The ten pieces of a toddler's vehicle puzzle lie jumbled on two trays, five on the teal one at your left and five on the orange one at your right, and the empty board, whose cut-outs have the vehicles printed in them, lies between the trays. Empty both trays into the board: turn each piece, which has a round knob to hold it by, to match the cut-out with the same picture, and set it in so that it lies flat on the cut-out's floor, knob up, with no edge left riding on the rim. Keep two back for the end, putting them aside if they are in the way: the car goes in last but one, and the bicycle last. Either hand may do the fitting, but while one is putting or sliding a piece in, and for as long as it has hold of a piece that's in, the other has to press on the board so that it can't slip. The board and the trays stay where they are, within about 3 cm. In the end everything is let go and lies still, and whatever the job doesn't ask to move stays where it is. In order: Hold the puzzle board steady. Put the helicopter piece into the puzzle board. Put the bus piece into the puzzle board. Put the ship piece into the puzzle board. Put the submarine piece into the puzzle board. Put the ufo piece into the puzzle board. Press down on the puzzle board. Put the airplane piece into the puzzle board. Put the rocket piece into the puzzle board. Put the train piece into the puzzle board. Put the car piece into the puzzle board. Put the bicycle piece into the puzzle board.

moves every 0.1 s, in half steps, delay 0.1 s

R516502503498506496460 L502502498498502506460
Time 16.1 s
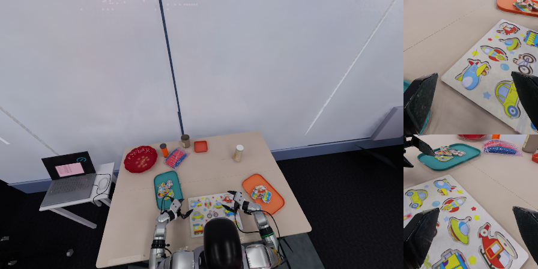C548 R525736336417531546547493588081e575728271 L472744333571537559567490426081e444725258

R531504508494512494460 L502504494493502510460
R559508516489522487460 L507510490489504519460
R577506522487530485476 L509512489486504527460
R608512530479540480488 L513520483479506539464
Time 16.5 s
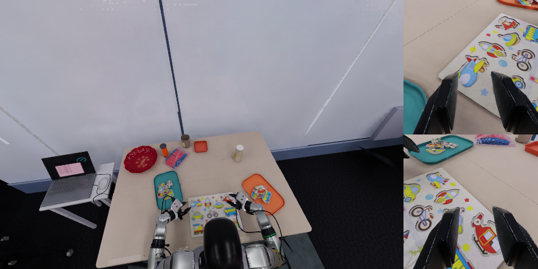C548 R531738337423537551553494585032e577726271 L473745331570544556566491426027e442723259

R632514536474550478500 L516526477475508546481
R651518541468556478500 L512540479475506542500
R653516541467558480500 L507550480479504535500
R655518541465558483500 L501552486486500521500
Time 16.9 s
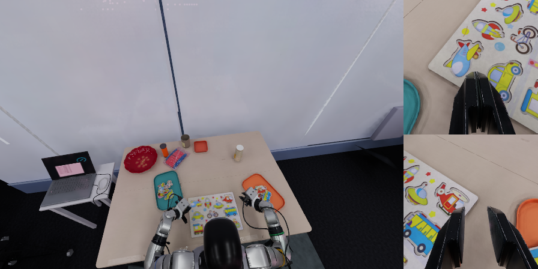C548 R553742343445556562574497568025e582721272 L476750328559566546564497423000e439720263

R658520539463558485500 L496544494495500512500
R640524530465552489500 L496526500
R621526521467544490500 L496512502
R587520512474530494500 L496502502
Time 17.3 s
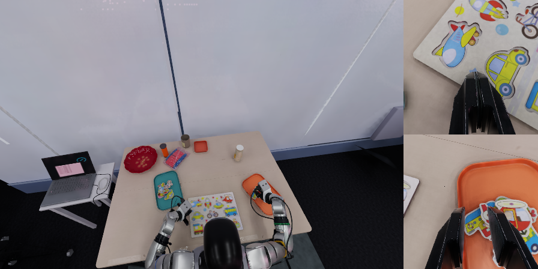C548 R576744351470572563591501542025e584713280 L476756327555572543564498423000e440721263

R570516509480524495500 L496502502
R542512501488514497500 L496502502
R524502500494506496500 L496502502
R514496499
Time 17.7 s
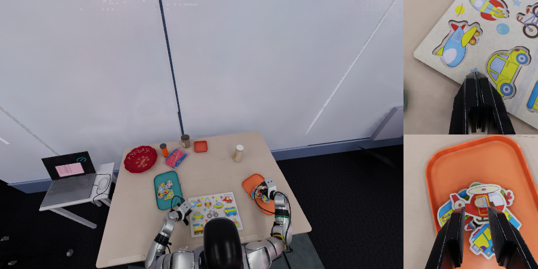C548 R586747352478579557595504531025e583710285 L476757327555572543564498423000e440721263

R510490503
R508490505
R508488505
R506492502
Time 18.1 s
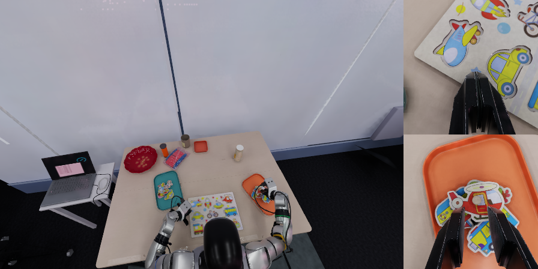C548 R587747352479580557595503531025e584709286 L476757327554572543564498423000e440721263

R504496502
hold
hold
hold
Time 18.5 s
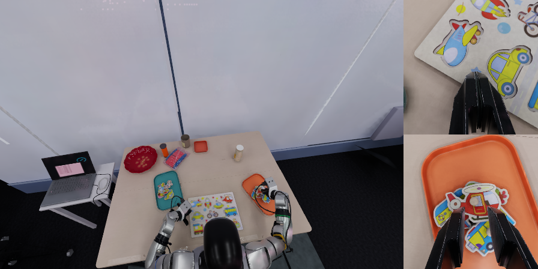C548 R587746352480580557595502530025e584709286 L476757327554572544564498423000e440721263

hold
R495506510504500498500 L500506502
R491514519506500496500 L500514504
R490528521506500496500 L502516502
R493540516 L502514502
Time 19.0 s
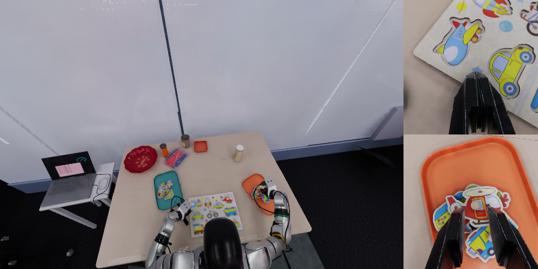C548 R586748354480578559595501531025e583710286 L476758327554572544564498423000e440721263

R497536508 L500510500
R498526504 L500512500
R500514502 L498512498
R498512500 L498514496
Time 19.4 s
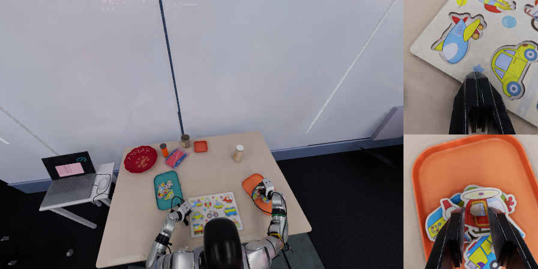C548 R586753355481578560595500531025e581712287 L476760328554572544564499423000e441722263

R498510500 L494516494
R496508500 L495518492
R496508498 L493518489494498502500
R496506500 L493516489492498501500
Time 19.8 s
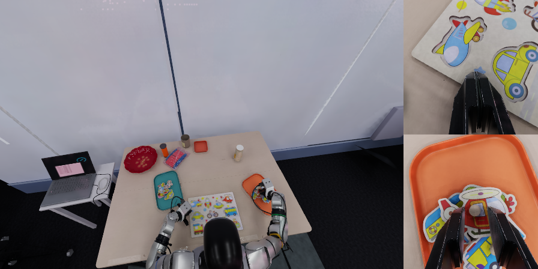C548 R586754356481578560595500531025e581713287 L476760328556570545563501422000e441722262

R496504500 L495516490492498501500
R496506498 L495516490492498501500
R498504500 L495516490492496501500
L495516490492496503500
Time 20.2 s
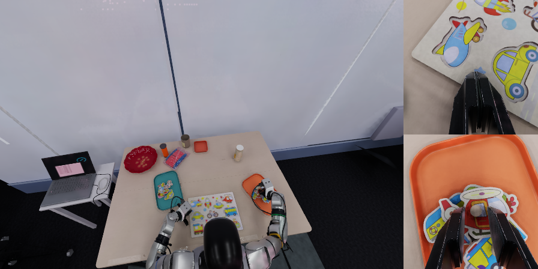C548 R586754356481578560595500531025e581713288 L476760328556569545562501422000e441722262

L495516490492496503500
L495516490492496501500
L495516490492498501500
L495516490492498501500
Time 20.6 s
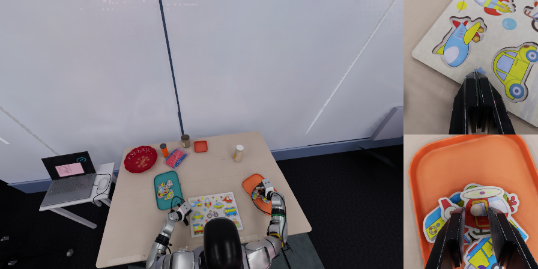C548 R586754355481578559595500531025e581713287 L476760328556569546563501422000e441722262

L493516489492498501500
L495516490492498501500
L495516490492496501500
R500500500500500500482 L493516489492496503500
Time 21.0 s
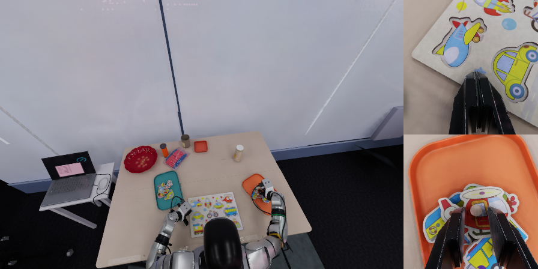C548 R586754356481578559595500531025e581713288 L476760328556569545562501422000e441722262

R500500500500500500482 L493516489492496503500
R500500500500500500492 L493516489492496503500
L495516490492498501500
L495516490492498501500
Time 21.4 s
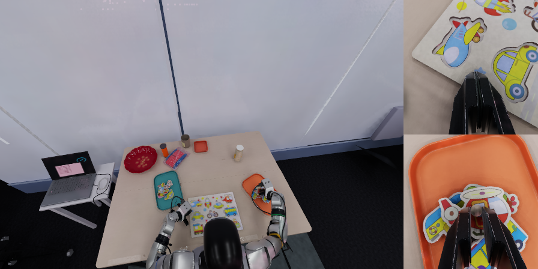C548 R586754356481578559595500531012e581713288 L476760328556569545562501422000e441722262

L495514490492498501500
R500490500 L497512490494498502500
R500482500 L497512490494498502500
R500472498500500498490 L495514490492498501500
R498466500 L493514489492498501500
R480464497505504492490 L495514490492498501500
R464468493507508488490 L495514490494498502500
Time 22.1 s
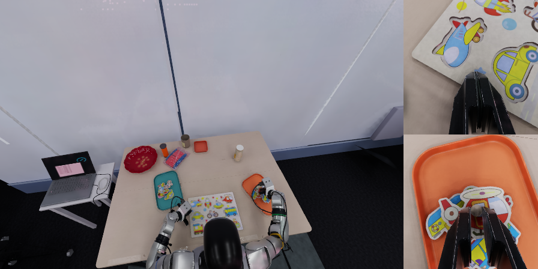C548 R586751355483579559595497530012e581712287 L476760328556569545562501422000e441722262

R433476487511512483490 L495514492494498502500
R411484482512514479490 L495514490494498502500
R393490476511520485490 L495514490492498501500
R388496472509524493490 L495512490494498502500
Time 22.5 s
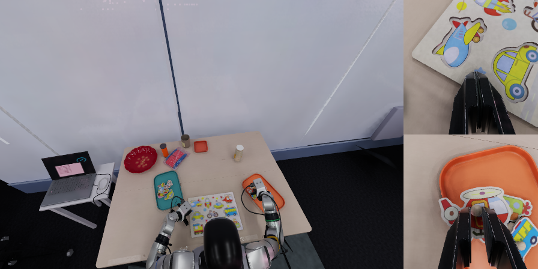C548 R572748354493576564596488525012e576720285 L476760328556569546562501422000e441722262

R392500468506528494490 L495514490492498501500
R382502467506524498490 L495514490492498501500
R362506466503518516490 L495514490492498501500
R360508468506518529490 L495514490494498502500
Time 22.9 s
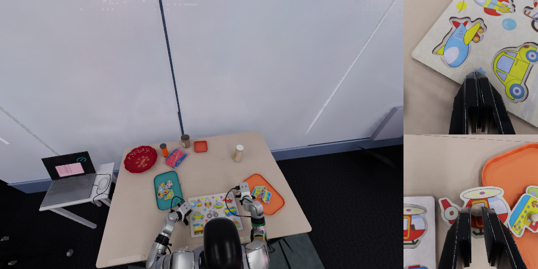C548 R552750349506574567599485507012e562730286 L476760328556569545562501422000e441722262

R396512474506518523490e434526467 L495514490494498502500
R415520480507516515490 L495514490492498501500
R441528488505506508490 L495514490492498501500
R460532493 L495514490492498501500
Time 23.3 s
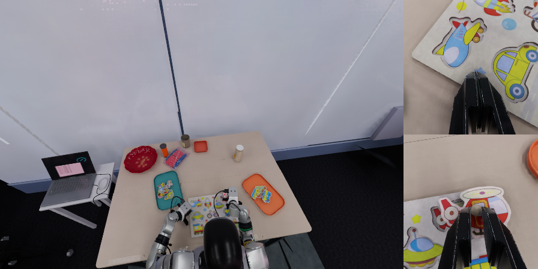C548 R534752346505572569600498496012e549735282 L476760328556569546562501422000e441722262

R484524497 L495514490492498501500
R482512497 L495512490494498502500
R486504495 L495512490494498502500
R486504493 L495514490492498501500
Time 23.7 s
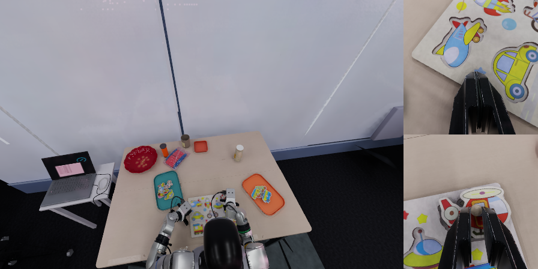C548 R532755346505571570600498494012e549736280 L476760328556569545562501422000e441722262

R486504493 L495514490492496503500
R486504493 L495514490492496503500
R490502495 L495514490492496503500
R494500498 L495514490492498501500
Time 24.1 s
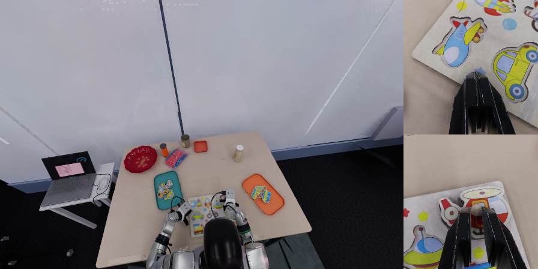C548 R532756345505572570600498495012e549736279 L476760328556569546563501422000e441722262

L495514490492498501500
L495514490492498501500
L495514490494498502500
L495514490494498502500
L495514490494498502500
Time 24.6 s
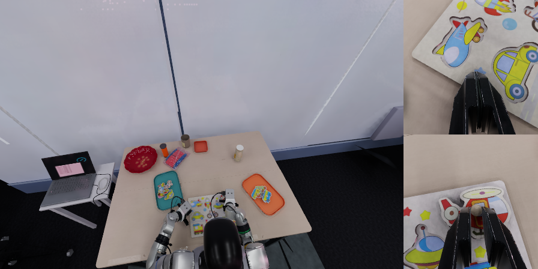C548 R531756345504572570600499496012e549736279 L476760328556570546563501422000e441722263

R498504498 L495514490492498501500
R496508496 L495514490492498501500
R498510498 L495514490492498501500
R500510500 L495514490494498502500
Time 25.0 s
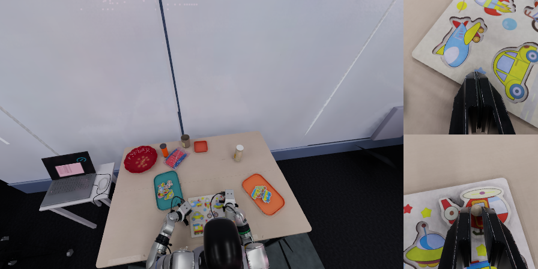C548 R530757344503572569600499496012e549736279 L476760328556569546563501422000e441722262

R502510502 L495514490494498502500
R504508500 L495514490494498502500
R504506502 L495514490492498501500
R504506500 L495514490492498501500
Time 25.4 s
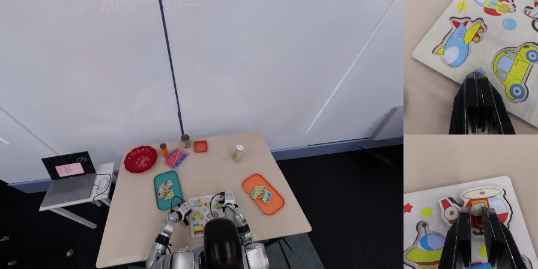C548 R530758344503572570600500496012e549737278 L476760328556569546562501422000e441722262

R504508500500502498508 L495514490492498501500
R504508500 L495514490492498501500
R504506500 L495514490492498501500
R504506500 L495512490492498501500
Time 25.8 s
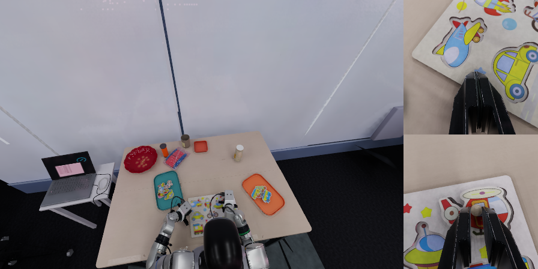C548 R530758345503571570600500496012e550737278 L476760328556569546562501422000e441722262

R504506498 L495512490494498502500
R504506498 L495514490494498502500
R504506498 L495514490492498501500
R504506498 L495514490492498501500
R504506498 L495514490492498501500
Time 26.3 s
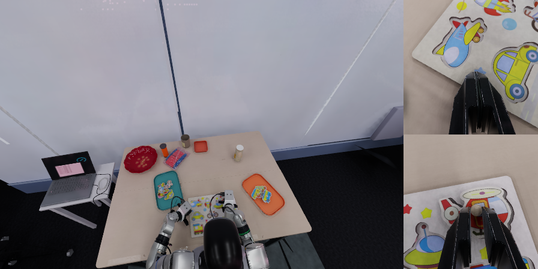C548 R530758345503571570600500496012e550737278 L476760328556569546562501422000e441722262

R504504498 L495514490492498501500
R504504498 L495514490492498501500
R502504498 L495512490494498502500
R502504498 L495512490494498502500
R502504498 L495514490492498501500
R502504498 L495514490492498501500
R502504498 L495514490492498501500
R502504498 L495514490492498501500
R502504498 L495514490492498501500
R502504498 L495514490492498501500
R504498498500500500490 L495512490494498502500
R506492498 L495512490494498502500
R504492498 L495514490494498502500
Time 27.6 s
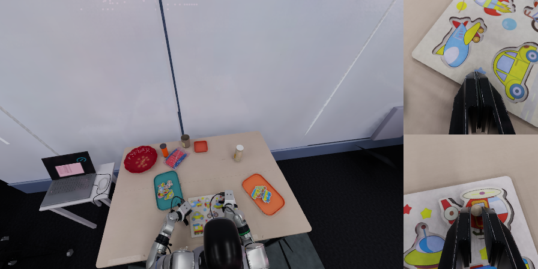C548 R530758345503571570600499496012e550737278 L476760328556569546562501422000e441722262

R504494498 L495514490492498501500
R498494502 L495514490492498501500
R498494502 L495514490492498501500
R498496502 L495514490492498501500
R498498502 L495514490492498501500
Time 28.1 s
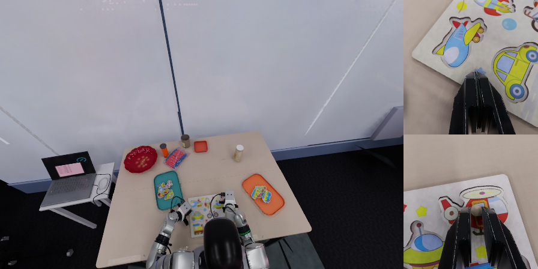C548 R531759344504572570600498496012e550737277 L476760328556569546562501422000e441722262

R498498504 L495514490492498501500
R498498504 L495514490494498502500
R498500502502502502508 L495512490494498502500
R498502502 L497512490494498502500
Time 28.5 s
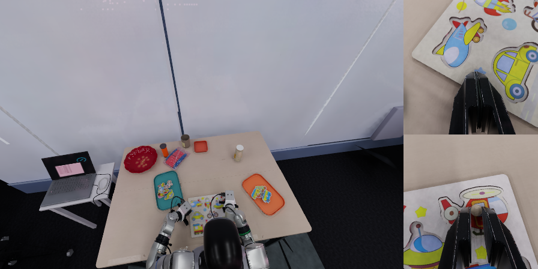C548 R531759344504571570600499496012e550737277 L476760328556569546562501422000e441722262

L495514490492498501500
L493514489492496501500
L493514489492496501500
L495514490492498501500
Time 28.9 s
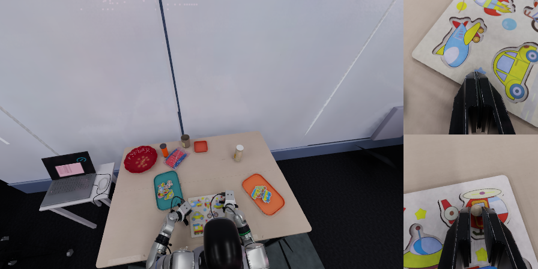C548 R531759345504571570600499495012e550737277 L476760328556569546562501422000e441722262

L495514490492496501500
L495514490492496501500
L495514490492496501500
L495514490492498501500
L493514489492498501500
L493514489492498501500
L495514490492498501500
L495514490494498502500
L495514490494498502500
R498500500500500500514 L495512490494498502500
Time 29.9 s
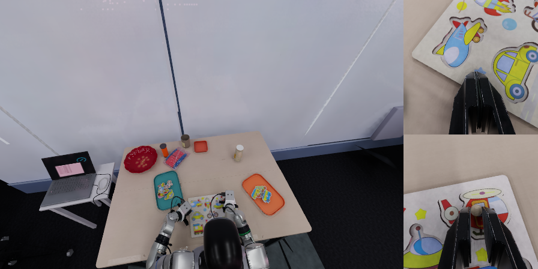C548 R531759345504571570600499494012e550737277 L476760328556569546562501422000e441722262

R498500500500500500512 L495514490492498501500
R502498500500500498507 L495514490492498501500
R504498500 L495514490492498501500
L495514490492498501500
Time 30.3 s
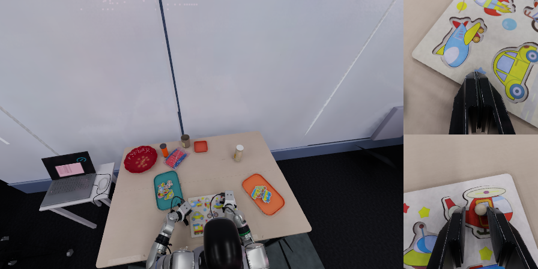C548 R530759344503571570600500496023e550737277 L476760328556569546562501422000e441722262

L495514490492498501500
R502488502 L495514490492498501500
R502480502 L495514490492498501500
R500468502504500502500 L495514490492498501500
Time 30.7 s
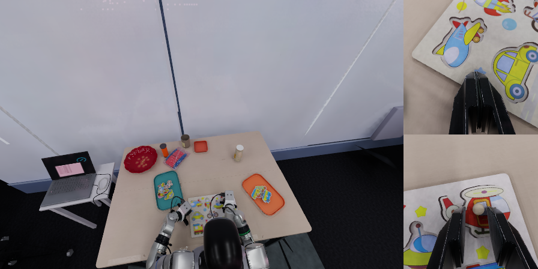C548 R531759344505572569600497495023e550737277 L476760328556569546562501422000e441722262

R496456506508500507500 L495512490494498502500
R513456509518496507500 L495512490494498502500
R535462509524494508500 L495512490494498502500
R568470507531490510500 L495514490492496501500
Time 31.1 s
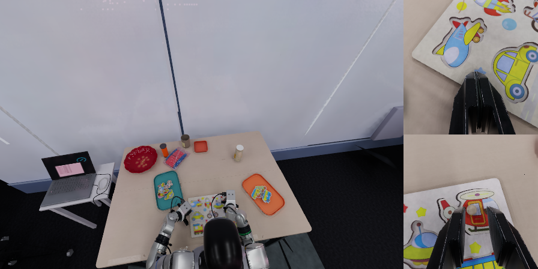C548 R534755344505570571600497496023e552736276 L476760328556569546562501422000e441722262

R581468510535488515500 L495516490492496501500
R609468512533488516500 L495516490492496501500
R619464517529486520500 L493514489492498501500
R633466518525486520500 L493514489492498501500
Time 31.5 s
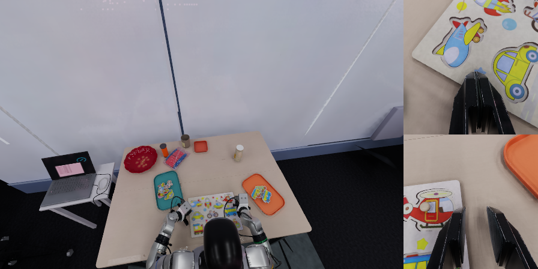C548 R550755342495561579600503504023e569732267 L476760328556569546562501422000e441722262

R643468518523486520500 L495514490492498501500
R647468517511486517500 L495514490492498501500
R653470515499484512500 L495514490492498501500
R637472512495488510500 L495514490492498501500
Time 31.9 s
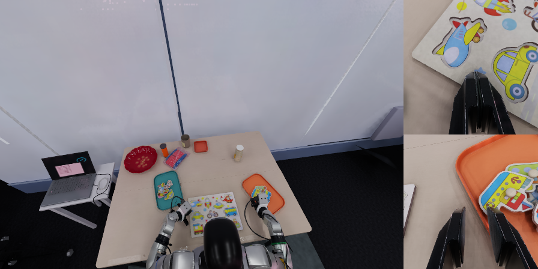C548 R574754343481557580598513514023e581723262 L476760328556569546562501422000e441722262

R618476508499490510500 L495512490494498502500
R584478506503494508500 L495512490494498502500
R564482505506496504500 L495514490492498501500
R536486505506498502500 L495514490492496503500
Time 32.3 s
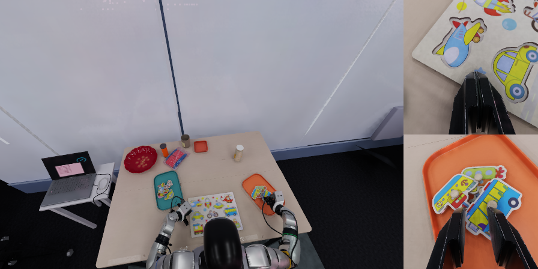C548 R591752343473559576596520519023e586715268 L476760328556569546562501422000e441722262

R522482508508498499500 L495514490492496501500
R510480507508498497500 L493514489492496501500
R507476509508498497500 L493514489492498501500
R507476511508500499500 L495514490492498501500
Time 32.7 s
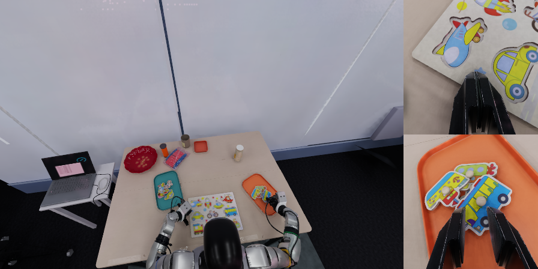C548 R594753343471558576596521520023e587714270 L476760328556569546563501422000e441722262

R507476511508500499500 L495514490492498501500
R505480508506500498500 L495514490494498502500
R504488506 L495514490494498502500
R502492504 L495514490494498502500
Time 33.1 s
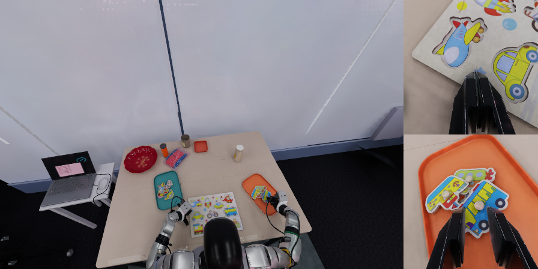C548 R595751343472557577596520520023e587714270 L476760328556569546562501422000e441722262

R500496502 L495514490492498501500
L495514490492498501500
L495514490492498501500
L495514490492498501500
L495512490492498501500
L495512490494498502500
R497516510 L495512490494498502500
R496534522 L495514490492498501500
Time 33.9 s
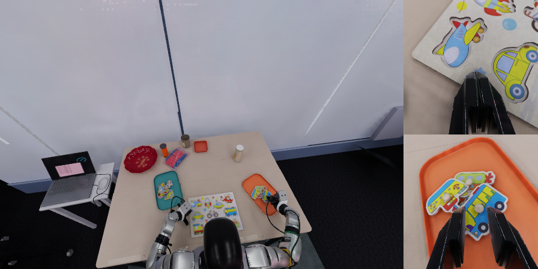C548 R595750344472556578596519521023e587714271 L476760328556569546562501422000e441722262

R497538518 L495514490492498501500
R498538502 L495514490492498501500
R498524496 L495514490492498501500
R496516500 L495514490492498501500
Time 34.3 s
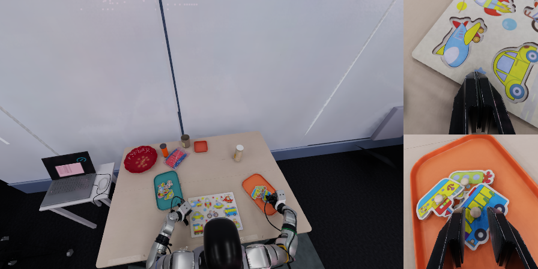C548 R595755347472556578596519520023e585715274 L476760328556569546562501422000e441722262

R496510502 L495514490492498501500
R494508502 L495514490494498502500
R494506502 L495514490494498502500
R494504502 L495512490494498502500
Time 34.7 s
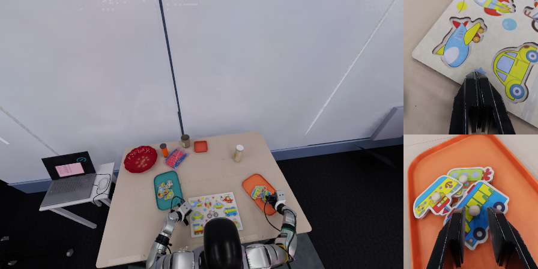C548 R595756347472556578596519520023e585716275 L476760328556569546562501422000e441722262

R494504502 L495514490492498501500
R494504500 L495514490492498501500
R496504500 L495514490492498501500
L495514490492498501500
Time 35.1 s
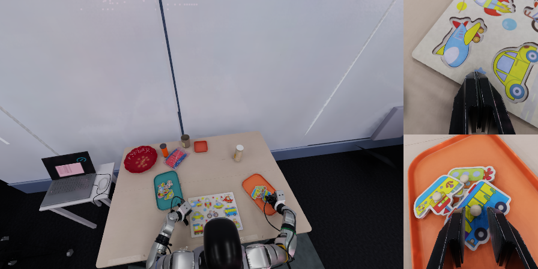C548 R594756347472556578596519521023e584716275 L476760328556569546562501422000e441722262

L495514490492498501500
L495512490492498501500
L495512490492498501500
L495514490492498501500
L495514490492498501500
R500500500500500500483 L495514490494498502500
R500500500500500500483 L495514490494498502500
R500500500500500500492 L495514490494498502500
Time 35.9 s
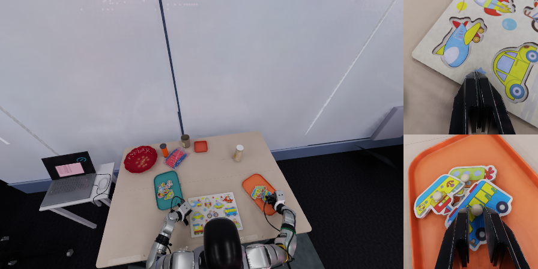C548 R594756347472557577596519521013e584716275 L476760328556569545562501422000e441722263

L495514490492498501500
L495514490492498501500
L495514490492498501500
R500492500 L495512490492498501500
R500484500 L495512490492498501500
R500474500 L495514490494498502500
R502466500 L495514490492498501500
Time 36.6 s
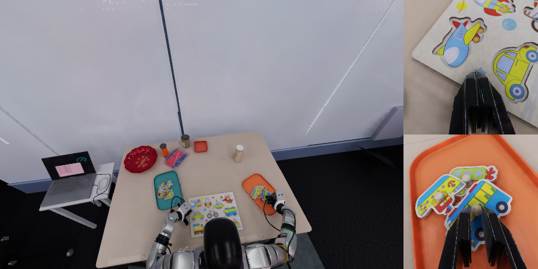C548 R594756347472557577596519521012e585716274 L476760328556569545562501422000e441722263

R492460497500504500490 L495514490492498501500
R480456495500508498490 L495514490492498501500
R449462484496518494490 L495514490494498502500
R427468479495528490490 L495512490494498502500
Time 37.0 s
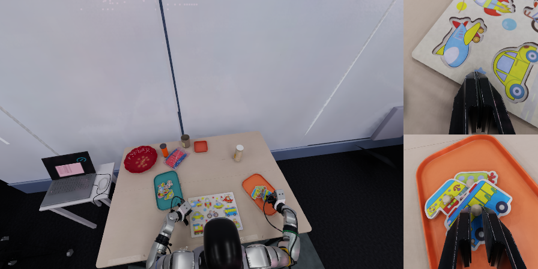C548 R593751345476559577597517517012e586715270 L476760328556569545562501422000e441722263

R400484469489536485490 L495512490494498502500
R394488464487540481490 L495514490492498503500
R387502456483540481490 L495514490492496503500
R389508452479540478490 L493514489492496503500
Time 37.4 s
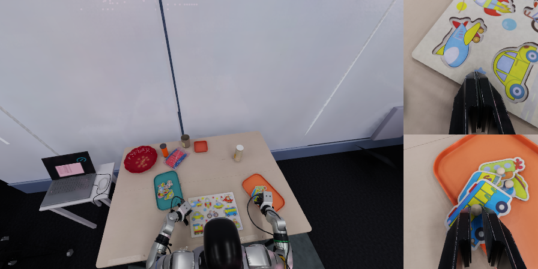C548 R576750341499566575599510493012e579724264 L476760328556569545562501422000e441722262

R413524460481532483490 L493514489492496501500
R432540465483520487490 L493514489492498501500
R469544480491510489490 L493516489492498501500
R485540491496504494490 L495514490494498502500
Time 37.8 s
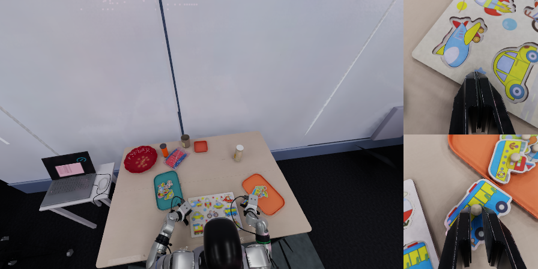C548 R561754335517572567597501474012e565735267 L476760328556569545562501422000e441722263

R496526496 L495512490494498502500
R494520498 L495514490494498502500
R492512497500498500508 L495514490492498501500
R494510498 L495514490492498501500
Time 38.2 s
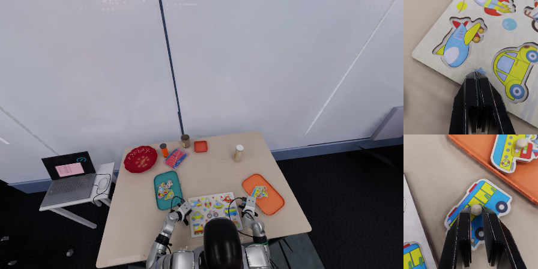C548 R561759335520572566596499472012e563736265 L476760328556569546562501422000e441722263

R494506496 L495514490492498501500
R494506496 L495514490492498501500
R494504496 L495514490492498501500
R492504495 L495514490494498502500
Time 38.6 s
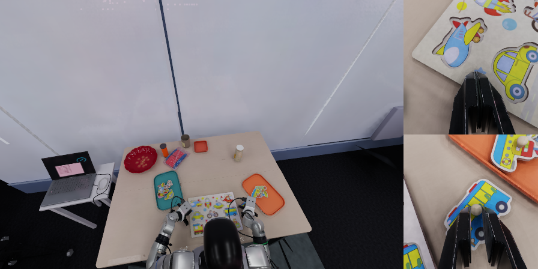C548 R561759335520572566596499472012e563736265 L476760328556569545562501422000e441722263

R494502498 L495514490494498502500
R496502498 L495512490494498502500
R496502498 L495514490492498501500
L495514490492498501500
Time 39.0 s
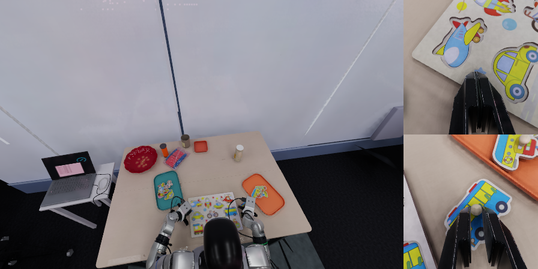C548 R560759335520572566596499472012e563736265 L476760328556569546562501422000e441722262

L495514490492498501500
L495514490492498501500
L495514490492498501500
L495514490494498502500
L495512490494498502500
R500500500500500500514 L495512490494498502500
R500500500500500500513 L495514490492498501500
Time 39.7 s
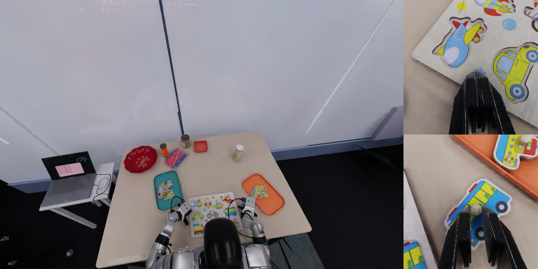C548 R560760334520572566596499473014e563736264 L476760328556569546562501422000e441722262

R502500500500500500507 L493514489492496501500
R502498502 L495514490492496501500
L495514490492498501500
L493514489492498501500
R502488502 L493514489492498501500
R502480502 L495514490492498501500
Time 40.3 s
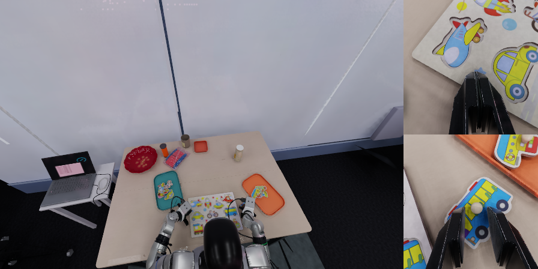C548 R560760334520572566596498473024e563736264 L476760328556569546562501422000e441722262

R498472502 L495514490494498502500
R496468500502496502500 L495512490494498502500
R496474500502486502500 L495512490494498502500
R498482498500476500500 L495514490492498501500
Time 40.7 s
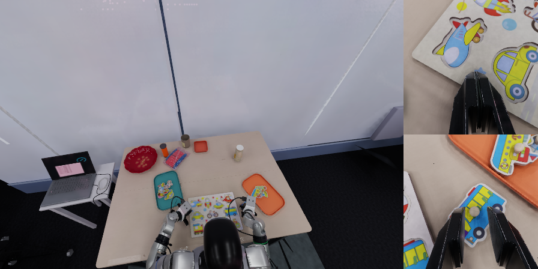C548 R561756334520572566596498474024e564735266 L476760328556569546562501422000e441722262

R500488498500462500500 L493514489492496503500
R498494496500454502500 L493514489492496503500
R496498494500444502500 L493514489492496501500
R498498496500438502500 L493514489492498501500
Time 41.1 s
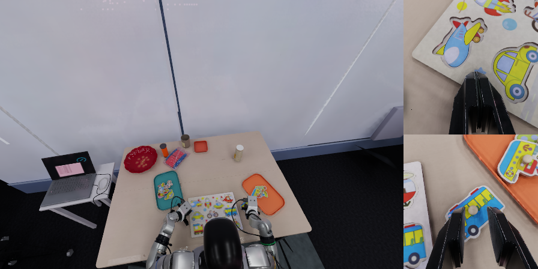C548 R561754333503573569600498497024e572730265 L476760328556569546563501422000e441722262

R504496498502436502500 L495514490492498501500
R502498498502434504500 L495514490492498501500
R502496500504444504500 L495514490494498502500
R504494502504452502500 L495514490492498501500
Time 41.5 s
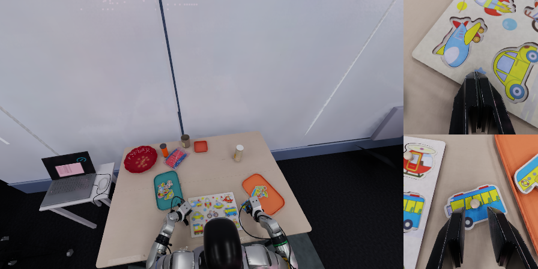C548 R561754331476573564593499536024e584718262 L476760328556569546563501422000e441722262

R504496502504466500500 L495514490492498501500
R508496503502476498500 L495514490492498501500
R508498503502488500500 L495514490494498502500
R510496505 L495512490494498502500
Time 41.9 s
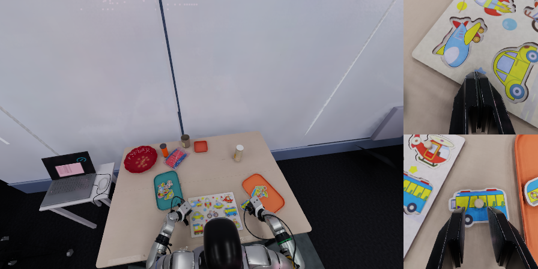C548 R561754330462572558584500555024e588713262 L476760328556569546563501422000e441722262

R510494507 L495512490494498502500
R510494507 L495514490492498501500
R510494507 L495514490492498501500
R510494507 L495514490492498501500
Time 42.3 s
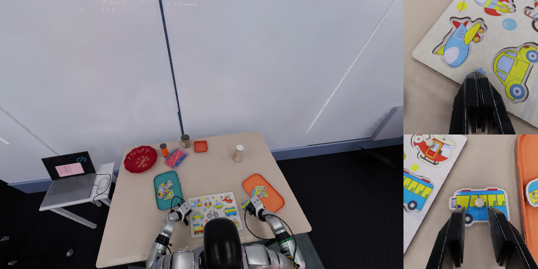C548 R561754330461572557583501556024e588712262 L476760328556569546562501422000e441722262

R508494507 L495514490492498501500
R506494506 L495514490492498501500
R504496504 L495514490492498501500
L495512490494498502500
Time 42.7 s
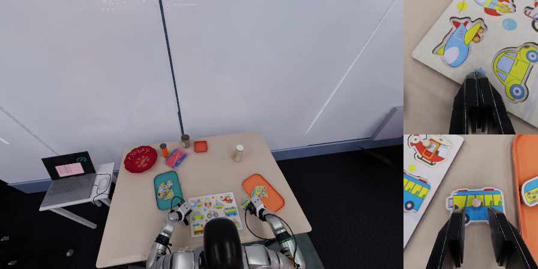C548 R562754331462572558583500555024e588712262 L476760328556569546562501422000e441722262

L495514490494498502500
L495514490494498502500
L495514490492498501500
R491514511502500498500 L495514490492498501500
R484530521504500498500 L495514490492498501500
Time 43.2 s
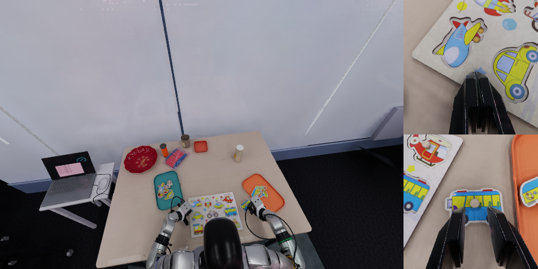C548 R562754332462572558583499555024e588712263 L476760328556569546562501422000e441722262

R485536515 L495514490492498501500
R494534502 L495514490492498501500
R498522496 L495512490492498501500
R496516498 L495512490492498501500
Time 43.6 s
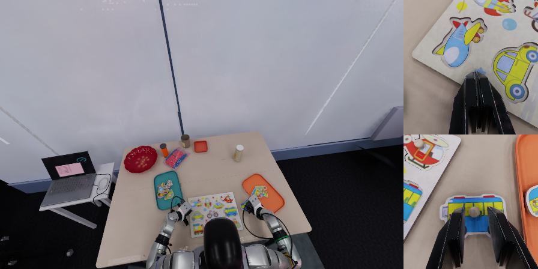C548 R560758334462571560583498555024e586715265 L476760328556569546562501422000e441722262

R494510498 L495514490494498502500
R494506498 L495514490492498501500
R496504498 L495514490492498501500
R496502498 L495514490492498501500
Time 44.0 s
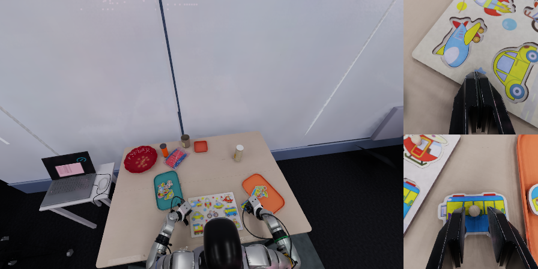C548 R560759334462571559583498555024e586716265 L476760328556569546562501422000e441722262

R496502498 L495514490492498501500
R496502498 L495514490492498501500
R496502498 L495514490494498502500
L495514490494498502500
L495512490494498502500
L495514490492498501500
L495514490492498501500
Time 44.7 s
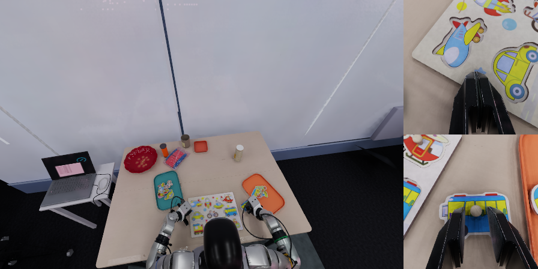C548 R560759334462571559583498555024e586716265 L476760328556569546562501422000e441722262

L495514490492498501500
L495514490492498501500
R500500500500500500483 L495514490492498501500
R500500500500500500483 L495512490494498502500
R500500500500500500491 L495512490494498502500
L495514490492498501500
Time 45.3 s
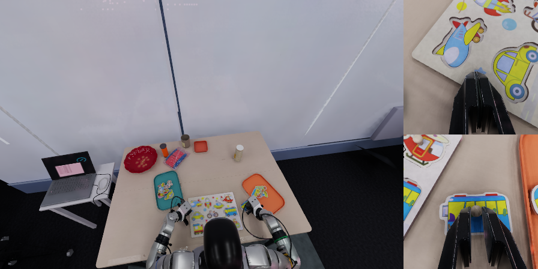C548 R560759334462571559583498555012e586716265 L476760328556569545562501422000e441722262

L495514490492496503500
L495514490492496503500
R500492500 L493514489492496503500
R500484500 L493514489492498501500
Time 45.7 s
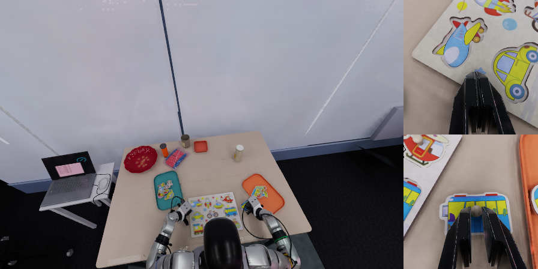C548 R560759334462571559583498556012e586716265 L476760328556569546563501422000e441722263

R502474500 L495514490492498501500
R502468502 L495514490492498501500
R492462497500504500490 L495514490494498502500
R482458495500510500490 L495514490494498502500
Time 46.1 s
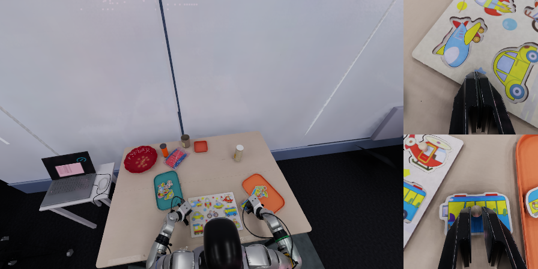C548 R559755334463571559583498555012e586715265 L476760328556569546563501422000e441722263

R455464483500524502490 L495514490494498502500
R432474475498536502490 L495514490492498501500
R404488463498546500490 L495514490492498501500
R395502456494552496490 L495514490492498501500
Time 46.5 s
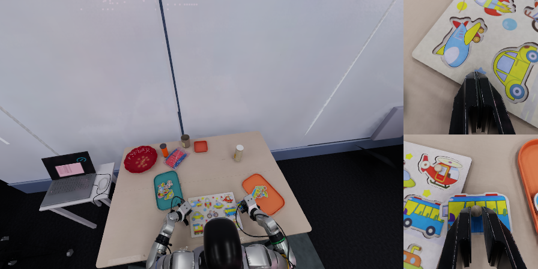C548 R550750333472570566592499539012e581722265 L476760328556569546563501422000e441722262

R405518453492542493490 L495514490492498501500
R423526460495530492490e421538488 L495514490492498501500
R458532477499516492490e479508478 L495514490494498502500
R475534488500506498490 L495514490494498502500
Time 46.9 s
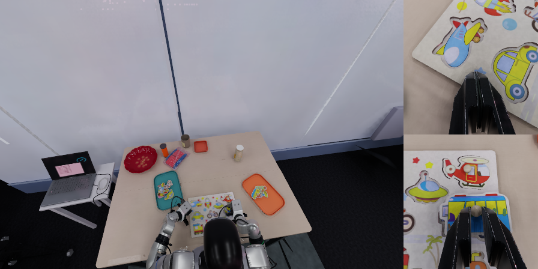C548 R536752327492572569599498514012e561736267 L476760328556569546563501422000e441722262

R486520495 L495512490494498502500
R488510497 L495514490492498501500
R488504497 L495514490492498501500
R488504495 L495514490492498501500
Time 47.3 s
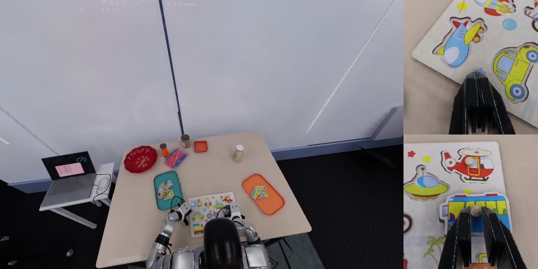C548 R535755326494572569599497511012e562736264 L476760328556569546562501422000e441722262

R488504495 L495514490492498501500
R488504495 L495514490492498501500
R492504495 L495514490492498501500
R496502498 L495512490494498502500
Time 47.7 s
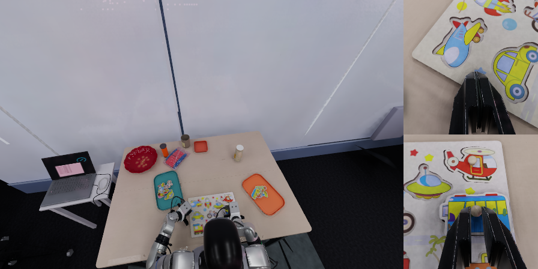C548 R534756326494572569599497512012e562736264 L476760328556569546562501422000e441722262

L495512490494498502500
L495514490492498501500
L495514490492498501500
L495514490492498501500
L495514490492498501500
R500504498 L495514490492498501500
R502508498 L495514490492498501500
R502510498 L495512490494498502500
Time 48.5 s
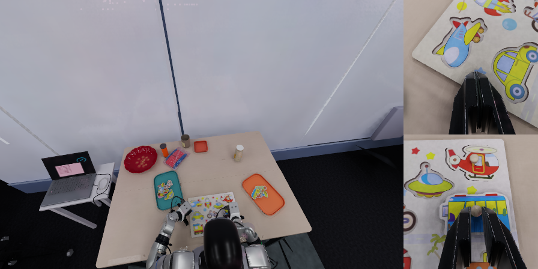C548 R533756326493572569599498513012e562736264 L476760328556569546562501422000e441722262

R502508500 L495512490494498502500
R500506500 L495514490492498501500
R502506498 L495514490492498501500
R502506498 L495514490492498501500
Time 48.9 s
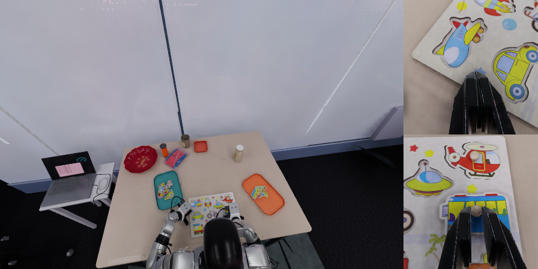C548 R533757326493572569599498513012e562736263 L476760328556569546562501422000e441722262

R502506498 L495514490492498501500
R502506500500502500508 L495514490492498501500
R502506500 L495514490492498501500
R502504500 L495512490494498502500
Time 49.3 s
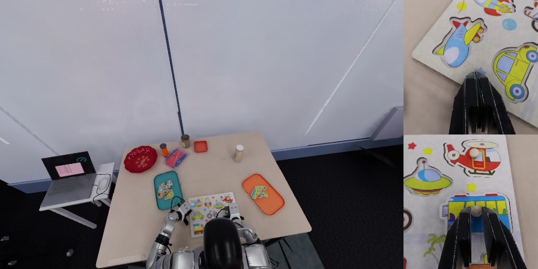C548 R534758326493572569599498512012e563736263 L476760328556569545562501422000e441722263

L495512490494498502500
L495514490494498502500
L495514490492498501500
L495514490492498501500
L495514490492498501500
L495514490492498501500
L495514490492498501500
L495514490492498501500
L495514490494498502500
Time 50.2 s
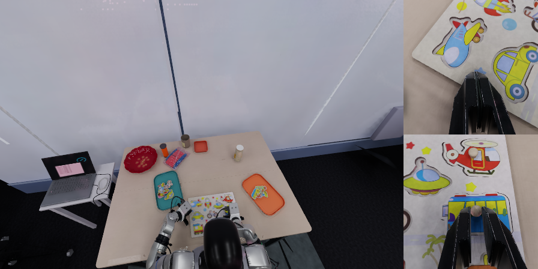C548 R534759326493572569599498512012e563736263 L476760328556569545562501422000e441722262

L495512490494498502500
L495512490494498502500
L495514490492498501500
R500502500500500500514 L495514490492496503500
R500500500500500500513 L495514490492496503500
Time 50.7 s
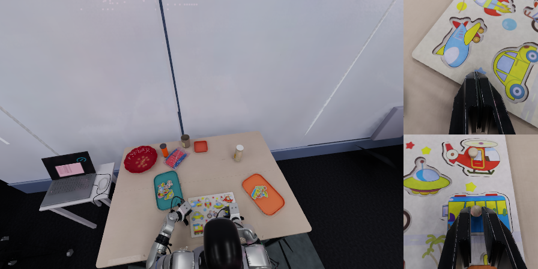C548 R534759326493572569599498512014e563736262 L476760328556569546562501422000e441722262

R498500500502500500508 L493514489492496501500
L493514489492498501500
L495514490492498501500
L495514490494498502500
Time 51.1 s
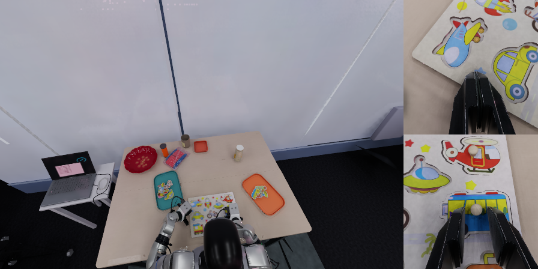C548 R534759325494572569599497512024e563736262 L476760328556569546563501422000e441722263

R500488502 L495514490494498502500
R500480500 L495514490494498502500
R500472500 L495514490492498501500
R500468500 L495514490492498501500
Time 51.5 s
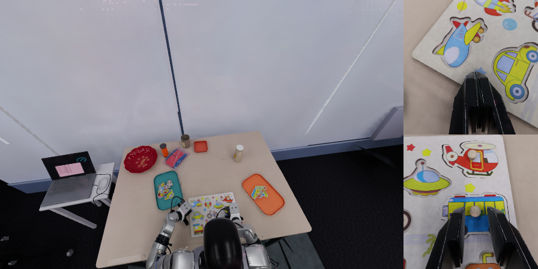C548 R534757326494572570599497512024e562736263 L476760328556569546563501422000e441722262

R517470509500506500500 L495514490492498501500
R535476517500514500500 L495514490492498501500
R564484531500528500500 L495514490492498501500
R583492540500538500500e520490524 L495512490494498502500
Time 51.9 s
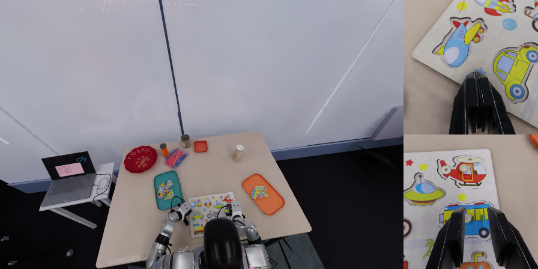C548 R538752328498571570600497506024e561736266 L476760328556569546563501422000e441722262

R607496552500548498500e524488528 L495512490494498502500
R620498557500554498500 L495514490492498501500
R628498561500558500500 L493514489492498501500
R634498560500560498500 L495514490492498501500
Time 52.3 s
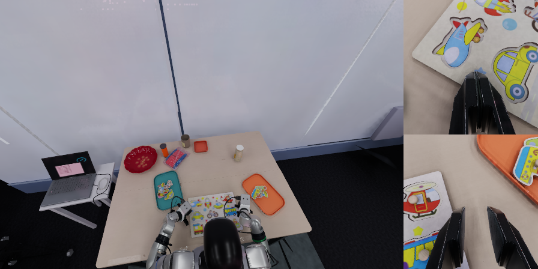C548 R555751337518571568598495480024e565734271 L476760328556569546562501422000e441722262

R619500551500554498500 L495514490492498501500
R601500543500546498500 L495514490494498502500
R576500532500534498500 L495512490494498502500
R559498522500526498500 L495512490494498502500
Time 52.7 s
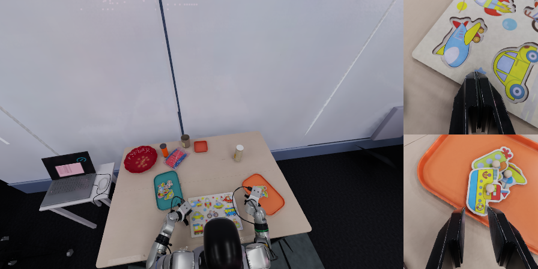C548 R573751346537571560588494453024e566732279 L476760328556569546562501422000e441722262

R535498513502514498500 L495514490492498501500
R520494507502508498500 L495514490492498501500
R510492505 L495514490492498501500
R508494505 L495514490492498501500
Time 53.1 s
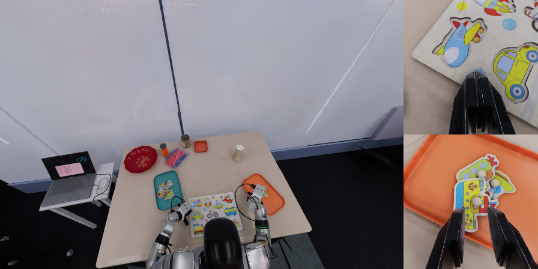C548 R578752348542571557584493446024e567731281 L476760328556569546562501422000e441722262

R506492504 L495514490492498501500
R506492504 L495514490492498501500
R504494502 L495514490492498501500
R504496502 L495514490492498501500
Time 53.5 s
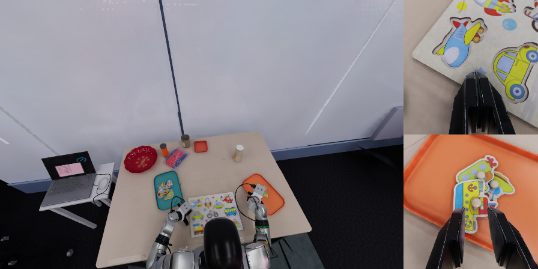C548 R579752348543570557584493445024e566730281 L476760328556569546562501422000e441722262

R504496502 L495512490494498502500
L495512490494498502500
L495514490492498501500
L495514490492498501500
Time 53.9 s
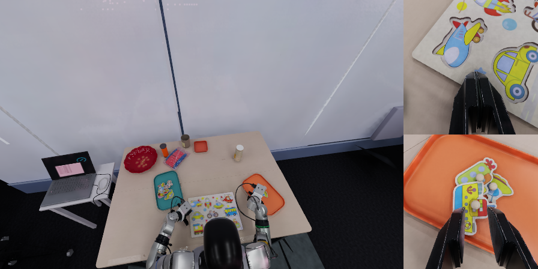C548 R579751348543570557583493445024e567730281 L476760328556569546562501422000e441722262

L495514490492498501500
R507516509 L495514490492498501500
R515532517500502500500 L495514490492498501500
R513534515 L495514490492498501500
R503526508 L495512490494498502500
R500516504 L495512490494498502500
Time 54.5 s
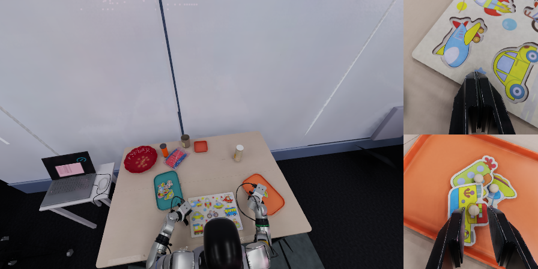C548 R581755350544570556582493444024e567730282 L476760328556569546562501422000e441722262

R498512500 L495514490492498501500
R496510500 L495514490492498501500
R498508498 L495514490492498501500
R496506498 L495514490492498501500
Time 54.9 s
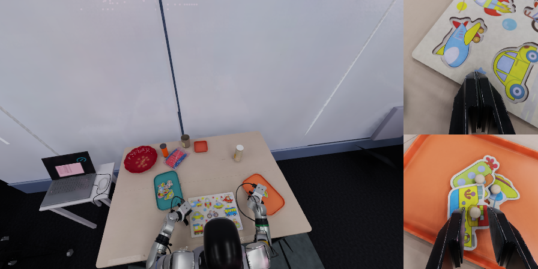C548 R582757351544570557582493443024e567730282 L476760328556569546562501422000e441722262

R496504498 L495514490492498501500
R496504498 L495514490494498502500
R496504498 L495512490494498502500
L495512490494498502500
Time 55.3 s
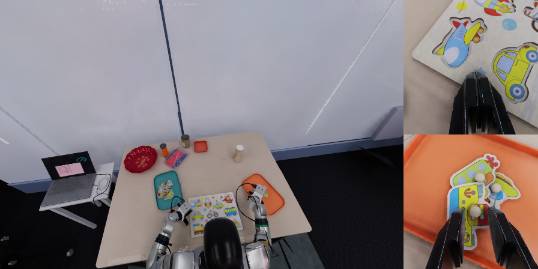C548 R582757351544570556582493444024e567730281 L476760328556569546562501422000e441722263

L495514490492498501500
L495514490492496501500
L495514490492496501500
L495514490492498501500
L493514489492498501500
L493514489492498501500
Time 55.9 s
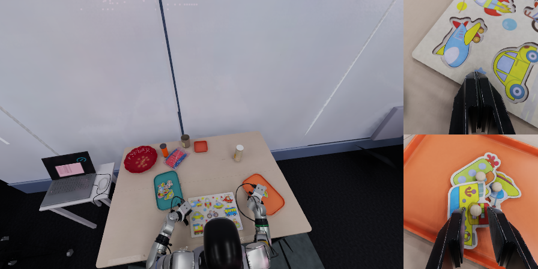C548 R581757351544570556583493444024e567730281 L476760328556569546562501422000e441722262

L495514490492498501500
R500500500500500500483 L495514490494498502500
R500500500500500500483 L495514490494498502500
R500500500500500500491 L495512490494498502500
R500500500500500500495 L495514490492498501500
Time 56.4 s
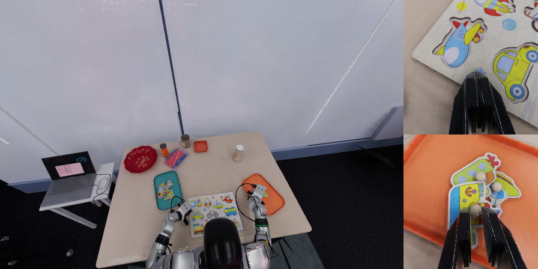C548 R581757351544570556583493444012e567730281 L476760328556569546562501422000e441722262

L495514490492498501500
L495514490492496503500
R500492500 L495514490492498501500
R500482500 L493514489492496503500
R500472500 L495514490492498501500
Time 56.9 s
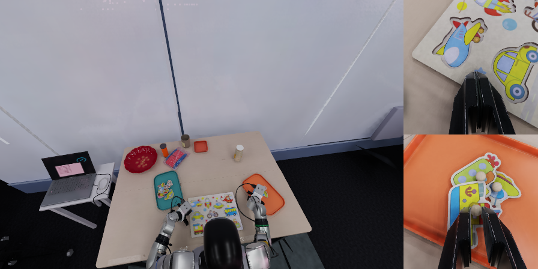C548 R581757350544570556583493444012e567730281 L476760328556569546562501422000e441722262

R500462504 L495514490492498501500
R492460497502490502490 L493514489492498501500
R481462491502480502490 L495514490492498501500
R465472479502464502490 L495514490494498502500
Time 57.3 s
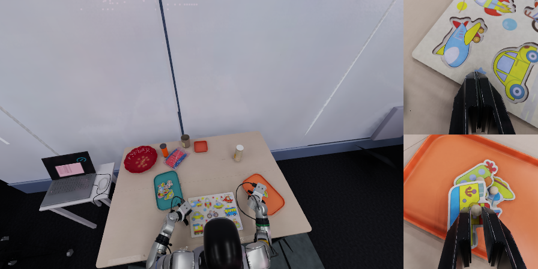C548 R580752350542570557584493447012e568730282 L476760328556569546563501422000e441722262

R452484470502454502490 L495514490494498502500
R438492463502442504490 L495512490494498502500
R427492463502434504490 L495514490492498501500
R423492460502432504490 L495514490492498501500
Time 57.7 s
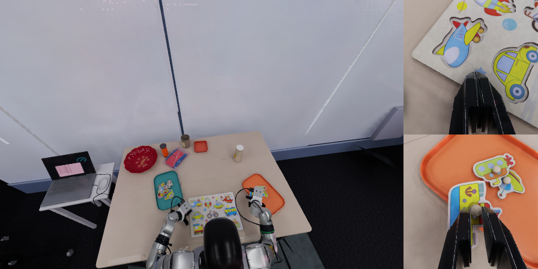C548 R572750344524571567596493473012e572729275 L476760328556569546562501422000e441722262

R421494460500430504490 L495514490492498501500
R421498458500430504490 L495514490492498501500
R427496457500432502490 L495514490492498501500
R429498457500432502490 L495514490492498501500
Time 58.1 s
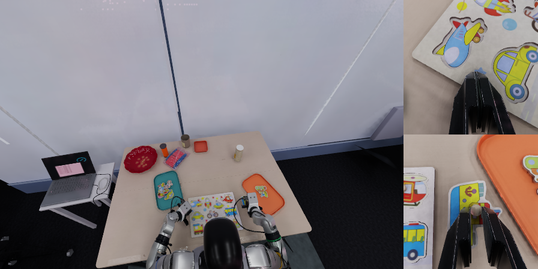C548 R558750335492572569599496515012e579725268 L476760328556569546562501422000e441722262

R429496461502434502490 L495514490494498502500
R431498459502434502490 L495512490494498502500
R431498459502434502490 L495512490494498502500
R431498459500432502490 L495514490492498501500
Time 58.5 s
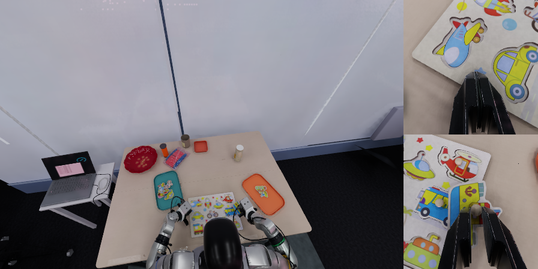C548 R546750327464572559584497554012e585718264 L476760328556569546562501422000e441722262

R429500459500434502490 L493514489492498501500
R431500457500434500490 L495514490492498501500
R429500457500434500490 L495514490492498501500
R433502455500432500490 L495514490492498501500
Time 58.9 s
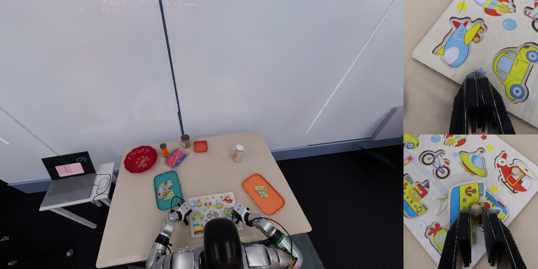C548 R533749319442572540555498583012e588712268 L476760328556569546562501422000e441722262

R431504453498432500490 L495514490492498501500
R435508453498434498490 L495512490494498502500
R435510453496434498490 L495512490494498502500
R447522458496444498490 L495514490492498501500
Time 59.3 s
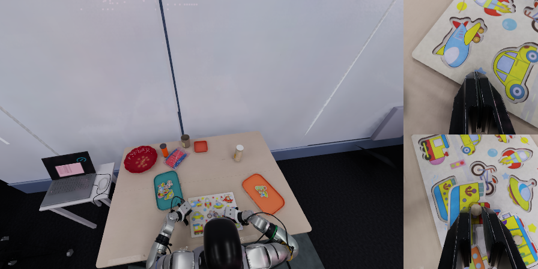C548 R520749310431571512515498599012e586712277 L476760328556569546562501422000e441722262

R456532465496452498490 L495514490492498501500
R477540480498474498490 L495514490492498501500
R492540495500488498490 L495514490492498501500
R504526504 L495514490492498501500
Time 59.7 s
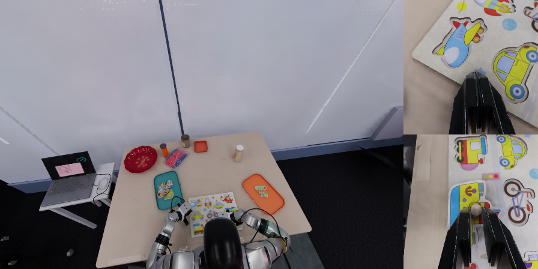C548 R513753304430571493489500599012e582715283 L476760328556569546562501422000e441722262

R502512506 L495514490492498501500
R502502506 L495512490494498502500
R502502506 L495514490494498502500
R502500506 L495514490492498501500
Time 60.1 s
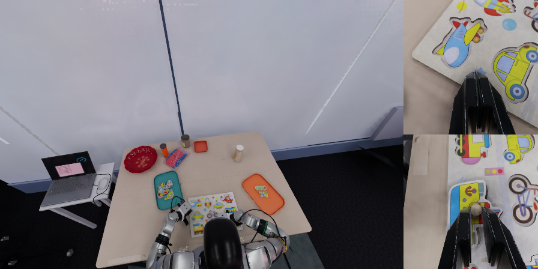C548 R513756304431572492488500599012e581715283 L476760328556569546562501422000e441722263

R502500506 L495514490492498503500
R502498506 L495514490492498503500
R502498506 L495514490492498501500
R500498504 L493514489492496501500
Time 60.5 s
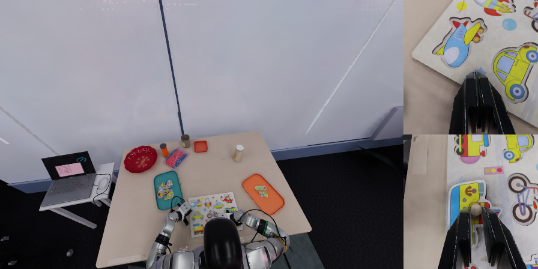C548 R514756304431572492488499599012e581715283 L476760328556569545562501422000e441722263

L493514489494496502500
L495514490494498502500
L495514490494498502500
L493514489492498501500
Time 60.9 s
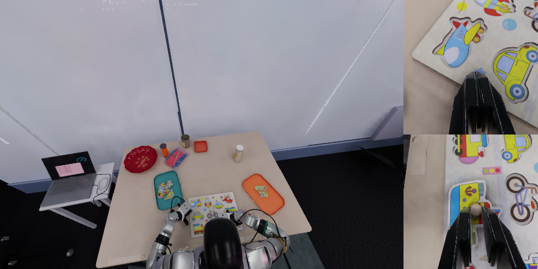C548 R514756305431572493489499599012e581715283 L476760328556569546562501422000e441722262

L495514490492498501500
R500504500 L495514490492498501500
R498508500502498500490 L495514490492498501500
R498510500 L495514490492498501500
R500512498 L495512490494498502500
R500510498 L495512490494498502500
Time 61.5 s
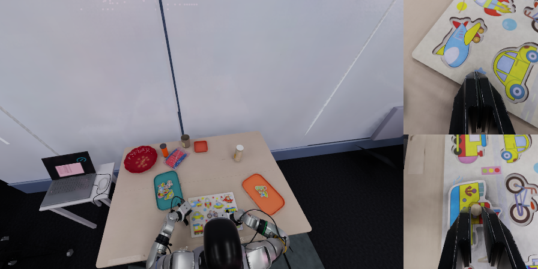C548 R513757305430572493488498599012e581716283 L476760328556569546562501422000e441722262

R500508498 L495514490492498501500
R500508498 L493514489492496503500
R500508498 L495514490492498501500
R500508496500500500508 L495514490492498501500
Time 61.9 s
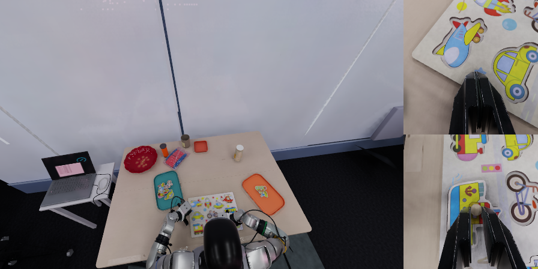C548 R514758305430572493488498599012e581716283 L476760328556569546562501422000e441722262

R500506496 L493516489492498501500
R500504498 L495514490494498502500
L495512490494498502500
L495512490492498501500
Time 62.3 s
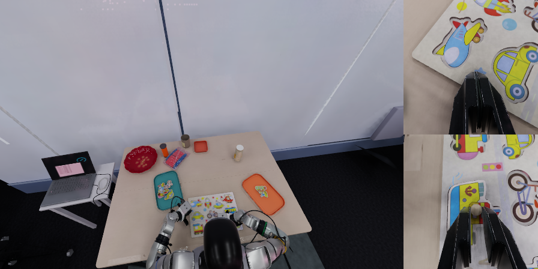C548 R514758305430571494489498599012e581717283 L476760328556569546562501422000e441722262

R500502498 L495514490492498501500
R500502498 L493516489492496503500
L495514490492498501500
L495514490492498501500
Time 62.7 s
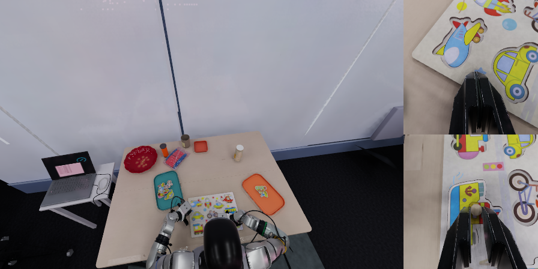C548 R514759305430571493488498599012e581717283 L476760328556569545562501422000e441722262

L493514489492498501500
L495514490492498501500
L495514490494498502500
L495514490494498502500
L495512490494498502500
L495514490492498501500
R500500500500500500514 L495514490492498501500
R500500500498500500512 L495514490492498501500
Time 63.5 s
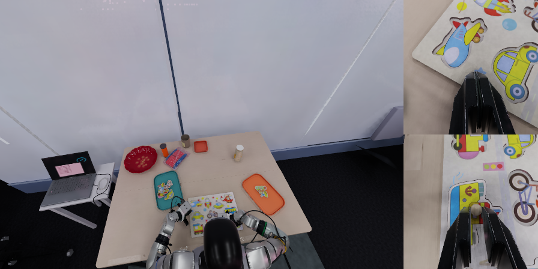C548 R513759305430571493488498599014e581717283 L476760328556569546562501422000e441722262

R500500500500500500507 L495514490492498501500
L495514490492498501500
L495514490492498501500
L495512490494498502500
R498490500 L495512490494498504500
R498480500 L495512490492498501500
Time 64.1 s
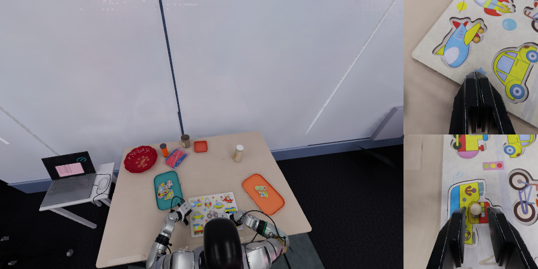C548 R514759305431572493488498599023e581716283 L476760328556569546562501422000e441722263

R500470502498500500500 L493514489492496503500
R500462504496502500500 L493514489492496501500
R508466507490512499500 L493514489492496501500
R517474511484520499500 L495514490492498501500
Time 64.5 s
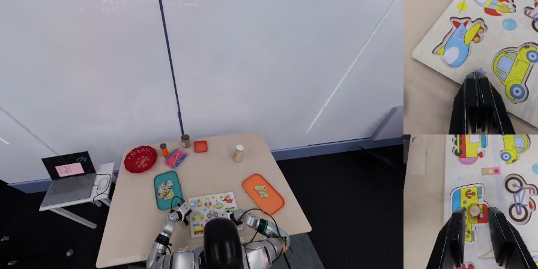C548 R514755305431572493489499599023e582715283 L476760328556569546562501422000e441722263

R528482522478534500500 L493516489492498501500
R536488529474544500500 L495514490494498502500
R551492540482560501500 L495512490494498502500
R561494546492568499500 L497512490494498502500
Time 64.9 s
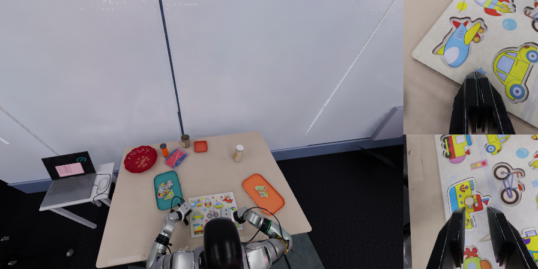C548 R519752308431572498510512599023e583713281 L476760328556569545562501422000e441722263

R565492551500574500500 L497512492494498502500
R562488555502574500500 L495512492494498502500
R564488557502574500500 L495514490494498502500
R564488555502574498500 L497512490494498502500
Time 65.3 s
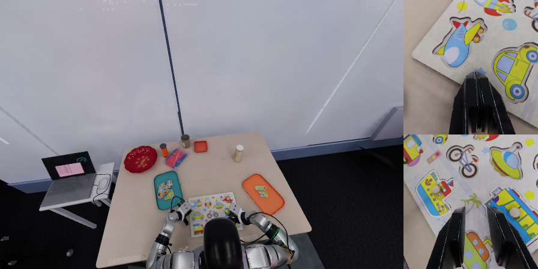C548 R529753316437573525551514585023e586714273 L476760328556569545562501422000e441722263

R566490553502574498500e478544472 L497512490494498502500
R569492549500574498500e469550480 L495512492494498502500
R571494547498574498500 L495512492494498502500
R575498544496574498500 L495512490494498502500
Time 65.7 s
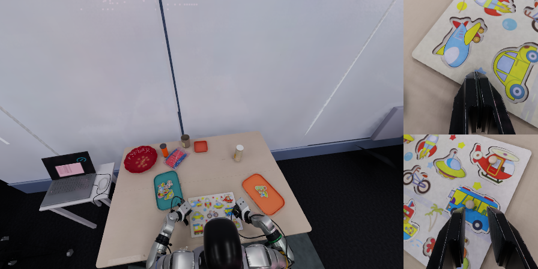C548 R539752325455573551583513554023e582721268 L476760328556569546562501422000e441722263

R573500541494574500500 L495512490494498502500
R571498541496574500500 L495512490494498502500
R569498541496572500500e479516519 L495512492494498502500
R569500541496572500500e482510523 L495512492494498502500
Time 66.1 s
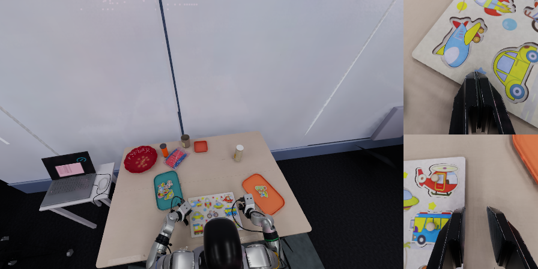C548 R552751334482575564598513512023e575728269 L476760328556569546562501422000e441722263

R567500543496574502500 L495512490494498502500
R561504541496574504500 L495512490494498502500
R563504541496574504500 L497512490494498502500
R567504541496574502500 L495512492494498502500
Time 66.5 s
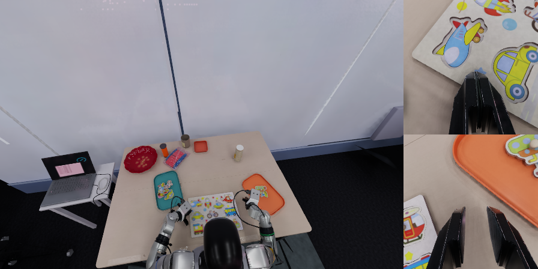C548 R563751342511576565594513468023e570730275 L476760328556569546562501422000e441722263

R569504541496574500500 L495512492494498502500
R571504539494576500500 L495514490494498502500
R568504537487572491500 L495512490494498502500
R568506533477570484500 L497512492494498502500
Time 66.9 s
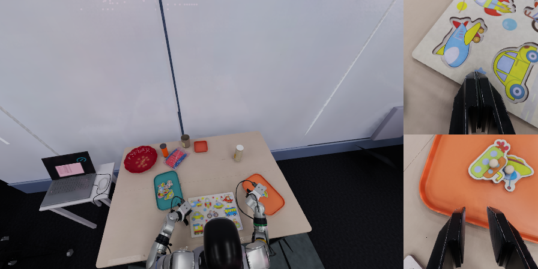C548 R575751351537577552571513431023e564729285 L476760328556569546562501422000e441722263

R556506526475558484500 L497512492494498502500
R549510520477550486500 L495514490492498501500
R535508513485536491500 L495512490494498502500
R527502512492528493500 L497512490494498502500
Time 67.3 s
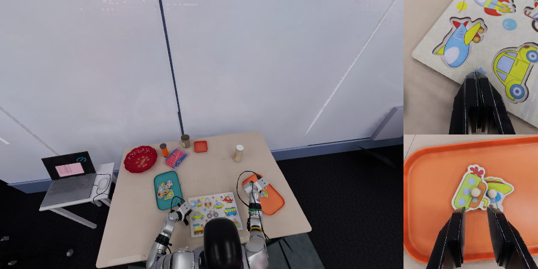C548 R584752356555579526543499410023e559722298 L476760328556569546562501422000e441722262

R517496509498514494500 L497512490494498502500
R509492509500506494500 L495512492494498502500
R503488508 L495514490492498501500
R499484510 L495514490492498501500
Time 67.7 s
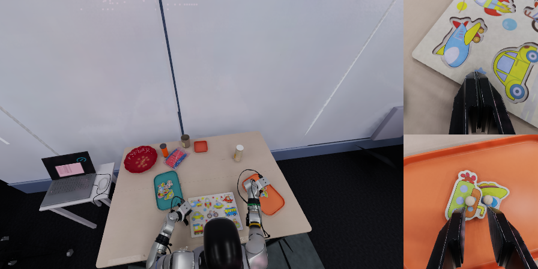C548 R587754356558580517534495406023e558718302 L476760328556569546562501422000e441722263

R499484512504496496500 L497512490494498502500
R499484512504496496500 L495512490494498502500
R499486510 L495512490494498502500
R497490508 L495512492494498502500
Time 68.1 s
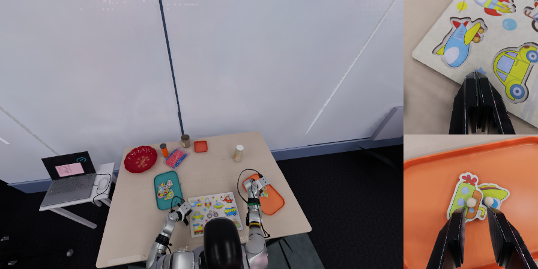C548 R587753357559579518534496406023e558718302 L476760328556569546562501422000e441722263

R500494504 L495512492494498502500
L495512490494498502500
L495512490494498502500
L497512490494498502500
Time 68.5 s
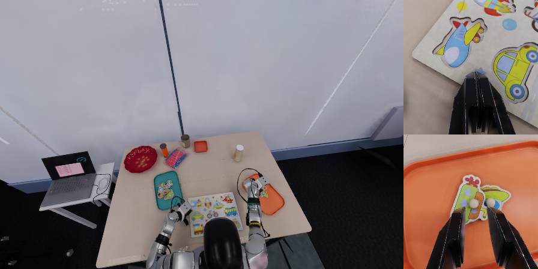C548 R587752357559578519535496406023e558717302 L476760328556569546562501422000e441722263

L495512492494498502500
R510516505 L495512492494498502500
R519534509502500504500 L495512490494498502500
R520536505 L495512490494498502500
R510530499 L497512490494498502500
R502518498 L495512492494498502500
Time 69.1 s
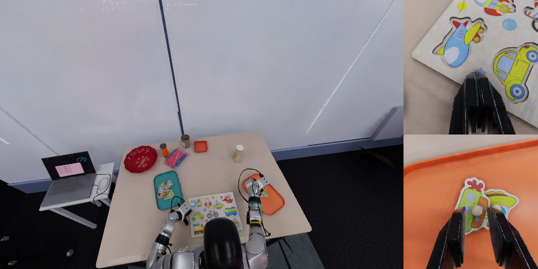C548 R589756359558579520535498407023e559716303 L476760328556569546562501422000e441722263

R500512498 L495512492494498502500
R498510498 L495514490492498501500
R498506498 L495512490494498502500
R498504498 L497512490494498502500
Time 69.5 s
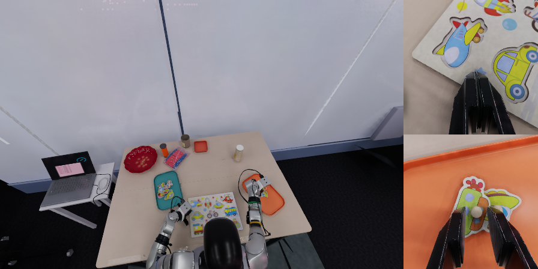C548 R590757359558579520535498406023e559715303 L476760328556569546562501422000e441722263

L495512490494498502500
R498504498 L495512492494498502500
R498504498 L495512492494498502500
L495512490494498502500
L495512490494498502500
L495512490494498502500
L495512492494498502500
L495512492494498502500
L495512492494498502500
L495512490494498502500
L497512490494498502500
R500500500500500500483 L497512490494498502500
R500500500500500500483 L495512492494498502500
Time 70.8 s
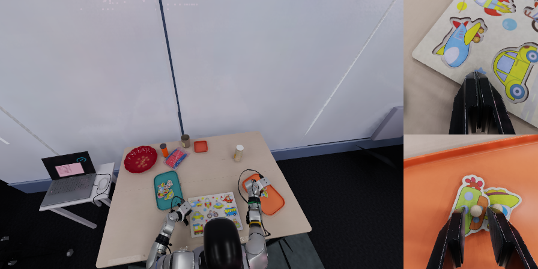C548 R590758359558579520535498406019e558716303 L476760328556569546562501422000e441722262

R500500500500500500492 L495514490492498501500
L495514490492498501500
L495512490494498502500
L497512490494498502500
R500490500 L497512490494498502500
R500480500 L495512492494498502500
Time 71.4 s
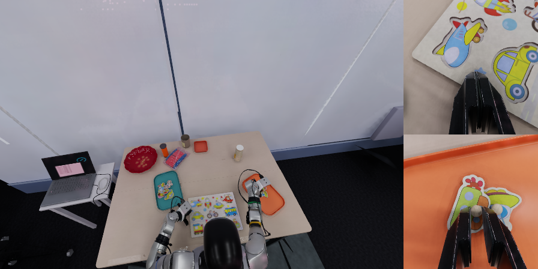C548 R590758359558579520535498406012e559716303 L476760328556569546562501422000e441722262

R498470502 L495514490492498501500
R500466500500498502490 L495514490492498501500
R496470496500488502490 L495512490494498502500
R490472493502476502490 L495512490494498502500
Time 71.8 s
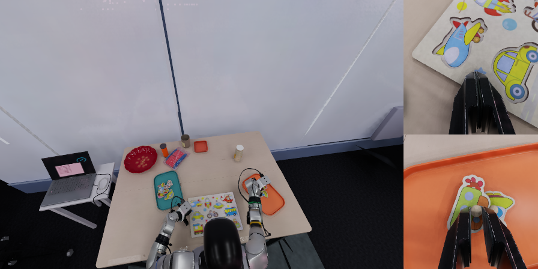C548 R590753359559578520536496407012e559716302 L476760328556569546562501422000e441722262

R485480489502460502490 L497512490494498502500
R481480491502450504490 L497512492494498502500
R475484490502438504490 L495512492494498502500
R469488486502430504490 L495514490492498501500
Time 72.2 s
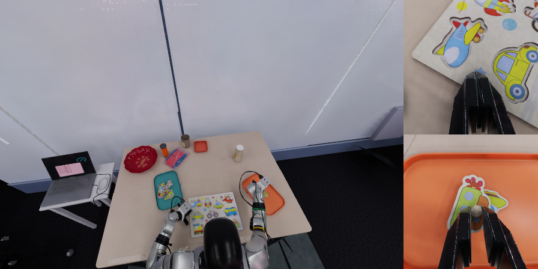C548 R588751356553579532557495418012e564721296 L476760328556569546562501422000e441722262

R465492483502426506490 L495512490494498502500
R463490483502426506490e537506457 L497512490494498502500
R463492479502426506490e541498459 L497512490494498502500
R464494475502426506490 L495512492494498502500
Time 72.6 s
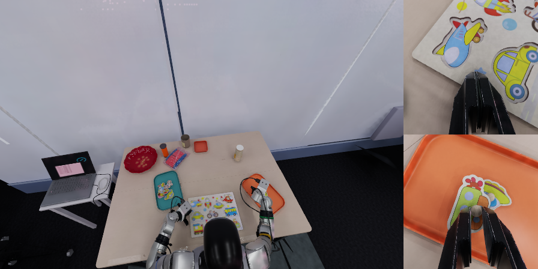C548 R582751352534580550586496449012e572723288 L476760328556569546562501422000e441722263

R470494474502428504490 L495514490492498501500
R462498473500426506490 L495514490492498501500
R466498471500428502490 L495512490494498502500
R468496472500430502490 L495512490494498502500
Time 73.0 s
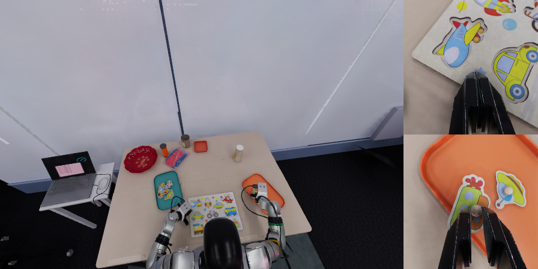C548 R577750346507580559600498492012e580719280 L476760328556569546562501422000e441722263

R466496473502430504490 L495512490494498502500
R470494476502430504490 L495512492494498502500
R468494476502430504490 L495512492494498502500
R468492476504430502490 L495512492494498502500
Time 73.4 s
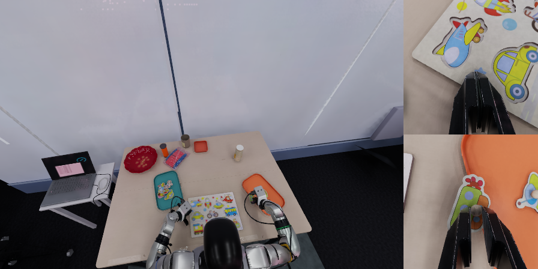C548 R570751340480581555594499535012e588709274 L476760328556569546562501422000e441722263

R468494472504432502490 L495512490494498502500
R470492472504432500490 L497512490494498502500
R472492472502432500490 L497512490494498502500
R472494470502432500490 L495512492494498502500
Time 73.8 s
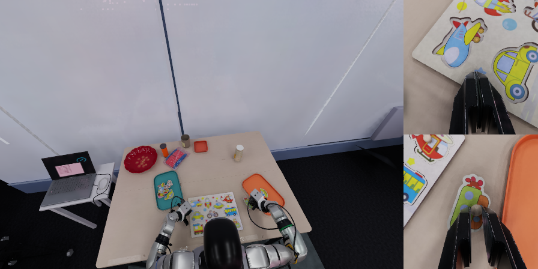C548 R563751334457580541570501572012e590703273 L476760328556569546562501422000e441722263

R470492468504432500490 L495514490494498502500
R470494466504432498490 L495514490492498501500
R467492463504432498490 L497512490494498502500
R463494461502432498490 L495512490494498502500
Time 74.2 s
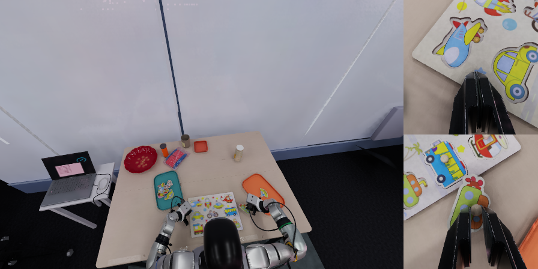C548 R556751326443580519532501595012e590702275 L476760328556569546562501422000e441722262

R457496453502432498490 L495512490494498502500
R455496451502432498490 L495512492494498502500
R444496442502434498490 L495512492494498502500
R434496437502436500490 L495512490494498502500
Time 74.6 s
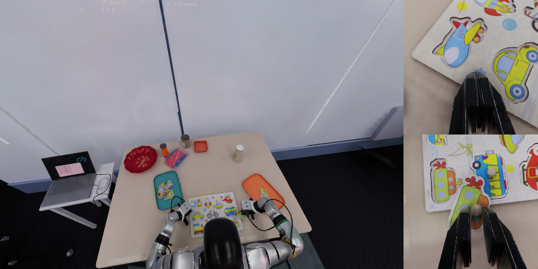C548 R548750317441580493489501599012e588704278 L476760328556569546562501422000e441722262

R444506446502446500490 L495512490494498502500
R457514461502454500490 L497512490494498502500
R479526480502474500490 L495512492494498502500
R494532496502490500490 L495512492494498502500
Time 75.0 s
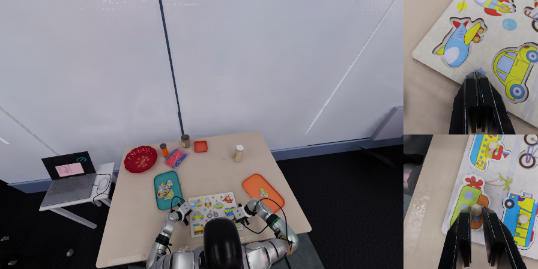C548 R538752307446580474456500590012e586707282 L476760328556569546562501422000e441722262

R504522506 L495514490492498501500
R505510508e500496502 L495512490494498502500
R505500508e504490502 L495512490494498502500
R503496508 L497512490494498502500
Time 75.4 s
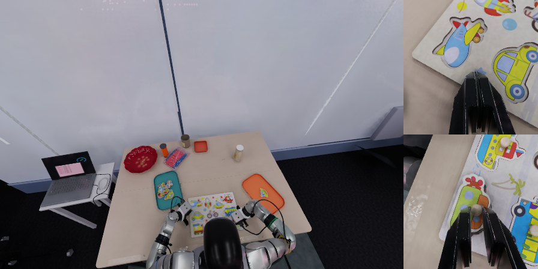C548 R538757306448581472452500588012e585709282 L476760328556569546562501422000e441722262

R499494510500506504490 L495512492494498502500
R503492512502506502490 L495512492494498502500
R501492512 L495514490494498502500
R499494508 L497512490494498502500
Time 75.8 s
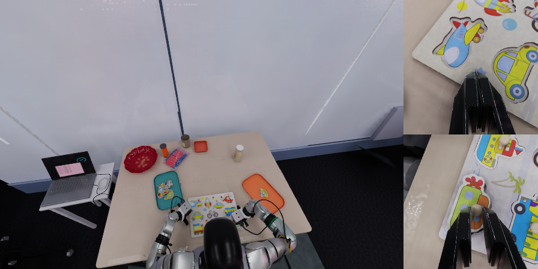C548 R538756306448581472454500589012e585708282 L476760328556569546562501422000e441722262

R500498504 L497512490494498502500
L495512492494498502500
L495514490492498501500
L495514490492498501500
L497512490494498502500
R502504502 L495512490494498502500
R504508502 L497512490494498502500
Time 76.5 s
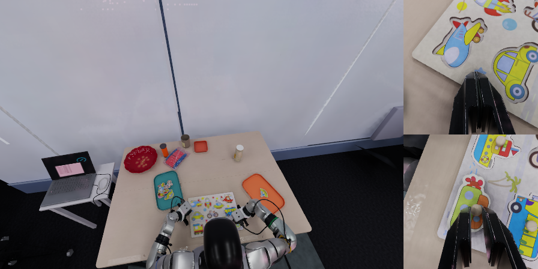C548 R538756307447580473454499589012e586708282 L476760328556569546562501422000e441722262

R504510500 L495512492494498502500
R502512498 L495512492494498502500
R502512496 L495514490492498501500
R500514494 L497512490494498502500
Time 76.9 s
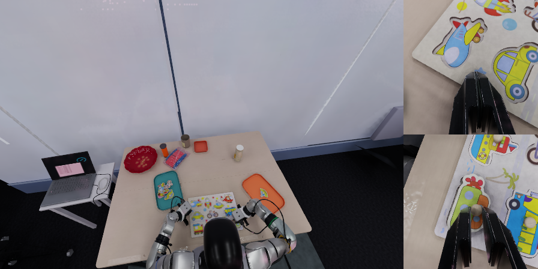C548 R538757308446580474455499589012e585708283 L476760328556569546562501422000e441722262

R500512494 L497512490494498502500
R500512494 L495512490494498502500
R502512494498498498508e500494504 L495514490492498501500
R500512494e502492504 L495514492492498501500
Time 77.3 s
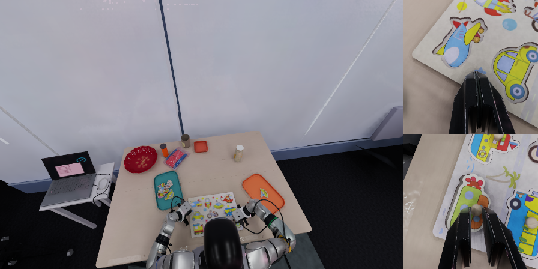C548 R538758308447581474455499589012e585709283 L476760328556569546562501422000e441722262

R500508494 L495512490494498502500
R501506492 L495512490494498502500
R501506492 L497512490494498502500
R503506492 L495512492494498502500
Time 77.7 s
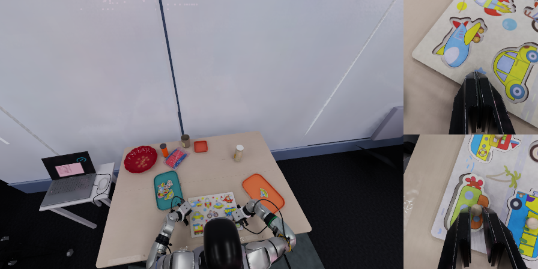C548 R538758308447581474455498589012e585708284 L476760328556569545562501422000e441722263

R503506492 L495512492494498502500
R503506492 L495514490494498502500
R502506494 L495512490494498502500
R500506494 L497512490494498502500
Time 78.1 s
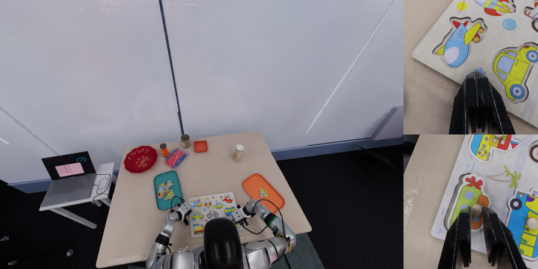C548 R538758308447581475454498589012e585707283 L476760328556569546562501422000e441722263

R502506494 L497512492494498502500
R502506494 L495512492494498502500
R500506494 L495514490494498502500
R500506494 L495512490494498502500
R502506494 L497512490494498502500
R503490492496502498490 L495512492494498502500
R503476490494502494490 L495512492494498502500
R503478492494502496490 L495512490494498502500
R496486500 L497512490494498502500
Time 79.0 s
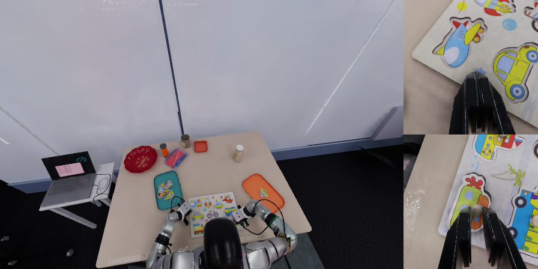C548 R539757307449582473455502590012e586706283 L476760328556569546562501422000e441722263

R496494504 L497512490494498502500
R498494504 L495512492494498502500
R498496506 L495514492494498502500
R498498506 L495514490492498501500
R498500506 L495512490494498502500
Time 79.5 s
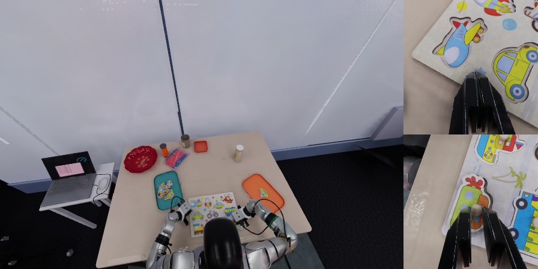C548 R539757306449581472456503590012e586706283 L476760328556569546562501422000e441722263

R498500504 L495512490494498502500
R498502504 L497512490494498502500
L495512492494498502500
R500504502504498500508e500492504 L495512492494498502500
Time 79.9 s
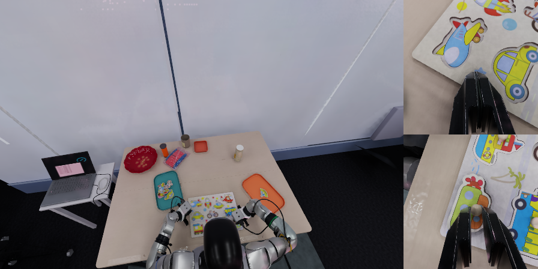C548 R539757307448581472456503590012e586706283 L476760328556569546562501422000e441722263

R500504502e502492504 L495514490494498502500
L497512490494498502500
L497512490494498502500
L495512492494498502500
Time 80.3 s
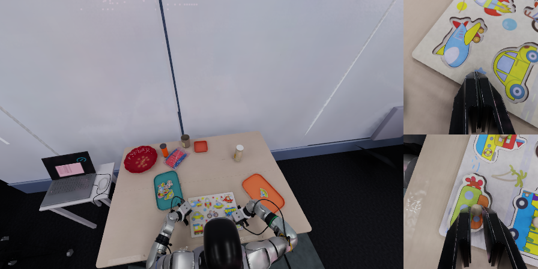C548 R539758307449582473455502589012e586705284 L476760328556569546562501422000e441722262

L495512492494498502500
L495512490494498502500
L497512490494498502500
L495512490494498502500
L495512492494498502500
L495512492494498502500
L495512492494498502500
L495514490492498501500
L495512490494498502500
L497512490494498502500
R498500502500500500490 L497512490494498502500
R498500502502498502490 L495512492494498502500
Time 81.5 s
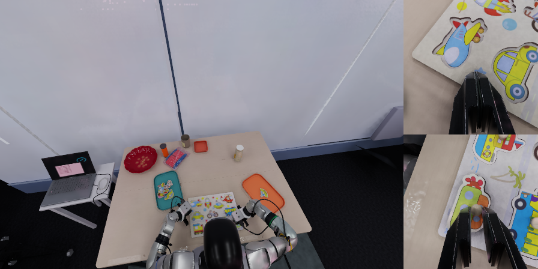C548 R539757307449581473455501589012e586705284 L476760328556569546562501422000e441722262

L495514490492498501500
R500502500 L495514490492498501500
R500504500 L495512490494498502500
R502506500 L495512490494498502500
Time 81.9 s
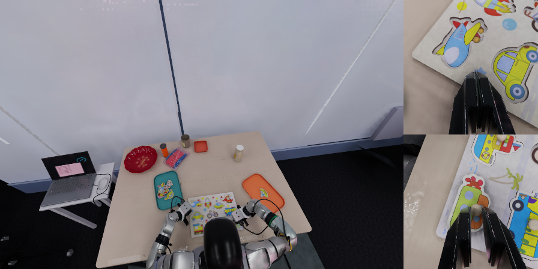C548 R538757307448581473454500589012e586706284 L476760328556569546562501422000e441722262

R502508500 L497512490494498502500
R502508500 L495512492494498502500
R500506498 L495512492494498502500
R502506498 L495514490494498502500
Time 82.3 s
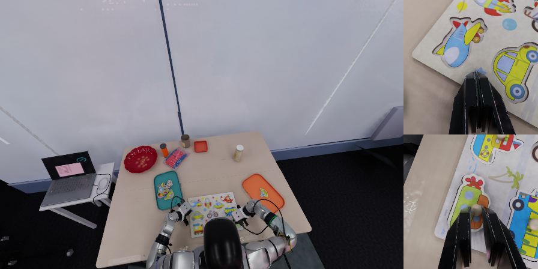C548 R538758308448581473454500589012e585706284 L476760328556569546562501422000e441722262

R500508498500500498508 L497512490494498502500
R500508498 L497512490494498502500
R500506498 L495512492494498502500
L495514492492498501500
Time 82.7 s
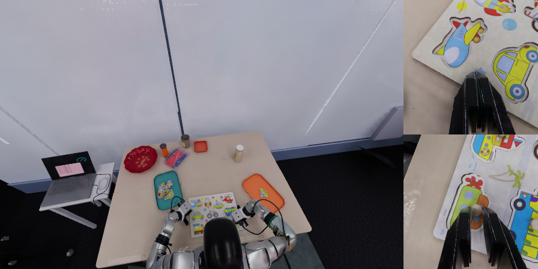C548 R538759308448581474455500589012e585706284 L476760328556569546562501422000e441722262

L495512490492498501500
L495512490494498502500
L497512490494498502500
L495512490494498502500
L495512492494498502500
L495512492494498502500
L495512492494498502500
L495512490494498502500
L495512490494498502500
L497512490494498502500
L495512492494498502500
R502500500498500500514 L495512492494498502500
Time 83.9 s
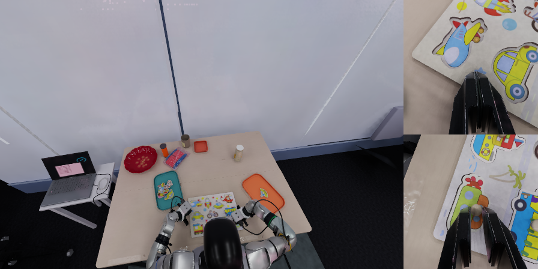C548 R538759307448581474455500589012e585706284 L476760328556569545562501422000e441722263

R502500500498500500512 L495514490494498502500
R500500500500500502507 L495512490494498502500
R500498504 L497512490494498502500
L497512492494498502500
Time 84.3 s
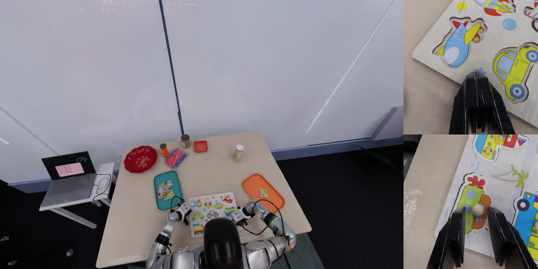C548 R539759307449581473454501589023e585707284 L476760328556569545562501422000e441722263

L495512492494498502500
R500490502 L495514490494498502500
R500480502 L495512490494498502500
R498470500 L497512490494498502500
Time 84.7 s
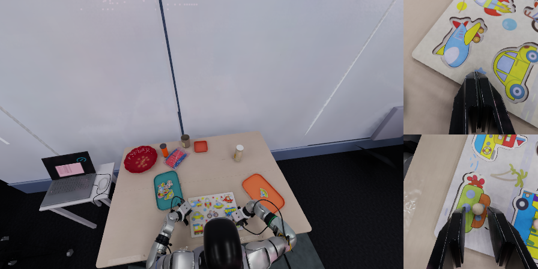C548 R539759307448581473455501589023e585706284 L476760328556569545562501422000e441722263

R498462500 L497512492494498502500
R509466511500510502500 L495512492494498502500
R521470520500520504500 L495514490494498502500
R536480533499536508500 L495512490494498502500
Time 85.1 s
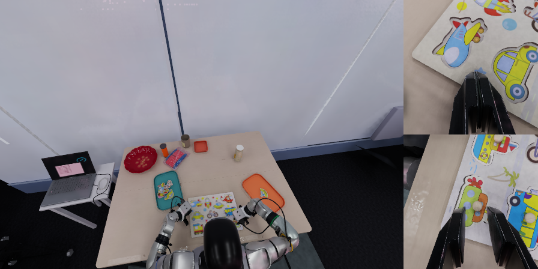C548 R540754308447581475458501591023e587703283 L476760328556569545562501422000e441722263

R549488542499548508500 L497512490494498502500
R560492552499558512500 L497512492494498502500
R568492561501564512500 L495512492494498502500
R571492565503568514500 L495514490492498501500
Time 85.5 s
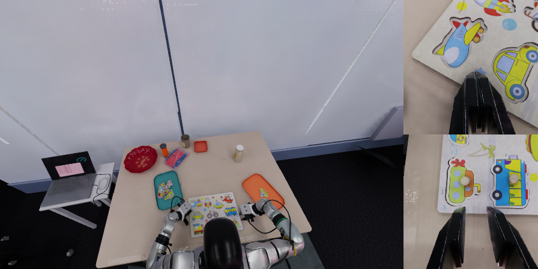C548 R549753314439579489486502599023e589700279 L476760328556569545562501422000e441722263

R575492568505570512500 L495512490494498502500
R577492568507570513500 L497512490494498502500
R579490568507570511500 L495512490494498502500
R579492566507570511500 L495512492494498502500
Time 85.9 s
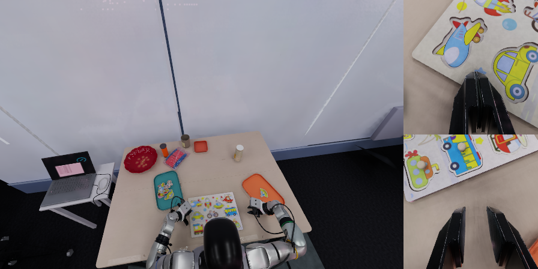C548 R561753324435574517527502596023e590700276 L476760328556569545562501422000e441722263

R582494564507570509500 L495512492494498502500
R582494562509572509500 L495512490494498502500
R582494562509572509500 L495512490494498502500
R582494562509570509500 L495512492494498502500
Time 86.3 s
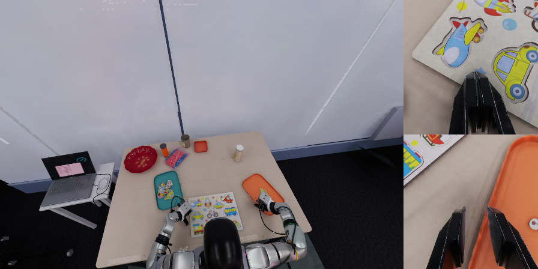C548 R574753335445570545564501577023e590701275 L476760328556569545562501422000e441722263

R584494562510570507500 L495512492494498502500
R576494554510562505500 L495512490494498502500
R565494545510554505500 L497512490494498502500
R548492534508538503500 L495512492494498502500
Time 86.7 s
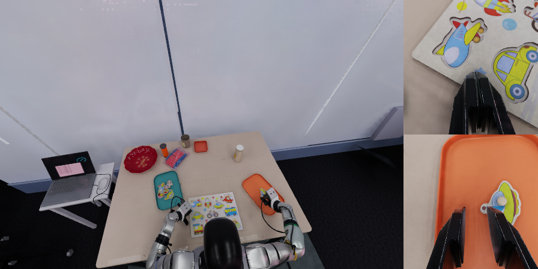C548 R586754345464566567588501547023e589704276 L476760328556569545562501422000e441722263

R536492527506528500500 L495512492494498502500
R521492516504516500500 L495514490494498502500
R511494509502508500500 L497512490494498502500
R506492504 L497512490494498502500
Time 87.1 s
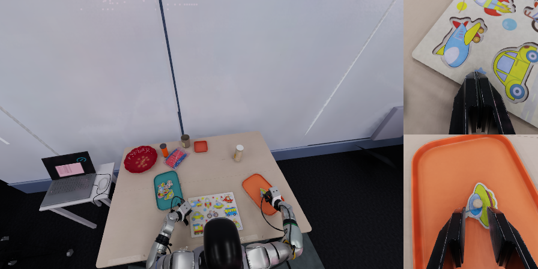C548 R591754349474564573594501533023e589705277 L476760328556569545562501422000e441722263

R504494504 L495512492494498502500
R504494504 L495514492494498502500
R504494502 L495512490494498502500
R502494502 L497512490494498502500
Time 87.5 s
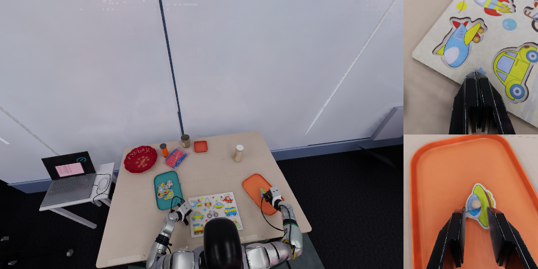C548 R592754349475564573595501532023e589705277 L476760328556569546562501422000e441722263

R502494502 L497512490494498502500
L495512492494498502500
L495514492494498502500
L495514490494498502500
L495512490494498502500
L497512490494498502500
R495514514 L497512492494498502500
R488528525502498500500 L495512492494498502500
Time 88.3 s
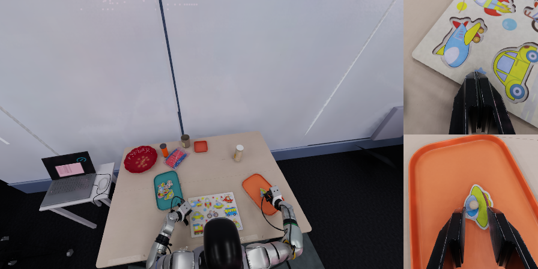C548 R592753350476563574595500531023e588705277 L476760328556569546562501422000e441722262

R491536517 L495514490492498501500
R498536500496496496500 L495512490492498501500
R502524494496498496500 L497512490494498502500
R496516498 L495512490494498502500
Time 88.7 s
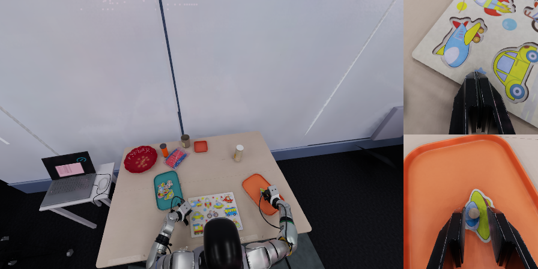C548 R591757353475562574595500531023e586709281 L476760328556569546562501422000e441722262

R496512498 L495512490494498502500
R496508498 L495512492494498502500
R494506498 L495512492494498502500
R494506500 L495512490494498502500
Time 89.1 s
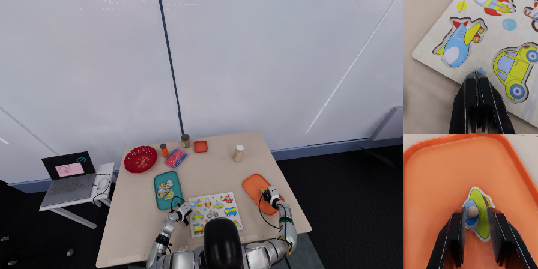C548 R591758353476562574595500531023e586709281 L476760328556569545562501422000e441722263

R494506500 L495512490494498502500
R496506498 L495512492494498502500
R496504498 L495512492494498502500
L495512490494498502500
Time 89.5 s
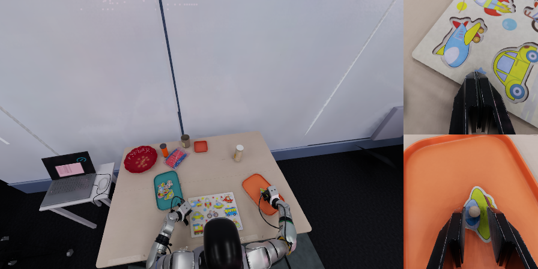C548 R591758353475563574595500532023e585710281 L476760328556569546562501422000e441722263

L497512490494498502500
L497512490494498502500
L495512492494498502500
L495514492492498501500
L495514490494498502500
L495512490494498502500
R502500500500500500483 L497512490494498502500
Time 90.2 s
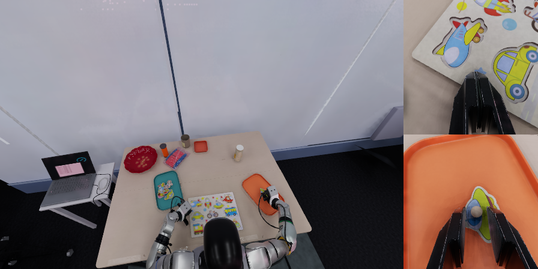C548 R590758353475563574595500533023e585710281 L476760328556569545562501422000e441722263

R502500500500500500483 L495512492494498502500
R502500500500500500492 L495512490494498502500
L495514490492498501500
L495512490494498502500
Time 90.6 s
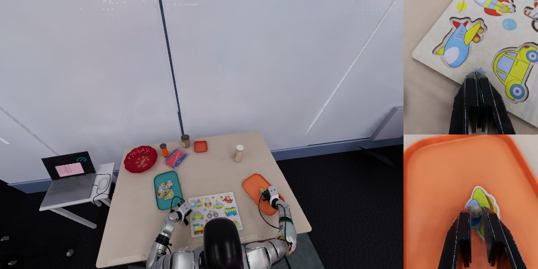C548 R591758353475563574595500532012e585710281 L476760328556569546562501422000e441722262

L495512490494498502500
R500492500 L497512490494498502500
R500482500 L495512492494498502500
R498470500 L495512492494498502500
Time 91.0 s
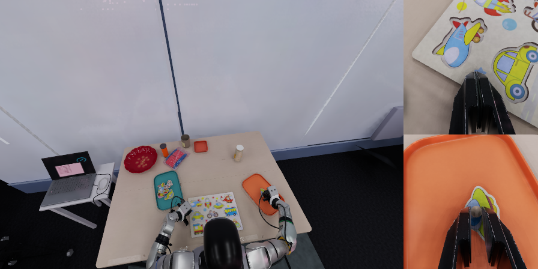C548 R591758352475563573594500533012e586709281 L476760328556569546562501422000e441722262

R500462502 L495514490492498501500
R483464491502512502490 L495512490492498501500
R469466480502522502490 L495512490494498502500
R436472463504534504490 L495512490494498502500
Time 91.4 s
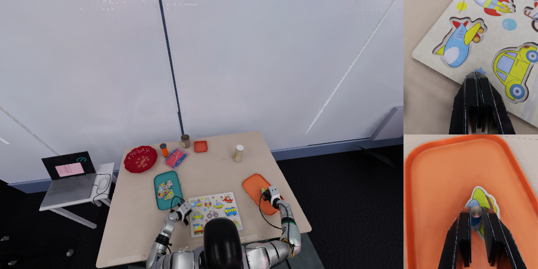C548 R591755350479565573596498529012e588705277 L476760328556569545562501422000e441722263

R419468460510544505490 L495512490494498502500
R398472446512554507490 L495512492494498502500
R392466442514562505490 L495512492494498502500
R390470434514566503490 L495512492494498502500
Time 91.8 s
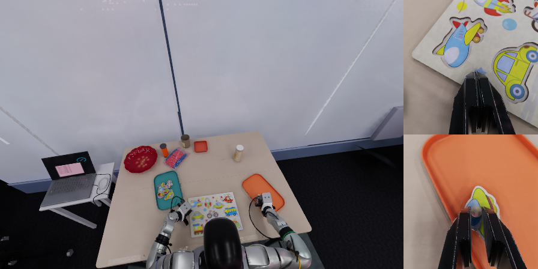C548 R579754340502565576600497500012e590704267 L476760328556569545562501422000e441722263

R395480424510568501490 L497512490494498502500
R413508428504556498490 L497512490494498502500
R436524441502542496490 L495512490494498502500
R473532464501524492490 L495514490494498502500
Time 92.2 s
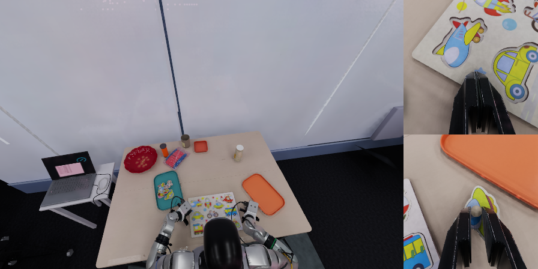C548 R561753329529562573593500463012e583720264 L476760328556569545562501422000e441722263

R487534483502510496490e464536477 L495514490494498502500
R500524494e479518478 L495512492494498502500
R500516498 L497512492494498502500
R500504500502498498508 L497512490494498502500
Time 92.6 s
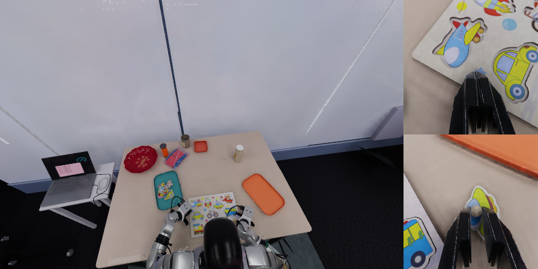C548 R559759326536562570590498456012e577727262 L476760328556569546562501422000e441722262

R496506496 L495512490494498502500
R496506494 L495512490494498502500
R496506494 L495512492494498502500
R497506492 L495512492494498502500
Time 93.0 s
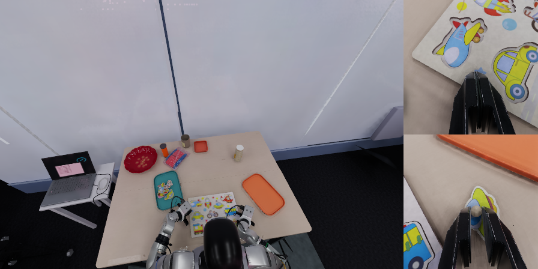C548 R559759327536560571590498456012e577727261 L476760328556569546562501422000e441722262

R495504492 L495512492494498502500
R495504492 L495512490492498501500
R494504494 L497512490494498502500
R496504494 L497512490494498502500
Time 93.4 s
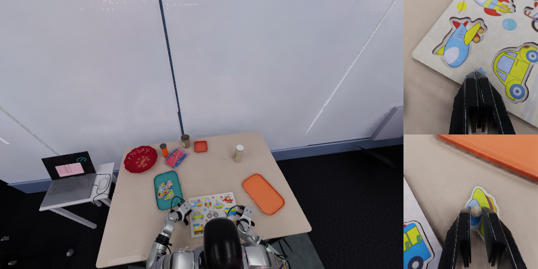C548 R559759326536560571590498456012e577727261 L476760328556569546562501422000e441722262

R496504496 L495512490494498502500
R496504496 L495514492492498501500
R498502498 L495514492492498501500
L495514490492498501500
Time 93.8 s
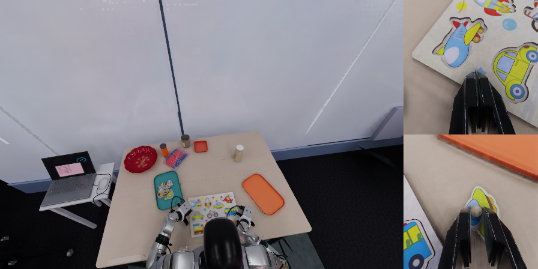C548 R559759326536560571590498456012e577727261 L476760328556569545562501422000e441722263

L497512490494498502500
L497512490494498502500
R500500500500500500514 L495512490494498502500
R500500500500500500513 L495514490494498502500
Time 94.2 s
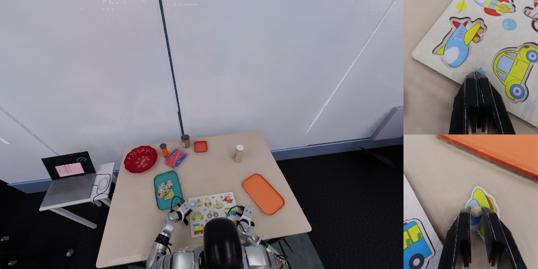C548 R559759326536561571590498457014e577727261 L476760328556569545562501422000e441722263

R502498502502502500507 L495514490494496502500
R502496504 L495512492494498502500
R502498504 L495512492494498502500
R502498504 L495514490494498502500
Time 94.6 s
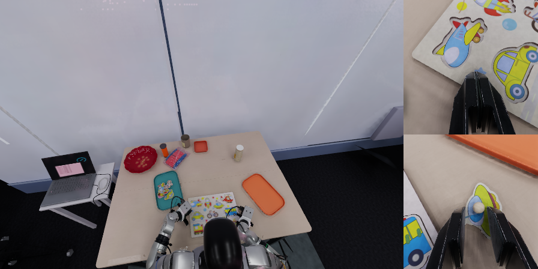C548 R558760325535561571590498457024e576727261 L476760328556569545562501422000e441722263

R502488502 L497512490494498502500
R500478502 L497512490494498502500
R500470502502498500500 L495512492494498502500
R500464506502496500500 L495514490494498502500
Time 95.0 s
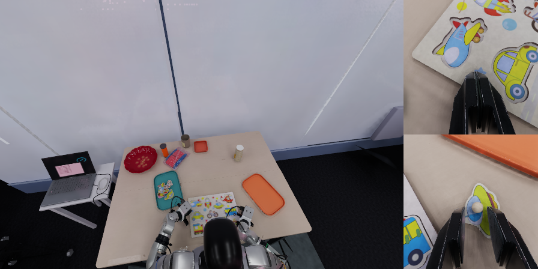C548 R559759325536562570590497456024e577727261 L476760328556569546562501422000e441722262

R500470504502486500500 L495512490494498502500
R498478504502476502500e523476486 L497512490494498502500
R500486504502462502500e536456477 L495512492494498502500
R498490506502452502500 L495512492494498502500
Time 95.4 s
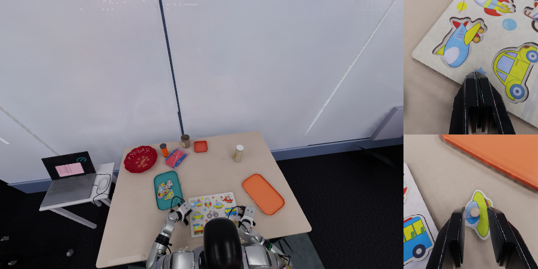C548 R559755325529562573594497465024e581722260 L476760328556569546562501422000e441722262

R500488506502442502500 L495512490492498501500
R496490506502436506500 L495512490494498502500
R497488510504432506500 L495514490492498501500
R499488512504432504500 L495512490494498502500
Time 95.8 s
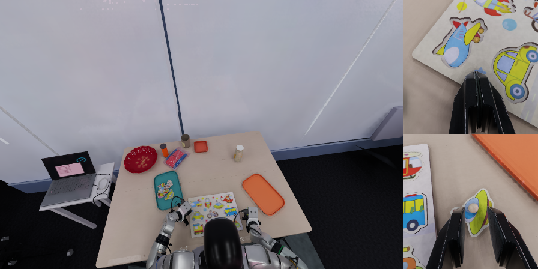C548 R560756323502564577600497501024e589709257 L476760328556569546562501422000e441722262

R501486512506432502500 L495512490494498502500
R503484512506432502500 L495512490494498502500
R505486512506432500500 L495512492494498502500
R509488511506432498500 L495512492494498502500
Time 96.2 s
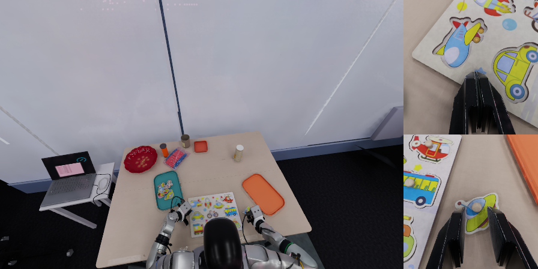C548 R559755323468564570591500541024e592698259 L476760328556569546562501422000e441722262

R510492507504432498500 L495512492494498502500
R512496503502430496500 L497512490494498502500
R512500499500430496500 L497512490494498502500
R514504495498432496500 L495512490494498502500
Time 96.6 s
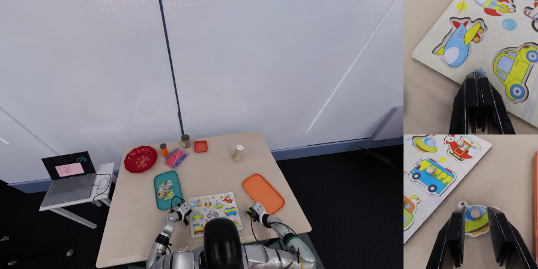C548 R559753324441561553566499575024e592699263 L476760328556569546562501422000e441722262

R517506493498442496500 L495514490492498503500
R519508491496450494500 L495514492492498501500
R517504493498464494500 L495514490492498501500
R514500497498474496500 L495512490494498502500
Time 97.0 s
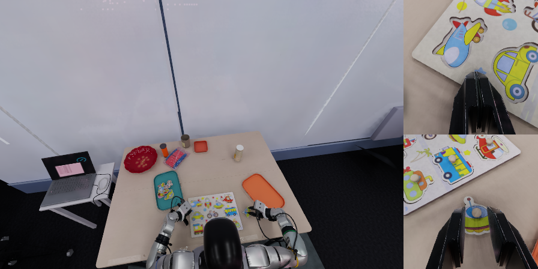C548 R560754323426561528535499593024e590705270 L476760328556569545562501422000e441722263

R512498499500488496500 L495512490494498502500
R510496503 L497512490494498502500
R508494505 L495512492494498502500
R506492506 L495512492494498502500
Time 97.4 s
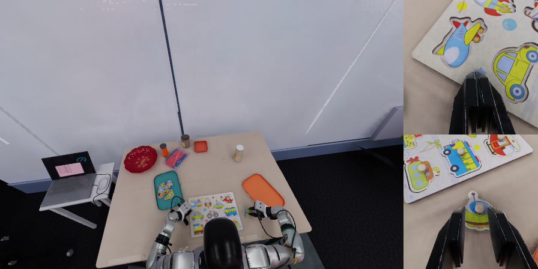C548 R561755322425563521527500596024e589707272 L476760328556569545562501422000e441722263

R505490508 L495512490494498502500
R505490508 L497512490494498502500
R506492506 L497512490494498502500
R504492506 L495514490494498502500
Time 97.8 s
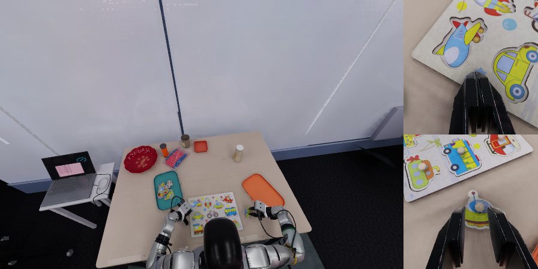C548 R561755322425563521527500596024e589707272 L476760328556569545562501422000e441722263

R504494506 L495514490494498502500
R502496504 L495512492494498502500
L495512492494498502500
L495512490494498502500
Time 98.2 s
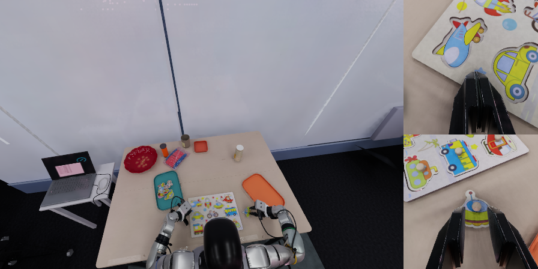C548 R562754323426563522528499596024e589706272 L476760328556569545562501422000e441722263

L495512490494498502500
L497512490494498502500
R490516505 L495512492494498502500
R479530509 L495512492494498502500
R484536505 L495514490494498502500
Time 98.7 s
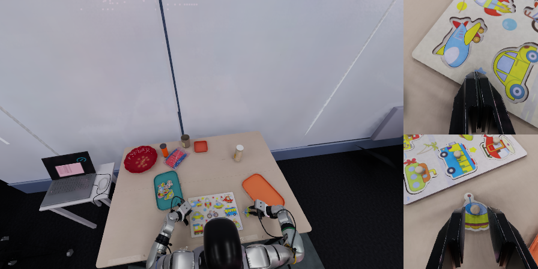C548 R560754324425562523528498596024e589707273 L476760328556569545562501422000e441722263

R496532498 L495512490494498502500
R502524494 L497512492494498502500
R500518494 L495512492494498502500
R498512496 L495514490494498502500
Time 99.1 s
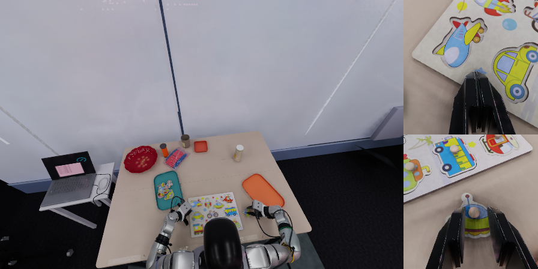C548 R559758324425562523528498596024e587710274 L476760328556569545562501422000e441722263

R498508496 L497512490494498502500
R498508496 L497512490494498502500
R498506496 L497512492494498502500
R498506496 L495512490494498502500
R500506496 L495514490494498502500
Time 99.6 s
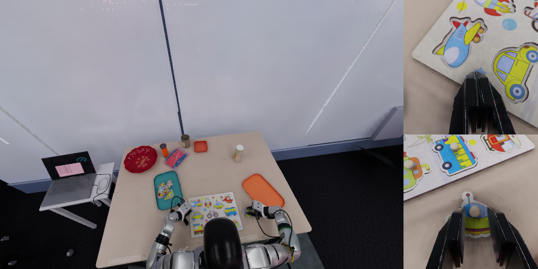C548 R559759324425563523528498596024e587711274 L476760328556569545562501422000e441722263

R500504498 L495512490494498502500
L495512492494498502500
L495512492494498502500
L495512492494498502500
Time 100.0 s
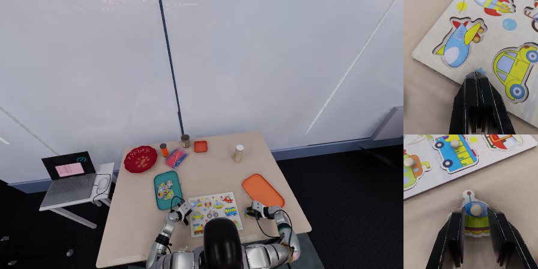C548 R559760324426563522528499596024e587711274 L476760328556569546562501422000e441722263

L495512490494498502500
L495512490494498502500
L497512490494498502500
R498500500500498500483 L495512492494498502500
R498500500500498500483 L495512492494498502500
R500500500500500500492 L495512490494498502500
L497512490494498502500
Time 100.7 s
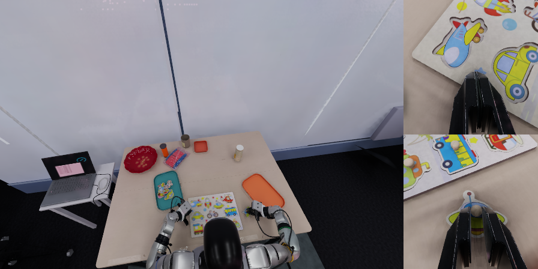C548 R559759324425563522527498596012e587711274 L476760328556569546562501422000e441722263

L495512490494498502500
L495514492494498502500
R500490498 L495512492494498502500
R500482498 L495512492494498502500
R500472500 L497512490494498502500
R498466506 L497512490494498502500
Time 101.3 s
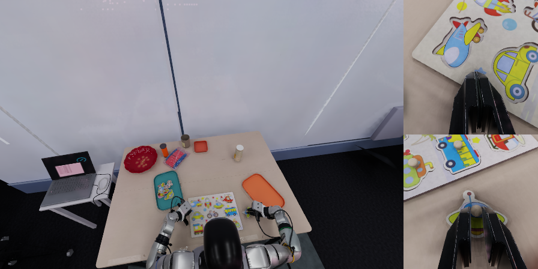C548 R559758323426564521527499596012e588709273 L476760328556569546562501422000e441722262

R487464509502510502490 L495512490494498502500
R475464510502520502490 L495514490494498502500
R455472515502534504490 L495514492494498502500
R436478519502544506490 L495512492494498502500
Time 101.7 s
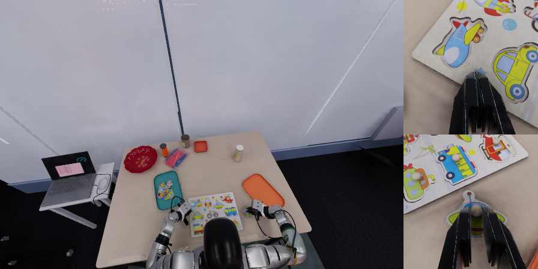C548 R557753324428564527534499594012e590705271 L476760328556569546562501422000e441722262

R422484522502554504490 L497512490494498502500
R418488522502562504490 L495512490494498502500
R414492520500564502490 L495512490494498502500
R416494518498564502490 L495512492494498502500
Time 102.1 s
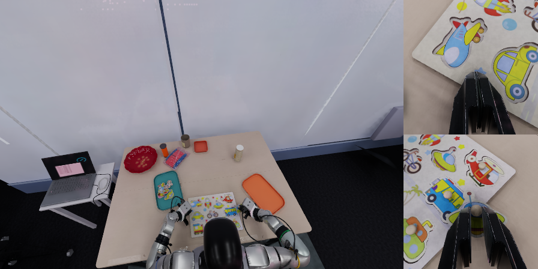C548 R544751329440562551563498577012e590704269 L476760328556569546562501422000e441722262

R417496514498564500490 L495512492494498502500
R417506504494564500490 L495512490494498502500
R422508502494562498490 L495512490494498502500
R423508505494560496490 L497512492494498502500
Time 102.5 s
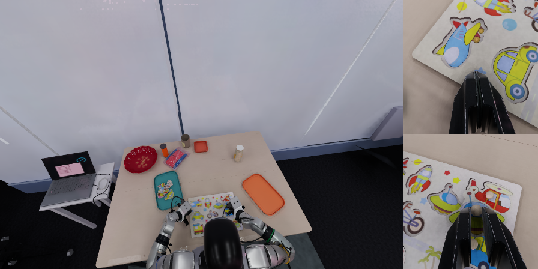C548 R529750334464560571589500545012e581719274 L476760328556569546562501422000e441722262

R434518503496552496490 L495512492494498502500
R452528505497546492490e389558508 L495512490492498501500
R476534504501528492490 L495512490492498501500
R490532503504512494490 L495514490494498502500
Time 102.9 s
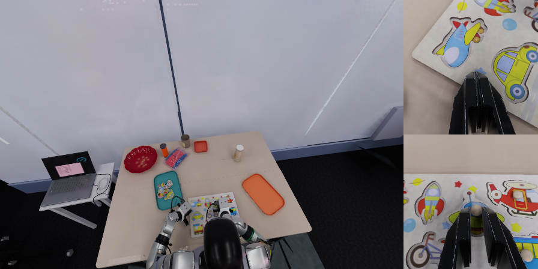C548 R517753335487563576599501516012e563733279 L476760328556569546562501422000e441722262

R500522500504502496490 L495514490494498502500
R490506497 L495512490494498502500
R488496499 L497512492494498502500
R488496497 L497512492494498502500
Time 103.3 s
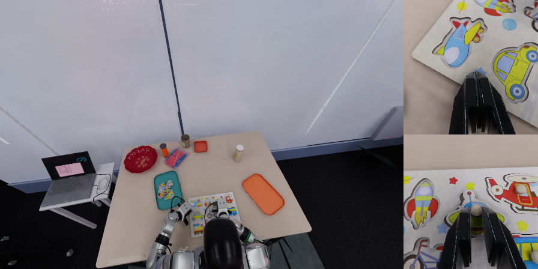C548 R518757336492563577599498511012e560734277 L476760328556569546562501422000e441722262

R488494497 L495512490494498502500
R488494497 L495512490494498502500
R492494497 L497512490494498502500
R494494500 L495512492494498502500
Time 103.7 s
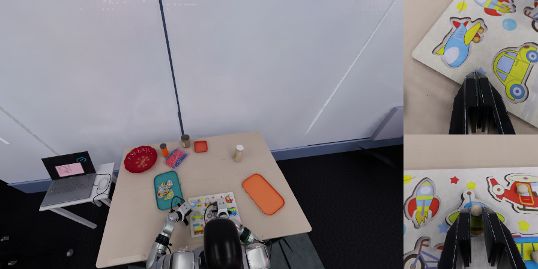C548 R517757335492563578599498512012e560735277 L476760328556569546562501422000e441722262

R496496500 L495512492494498502500
L495512490494498502500
L495512490494498502500
L495512492494498502500
L495512492494498502500
R500504500 L495512490494498502500
R500506502 L497512490494498502500
R500508502 L497512492494498502500
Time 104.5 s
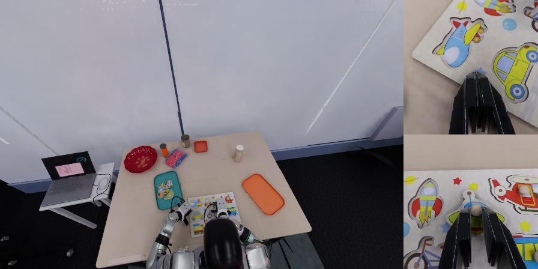C548 R516756335491562578599499513012e560735277 L476760328556569546562501422000e441722262

R502512500 L495512492494498502500
R502510500 L495514490492498501500
R502510498 L495512490494498502500
R502510498 L495512490494498502500
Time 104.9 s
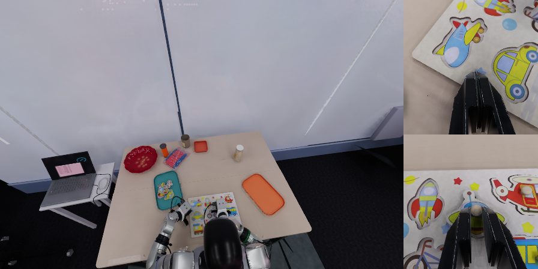C548 R516757336490561578599499513012e560735277 L476760328556569546562501422000e441722262

R502510498 L497512490494498502500
R502510498498500500508 L495512492494498502500
R502510498 L495512492494498502500
R502508498 L495512490494498502500
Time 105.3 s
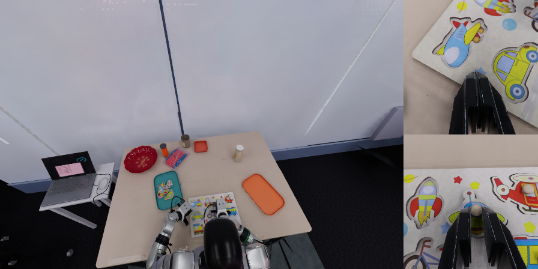C548 R516758336490562578599499513012e560735277 L476760328556569546562501422000e441722262

R504508500 L495512490494498502500
R504506498 L495512490494498502500
R504506498 L495512492494498502500
R504506498 L495512492494498502500
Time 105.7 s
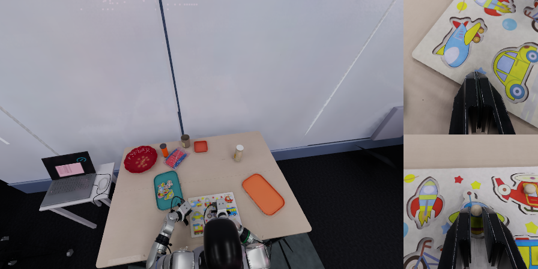C548 R516758336490561578599499514012e560735277 L476760328556569546562501422000e441722262

R504506498 L495512492494498502500
R504506498 L497512490494498502500
R502506498 L497512490494498502500
R502504498 L495512490494498502500
R502504498 L495514490492498501500
R502504498 L495514492494498502500
R502504498 L495514490494498502500
R502504498 L497512490494498502500
R502504498 L497512492494498502500
R502504498 L497512492494498502500
L495514490492498501500
L495512490494498502500
L497512490494498502500
L497512490494498502500
L495512492494498502500
L495514490494498502500
R502496500500502496490 L495514490494498502500
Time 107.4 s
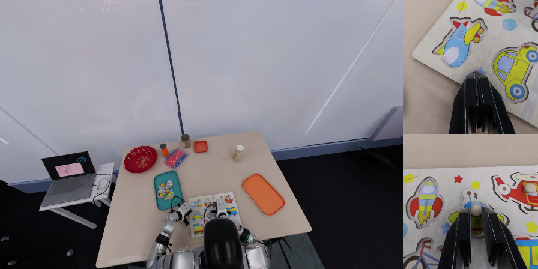C548 R516758336490562578599500513012e560735277 L476760328556569546562501422000e441722262

R502490498499502492490 L495512492494498502500
R502492498499502492490 L497512492494498502500
R496490502 L497512490494498502500
R496490504 L497512490494498502500
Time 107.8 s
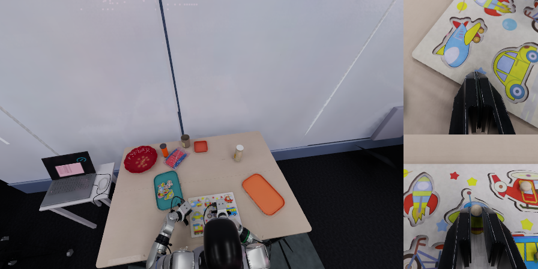C548 R517759335494563577599495512012e559735277 L476760328556569546562501422000e441722262

R496492504 L495512490492498501500
R496492504 L495514492492498501500
R496494504 L495514490492498501500
R496496504 L495512490494498502500
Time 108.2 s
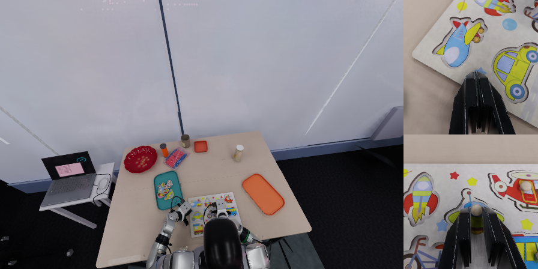C548 R517759335494564577599495512012e559735277 L476760328556569545562501422000e441722263

R496498504 L495512490494498502500
R496498504 L497512490494498502500
R496500504 L495512492494498502500
R496502502502498502508 L495512492494498502500
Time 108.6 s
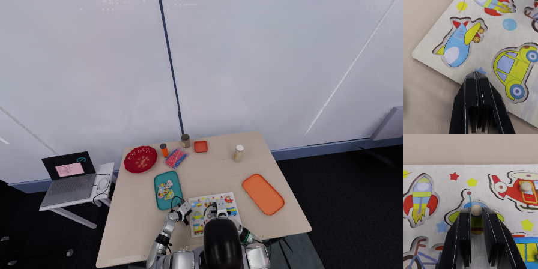C548 R517759335494563577599495512012e559735277 L476760328556569545562501422000e441722263

R496504502 L495512490494498502500
R496504500 L497512490494498502500
R496502500 L495512490494498502500
R494500500 L495512492494498502500
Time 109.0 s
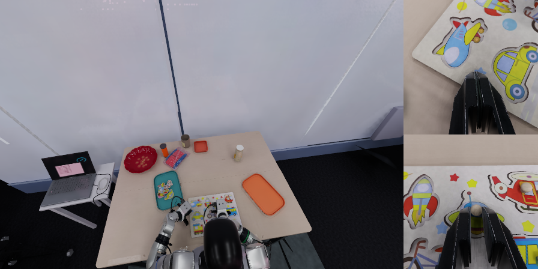C548 R517759336493562578599496512012e560735277 L476760328556569545562501422000e441722263

R494500500 L495512492494498502500
R496500500 L495512492494498502500
R496500500 L495514490494498502500
R496500500 L495512490494498502500
R496502500 L497512490494498502500
R496502500 L497512492494498502500
R496502500 L495512492494498502500
R494500500 L495514490494498502500
R494500500 L495512490494498502500
R494500500 L497512492494498502500
R496500500500498500514 L497512492494498502500
R496500500500498500512 L495512490494498502500
R498498500500500500507 L495512490494498502500
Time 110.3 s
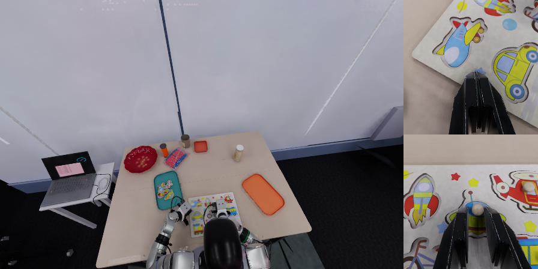C548 R516759336492562578599497513020e560735277 L476760328556569545562501422000e441722263

L495512490494498502500
L495512492494498502500
L495512492494498502500
L495512492494498502500
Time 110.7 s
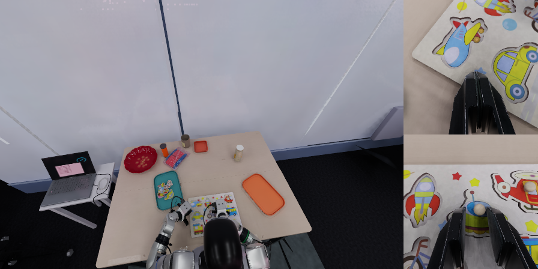C548 R516759335492563578599496513023e559735277 L476760328556569545562501422000e441722263

L495512490494498502500
L495512490494498502500
L497512490494498502500
R498490500 L495512492494498502500
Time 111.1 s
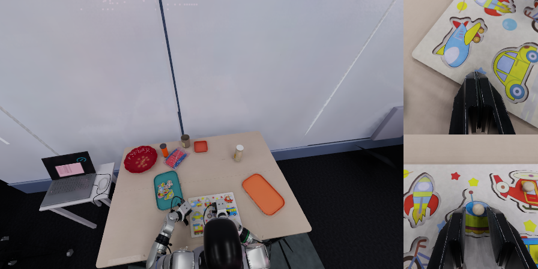C548 R517759335493563578599496513023e559735277 L476760328556569545562501422000e441722263

R498480500 L495512492494498502500
R498470502 L496504496494498502500
R494458504 L500494498494498502500
R506452496504490506477 L498480498494498502524
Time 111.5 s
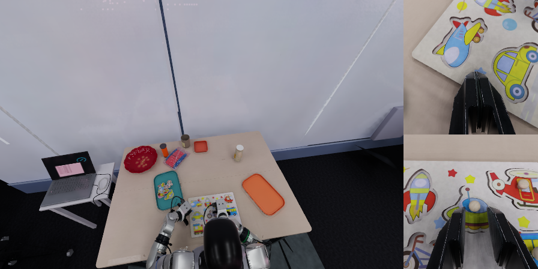C548 R518758335495565576599493512023e560734277 L476760328556570545562500422000e441722263

R521454483502482506477 L498466498496498500524
R542464467498468506489 L492446505505492492517
R547472455493458510500 L491426515515486483500
R553474454491444507500 L466436532523466482500
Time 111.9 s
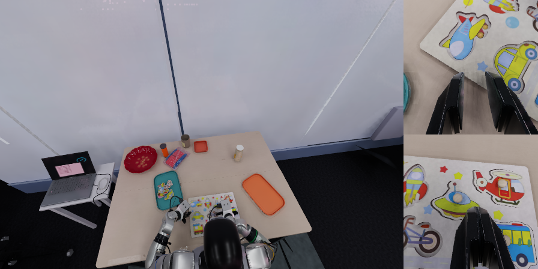C548 R526755330488567573597492524000e570729276 L473757328552572545567498426023e440721263

R545472455493434510500 L445450544525450482500
R535470462495428512500 L426464555523436488500
R534466476501430510500 L420470556516432495500
R527468484503428508500 L416478554510430499500
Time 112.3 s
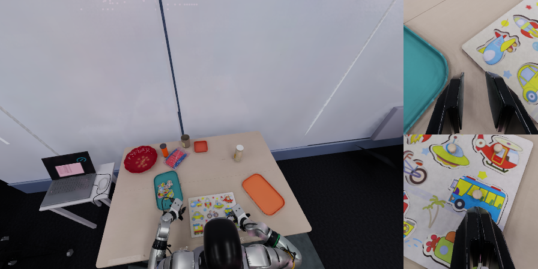C548 R537755319462574555581499559000e588711267 L463751334540563567587498450023e443725259

R529474486504428504500 L416480554508430499500
R529488492508438503500 L414482552508428499500
R531504492508448501500 L412486548506428500500
R518518495506468500500 L410488546494430504500
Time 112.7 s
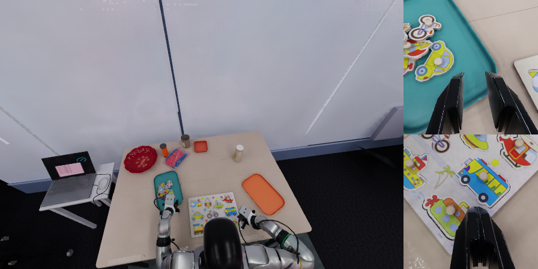C548 R543753314443574535554502584000e592699265 L448750342509561579600497491023e450729266

R510528499504482500500 L412488546484432503500
R500518502504492500500 L423492537480440499500
R498506504504494500500 L438500526482450497500
R498494504504494500500 L453498519492464499500
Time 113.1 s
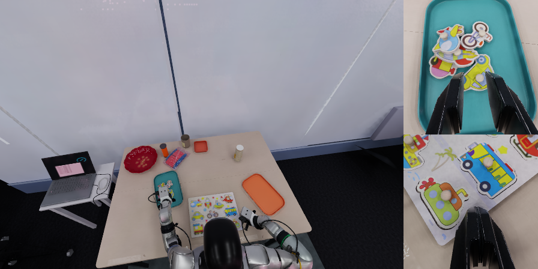C548 R546758313440574530546502589000e591702264 L434749349479568571595498530023e456728280

R497490508506496502500 L466492520500474502500
R498490506506496502500 L483488517504486502500
R498490506506496500500 L495482518508496503500
R498492506 L501480516508500505500
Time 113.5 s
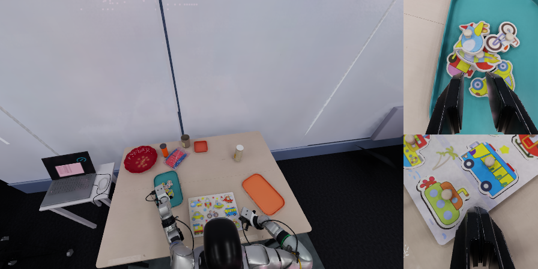C548 R545758313439574530545501589000e591702264 L428751349469572562589499545023e458726286

R500494504 L505478518510502505500
R498496502 L505478518508502505500
R498496502 L505476518510504503500
L505482514508504503500
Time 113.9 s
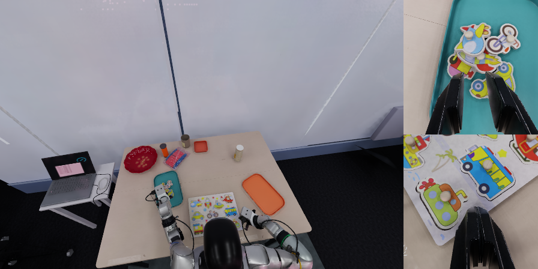C548 R545757314439573530544500590000e591702264 L428750350468571563589499545023e459726286

L503486510
L502492506
L502496502
hold
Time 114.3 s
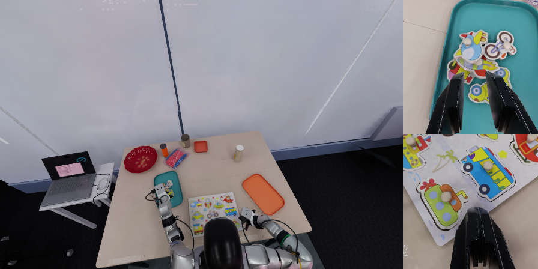C548 R545757314439573530544500590000e591702264 L428748351468569565589499545023e459726286

hold
hold
hold
R498504502 L491502511502498502476
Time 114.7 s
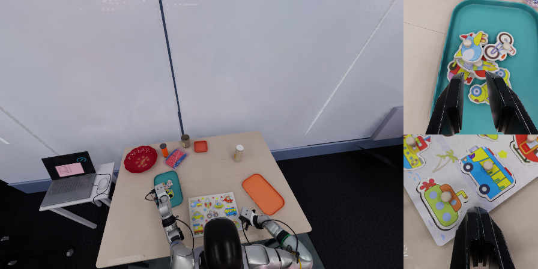C548 R545757314439573530544500590000e591702264 L428748351468569565589499545023e459726286

R498508502 L482502521506498504476
R498514500 L471512538510498505489
R502518496 L462520547514496507500
R502518496 L469530538510496505500
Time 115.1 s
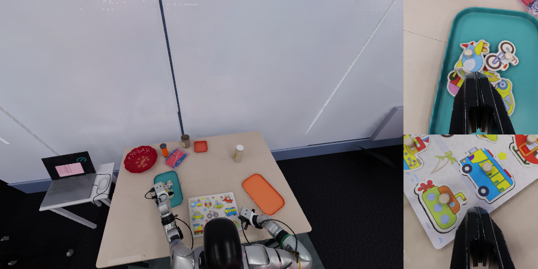C548 R545758315439573531543499590000e591703265 L425749356466565568589499546000e458725287

R502516496 L480534523504498504500
R502516496 L491528509
R504516494 L496520506
R507518492 L498514502
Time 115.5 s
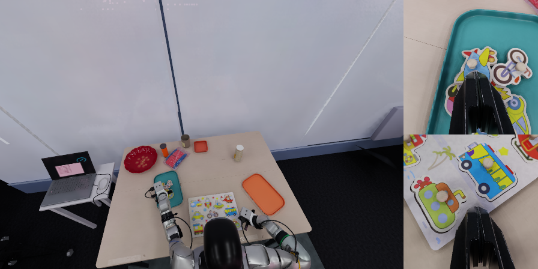C548 R545759315438572531543498590000e591704265 L422754360464563569588499547000e457723288

R509522491 L500514500
R509520489494504498500 L502516496
R509520489492504497500 L504516494
R509518489492504497500 L507516486
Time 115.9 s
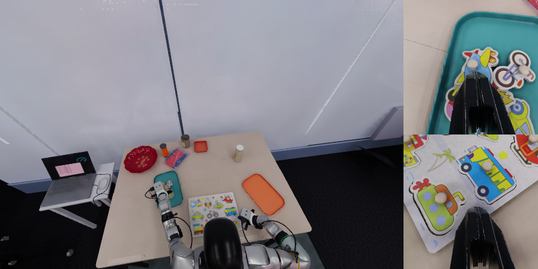C548 R544759315437571532542497591000e591705264 L421754360463561570588499547000e457724288

R509520489492504497500 L511514481
R509518487492504497500 L514514475
R509518487492504497500 L514514475
R509518487492504495500 L514514475
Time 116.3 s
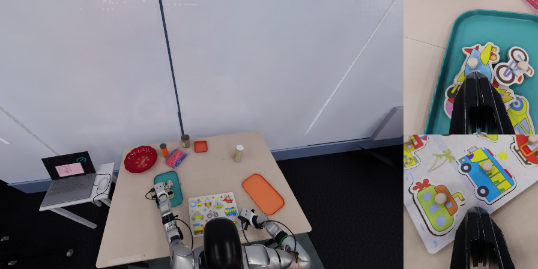C548 R544759315436570532542497591000e591705264 L423754359464560571589499546000e458726286

R511518487492504495500 L512514475
R509518489492502495500 L512514475
R509516491492502495500 L514514475
R507514490492502497500 L511500481
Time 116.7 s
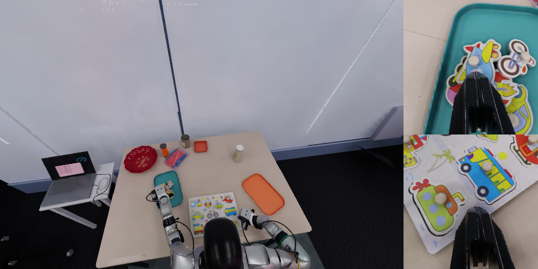C548 R544759315436570532542497591000e591705264 L424755355463561571589501546000e459728284

R509516489492502497500 L509488489
R509514489494504498500 L502474496500500496524
R509514489494504496500 L500472500500500498524
R507514490494502496500 L498472500500498498517
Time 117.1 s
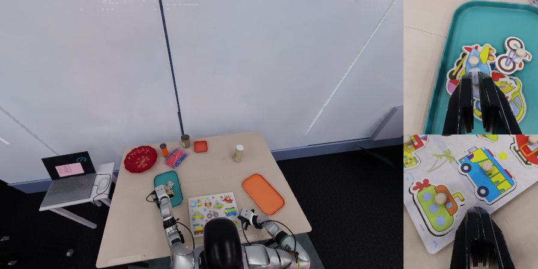C548 R544759315436570532542497591000e591705264 L425752354464562570589500545014e459728283

R509516489492502495500 L500484500
R509516489492502495500 L498486498
R509516489492502495500 L498486498
R509514489492502495500 L500484498
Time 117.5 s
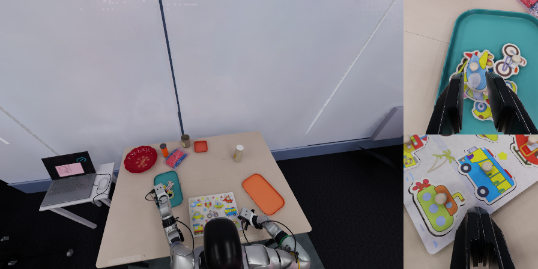C548 R544759315436570532542497591000e591705264 L425749354464562569589500546023e459727285

R509514489492502495500 L500484498
R509516489492502495500 L500486498
R509514489492502495500 L500492500
R509514489492502495500
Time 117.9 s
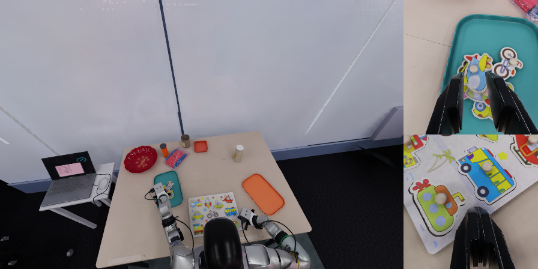C548 R544759315436570532542497591000e591705264 L425746354464562569589500546023e458726285

R509514489492502495500
R509514489492504495500
R509516489492504497500
R509514491494504498500
R507514490494502498500
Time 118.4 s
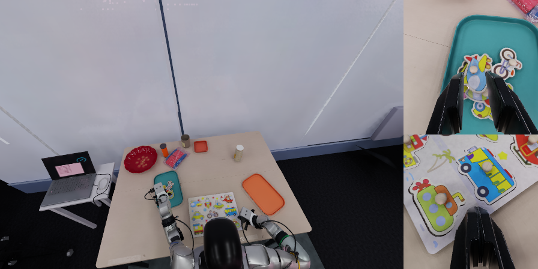C548 R544759315436570532542497591000e591705264 L425746354464562569589500546023e458726286

R507514490494502498500
R507514490492502495500
R509514489492502495500
R509516489492504495500
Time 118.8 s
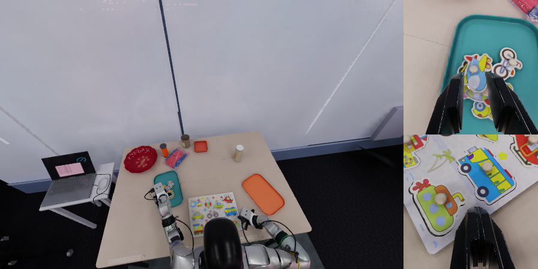C548 R544759315436570532542497591000e591705264 L425746354464562569589500546023e458726286

R509514489494504498500
R509514491494504498500
R507514490494502498500 L498504506494504500500
R507514488492502495500 L495506512486508497500
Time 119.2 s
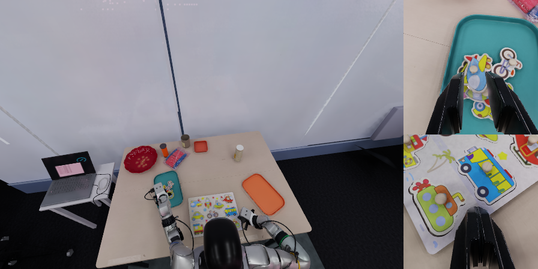C548 R544759315436570532542497591000e591705264 L425746354464563569589500546023e458725286

R509514489492502495500 L495514516478510494500
R509516489492502495500 L499520518473512492500
R509514489492504495500 L497534514474510494500
R509514489492502495500 L497538510478508496500
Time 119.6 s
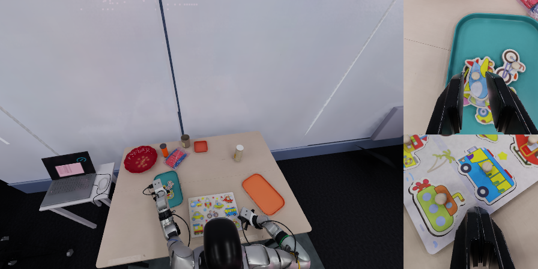C548 R544759315436570532542497591000e591705264 L423746357469571563591502542023e454719291

R509514489492502497500 L498540506482506499500
R509514491492502497500 L495528508488506499500
R509514489492504497500 L494524504490504501500
R509516489492504495500 L494520504492504501500
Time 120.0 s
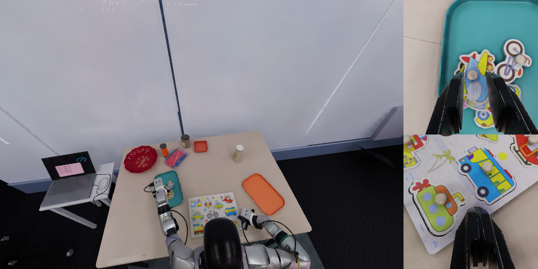C548 R544759315436570532542497591000e591705264 L424753359474578557593503538023e453714294

R507514490494504496500 L496512504496502502500
R509514489492504495500 L494510502
R509514491494504496500 L496510500
R509514491492502497500 L498512500
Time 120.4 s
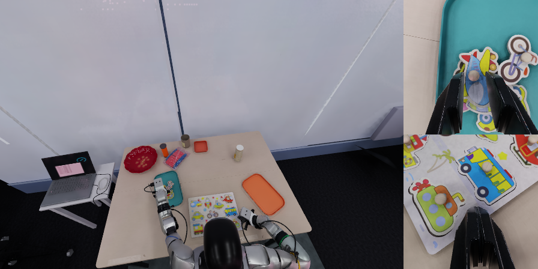C548 R544759315436570532542497591000e591705264 L423755359475579555593504537023e453713295

R509514489492502497500 L500510500
R509514489492502497500 L500506500
R509514489494504498500
R509514491494504498500
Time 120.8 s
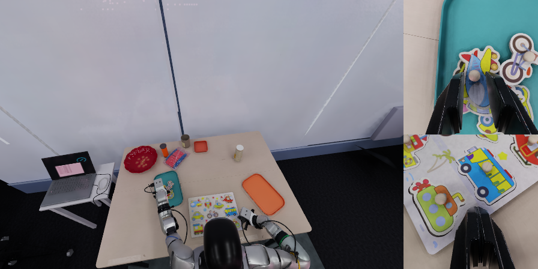C548 R544759315436570532542497591000e591705265 L423756359474579555593504537023e453713295

R509514491492502495500
R507514488492502495500
R509516489492502495500
R509514489492504497500
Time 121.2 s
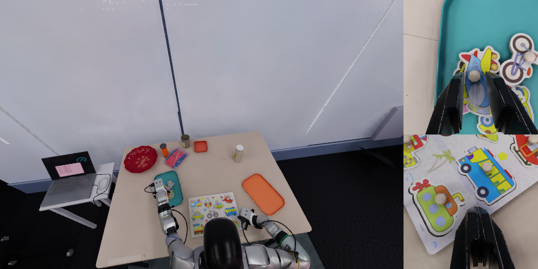C548 R544759315436570532542497591000e591705265 L423756359474579556593505537023e453713295

R509514491494504498500
R509514491494504498500
R509514489492502497500
R509514489492502495500
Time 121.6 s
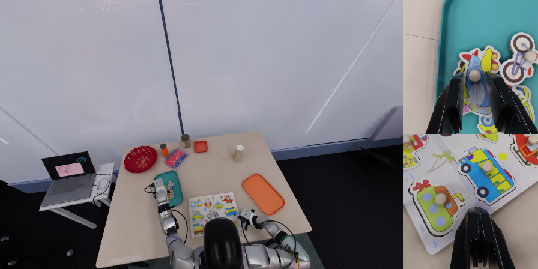C548 R544759315436570532542497591000e591705264 L423756359474579555593505537023e453713295

R507514488492502495500
R509514489492504495500 L500500500500500500483
R509514489492504495500 L500500500500500500483
R509514491492504497500 L500500500500500500491
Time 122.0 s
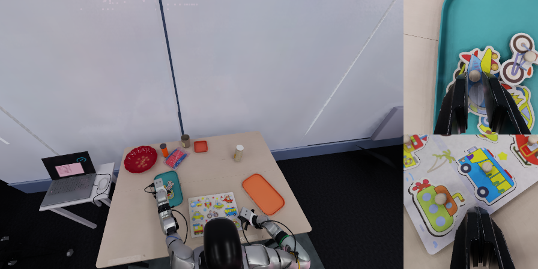C548 R544759315436570532542497591000e591705265 L423756359474579556593505537014e453713295

R509516489492502497500 L500500500498500500495
R509514489492502497500 L500500500500500500495
R509514489494502496500 L500500500500500500495
R509514491494504496500 L498490500
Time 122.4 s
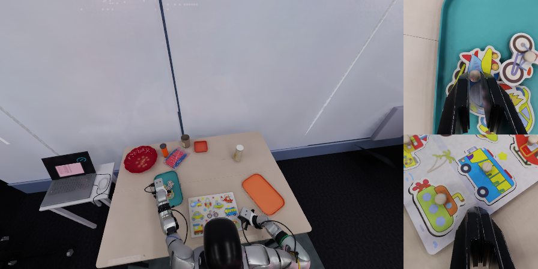C548 R544759315436570532542497591000e591705264 L423756359474579555593505536012e453713295

R509514491494502496500 L500482500
R509514489492502495500 L500472500
R509514489492502495500 L498462502
R509514489492502495500 L510458499502510498490
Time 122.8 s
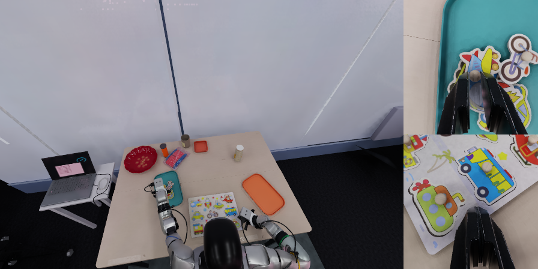C548 R544759315436570532542497591000e591705264 L423754359474579555593506536012e453713295

R509514489492504495500 L523456494502518498490
R509514489492504495500 L541468487506534500490
R509514491492502495500 L557484482508544499490
R509516489492502497500 L576492479510558497490
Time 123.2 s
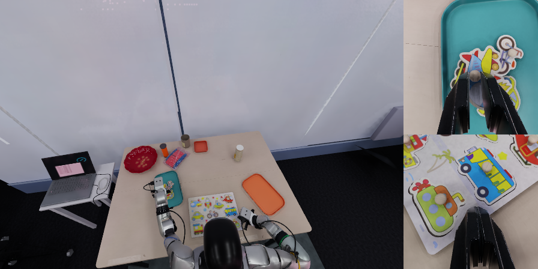C548 R544759315437570532542497591000e591705265 L426749357480578559597506525012e450714292

R509516489492502497500 L586492480512566495490
R509514489494504498500 L594498479512570495490
R509514489494502496500 L596498479513572493490
R509514491494502496500 L592496479513572491490
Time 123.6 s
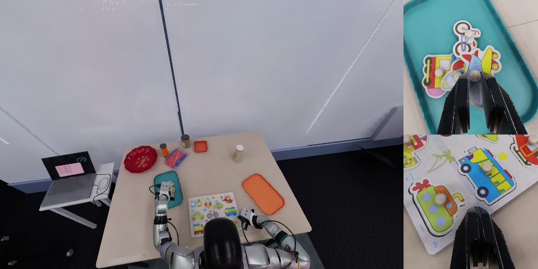C548 R544759315436570532542497591000e591705265 L440749352505576565599505487012e444718282

R509516489492502495500 L590498476513570489490
R509514489492502495500 L586500474513568489490
R509514489492502495500 L586498474511568489490
R509514489492502495500 L582498474511568489490
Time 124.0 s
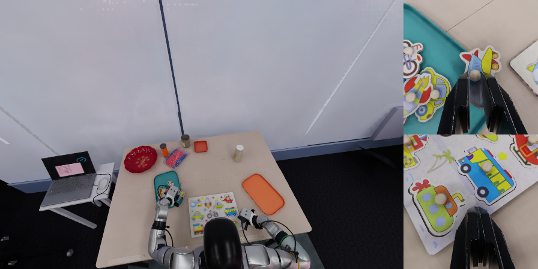C548 R544759315436570532542497591000e591705264 L456750348536571561585502447012e441718276

R509514489492502495500 L578502472507568488490
R509516489492502495500 L576504471507566488490
R509516489492502495500 L572504471507564490490
R509514489492502495500 L562514474505556490490
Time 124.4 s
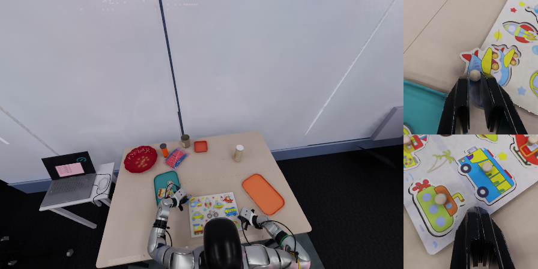C548 R544759315436570532542497591000e591705265 L472751343564565542556499417012e441717277

R509516489492502495500 L552524480503548490490
R509516489492502495500 L527532490500526494490
R509516489492504495500 L506536496500510498490
R509516489492504495500 L496522502
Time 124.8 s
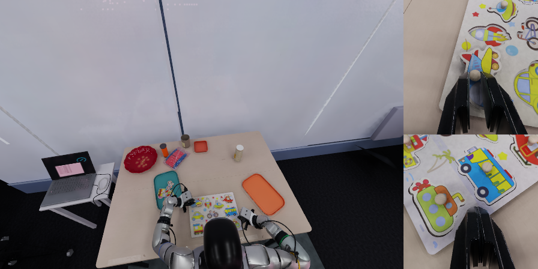C548 R544759315436570532542497591000e591705265 L482755339575562524532498405012e445719281

R509514489494502496500 L496508504
R509514491494502498500 L496498506
R509514489494502498500 L498494506
R509514489494502496500 L496494506
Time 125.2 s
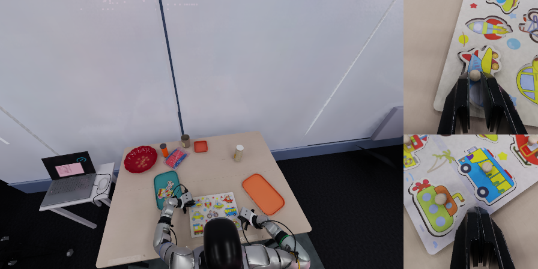C548 R544759315436570532542497591000e591705265 L482758339575562523531498405012e445719282

R509514489492504495500 L496494506
R509514489492502495500 L496494506
R509516489492504495500 L498496504
R509514489492502495500
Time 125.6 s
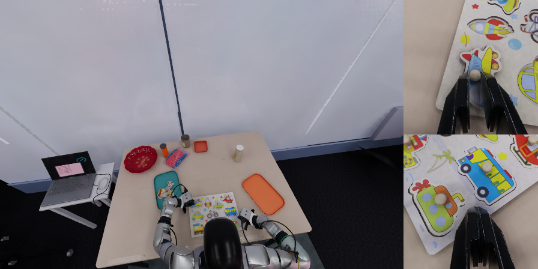C548 R544759315436570532542497591000e591705265 L481757339575562524532498405012e445719282

R509514491492502495500
R509514489492502495500
R509516489492502497500
R509514489492504497500
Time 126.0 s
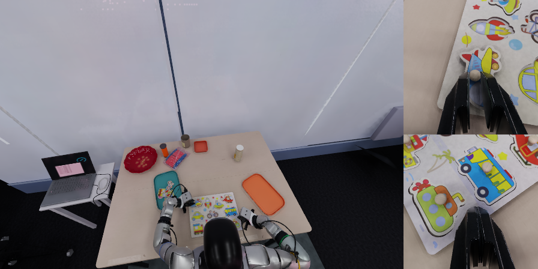C548 R544759315436570532542497591000e591705265 L481757340575562524532498405012e445719282

R509514491494504496500
R509514489494504496500
R509514489492502495500
R509514489492502495500
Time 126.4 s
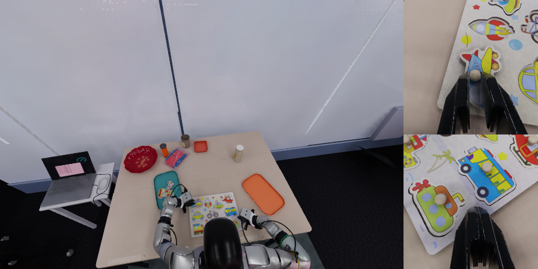C548 R544759315436570532542497591000e591705265 L481757340575562524532498405012e445719282

R509516489492502497500
R509516489492502497500 L502502500502502500490
R509514489492502495500 L506500500502504500490
R509516489492504495500 L506502502
R509514489492504495500
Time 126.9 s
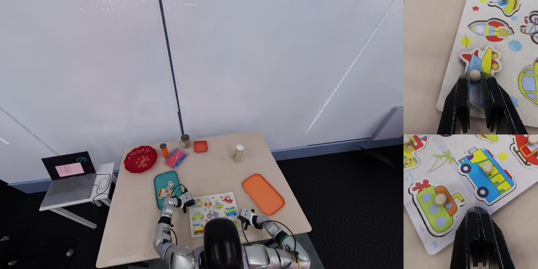C548 R544759315436570532542497591000e591705265 L482757340576561524531499405012e446719282

R509514489492502495500 L502502500
R509514489492502495500 L502504500
R509514489492502497500 L502504500
R509514489492502497500 L500506500
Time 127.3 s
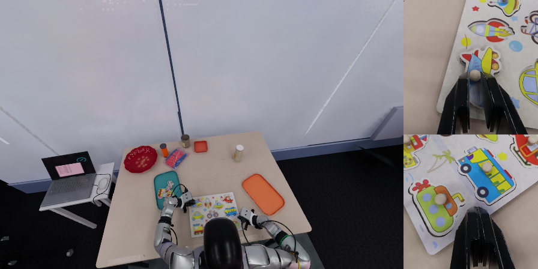C548 R544759315436570532542497591000e591705265 L482758340576561524531499405012e446720282

R509514489492502495500 L500504500
R509514491492504495500 L502504500
R509514489492504495500 L502506500500502500507
R509514489492504497500 L500506500
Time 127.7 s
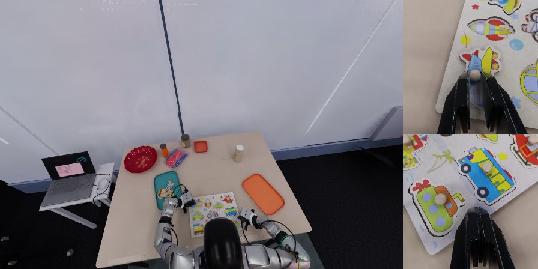C548 R544759315436570532542497591000e591705265 L482758340576561524531499405012e446720282

R509514489494502498500 L500504500
R509514489492502497500
R509514489492502497500
R509516489492502495500
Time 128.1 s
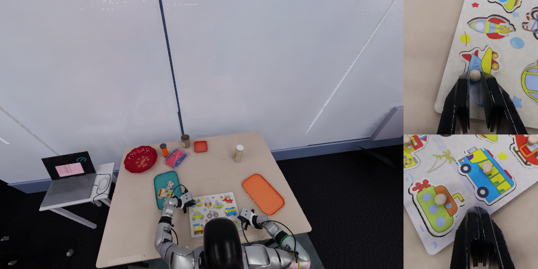C548 R544759315436570532542497591000e591705265 L482759340576561523531499405012e447720282

R509516489492502495500
R509514489492504495500
R509516489492504495500
R509514489492502495500
R509514489492502495500
R509514489492502497500
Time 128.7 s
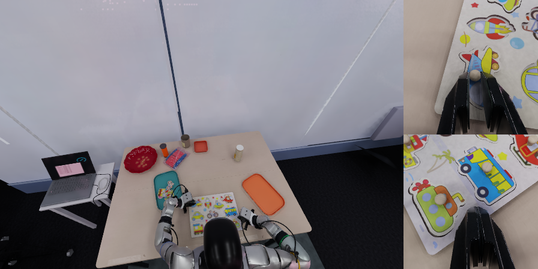C548 R544759315436570532542497591000e591705265 L482759340576561523530499405012e447720282

R509514489492502497500
R509514489492502495500
R509514491492504495500
R509514489492504495500 L500500500500500500514
R509514489492502495500 L500500500500500500512
R509514491494502498500 L500500500500498500507
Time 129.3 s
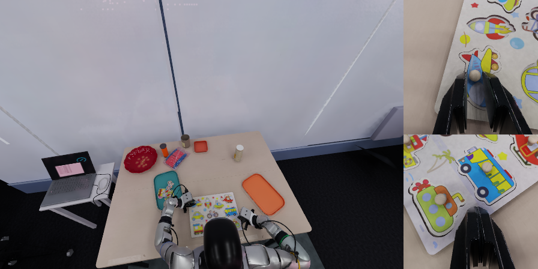C548 R544759315436570532542497591000e591705265 L482759340576561523530499405020e447720282

R509514489492502497500
R509514489492502497500
R509514489494502496500
R509514491494504496500 L498492500
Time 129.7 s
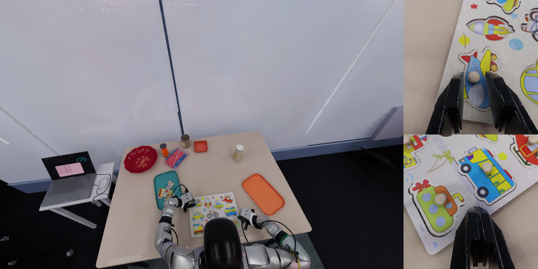C548 R544759315436570532542497591000e591705265 L483759340576561523530499405023e447720282

R509514491494504496500 L498482500
R509514489492502495500 L498470502500500498500
R509514489492502495500 L496466502498498494500
R509514489492502495500 L492468503497490484500
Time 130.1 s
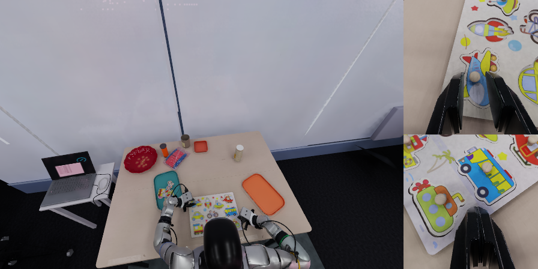C548 R544759315436570532542497591000e591705265 L482756340575562523530499405023e446719282

R509516489492502495500 L487470507496484476500
R509516489492504495500 L481478507494474466500
R509516489492502495500 L473482510495468458500
R509514489492502495500 L461486515498452466500
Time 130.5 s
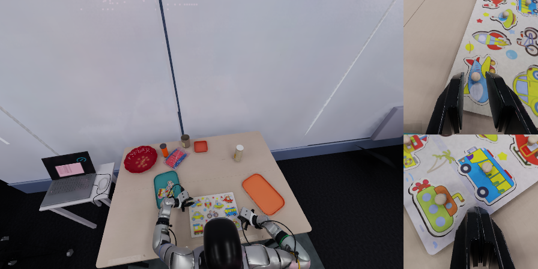C548 R544759315436570532542497591000e591705265 L479753340580552529539491408023e445720279

R509514489492502495500 L448486522500440478500
R509514489492502497500 L438484524498432494500
R509514489492502495500 L434478527500428500500
R509514489492504495500 L432480527498428506500
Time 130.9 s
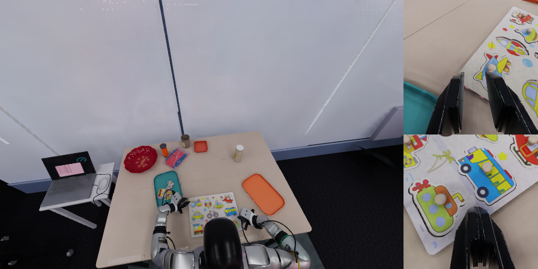C548 R544759315436570532542497591000e591705265 L470753342571545555567483428023e443723271

R509516489492504495500 L430482525496426506500
R509514489492502497500 L432486523494426504500
R509514489492502497500 L430488519492426503500
R509514489492502497500 L429490517492428503500
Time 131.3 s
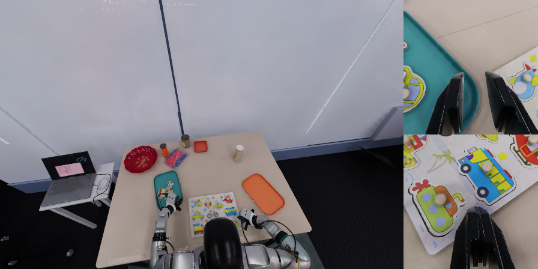C548 R544759315436570532542497591000e591705265 L457751347538549579592485464023e444725265

R509514489492504495500 L429494515490428503500
R509514489494504496500 L433496513481432507500
R509514489494502498500 L433496511473436510500
R509514489492502497500 L444502504457446513500
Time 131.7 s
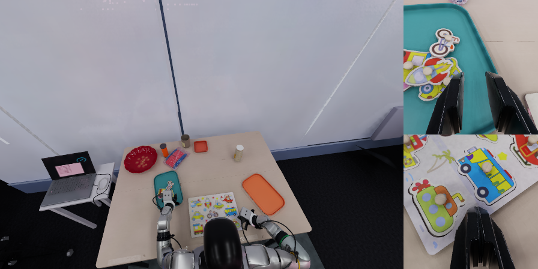C548 R544759315436570532542497590000e591705265 L445749350501555584599487507023e450728270

R509514489492502497500 L452508499443454512500
R509514489492502495500 L460512495445460508500
R509514489492502495500 L465518491454464503500
R509516489492502495500 L467520488470470502500
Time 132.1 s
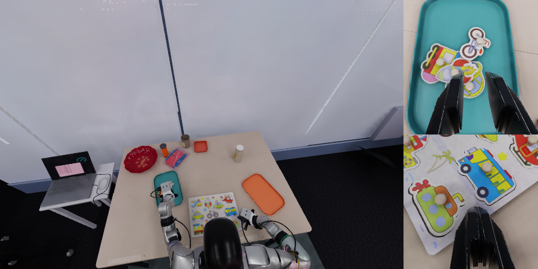C548 R544759315436570532542497590000e591705265 L438747352478573564593497536023e456724286

R509516489492502495500 L471514492482476503500
R509514489492502495500 L484508495492486503500
R509516489492502495500 L494502500496494504500
R509516489492502495500 L500498502
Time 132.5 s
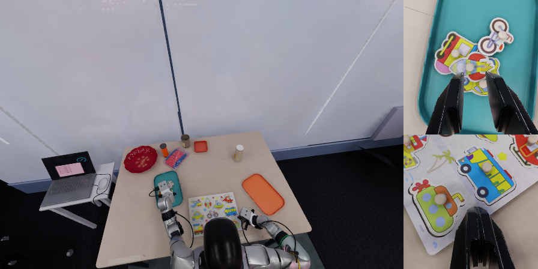C548 R544759315436570532542497591000e591705265 L433750351470580552588501548023e458721291

R509516489492502495500 L502496504
R509514489492502495500 L502494506e492498497
R509514489492502495500 L502494506e492498497
R509514489492502495500 L508494507
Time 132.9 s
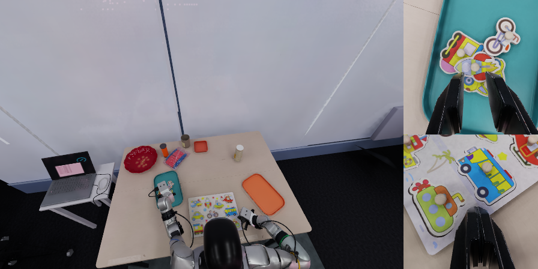C548 R544759315436570532542497591000e591705265 L432750350468580551587503550023e458721292

R509516489492504495500 L508500503
R509516489492504495500
R509514489492502495500
R509514489492502495500
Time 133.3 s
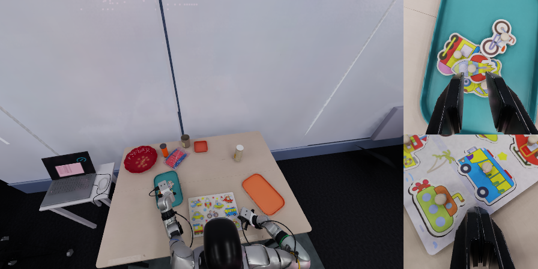C548 R544759315436570532542497591000e591705265 L433749351468580552587503549023e458721291

R509514489492502497500
R509514489492502497500
R509514489492502497500
R509514489492504495500 L490508505502500496500
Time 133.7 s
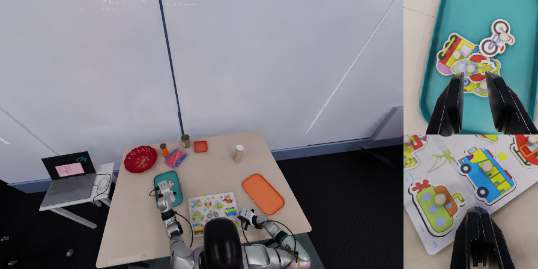C548 R544759315436570532542497591000e591705265 L433749351469580552587503549023e458721291

R509514489492504495500 L483516513505500490500
R509514491492502495500 L485526513505500490500
R509514489492502497500 L495530508503500492500
R509514489492502497500 L500530504
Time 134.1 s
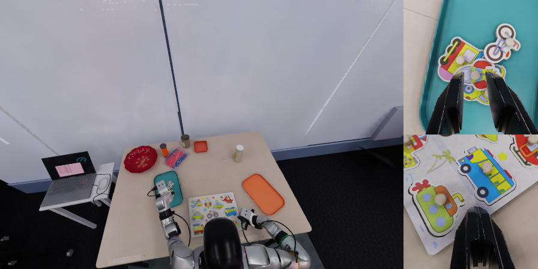C548 R544759315436570532542497591000e591705265 L431752353471580553587499549023e455720291

R509514489492504497500 L496522502
R509514489492504495500 L494520502
R509514489492502495500 L492514499
R509516489492502495500 L490514497
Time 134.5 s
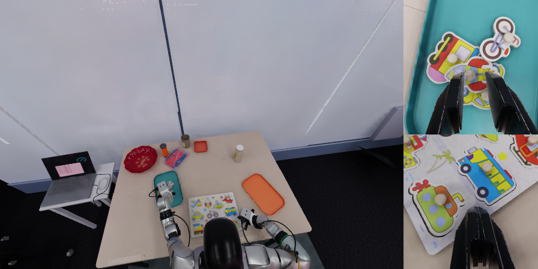C548 R544759315436570532542497591000e591705265 L432756353474580554588497548023e455721290

R509516489492502497500 L492514497
R509514489492502497500 L492516497
R509514489492502495500 L494510498
R509514489494502496500 L494506498
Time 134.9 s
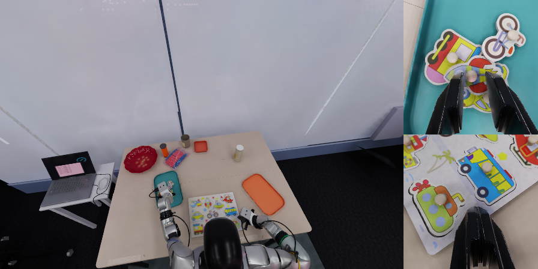C548 R544759315436570532542497591000e591705265 L432758354473580554588497548023e455721289

R509516489492504495500 L494502498
R509514491494502496500 L494502498
R509514489494502496500 L494502498
R509514489494502496500 L494502498
R509514489494502496500 L496502498
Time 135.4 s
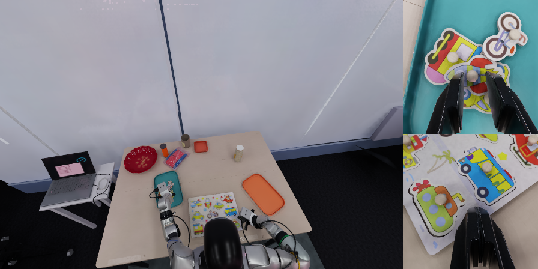C548 R544759315436570532542497591000e591705265 L431758353473580554588497548023e455721289

R509514489492502495500
R509514489492502495500
R509514489492502495500
R509514489492502495500
R509516489492502495500
R511516489492502495500
R509516489492502495500 L500500500502500498483
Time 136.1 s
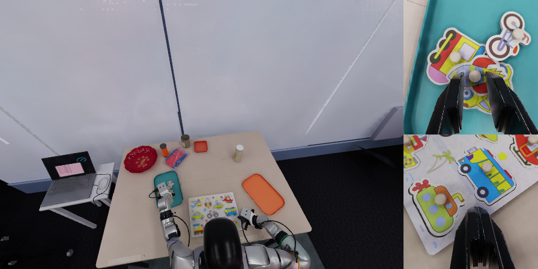C548 R544759315436570532542497591000e591705265 L431759353472580553587498549023e455721289

R509514489492502495500 L500500500502500498483
R509516489492502495500 L500498500500500498491
R509516489492502495500 L502498500500500500495
R509516489492502495500 L502500500500502500495
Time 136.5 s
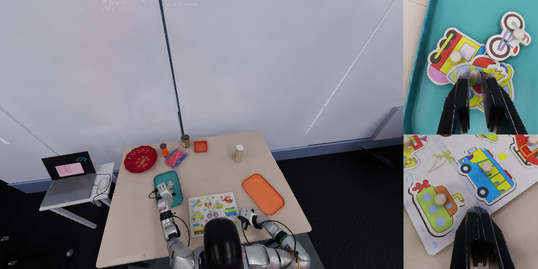C548 R544759315436570532542497591000e591705265 L431759353473580554587497549012e455721289

R509514489492502495500 L500498502500500500495
R509514489492504495500 L498492496
R509514489492504495500 L495484492
R509514489494502496500 L496470494502502500490
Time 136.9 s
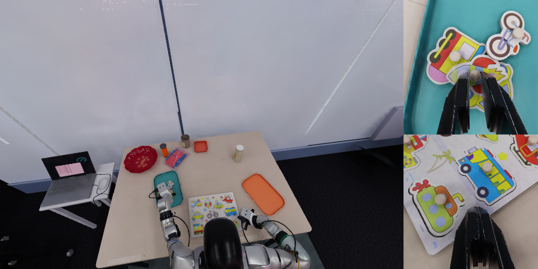C548 R544759315436570532542497591000e591705265 L431758353473580554587497549012e455721289

R509514489494502498500 L500466496504502500490
R509514489494502498500 L512466497510510503490
R509514489492502497500 L524468496514518505490
R509516489492502495500 L547476493518534507490
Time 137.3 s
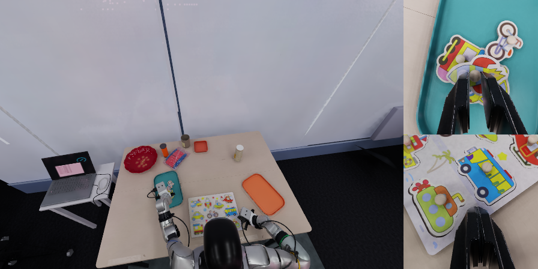C548 R544759315436570532542497591000e591705265 L430753352472578557589498546012e454722287

R509516489492502495500 L565484493520548507490
R509516489492502495500 L583490490514562505490
R509516489492502495500 L595490491508570501490
R509514489492502495500 L603492489504576498490
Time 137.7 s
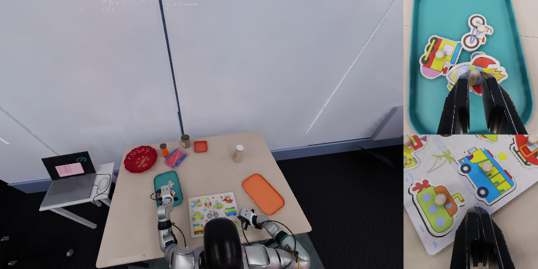C548 R544759315436570532542497591000e591705265 L440751350487572568598499520012e450724280

R509514489492502495500 L603500485500576498490e454468477
R509514489492502495500 L604502481500576498490
R509516489492504495500 L602504479500576498490
R509516489492504495500 L604506477498576496490
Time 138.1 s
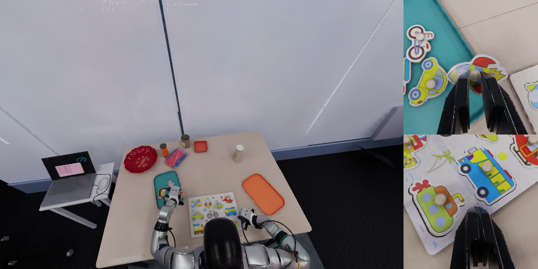C548 R544759315436570532542497591000e591705265 L457750348518571568597500474012e442719277

R509514489492502495500 L596504479500574500490
R509514489494502496500 L587500484502572502490
R509514489492502497500 L586506482502572502490
R509514491494502498500 L584506482500572502490
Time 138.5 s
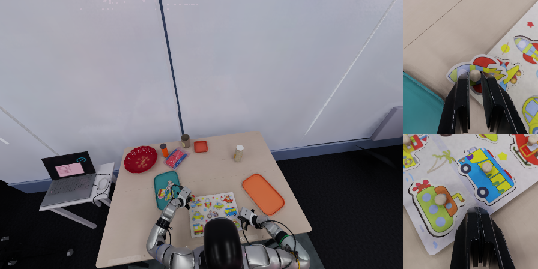C548 R544759315436570532542497591000e591705265 L476750345548571552574498433012e440714280

R509514489492502497500 L584506480500572502490
R509514491494502496500 L580506482497568512490
R509514489494502496500 L578510482492566522490
R509514489494502496500 L561518484494556526490
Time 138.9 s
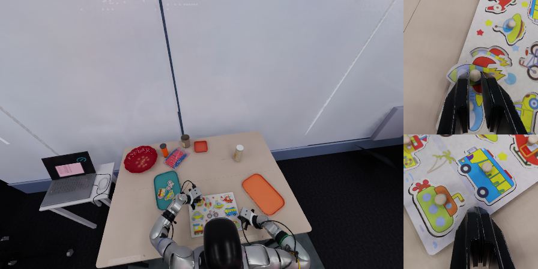C548 R544759315436570532542497591000e591705265 L493750342563573526538500408012e444711288

R509514489492502495500 L547530487494546522490
R509514489492502495500 L523538494497526512490
R509514489492502495500 L510538503500512504490
R509514489492502495500 L497524508
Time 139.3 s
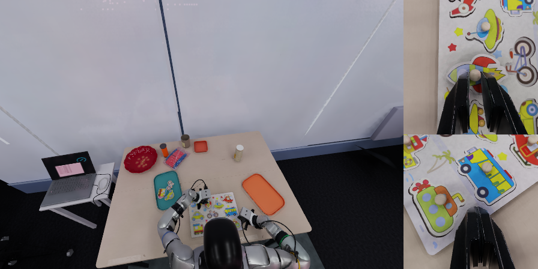C548 R544759315436570532542497591000e591705265 L502755339559580507512499401012e451709296

R509514489492502495500 L499508508
R509514489492502495500 L499498508
R509516489492502495500 L502496506
R509516489492502495500 L502496506
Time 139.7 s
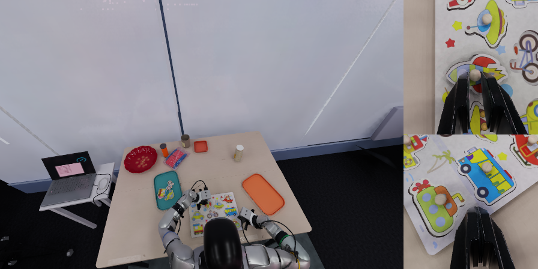C548 R544759315436570532542497591000e591705265 L502757339559581506511500401012e452710296

R509516489492504495500 L502496506
R509514489492502495500 L500496506
R509514489492502495500 L500496506
R509514489492502495500
R509514489492502495500
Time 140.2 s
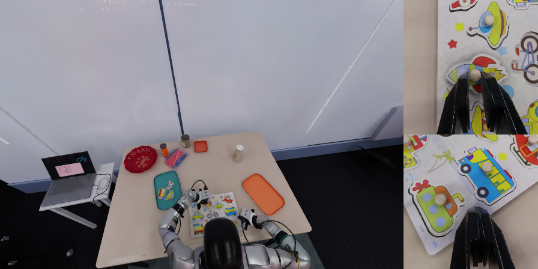C548 R544759315436570532542497591000e591705265 L502757339559580507512500401012e452710296

R509514489492502495500
R509516489492504495500
R509516489492502495500
R509514489492502495500 L500504500
R509516487492502495500 L500508498500498500490
R509514489492504497500 L500510498
R509514489494502496500 L500510498
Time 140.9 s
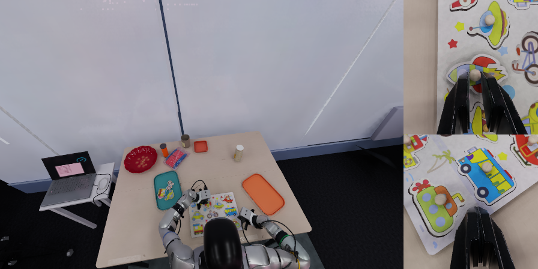C548 R544759315436570532542497591000e591705265 L502757339560580507512500401012e452711296

R509514489494502496500 L500508500
R509514489494502496500 L498508500
R509514489494502496500 L498508500
R509514489492502495500 L498508500
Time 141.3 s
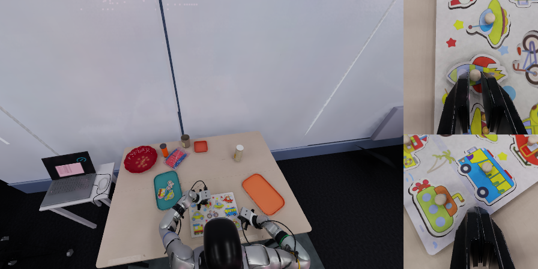C548 R544759315436570532542497591000e591705265 L502758339560580507513500401012e452711296

R509514489492502495500 L498508500500500502507
R509514489492502495500 L498510500
R509516489492504495500 L500508498
R511514489492504495500 L500506498
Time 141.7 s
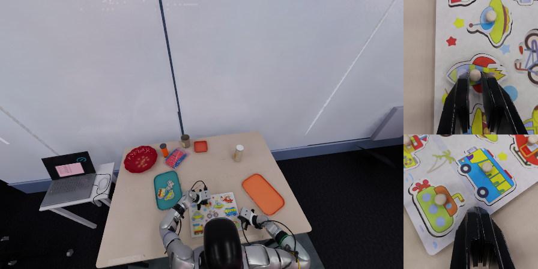C548 R544759315436570532542497591000e591705265 L502759339559580507513500401012e453712296

R511514489492502495500 L498504498
R509514489494502498500 L498504498
R509514489492502497500 L498504498
R509514491494502496500 L498504498
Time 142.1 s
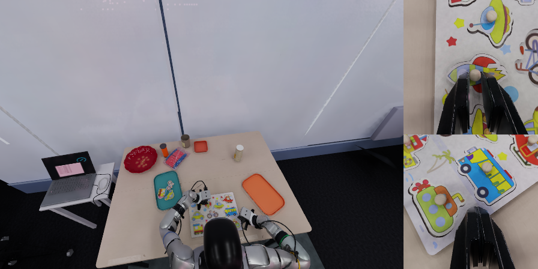C548 R544759315436570532542497591000e591705265 L502759339559580507513500401012e453712296

R509514489492502495500
R509514489492502495500
R509514489492502495500
R509514489492502495500
R509516489492504495500
R509516489492502495500
R509516489492502495500
R509514489492502495500 L500500500500500500514
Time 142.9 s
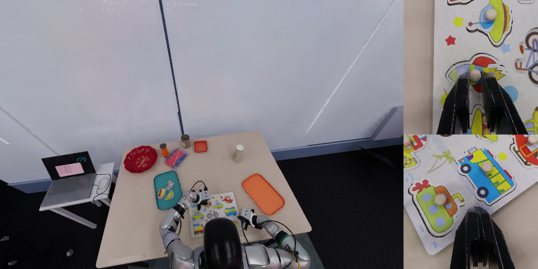C548 R544759315436570532542497591000e591705265 L502760339559580507513500401012e453712296

R509514487492502495500 L500500500500500500512
R509514489492502497500 L500500500500500500507
R509514489492502495500
R509514489492502495500
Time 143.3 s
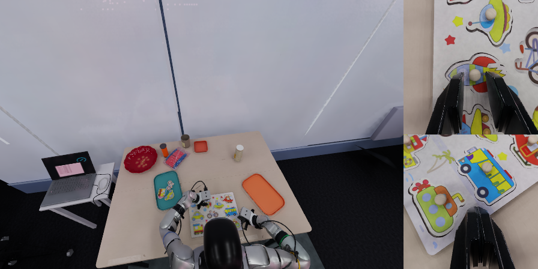C548 R544759315436570532542497591000e591705265 L502760339559580507513500401023e453712296

R509516489492504495500
R509516489492502495500 L500490500
R509514489492502495500 L500480500
R509514489492502497500 L500468500
R509514489492504497500 L502460502500498498500
R509514489492504495500 L490464503498486496500
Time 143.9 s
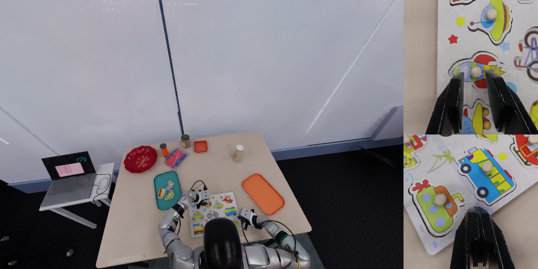C548 R544759315436570532542497591000e591705265 L501757340557581509513501401023e451711295

R509514489494504496500 L478468504496476496500
R509514489492502495500 L457478509494460496500
R509514489492502497500 L445486512494450496500
R509516489492502497500 L429492515494438494500
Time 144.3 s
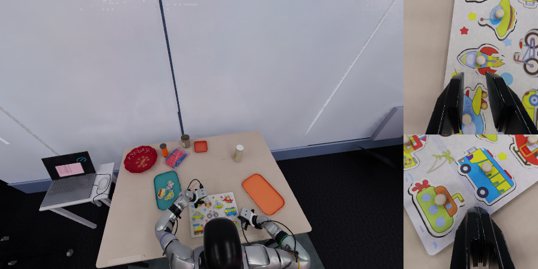C548 R544759315437570532543497590000e591705265 L495754341556581516529499404023e448709293

R509514489492502497500 L420490520495432492500
R509514489492502495500 L416492522495428492500
R509514489492502495500 L416490522497426492500
R509514489492502495500 L412490522497426492500
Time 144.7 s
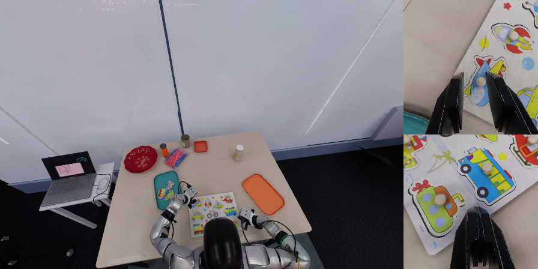C548 R544759315436570532542497590000e591705265 L480754343547581535565495424023e443711287

R509514489492502495500 L408490521497426492500
R509516489492502495500 L410492522497426490500
R509514489492502495500 L408494519499424490500
R509514489492502495500 L409496517499424490500
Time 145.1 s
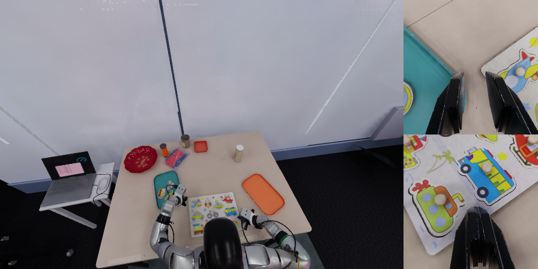C548 R544759315436570532542497591000e591705265 L463753347530580552591492460023e443715283

R509516489492502495500 L405494517499426490500
R509514489492502495500 L405498515499426490500
R509514489492502495500 L407502513499426490500
R509516487492502495500 L407500515501426490500
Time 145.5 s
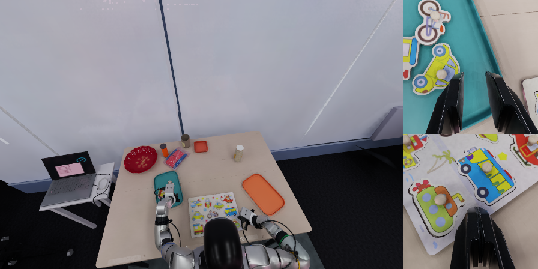C548 R544759315436570532542497591000e591705265 L447753350509579561599486504023e447720283

R509516487492502495500 L403500515501426492500
R509514489494502498500 L413502512500436496500
R509514489494502496500 L427502509502446496500
R509514489494502496500 L447502506502462498500
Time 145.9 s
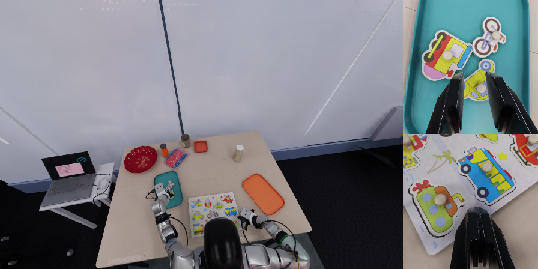C548 R544759315436570532542497591000e591705265 L432753352488578561588480543023e452721287

R509514489492502495500 L463500507502472500500
R511514489492502495500 L483500507500486502500
R511514489492502495500 L496498506
R509514489492502495500 L502498504
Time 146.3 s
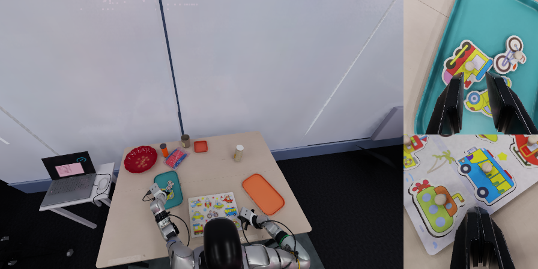C548 R544759315436570532542497591000e591705265 L426754353479579558579479557023e453720290

R509514489494502496500 L504496504
R509514489494502496500 L504494504
R509514489492502495500 L504494504
R509514489492502495500 L506496504
R509514489492502495500 L504496504
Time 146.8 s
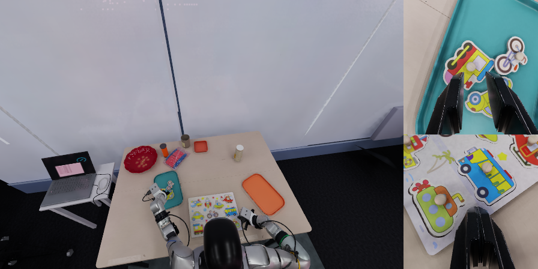C548 R544759315436570532542497591000e591705265 L425754353478578558579479558023e453720290

R509514489492502495500 L502498502
R511514489492502495500
R511516489492502495500
R509514489492502495500
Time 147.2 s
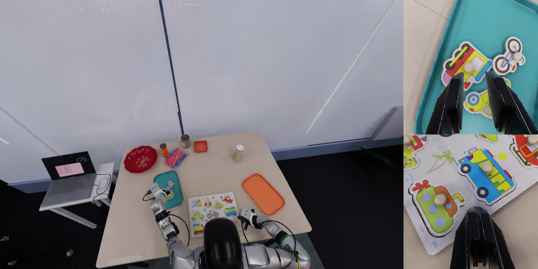C548 R544759315436570532542497591000e591705265 L426753353478578558580480557023e453719290

R509514489492502495500
R509514489492504495500 L491516507
R509516489492502495500 L483532519
R509514489492502495500 L485532517
R509514489492502495500 L491528507
R509516489492502495500 L498516502
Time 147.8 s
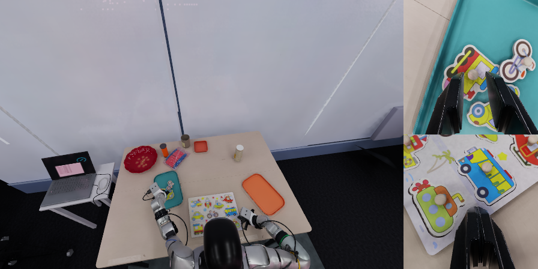C548 R544759315436570532542497591000e591705265 L424758355478579558580480557023e452718291

R509514489492502497500 L500512500
R509516487492502497500 L500508500
R509514489492504495500 L500506500
R509514489494504496500 L502504498
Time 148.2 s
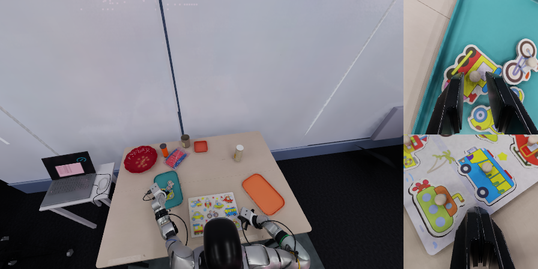C548 R544759315436570532542497591000e591705265 L423759355477578558580481557023e452718291

R509514489492502495500 L500502500
R509514489492502497500
R509514489492502497500
R509516489492502497500
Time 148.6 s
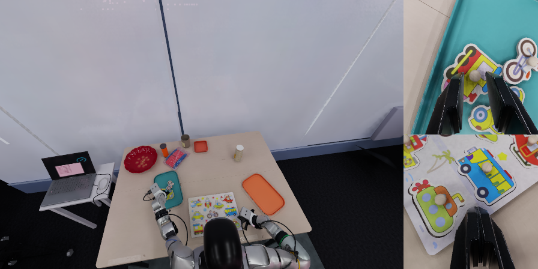C548 R544759315436570532542497591000e591705265 L424759355478578558580481557023e452718291

R509514489492502495500
R509514489492504495500
R509514489492504495500
R509514489492502495500
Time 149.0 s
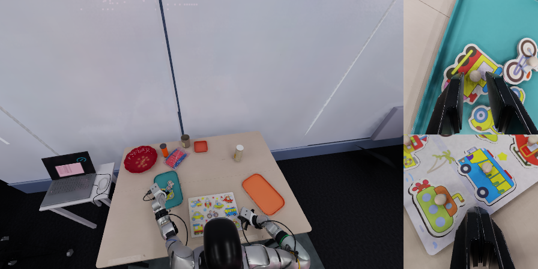C548 R544759315436570532542497591000e591705265 L423759355478578558580481557023e452718291

R511516489492502495500
R509514489492502497500
R509514489492502495500 L500500500500502500482
R509514489492502495500 L500500500500502500482
R509514489492502495500 L500498500500500500492
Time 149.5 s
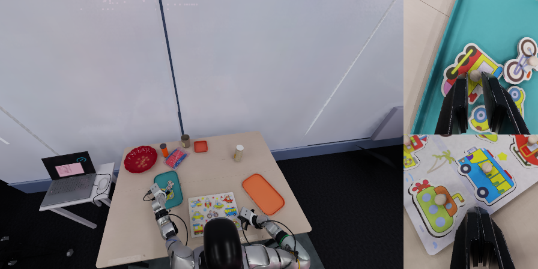C548 R544759315436570532542497591000e591705265 L424760355478578558580480557013e452718291

R509516489492504495500 L498498500500500502495
R509516489492504495500 L498498500500500502495
R509514489492502497500 L500498500500500500495
R511514489492502497500 L496490498
R509514489492502497500 L494482496
R509514489494504496500 L494470496
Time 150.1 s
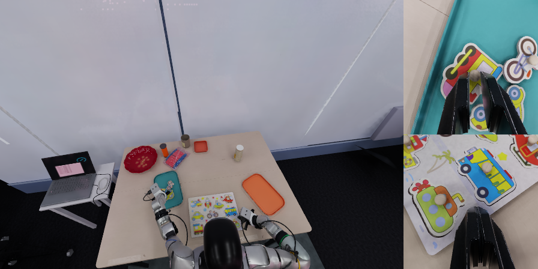C548 R544759315436570532542497591000e591705265 L424759355478579558580481556012e452718290

R509514489492504495500 L496464498
R509514489492502495500 L515462491502510498490
R509516489492502495500 L529460482504518498490
R509516489492502495500 L544468473504536498490
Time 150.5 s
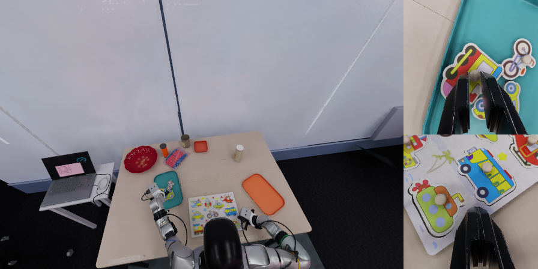C548 R544759315436570532542497590000e591704265 L423754353479579558582482555012e451718289

R511516489492502495500 L555480466502550498490
R509514489492502495500 L569490463500566496490
R509514489492502495500 L575492461502572496490
R509516489492502497500 L571492459502576496490
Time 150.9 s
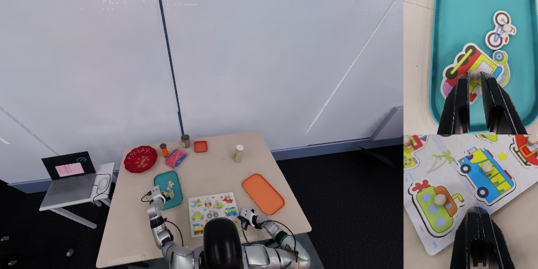C548 R544759315436570532542497590000e591705265 L430752346495579561594483530012e446719281

R509516489492502497500 L575494461502578494490
R511516489492502495500 L567492467502576494490
R511514489492504495500 L567496467502576494490
R509516489492504495500 L559496466502574494490
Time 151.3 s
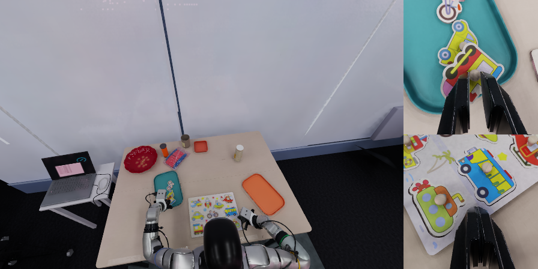C548 R544759315436570532542497591000e591705265 L442751339524580556597482485012e437713273

R509514489492502495500 L551498466502574496490
R509514489492502495500 L542496469502574498490
R509514489492502495500 L536498471502572498490
R509514489492502495500 L532498472502572500490
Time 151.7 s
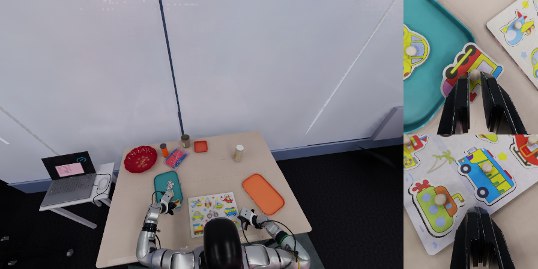C548 R544759315436570532542497591000e591705265 L452751333548578539580479443012e433707271

R509514489492502495500 L528500470502572500490
R509514487492502495500 L524498472502572500490
R509514489492502495500 L522500472502572500490
R509514489492502495500 L524500474502572500490
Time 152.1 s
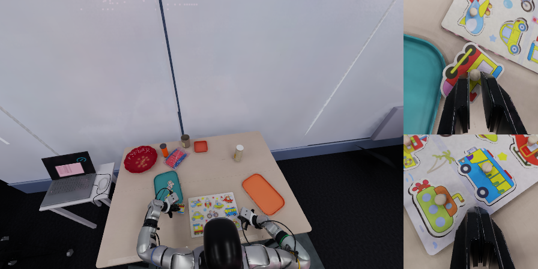C548 R544759315436570532542497591000e591705265 L460751328561578514546479414012e434705276

R511514489492502495500 L524500474502572502490
R509516489492504495500 L522500476502572502490
R509514489492502495500 L520500475502572500490
R509514489492502495500 L520500475500572500490e520474550
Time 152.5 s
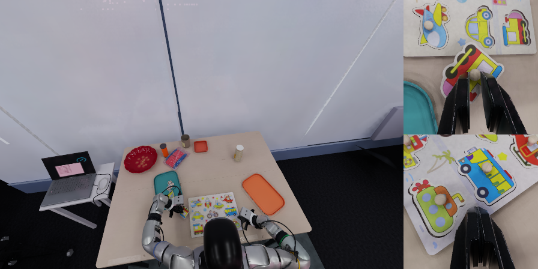C548 R544759315436570532542497591000e591705265 L466751323561578486504480402012e437705283

R509514489492502495500 L520500473500570500490
R509514489492502497500 L526500472498570496490
R509516487492502497500 L524506468494570496490
R509516489492504495500 L526504472496570496490
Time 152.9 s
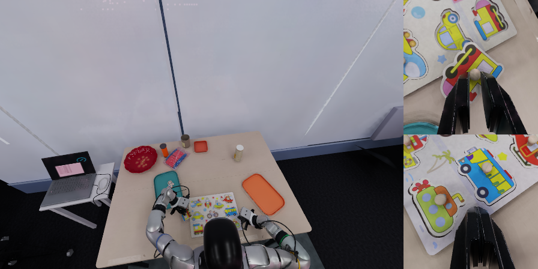C548 R544759315436570532542497591000e591705265 L471750319547579462460481410012e442700292

R509514489492504495500 L520504473496568498490
R509514489492502495500 L520502475498568498490
R509514489492502497500 L521500481500570498490
R509514489492502497500 L519500481500568498490
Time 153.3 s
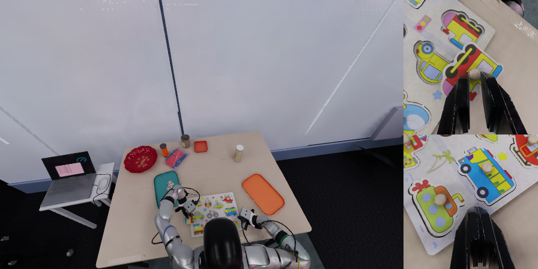C548 R544759315436570532542497591000e591704265 L476751313525578442424479438012e452695301

R509514489492504497500 L523498486502568498490
R509514489492504495500 L521498487502568498490
R509514491492502495500 L523496490504570496490
R509514489492502495500 L523498490504572496490
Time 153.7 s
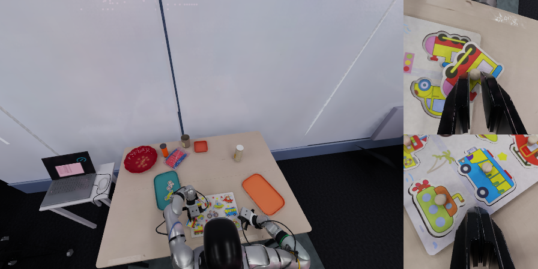C548 R544759315436570532542497591000e591705265 L480751307499577436405479477012e462693306

R509516487492502495500 L521498491504570498490
R509516489492502495500 L523500492504574498490
R509514489494502498500 L524498496504572496490e564482507
R509514489492502495500 L525500494504574496490e566480505
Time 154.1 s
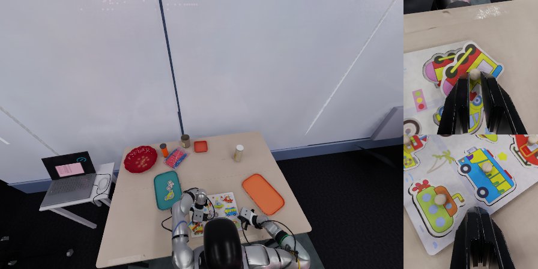C548 R544759315436570532542497591000e591704265 L483751304472576442404480520012e471692308

R509514489494502496500 L519502493504572500490
R509514489492502495500 L515510491504562500490
R509514489492502495500 L521514493504552496490
R509514489492502495500 L518524499504534496490
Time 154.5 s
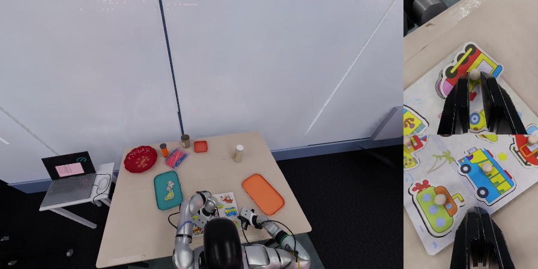C548 R544759315436570532542497591000e591705265 L485752300451576458421480558012e481691308

R509514489492502495500 L516532505504518496490e529520494
R511516489492502495500 L511522509504504496490e520512495
R511516489492502495500 L505508510
R509516489492502495500 L503500510
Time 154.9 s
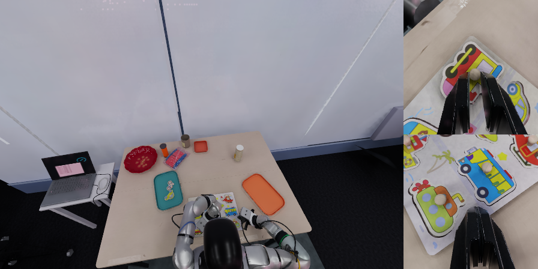C548 R544759315436570532542497591000e591704265 L487756299447577464428481567012e485693308

R509516489492504495500 L505500508
R509516489492504495500 L507500509
R509514489492502495500 L507500509
R509514489494502496500 L508498507
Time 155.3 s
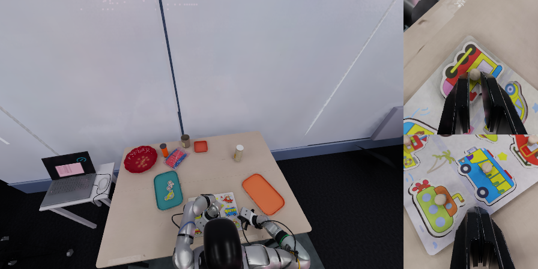C548 R544759315436570532542497591000e591704265 L486756300447577465428481566012e485693308

R509514489492502495500 L506498504
R509514489494502498500 L504500502
R509514489492502495500
R509514489494502496500
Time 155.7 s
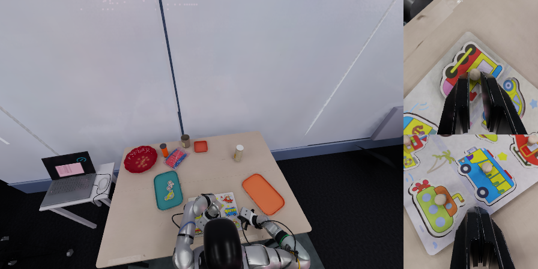C548 R544759315436570532542497591000e591704265 L487756301448578466428480566012e485693308

R509514489492502495500
R511514489492502495500
R511514489492502495500 L500504496
R509514489492502495500 L500508494502500500490
R509514489494502496500 L500508496
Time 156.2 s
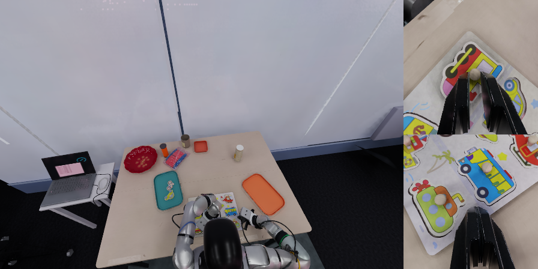C548 R544759315436570532542497591000e591704265 L487757301448578466427480566012e485693308

R509514489492504495500 L500506498
R509514489492502495500 L498508502
R511514489492502495500 L498512502
R509514489492502495500 L500510502
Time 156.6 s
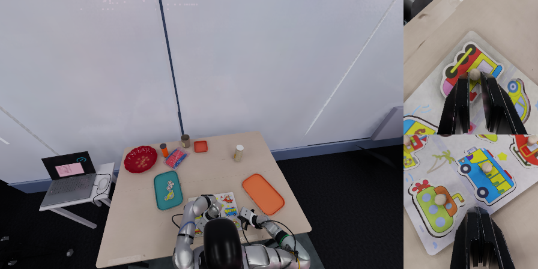C548 R544759315436570532542497591000e591704265 L487758300448578466427480566012e485694308

R509514489492502495500 L500506502
R509514489492502495500 L500504502
R511516489492502495500 L498506500
R511514489492502495500 L500506500500502500507
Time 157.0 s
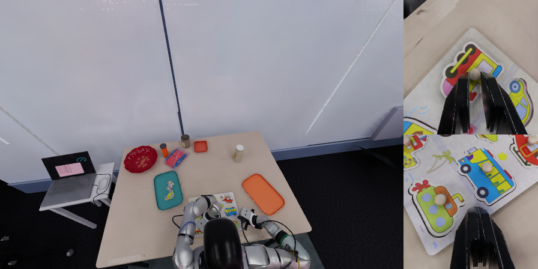C548 R544759315436570532542497591000e591704265 L487759300448578466427480566012e485695307

R509514489492502495500 L500506500
R509516489492502495500 L500504502
R509516489492502495500
R509514489492502497500
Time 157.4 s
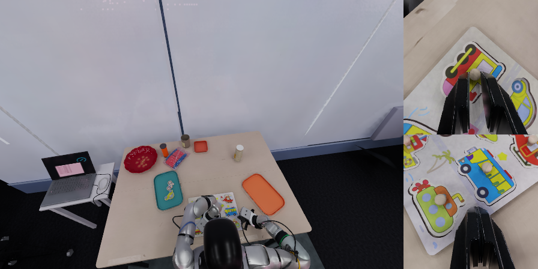C548 R544759315436570532542497591000e591704265 L487760300448578467428480566012e485696307

R509514487492504497500
R511514489492504495500
R509514489494502496500
R509516489492502495500
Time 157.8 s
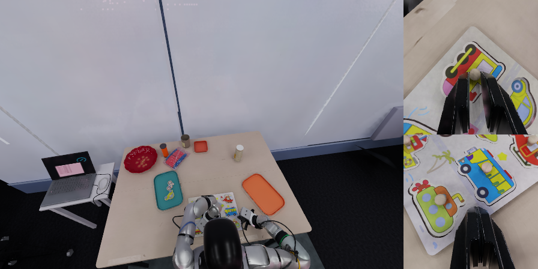C548 R544759315436570532542497591000e591704265 L487760300448578467428480566012e485696307

R509514489492502495500
R509514489492502495500
R509516487492502497500
R509514489492502497500
R509514489494502496500
R509514489494502496500
R509514489494502496500
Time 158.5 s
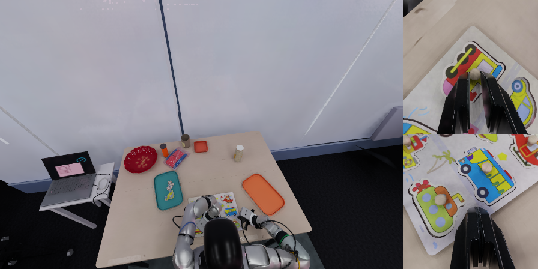C548 R544759315436570532542497591000e591704265 L487760300448578467428480567012e485696307

R509514489492502495500 L498500500500498500514
R509514489492502495500 L500500500500498500512
R509514489492502495500 L500500498500498500507
R511514489492502495500 L504502494
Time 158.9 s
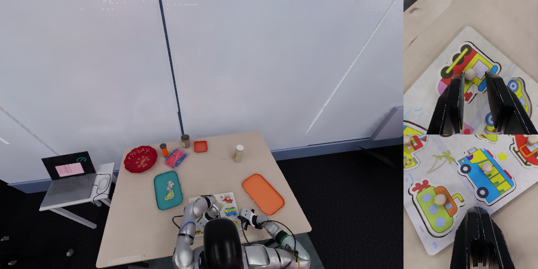C548 R544759315436570532542497590000e591704265 L486760301447578468429479567022e485696307

R511514489492502495500 L504502494
R509514489492502495500 L504500494
R509514489492502495500 L504490494
R509514489492502495500 L504482494
R509514489492502495500 L502472496
R511514489492502495500 L502464496500494500500
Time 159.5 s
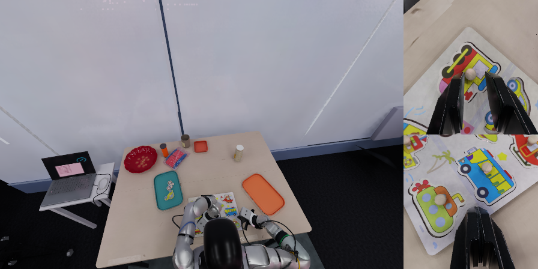C548 R544759315436570532542497590000e591704265 L487759301447578468428478566022e485694307

R511516489492502495500 L500470498504484504500
R509514489492502495500 L498478500506474506500
R509514489492502495500 L494486504507460511500
R511516489492502495500 L491488507511452515500
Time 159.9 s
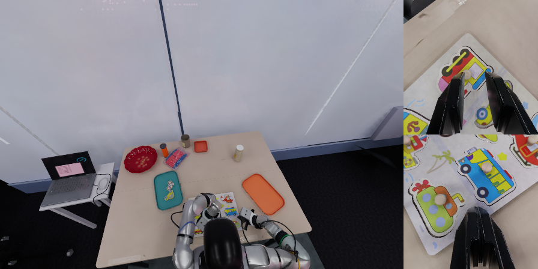C548 R544759315436570532542497591000e591704265 L486755301448578465423474558023e484690308

R511516489492502495500 L491490509509438513500
R509516489492502495500 L489490513507428509500
R509516489492504495500 L487490517506422500500
R509516489492504495500 L489494517504424498500
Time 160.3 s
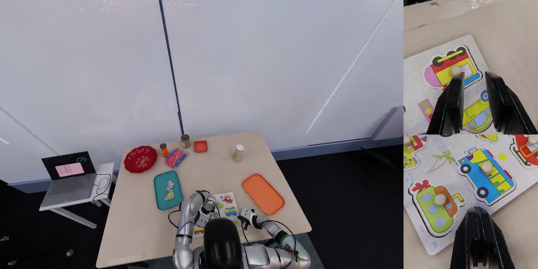C548 R544759315436570532542497591000e591704265 L484754303457577452410466526023e480689309

R509514489492502495500 L489494517502424496500
R509514489492502495500 L491496519504424496500e438504494
R509514489492502495500 L488494521504424496500
R509514487492502495500 L494494522506424496500
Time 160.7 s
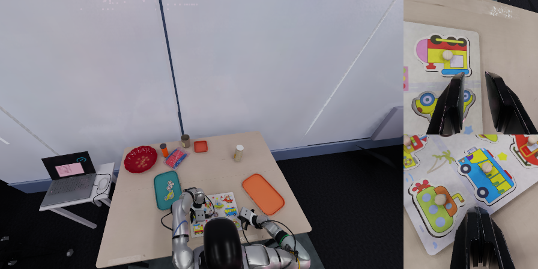C548 R544759315436570532542497591000e591704265 L481754306483578440408466482023e469689308

R511516487492502495500 L497492520506426496500
R511514489492502495500 L494494522506424496500
R509514489494502496500 L490494521504424496500
R509514489494502496500 L492494524506424496500e444490474
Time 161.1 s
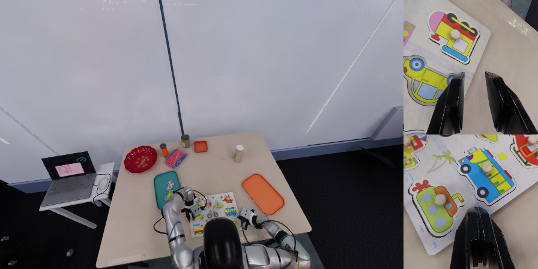C548 R544759315436570532542497591000e591704265 L478754310510580441425467442023e460688306

R509514489494502496500 L490494523506424498500e442488470
R509514489492502495500 L492494526506424500500
R509514489492502495500 L492494527506428500500
R509514489492502495500 L490494525506426500500
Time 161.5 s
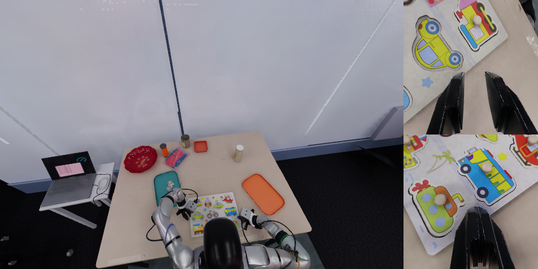C548 R544759315436570532542497591000e591704265 L474754314533582454460468414023e450686301

R509514489492502495500 L492492527506424498500
R511514489492502495500 L490492527504424500500
R511516489492502495500 L490494527504424500500
R509514489492502495500 L488494529504424502500e469490464
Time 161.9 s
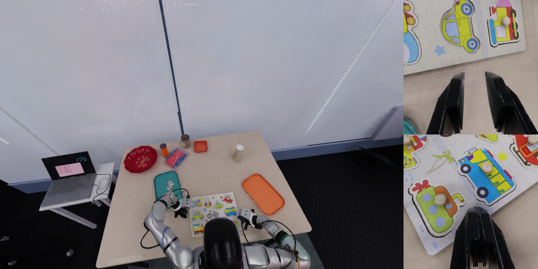C548 R544759315436570532542497591000e591704265 L470754319547585476503471404023e444682295

R509514489492502495500 L486492529502424502500e469492462
R511516489492502495500 L486492531502424502500
R511516489492502495500 L490490533504426500500
R509514489492502495500 L488492531502424500500
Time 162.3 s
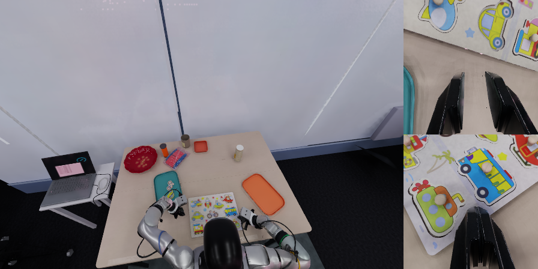C548 R544759315436570532542497591000e591704265 L465755323549587499546473415023e439681289

R509514489492504495500 L485488535502424500500
R509516489492504495500 L485488535500424502500
R509514489492502495500 L483490537500424502500
R509514489492502497500 L481490537500424502500
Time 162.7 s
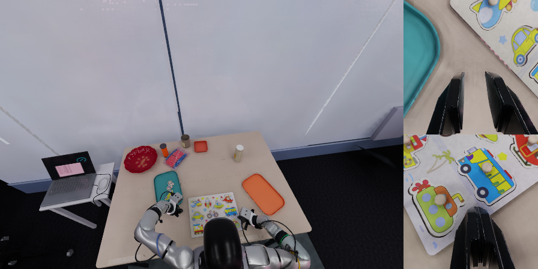C548 R544759315436570532542497591000e591704265 L460755327541589520580476444023e437680286

R509514489492502497500 L479488541498424500500
R509514489492504497500 L475490540498422500500e474580466
R509514489492504495500 L476480552500424500500
R509514489494502496500 L474452580510424501500
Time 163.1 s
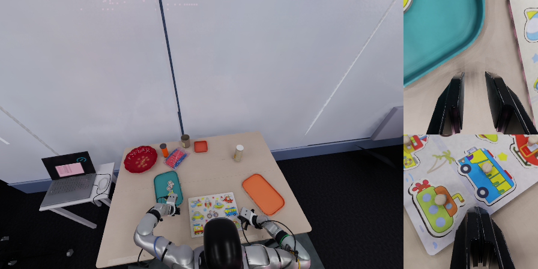C548 R544759315436570532542497591000e591704265 L454760328524593527597479486023e436688283

R509516489492502495500 L465436598514418501500
R511514489494502496500 L428442587508402503500
R509514489492502495500 L419460562495408508500
R509514489494502498500 L408470550487422519500
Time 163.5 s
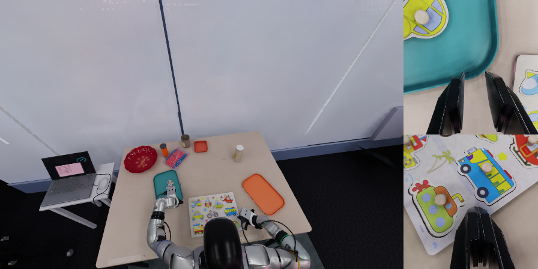C548 R544759315436570532542497590000e591704265 L452757340509594534595482526023e441710285

R509514489492502495500 L429476539486444527500
R509514489494502496500 L458490527484454523500
R509514489492502495500 L475496516489466513500
R509514489492502495500 L483492515497472508500e524494522
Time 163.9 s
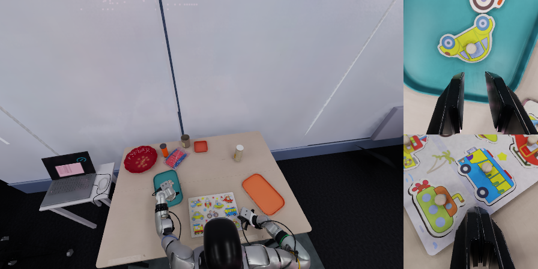C548 R544759315436570532543497590000e591704265 L442755345487596524582496557023e449710294

R509514489492502495500 L489490511502484504500e517502511
R511514489492502495500 L497488512506492500500
R511514489492502495500 L489484509506496502500
R509514489492502495500 L499484514508500501500
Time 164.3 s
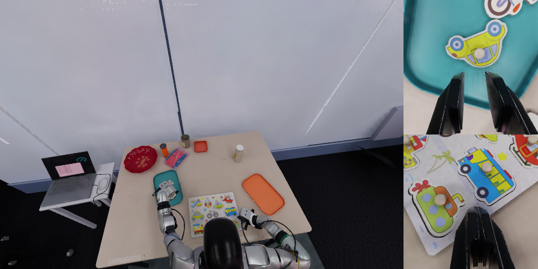C548 R544759315436570532543497590000e591704265 L440756345483597519576500565023e451709296

R509514489492502495500 L499484512506502502500
R509514489492502495500 L501484512506502500500
R509514489492502495500 L501486512506500500500
R509514489492502495500 L499490508
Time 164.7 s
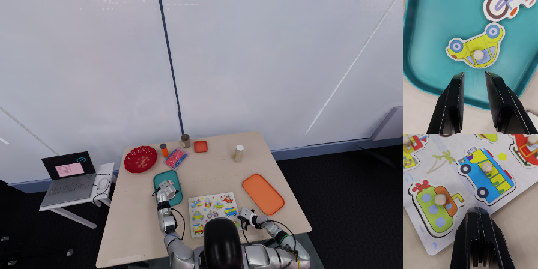C548 R544759315436570532543497590000e591704265 L440755346483596520576500565023e451709296

R511516489492502495500 L500494506
R511516489492502495500 L500496502
R509514489492502495500
R509514489492502495500
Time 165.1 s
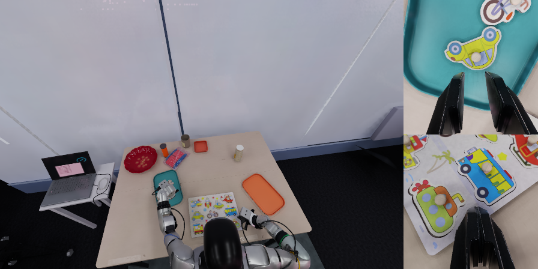C548 R544759315436570532542497590000e591704265 L440754347482596522576499565023e451709297

R509516489492502495500
R509516489492502495500
R511516487492502495500 L493506508
R509514487492502495500 L489510517500498500500
R509514489494502496500 L485524517
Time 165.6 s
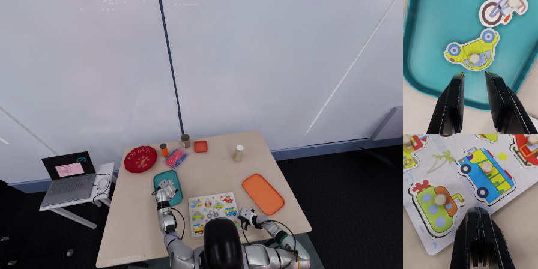C548 R544759315436570532542497591000e591704265 L440753348483596523576498565023e452708297

R509514489494502496500 L487536511496496502500
R511514489494502496500 L488538501
R509514489492502495500 L490532493
R509514489492502495500 L496524494
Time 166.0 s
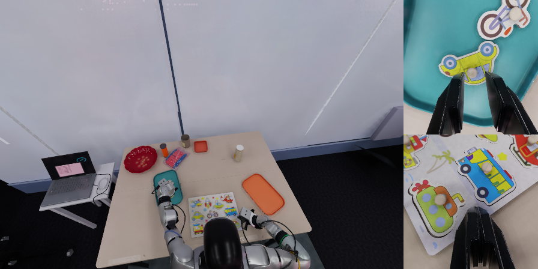C548 R544759315436570532542497590000e591704265 L438757350483596522574498567023e454701301

R509514489492502495500 L500514498
R509516489492502495500 L500510498
R509514489492502495500
R509516489492502495500
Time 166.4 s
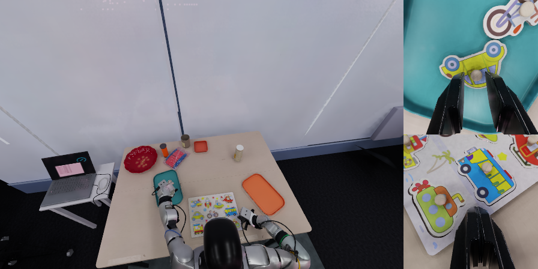C548 R544759315436570532542497590000e591704265 L438760350483596521574498568023e455701302

R509514487492502495500
R509514487492502495500
R509514489492502495500
R511514489492502495500
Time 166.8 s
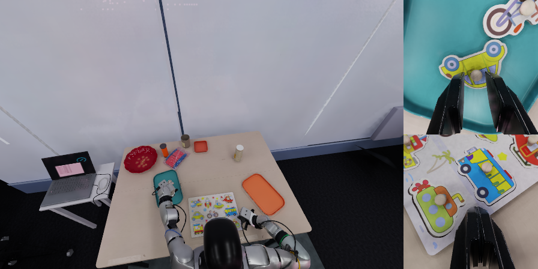C548 R544759315436570532542497591000e591704265 L438760350482596521574499567023e455701302

R511516489492502495500
R509514489492502497500
R509514489494502496500
R511514489492502495500
R509514489494502496500
R509514489492502495500
R509514489492502495500 L500500500500500500483
R509514489492502495500 L500500500500500500483
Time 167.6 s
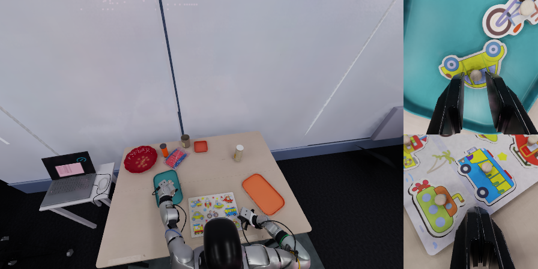C548 R544759315436570532542497591000e591704265 L438760350482596521574499567018e455701302

R509516489492502495500 L500500500500500500492
R509514489492502495500 L500500500500500500495
R511516487492502495500 L500500500500500500495
R509514487492502495500 L500500500500500500495
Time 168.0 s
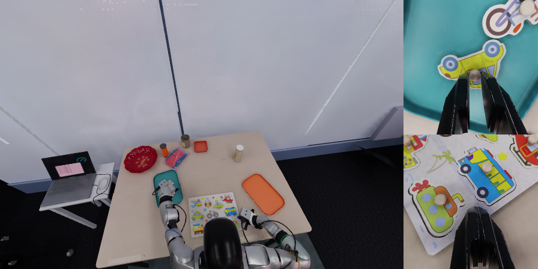C548 R544759315436570532542497591000e591704265 L438760350482596521574499567012e455701302

R509514489494502496500 L500490500
R509514489492502495500 L500480500
R511514489492502495500 L502468500
R509514489492502497500 L504464498502502496490
R509514489492502497500 L508468497502514496490
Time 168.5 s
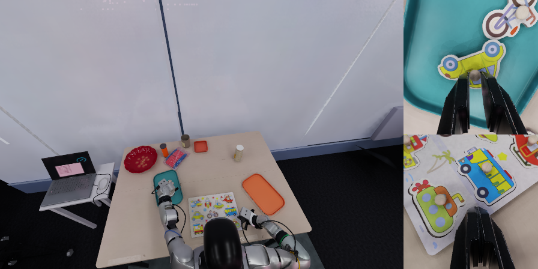C548 R544759315436570532542497591000e591704265 L437757350480596521574501567012e454701301

R509514489494502496500 L514472495502526496490
R509514489492504495500 L519480491500540496490
R509514489494502496500 L523486488500550496490
R511514489492502495500 L527494482498564498490
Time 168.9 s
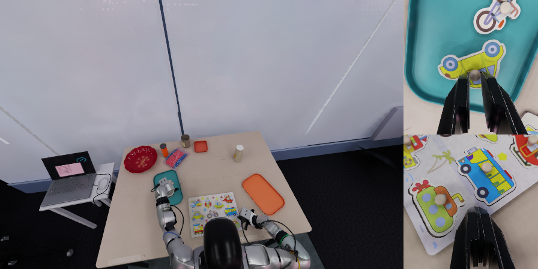C548 R544759315436570532542497591000e591704265 L439752349485596524584500554012e451702299

R511514489492502495500 L530498478498572500490
R509514489492502495500 L528502474496576502490
R509514489492502495500 L528506472496574502490
R509514489492502495500 L528508470496574504490
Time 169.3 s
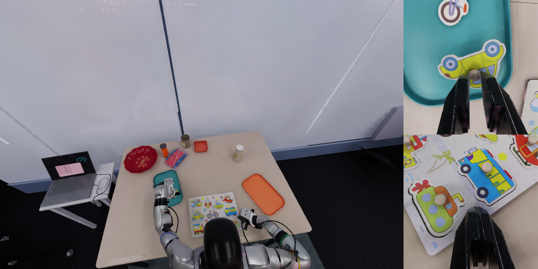C548 R544759315436570532542497591000e591704265 L445751348498596529599497515012e447701297

R509514489492502495500 L530508472498574502490
R509514489492502495500 L530506474498576502490
R511516489492502495500 L530506476498576502490
R509516489492502497500 L532506478498576502490
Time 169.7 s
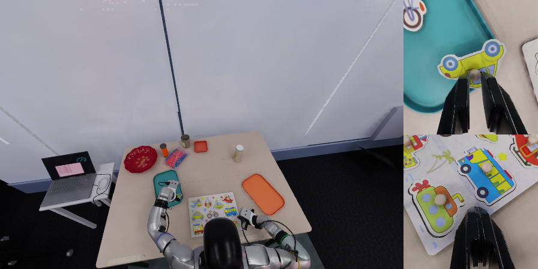C548 R544759315436570532542497591000e591704265 L450751344510596526595499470012e442697293

R511516489492504495500 L528506478500574500490
R511516487492504495500 L526502480500574500490
R509514489492502495500 L525500482502574500490
R509514489492502495500 L527500484502574500490
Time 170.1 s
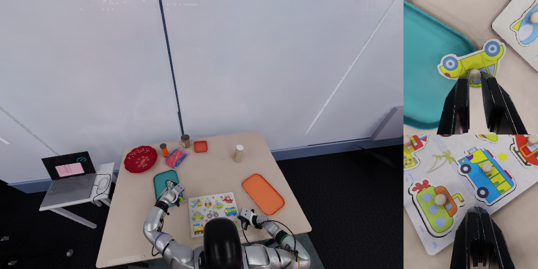C548 R544759315436570532542497591000e591704265 L456752340520596518572498431012e440693291

R509514489492502495500 L527498484502574500490
R509516489492504495500 L525496486502574500490
R509514489492502495500 L523496486502574500490
R511514489492502495500 L523496486504572498490
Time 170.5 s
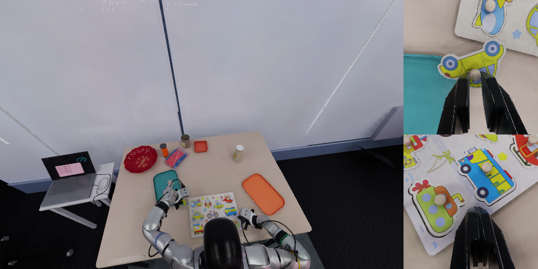C548 R544759315436570532542497591000e591704265 L462752336527596507534497406012e440692291

R509514489492502497500 L525496488504572498490
R509514489492504497500 L527496488504574498490
R509514489492504495500 L527496488504574498490
R509514489492502495500 L525496486502572498490
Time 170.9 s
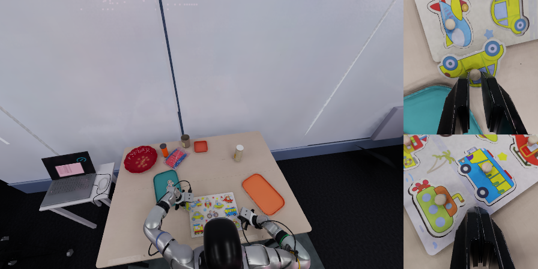C548 R544759315436570532542497591000e591704265 L468752333528596494489497401012e441692293

R509514489492502495500 L527496486502572498490
R509514489492502497500 L527496488502572498490
R509516489492502495500 L527496488504572498490
R511514489494502496500 L523494488504572498490
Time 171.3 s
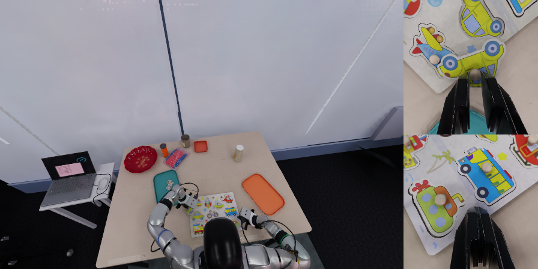C548 R544759315436570532542497590000e591704265 L474752329523596482446497416012e444693296

R511514489492502495500 L525494486502572496490
R509514489494502496500 L525496486502572496490
R509514489492502495500 L527496486502572496490
R509514489492502495500 L527496486502572498490
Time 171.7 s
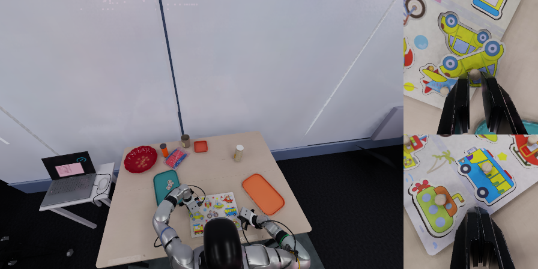C548 R544759315436570532542497590000e591704265 L479752325514596474414499449012e450695300

R509514489492502495500 L527496486500570498490
R509514489492502495500 L527500486500570498490e542490523
R509516489492502495500 L525502486500570496490e544488523
R511516487492502495500 L523510486500562496490
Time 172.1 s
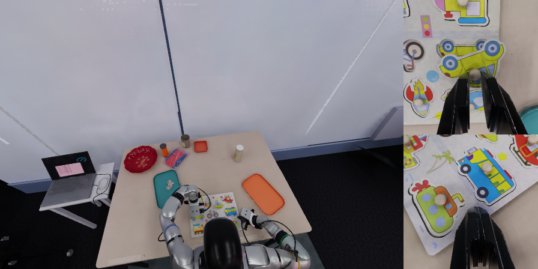C548 R544759315436570532542497590000e591704265 L484752321500596472400498492012e457695304

R509514487492502497500 L517518485498550496490
R509514489492502495500 L512526495500528496490
R509514489494502496500 L508534501500512496490
R509514489492502495500 L506524502
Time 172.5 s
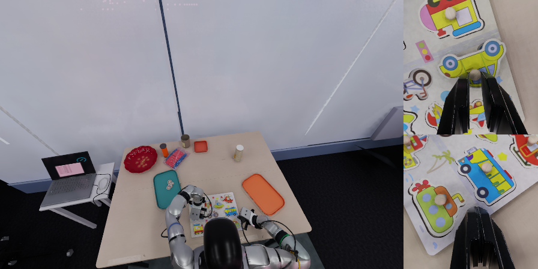C548 R544759315436570532542497591000e591704265 L486756318492596472402498521012e462696306

R509514489492502495500 L506508504
R509514489492502495500 L504500504
R509516487492502495500 L506500502
R509514489492502495500 L506500502
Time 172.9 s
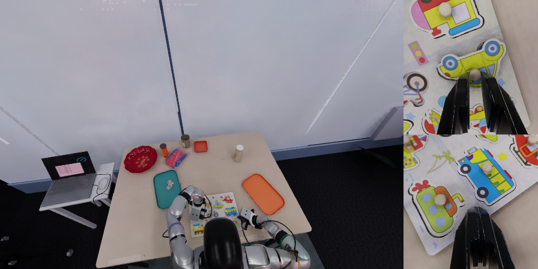C548 R544759315436570532542497591000e591704265 L485758318491596473403498523012e463698306

R509514489492502495500 L506500500
R511514489492502495500 L506500500
R509516487492502497500
R509514489492502495500
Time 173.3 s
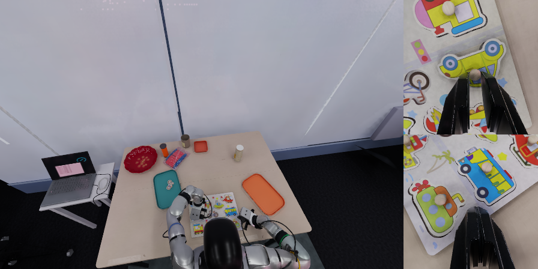C548 R544759315436570532542497591000e591704265 L486758319493596472402499522012e463698306

R509514489494502496500
R509514489492502495500
R509514489492502495500
R511514489492502495500
R511516487492502495500
R509514489492502495500 L502504502
R509514491494502496500 L502506504502498500490
R509514489492502495500 L502506504
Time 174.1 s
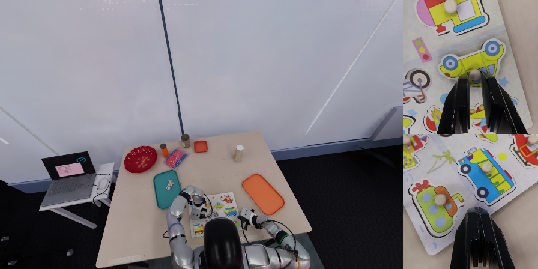C548 R544759315436570532542497591000e591704265 L487758319494596472402500521012e463698306

R509514487492502495500 L500504502
R509514489492502495500 L500504502
R509514489492502495500
R511514489492502495500 L500504500
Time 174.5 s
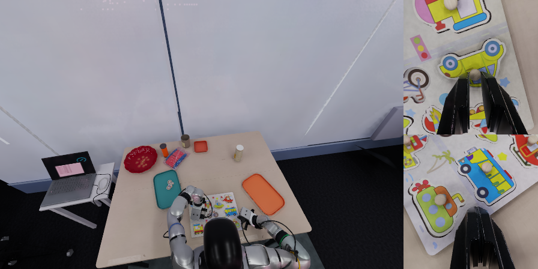C548 R544759315436570532542497591000e591704265 L487759319494596473402500520012e464699306

R509514487492502497500 L500504498
R509514489492502495500 L502504498
R509514489494502496500 L502504500
R509514489492502495500 L502504500498500500507
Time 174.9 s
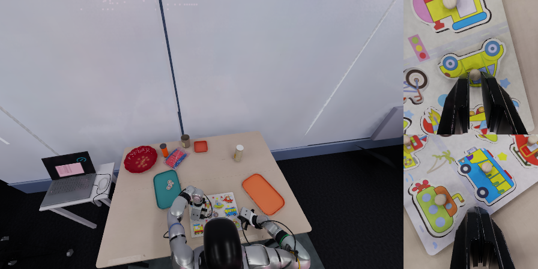C548 R544759315436570532542497591000e591704265 L487760319494596473402500520012e464699306

R509514489492502495500 L500506500
R509514489492502495500
R509516487492502495500
R509516487492502495500
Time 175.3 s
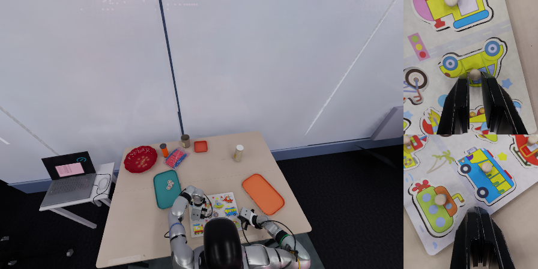C548 R544759315436570532542497591000e591704265 L487760319495596472402500519012e465700306

R511514489492502495500
R509514489492502495500
R509514489492502495500
R509514489492502495500
R509516487492502495500
R509516487492502495500
R509514489492502495500
R509514489492502497500
R509514489492502497500
R511514489492502495500
R509514489492504495500 L500500498500500500514
R509514489492504495500 L500500498500500500512
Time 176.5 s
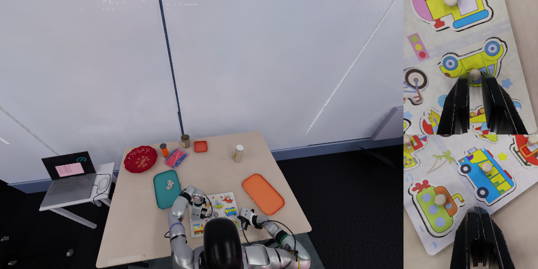C548 R544759315436570532542497591000e591704265 L487760319494596472402500520014e465700306

R509514489492502495500 L500498502502500500507
R511514489492502495500 L496498504
R509514489492502497500 L498498504
R509514489492502497500
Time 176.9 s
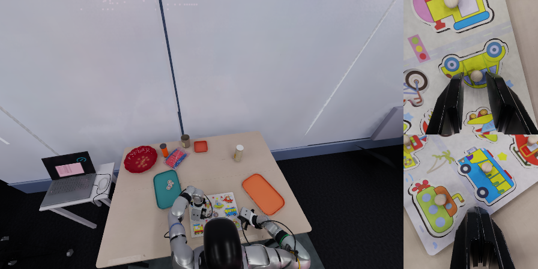C548 R544759315436570532542497590000e591704265 L487760319494596472402500519023e465700306

R509514489492502495500 L500488502
R509514489492502495500 L502480500
R509514489492502495500 L502470500500498498500
R511516489492502495500 L506464498498498494500
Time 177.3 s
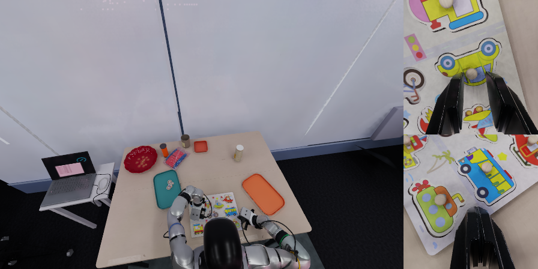C548 R544759315436570532542497591000e591704265 L486759319493596473402499519023e464699306

R511516489492504495500 L502468502497488490500
R511516489492502495500 L500476506493480487500
R509514489492502495500 L497484510493464481500
R509514489492502495500 L495486514494456477500
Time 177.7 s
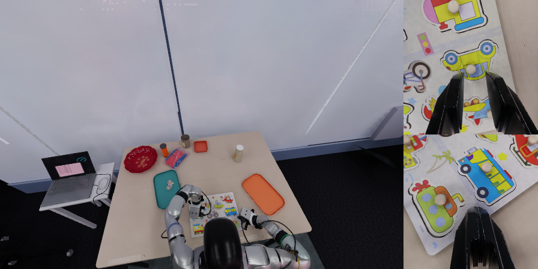C548 R544759315436570532542497591000e591704265 L485754320500596471401503511023e460696305

R509514489492504495500 L493490516496442478500
R509514487492502495500 L494492522495434482500
R511514489492502495500 L490494525495428488500
R509514489492502497500 L492494526493428489500
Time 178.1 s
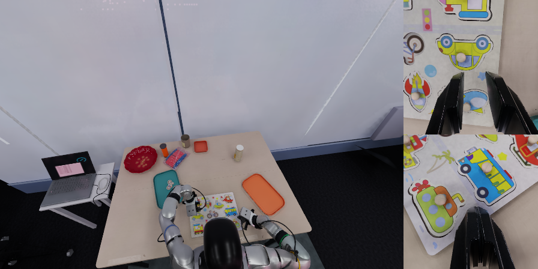C548 R544759315436570532542497591000e591704265 L481754323518594472403511476023e454696303

R509514489494502498500 L488494527493426489500
R509514489494502498500 L488494527493426489500
R509514489494502496500 L486494527493426489500
R509514489492502495500 L486494529495426490500
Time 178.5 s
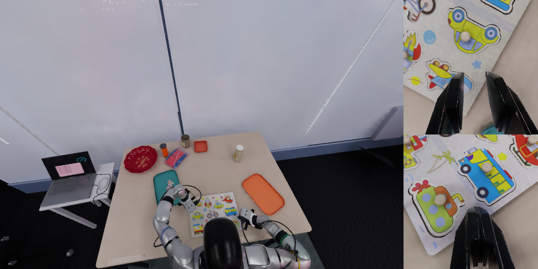C548 R544759315436570532542497591000e591704265 L478754328532592479423512437023e448695299

R509514489492502495500 L486494531495426488500
R511516489492502495500 L488494531495428488500
R509516489492502495500 L484494533497426486500
R509514489492502495500 L482494533499426486500
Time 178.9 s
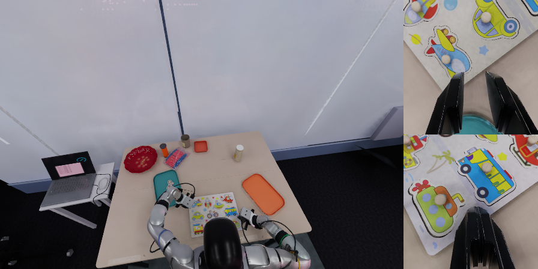C548 R544759315436570532542497591000e591704265 L473754333542590492457512410023e443694294

R511516489492502495500 L479494535499426486500
R509516489492502495500 L481494535501426486500
R509514489492502495500 L477492536501426486500
R511514489492504495500 L475492536503426484500
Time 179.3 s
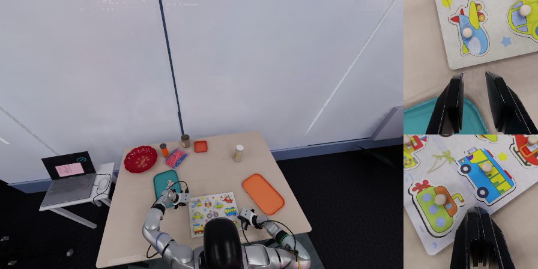C548 R544759315436570532542497591000e591704265 L468754338547588512501514401023e439693290

R511514489492504495500 L475494538505426484500
R509514489492502495500 L471494538505426484500
R509516489492502495500 L469492540507426484500
R509516489492502495500 L465492542509426485500
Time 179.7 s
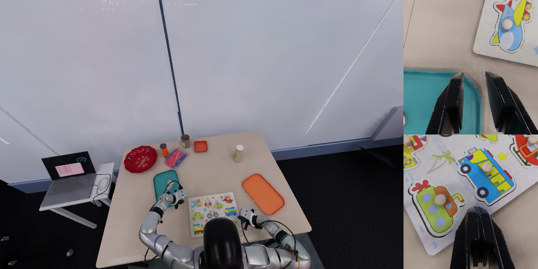C548 R544759315436570532542497591000e591704265 L463754344543584534543514411023e437693287

R509514489492502495500 L463492543511426485500
R509514487492502495500 L460492547513426487500
R509514487492502495500 L456490549515426487500
R509514489492502495500 L456490551517428487500e504530498
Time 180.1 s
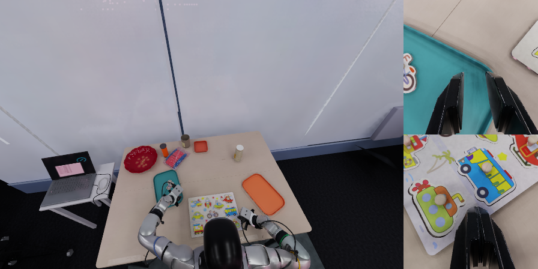C548 R544759315436570532542497591000e591704265 L455754351528578555578515439023e436695285

R511516489492504495500 L450490555521428489500e508536503
R511516489492504495500 L445484564525428490500
R509514489492502495500 L439480570525436482500
R509514489492502495500 L431486567524442474500
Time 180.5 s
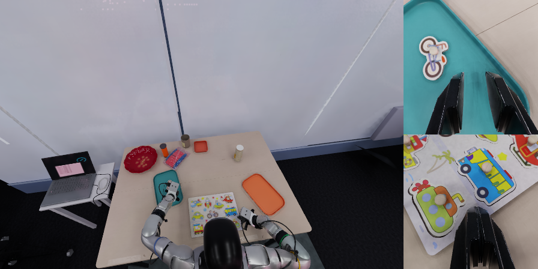C548 R544759315436570532542497591000e591704265 L447754359507571570596514476023e438700286

R509514489492502495500 L438486554520448473500
R511514489492502495500 L453490539518454475500
R511516489492502495500 L468488524513464485500
R509514489492502495500 L479490519511472493500
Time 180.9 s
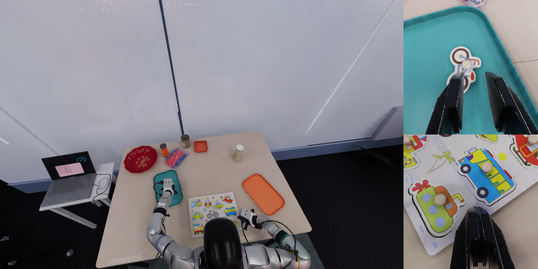C548 R544759315436570532542497591000e591704265 L438754367494563577600501506023e441705289

R509514489492502495500 L487490511506484496500
R509516489492504495500 L493492508504492498500
R509514489492502495500 L496492506
R509514489492502495500 L498492504
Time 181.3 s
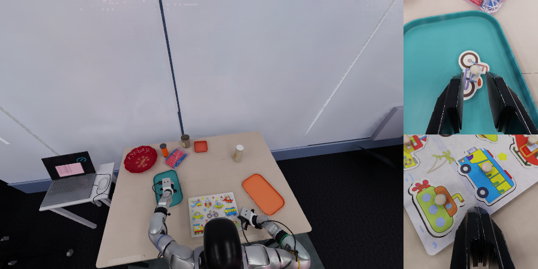C548 R544759315436570532542497591000e591704265 L436754368489562578599500515023e443706290

R511516489492502495500 L500492504
R509516487492502497500 L500490506
R509516487492502497500 L498492504
R509514489492504495500 L498496502
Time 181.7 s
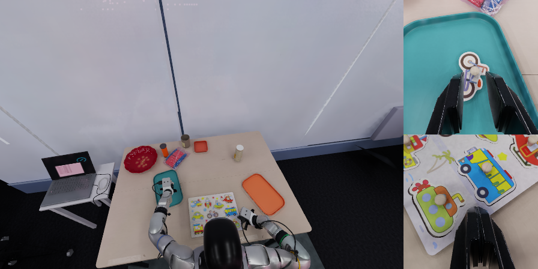C548 R544759315436570532542497591000e591704265 L436754368488561578599499515023e443706290

R509514489492504495500
R509514489492502495500
R509514489492502497500
R509514489492502497500
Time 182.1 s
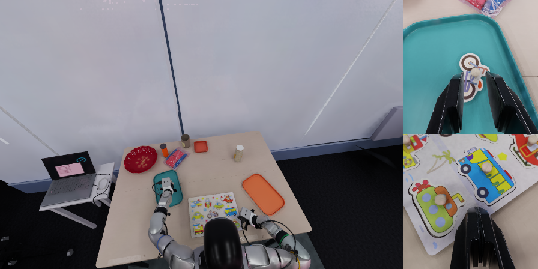C548 R544759315436570532542497591000e591704265 L436753368488561579599499516023e443706290

R509514489492502497500
R509514489492502495500 L501514512
R509514489492502495500 L500530524498500502500
R509514489492504495500 L491532519
R511514489492504495500 L490528505496500506500
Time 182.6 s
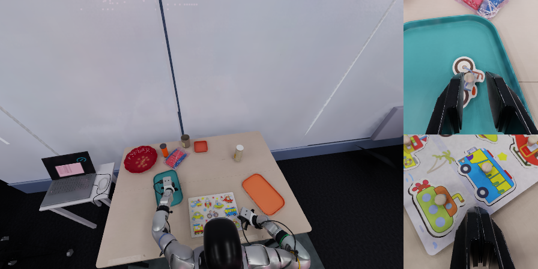C548 R544759315436570532542497591000e591704265 L438755371490561579599496516023e446707293

R509514489492502495500 L488518497498502506500
R509514489492502497500 L498514498
R509514489492502497500 L502510500
R509514489492502495500 L504506500
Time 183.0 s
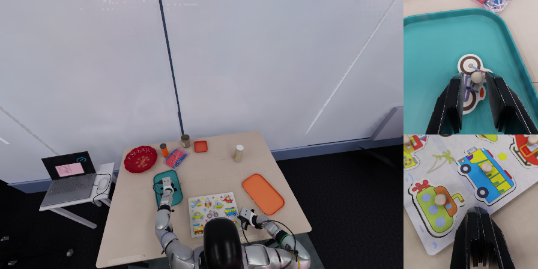C548 R544759315436570532542497591000e591704265 L435758372488561578599498517023e449708295

R509514489492502495500 L504506498
R509514489492502495500 L502504498
R511516489492504495500 L504504498
R511514489492504495500
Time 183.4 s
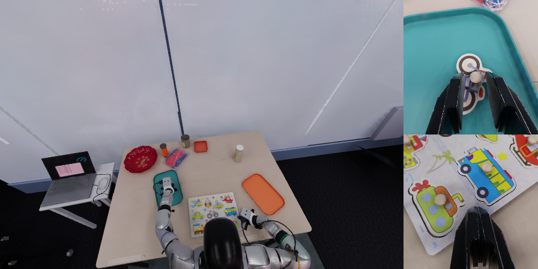C548 R544759315436570532542497591000e591704265 L436759372488561578599498516023e449709295

R509514489492502495500
R509514489492502495500
R509514489492502497500
R509514489492502497500
R509514489494502496500
R509514489492502495500
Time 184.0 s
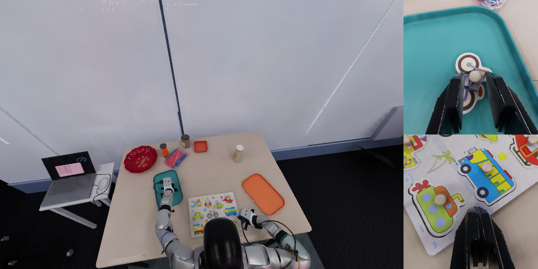C548 R544759315436570532542497591000e591704265 L436759371488561578599499516023e449709295

R509514489494502496500
R511514489492502495500 L498500500500500500482
R509514489494502496500 L498500500500500500482
R509514489492502495500 L498500500500498500492
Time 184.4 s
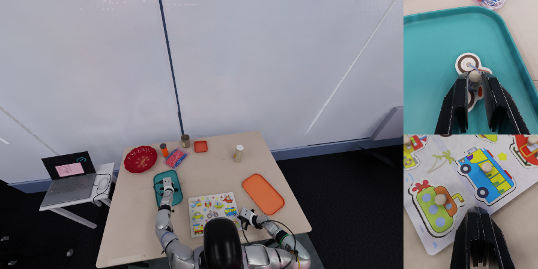C548 R544759315436570532542497591000e591704265 L436759371488561578599499515013e449709295

R509514489492502495500 L498500500500498500495
R509514489492502495500 L500500500500500500495
R509516487492502495500 L502500500500500498495
R509516489492502495500 L502492500
R511514489492502495500 L500482500
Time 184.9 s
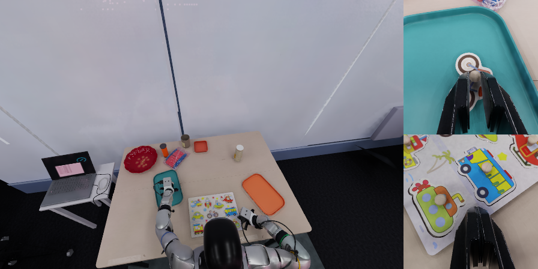C548 R544759315436570532542497591000e591704265 L436759372488561578599499515012e449708295

R509514487492502495500 L500474500
R509514489492502495500 L500470500
R509514489492502495500 L511470485501494488490
R511514489492502495500 L514468469503490482490
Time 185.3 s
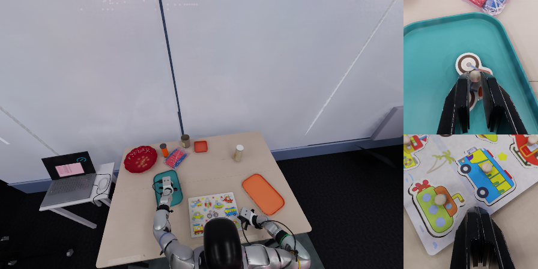C548 R544759315436570532542497591000e591704265 L435755371488562578599500516012e446707292

R509516487492502495500 L528472444508482474490
R509514489492502495500 L541476427510478471490
R509514489492502495500 L551474409512472477490
R509514489492502495500 L553468402513468485490
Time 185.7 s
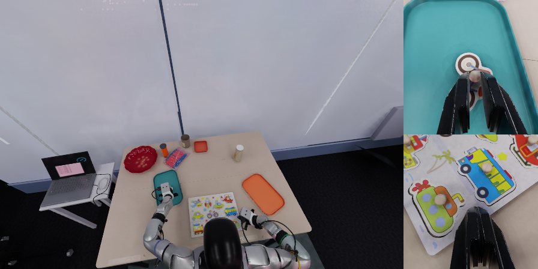C548 R544759315436570532542497591000e591704265 L437755358485563576596491527012e438707281

R509514487492502495500 L556470396511466493490e485526425
R509516487492502495500 L552472391510464495490e497534432
R509514489492502495500 L546468393512464499490
R511514489492502495500 L538466392512462503490
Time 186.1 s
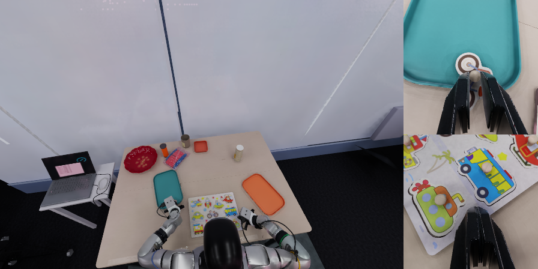C548 R544759315436570532542497591000e591704265 L446755336472564572587487547012e435712268

R509514489492502497500 L540478387501464512490
R509514489492502497500 L541490381492464522490
R509514489494502496500 L533510400488472521490
R511514489492504495500 L503514426492474526490
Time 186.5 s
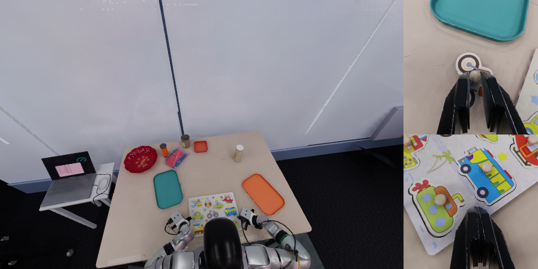C548 R544759315436570532542497591000e591704265 L456755315456565561576491564012e442723258

R509514489494502496500 L478510470500488528490
R509514489492502495500 L497528484499498510490
R509514489492502495500 L502526494e530506470
R509514489492502495500 L506520494e536508471
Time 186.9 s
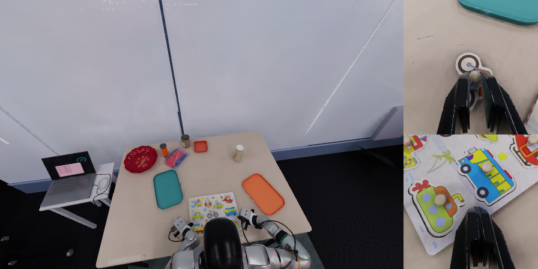C548 R544759315436570532542497591000e591704265 L455758309444560556571501570012e455731247

R509516489492502495500 L502510494500500500507
R511516489492504495500 L498504496
R509516487492502495500 L503506492
R509514489492502495500 L505506490e515500487
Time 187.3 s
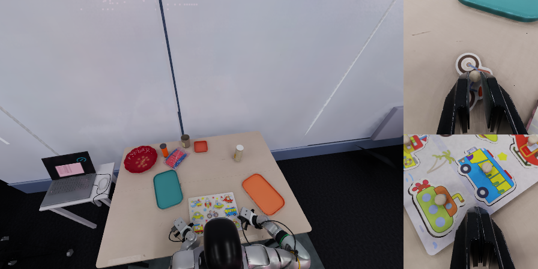C548 R544759315436570532542497591000e591704265 L455759309444560557571500570012e458732245

R509514489492502497500 L505506490e515500487
R509514489492502497500 L505504492
R509514489492504495500 L505504492
R509514489492504495500 L505504492
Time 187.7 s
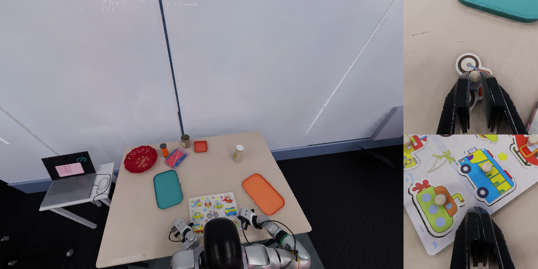C548 R544759315436570532542497591000e591704265 L455760309443559557571500571012e460732244

R509514489492502495500 L505504492
R509514489492502497500 L504504494
R509514489492502497500 L502502496
R509514489492502495500
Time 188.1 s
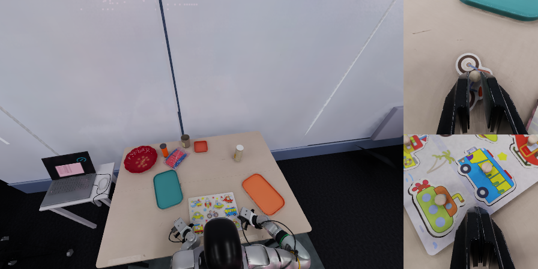C548 R544759315436570532542497591000e591704265 L455760309444560557571499570012e460732243

R509514489494502496500
R509514489492502495500
R509514489492502495500
R509514489492502495500 L500502500500500500514
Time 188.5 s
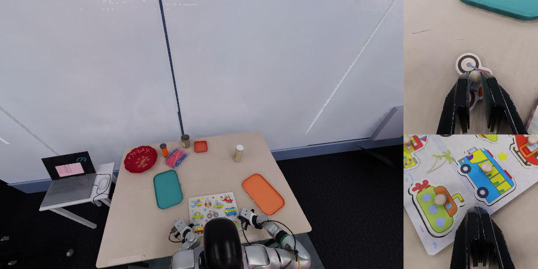C548 R544759315436570532542497591000e591704265 L455760309444560557571500570012e460732243

R511516489492502495500 L500502500500500500512
R511516489492502495500 L500498502502500500506
R509516487492502495500 L500498504
R509516489492504495500
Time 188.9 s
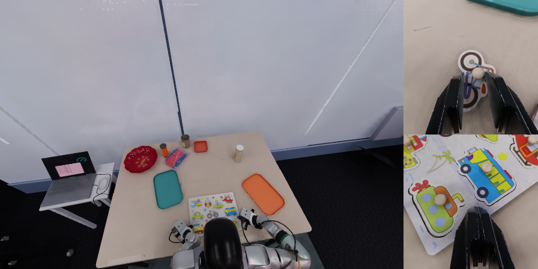C548 R544759315436570532542497591000e591704265 L455760308444561556571501570023e460732243

R509514489492504495500
R509514489492502495500 L500488502
R511514489492502495500 L500478502
R509514489492502497500 L500468502
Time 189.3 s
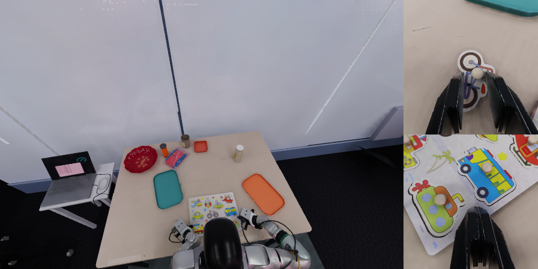C548 R544759315436570532542497591000e591704265 L455760308444560557572500570023e460732243

R511514489492502497500 L498466502500502500500e516504495
R509514489494502498500 L498474500500514500500e507496482
R509514489494504496500 L496480500500524500500
R509514489494504496500 L494486504502540502500
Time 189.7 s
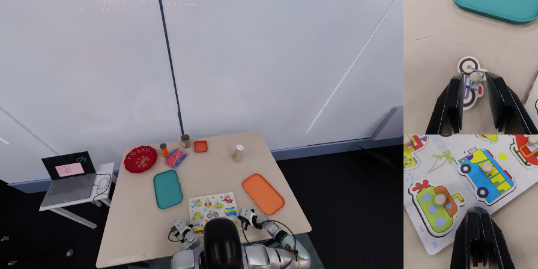C548 R544759315436570532542497591000e591704265 L455755308447561559575501566023e460731241

R509516489492502495500 L500490506502550498500
R511516489492502495500 L498494504502562498500
R509516487492502495500 L500492504502568496500
R509516489492502495500 L500490506504570496500
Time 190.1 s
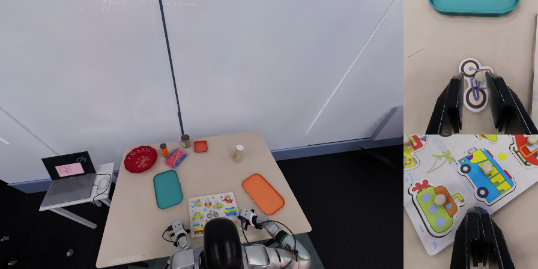C548 R544759315436570533543497590000e591704265 L454755308468562572592503538023e449721236

R509514489492502495500 L499486512506570494500
R509514489492502495500 L493486512506570496500
R509514489492502495500 L489484513506570498500
R509514489492502495500 L489484513508572501500
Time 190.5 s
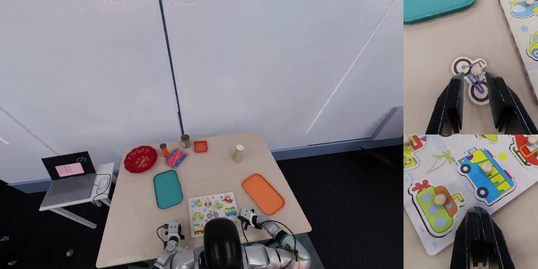C548 R544759315436570532542497590000e591704265 L456756308505564577600498495023e439706234

R511516489492502495500 L487486513508572503500
R511516489492502495500 L485488511508572503500
R509514489492502495500 L483490509506572504500
R509514489492502495500 L485490509506572504500
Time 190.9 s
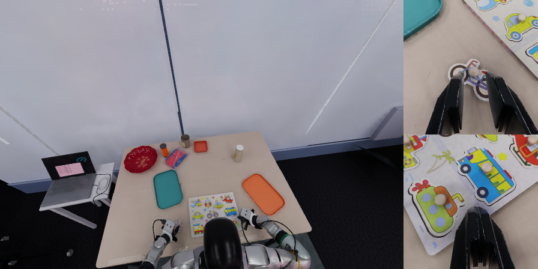C548 R544759315436570532542497590000e591704265 L456755309539562568588497452023e434699239

R509516489492502495500 L486494505504572504500
R509516489492502495500 L484498499502572504500
R509516489492502495500 L482500495502572504500
R509514489492502495500 L482502495500562504500
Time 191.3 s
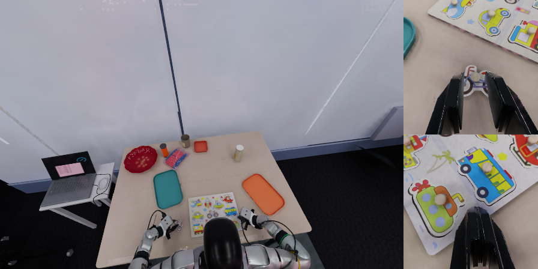C548 R544759315436570532542497591000e591704265 L457754310566560545558499418023e432702248

R509514489492502495500 L484502495500552504500
R509516489492504495500 L484502495500538504500
R509514489492504497500 L484500497500526504500
R509514489492502497500 L486498501502512504500
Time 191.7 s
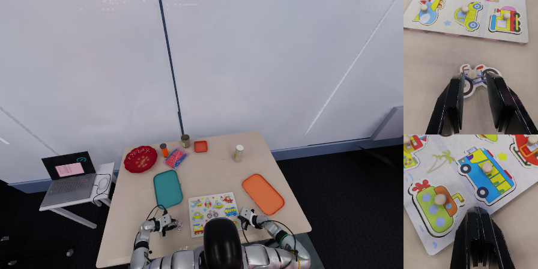C548 R544759315436570532542497591000e591704265 L457754309577560522529498404023e432707257

R509514489492502497500 L490494505
R509514489492502497500 L491492509
R509514489492504495500 L491490511
R509514489494504496500 L491490511
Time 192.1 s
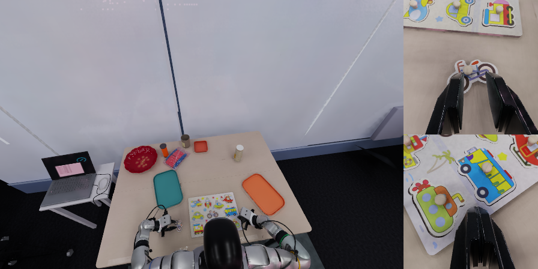C548 R544759315436570532542497591000e591704265 L456755308577561518525497403023e432708258

R509514489492502495500 L491490511
R509514489492502497500 L491490511
R509516489492502497500 L493492510
R509516489492502495500 L498494506
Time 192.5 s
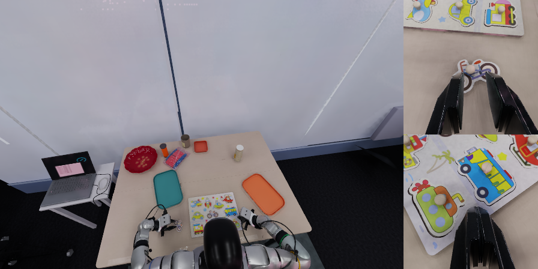C548 R544759315436570532542497590000e591704265 L456755308576562519525499403023e432708258

R509514489492502495500 L500496504
R509516487492502495500
R509516487492502495500
R509514489492502495500
R509514489492502495500 L510504503
R509514489492502495500 L518508507498500500500
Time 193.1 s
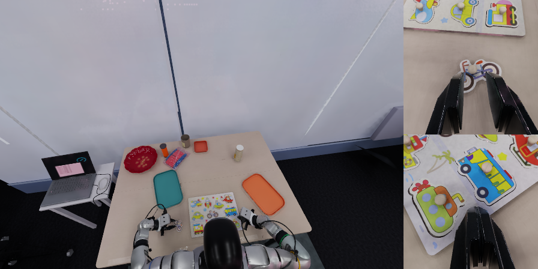C548 R544759315436570532542497591000e591704265 L455754309576562520525499403023e432708258

R509514489492502495500 L522518508
R509514489492502495500 L522530504
R511516487492502495500 L514532499
R509516487492502495500 L504528498
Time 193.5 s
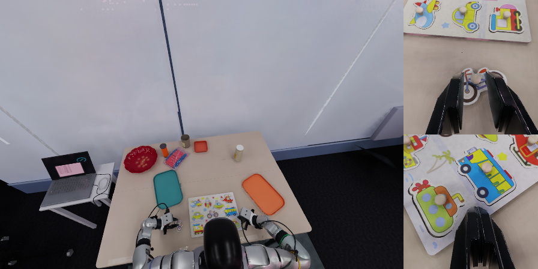C548 R544759315436570532542497591000e591704265 L459756311577561520526499403023e433709259

R509514489492502495500 L500522496
R509514489492502495500 L500518496
R509514489492502495500 L500512494
R509514489492502495500 L500508496
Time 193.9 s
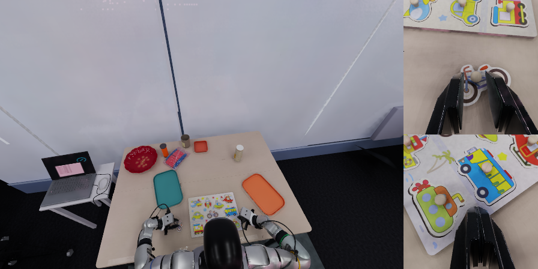C548 R544759315436570532542497591000e591704265 L459759311576561520526499403023e434711260

R509516487492502495500 L502506496
R509516487492502495500 L502506496
R509514489492502495500 L502506496
R509514489492502495500 L502504498
R509514489492502495500
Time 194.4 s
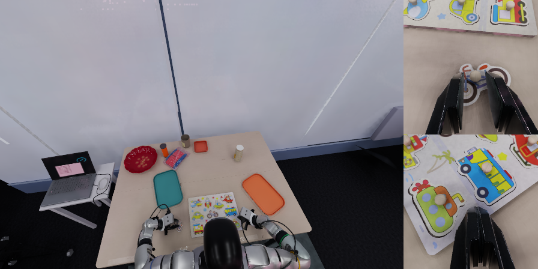C548 R544759315436570532542497591000e591704265 L459759310576562519526498403023e434711260

R509516487492502495500
R509516487492502495500
R509514489492502495500
R509514489492502495500
R509514489492502495500
R509516487492502495500
R509516487492502495500 L500500500498500500483
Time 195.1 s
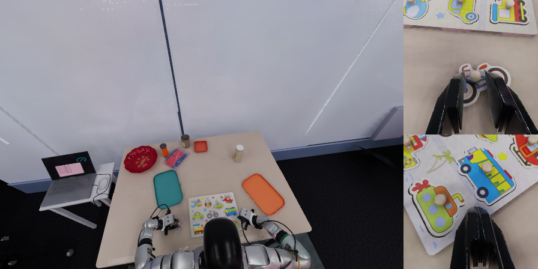C548 R544759315436570532542497591000e591704265 L459760310576562519525498403023e434712260

R509514489492502495500 L500500500498500500483
R509514489492502495500 L500500500498500500491
R509514489492502495500 L500500498500500500495
R509516487492502495500 L500500500500500500495
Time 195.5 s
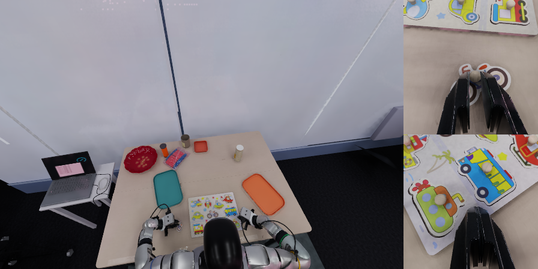C548 R544759315436570532542497591000e591704265 L459760311576562519525498403012e434712260

R509516487492504495500 L500500500500500500495
R509514489492502495500 L500490498
R511514489492502495500 L498480500
R511514489492502497500 L500468500
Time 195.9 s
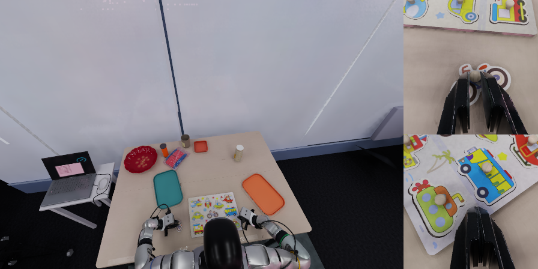C548 R544759315436570532542497591000e591704265 L459759310576563518525498403012e434711260

R509514489492504497500 L504460506
R509514491494504498500 L521462510502486498490
R509514489492504495500 L537466517502474498490
R509514489492502495500 L565474523502460498490
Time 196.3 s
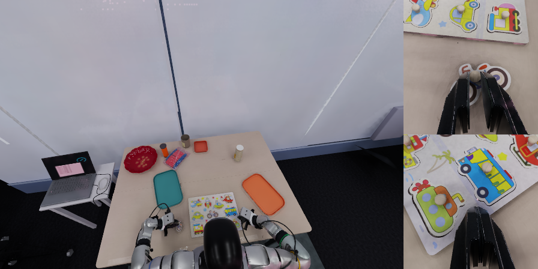C548 R544759315436570532542497591000e591704265 L460755310575563520529497404012e432707258

R509514489492502495500 L582478532506450496490
R509514489492502497500 L600484533504440496490
R509516489492502497500 L610486534504432498490
R509514489492502495500 L616492528500428500490
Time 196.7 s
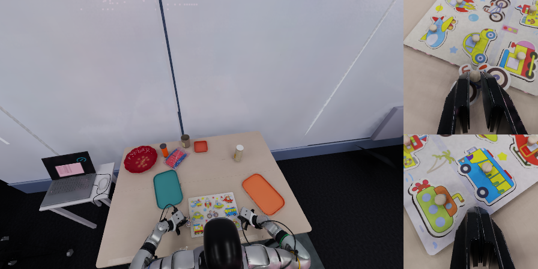C548 R544759315436570532542497591000e591704265 L473752316565562545558499418012e432706254

R509514489492502495500 L617498518498430500490
R509516489492504495500 L612506510494432504490
R509516489492504495500 L612512502492434503490
R509514489492502495500 L594522499491444507490
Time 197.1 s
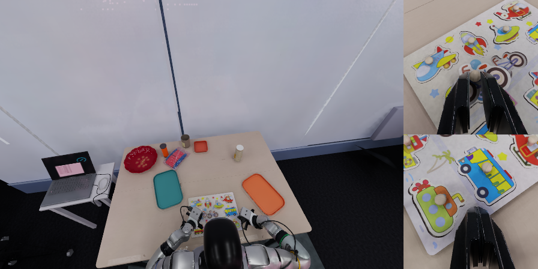C548 R544759315436570532542497591000e591704265 L493750323539558571589498454012e444724259

R509514489492502495500 L574528501493454510490
R509514489492502495500 L542538499497474510490
R509516487492502497500 L520538501501488508490
R509516487492502495500 L506524498504496504490
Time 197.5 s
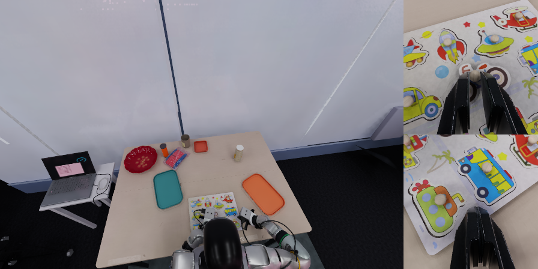C548 R544759315436570532542497591000e591704265 L505755323518563576597499477012e465736263

R509514489492504495500 L512506499
R509514489492504495500 L512496497
R511514489492502495500 L512492497
R509514489492502497500 L514492497
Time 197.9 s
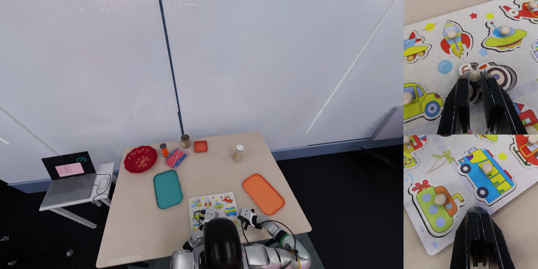C548 R544759315436570532542497591000e591704266 L504758324514563577598502480012e465736262

R509514489492502497500 L512492497
R509514489494502498500 L510494499
R509514489494502496500 L506494498
R509514489492502495500 L504498498
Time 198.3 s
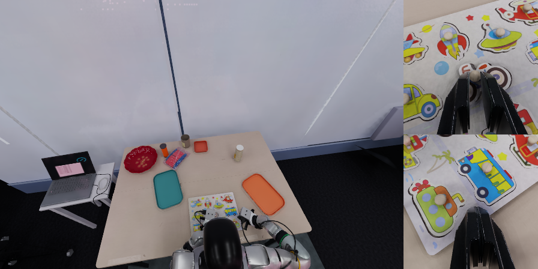C548 R544759315436570532542497591000e591704265 L505757323516562577598501479012e465736262

R509514489492502495500
R511514489492502495500
R511516489492502495500
R509514489492502495500
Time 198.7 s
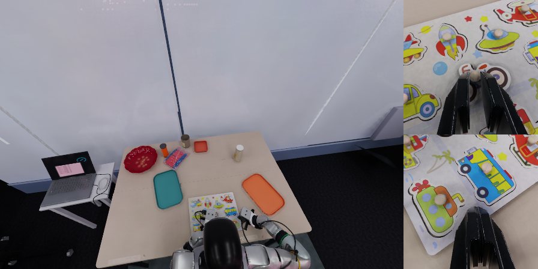C548 R544759315436570532542497591000e591704265 L505757323516562577598501479012e465736262

R509514489492502495500 L502500502500504496490
R509516489492502495500 L504502502503506492490
R511516489492502495500 L502502502502504494490
R511516489492502495500 L498502504
R509514489492504495500
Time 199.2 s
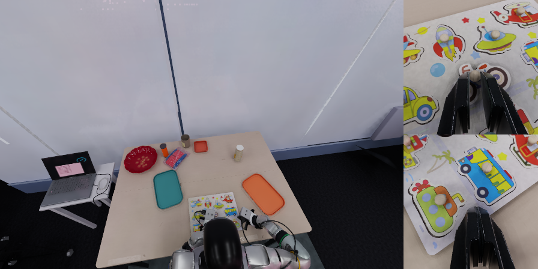C548 R544759315436570532542497591000e591704265 L506757324520560577597498476012e464736262

R509514489492504495500 L498504500
R509514489492502495500 L498504500
R509514489492502497500 L498506500
R509516489492502497500 L498506500
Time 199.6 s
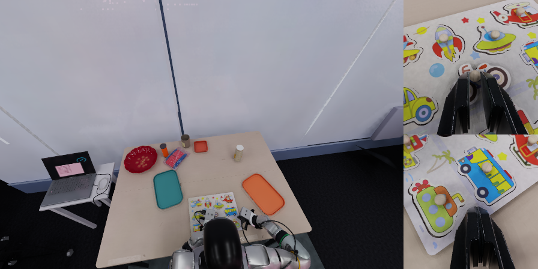C548 R544759315436570532542497591000e591704266 L506757324520560577597498476012e463736262

R509514489492502497500 L498506500
R509514489492502495500 L500506500
R509516489492504495500 L500506500
R509514489492504495500 L500506500500500500507
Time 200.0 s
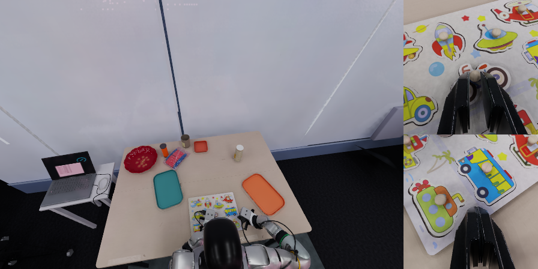C548 R544759315436570532542497591000e591704265 L506758324520560577597498476012e463736261

R511514489492502495500 L500506500
R511514489492502495500 L498504500
R509514489492502495500
R509514489492502495500
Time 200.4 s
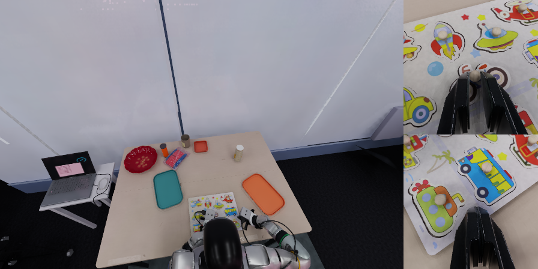C548 R544759315436570532542497591000e591704266 L506759324520560578597498476012e463736261

R509514489492502495500
R509514489492502495500
R509516489492502495500
R509516489492502495500
R509516489492502495500
R509514487492502497500
R509514487492502497500
R509514489494504498500
R509514489494504496500
R509514489492502495500
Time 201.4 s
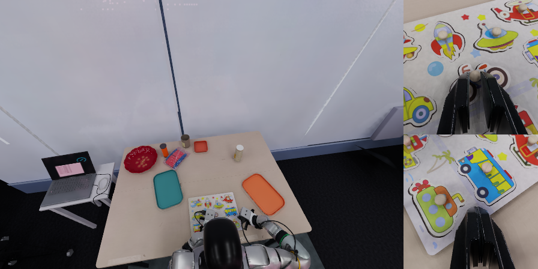C548 R544759315436570532542497591000e591704266 L506759324520560578597498476012e463736261

R509516489492502495500
R511516489492502495500
R511516489492502495500 L500502500500500500514
R509514489492502495500 L500502500500500500512
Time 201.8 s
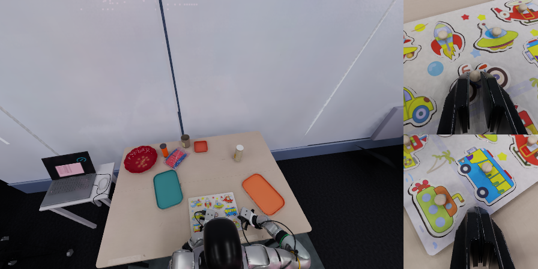C548 R544759315436570532542497590000e591704265 L506759324520560577597498476014e463736261

R509514489492502495500 L502498502500500500507
R509514489492502495500 L502496502
R511516489492502495500 L502496502
R511516489492502495500 L502496502
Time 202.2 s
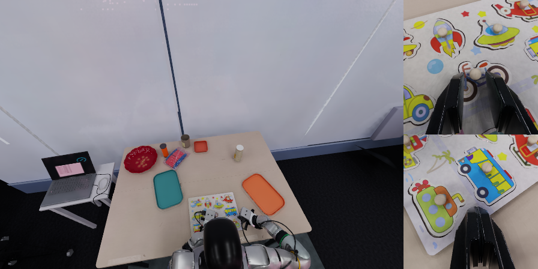C548 R544759315436570532542497590000e591704265 L506760323520561577597498476023e463736261

R511516489492502495500 L502488502
R511516489492502495500 L502478502
R511516489492504495500 L500470500500502498500
R509516489492504495500 L500468498498502496500
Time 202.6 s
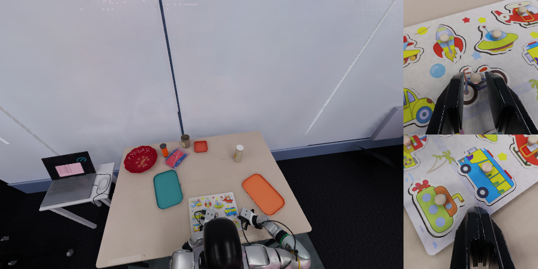C548 R544759315436570532542497591000e591704266 L506757324520560578597498476023e463736262

R509514489492502495500 L492466495497510492540
R509514489492502495500 L486464493495518488540
R504504494492502495500 L477464490491532483540
R502494500492502495500 L475466486489542479523
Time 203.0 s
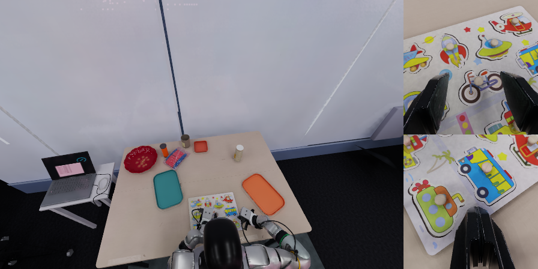C548 R544759315436570532542497591000e591703266 L504751324528560575595493470062e459734263

R502480498492504497540 L457466483489554485511
R502466498496502500540 L451462480491562487500
R496438506502502502540 L432452475500562502500
R483412517507498509540 L416446472511554515500
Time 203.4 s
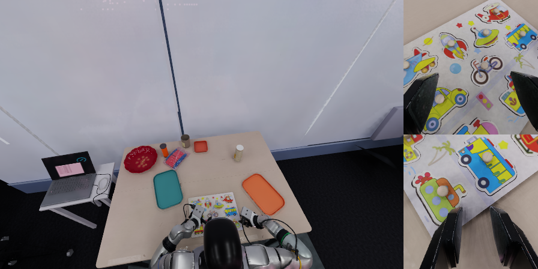C548 R547758314441575529544501590037e592699266 L496747320553563557580485441079e443723263

R472400526509496515537 L421448478517546517500
R463398535513494521522 L434450491521540516500
R463412533512494523507 L451458507520530507500
R470430528511494519500 L459468509514522505500
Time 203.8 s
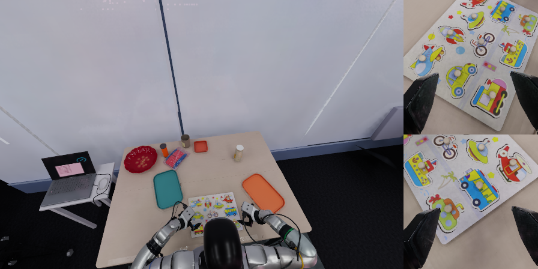C548 R544744317437572530543501590079e592691268 L484740314563565542560493420079e432706257

R478454521509496513500 L475478512510512503500
R487470515507498509500 L481488513506502504500
R493484508504498504500 L487494511
R493484508506498504500 L487496511
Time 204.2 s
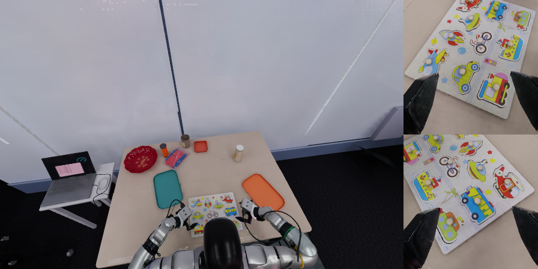C548 R542739319432567530541501591080e592689269 L482737314566564539553497415079e431703255

R493486508506498504500 L487496511
R493486508506500504500 L489496509
R495488508 L491496507
R498492506 L496498504
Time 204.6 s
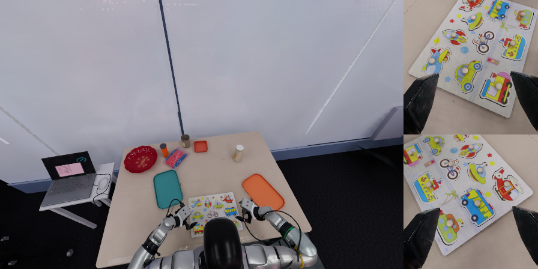C548 R541738320431566531541500591080e592689269 L481737315565564540554498416079e431702256

L496500502
hold
hold
hold
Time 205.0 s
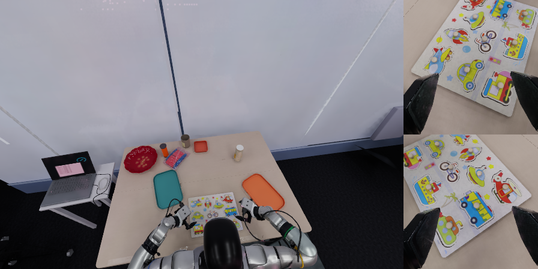C548 R541737320431565531541500591080e592689269 L480737315565565541555498416079e430702255

hold
hold
hold
hold
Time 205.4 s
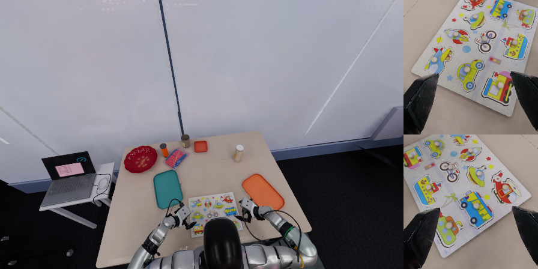C548 R541737320431565531541500591080e592689269 L480737315565564541555498416079e430702255

hold
hold
hold
hold
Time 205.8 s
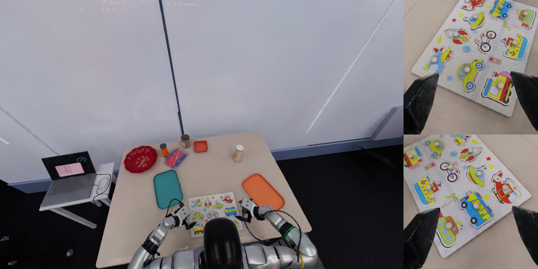C548 R541737320431565531541500591080e592689269 L480737315565564541555499416079e430702255

hold
hold
hold
hold
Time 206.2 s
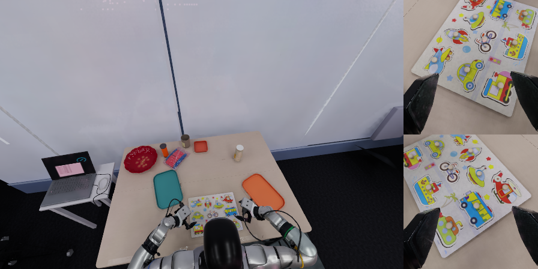C548 R541737320431565531541500591080e592689269 L480737315565564541555499416079e430702255

done
